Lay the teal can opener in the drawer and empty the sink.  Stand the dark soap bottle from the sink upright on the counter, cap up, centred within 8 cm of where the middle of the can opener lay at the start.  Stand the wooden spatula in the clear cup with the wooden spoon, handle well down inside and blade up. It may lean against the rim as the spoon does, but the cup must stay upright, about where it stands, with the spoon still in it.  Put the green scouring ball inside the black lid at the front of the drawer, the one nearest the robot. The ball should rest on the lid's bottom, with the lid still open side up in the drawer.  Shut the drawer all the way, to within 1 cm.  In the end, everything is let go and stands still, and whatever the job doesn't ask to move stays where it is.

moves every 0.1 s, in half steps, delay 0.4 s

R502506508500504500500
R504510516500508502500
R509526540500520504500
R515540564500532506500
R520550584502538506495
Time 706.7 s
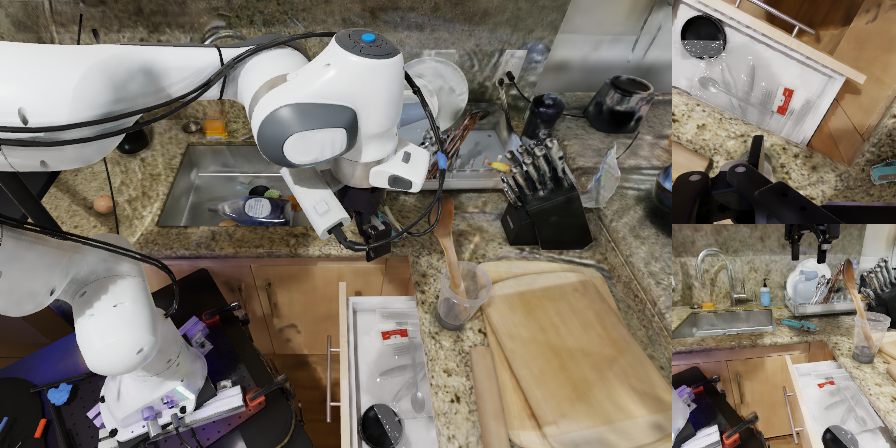C548 R512631358502600504455497589088e397558318

R524556592500542506495
R524552582500540506500
R526550583502540506500
R526546583502542506500
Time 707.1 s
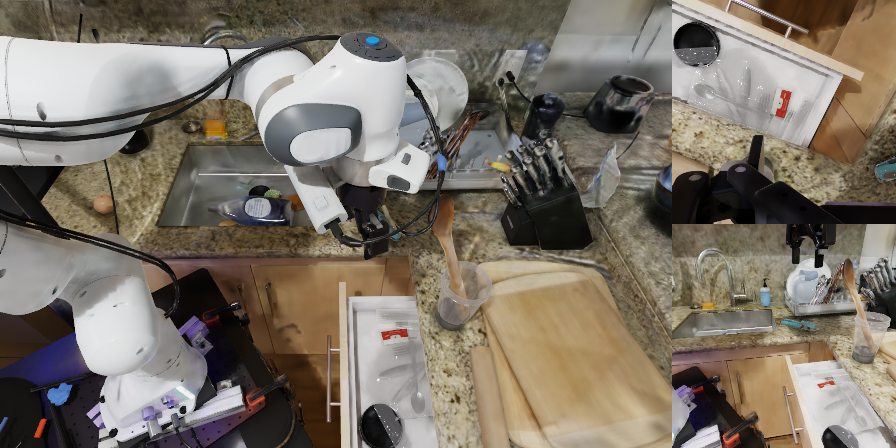C548 R512634363501600504463496593088e399557320

R527538579502540506500
R527540581502540506500
R528542585502542506500
R529540581502538506500
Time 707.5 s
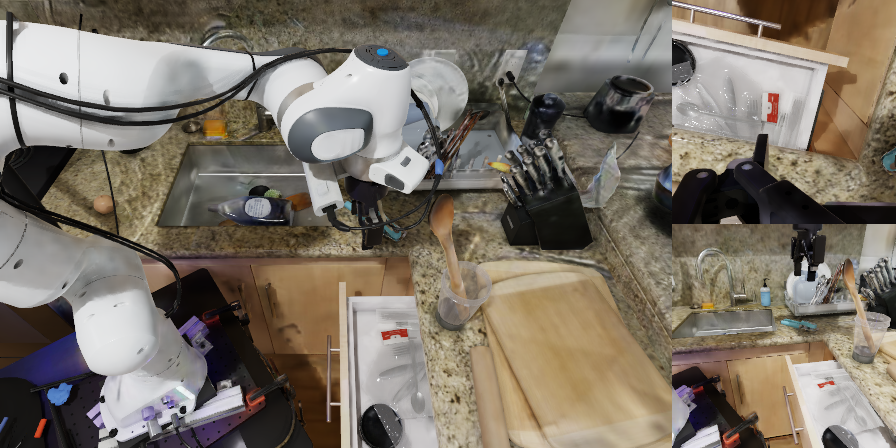C548 R515644376498600504484496599083e408556327

R528544585502540508500
R528546587502542508500
R528542583502540506500
R528544585502540506494
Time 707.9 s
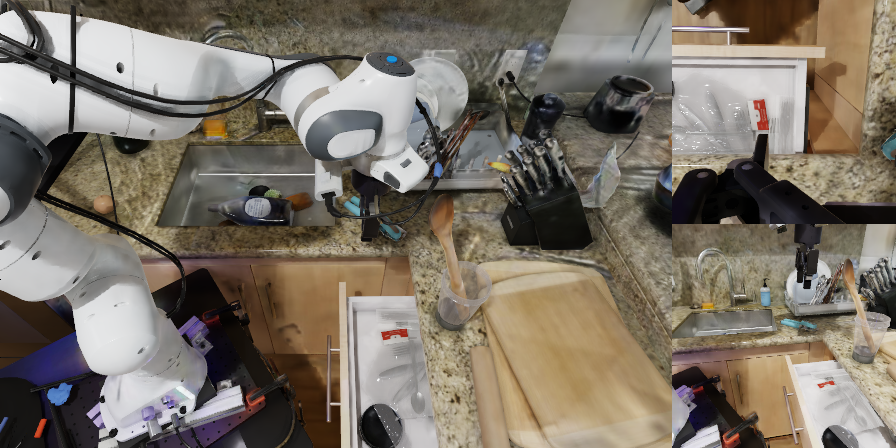C548 R517650385496600505501495600083e414555332

R528544589502542508494
R526542583502540508495
R528544587502540508500
R528546589502540506500
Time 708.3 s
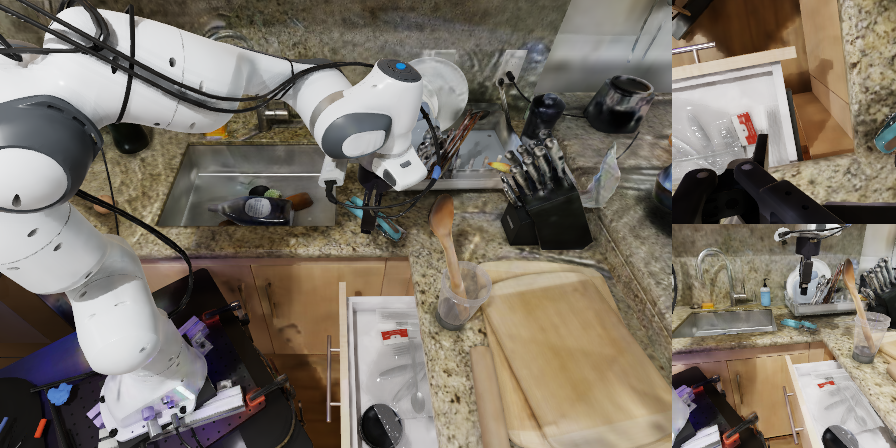C548 R519657396493600506519496598083e422556338

R528544587502538506500
R528544591502538506500
R528546593502538506500
R528544593502538506500
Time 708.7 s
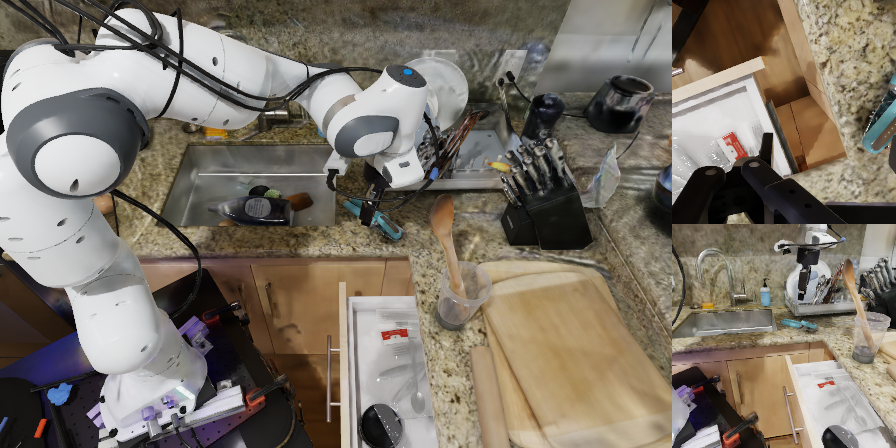C548 R522664407491599507537497593077e430558344

R525534574502528506500
R523528566502524504500
R521522558502522504500
R519518554502522504500
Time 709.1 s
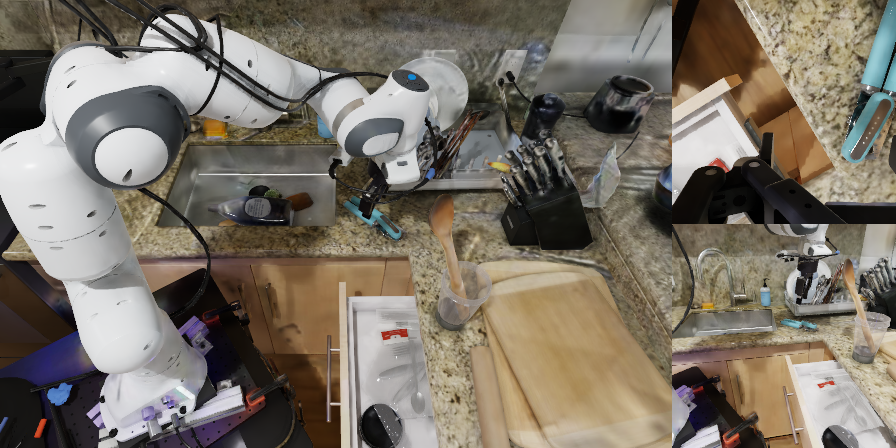C548 R524671418490599509553498585077e438562350

R515516550502520504500
R515514544502516502500
R513512538502514502500
R509508530504510502500
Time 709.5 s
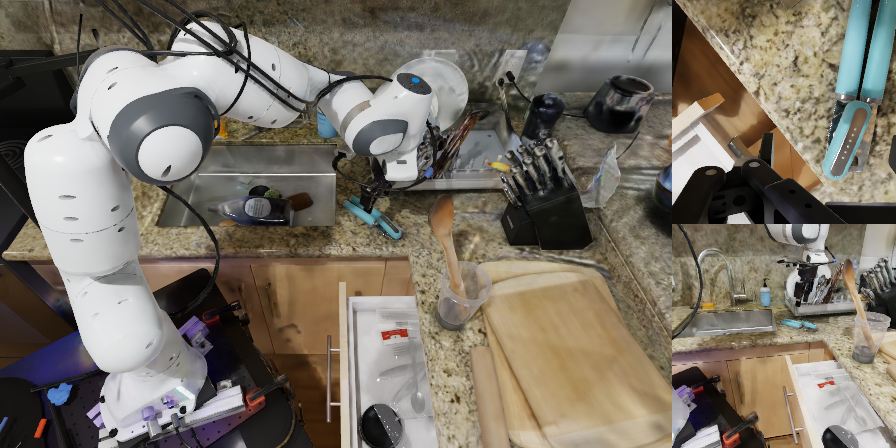C548 R527677427488599510563500578077e444565356

R509506528504510502500
R507504528504510500500
R507504530502512500500
R507506532502512500500
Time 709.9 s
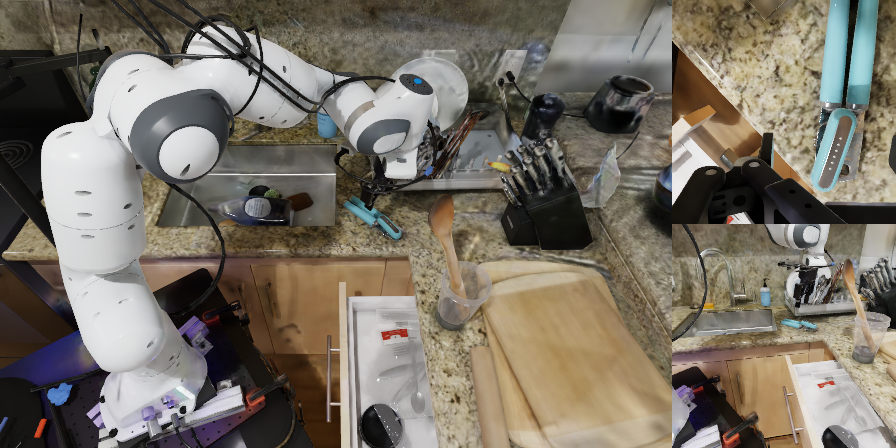C548 R528679431488599510567501574077e446568359

R506504526502508502500
R506502520502506502500
R506500516502506500500
R504498512502506500500
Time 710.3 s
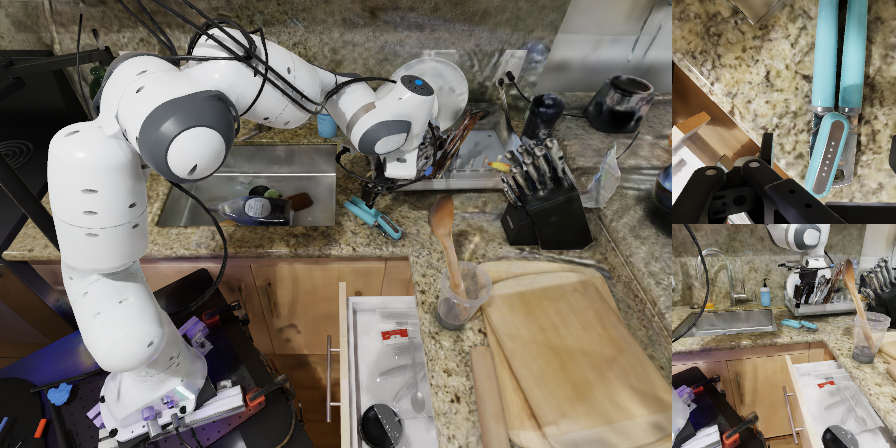C548 R529680434488599511570501572077e448569360

R502496512
R502496512
R502496510
R502498508
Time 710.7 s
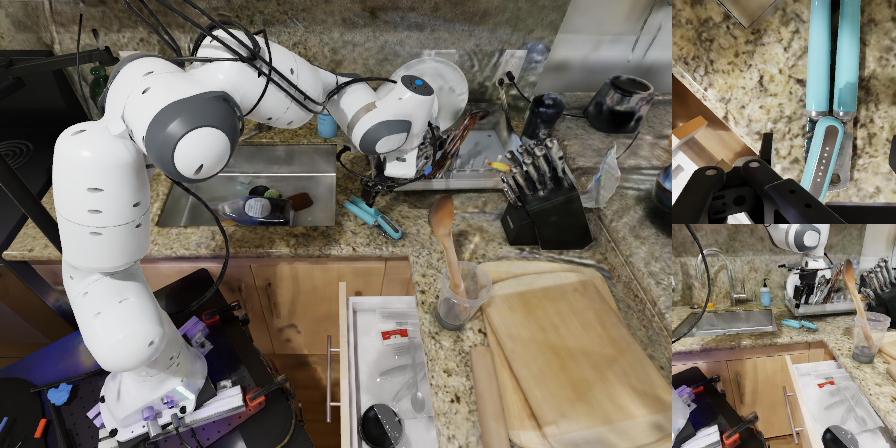C548 R529681435488599511570501571077e448569361

R502500504
hold
hold
hold
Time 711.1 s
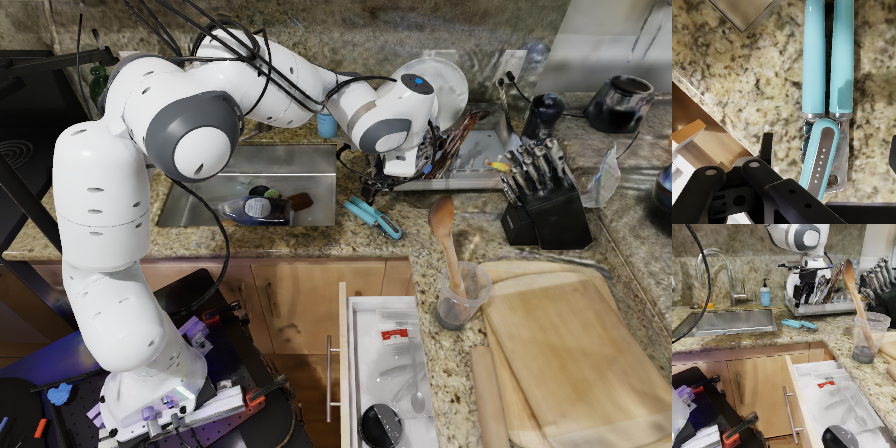C548 R529680436488599512571500570077e448570361

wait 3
R500508502
R502518504
R502546510
R504570516
R502590520
R500598522
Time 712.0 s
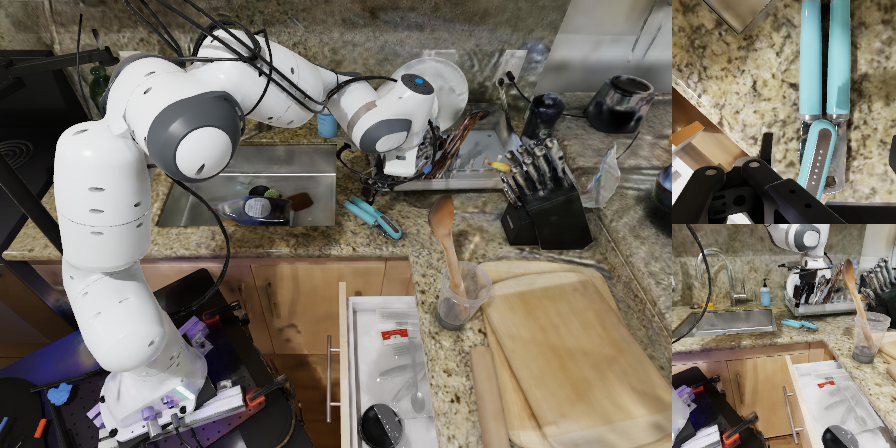C548 R529681436488599512572500570077e449570362

R498588518
R498574516
R498558512
R498544510
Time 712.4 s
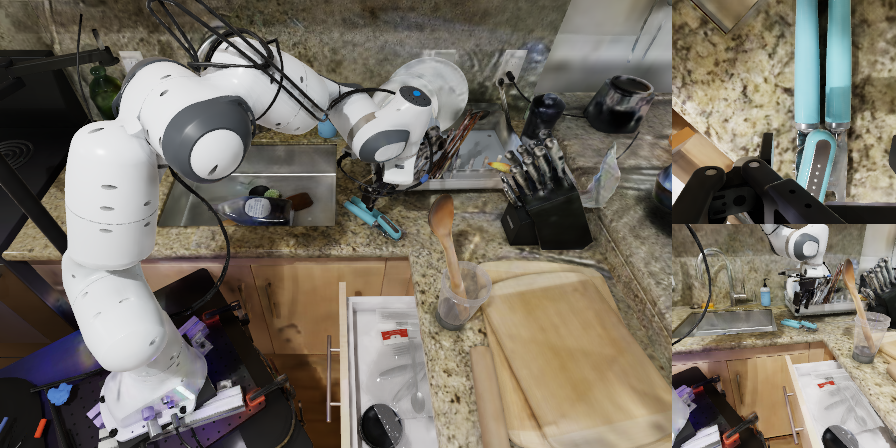C548 R530690438488599512572500569077e452573365

R498534508
R498524506
R498518506
R498516504
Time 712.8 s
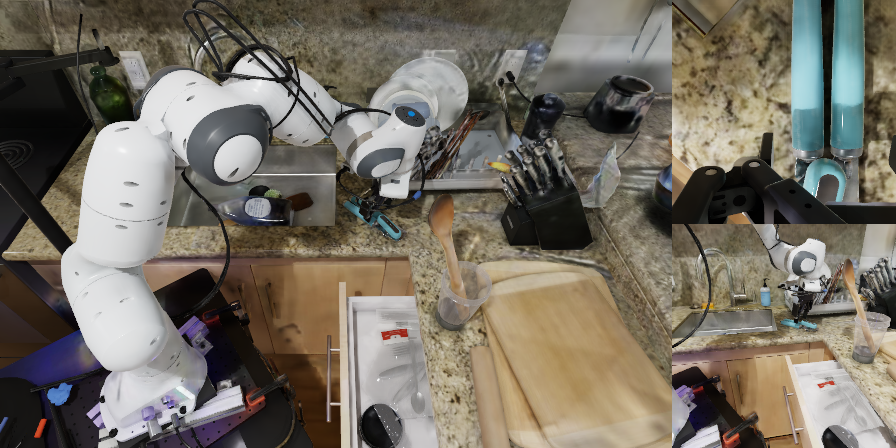C548 R529703441488599512573501569077e456578369

R498516504
R496518504
R498516504
R498514504
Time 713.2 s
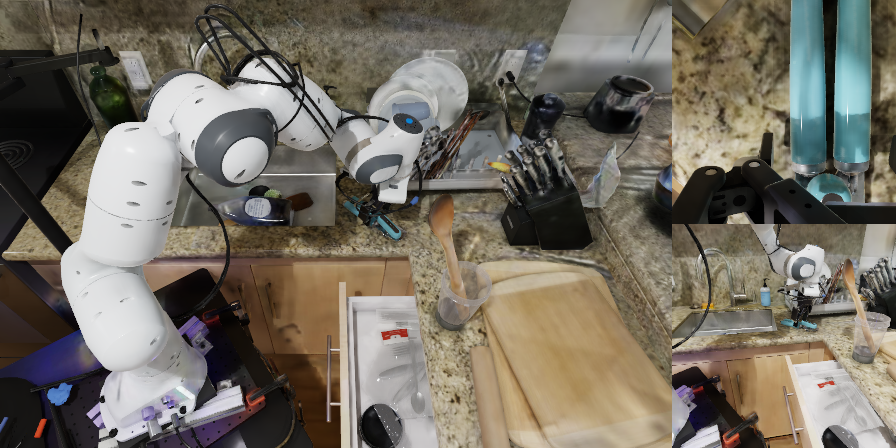C548 R529706441488599512573501568077e457580370

R498512504
R498506502
R498504502
hold
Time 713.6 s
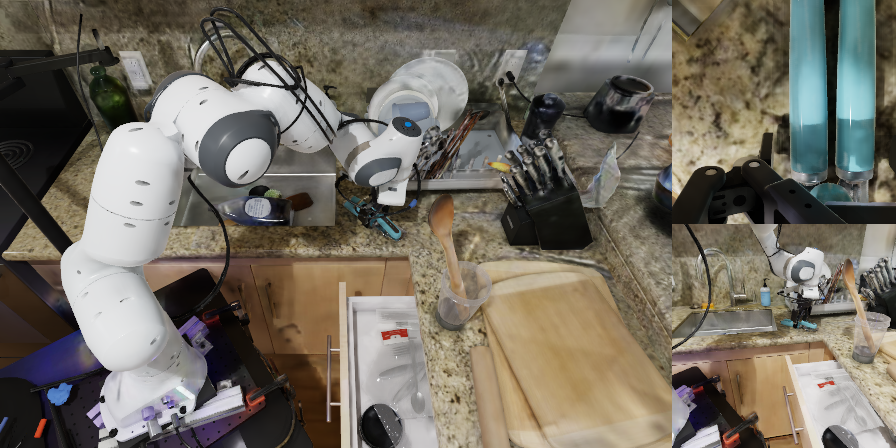C548 R529709441488599512573501568077e457581371

hold
hold
hold
R498500502502496500460
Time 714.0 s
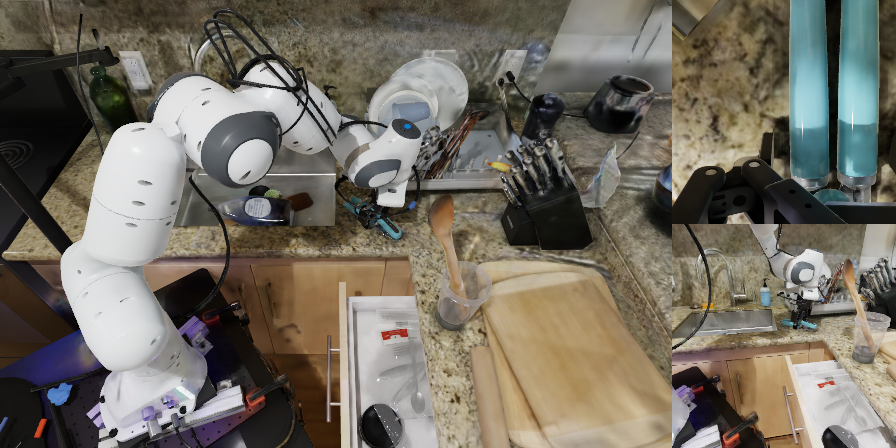C548 R529709442488599512573501568077e458581371

R498500500502496500460
R500500500502498500460
R500500498500498500460
R498504496500500502460
R496506496500500502460
R496506496500500502460
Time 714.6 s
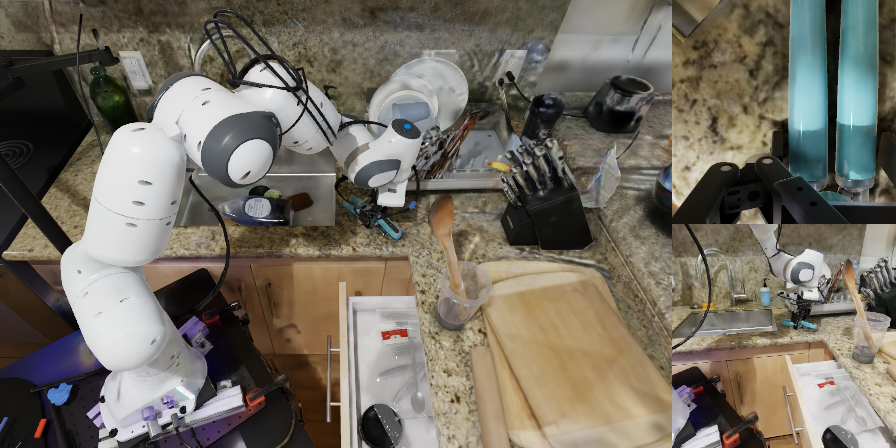C548 R529709442488599513572500569056e458581371

R496506496500500502460
R496506494
R496506494
R496506494
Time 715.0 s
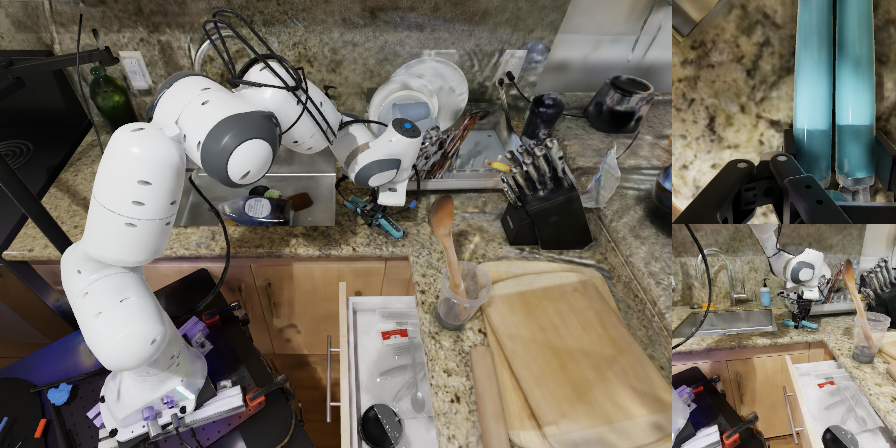C548 R529709442488598513572500570052e458581371

R496506494
R496506494
R496506494
R496506494
R496506494
R496506494
R496506494
R496506494
R496506494
R496496494
R496488492
R492466482
R489444472
R479430448498504500490
R469418425498508500490
R465420425498508500490
R458428411498510500490
R454440403500512500490
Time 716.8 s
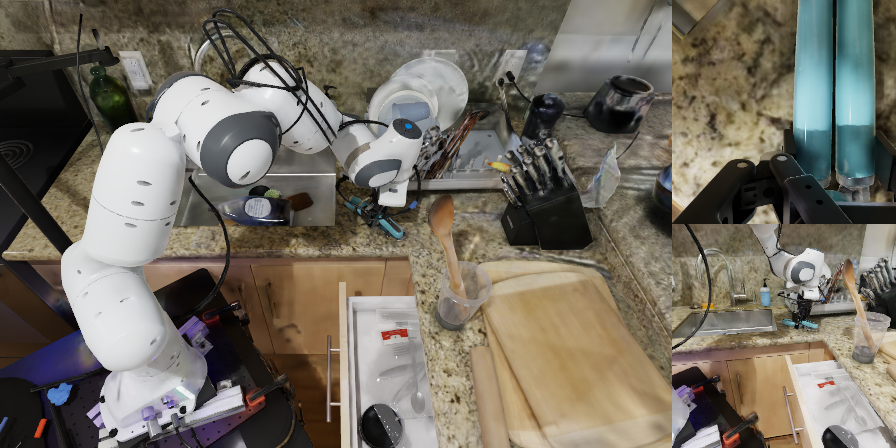C548 R529708442488598513572499569052e457580370

R450448395500514500490
R462456417500512498490
R464458417502512496490
R464458415502512494490
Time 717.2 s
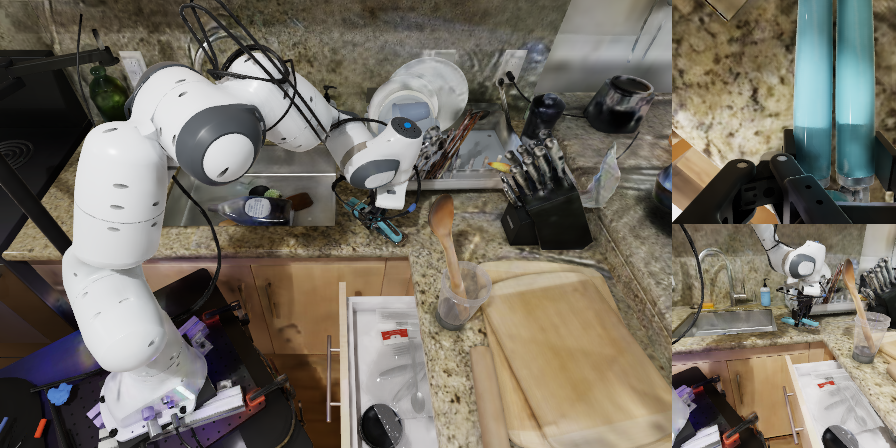C548 R526702431488598513575500566052e452573364

R460458405502514494490
R467460421502510494490
R467458419502512494490
R468460415504514494490
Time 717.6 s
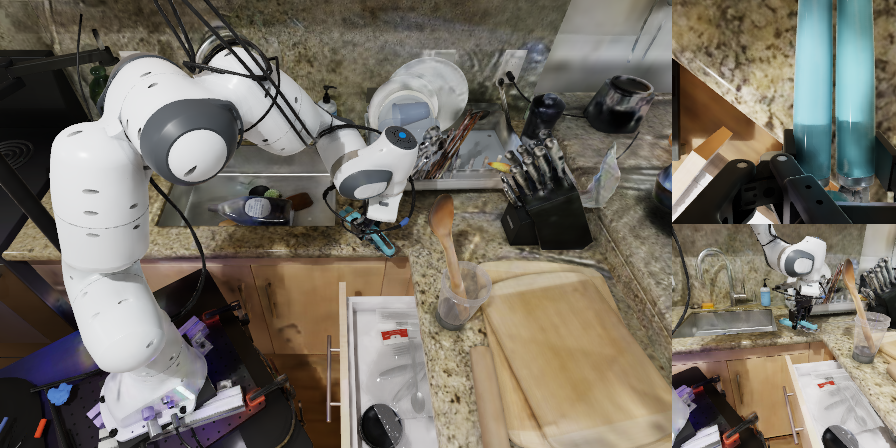C548 R521700420488598513579501562052e447568358

R468462407504516494490
R473464425504512494490
R483470424504516494490
R493476420504520494490
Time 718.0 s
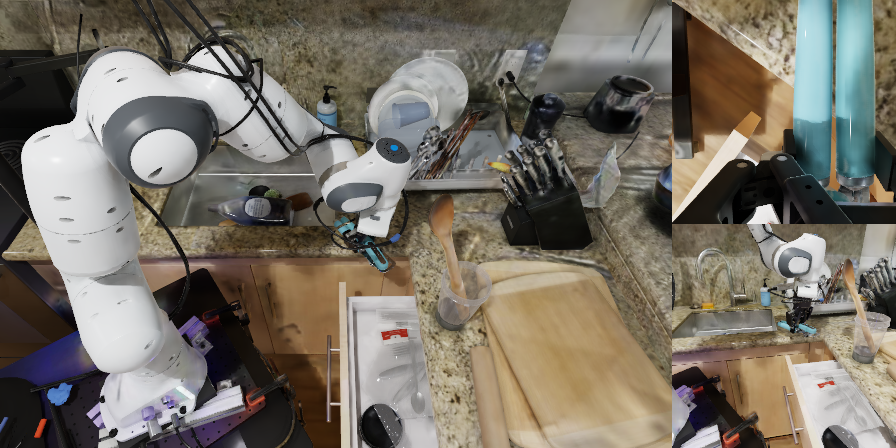C548 R518699408489599513582501557052e442564353

R502482414504524492490
R514490408502528492490
R522494408502530492490
R530498411504532492490
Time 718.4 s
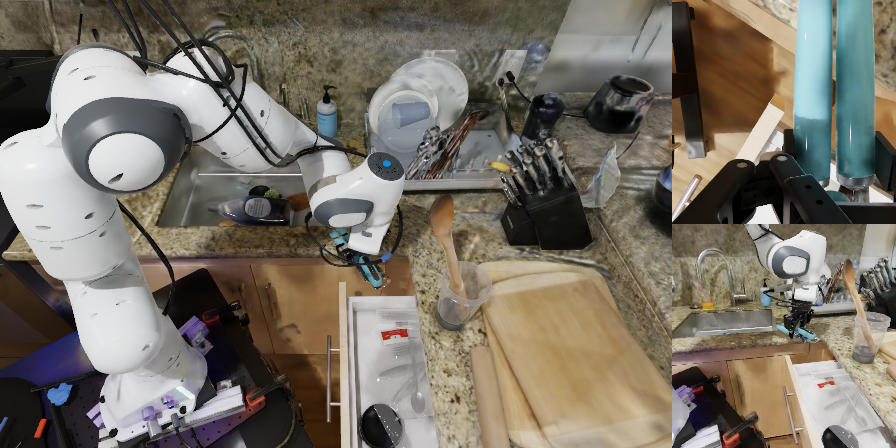C548 R515698398491599514586500552052e438561348

R523492436504524494490
R527496438504526494490
R531500437502526494490
R539508427502530494490
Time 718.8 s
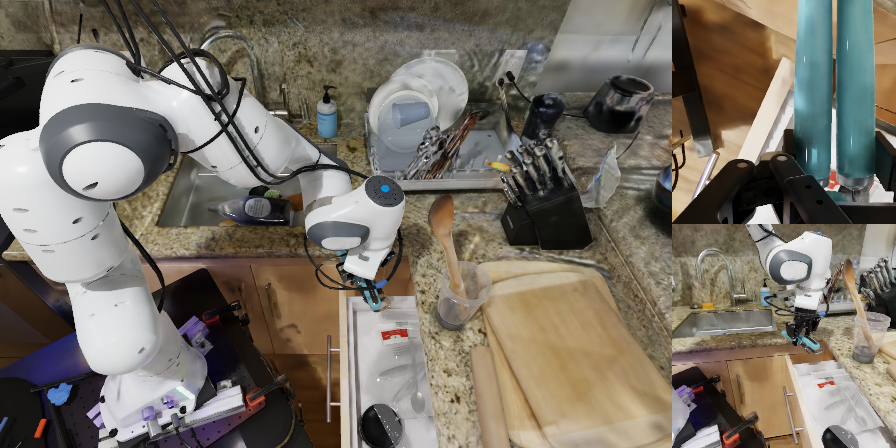C548 R518701385495599515592499540052e437560345

R533506441502524494490
R535512437502524494490
R537518437500526494490
R539522433500528494490
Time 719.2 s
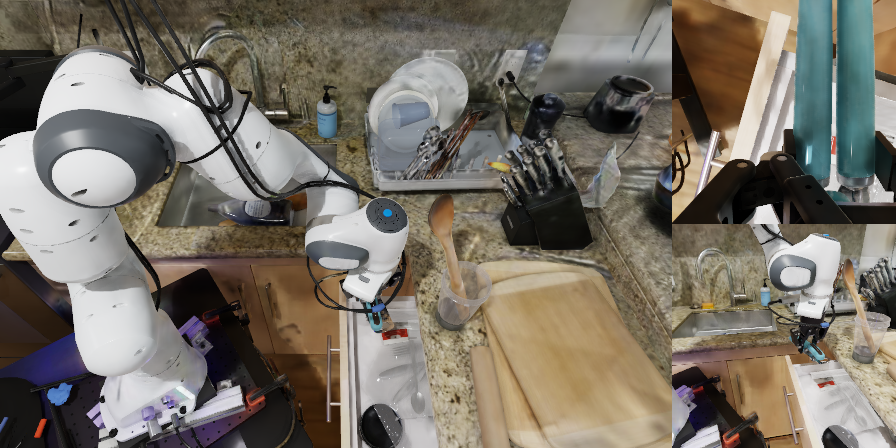C548 R522703373499598517597497526052e439560343

R539540437500526496490
R539556447502522496490
R535552463500516496490
R534562485500508496490
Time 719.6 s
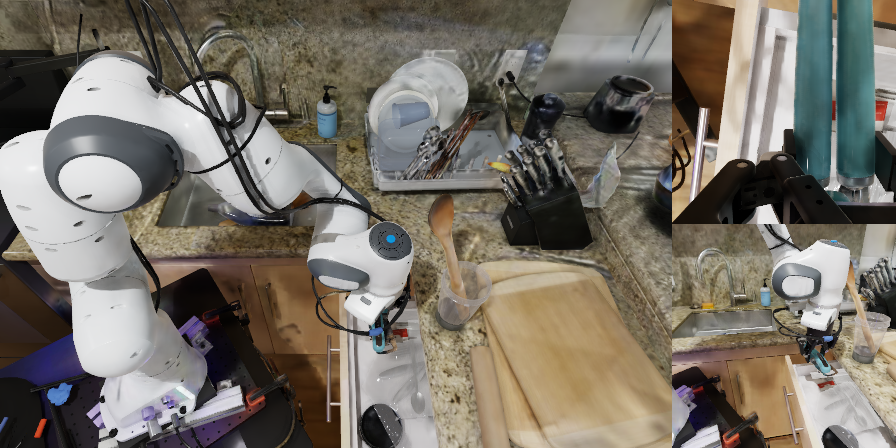C548 R526707363502598517599495512052e443562343

R532570503
R530572513
R528568515
R528558511
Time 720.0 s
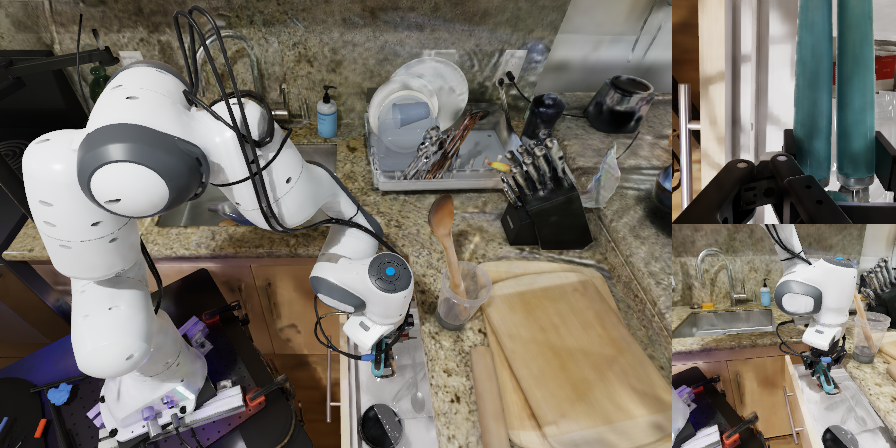C548 R528715355504598517600495503052e449565344

R530544511
R530530509
R530516509
R528508511502502494490
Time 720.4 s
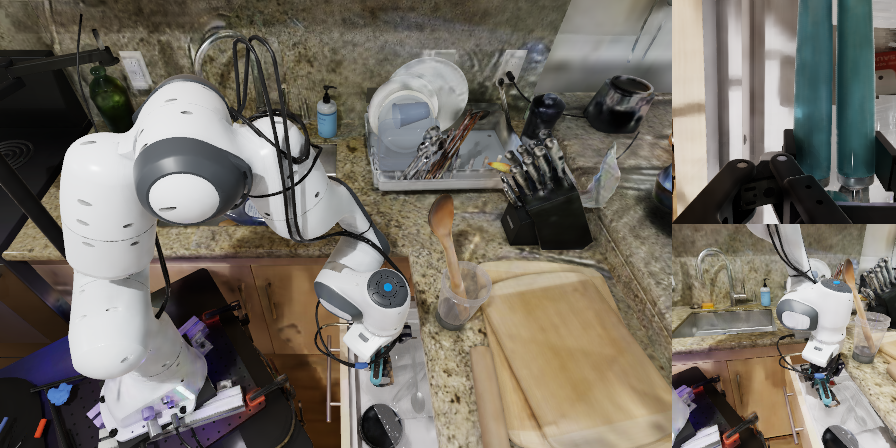C548 R528729356504598517600495502052e459572347

R526504510502502494490
R524504510
R524504510
R524500508
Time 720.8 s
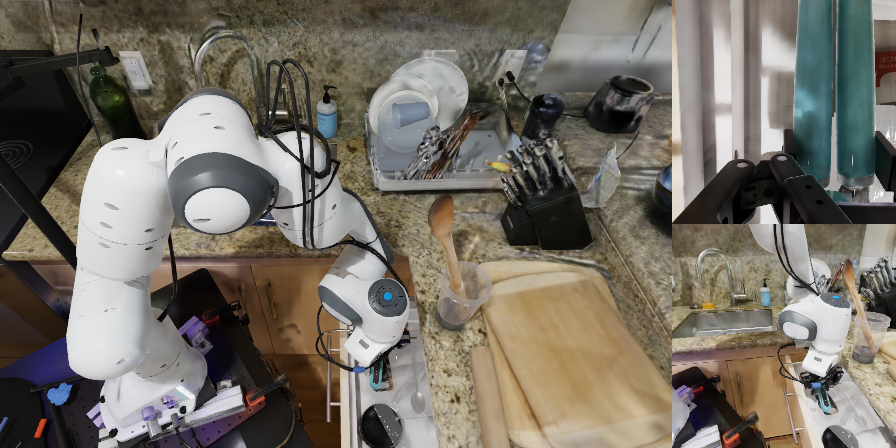C548 R529735356504599517600495502052e465576348

R524498506
R524496506
R524492506
R522490508
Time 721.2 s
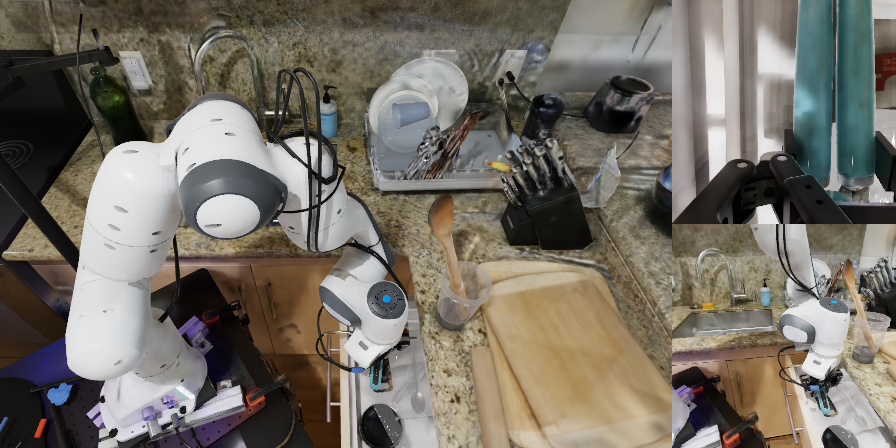C548 R529738356505599517600495502052e467578348

R522490508
R522490508
R522490508
R520490508
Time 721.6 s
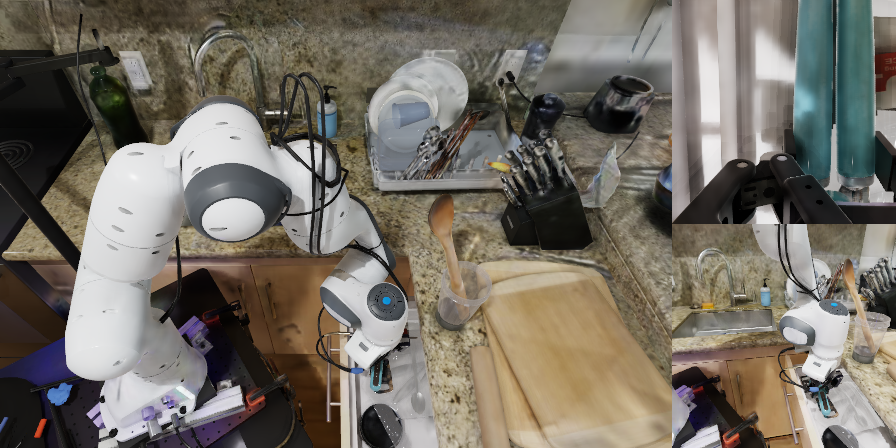C548 R529738356505598517600495502052e468579348

R518492506502500496514
R512492502502500498511
R506494500500500500511
R500496498500500500505
R496498500
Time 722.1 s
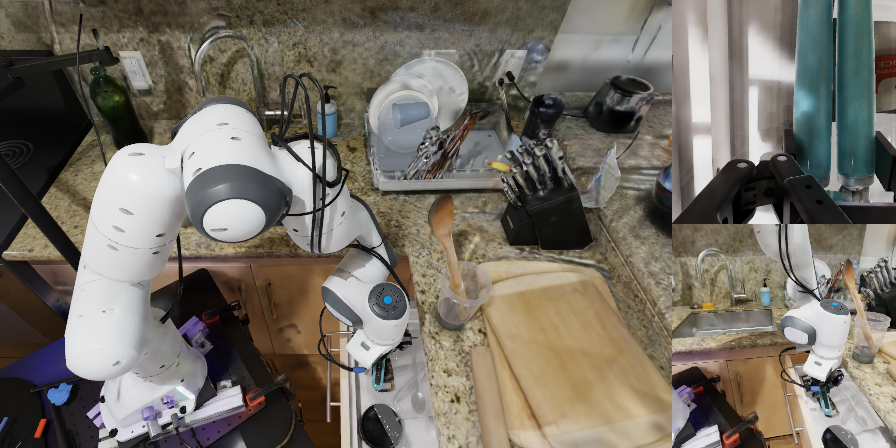C548 R531738357506598517600494502052e468579348

R494498500
R494498500
R494498500
R494498500
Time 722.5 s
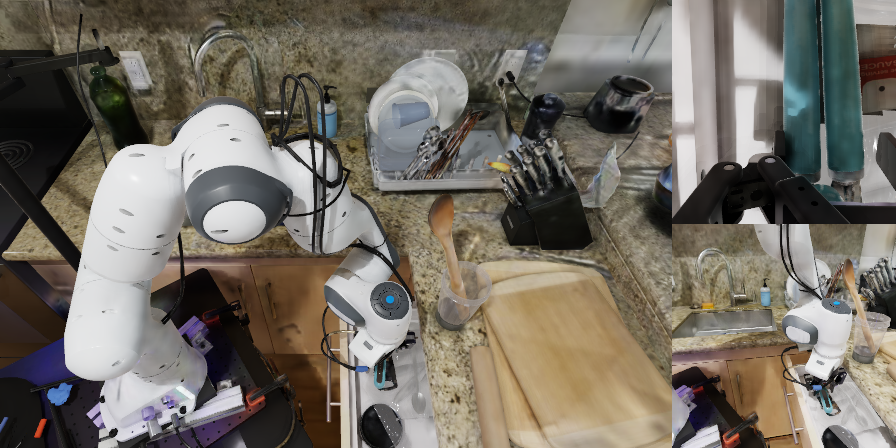C548 R533737357507598518600493501063e468579348

R494498500
R494498500
R494498500
R494498500
R494498500
R496498500
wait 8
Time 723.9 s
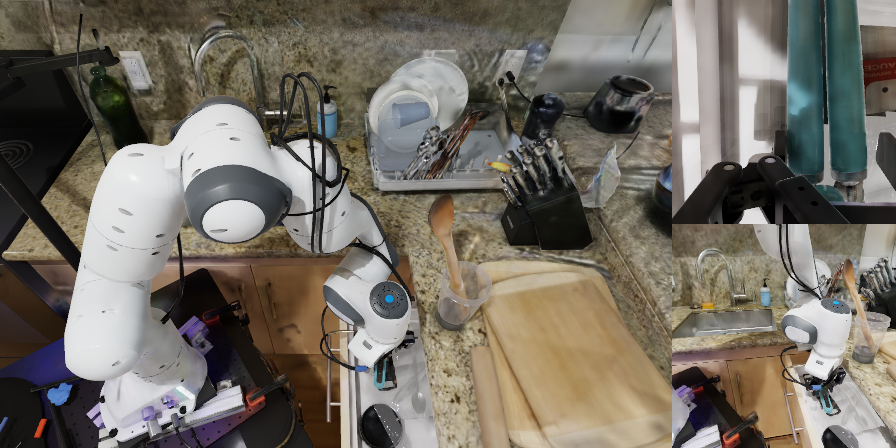C548 R532737358507598517600493502063e468579348

hold
R500490502
R500478500
R500442500
R500412502
R494380508
R488358516
R469364539
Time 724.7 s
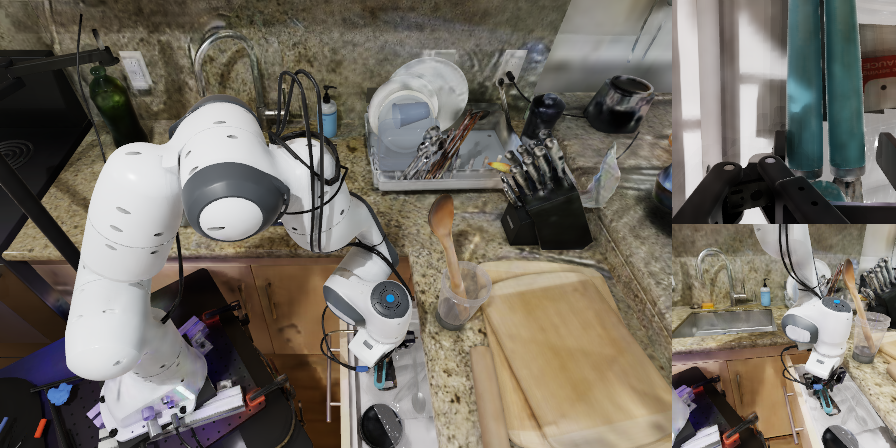C548 R532735357506598517600493502063e465577348

R455378559500500500500
R443412575
R440440581
R443458579
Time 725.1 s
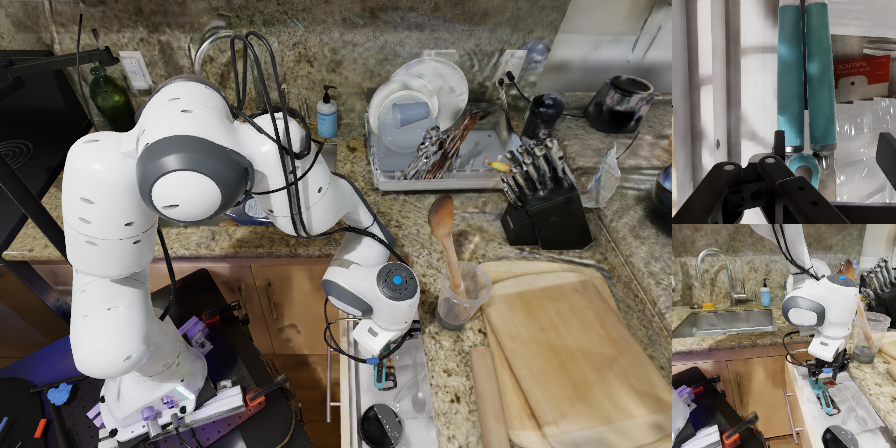C548 R533721358506598516600494502063e456570348

R463474553
R469476553498502498500
R471474557
R467470569496502498500
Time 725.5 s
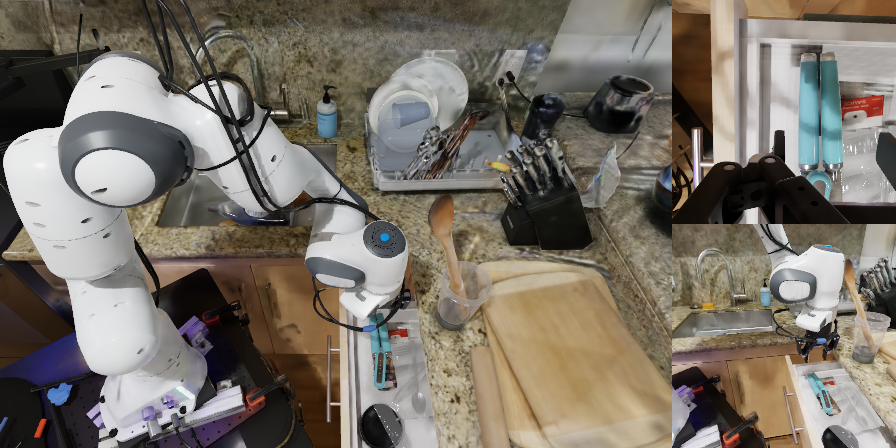C548 R525708369505599516600495503063e442562345

R475474560
R471476565
R469478569
R463480579
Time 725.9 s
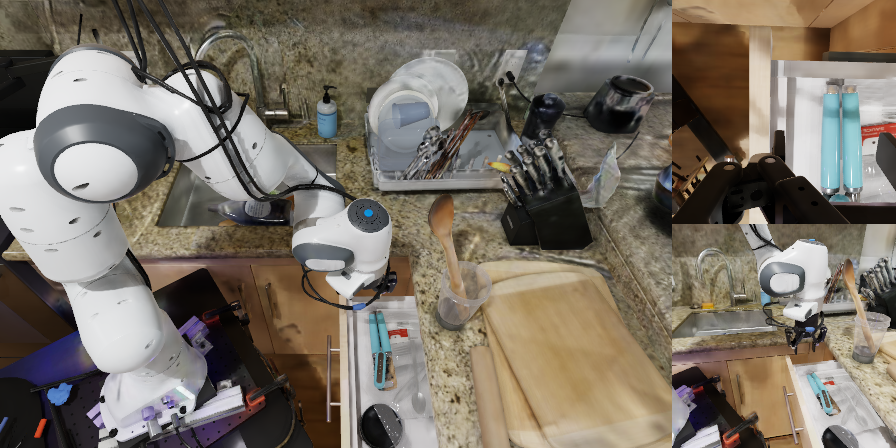C548 R518705378504599515600496503063e436560344

R471482565
R471486569500500498500
R469490571
R464492581
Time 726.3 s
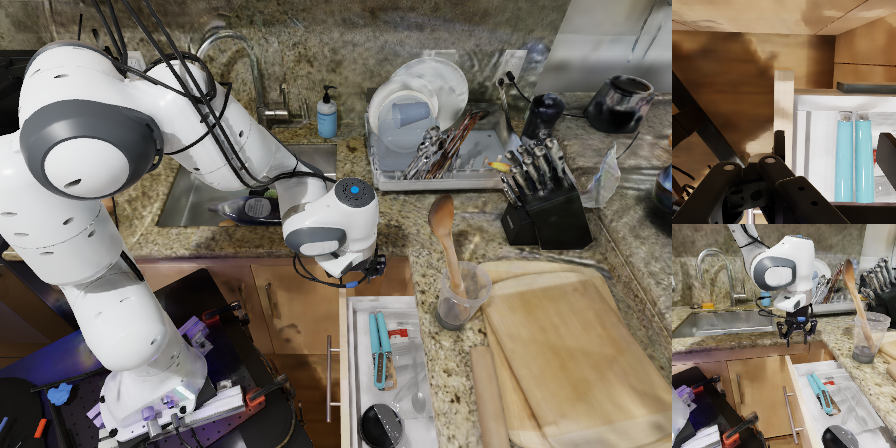C548 R513702387504599514600496502063e432559344

R473494568
R471494571500500498506
R471496575498500498506
R466496585498500498505
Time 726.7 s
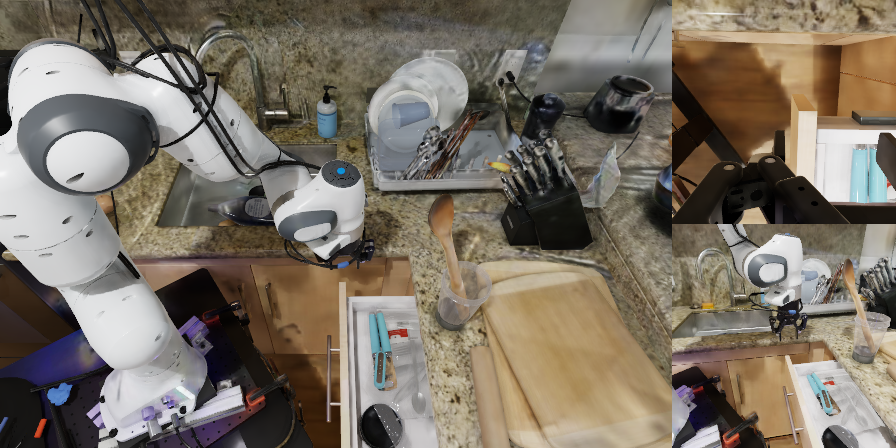C548 R505701398504599513600496502063e430558345

R477496576
R476496582
R478498586
R474500596
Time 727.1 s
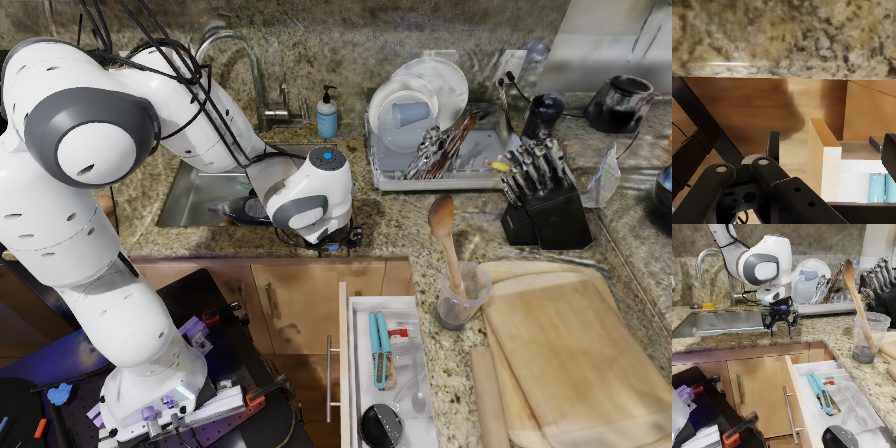C548 R499701407503599511600496503069e429558347

R482504582
R478508586498500500500
R478510590
R472510601
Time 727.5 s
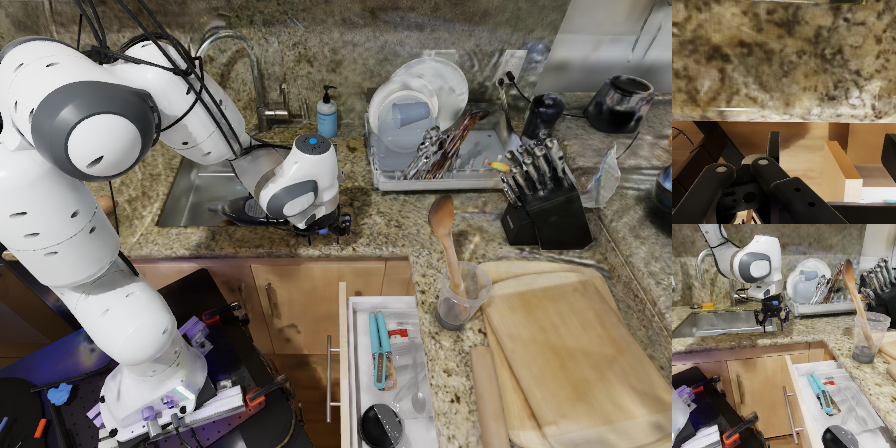C548 R493700415504599511600496503069e428558348

R480510590
R476510592498500502505
R474510596498500502505
R470510605
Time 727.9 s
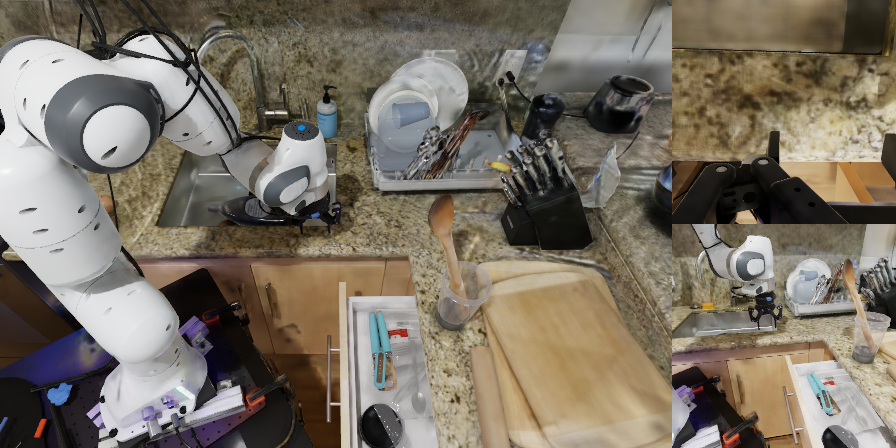C548 R487700424504599510600496503069e427559351

R478510592
R474512594
R472514597498500502500
R464512607
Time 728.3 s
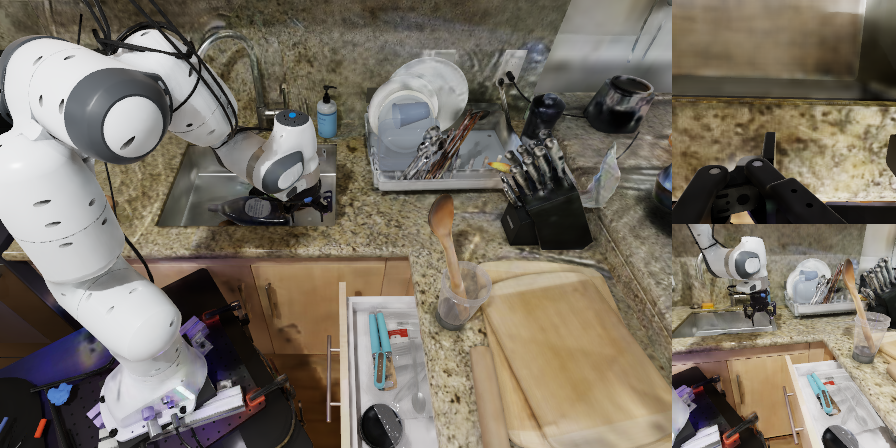C548 R481700434504600509600496503074e428560355

R472512593
R470514597
R468514599
R462514607500500502500
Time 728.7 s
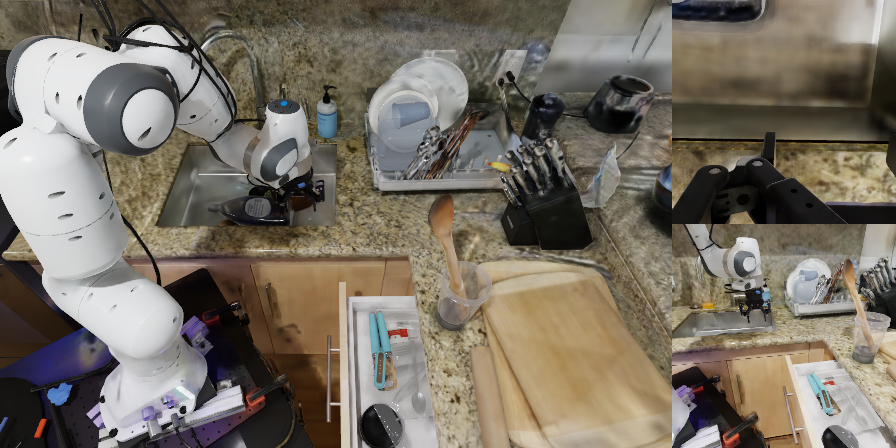C548 R476700443503600508600496503074e428562360

R468514593
R466514597500500502505e497534568
R464516601500500502505e493538572
R458516611498500502505
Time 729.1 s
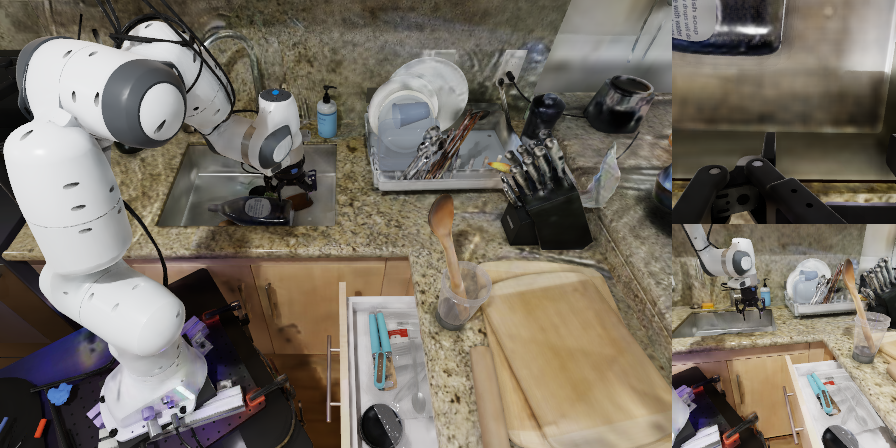C548 R470700455503600507600496502074e428564366

R464516597
R464520599
R466524601
R462526607500502506500e480554582
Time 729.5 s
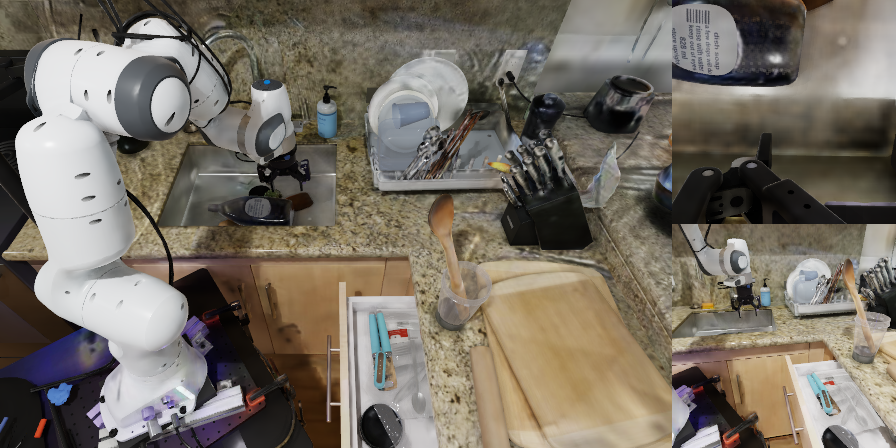C548 R464700464504600505600496503079e427566371

R468524591e477548572
R464536595
R460546597498498504500
R460554599
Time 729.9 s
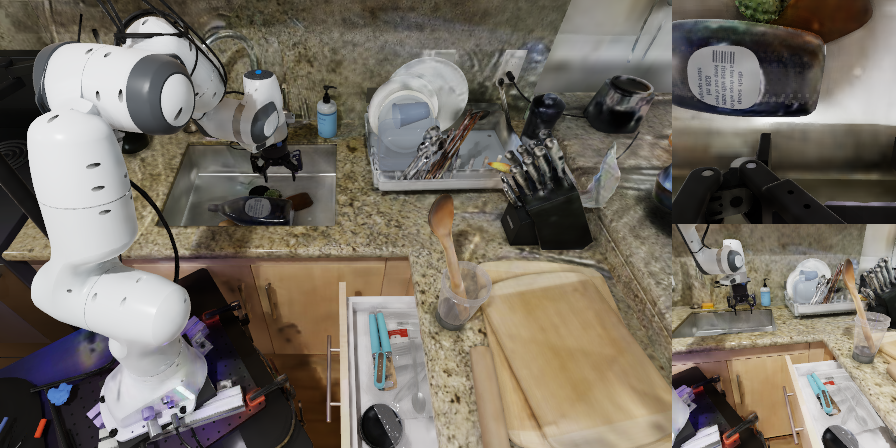C548 R458700473504600504600496503080e425570377

R470548585
R475552578500500506500e471568571
R477550570500502506500e467566567
R479548566
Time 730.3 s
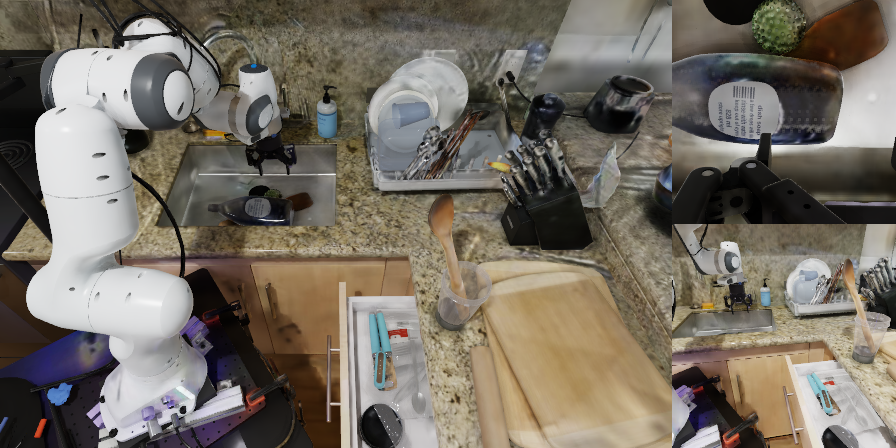C548 R453702482503600503600497503080e421574384

R477546564500496504500
R481544556500494506500
R487540550500496506500e475554546
R491532542502496506500e471546539
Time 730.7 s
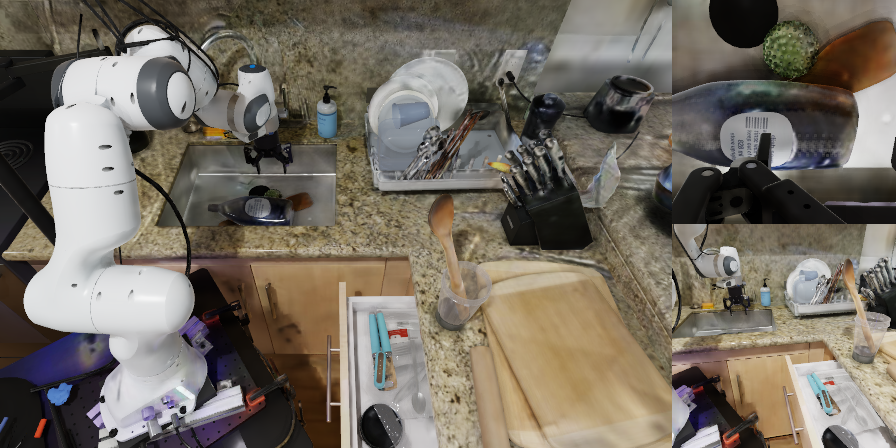C548 R449707490502600501600498500080e418581392

R489530542502494504500
R483530542502494504500
R481532542502494504500
R485534540502494504500
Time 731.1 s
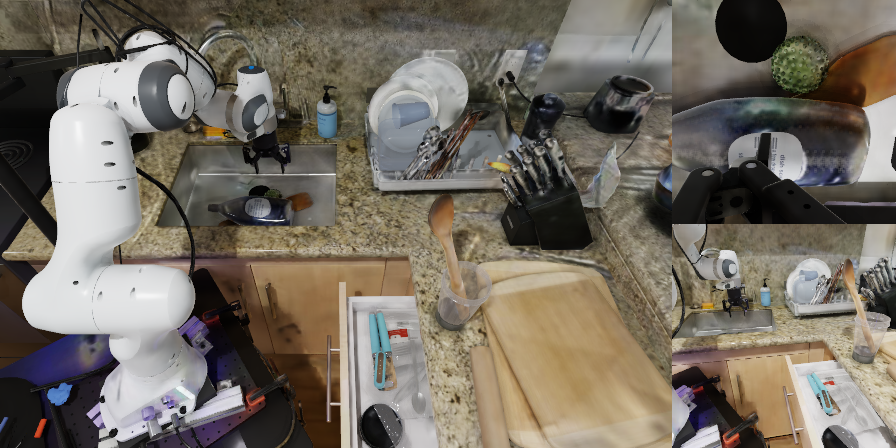C548 R448711493502600499600498500080e415585396

R489532536502494504500e479542530
R491528530502496504500e482538526
R491524528502494504500
R489522528504494504500
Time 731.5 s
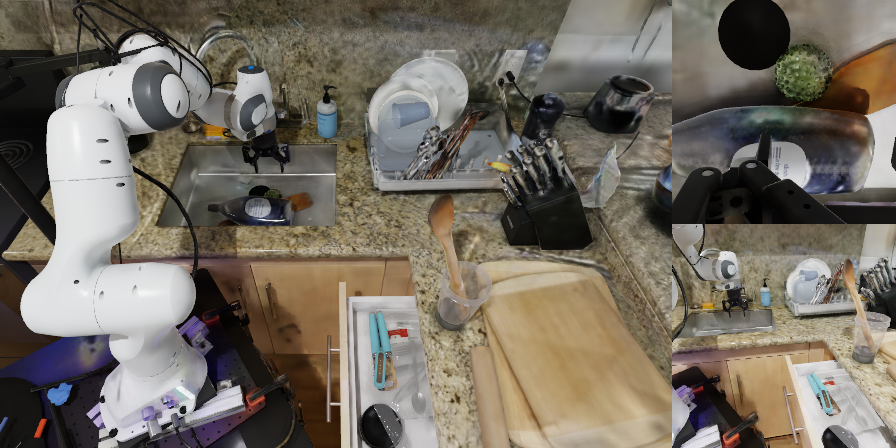C548 R446712495502600499600498501080e412587398

R490522526504494504500
R492522526504494504500
R496520522502494504500
R498516516
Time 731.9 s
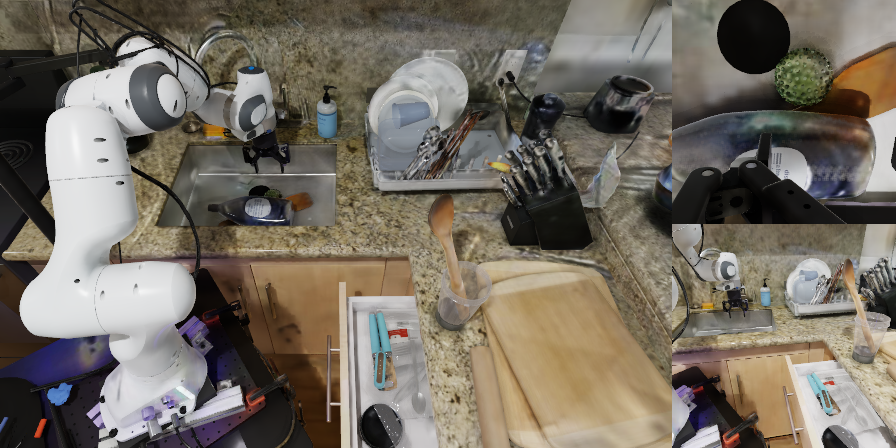C548 R446713496502600498600498500080e411589399

R500510510
R500502504
hold
R500494498
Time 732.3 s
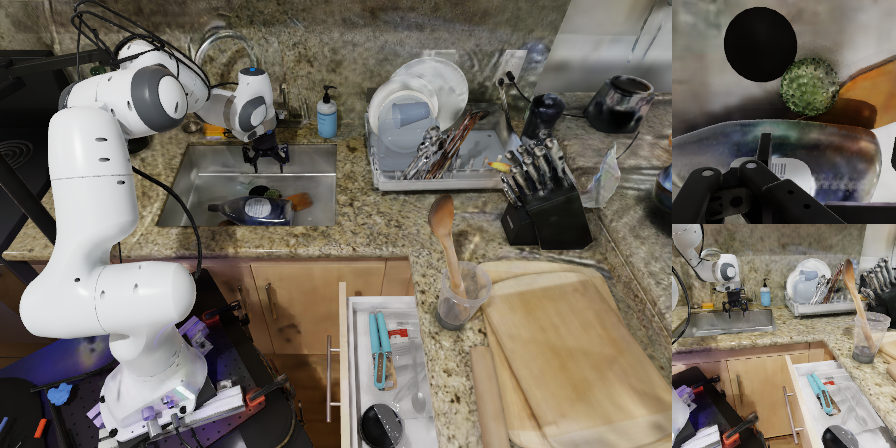C548 R445715499500600499600500503080e410591400

R500494496
R500496494
R498496494
R498496494
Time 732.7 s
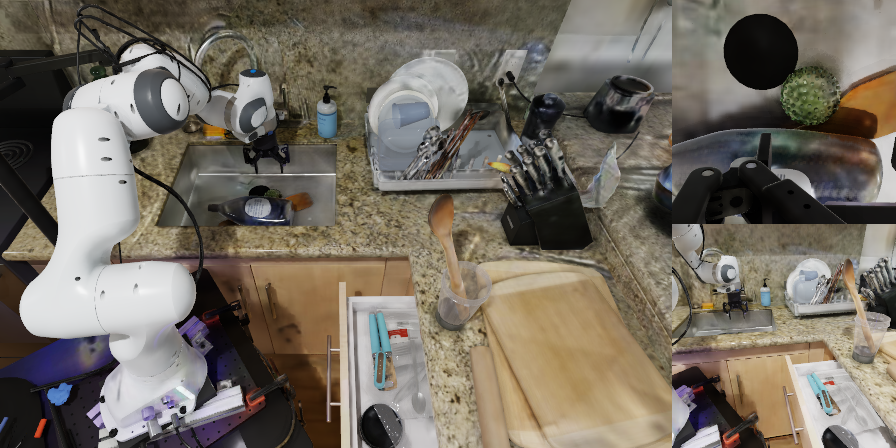C548 R445716500500600500600500503080e410593402

R496496496
R496496496
R496496496
R496496496
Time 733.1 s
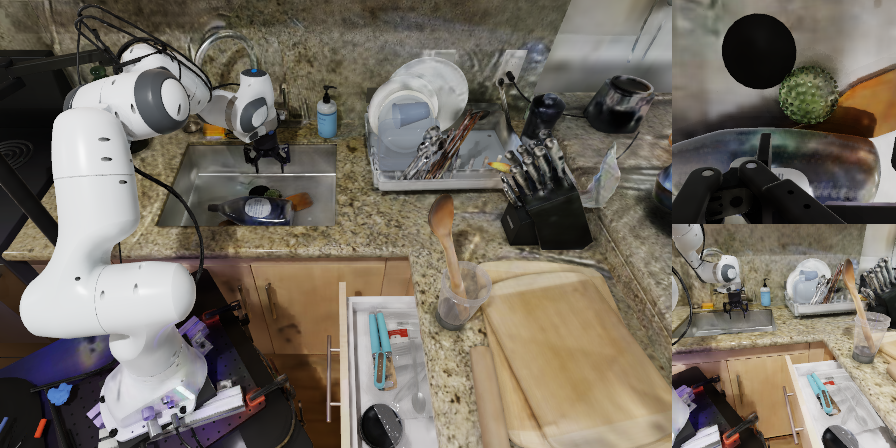C548 R446716500500600499600500503080e410593402

R496496496
R496498496
R496500496
R498502496
R498502496
hold
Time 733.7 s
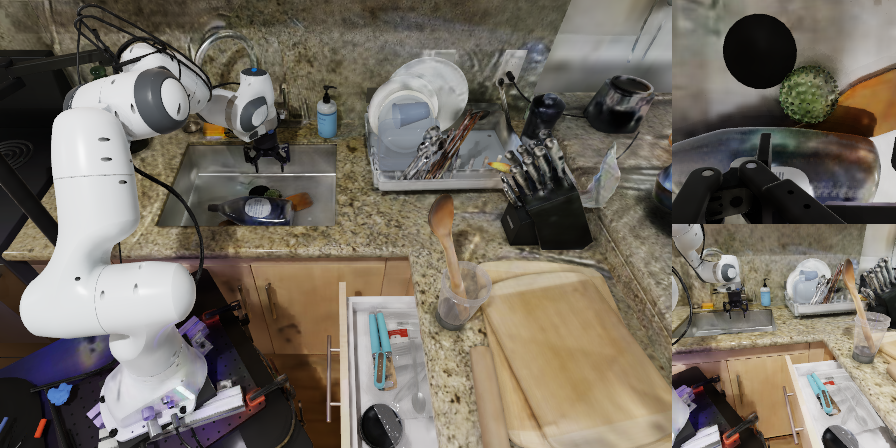C548 R446715500500600499600500503080e411593401

hold
hold
hold
hold
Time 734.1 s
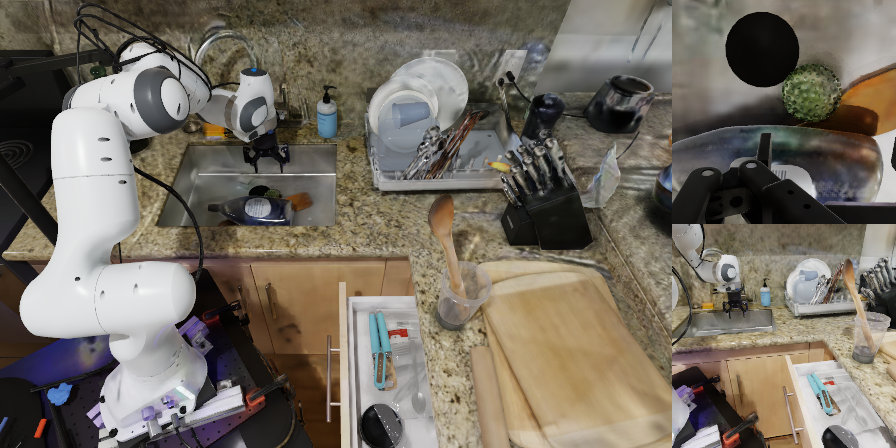C548 R445715499499600499600501503080e411592401

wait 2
R502512502
R500520502
R498548504
R498574506e481546528
R500598510e479564538
R504612514
R508606516502500494500
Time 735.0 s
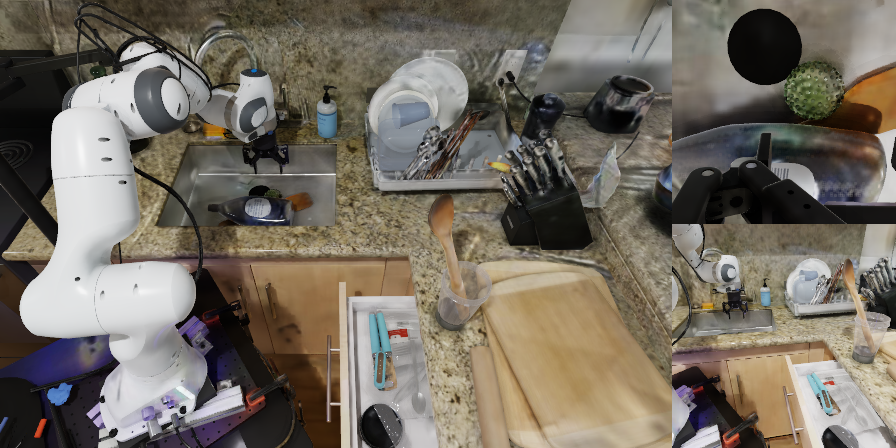C548 R445716498499600499600501503080e411593401

R510592522502500492500
R508576526504500494500
R503562530504500496500
R503552530e478558524
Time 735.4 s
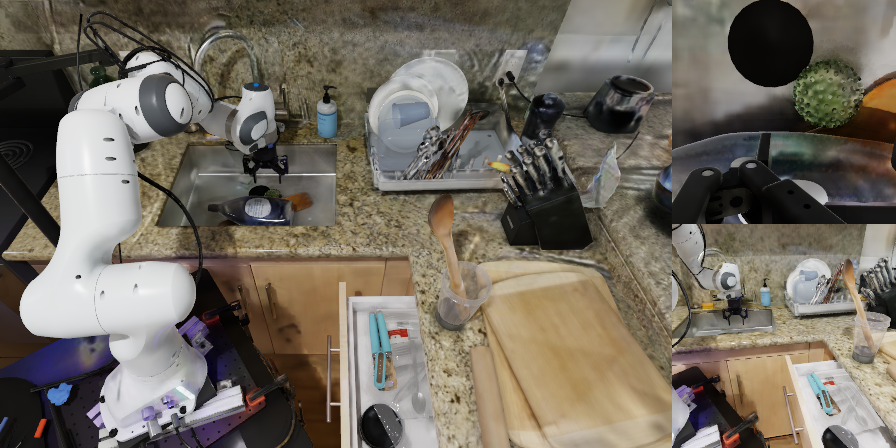C548 R443729496497600498600503503080e410598404

R503542528e476552520
R507536528504498496500
R510534526502498494500
R510532524502498494500
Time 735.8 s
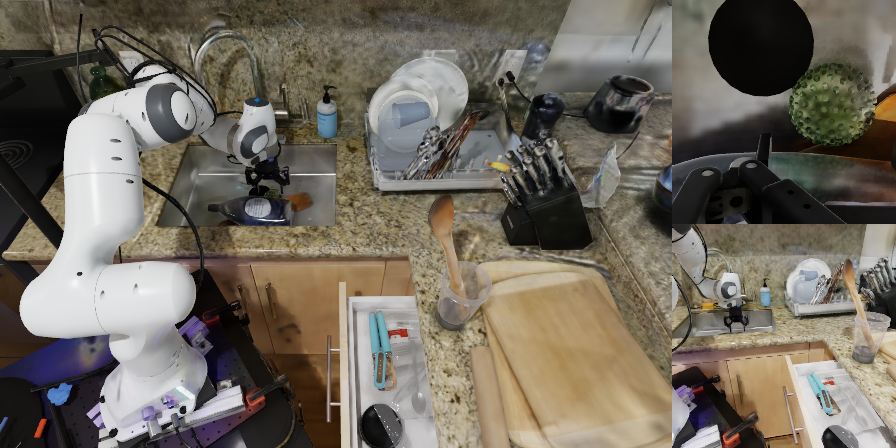C548 R443738496498600498600502502080e409604407

R510532524502498494500
R510528522502498494500
R510526522504498494500e476542514
R512526522504498494500e474542514
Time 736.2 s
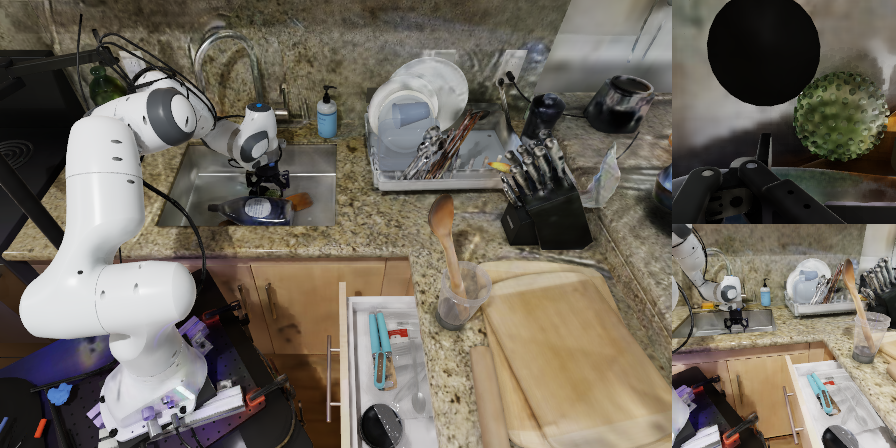C548 R443741497497600498600503502080e408607408

R512522522504498492500
R510520522502498492500
R508516522502498492500
R508514524502498492500
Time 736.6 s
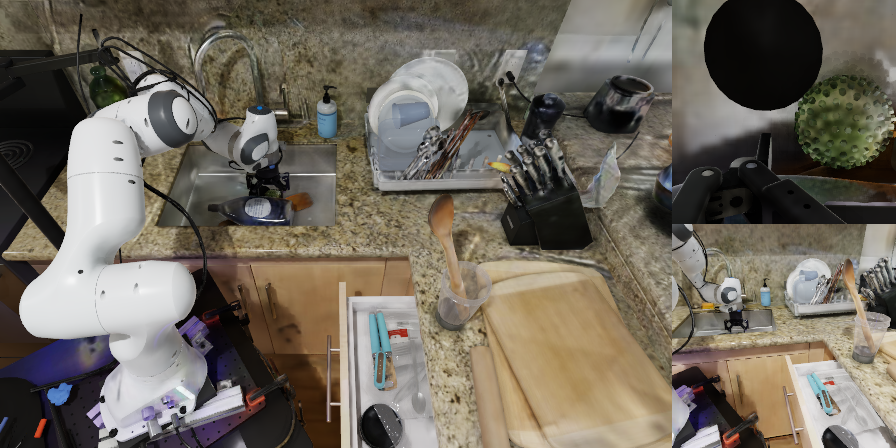C548 R443743497496600499600504502080e408608409

R510512522502498494500
R510512522502498494500
R508512518502498494460
R504510512500498496460
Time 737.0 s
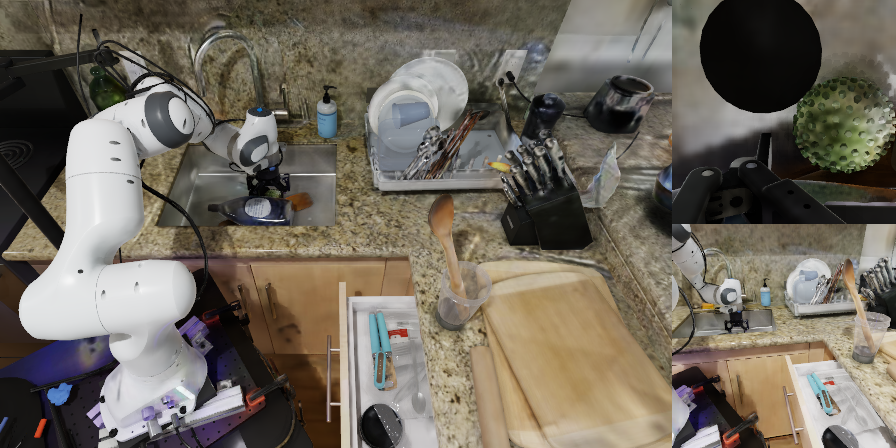C548 R443744497497600499600503502080e406610410

R502508506500498498460
R500502502500500500460
R500498498500500500460
R500496496500500502460
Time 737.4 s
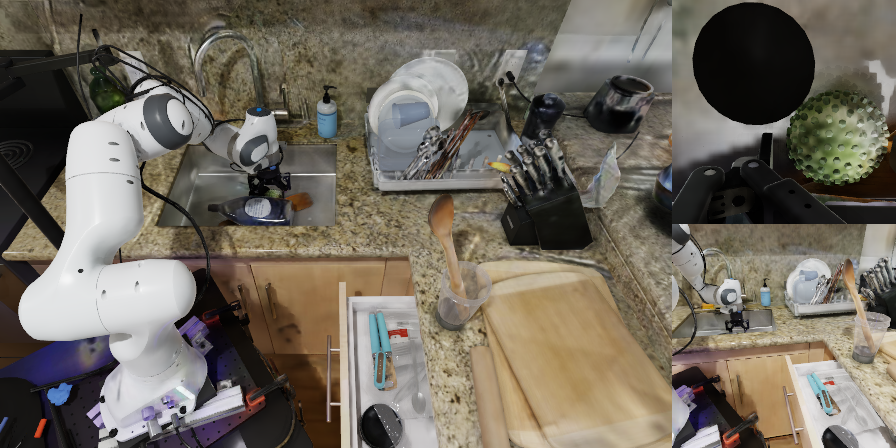C548 R444745499499600500600501503073e405612410

R500498496500500502460
R500498496500500502460
R500498496
R500498496
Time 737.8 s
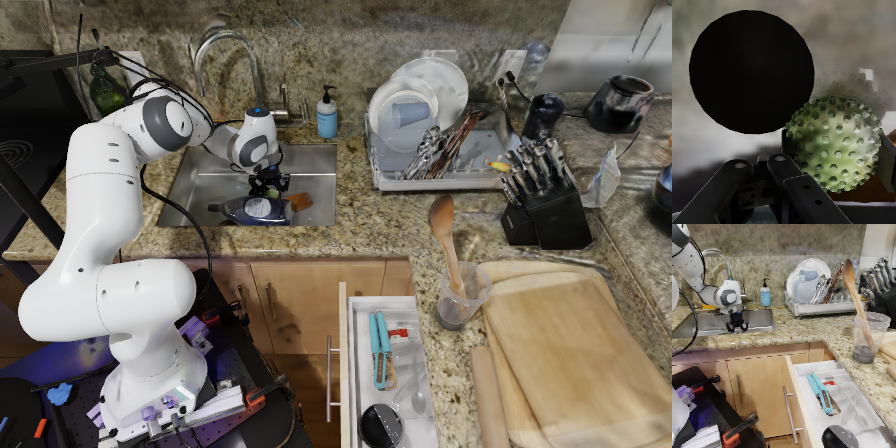C548 R444746500501600500600499503054e404614411

R498498496
R498498496
R498498496
R496498496
R496498496
R494498496
R494498496
R494498496
R494498496
R496496498
R498496498
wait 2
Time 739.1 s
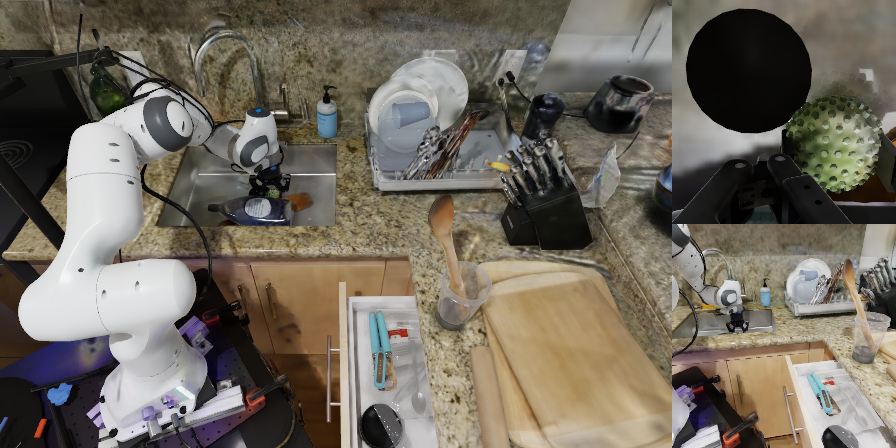C548 R445746500500600500600500503054e405614411

hold
hold
hold
R502488502
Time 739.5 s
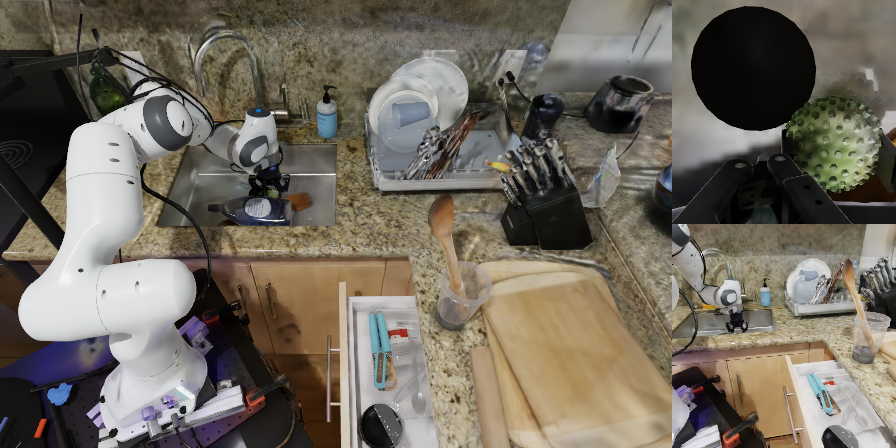C548 R444746499500600500600500503054e405613410

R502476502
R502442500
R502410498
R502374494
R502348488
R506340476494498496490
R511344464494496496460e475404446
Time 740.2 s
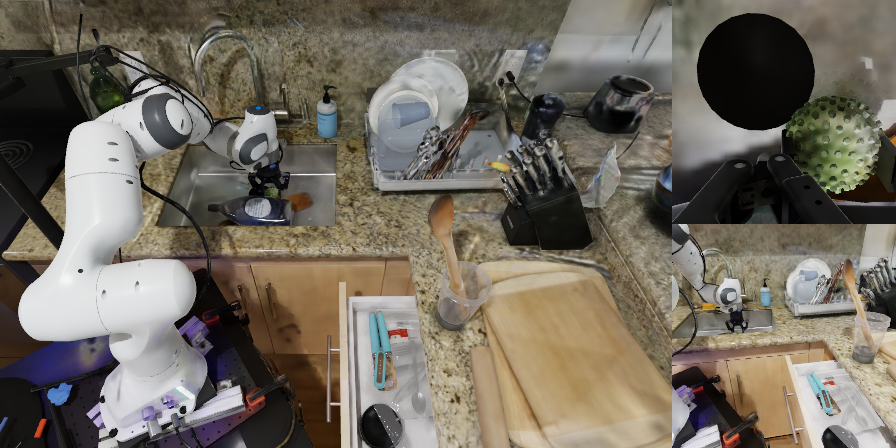C548 R444742501499600501600501503054e405610409

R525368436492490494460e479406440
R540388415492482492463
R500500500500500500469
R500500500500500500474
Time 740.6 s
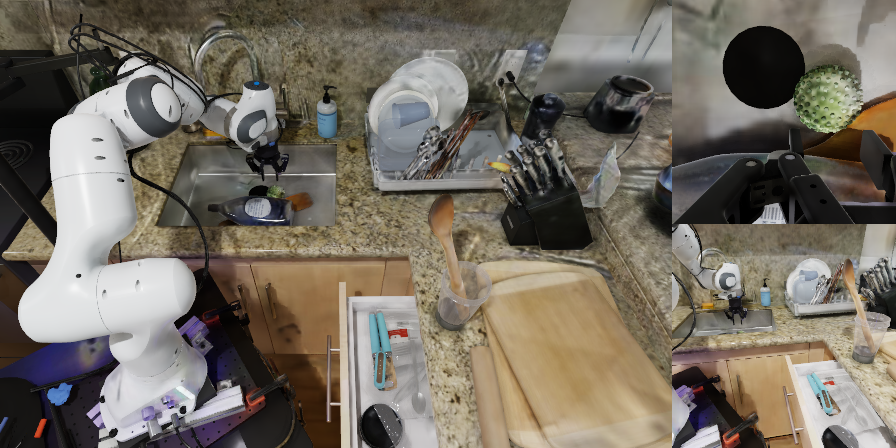C548 R445719501498600502600502505038e404598404

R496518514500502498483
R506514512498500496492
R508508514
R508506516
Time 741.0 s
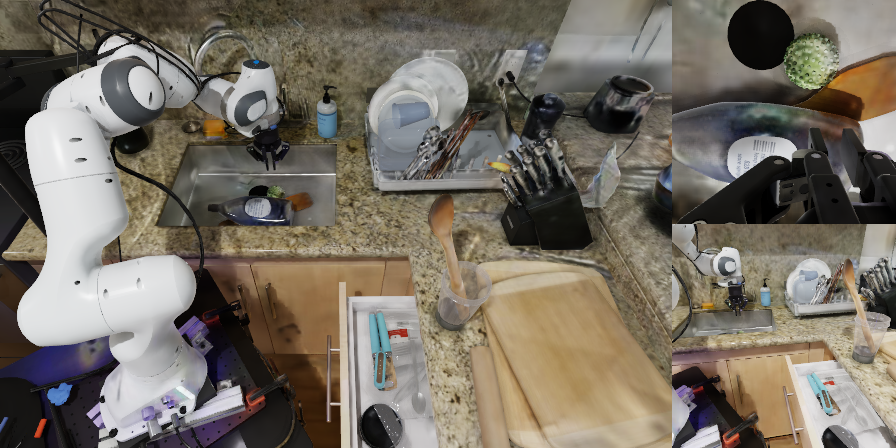C548 R447708496497600502600503508009e404588398

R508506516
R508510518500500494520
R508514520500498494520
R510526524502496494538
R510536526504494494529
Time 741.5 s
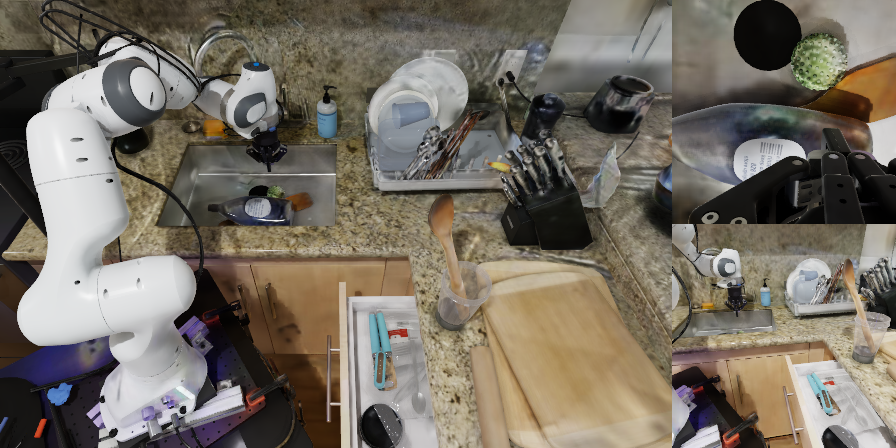C548 R446709496497600501600503509000e404589398

R509548534506490494540
R509558540508488496532
R511564542508486496540
R513566544508486496533
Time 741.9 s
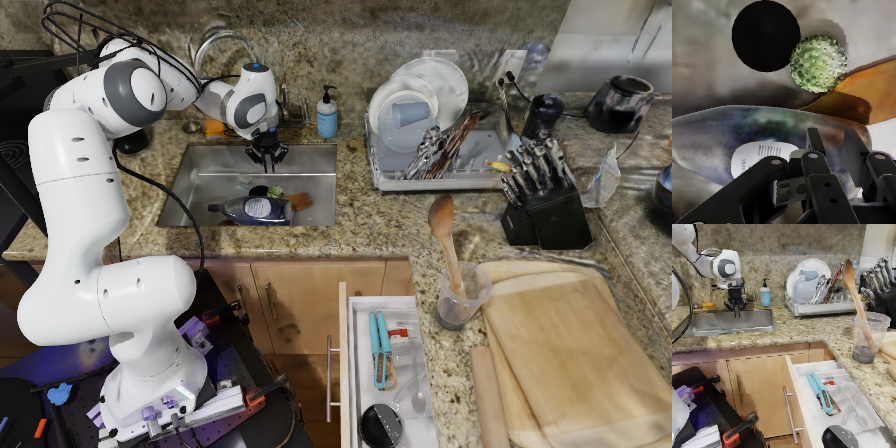C548 R446710496498600501600502510025e403590399

R513572544508488494524
R511576544508490496515
R509588540508492496507
R507592536506494496500
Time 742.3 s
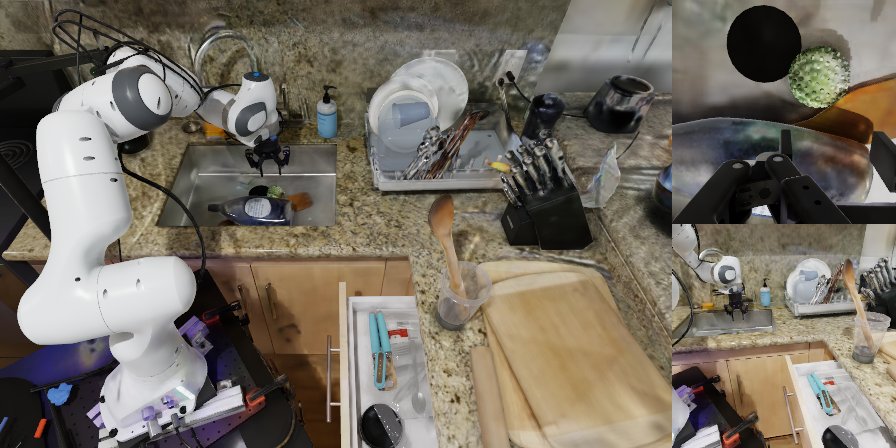C548 R447717499499600503599501516060e404595402

R507580532504496496500
R507570530
R507558530
R505550528
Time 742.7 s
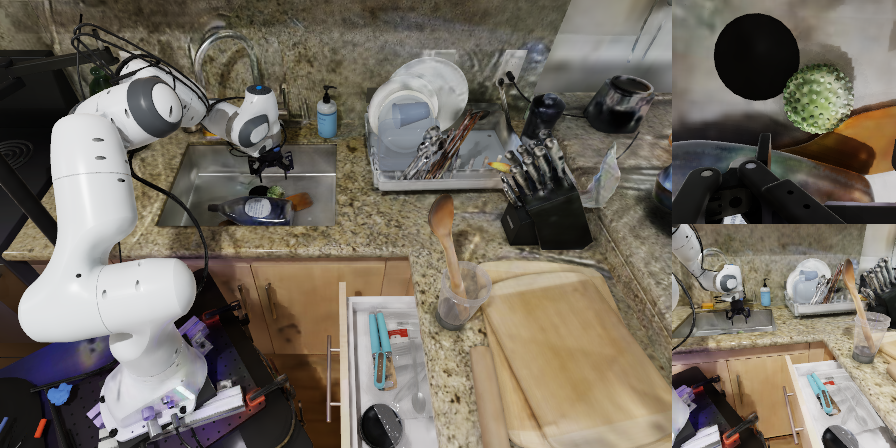C548 R447730502499600505598500521080e405603406

R506542526
R506534524
R506528522
R506526520
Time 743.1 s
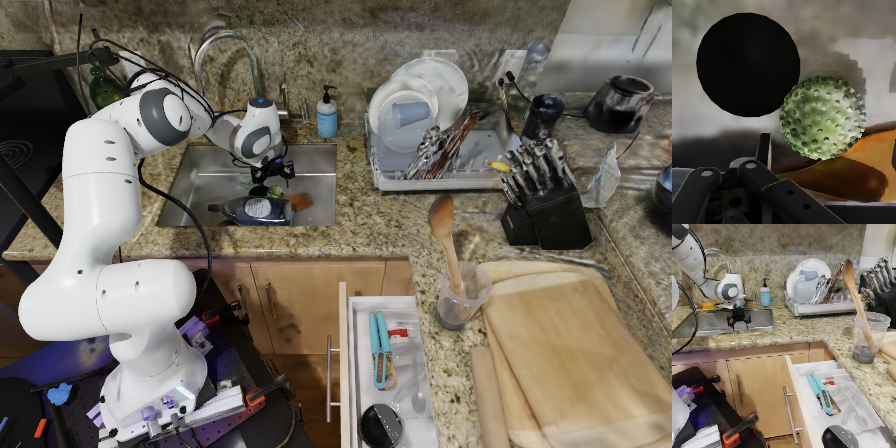C548 R447738503500600504598499522080e406609409

R504526520
R504528520
R504522518
R504520518
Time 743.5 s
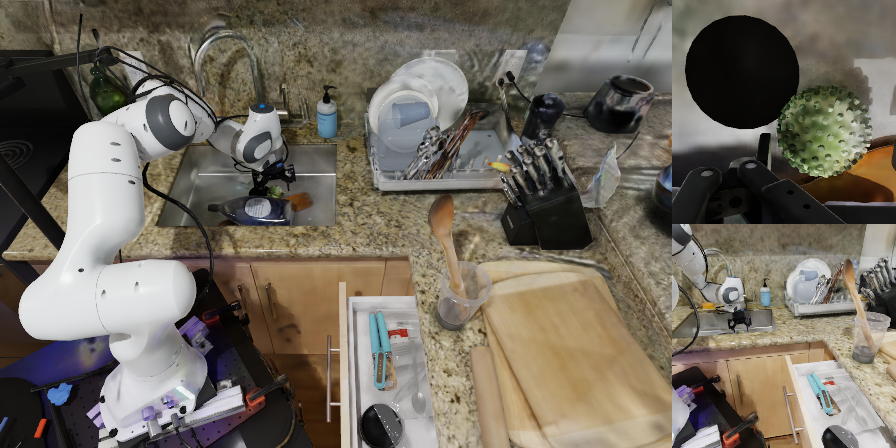C548 R448743504500600504598499522080e406613411

R504518518
R504514518
R504512518
R504510516
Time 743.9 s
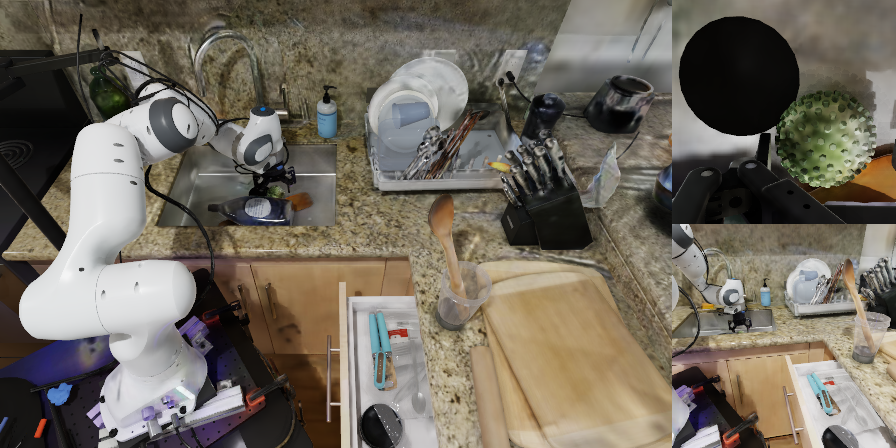C548 R448745504500600504598499522080e407615411

R502508516
R502508516
R502508516
R502508512504500500460
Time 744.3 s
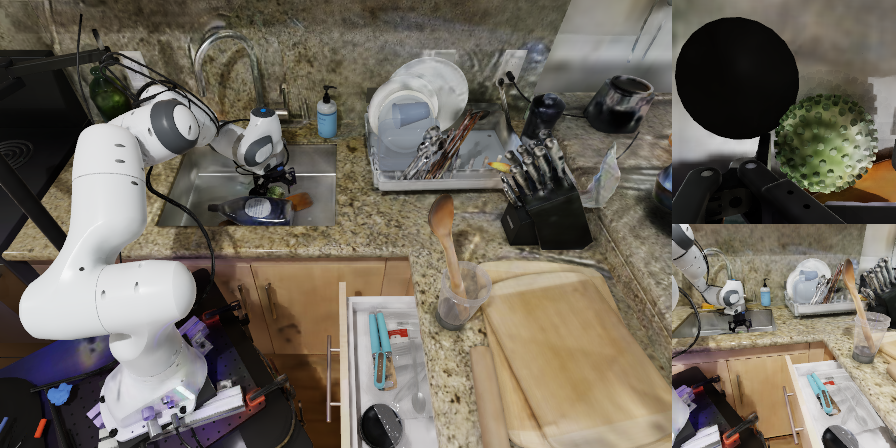C548 R448746504500600504598499522080e407616411

R502506508504500500460
R502504504502500500460
R502500502500500500460
R500498500500500500460
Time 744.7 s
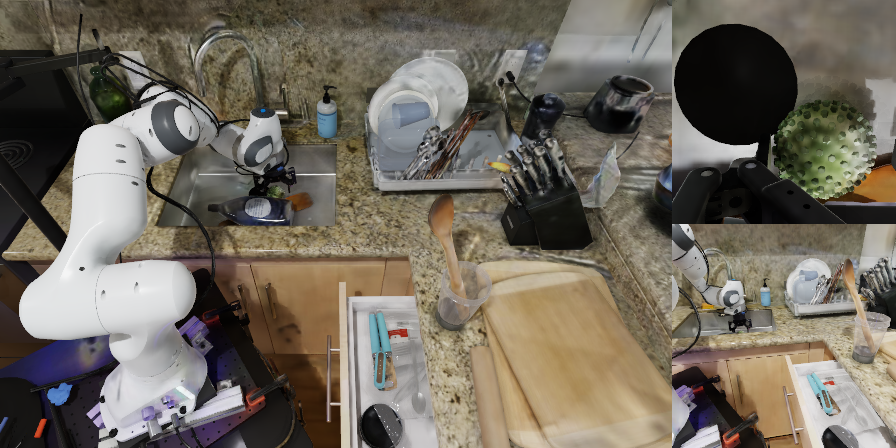C548 R448746506501600506598498522078e407616412

R500498498500500500460
R498500498500500500460
R498500498500500500460
hold
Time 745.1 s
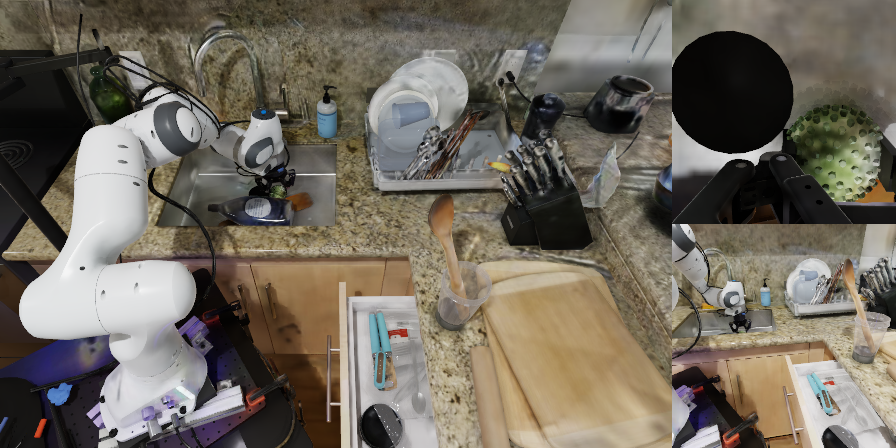C548 R448747507501600507598498522052e407617412

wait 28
R500486498
R500474498
R500438496
R502406494
R502368490
R498344482
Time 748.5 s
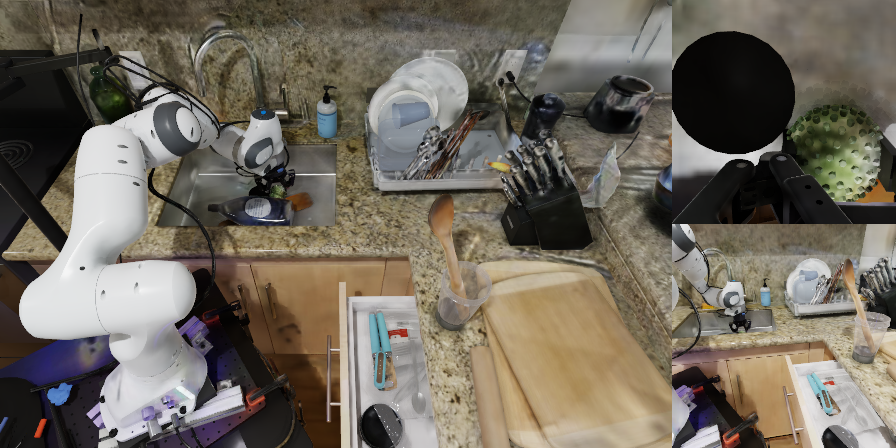C548 R448747506501600507598498522052e407616412

R501336468494498502490
R505336454492496502490
R519356428490490500490
R532376407490484498490
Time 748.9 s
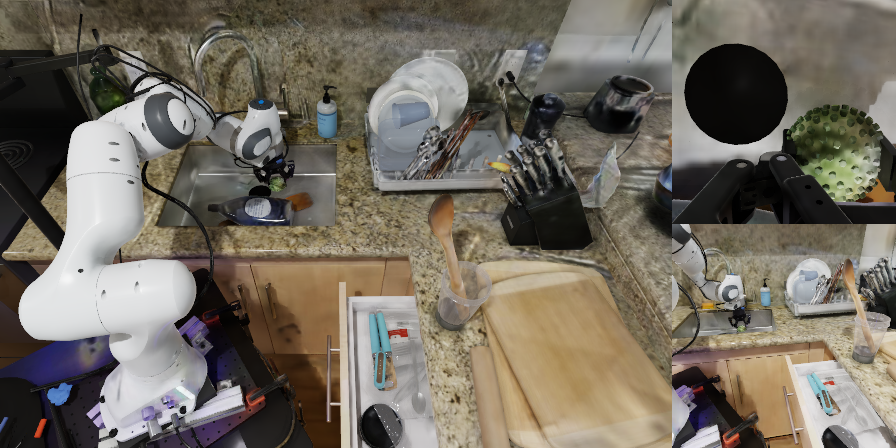C548 R448735508501599510598497521052e406610409

R538408395490478496490
R540432391490476496490
R540446393492476496490
R529460421494482496490
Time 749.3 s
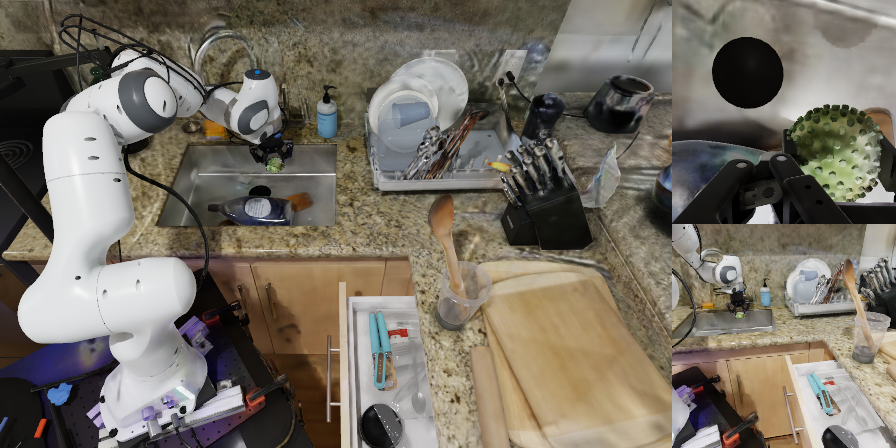C548 R451710504501600510597496525052e405593401

R531466427498478496490
R537470427500474494490
R545472421500470492490
R552474415500466492490
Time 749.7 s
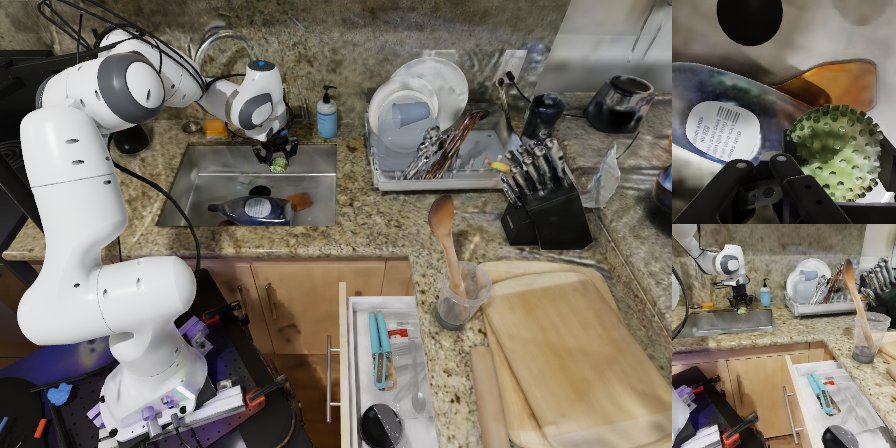C548 R456703491501600507594497535052e406583393

R552476413502464494490
R552478415502464494490
R554480415502464494490
R556480415504462494490
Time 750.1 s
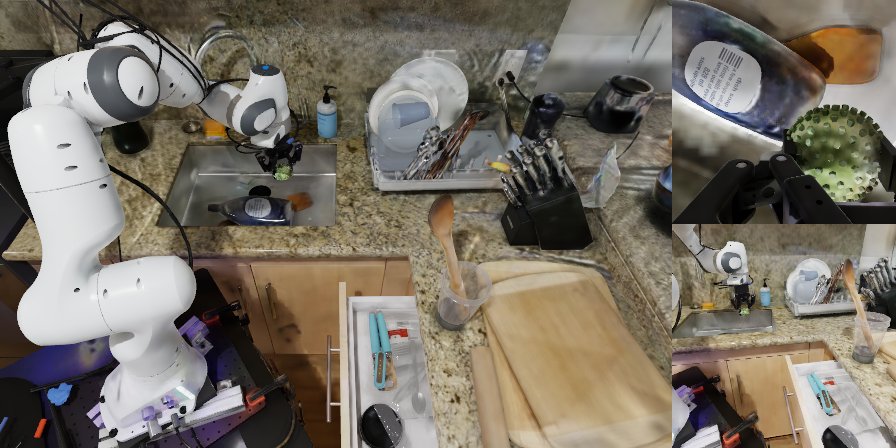C548 R461701478502600506588496548052e409576386

R556480417504462496490e545460435
R558480417504462496490
R558478417504462496490
R553478423506462496490
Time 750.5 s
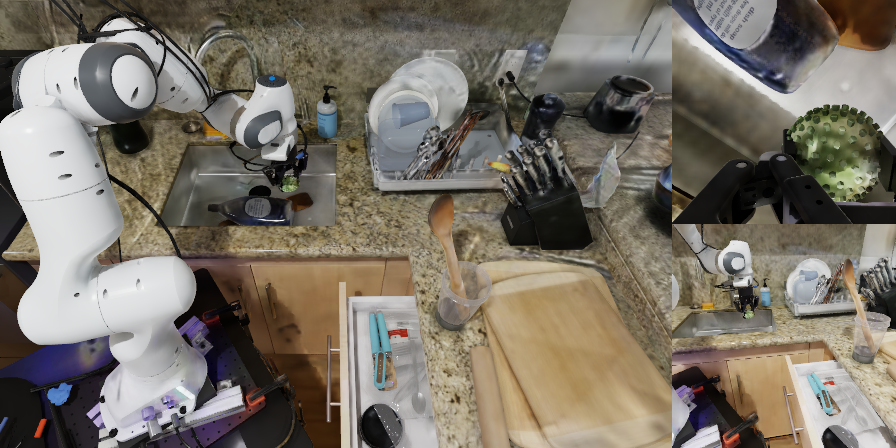C548 R467701465502600506577494563052e413570379

R553478425506462496490
R553480425506462494490
R555480427504462494490
R557480425504462494490
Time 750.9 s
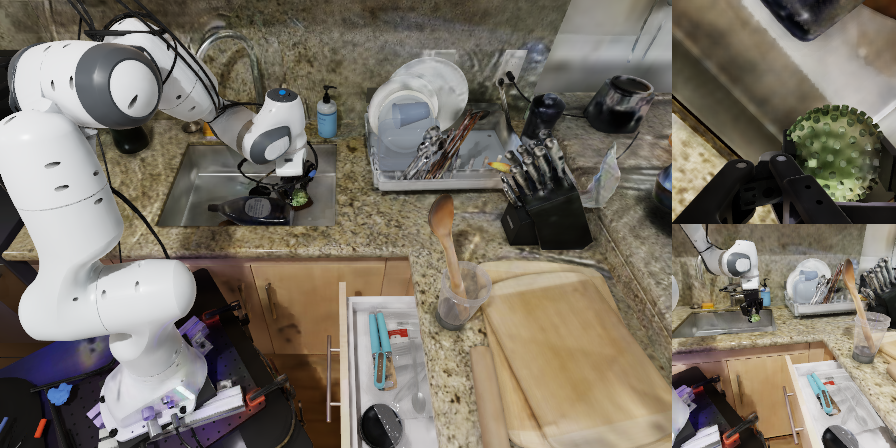C548 R474701453502600507566494575052e417566373

R561480423504462494490
R563480423504464494490
R565480421504464494490
R567480421504464494490
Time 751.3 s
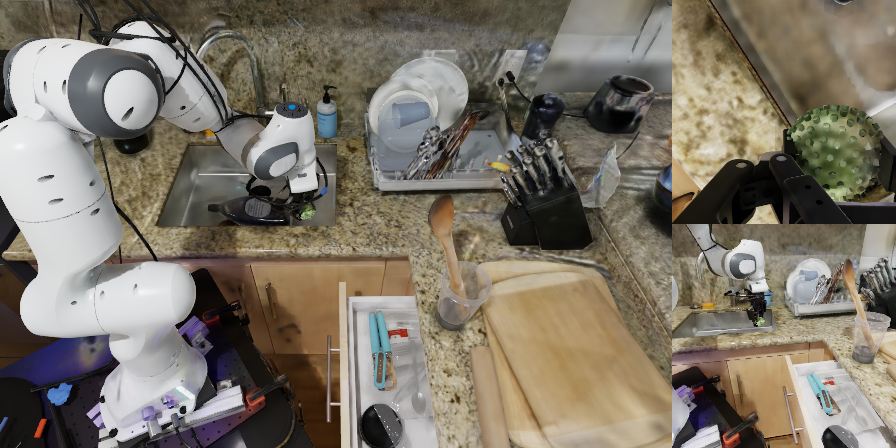C548 R480702439500600509548492588052e422562364

R567480423504464494490
R569480421504464492490
R570480419504462492490
R569480421504464492490
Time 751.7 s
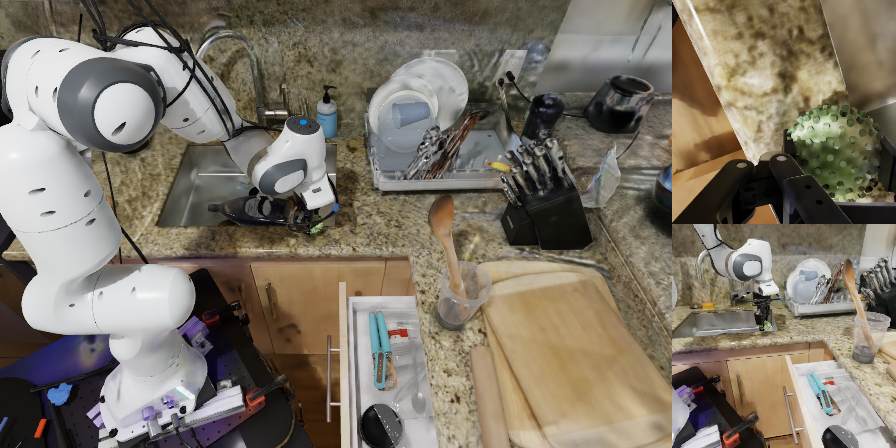C548 R486702427499600510530491595052e425560358

R572480419504464492490
R574480417504464492490
R574480419504464492490
R574482417504464492490
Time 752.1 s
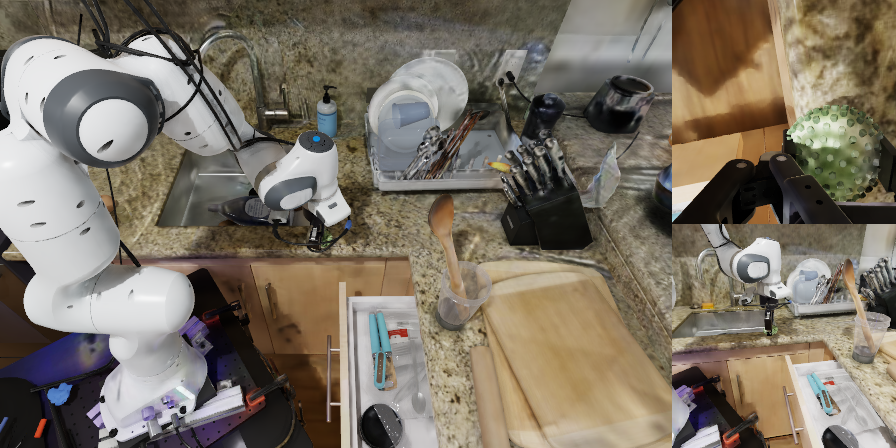C548 R491702416498599511514490598052e427559352

R574482415504464494490
R574482417502464494490
R574482415502464496490
R572482415502464496490
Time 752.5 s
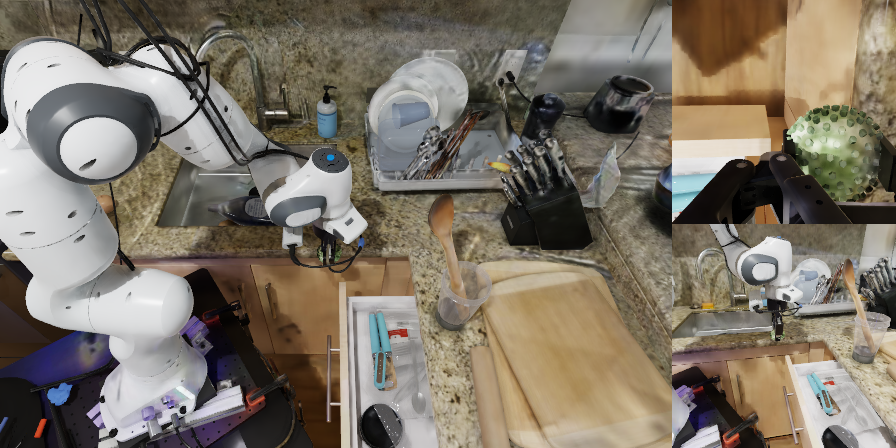C548 R497702403497599512495488599052e429558347

R572482417502466496490
R572480415502468496490
R574480413502470496490
R574480411502472494490
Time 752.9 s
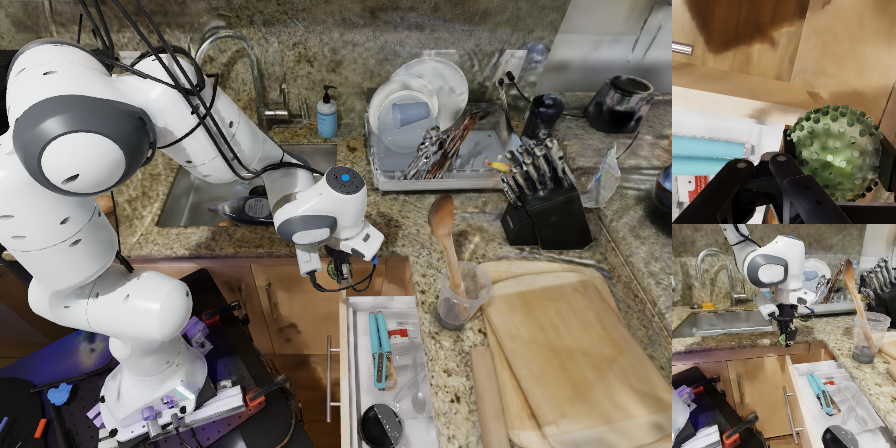C548 R504702391497599513475487596052e430558344

R574482407500478492490
R572484403500484490490
R570486401498488490490
R559486423498494490490
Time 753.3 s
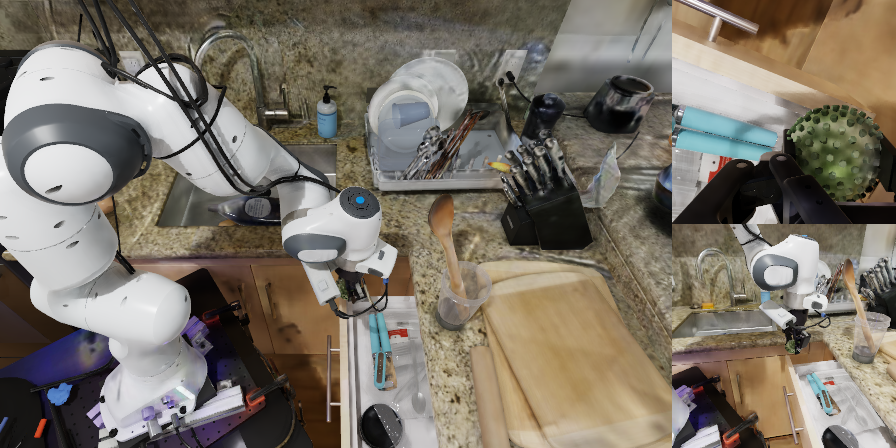C548 R509703378497599514459486590052e431558341

R558490419496498488490
R556492413496500486490
R558496399496502482490
R554494411496502484490
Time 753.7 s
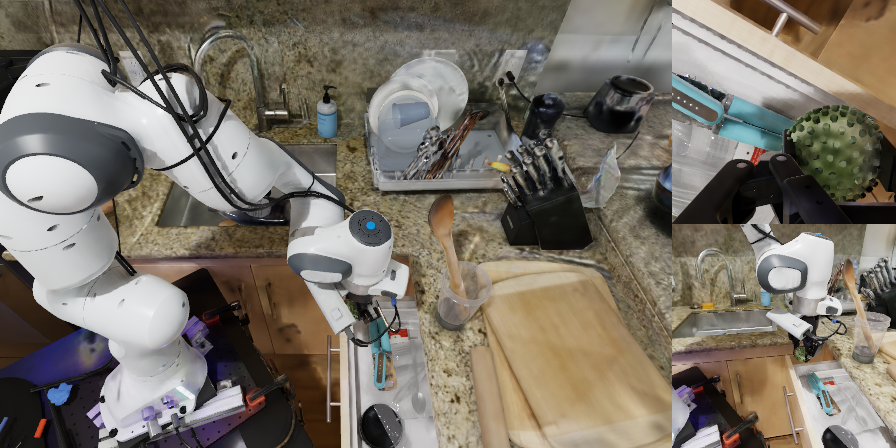C548 R515703364498599515449486585052e432558339

R556494405496504484490
R558494401494504482490
R562494391494504480490
R556494405492502484490
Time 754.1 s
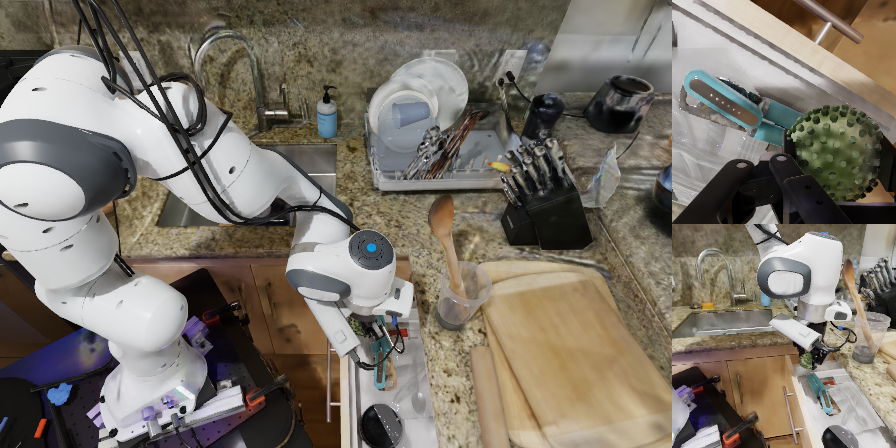C548 R517704354502599516448488584052e433558337

R556494399492502484490
R558494395492502484490
R560494387492502482490
R560492401492502484490e532512519
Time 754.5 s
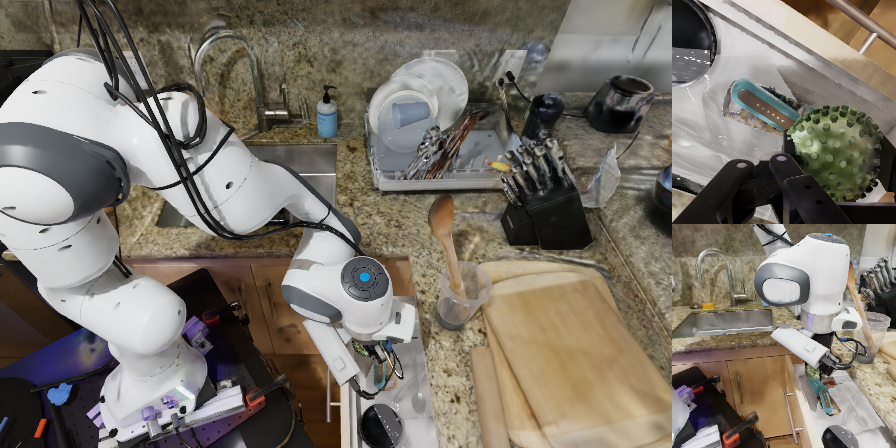C548 R519705343508598517448490585052e434558336

R562490411492500486490
R563488423492500486490
R561488429492500486490
R559490435492502488490
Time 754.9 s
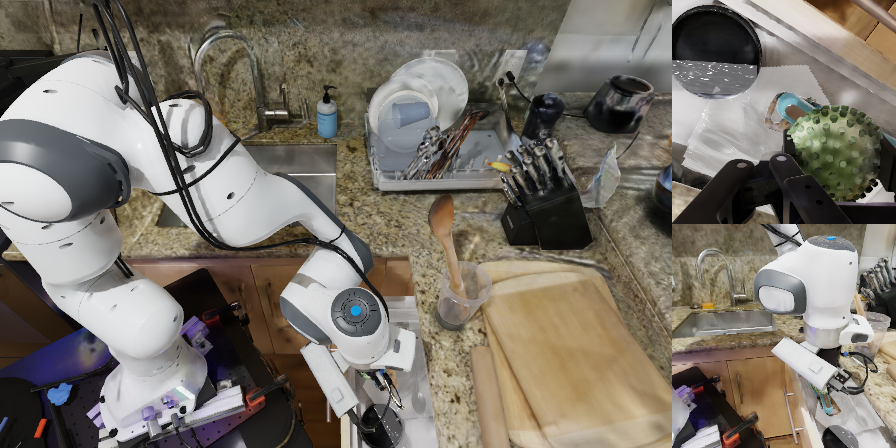C548 R521706333513598518448492585052e435559337

R557490441492502490490
R555490447492502492490
R553488457492500492490
R551488459492500494490
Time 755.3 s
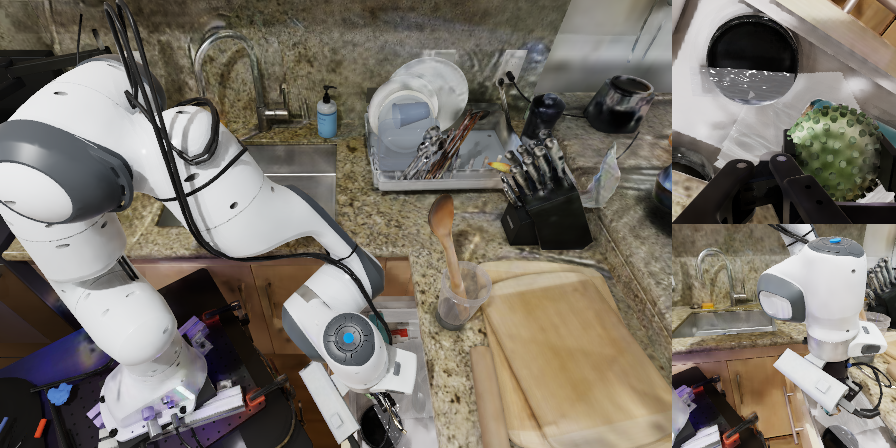C548 R523707324518597518447494585052e438560337

R551488461492500494490
R551488457494502492490
R553488457494502492490
R551486461494502494490
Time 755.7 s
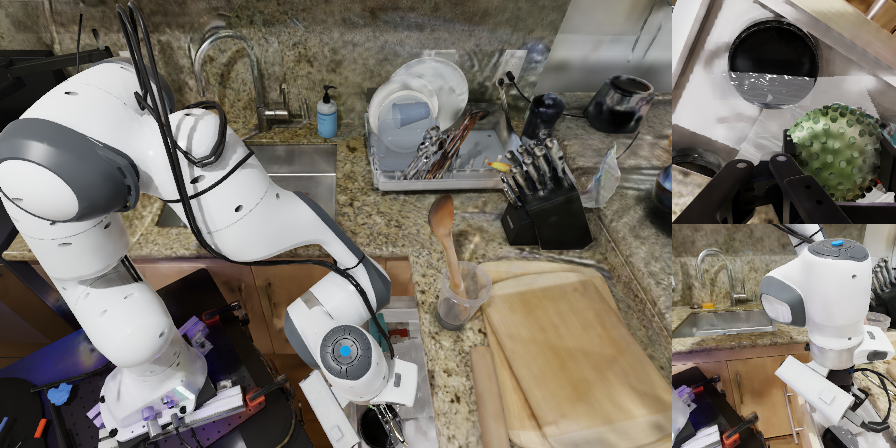C548 R524707320520597517447496585052e439560338

R549486467494500494490
R549486473494500496490
R546486475494500496490
R546486475496502496490
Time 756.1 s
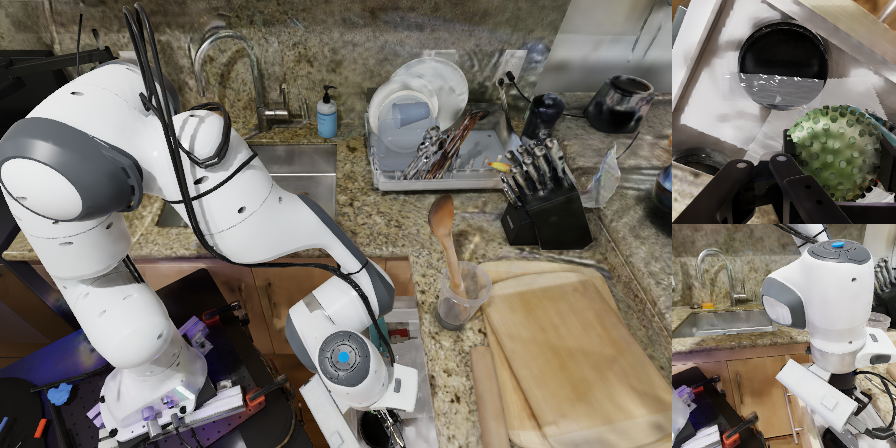C548 R524707318521596516448497585052e440560338

R544486477496502496490
R540488479
R528492487
R516496494
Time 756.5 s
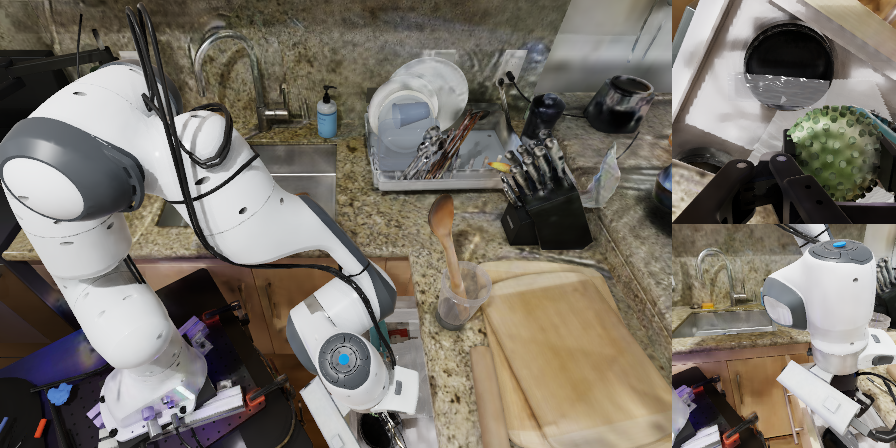C548 R525707317522596516447498585052e441561339

R506500500
hold
R498500504
R496498504
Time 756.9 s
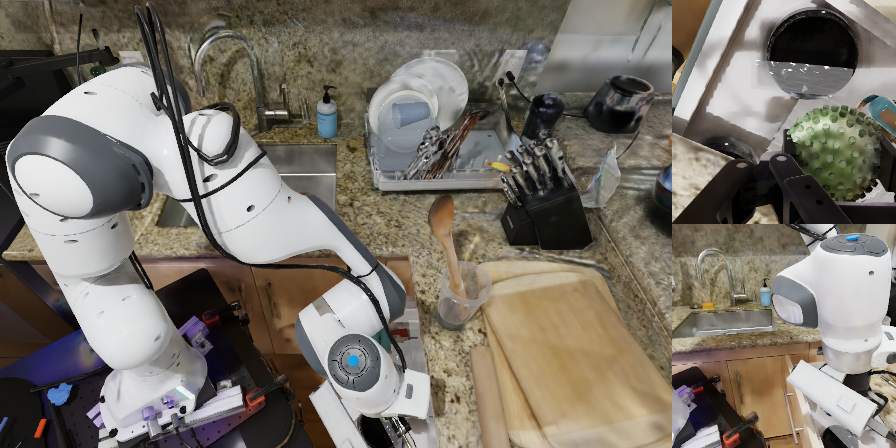C548 R530705314524596514448501585052e443562340

R498498504
R498498504
R498498504
R498498502
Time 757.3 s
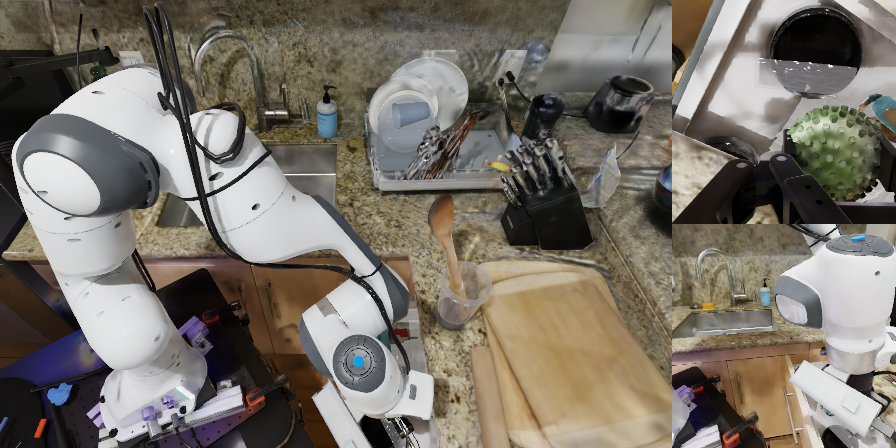C548 R530706314523596514448500585052e444562340

R498498502
R498498502
R498498502
R498498502
R498498502
R498498502
R498498502
R498498502
R496498502
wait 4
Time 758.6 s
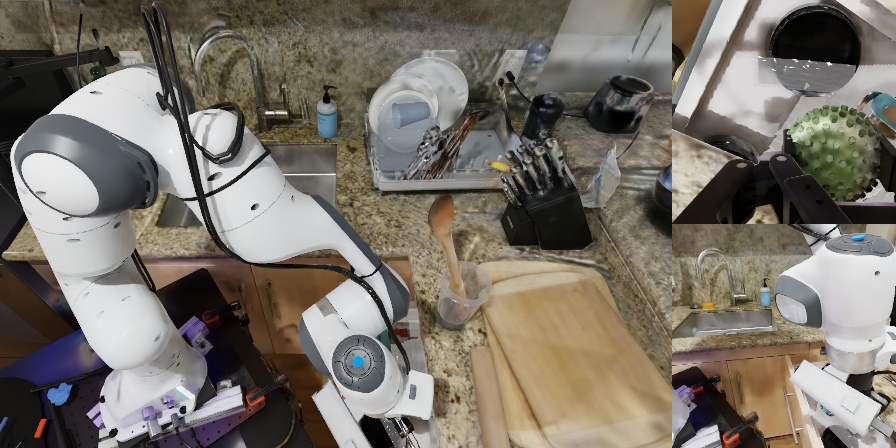C548 R531706314523596514448500585052e443562340

hold
hold
R498510494
R496518492
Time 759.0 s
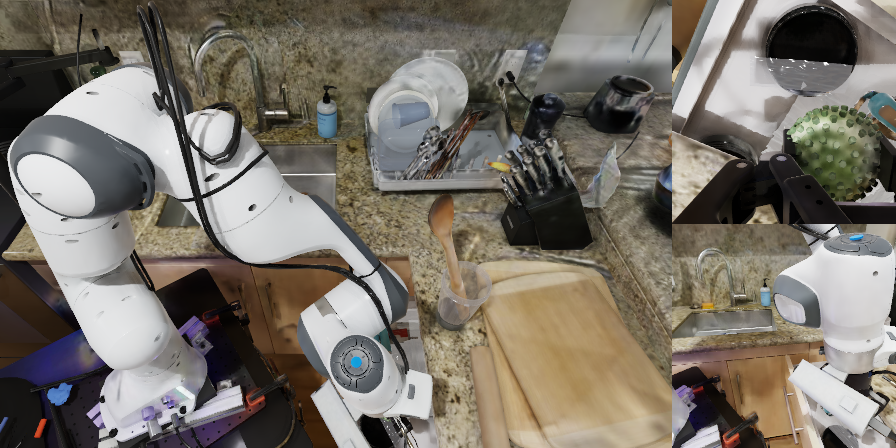C548 R530705314523596515448499585052e443562340

R488542486
R482566480
R482590476494496502490
R486600476494496504490
R496594478492496504490
R508586484494496502490
R516574488494496502490
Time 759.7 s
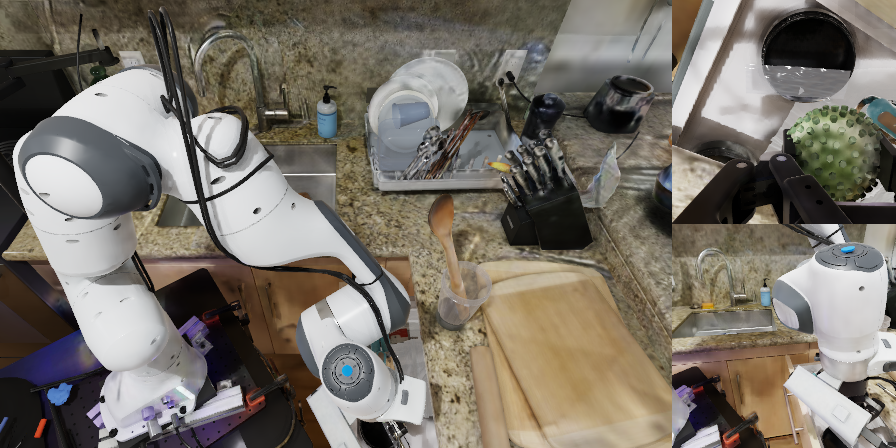C548 R528709314525595517449498586052e445563341

R518564492496496502490
R518556492
R518546492
R516540494
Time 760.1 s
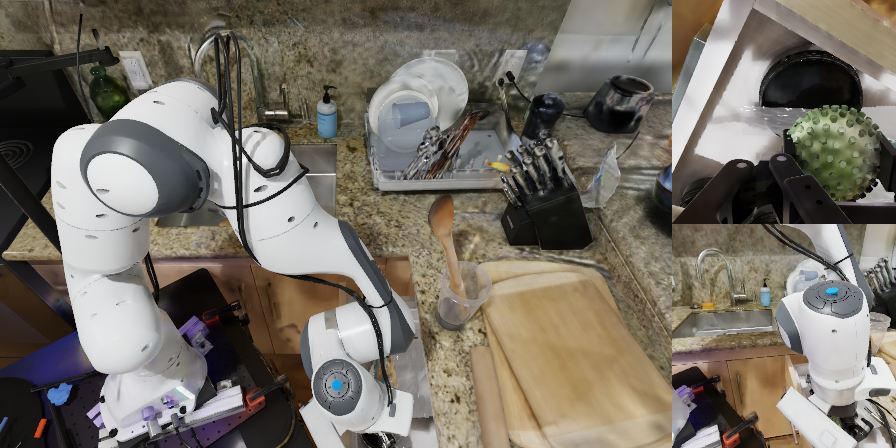C548 R525721312524596515450499586052e455569345

R516538494
R514538496
R514536496
R512534496
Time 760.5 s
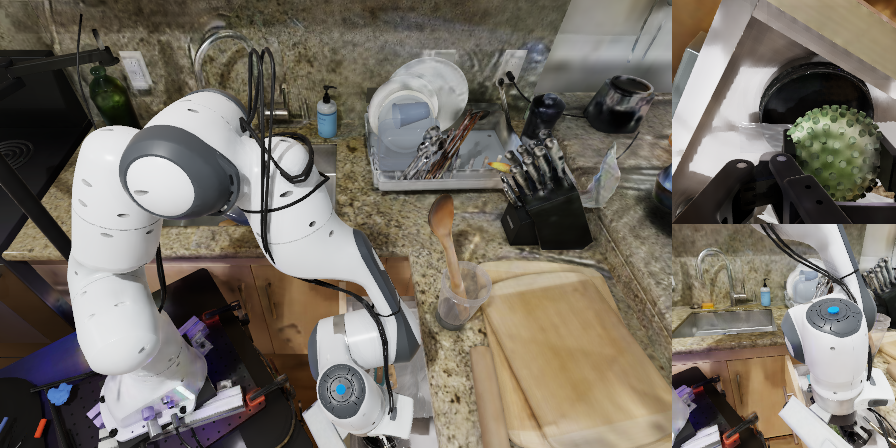C548 R525725312523596514449500586052e460572348

R512532496
R510528496
R510524496
R510522496
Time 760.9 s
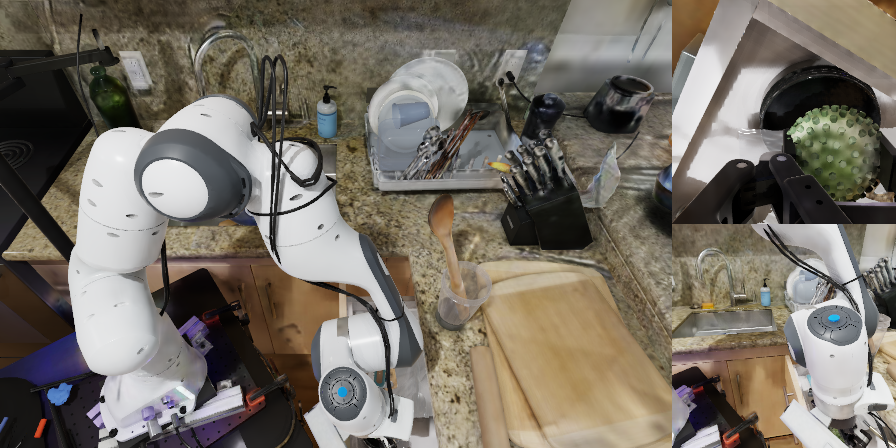C548 R526728312523596514449500586052e462574348

R510520496
R510518496500496498514
R510518496500496498511
R508518496500496500511
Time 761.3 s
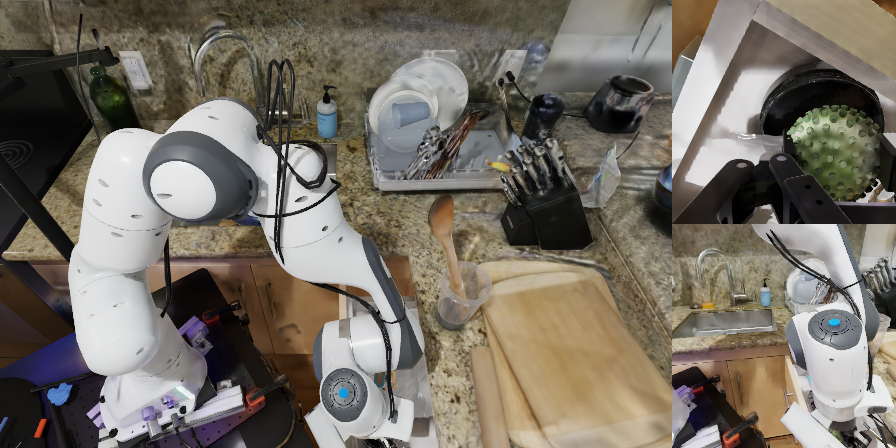C548 R526729312523596514449500586052e463576349

R506514496498498500505
R504508498
hold
hold
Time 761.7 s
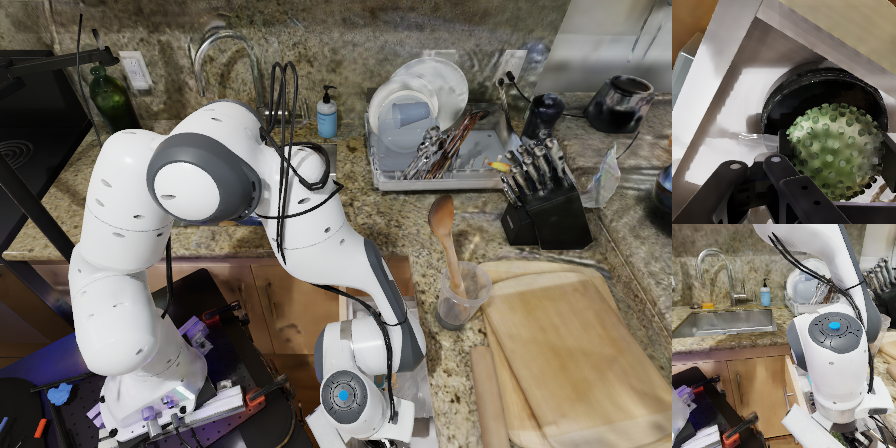C548 R527730312524596514448500586060e464576349

R498496500
R498494500
R498494500
R498494500
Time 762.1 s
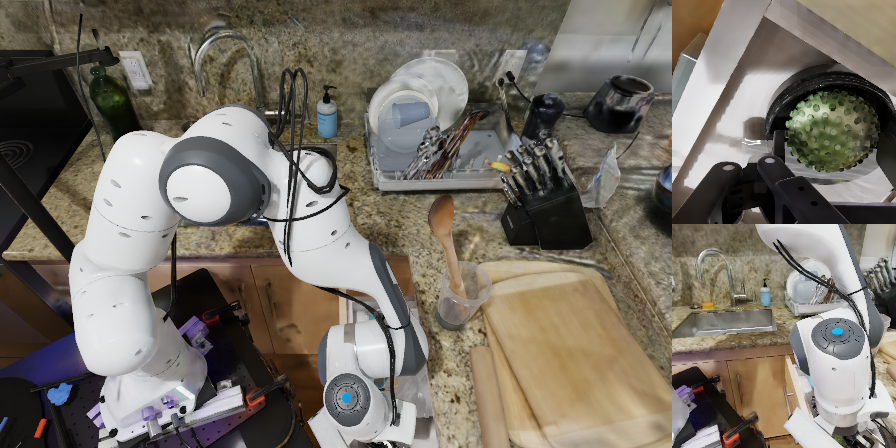C548 R528733311523596514448500585063e466578350

R498494500
R498494500
R498494500
R498494500
R498494500
R496496500
R496496500
R494498500
R494498500
R496500500
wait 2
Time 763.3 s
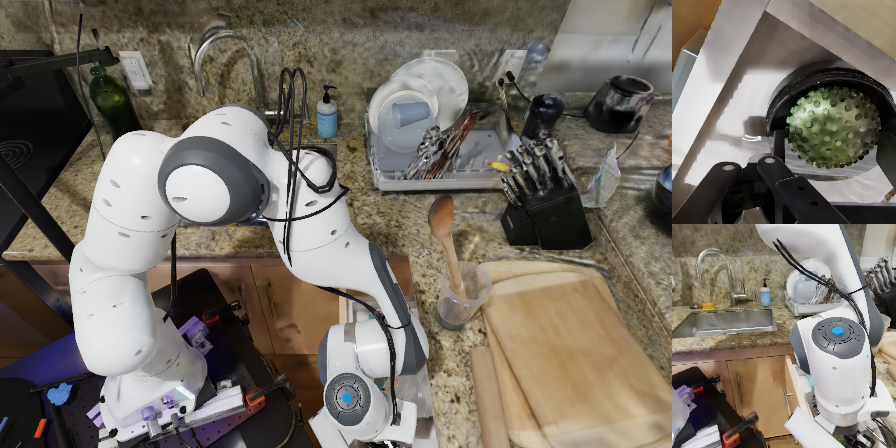C548 R528732311524596514448501585063e466578350

hold
R500488500
R500476500
R500442502500496502500
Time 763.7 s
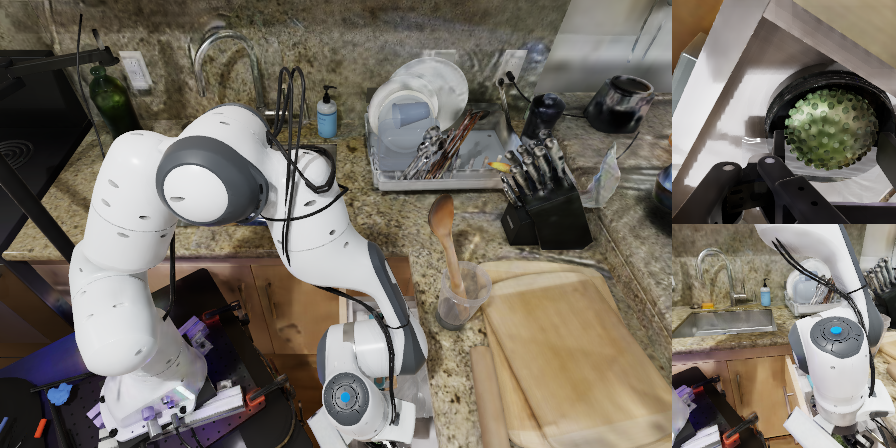C548 R527732311524596514448501585063e465577350

R498412504500492504500
R492386522498488508500
R483370540498482508500
R467378577496476510500
R452392607496472510500
R446420617496474510500
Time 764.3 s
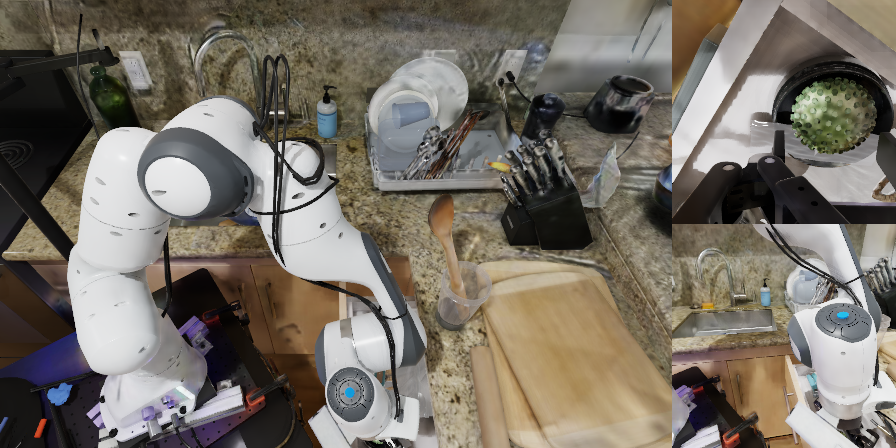C548 R528725310522597512444502583063e460573349

R446440617498476508500e380456374
R450450607498478506500e400472380
R467460575500486502500
R473466570500486500500
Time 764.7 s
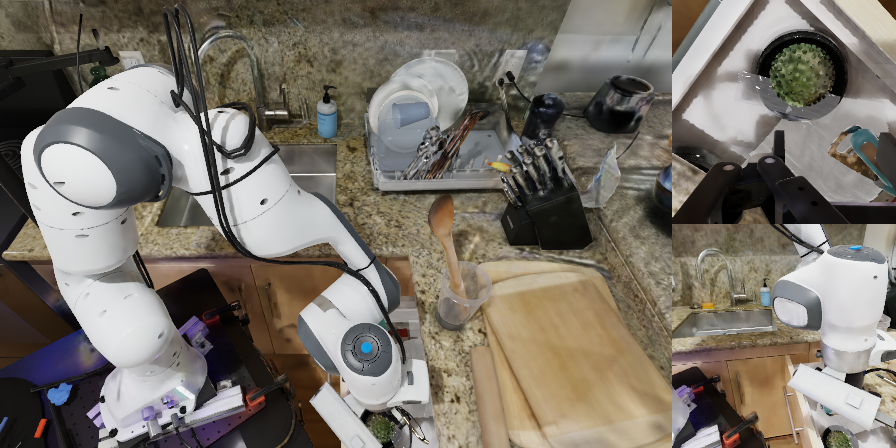C548 R525709318514599509433502574063e443562342

R473472566496484502500
R467476569492480506500
R473482550492486506500
R473488550490484506500
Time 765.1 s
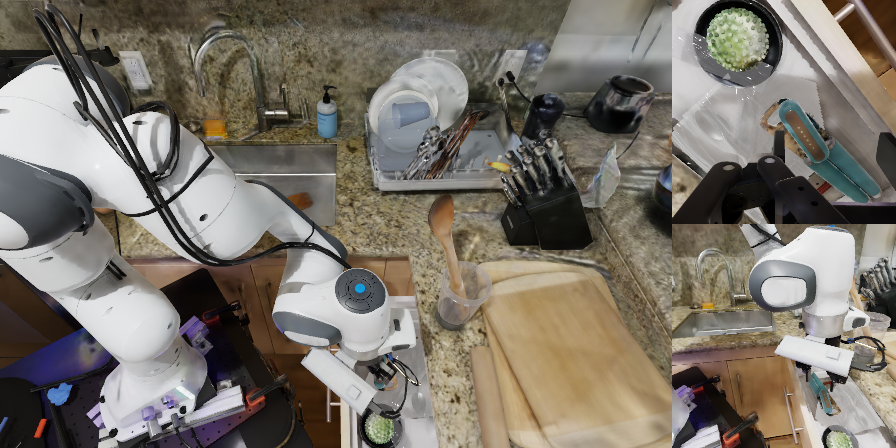C548 R517702335509599510422501563063e429557328

R471492549488482506500
R467496559486478506500
R473496546488484506500
R473498550486482504500
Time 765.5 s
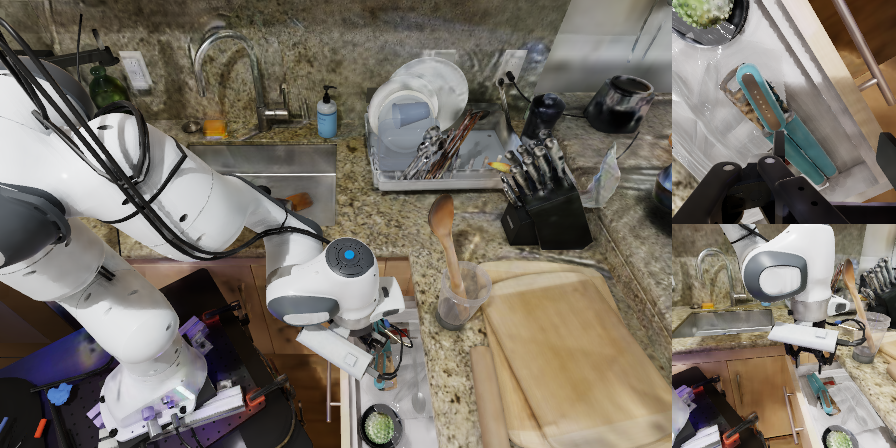C548 R513699347507599509415501553063e425557324

R471498553486480504500
R467498565484476506500
R473500552486484506500
R475500552486482504500
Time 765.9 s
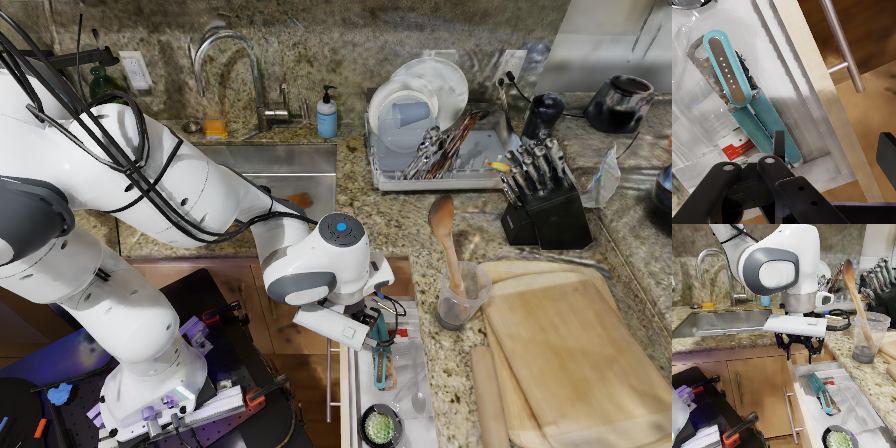C548 R509699356506600507410502543063e423557324

R475500554484480504500
R473500562482476504500
R481500548484482504500
R483500552482482502500
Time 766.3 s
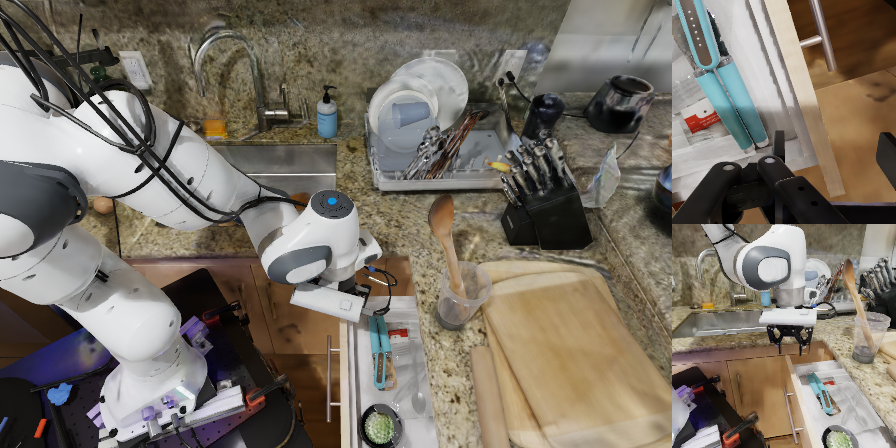C548 R503699369504600504404503529063e423556326

R487502554482480502500
R485502566480478502500
R493504552480482502500
R493506556480482502500
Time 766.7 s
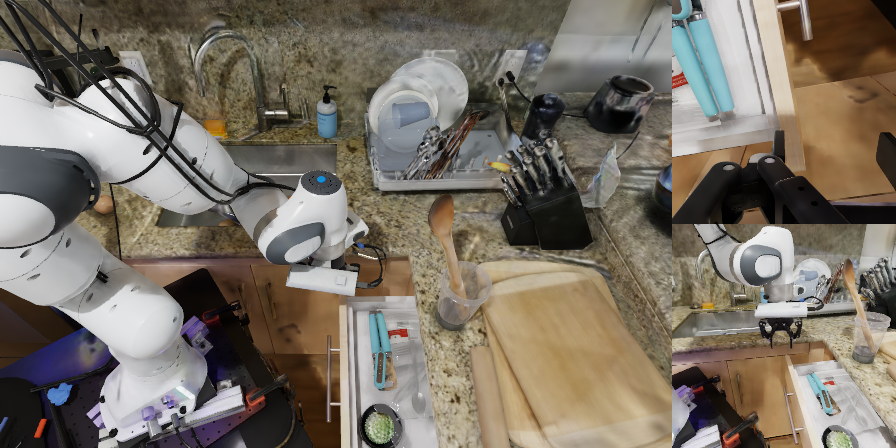C548 R498699378503600503402503517063e423556328

R493508560478480502500
R487508570478478502500
R493510556480482502500
R489510560482482502500
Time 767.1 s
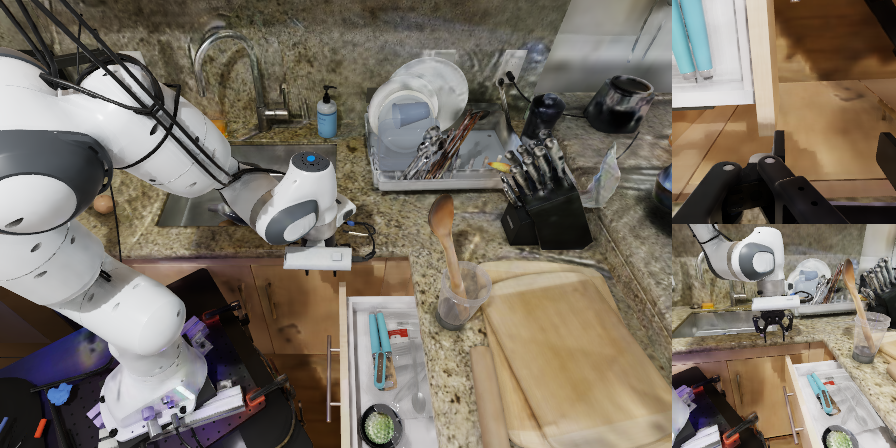C548 R492698390503600499400503502063e423556332

R487512564482480504500
R479510574482474504500
R487510558484480504500
R479512558484478502500
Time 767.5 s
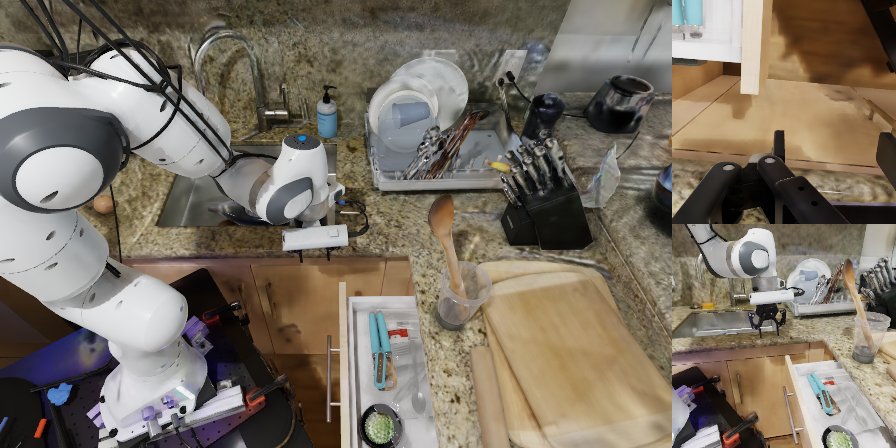C548 R488698400504600495401503490063e424556338

R471512555484476502500
R459512561486472502500
R469510547486478502500
R463510545488478502500
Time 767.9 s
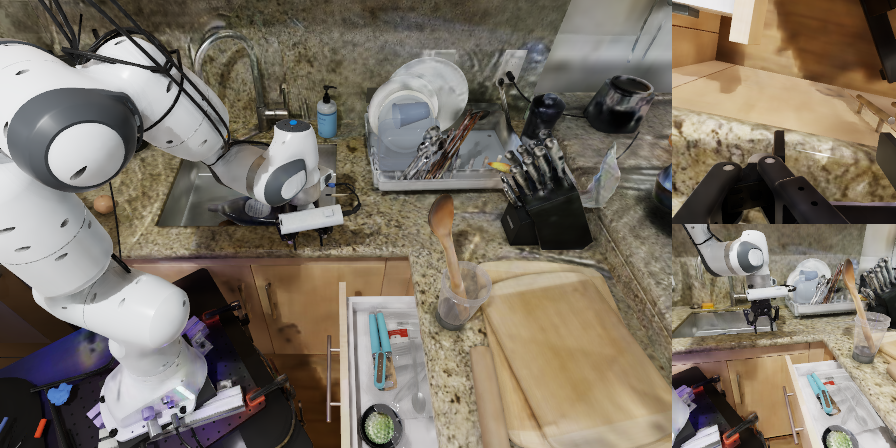C548 R483698410504600492403502477063e424557343

R457512545488476502500
R445512549490472502500
R455512539490478500500
R451512543490476500495
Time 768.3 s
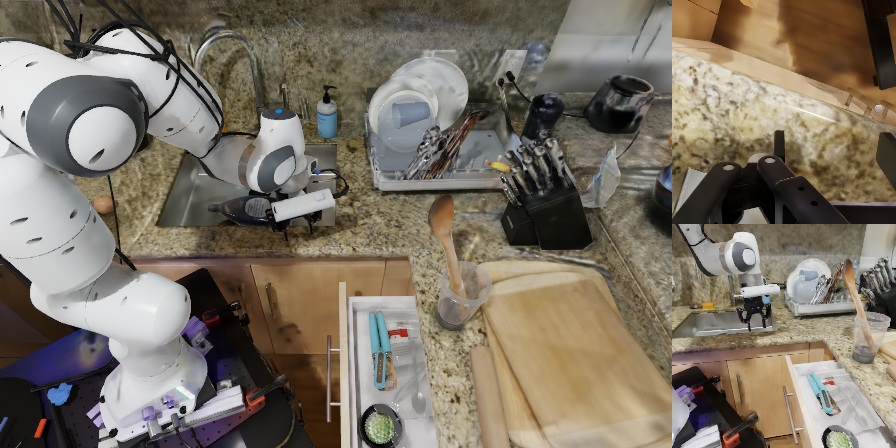C548 R476698417505599491406502465063e423557347

R451512547490474500495
R443512553490472500500
R457512543490478500500
R453512545490476500500
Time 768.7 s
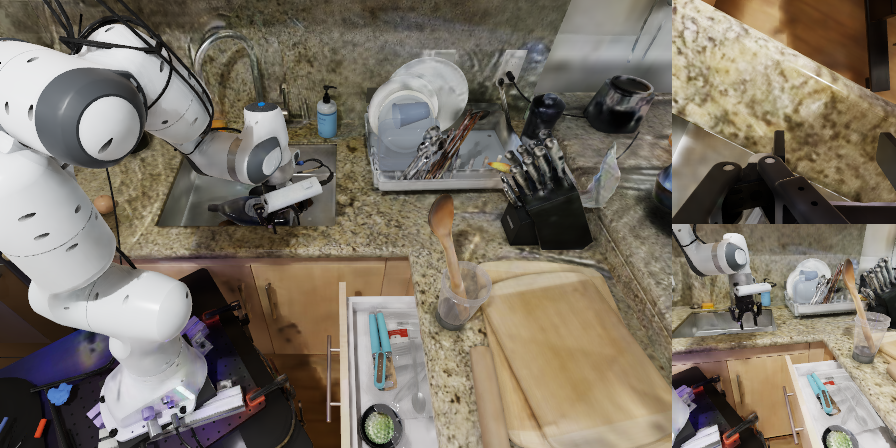C548 R466698425507599491413502451062e422558349

R451514547490474500500
R443514555490472500500
R455514545490478500500
R451514547490478500500
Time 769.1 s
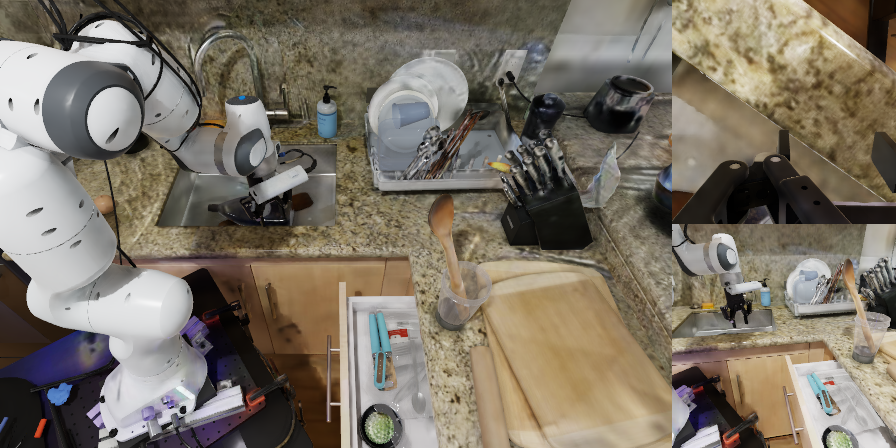C548 R457698432508599492421502439058e420558351

R447516551490476500500
R439516557490472500500
R451516547490478500500
R449516547490476500500
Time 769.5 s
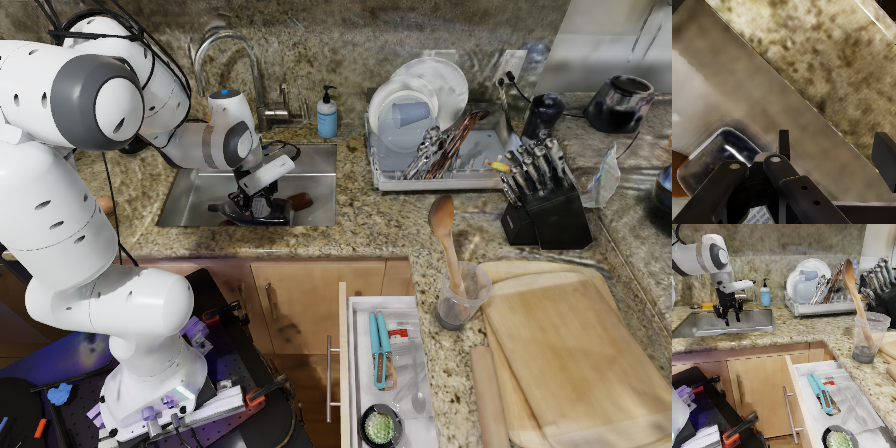C548 R448698438510599494429502430058e418558354

R447518551490474498500
R437516557490472498500
R449518547490478498500
R449518549490476498495
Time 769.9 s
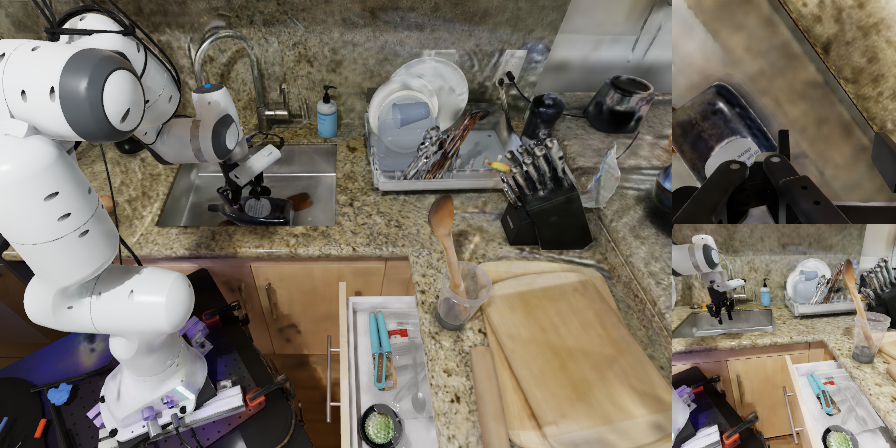C548 R439698445511599495440503420058e416559357

R447520551490474498495
R441520559490472498500
R453520547490478498500
R449526549490478498500
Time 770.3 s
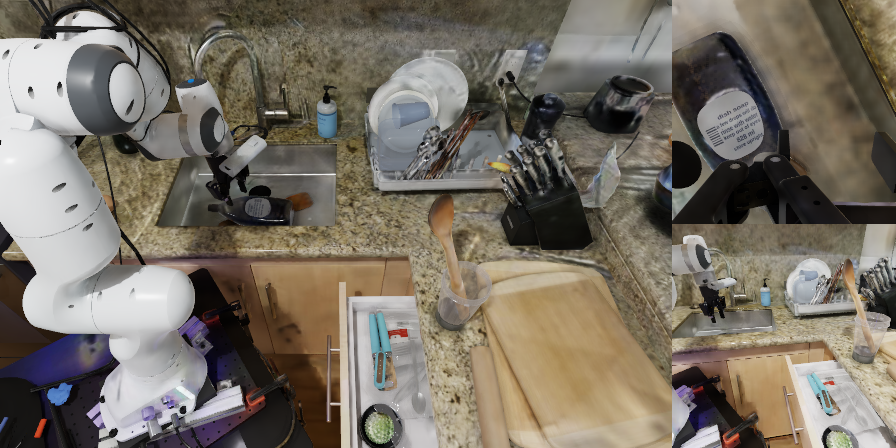C548 R428698452511599497453503412057e414561361

R447532553490476496500
R439538559490474496500e495538574
R455536547490480496500e499534566
R457546547490482496500
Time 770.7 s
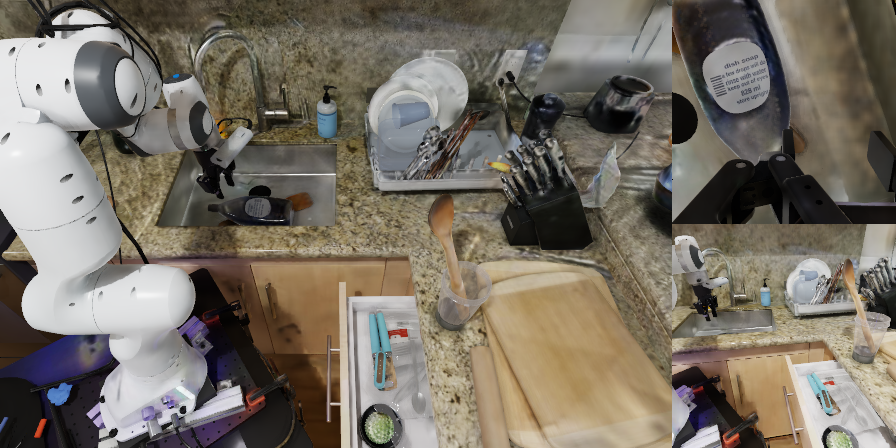C548 R419698459512599499465503406053e412562366

R461554549490482496500
R459560553490480496500
R465556547492484496500
R469556543492486496500
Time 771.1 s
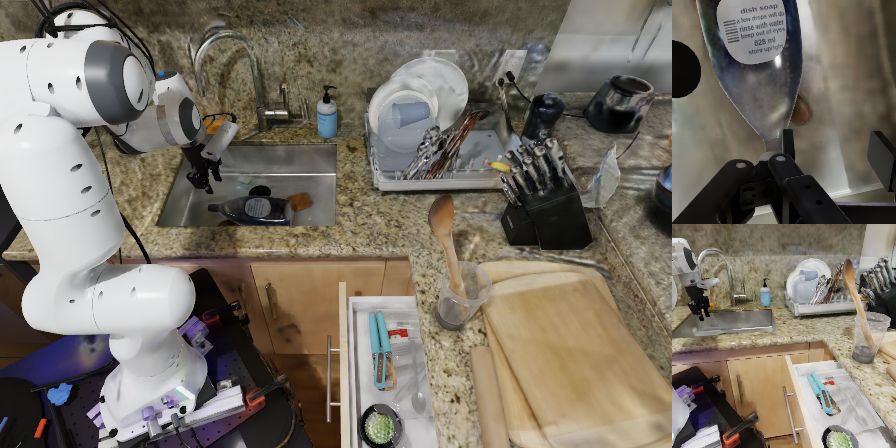C548 R410700465512599500476503403053e410565371

R473552540492488496500
R475550538494490496500
R479546534494490496500
R483542530494492496500
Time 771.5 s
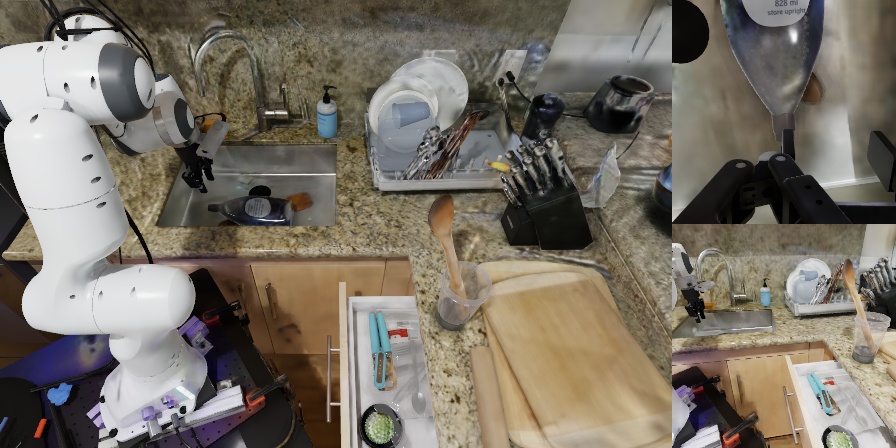C548 R402705471512599500486502401053e409569378

R488540526494494496500
R494534520494496496500
R496534518494496496500
R496532518494496496500
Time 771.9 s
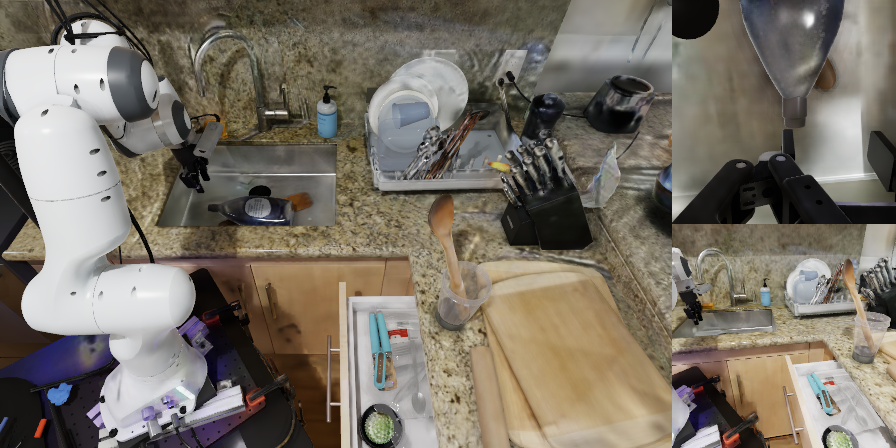C548 R398708474512599500491501400053e408572382

R494534518496496496500
R492534518496496496500
R496532514494498496500
R498530512
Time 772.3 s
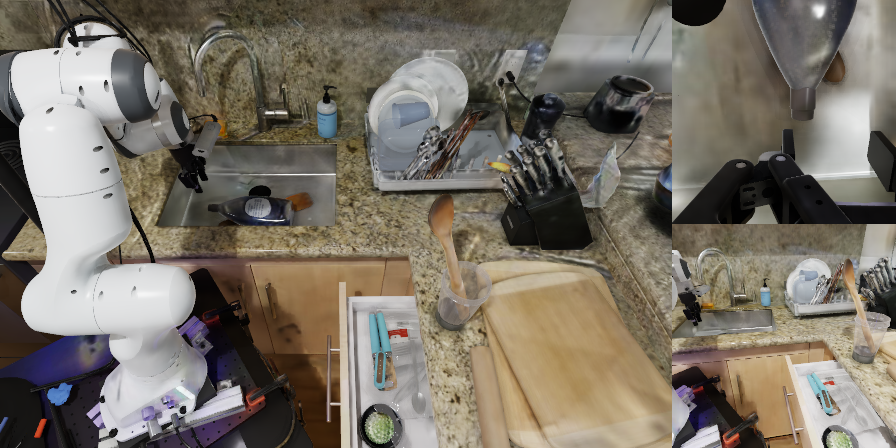C548 R396710477512599501494501400053e407574384

R504528510
R506526508
R506524506496500496500
R506524504496500496500
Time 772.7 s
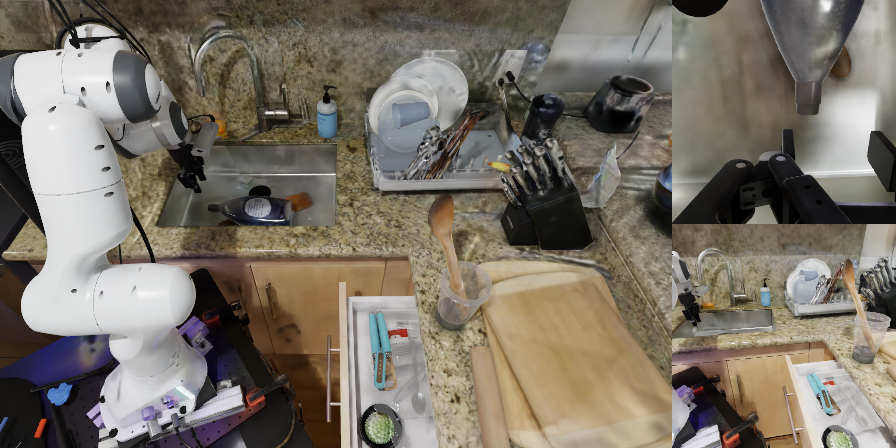C548 R394711478512599501496501400053e407575385

R506522504
R504516502
R504508502
hold
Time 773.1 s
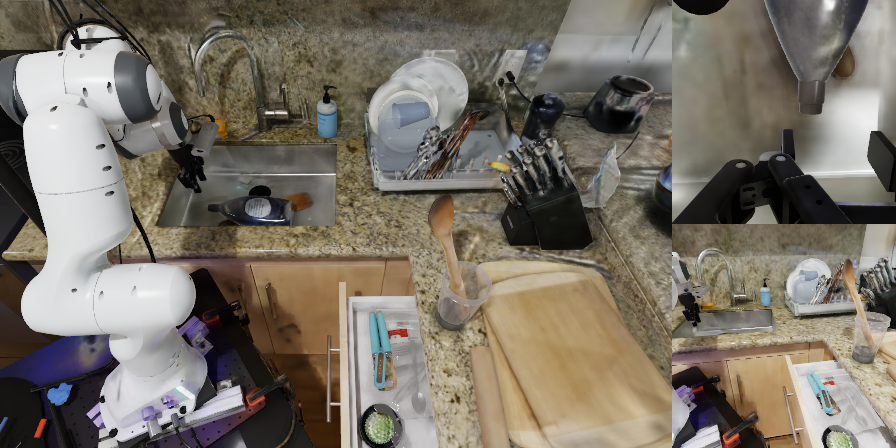C548 R394712478513599501497501400053e407576386

R502496500
R500494498
R500494496
R500496496
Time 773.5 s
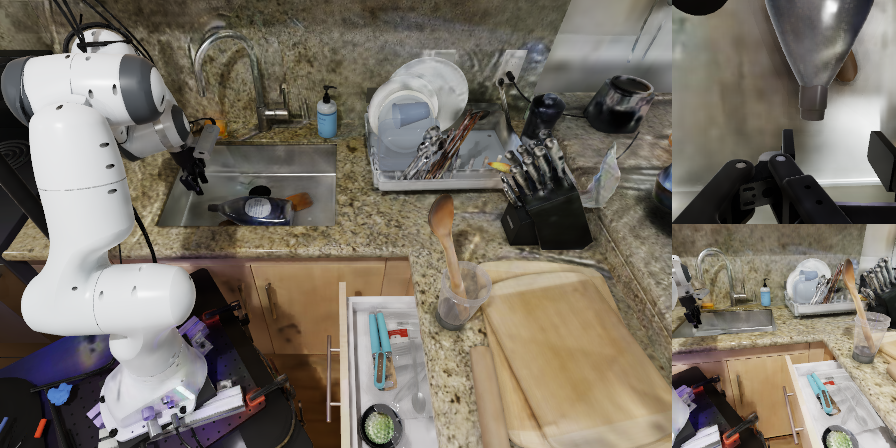C548 R395715479514599499497500400053e407578389

R500496494
R500496496
R500496496
R500496496
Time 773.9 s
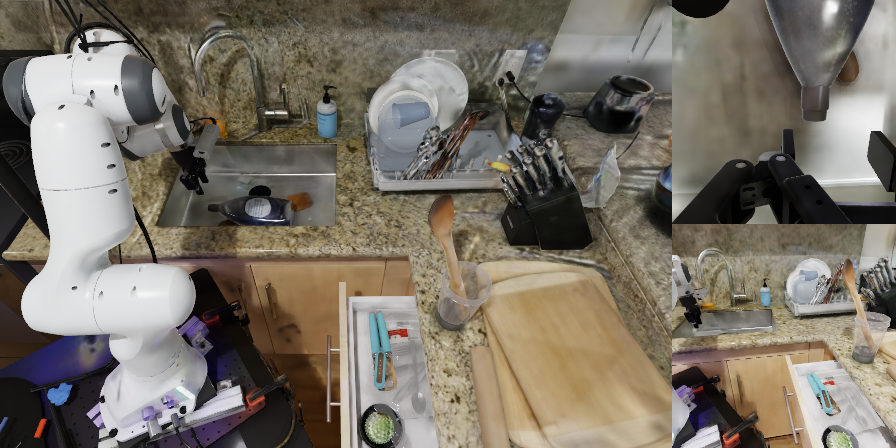C548 R395715479514599499496500400053e407578389

R500496496
R500496496
R500496494
R500498494
R500498494
R500500494
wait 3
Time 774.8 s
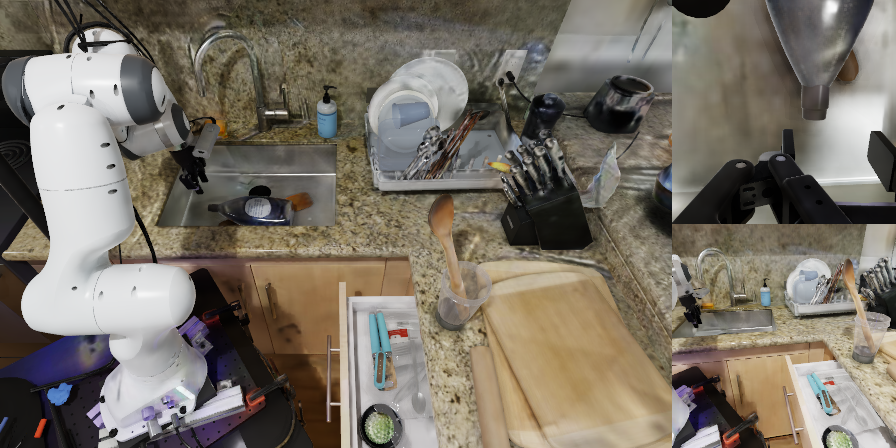C548 R395714479514599499496500400053e407578388

hold
hold
hold
R502510502
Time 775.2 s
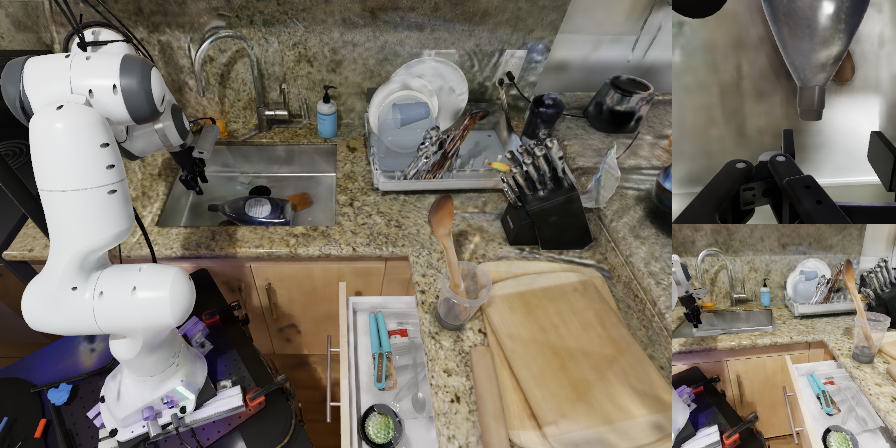C548 R395714478514599499496499400053e407577388

R504518502502502500500
R508544504506502500500
R512568506510504500500
R516594510512504500500
R520608512512504500500
R516600514510502500500
R512590516506500500500
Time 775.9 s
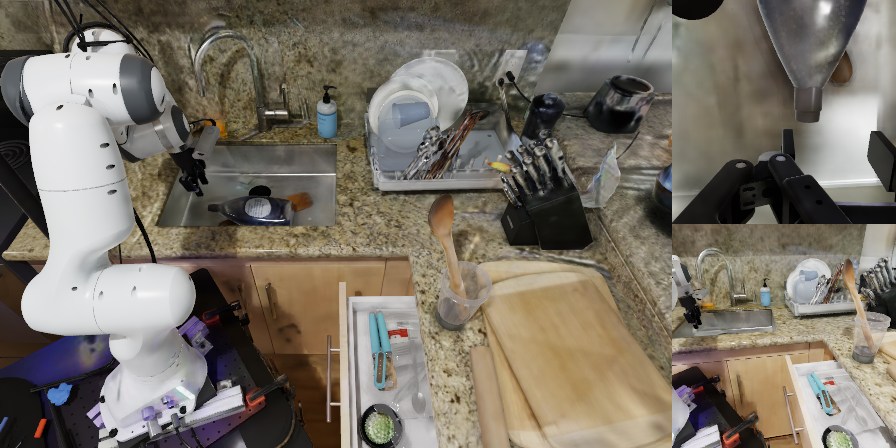C548 R395717478515599500495501400053e407578389

R508574518
R508562522
R507552528
R505540530
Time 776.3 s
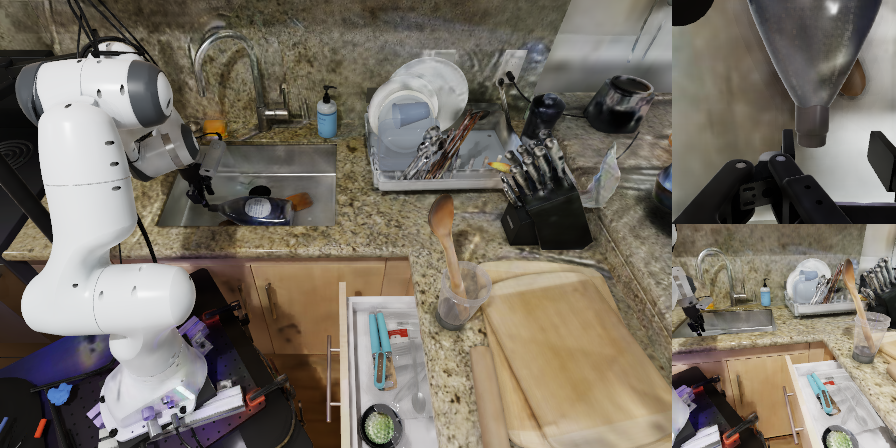C548 R398728477514599503494504400053e407582393

R505538530
R505536528
R506536526
R506538526
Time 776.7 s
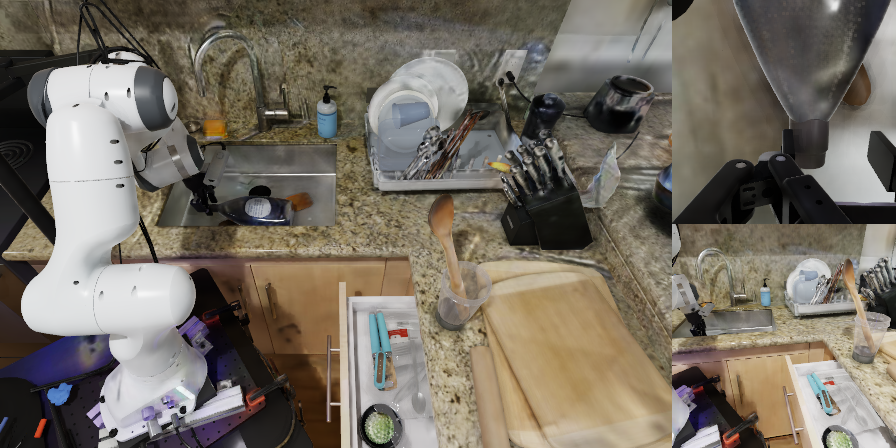C548 R398736476514599503494504400053e407586397

R506536526
R506534526
R506534526
R506528526
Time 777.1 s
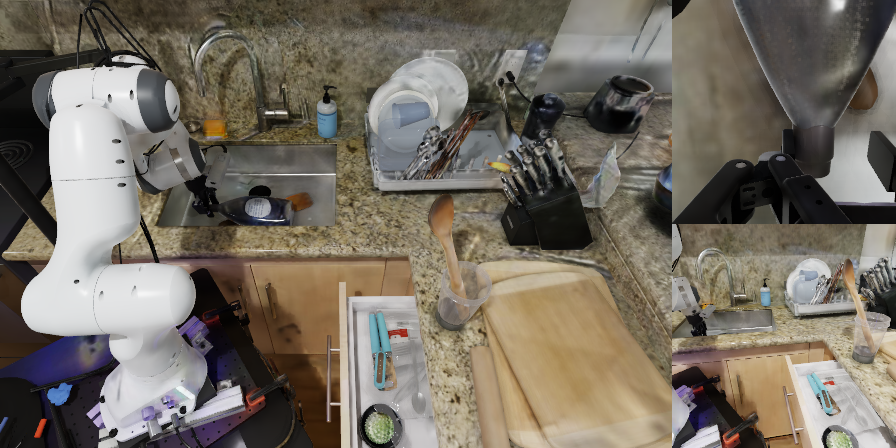C548 R399738476514599503494504400053e407588398

R504524526
R504520526
R504518524
R504518524
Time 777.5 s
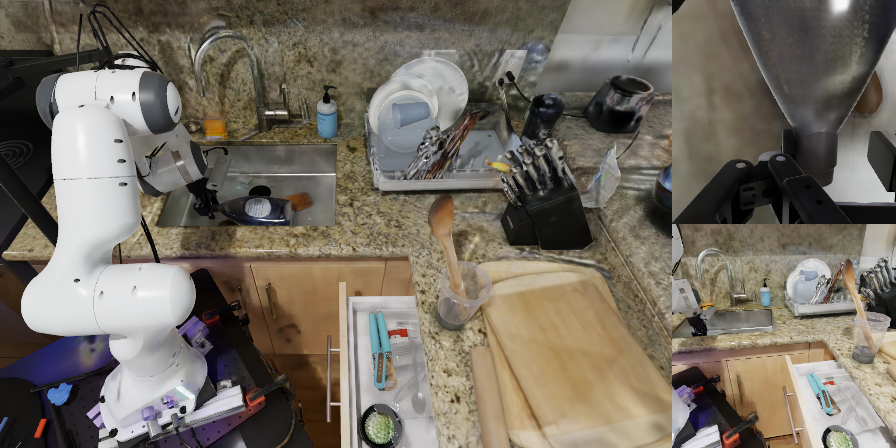C548 R399740476514599503494504400053e406590399

R504518520
R502516514504500500460
R500510508502500500460
R500502502502500500460
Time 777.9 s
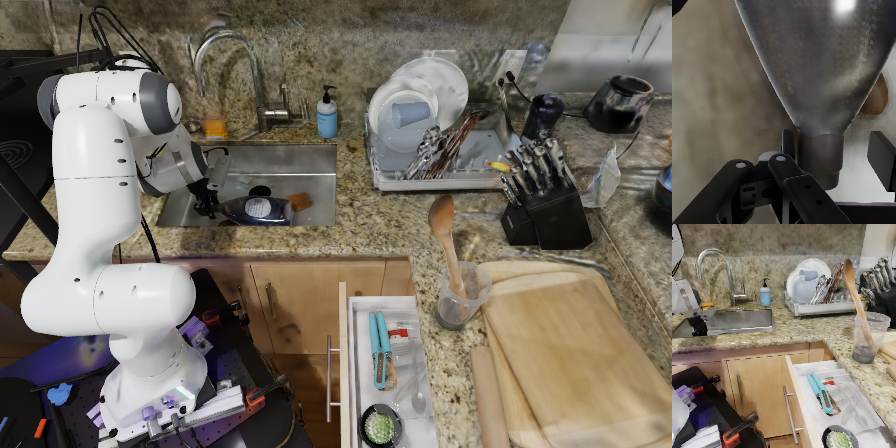C548 R399741478514599504494505400053e406591400

R500496500500500500460
R500494498500500500469
R500494498500500500473
R500494498500500500473
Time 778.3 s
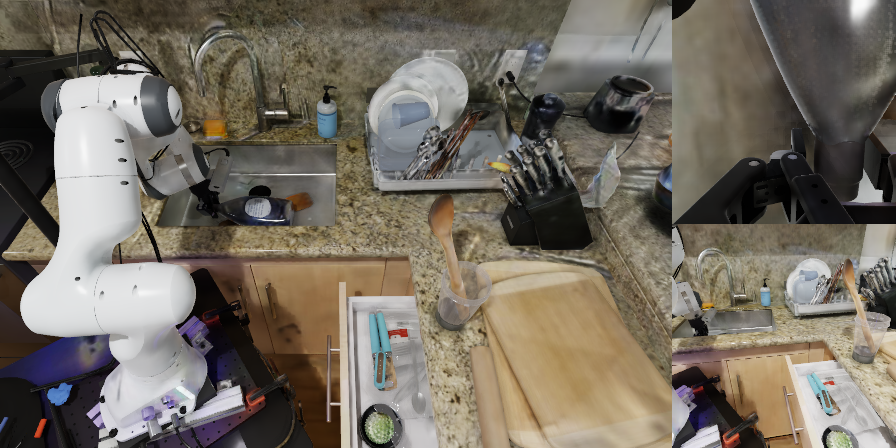C548 R399744480514599505494506400032e405593401

R500494498500500500473
R500494498
R500494498
R500494498
R500494498
R500494498
R500494498
R500494498
R500494496
R500496496
R500498496
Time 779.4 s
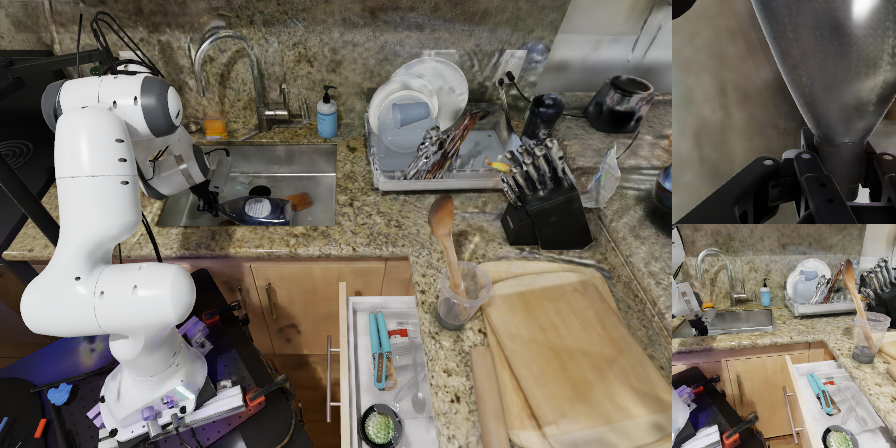C548 R399744480514599505494506400028e405593401

R500498494
R500498494
R500500494
R500500494
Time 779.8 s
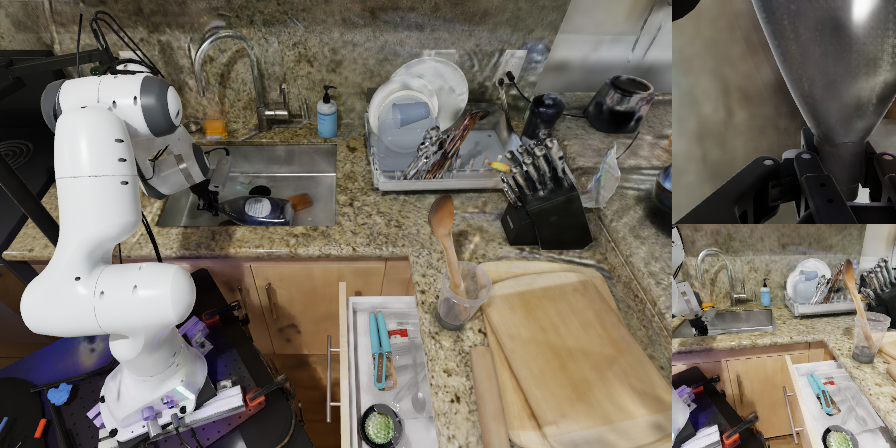C548 R399743480514599506494507400028e405593401

R500500496
hold
hold
hold
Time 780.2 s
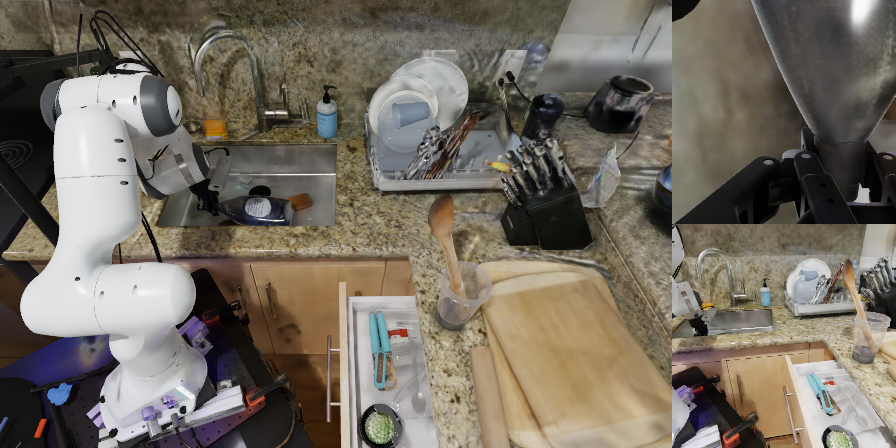C548 R399743480514599506494507400028e405593401

R502494498500500504490
R502486500500500508490
R506464500502500520490
R510442500501500532490
R518416500503500546490
R526396500505500554490
R536386499505500558490
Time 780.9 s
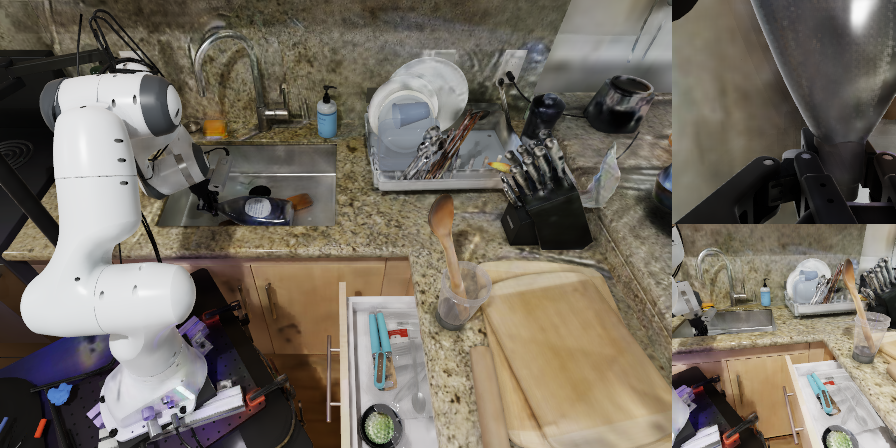C548 R399742480513599506494506400028e407591400

R542382495505498558490
R550386491505498558490
R552390493505498558490
R558394495507498558490
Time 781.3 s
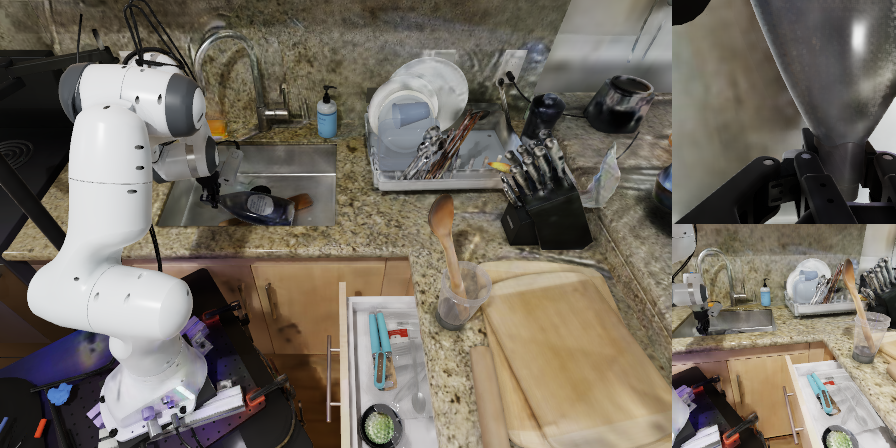C548 R401731480493600506491505401028e421586395

R562398499507498560490
R568400505509500560490
R574402513509500562490
R582404522511502564490
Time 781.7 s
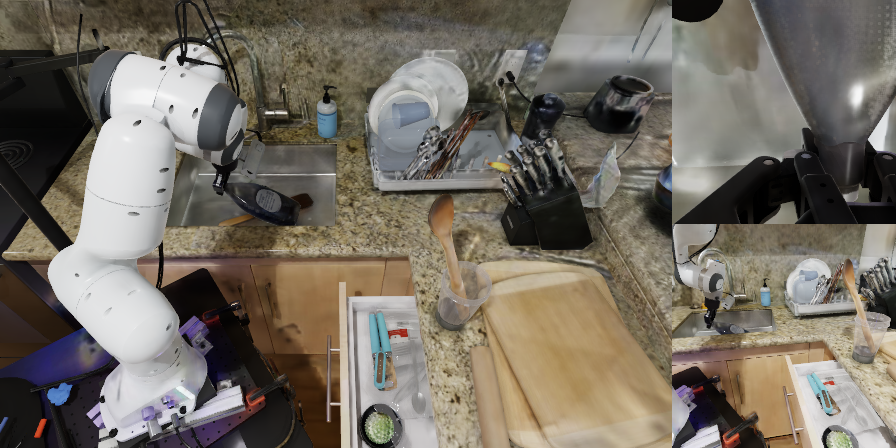C548 R410714478467594507489504401028e439579384

R587408530513502568490
R593408540515506568490e617580468
R599406548517510568490
R603396556519520564490
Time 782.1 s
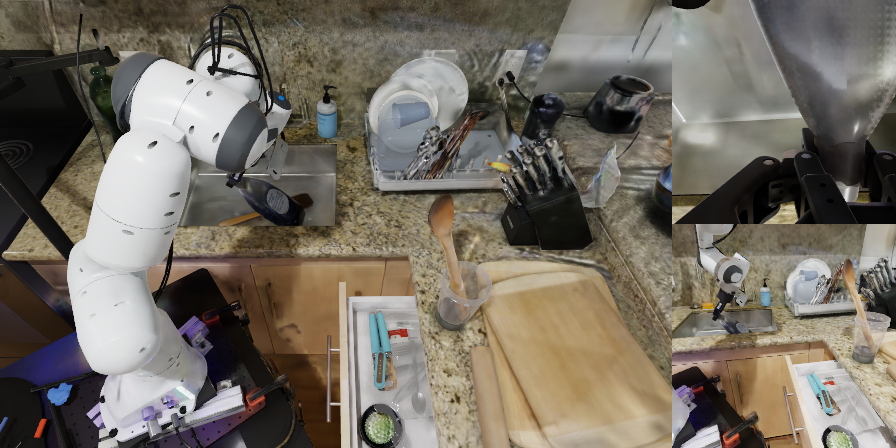C548 R422700473442581506489500401028e453579372

R607382562523526562490
R609366562525534556490
R583388556523526542490
R585378552523530538490
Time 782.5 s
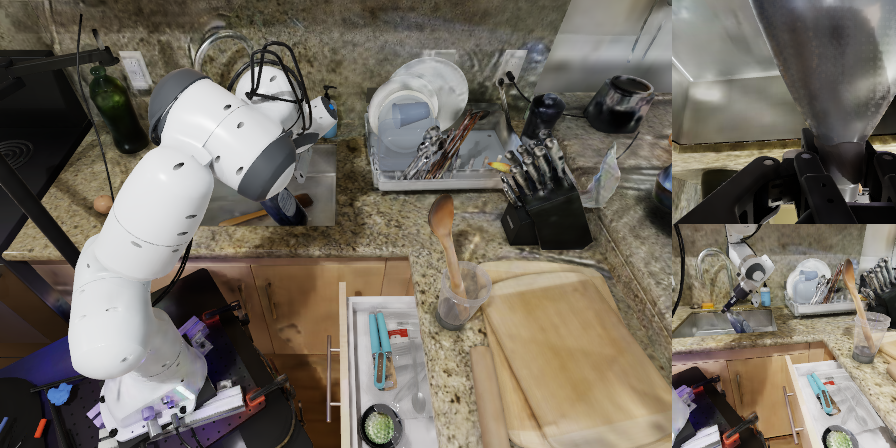C548 R434691472425566508487497401028e463583367

R583368550523536534490
R591348550523544536490
R577374537519534528490
R577368529518538524490
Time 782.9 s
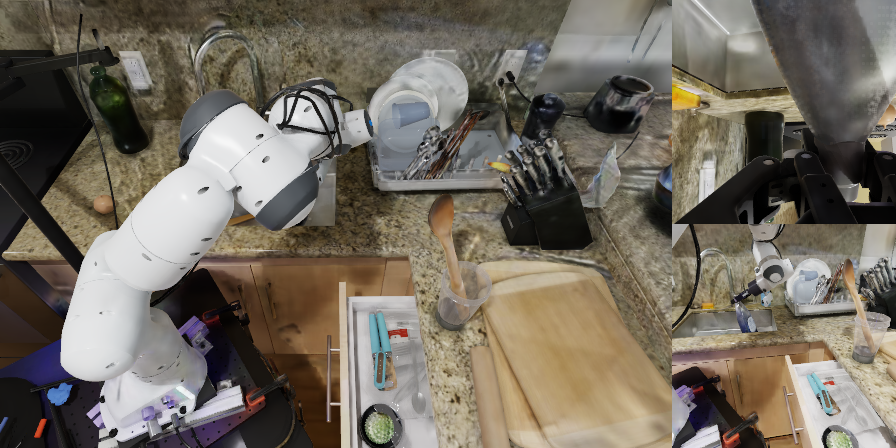C548 R447680475415548521474497403028e472589361

R574358525518544522490
R576342521518552522490
R582340514516558518490
R592364494514560512490
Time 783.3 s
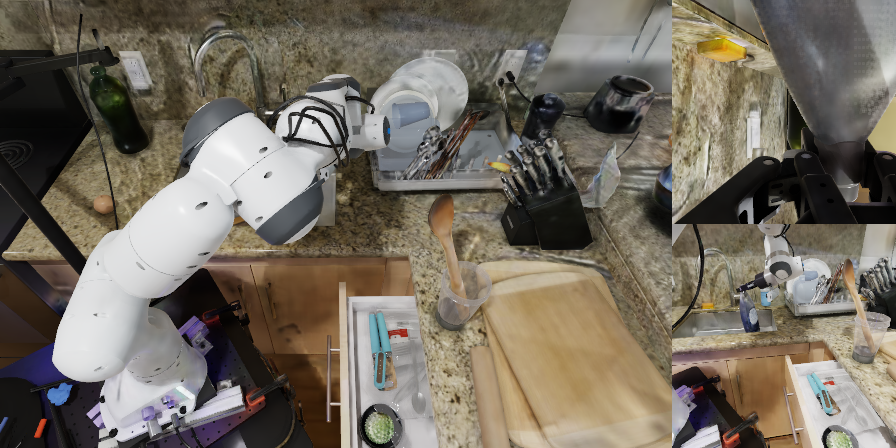C548 R457664479414534539458499409028e473587353

R600390478512562508490
R607426462510560502490
R611450452510558498490e409426452
R599462458510548496490e421440469
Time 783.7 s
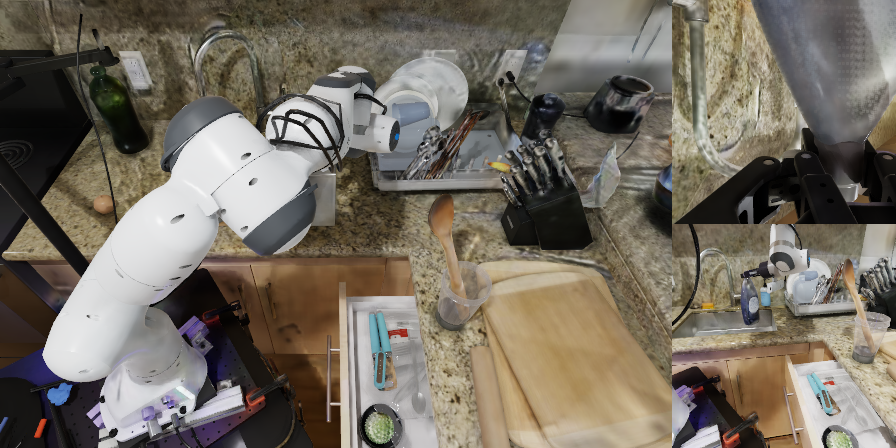C548 R463647482421522557441498419028e471582345

R599464460510548494490
R601460462510548492490
R593456470510544492490
R599456464510544492490
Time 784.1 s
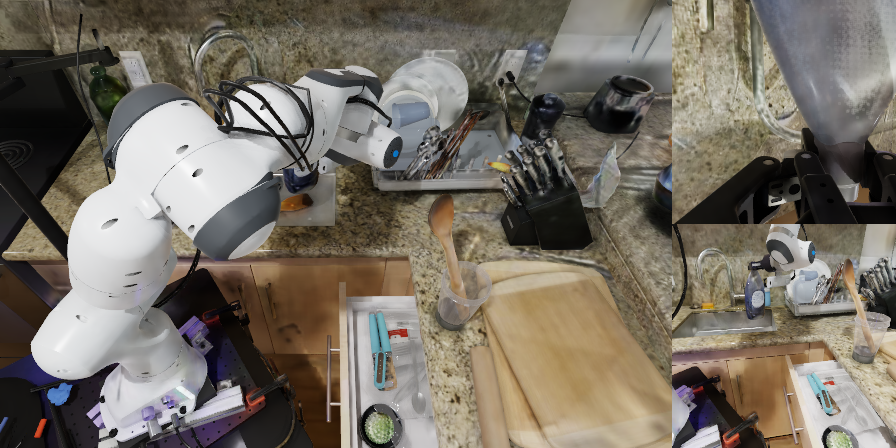C548 R475640476437518576423495437028e461572336

R605456462510546492490
R597454468510542490490
R601452464510544490490e405464540
R605450462510546490490
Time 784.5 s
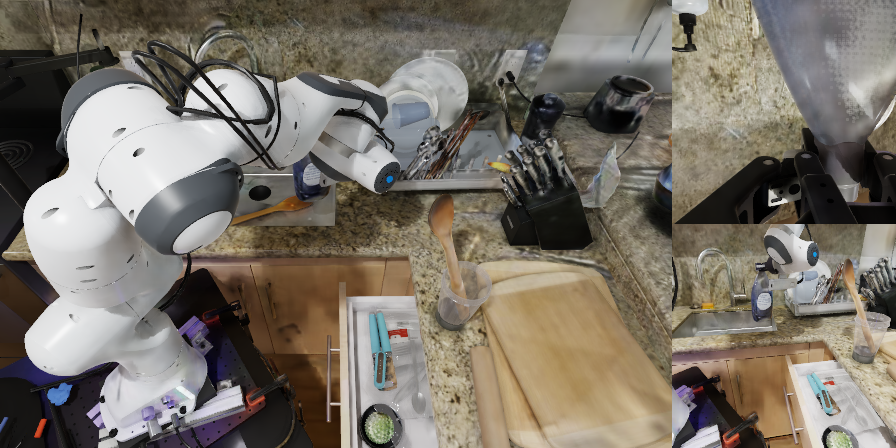C548 R486641468455519587411495455028e450565334

R595448468512540490490
R597452464510540488490
R599458464506542486490e378500626
R589450474508536484490
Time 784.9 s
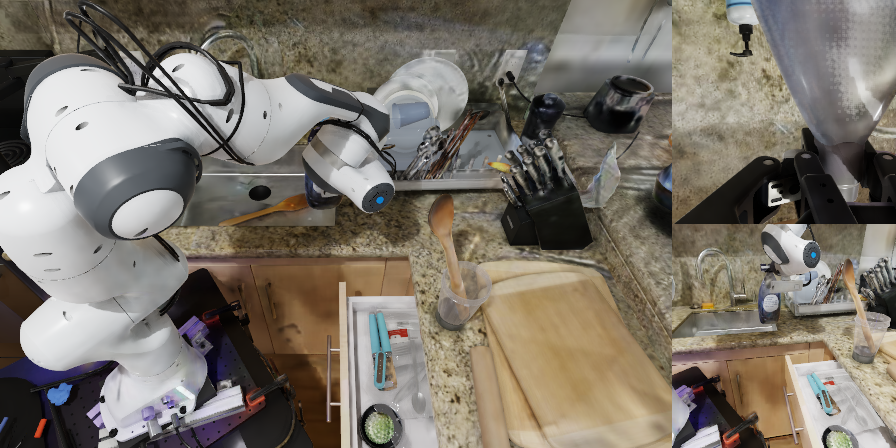C548 R495641461471519594404494472028e441561336

R588442476510534484490
R584436480512528486490
R580438479514526490490
R568438487516520492490
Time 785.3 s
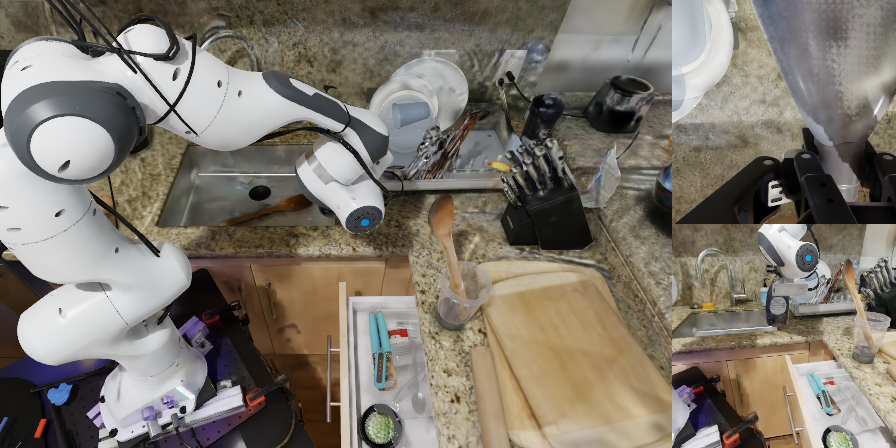C548 R506643453492519598400494493028e425558349

R564442493516516492490
R560446499516512492490
R562448501516512492490
R562450501516510492490
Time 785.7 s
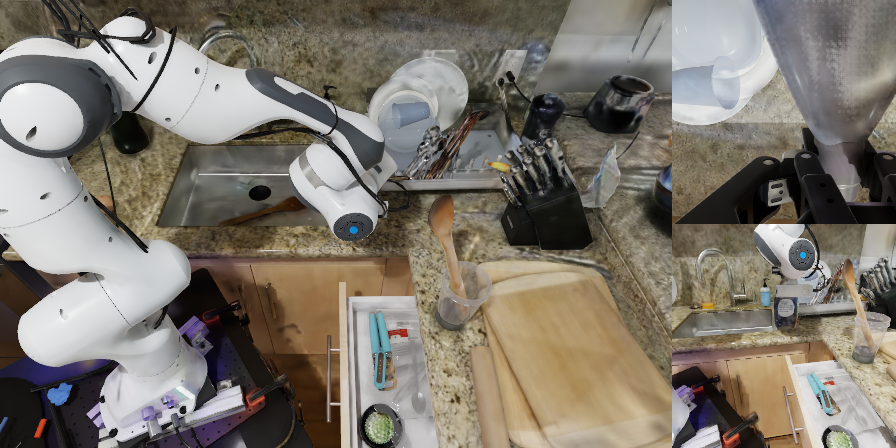C548 R514644447505522597400497506028e418559356

R560454503514510490490
R558454505514510490490
R556458507512508488490e557494441
R556462507512506488490e565494429
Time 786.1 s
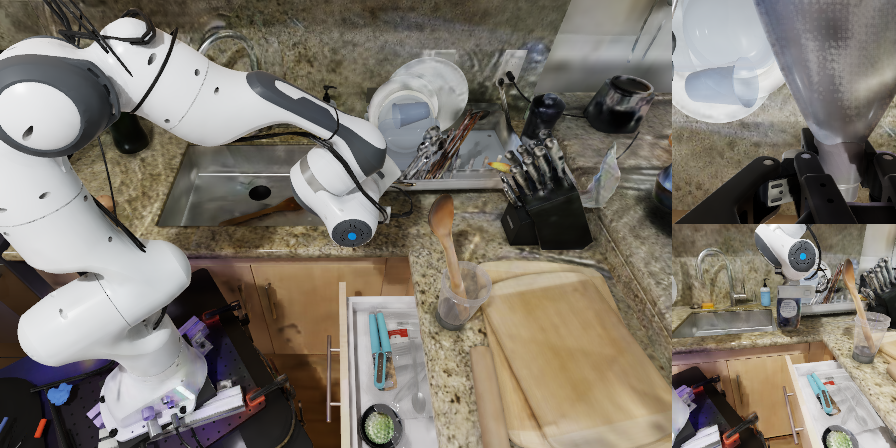C548 R518644444510521597401496511028e418559356

R554464507510506488490
R548464505510504488490
R542466503508504488490e547496439
R536466505506504488490
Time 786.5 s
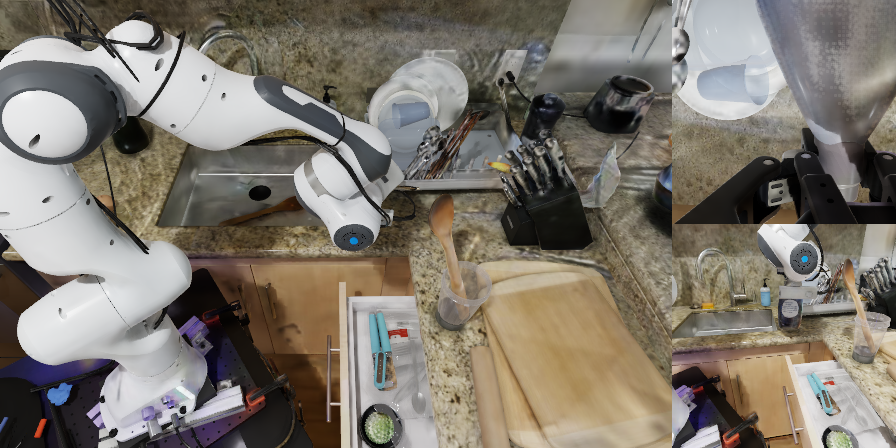C548 R520644444512519597401495513028e422558353

R534464507506504488490
R534464507506502488490e527498464
R532464509504502488490e525500466
R530464507506502490490
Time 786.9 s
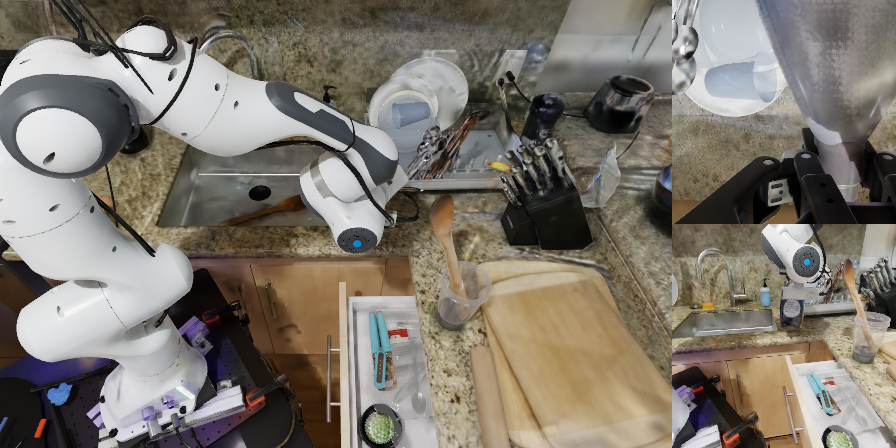C548 R522644443512517598401495513028e426558349

R524464504508502492490
R516466506510500496490
R508472508508500500490
R502480508506498502490
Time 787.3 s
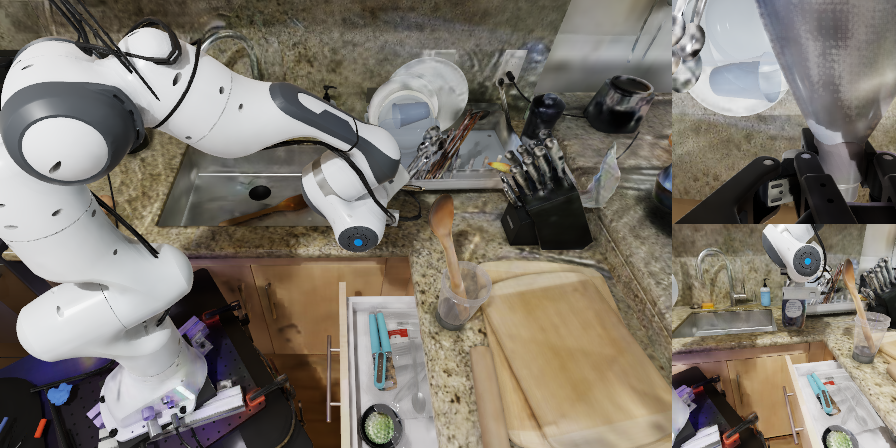C548 R524644443514518597401498514028e427558347

R498490506
R496496504
R496500502
hold
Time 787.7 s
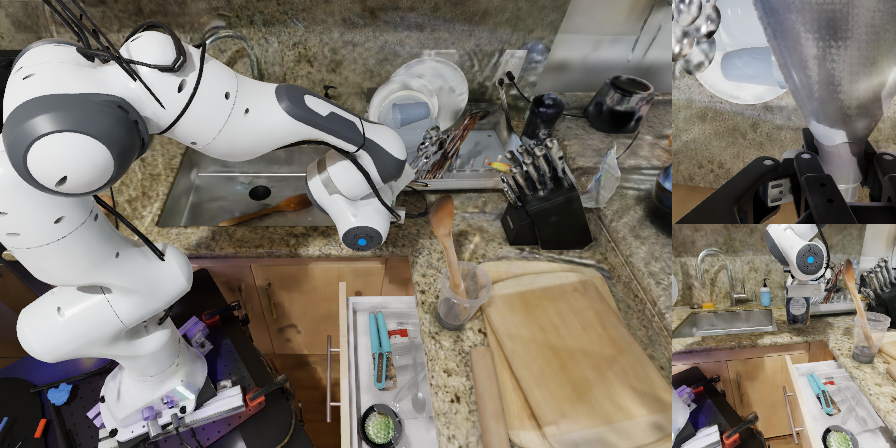C548 R527640444515515598401501515028e430558344

Re492500510
Re492500510
R498506498498500502490e492500514
R498512498496500502490e502500498
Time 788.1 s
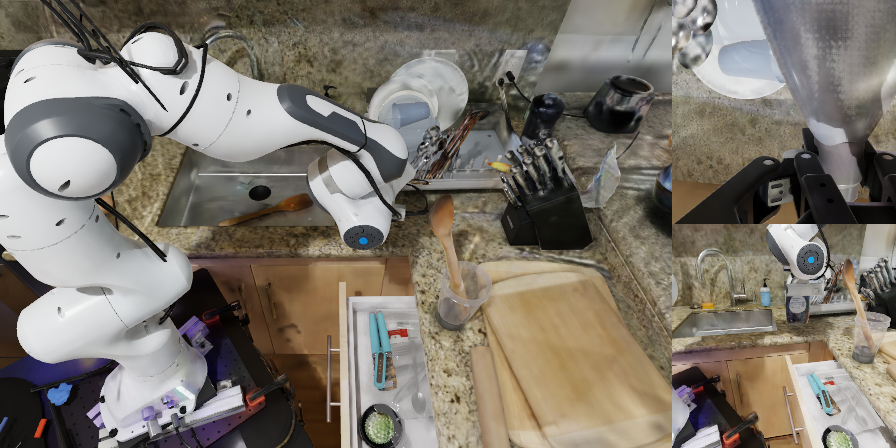C548 R526639444514514598401500515028e430558343

R498512498
R498518500
R500522502
R500524502496502502490e543506443
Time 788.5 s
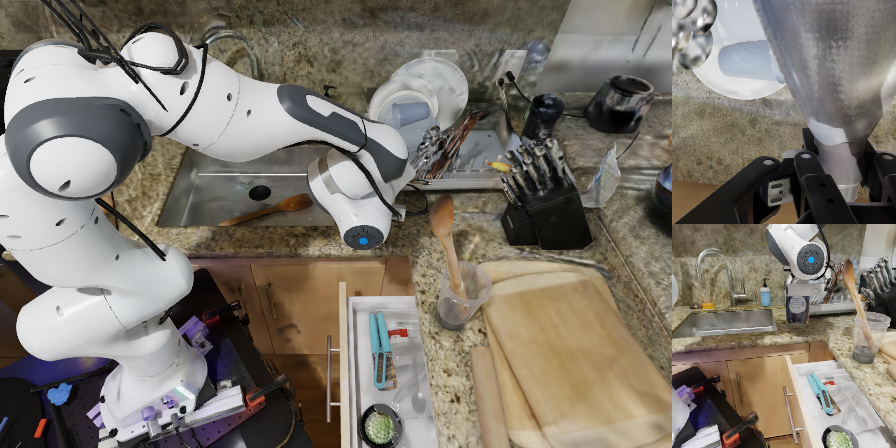C548 R527639444514514598401500514028e430558343

R502520500e545508443
R504514500
R504504500
R504500502
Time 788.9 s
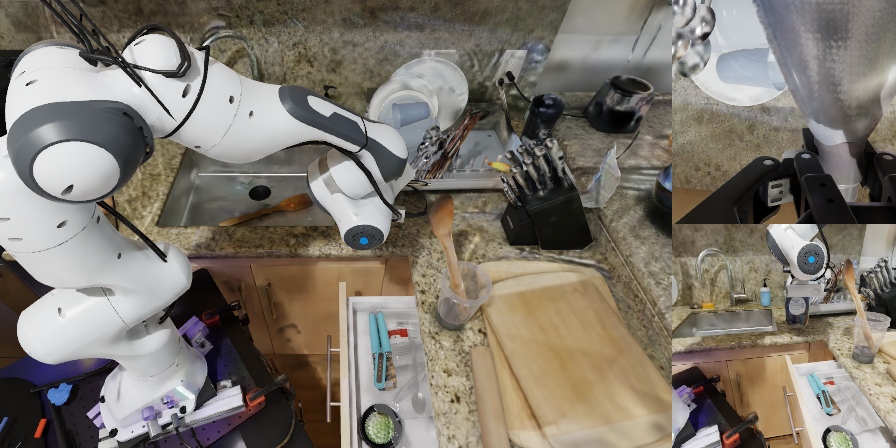C548 R526642444514517598401499514028e432558341

hold
hold
R502502504498500496531
R500502504498500496531
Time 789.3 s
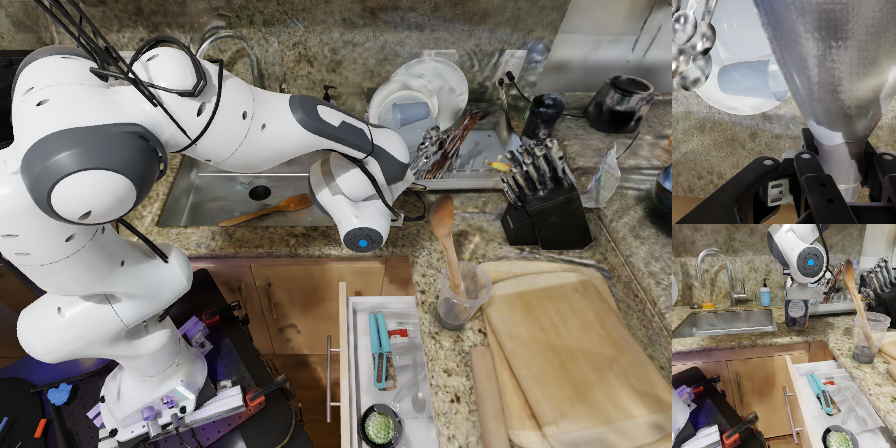C548 R526644444514517598401498515028e436559336

R500500504500500496531
R498508498498500498523
R498514494498502500514
R496514494498500500505
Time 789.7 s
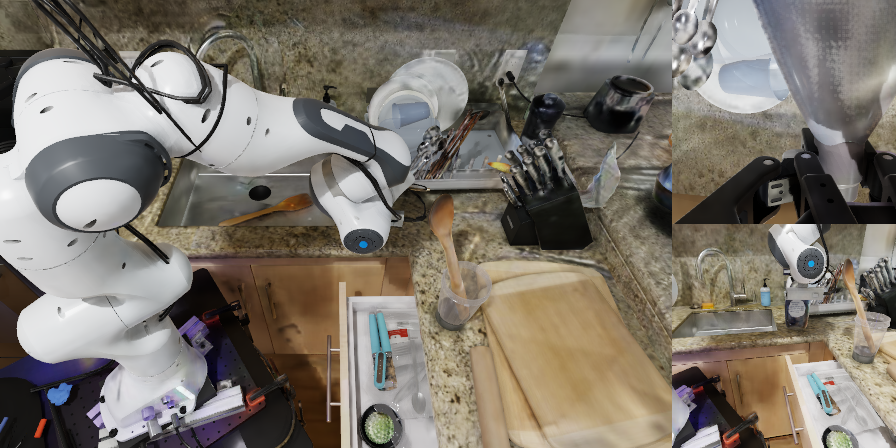C548 R526643444514516598401498515032e437559335

R494512494
R494512496e494498508
R494510496
R494508498
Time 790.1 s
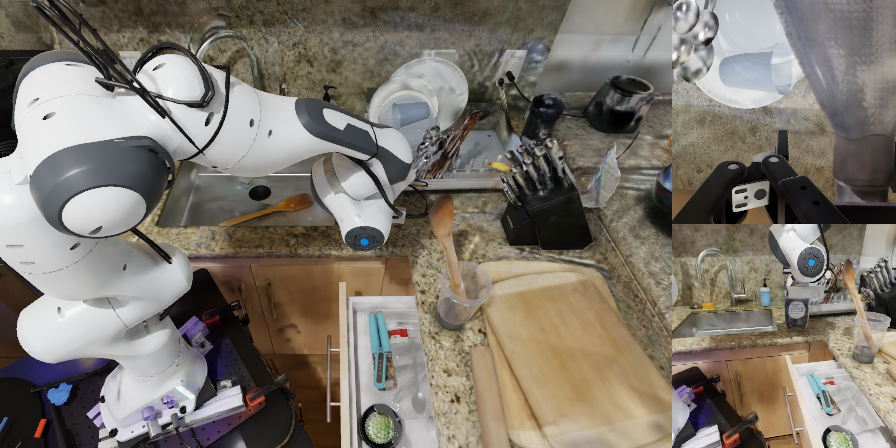C548 R527643445514516598401500515059e438559334

R496504500
hold
hold
hold
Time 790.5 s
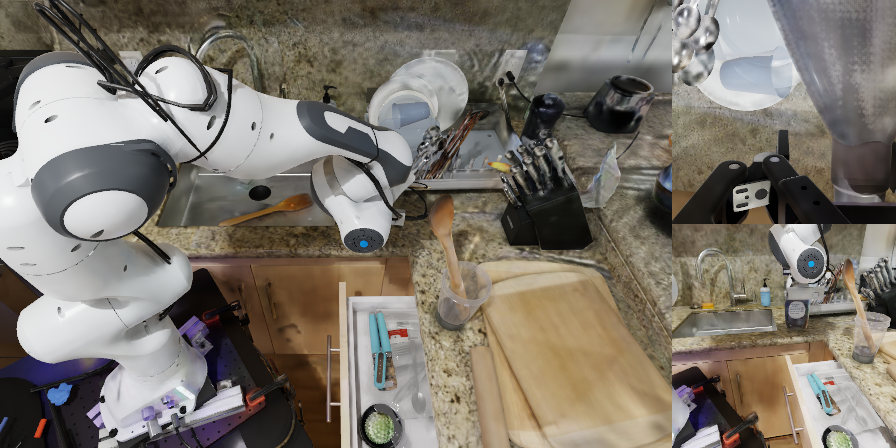C548 R527644444515516598401500515059e438560333

hold
hold
hold
hold
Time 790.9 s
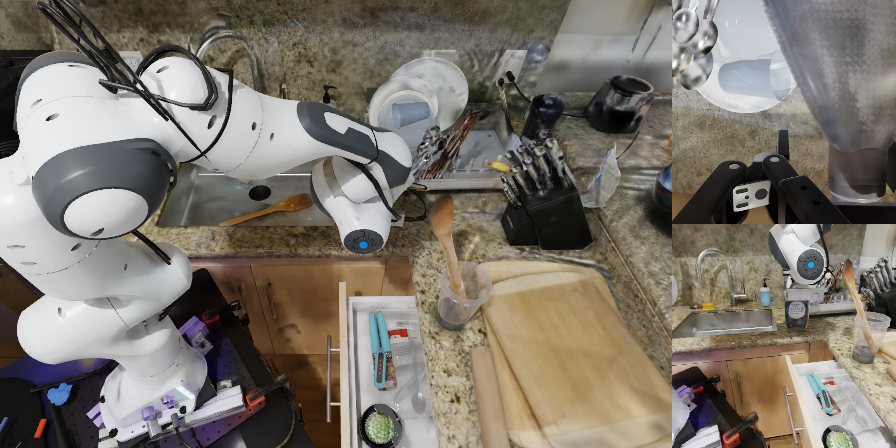C548 R526644444514516598401500514059e438560334

hold
hold
hold
hold
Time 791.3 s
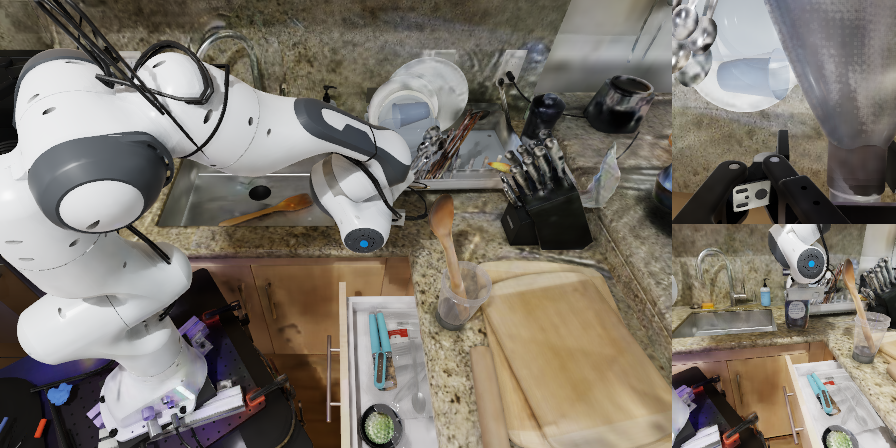C548 R526644444514517598401501514059e437559335

hold
hold
R500488498496502502500
R500476496492502502500
R498454496478502502500
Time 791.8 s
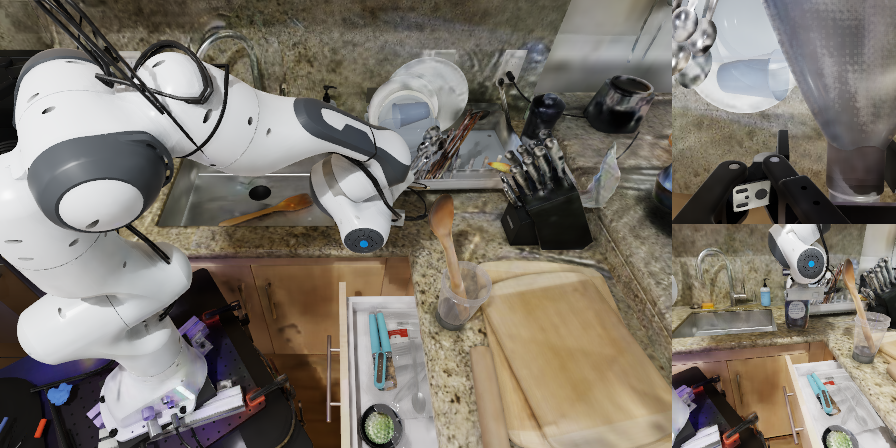C548 R526644444514517598401500514059e437559335

R494444498460502503500
R486444526444504503500
R479436554434506501500
R475454578436510501500
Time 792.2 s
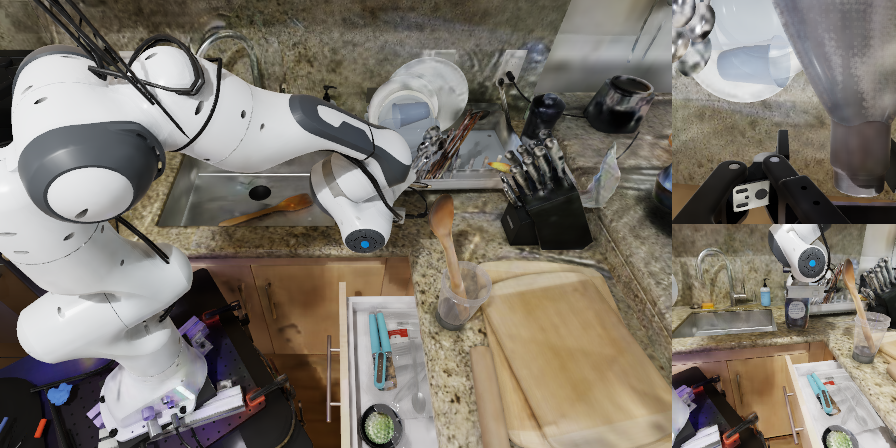C548 R527640444514513598401497514059e432559340

R478480586440514501500
R489502576450516503500
R499514574454518505500
R507514574458518505500
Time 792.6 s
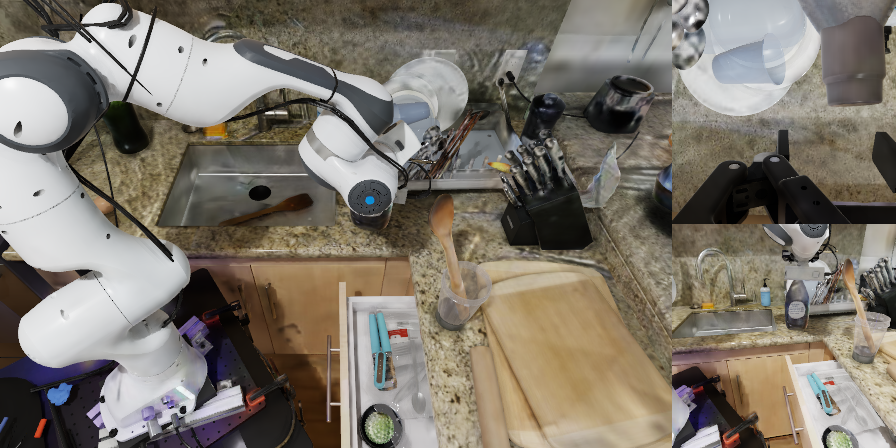C548 R525631448512532594401495514059e413560359

R515510572462518503500
R517506578462518503500
R516504582462518503500
R519502580462518501500
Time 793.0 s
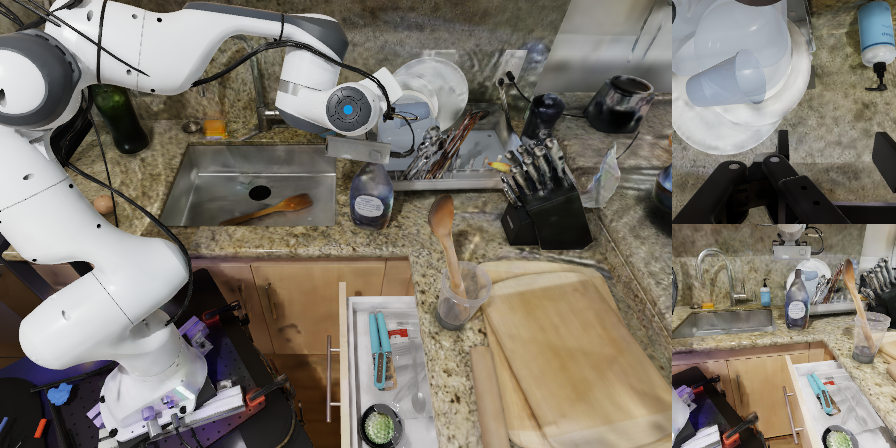C548 R518630463515557581402496521059e399568373

R509516578462520503500
R499530574460520507500
R499530556468518507500
R493540540470518507500
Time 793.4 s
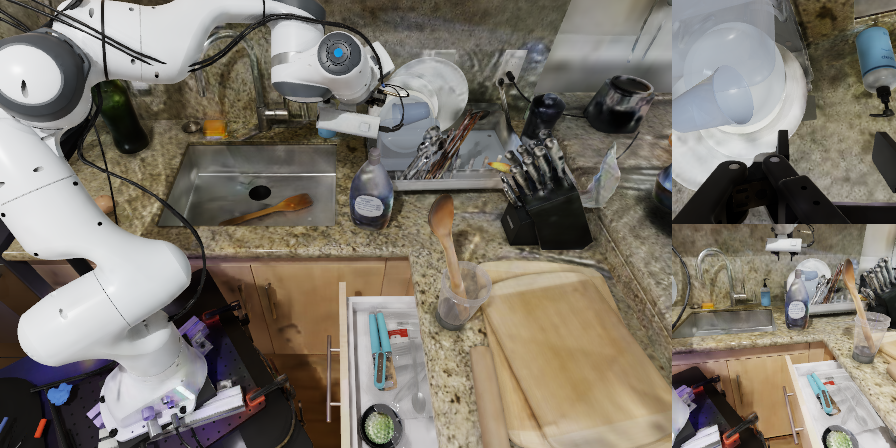C548 R515632474516570570404495526059e397573381

R488550526474518510500
R482556520474520512500
R476560518476520512500
R472560515476520514500
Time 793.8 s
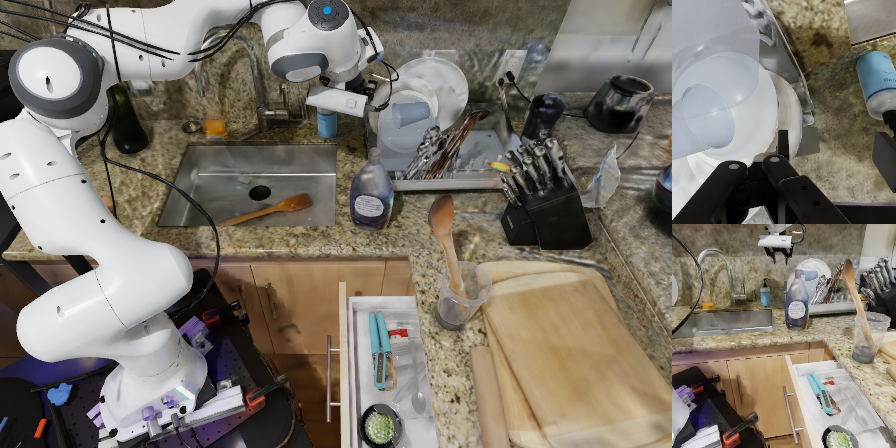C548 R511638484517583553407495536059e396581390

R470562515478520514500
R484540514484514508500
R484540514484514508500
R478544514482514510500
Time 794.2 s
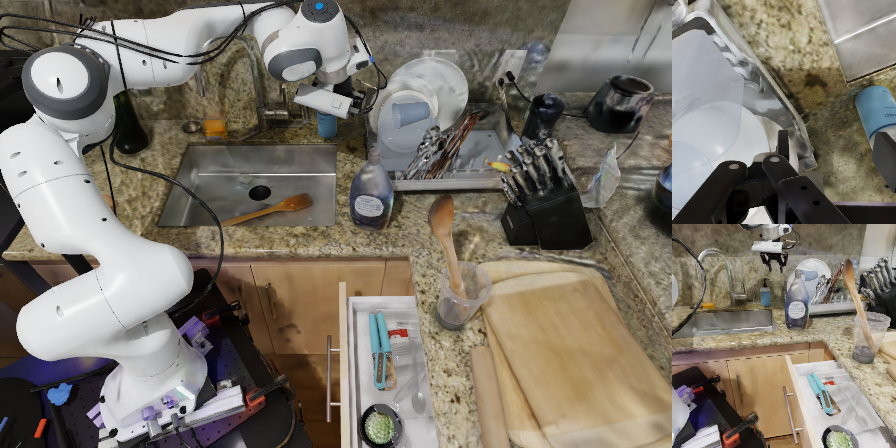C548 R505648486514590542411493545059e394587395

R470552517480516514500
R480538518486512510500
R480540520486514510500
R476544520484514510500
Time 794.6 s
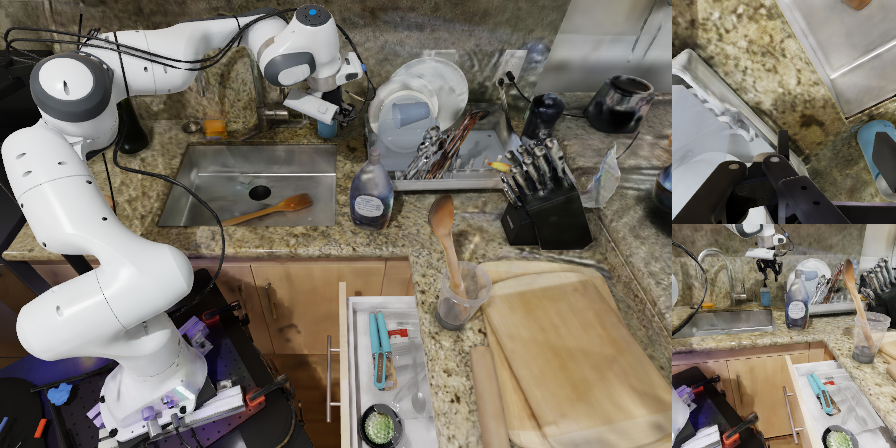C548 R497660486510595530416492554059e392592398

R468552519482516514500
R478536522486512510500
R478538524484512510500
R474540524484512510500
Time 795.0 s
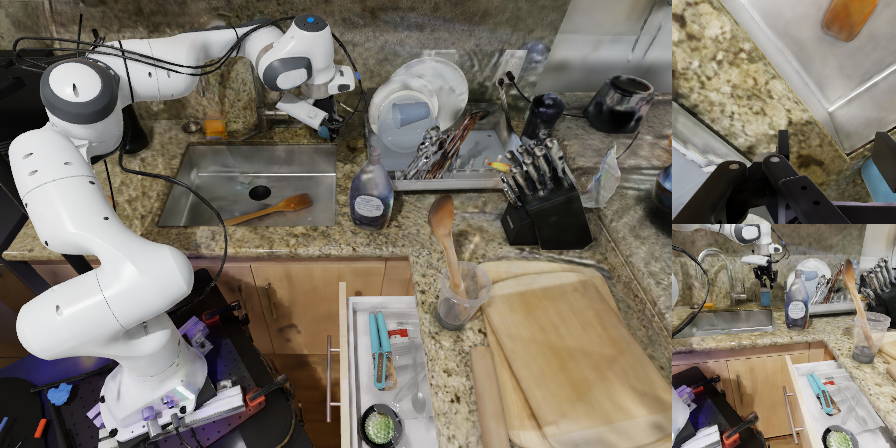C548 R491670486505598520422491562059e392597401

R466548525482514514500
R476534524486510510500
R476536526486512510500
R472538525486512512500
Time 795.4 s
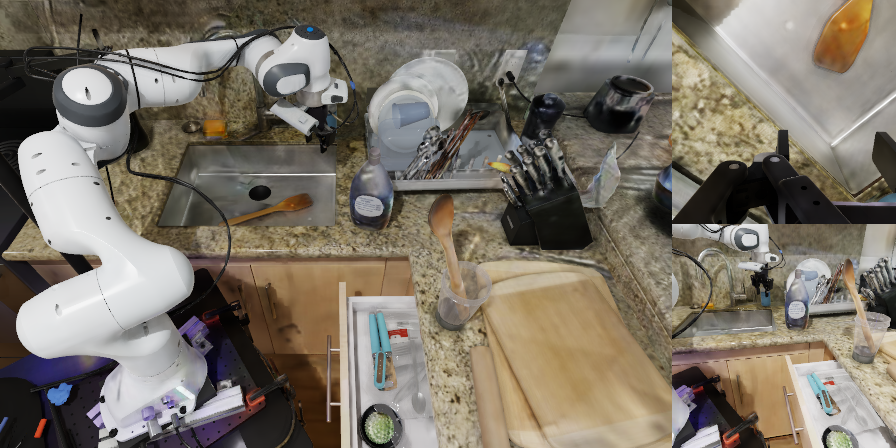C548 R485679486499599512427491568059e393601403

R463546527484514514500
R473530528488510510500
R473534530488510510500
R467536531486512512500
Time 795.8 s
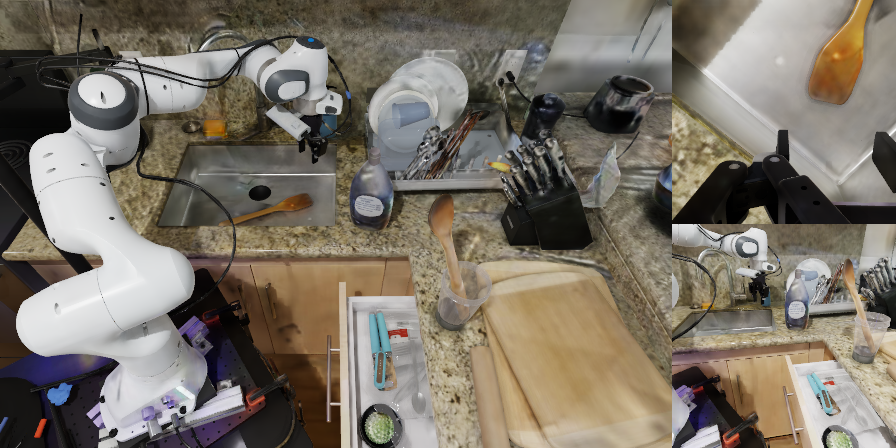C548 R478690486491600501435493575059e395606406

R457544533484514514500
R469528535490510512500
R467530535492510512500
R461530537492512514500
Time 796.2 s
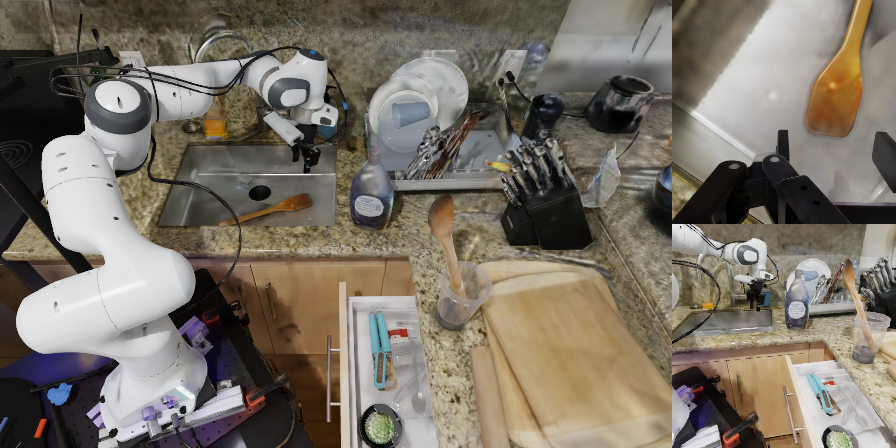C548 R471700486484598493441497581059e398611409

R453532539492514516500
R461522541496512514500
R463516541500510512500
R467508539502508512500
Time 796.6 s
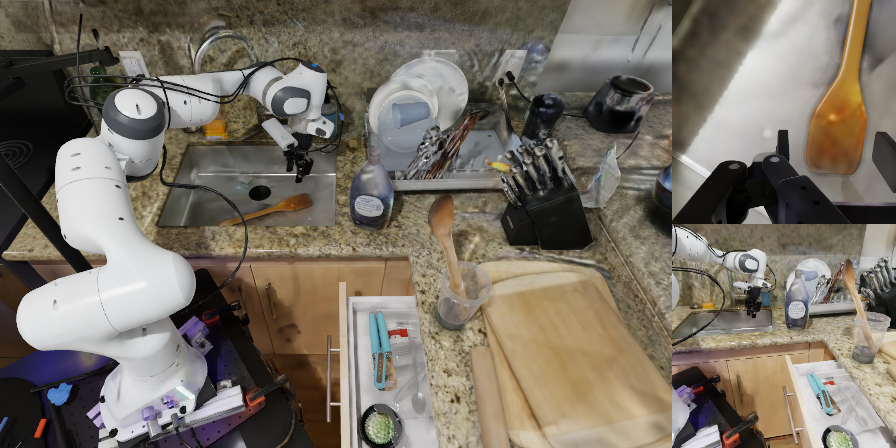C548 R466709486478596485447501585059e401616411

R467500539504508512500
R471494539504506510500
R475490542506504510500
R479484542508504508500
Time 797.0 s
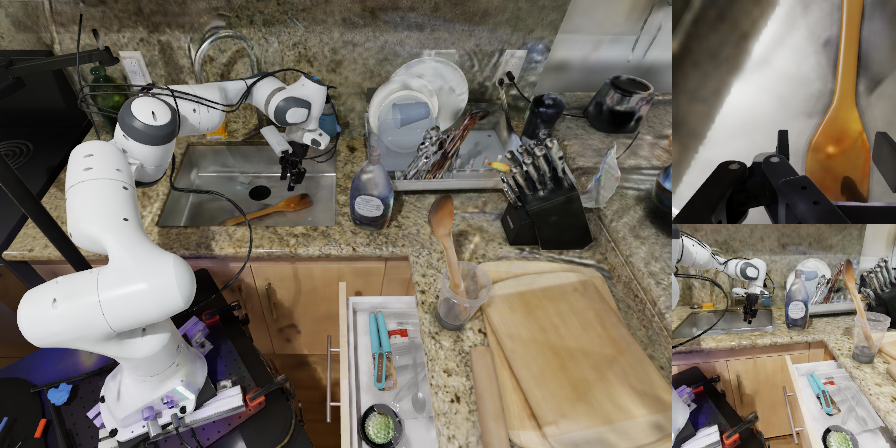C548 R459718486471593480453504588059e404621412

R485478542508502506500
R487476540508502506500
R485476542508502506500
R485478542510502506500
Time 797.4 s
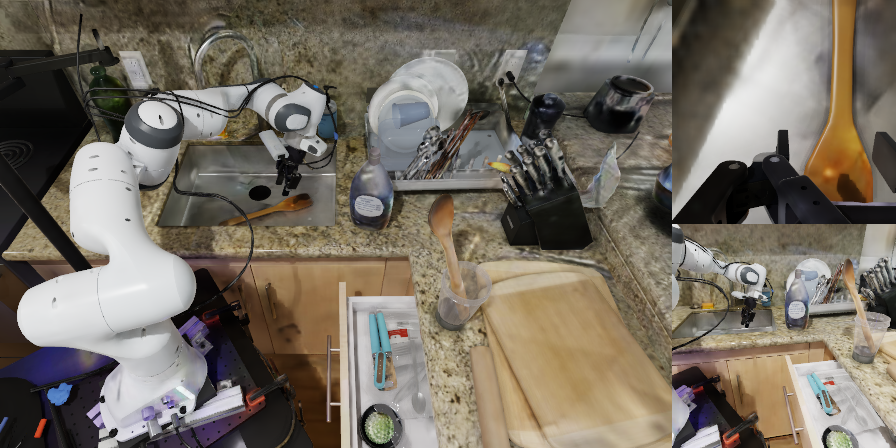C548 R455723486465591478457505590059e405624413

R485480542510502506500
R487476540510502506500
R491472540510500504500
R495468540510500504500
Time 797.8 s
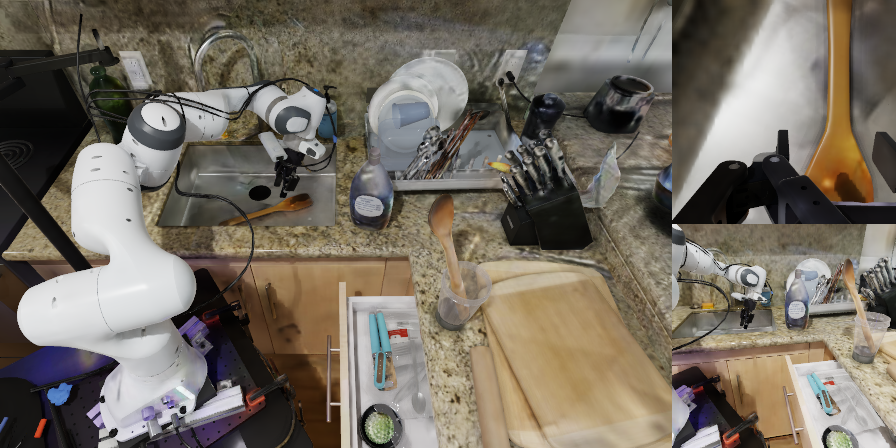C548 R453724486464591478458505591059e406625413

R497464542510500502500
R497464542510500502500
R497464542510498502500
R497468536510498504500
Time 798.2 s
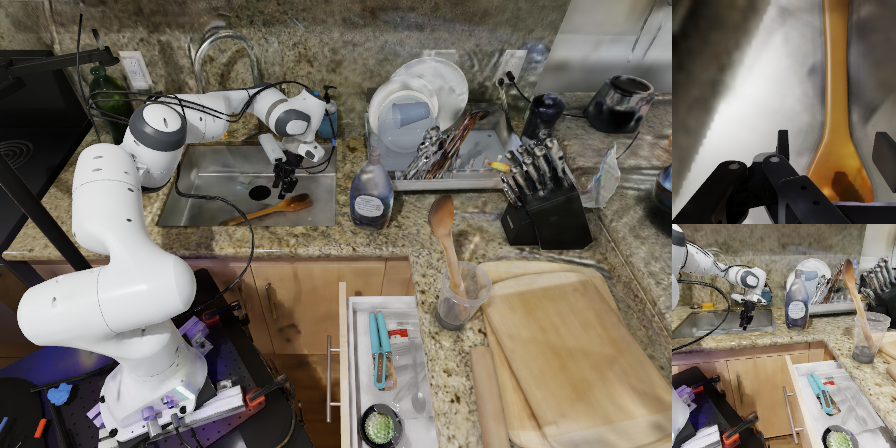C548 R452726486462590478459505591059e406625413

R496474526508500504500
R496482514506502504500
R496490504
hold
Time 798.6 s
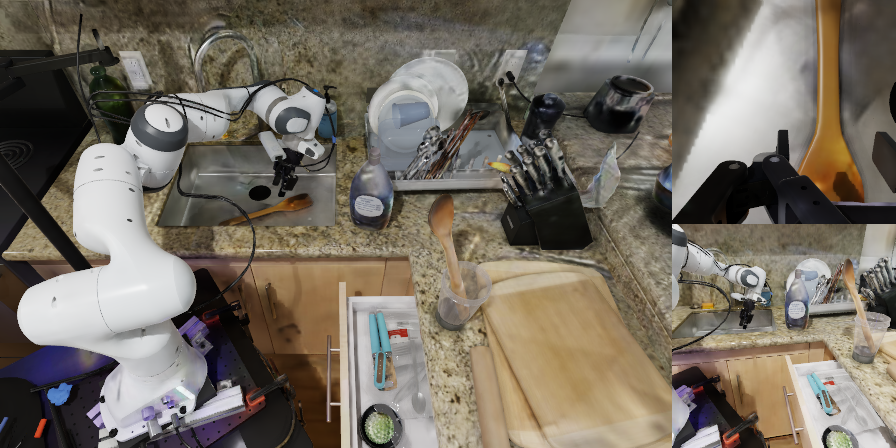C548 R452724489463590480458503591059e407625413

R498504496
R500506494
R502506494
R504504494
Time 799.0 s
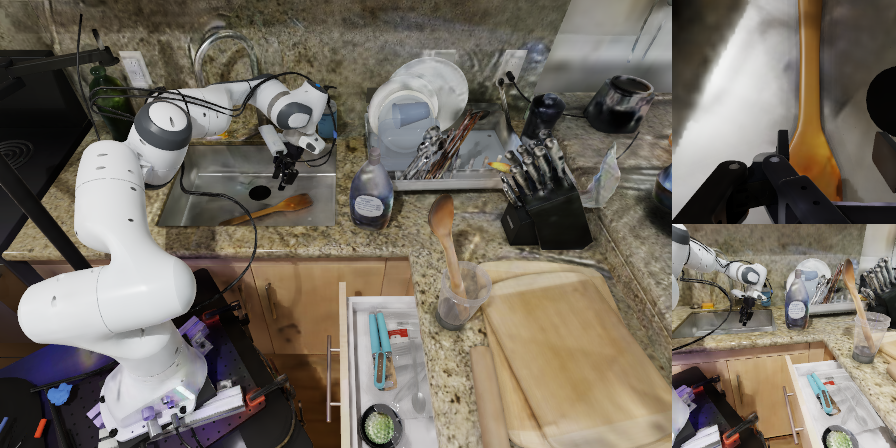C548 R451721492460590482459500591059e409624413

R504504494
R504502496
hold
hold
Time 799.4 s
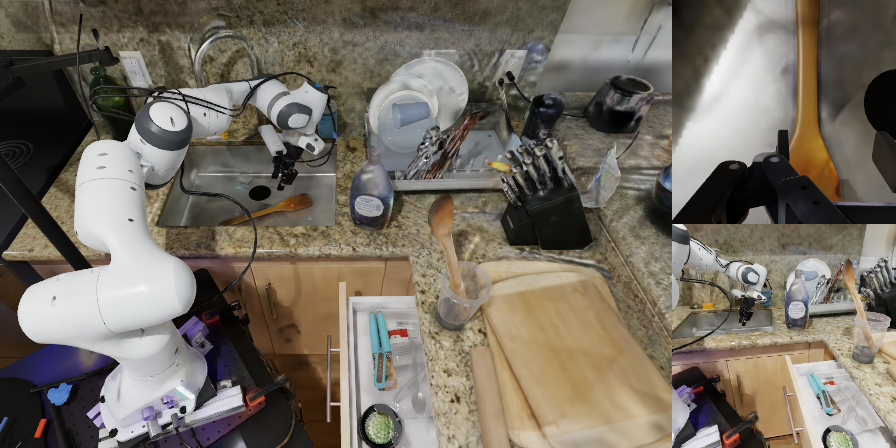C548 R451721491460590482459500591059e409623413

hold
hold
hold
R502498498
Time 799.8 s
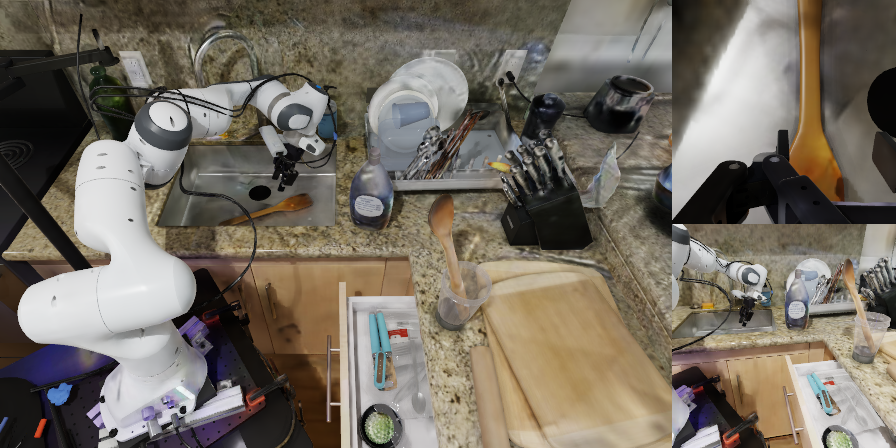C548 R451722491460590482460500591059e409623413

R504498498
R504498498
hold
hold
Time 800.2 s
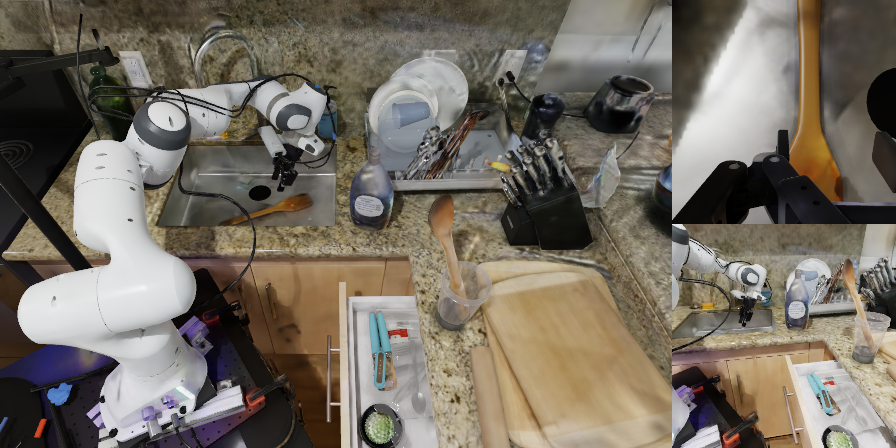C548 R451722491461590482459500591059e408623413

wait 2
R496508496
R494516496
R486542490
R480564488
R474588486
R472598487
R474592492
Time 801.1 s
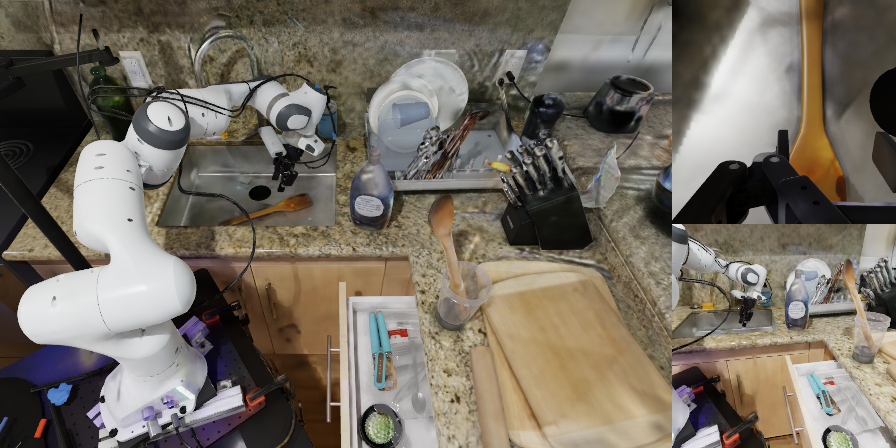C548 R451722490461590482459501591059e408624413

R478582496
R480566500
R484554502
R486546504
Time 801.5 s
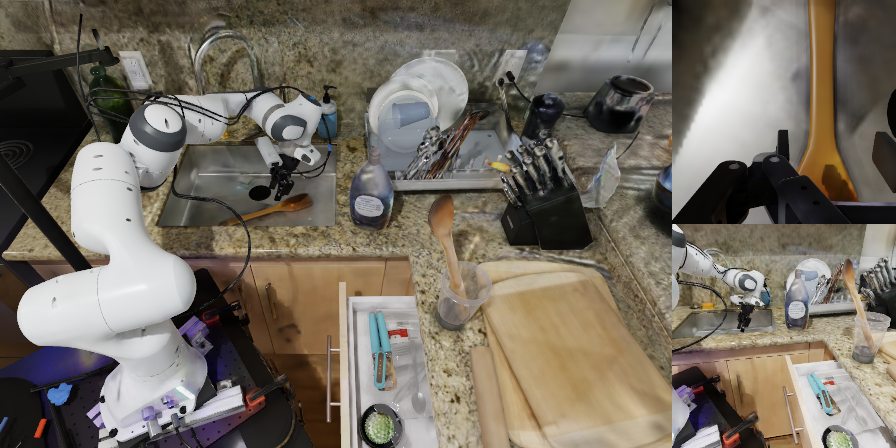C548 R447733487461590481459502591059e404626413

R490538506
R490534508
R490534508
R490534508
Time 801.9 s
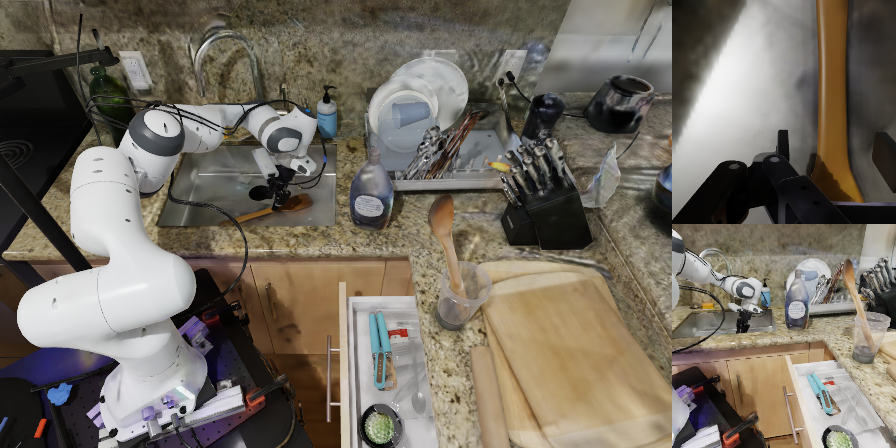C548 R445740485462590480459503591059e402629413

R490534506
R492532506
R492530506
R494526508
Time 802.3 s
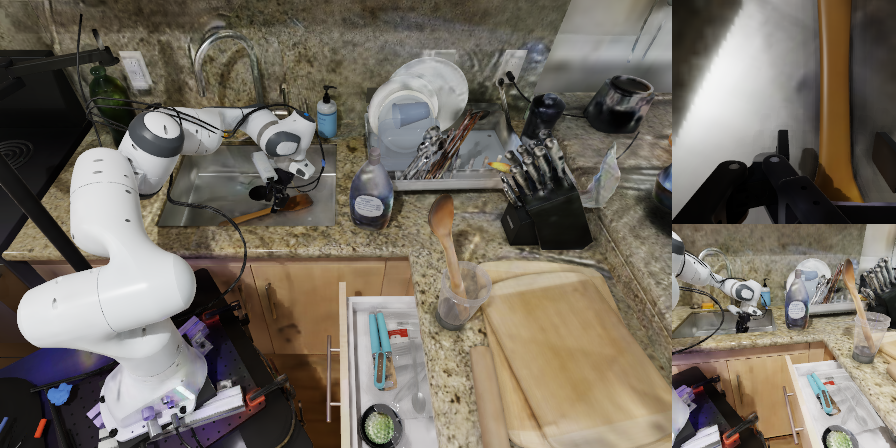C548 R444742485462590480459502591059e402630413

R496524510
R496520510
R498520510
R496520510
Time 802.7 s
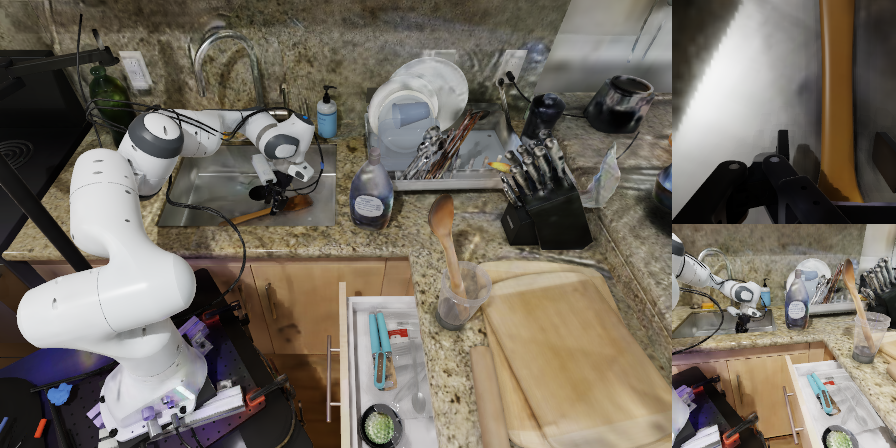C548 R443744484462590480459502591059e401631413

R496518510
R498518508502502502460
R500512506502500500460
R502506506500500500460
R500500506500500500460
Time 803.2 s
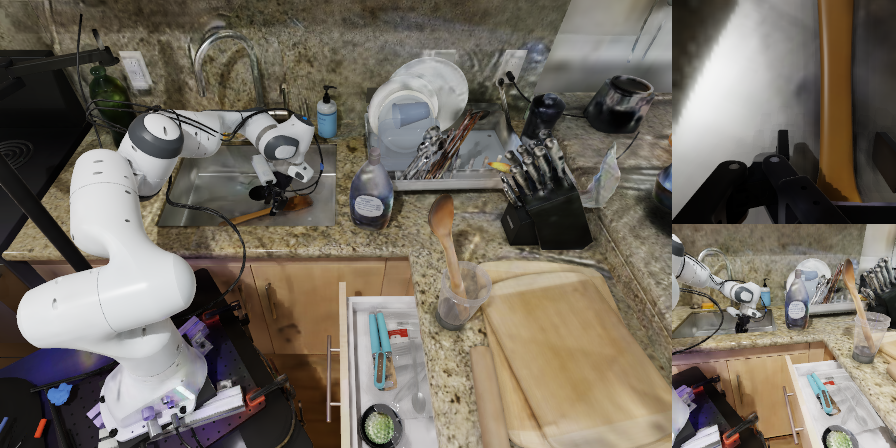C548 R442745485462590481459501591059e401631413

R500498506500500500464
R502498504500500500473
R502498502500500500475
R502498502500500500475
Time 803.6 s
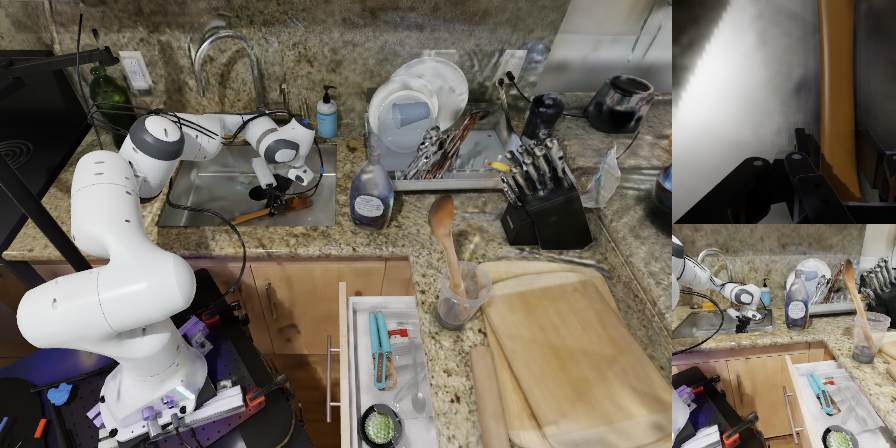C548 R442747485461590482459500591028e401633414

R502498502500500500475
hold
hold
hold
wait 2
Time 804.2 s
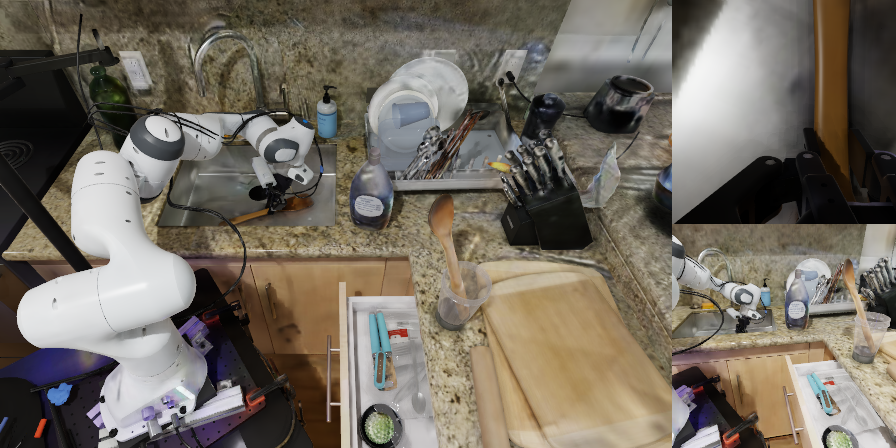C548 R442747486461590482459500591026e401633414

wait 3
R502490498
R504480498
R514450498
R522420496
R530380493498496502490
R532350485498492504490
R534330479498488504490
R536324475498486506490
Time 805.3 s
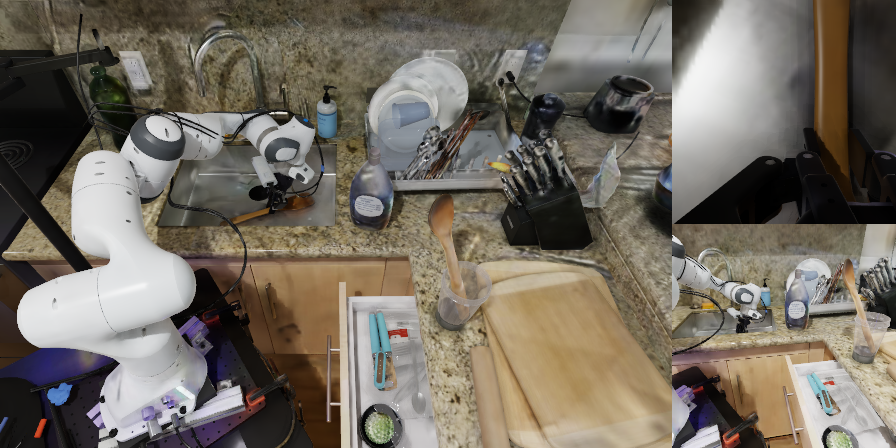C548 R444745486462591483459500591026e402632414

R537324469498486506490
R537328467500484506490
R539332463500484506490
R539334463500484506490
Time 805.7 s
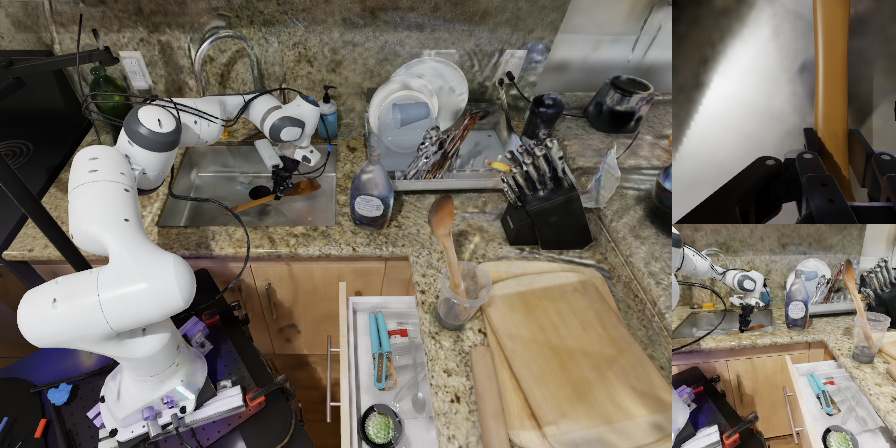C548 R450728487464592481456501590026e403625413

R541342451500484504490
R545350439502484504490
R548360419504484502490
R548370403506486500490
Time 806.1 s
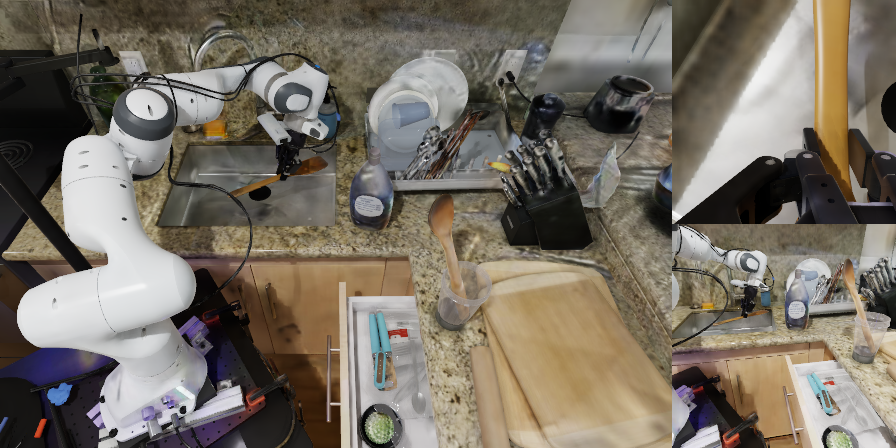C548 R458704484466592479450501586026e405614411

R546378387508488500490
R540384377508490502490
R534386373510490502490
R532390373510490502490
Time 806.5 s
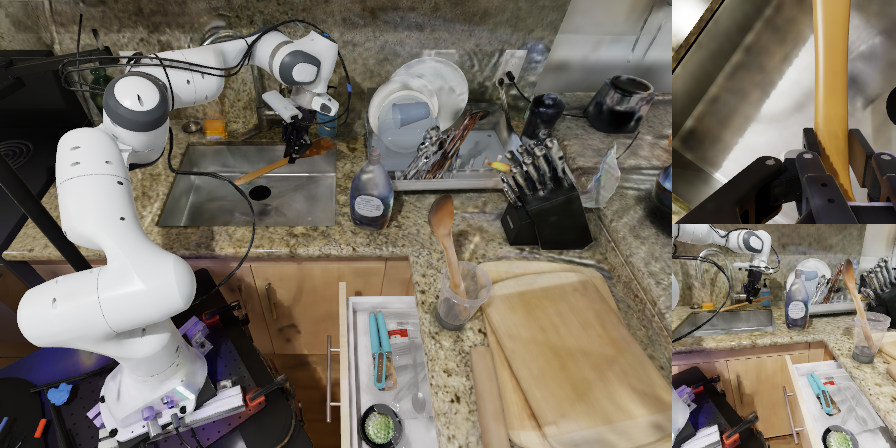C548 R469680477470593478443501582026e407604407

R532390373512488502490
R532394375512488502490
R534396377512488502490
R534398379512488502490
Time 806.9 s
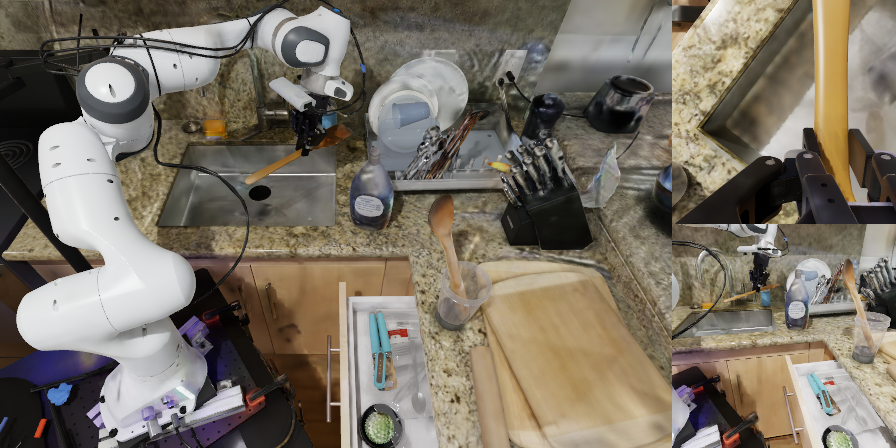C548 R479663462475595480439501579026e404594402

R536398381512488502490
R536400383512488502490
R536400383512488504490
R536402383512488504490
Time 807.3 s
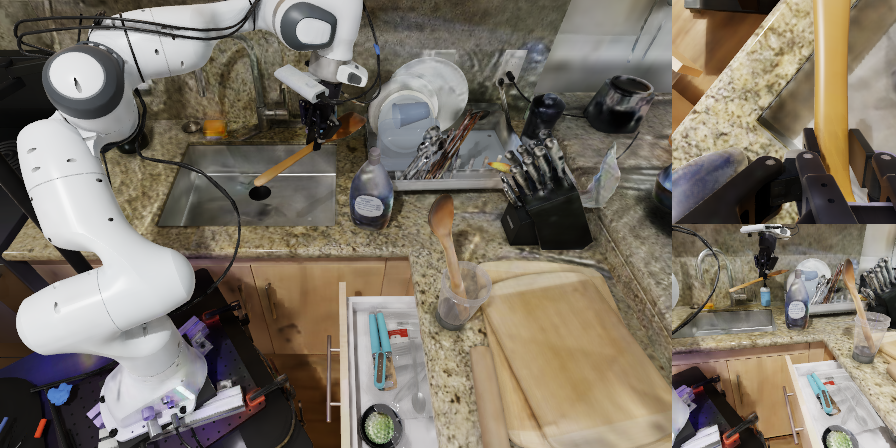C548 R489645446480597484435499576026e402585395

R536402385512486502490
R538402387512486502490
R538406387512486500490
R540410387512484500490
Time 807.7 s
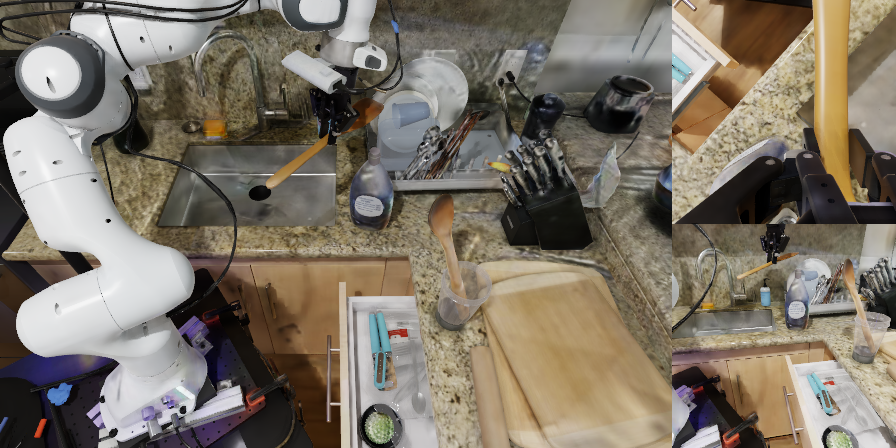C548 R497631432484598488432498574026e403579389

R538434395514484498490e513452434
R534458401514486496490e503458438
R532478409516486496490
R532502413516486492490
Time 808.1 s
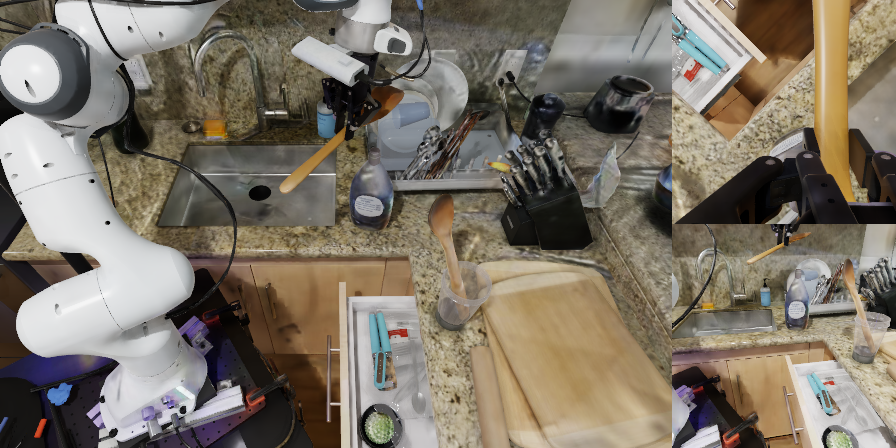C548 R506616415488599492429497570026e406573383

R534522411518484490490
R534532409518484488490
R523534426514488490490
R523536428514488490490
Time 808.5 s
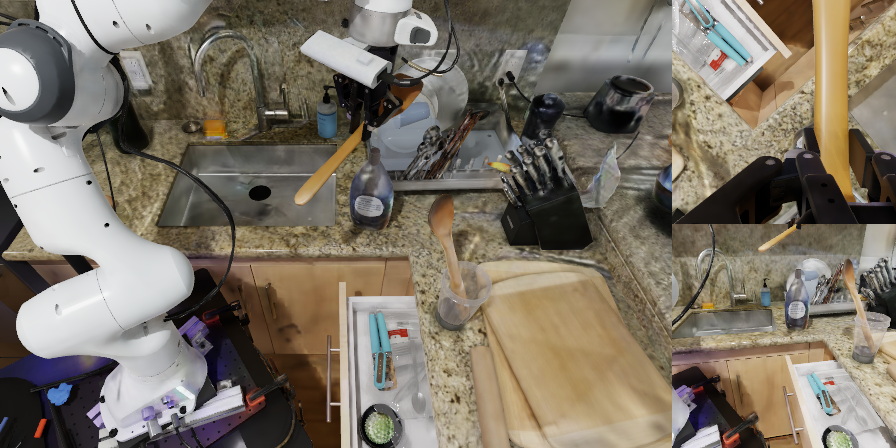C548 R514606400493600500425495566026e407567375

R525536428516488488490
R531536423518488486490
R523532436516490490490e485486470
R523532434518488488490e489484466
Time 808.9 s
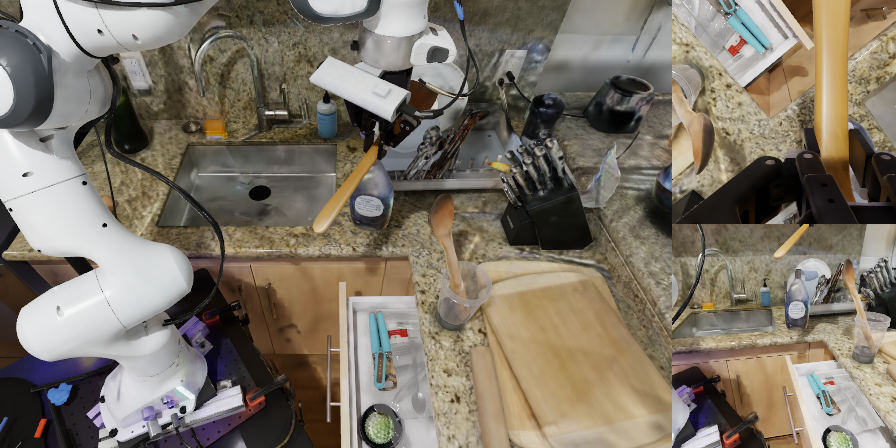C548 R520607387499600507422495562026e405565371

R527534434520488488490
R531536425522486486490
R525534438518488490490
R527536436518488488490
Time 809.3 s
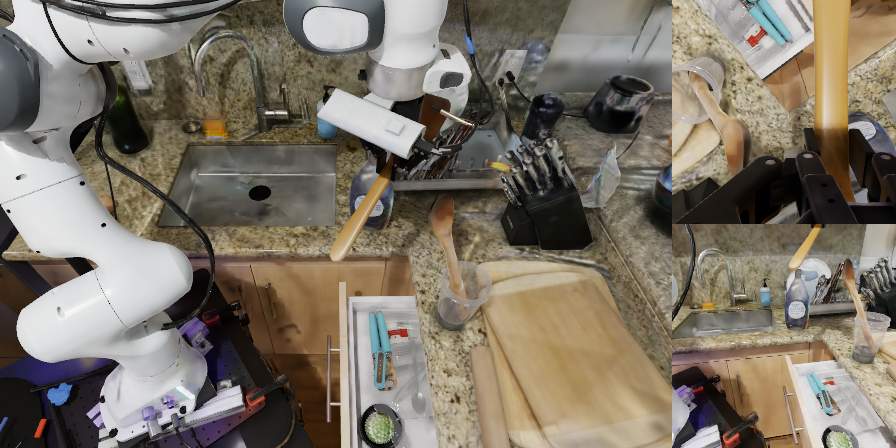C548 R525609376505599513419496559026e405564369

R529534437520488488490
R531534433520488486490
R525532442518488488490
R523532448516490490490e511484458
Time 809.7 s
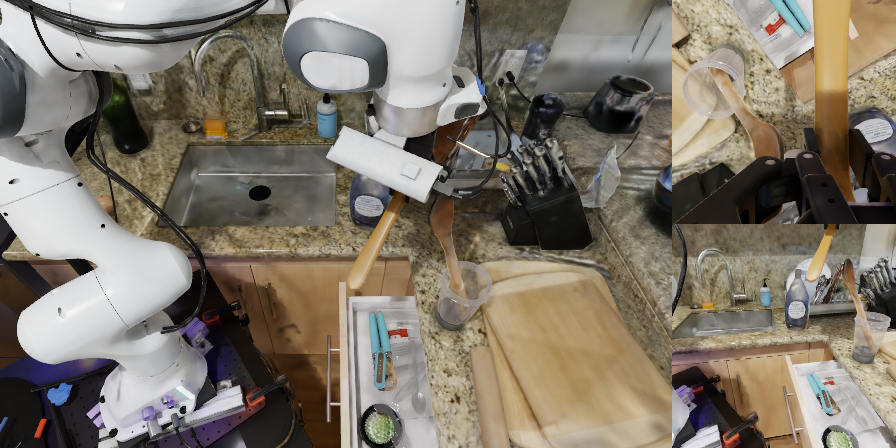C548 R529610366510598520417497555026e405562365

R521532456514490490490
R519530464514490490490
R515528472512490492490
R510528478510492494490
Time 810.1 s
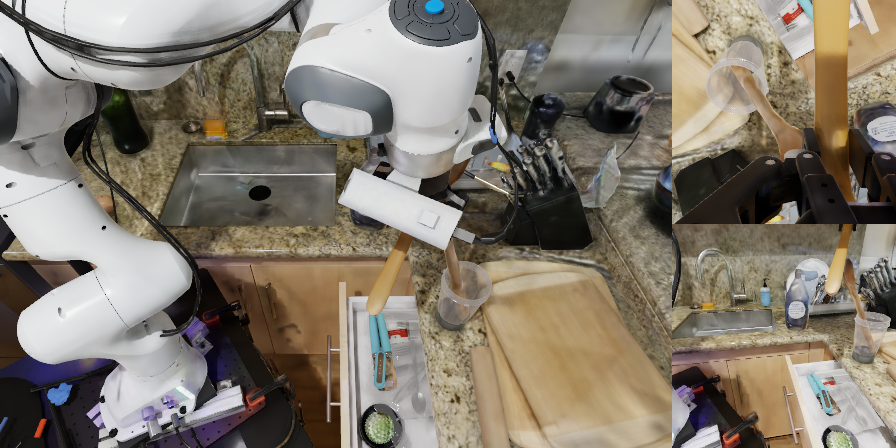C548 R535612354515595528414498552026e408560360

R508526484510494494490
R504524492508494496490
R502524494508494496490
R502524494506494496490
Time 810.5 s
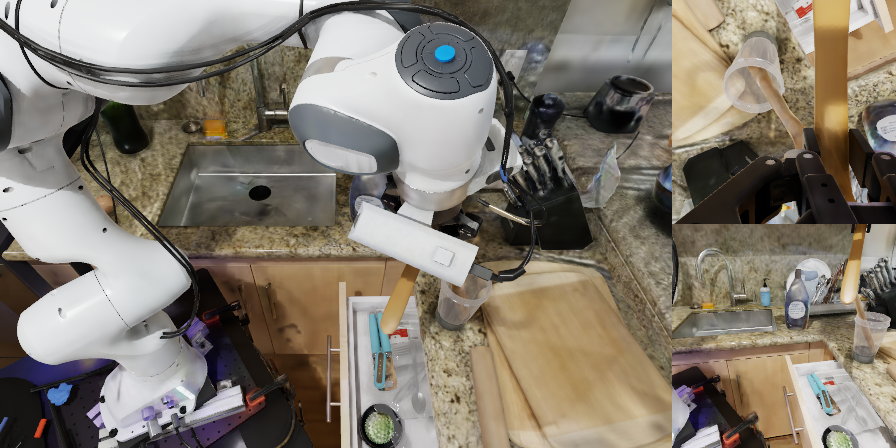C548 R538613348518593533413499550026e409559356

R502524492506494496490
R504524490506494496490
R502524492506494496490
R500524498506496498490
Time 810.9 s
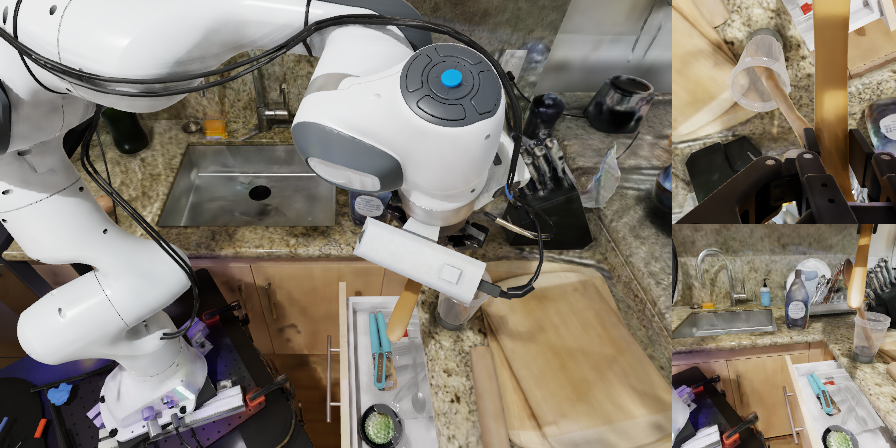C548 R539614346519592535413500549026e411558354

R498522502506496498490
R496522504
R496520506
R496520504
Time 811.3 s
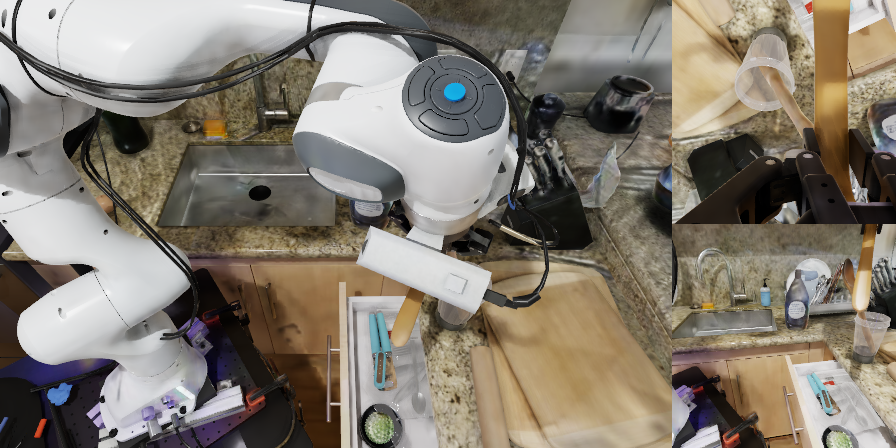C548 R540614344520591536412500548026e411558353

R496518504
R496514504
R498508502
hold
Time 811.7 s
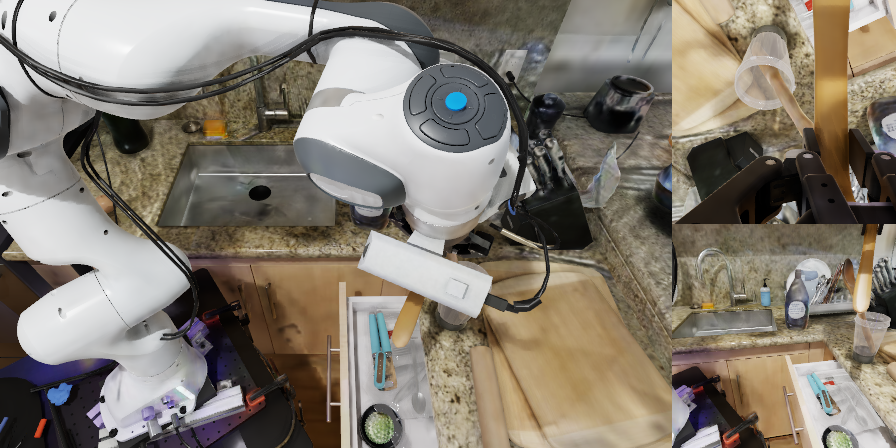C548 R540615344520590538412500547026e412558352

hold
hold
hold
R510494506502502498490
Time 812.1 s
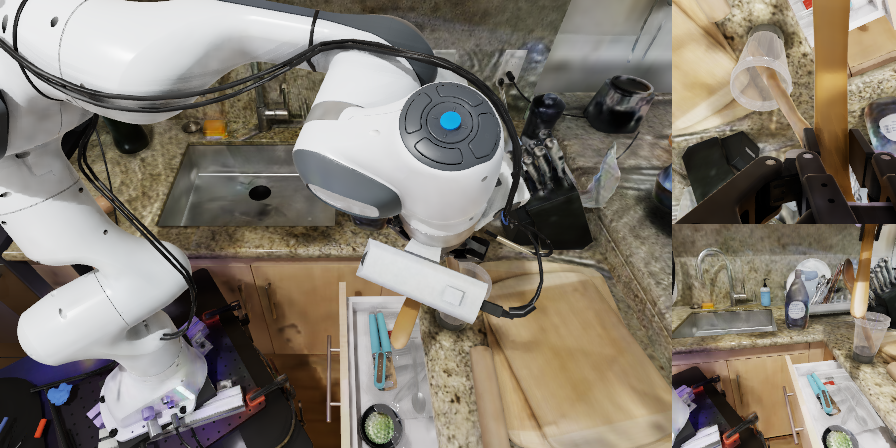C548 R540617344520590539411500546026e411558352

R520492510506504498490
R546488525514510494490
R567486535520514490490
R565488533518514492490
R573490539522516494490
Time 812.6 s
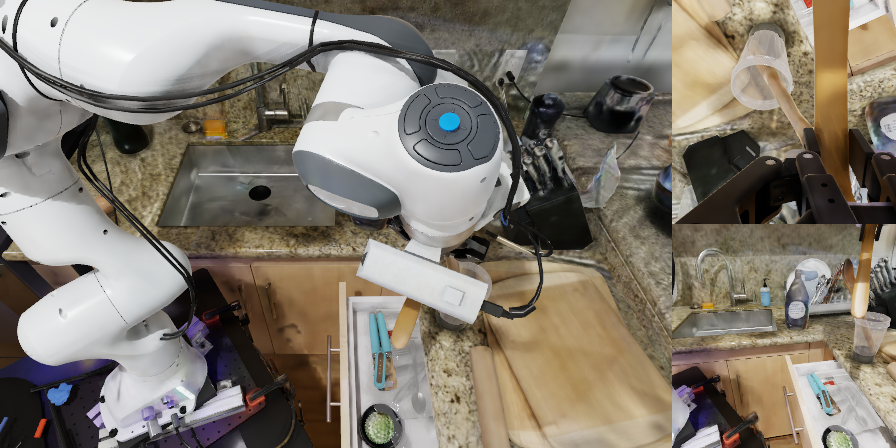C548 R540617344521590539411500546026e411558352

R581486546526516494490
R589482550528518493490
R595482552530518491490
R597482554532520491490
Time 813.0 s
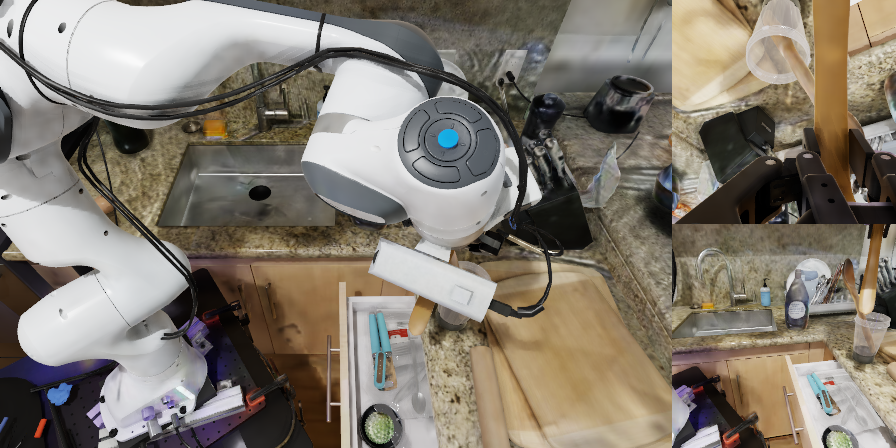C548 R547615348528585545414502551026e413557350

R591484552530518493490
R593486554532518491490
R595486556534518491490
R587486552532516491490
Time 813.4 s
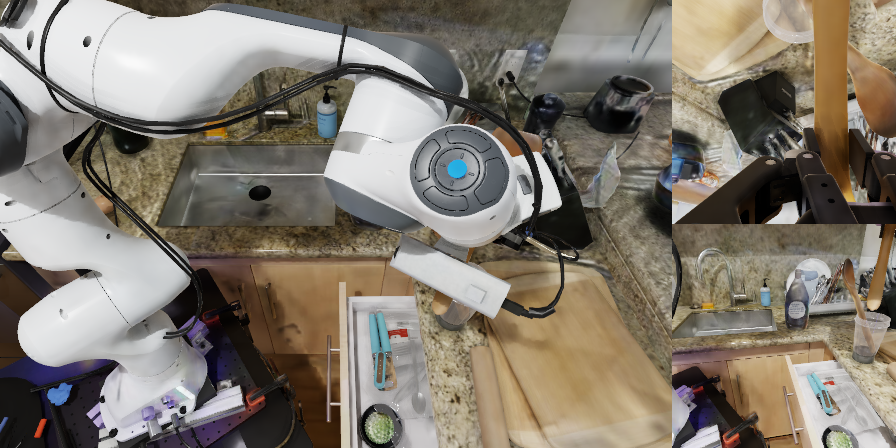C548 R559614354538576553419501558026e417557346

R581490550530514491490
R579492547528514491490
R565500539522510492490
R549506533516504492490
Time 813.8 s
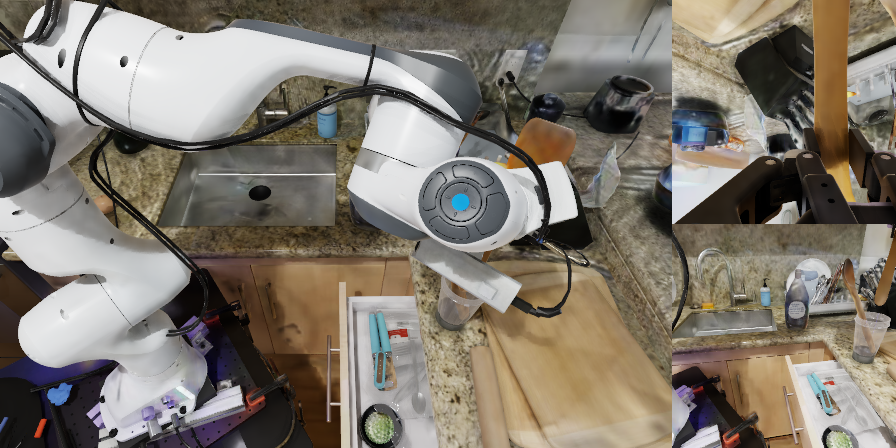C548 R572614361549564559425496566026e424557341

R534514523510500494490
R522518516506498496490
R516526512
R512534514
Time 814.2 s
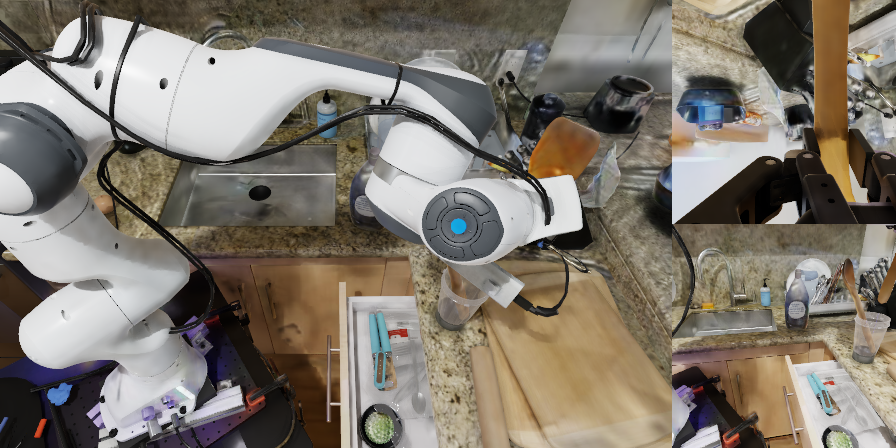C548 R581616366556555562430491571026e429557337

R508546514
R504556516
R502564516
R502570518
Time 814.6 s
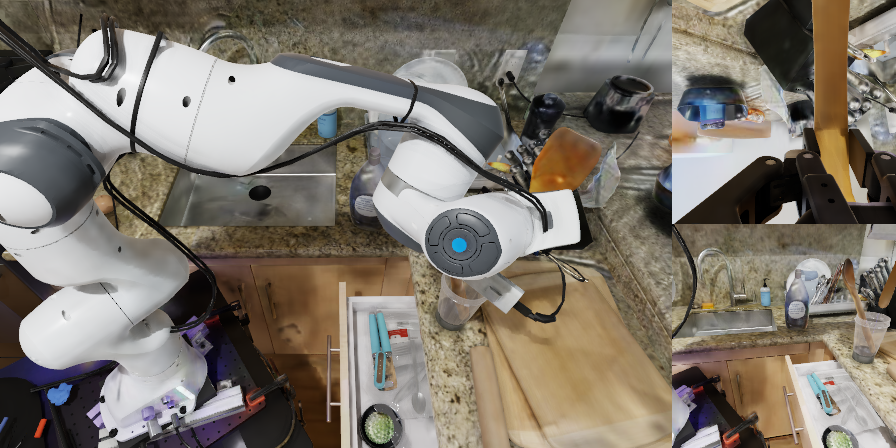C548 R583620366557554563431490571026e432558335

R500572518
R500574518
R498572516
R498566514
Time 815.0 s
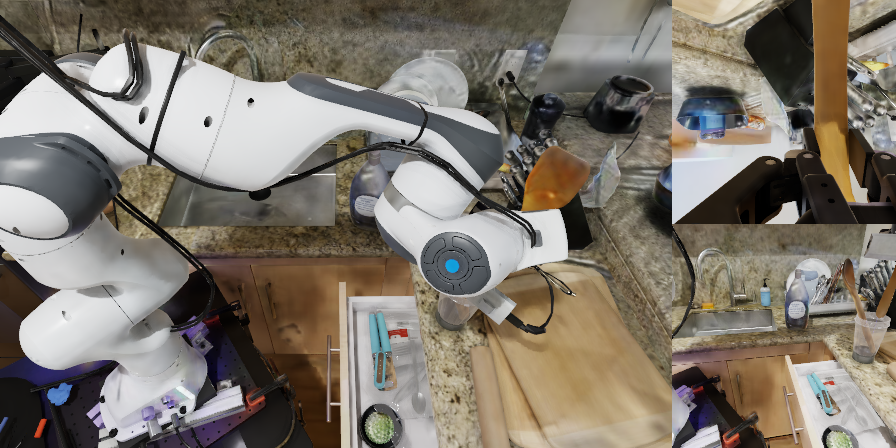C548 R583630367557553563431490571026e436559332

R498546514e522508494
R500536514e518508498
R500528512
R498522512
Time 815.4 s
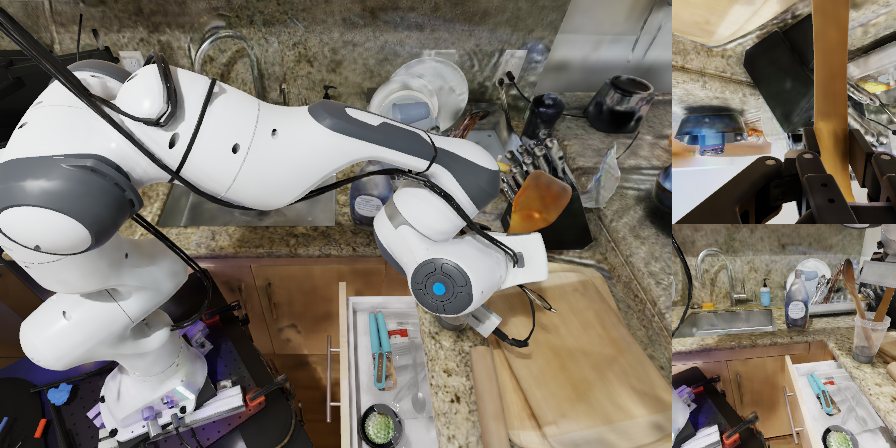C548 R582643367557554563431490571026e440560329

R500518508
R502508508
R502506506
R502506508
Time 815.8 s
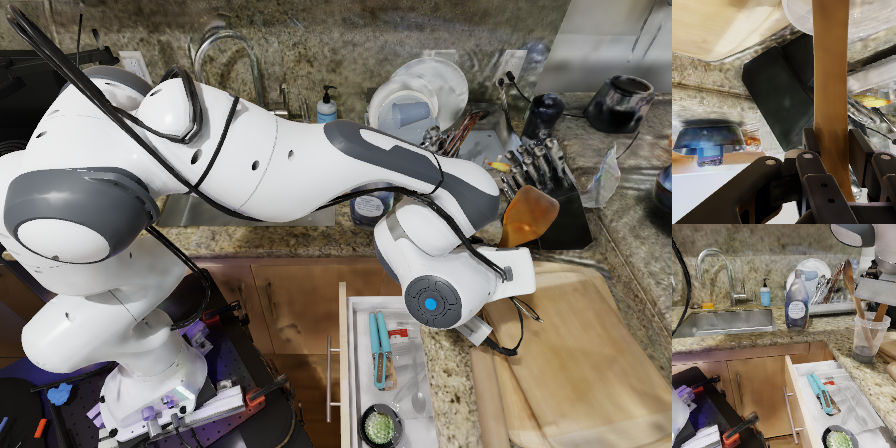C548 R581649368556553563430490571026e442561328

R502508508
R502508508
R504506508
R504504508
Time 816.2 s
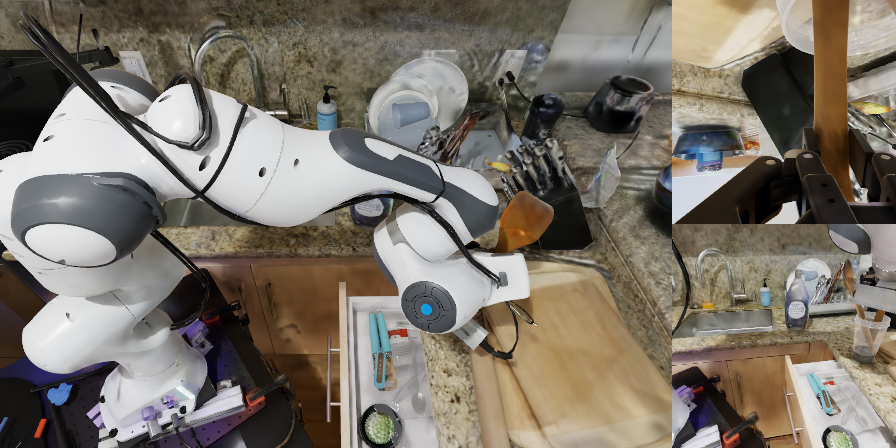C548 R581653368556554563430490571026e444562328

R506498508
R506494510
R506490510
R506488510
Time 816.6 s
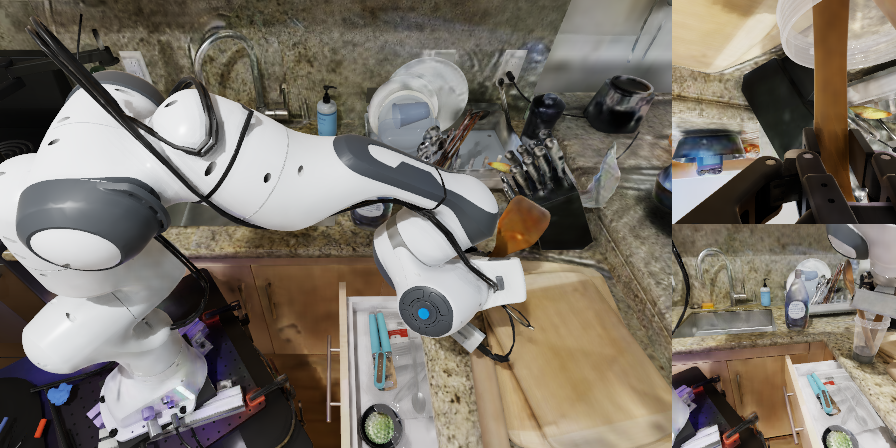C548 R580655368556554563430490571026e445562327

R506488508
R506488508
R506488508502498498521
R506488506502500498521
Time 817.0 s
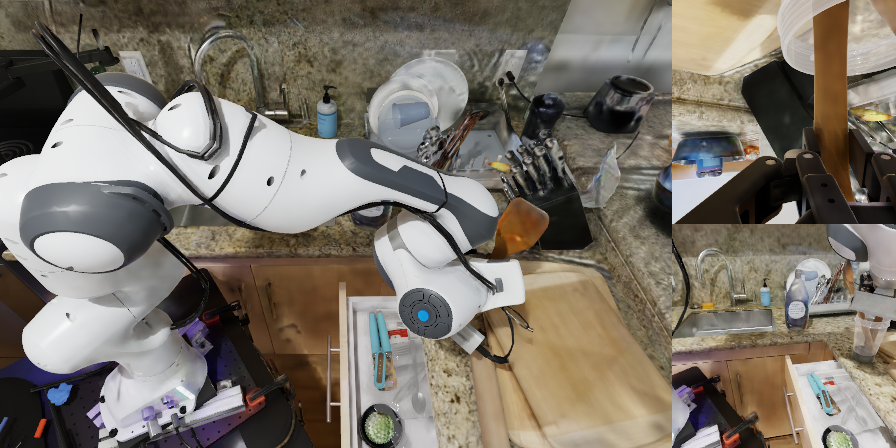C548 R580656368556554563430490571026e445563327

R506488504502500498521
R504492502502500498513
hold
hold
hold
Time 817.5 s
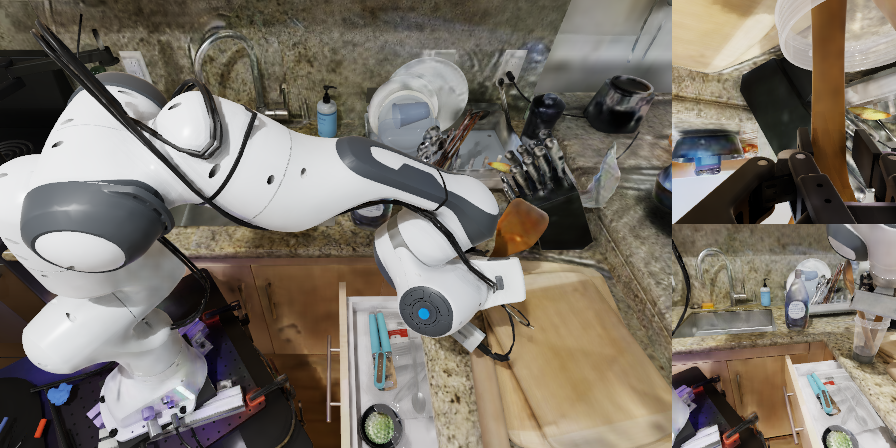C548 R581655369556553563430490571038e445563327

hold
hold
hold
hold
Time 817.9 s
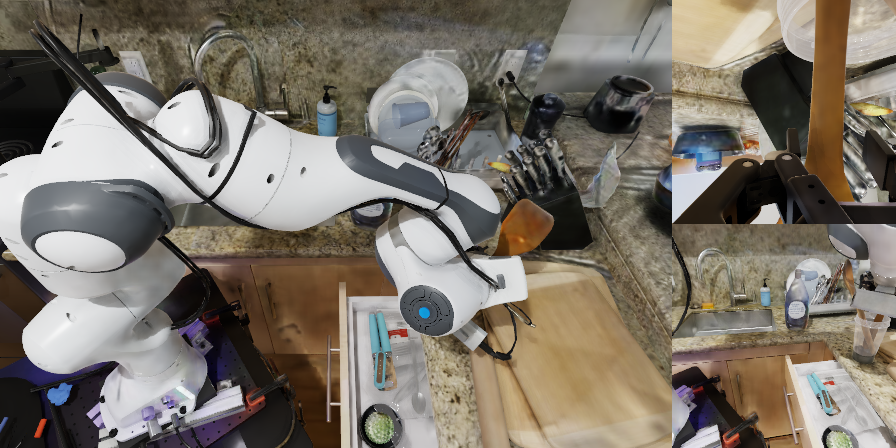C548 R581654369557552564430490571047e445562327

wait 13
R492494494
R486488486
R469472467
R451458451
R447456449
R429464447496502506491
R415476446496504510491
R415486452498506514494
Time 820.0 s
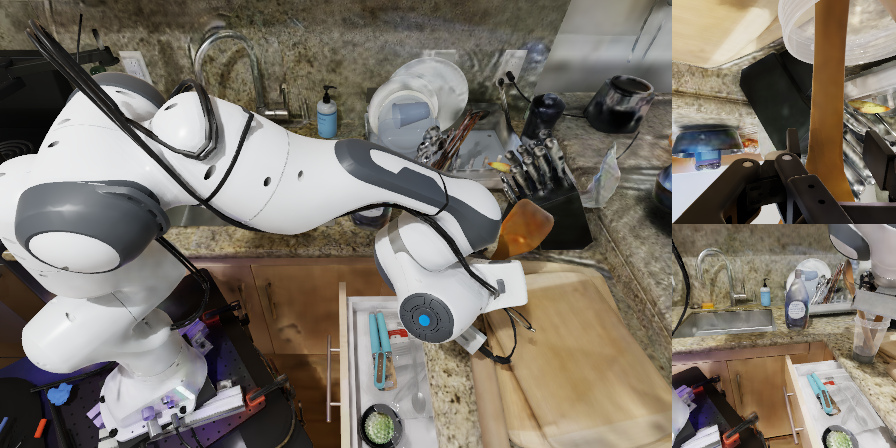C548 R580654367556551565430489570047e444562327

R409508460498508518495
R407526466498508524495
R403540472498508526495
R426530481498508522500
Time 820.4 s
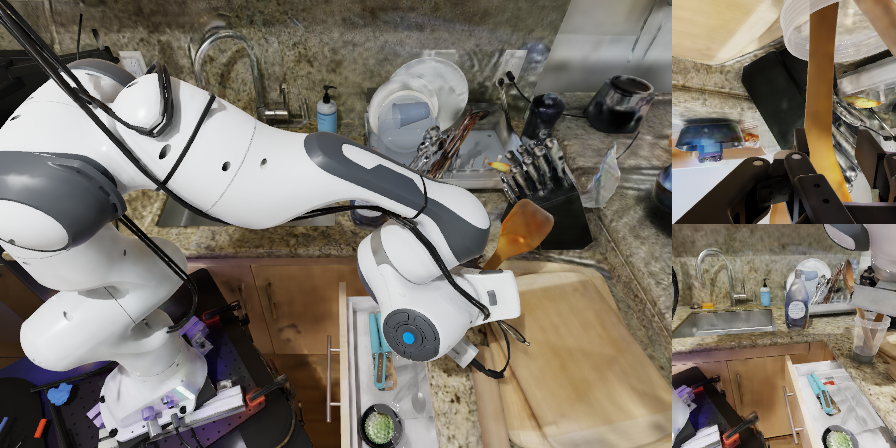C548 R572650359556551565430488570038e435559331

R428534481498508522494
R426538481500508524494
R418548480500508526495
R428538481500508522500
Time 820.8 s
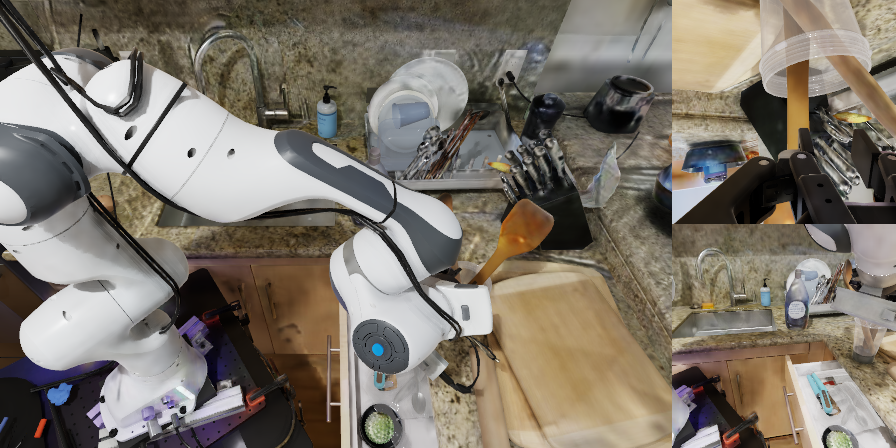C548 R560655355553556563433482572032e428557336

R428540481500508524494
R424540481500510524494
R418546478500510526494
R430536481498508522500
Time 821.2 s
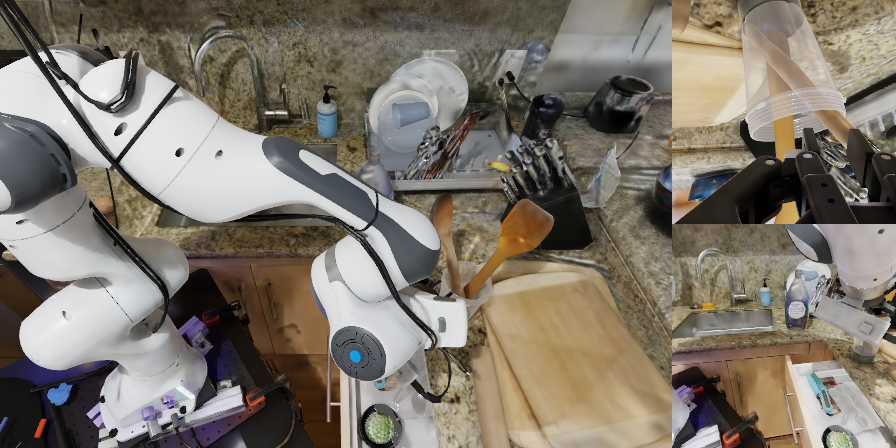C548 R552661354550560562437476574026e426557338

R428538481498508524500
R428540481500508524500
R422546479500510526500
R434536481500508522500
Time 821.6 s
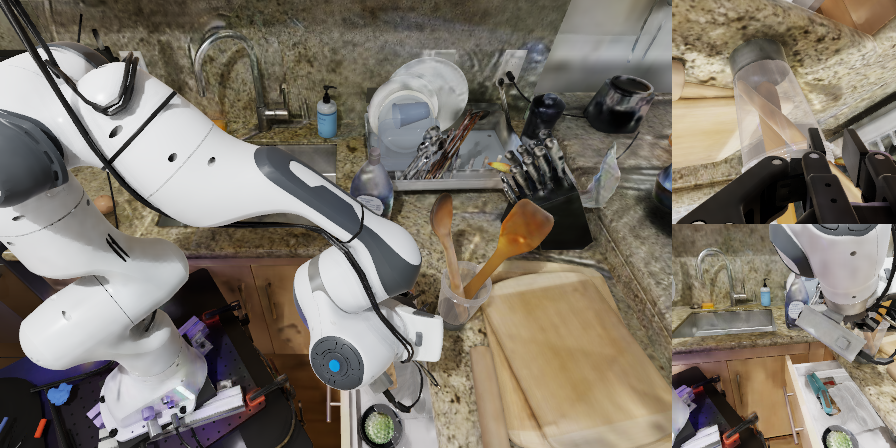C548 R543670352546564561442470575020e423556339

R432538481500510524492
R432542481500510526492
R424548479499510528494e486498498
R438538481500508524500e488498496
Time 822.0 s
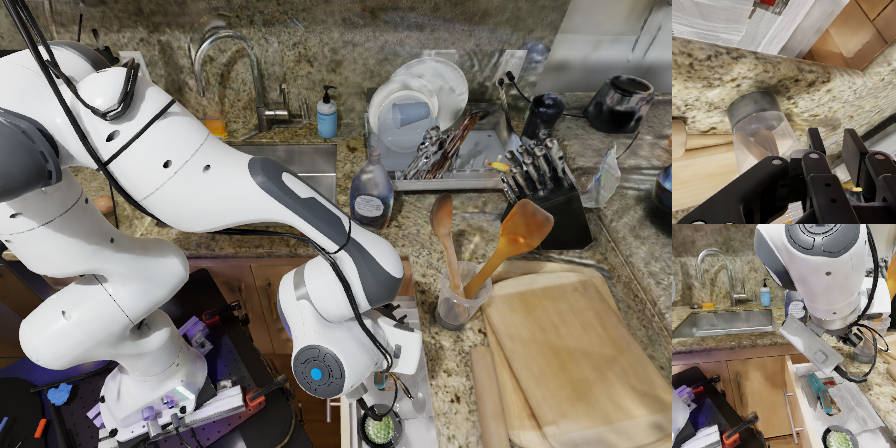C548 R532679350540569560448463577020e422556340

R438542483500510526500
R438548487499510528500
R432558487499510532500
R444550487497510528500
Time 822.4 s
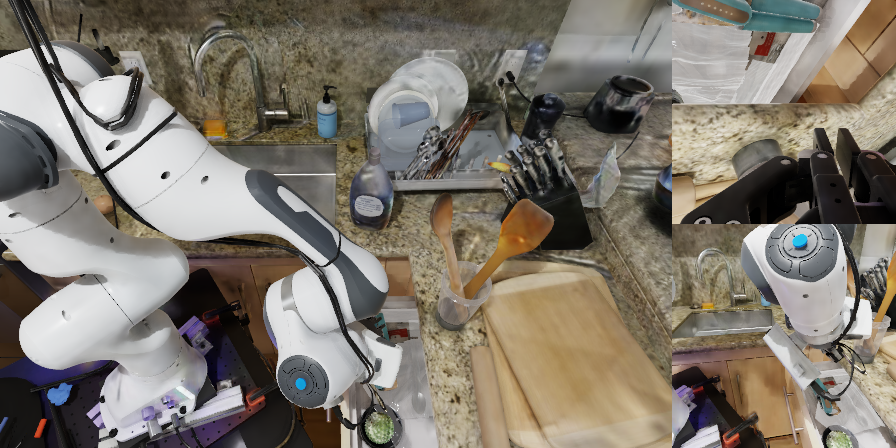C548 R522686347535572560456457578012e422556340

R444554483497510528492
R444558479497512528492
R438566475497512532494
R450558475495510528500
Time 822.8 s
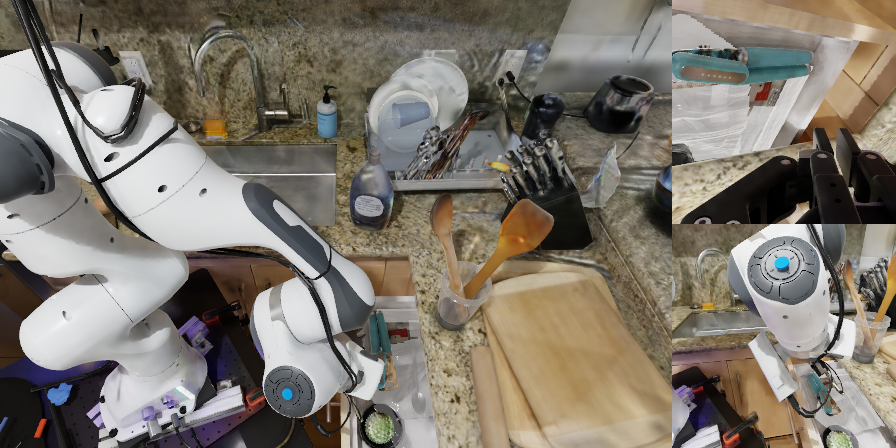C548 R512693347528575560464450579012e422556339

R448560473495510528500
R446564473497512530500
R438570473497512532490
R450560475497510528497
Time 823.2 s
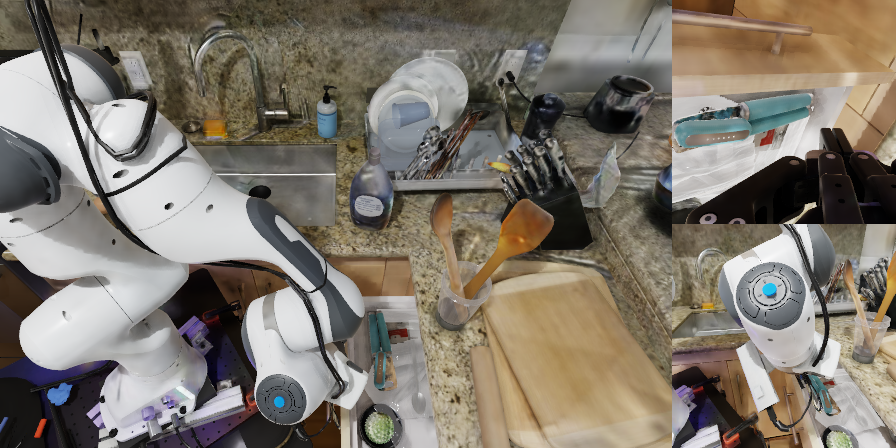C548 R504700346522577560472446579004e425556337

R454566475496510526497
R456574473495510528500
R458576475495510528500
R474582478496508524500
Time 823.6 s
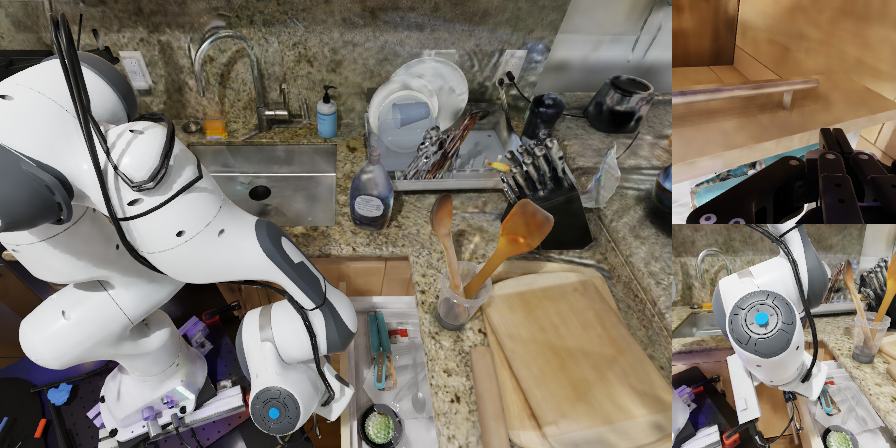C548 R494709344514579560484442580000e430558331

R492578480496508518500
R510572480496506514500
R518560482498504510500
R526552482496502506500
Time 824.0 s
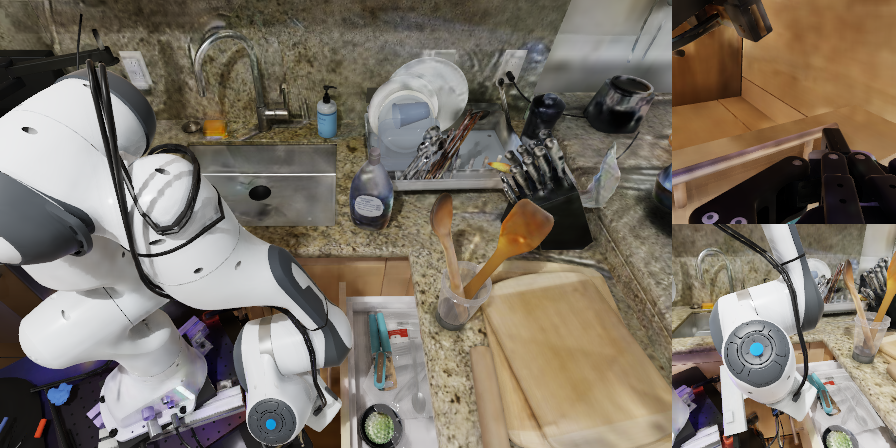C548 R488717343508580560492441580000e437560324

R528544481e555534471
R528538481494500502500e546530481
R526534480494498502500
R526532484492498502500
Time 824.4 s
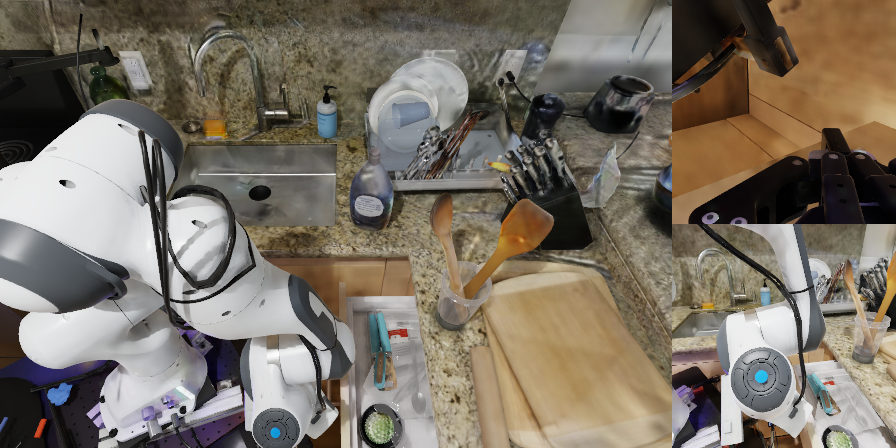C548 R486726343505579561499439580000e446565316

R522528484492498500500
R522526484492498500500
R524526482492498500500
R522522482492500500500
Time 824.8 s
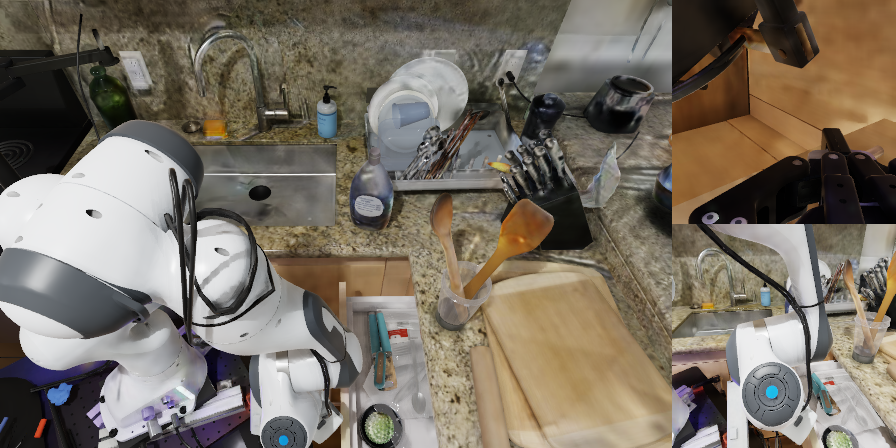C548 R488729342505579561499439579000e450568313

R518520482492500502500
R514516482492500502500
R510514482492500502500
R510514482492500502500
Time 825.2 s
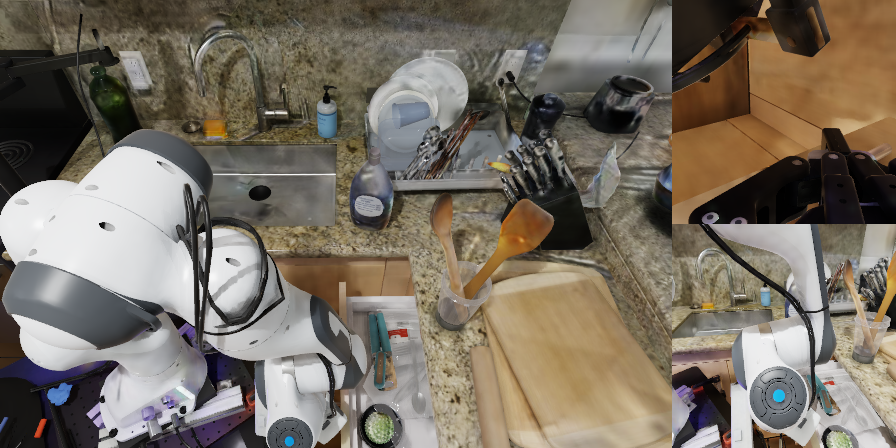C548 R490731343504579561499439579000e452569311

R510514482492498502500
R508512488494498502500
R506508492
R502504496
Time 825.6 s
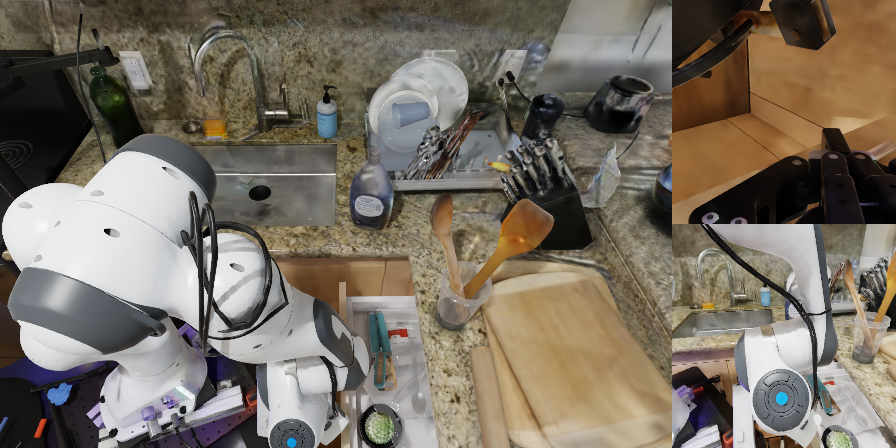C548 R491731342505579561499439579000e453570311

hold
hold
hold
hold
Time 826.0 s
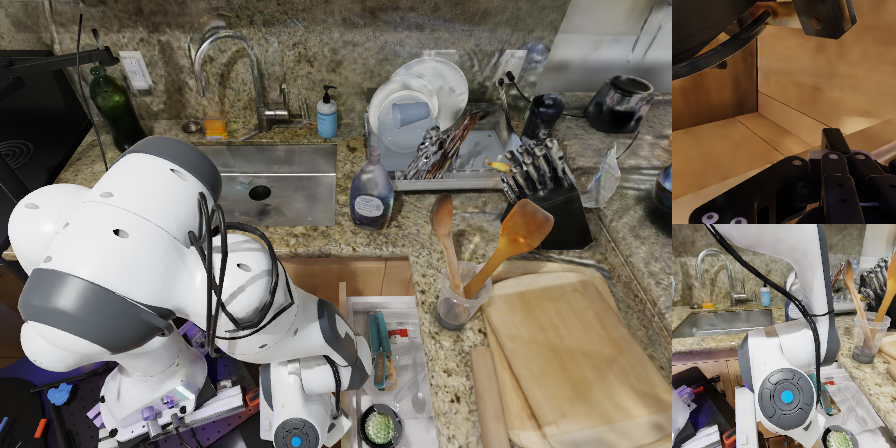C548 R492733341504581559498441581000e455571311

hold
R502498500
R504498500
R510498500
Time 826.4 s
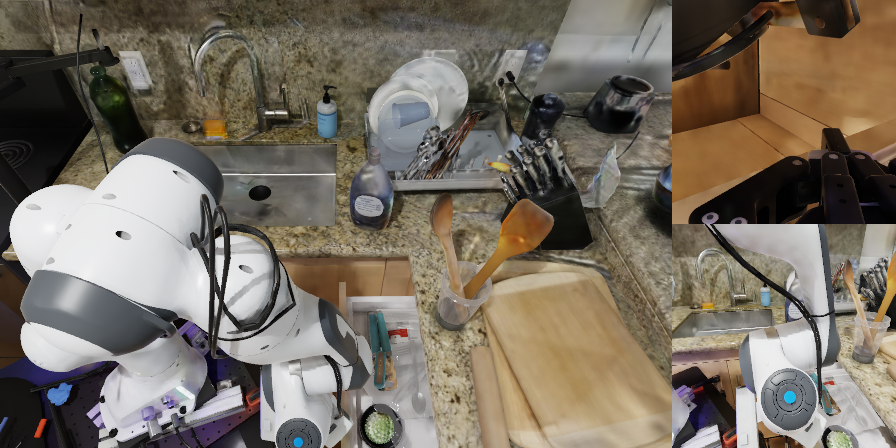C548 R492733340503581559499441581000e455571311

R518498502
R528498503500502496500
R538500505500504494500
R556502507500508490500
R574504507500512484500
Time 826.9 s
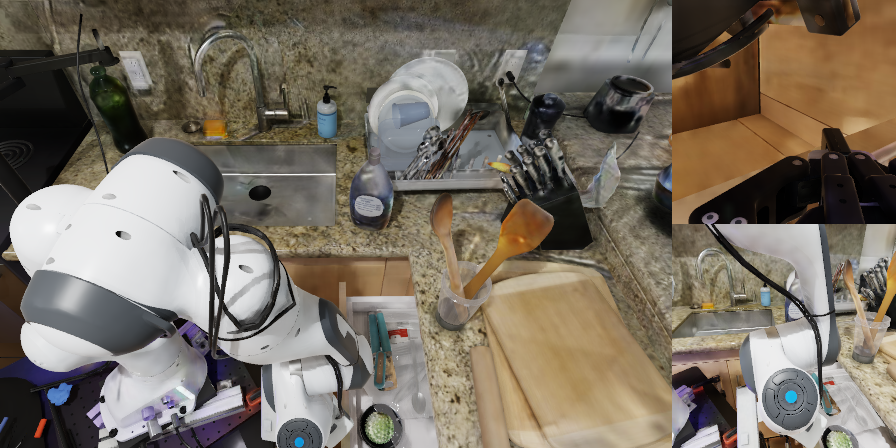C548 R493733340503581559499441581000e455571311

R602504510500516476500
R622504510501518470500
R608502508502514474500
R610502508503516472500
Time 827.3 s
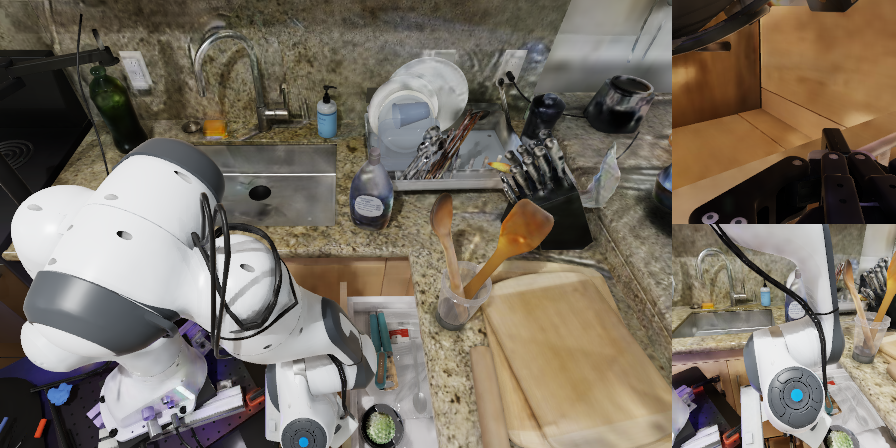C548 R496733340505581558499442581000e456571311

R612502506505516470500
R598502506502514474500
R604502506503516472500e528534477
R612502504503518470500
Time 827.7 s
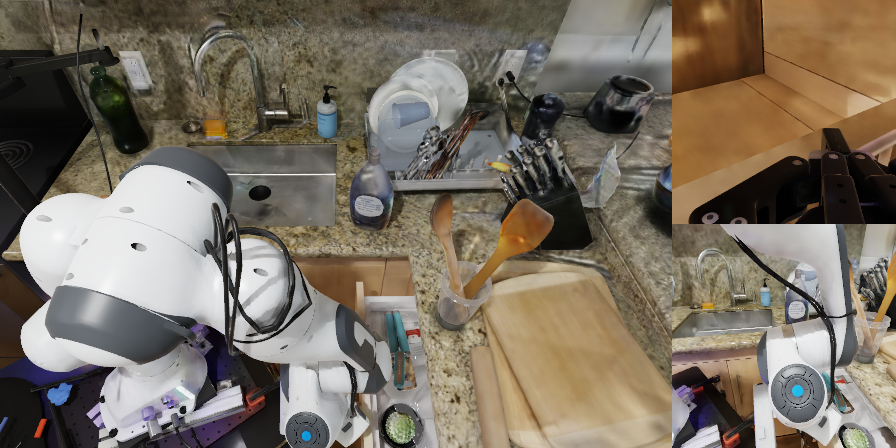C548 R509733341519580557500442582000e459574309

R600500504500516474500
R608500504501516472500
R614498504501516470500
R602498504501514472500
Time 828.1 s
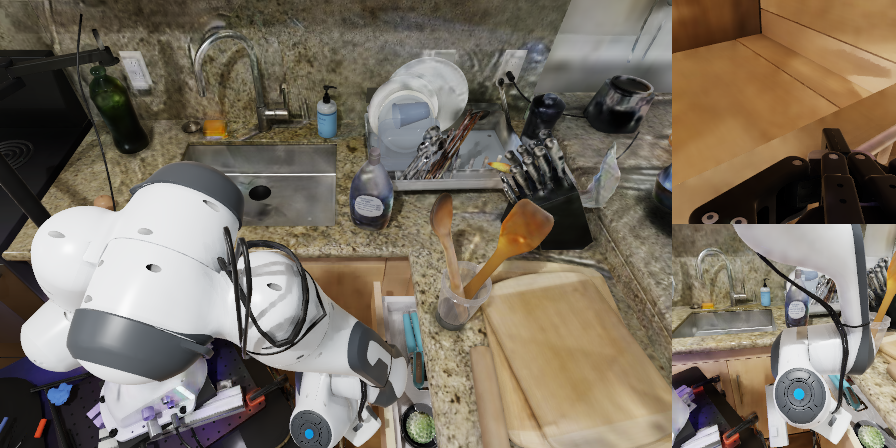C548 R521734341532577555500442581000e462578307

R606496504501514472500
R602496504500514474500
R598494504500514474500
R590494504500510476500
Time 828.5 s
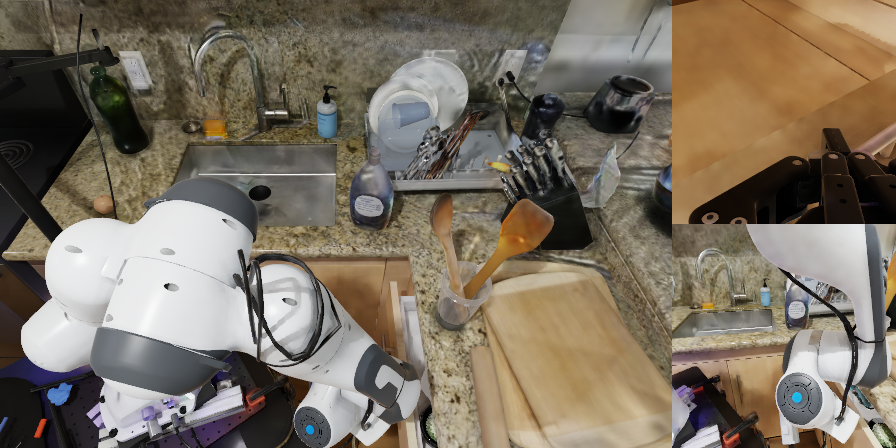C548 R532735342543573552501442581000e466582305

R580492503500508480500e522520510
R570492503500506482500e520516510
R562490501500506484500
R550488501500504486500
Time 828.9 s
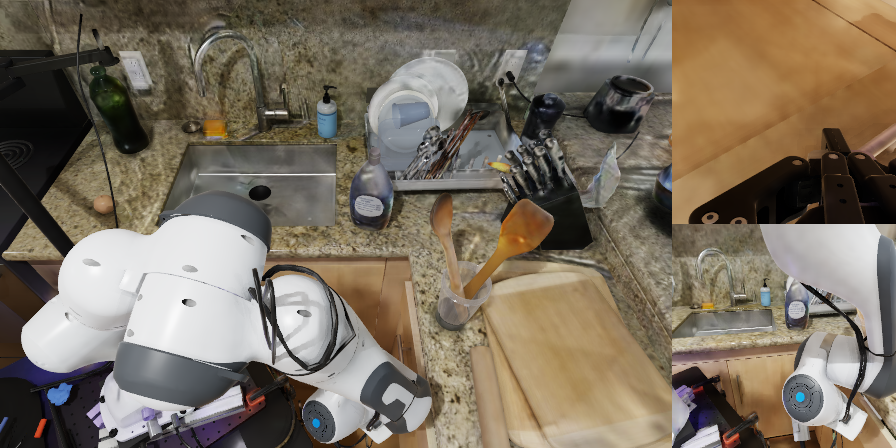C548 R542735342552570549501442581000e469585305

R546488501502504488500
R544488501502504488500
R546488501502502488500
R542488501502502490500
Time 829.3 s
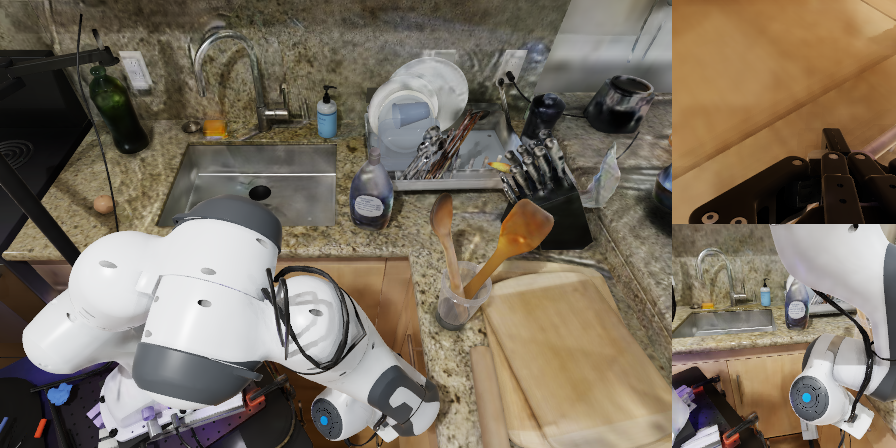C548 R548736342555568548501442581000e471588305

R542488501500502490500
R540486501500502490500
R534486501500502492500
R530486501500502492500
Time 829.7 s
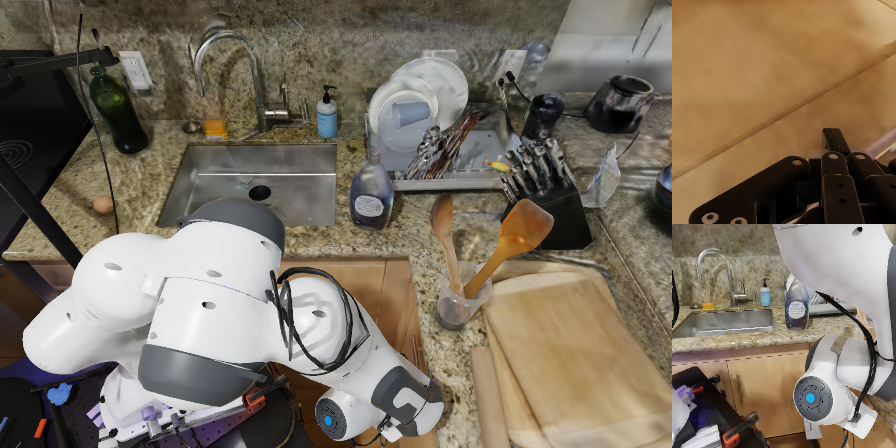C548 R550736342556568548500442581000e472588306

R528486501500502492500
R526486500500502492500
R526486500500502492500
R524486500500502492500
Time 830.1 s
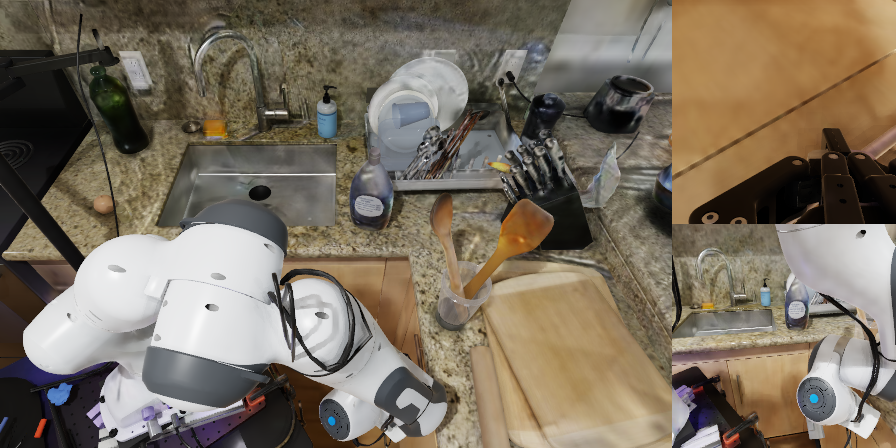C548 R552736342556567548500442581000e473589306

R522488500500502492500
R520486500500502494500
R520486500502502494500
R520486500502502494500
R510484500502502494500
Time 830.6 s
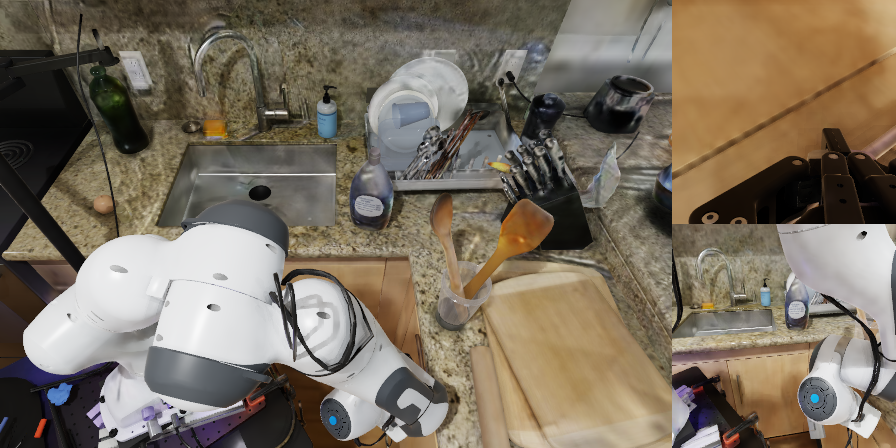C548 R553736342557567548500442581000e473589306

R500480500502502494500
R474468500498500496527
R450458499496500498527
R426438499486496506540
R408422496478494512540
R400412496468492519540
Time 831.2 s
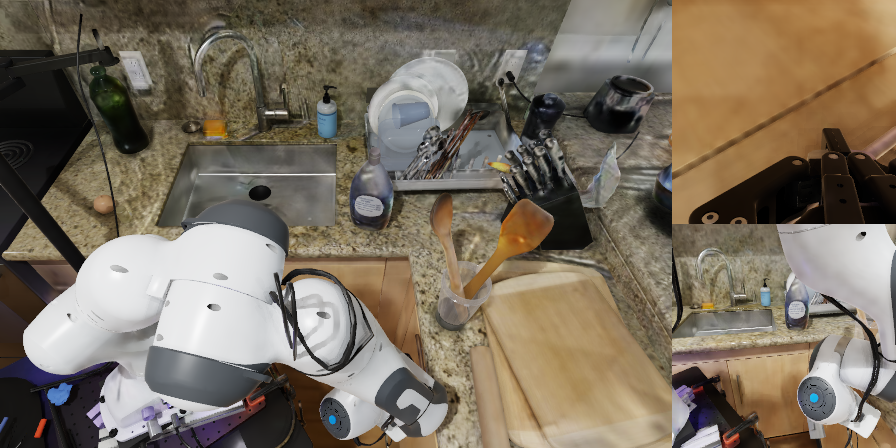C548 R553736342557567547500442581003e472588306

R392410496461492527540
R396418498461492529540
R400426498463492529533
R414446494472492523524e431436565
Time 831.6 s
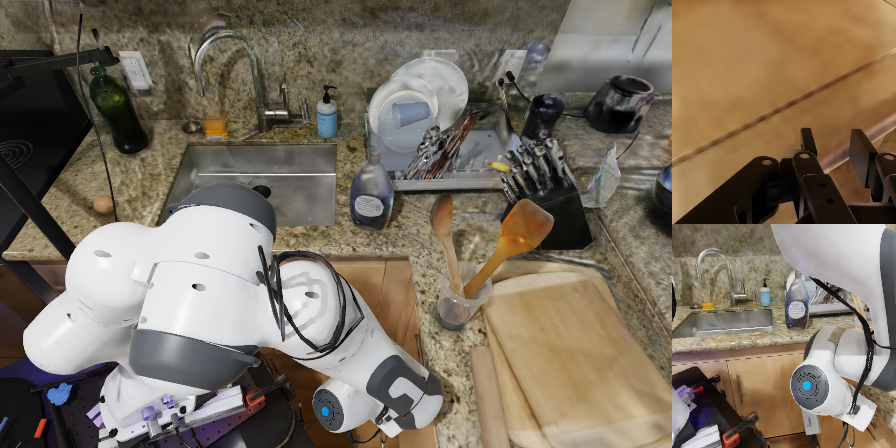C548 R547729342555572543500448586038e468582310

R426464489478496518516e443454549
R438484483486498514507
R448496483490500510500
R456504481492500508500
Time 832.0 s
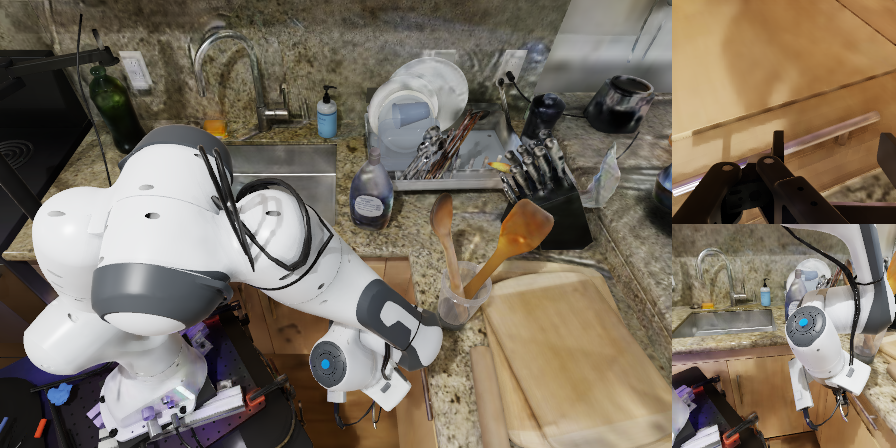C548 R540719343545583534501462592069e460572318

R460506483494500508500
R464506483494500506500
R464504485494500506500
R470502487496500504500
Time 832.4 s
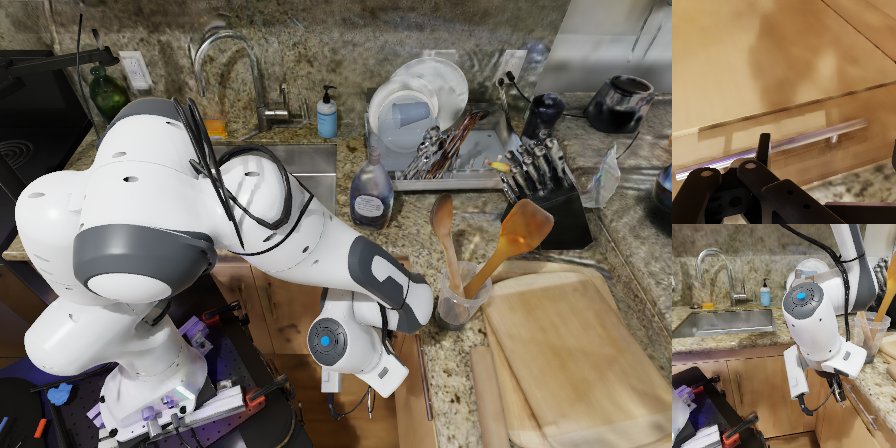C548 R536715343542586530501467594080e455568323

R480498492
R490496496
R498496498
hold
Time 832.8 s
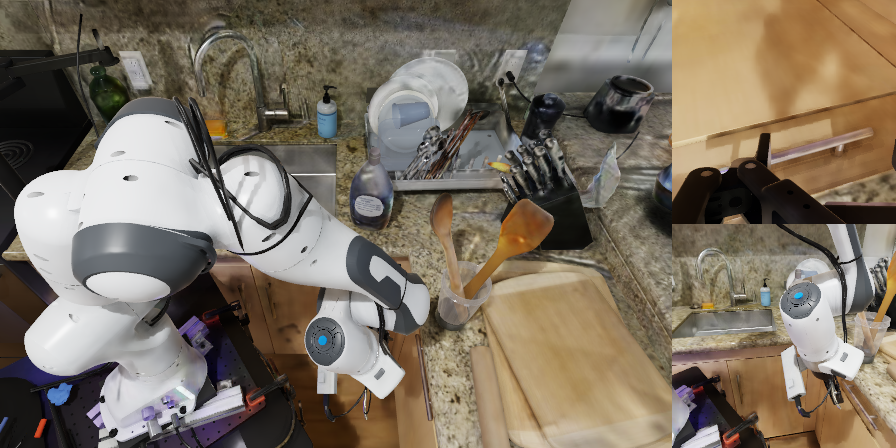C548 R533716342540587528502469595080e455568323

R504500502
R504502502
hold
hold
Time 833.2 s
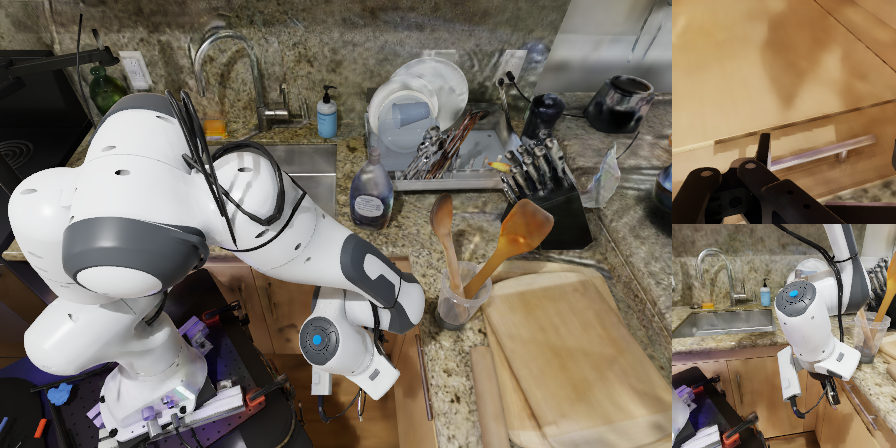C548 R531716341539588527502470595080e453567323

hold
hold
hold
hold
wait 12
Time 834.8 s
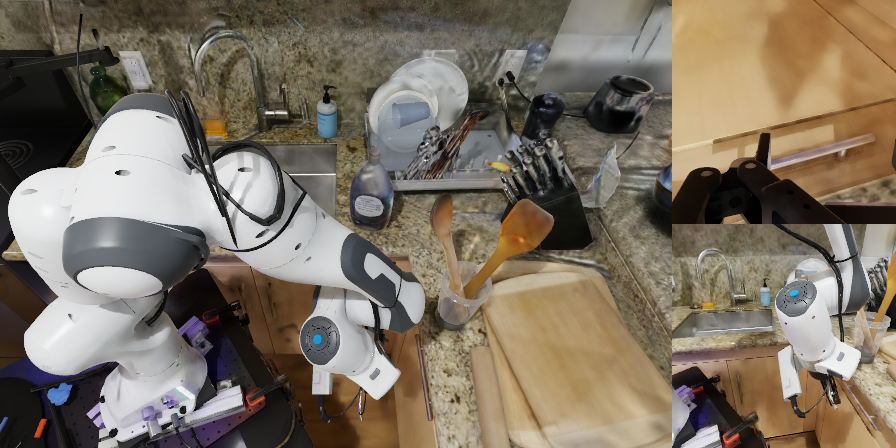C548 R531716342539588527502469595080e453567323

hold
hold
hold
hold
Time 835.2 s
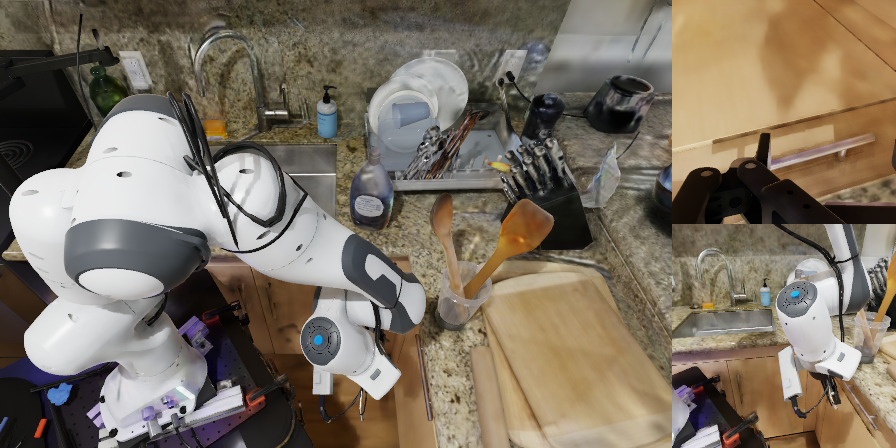C548 R531716342539588527502469595080e454567323

done
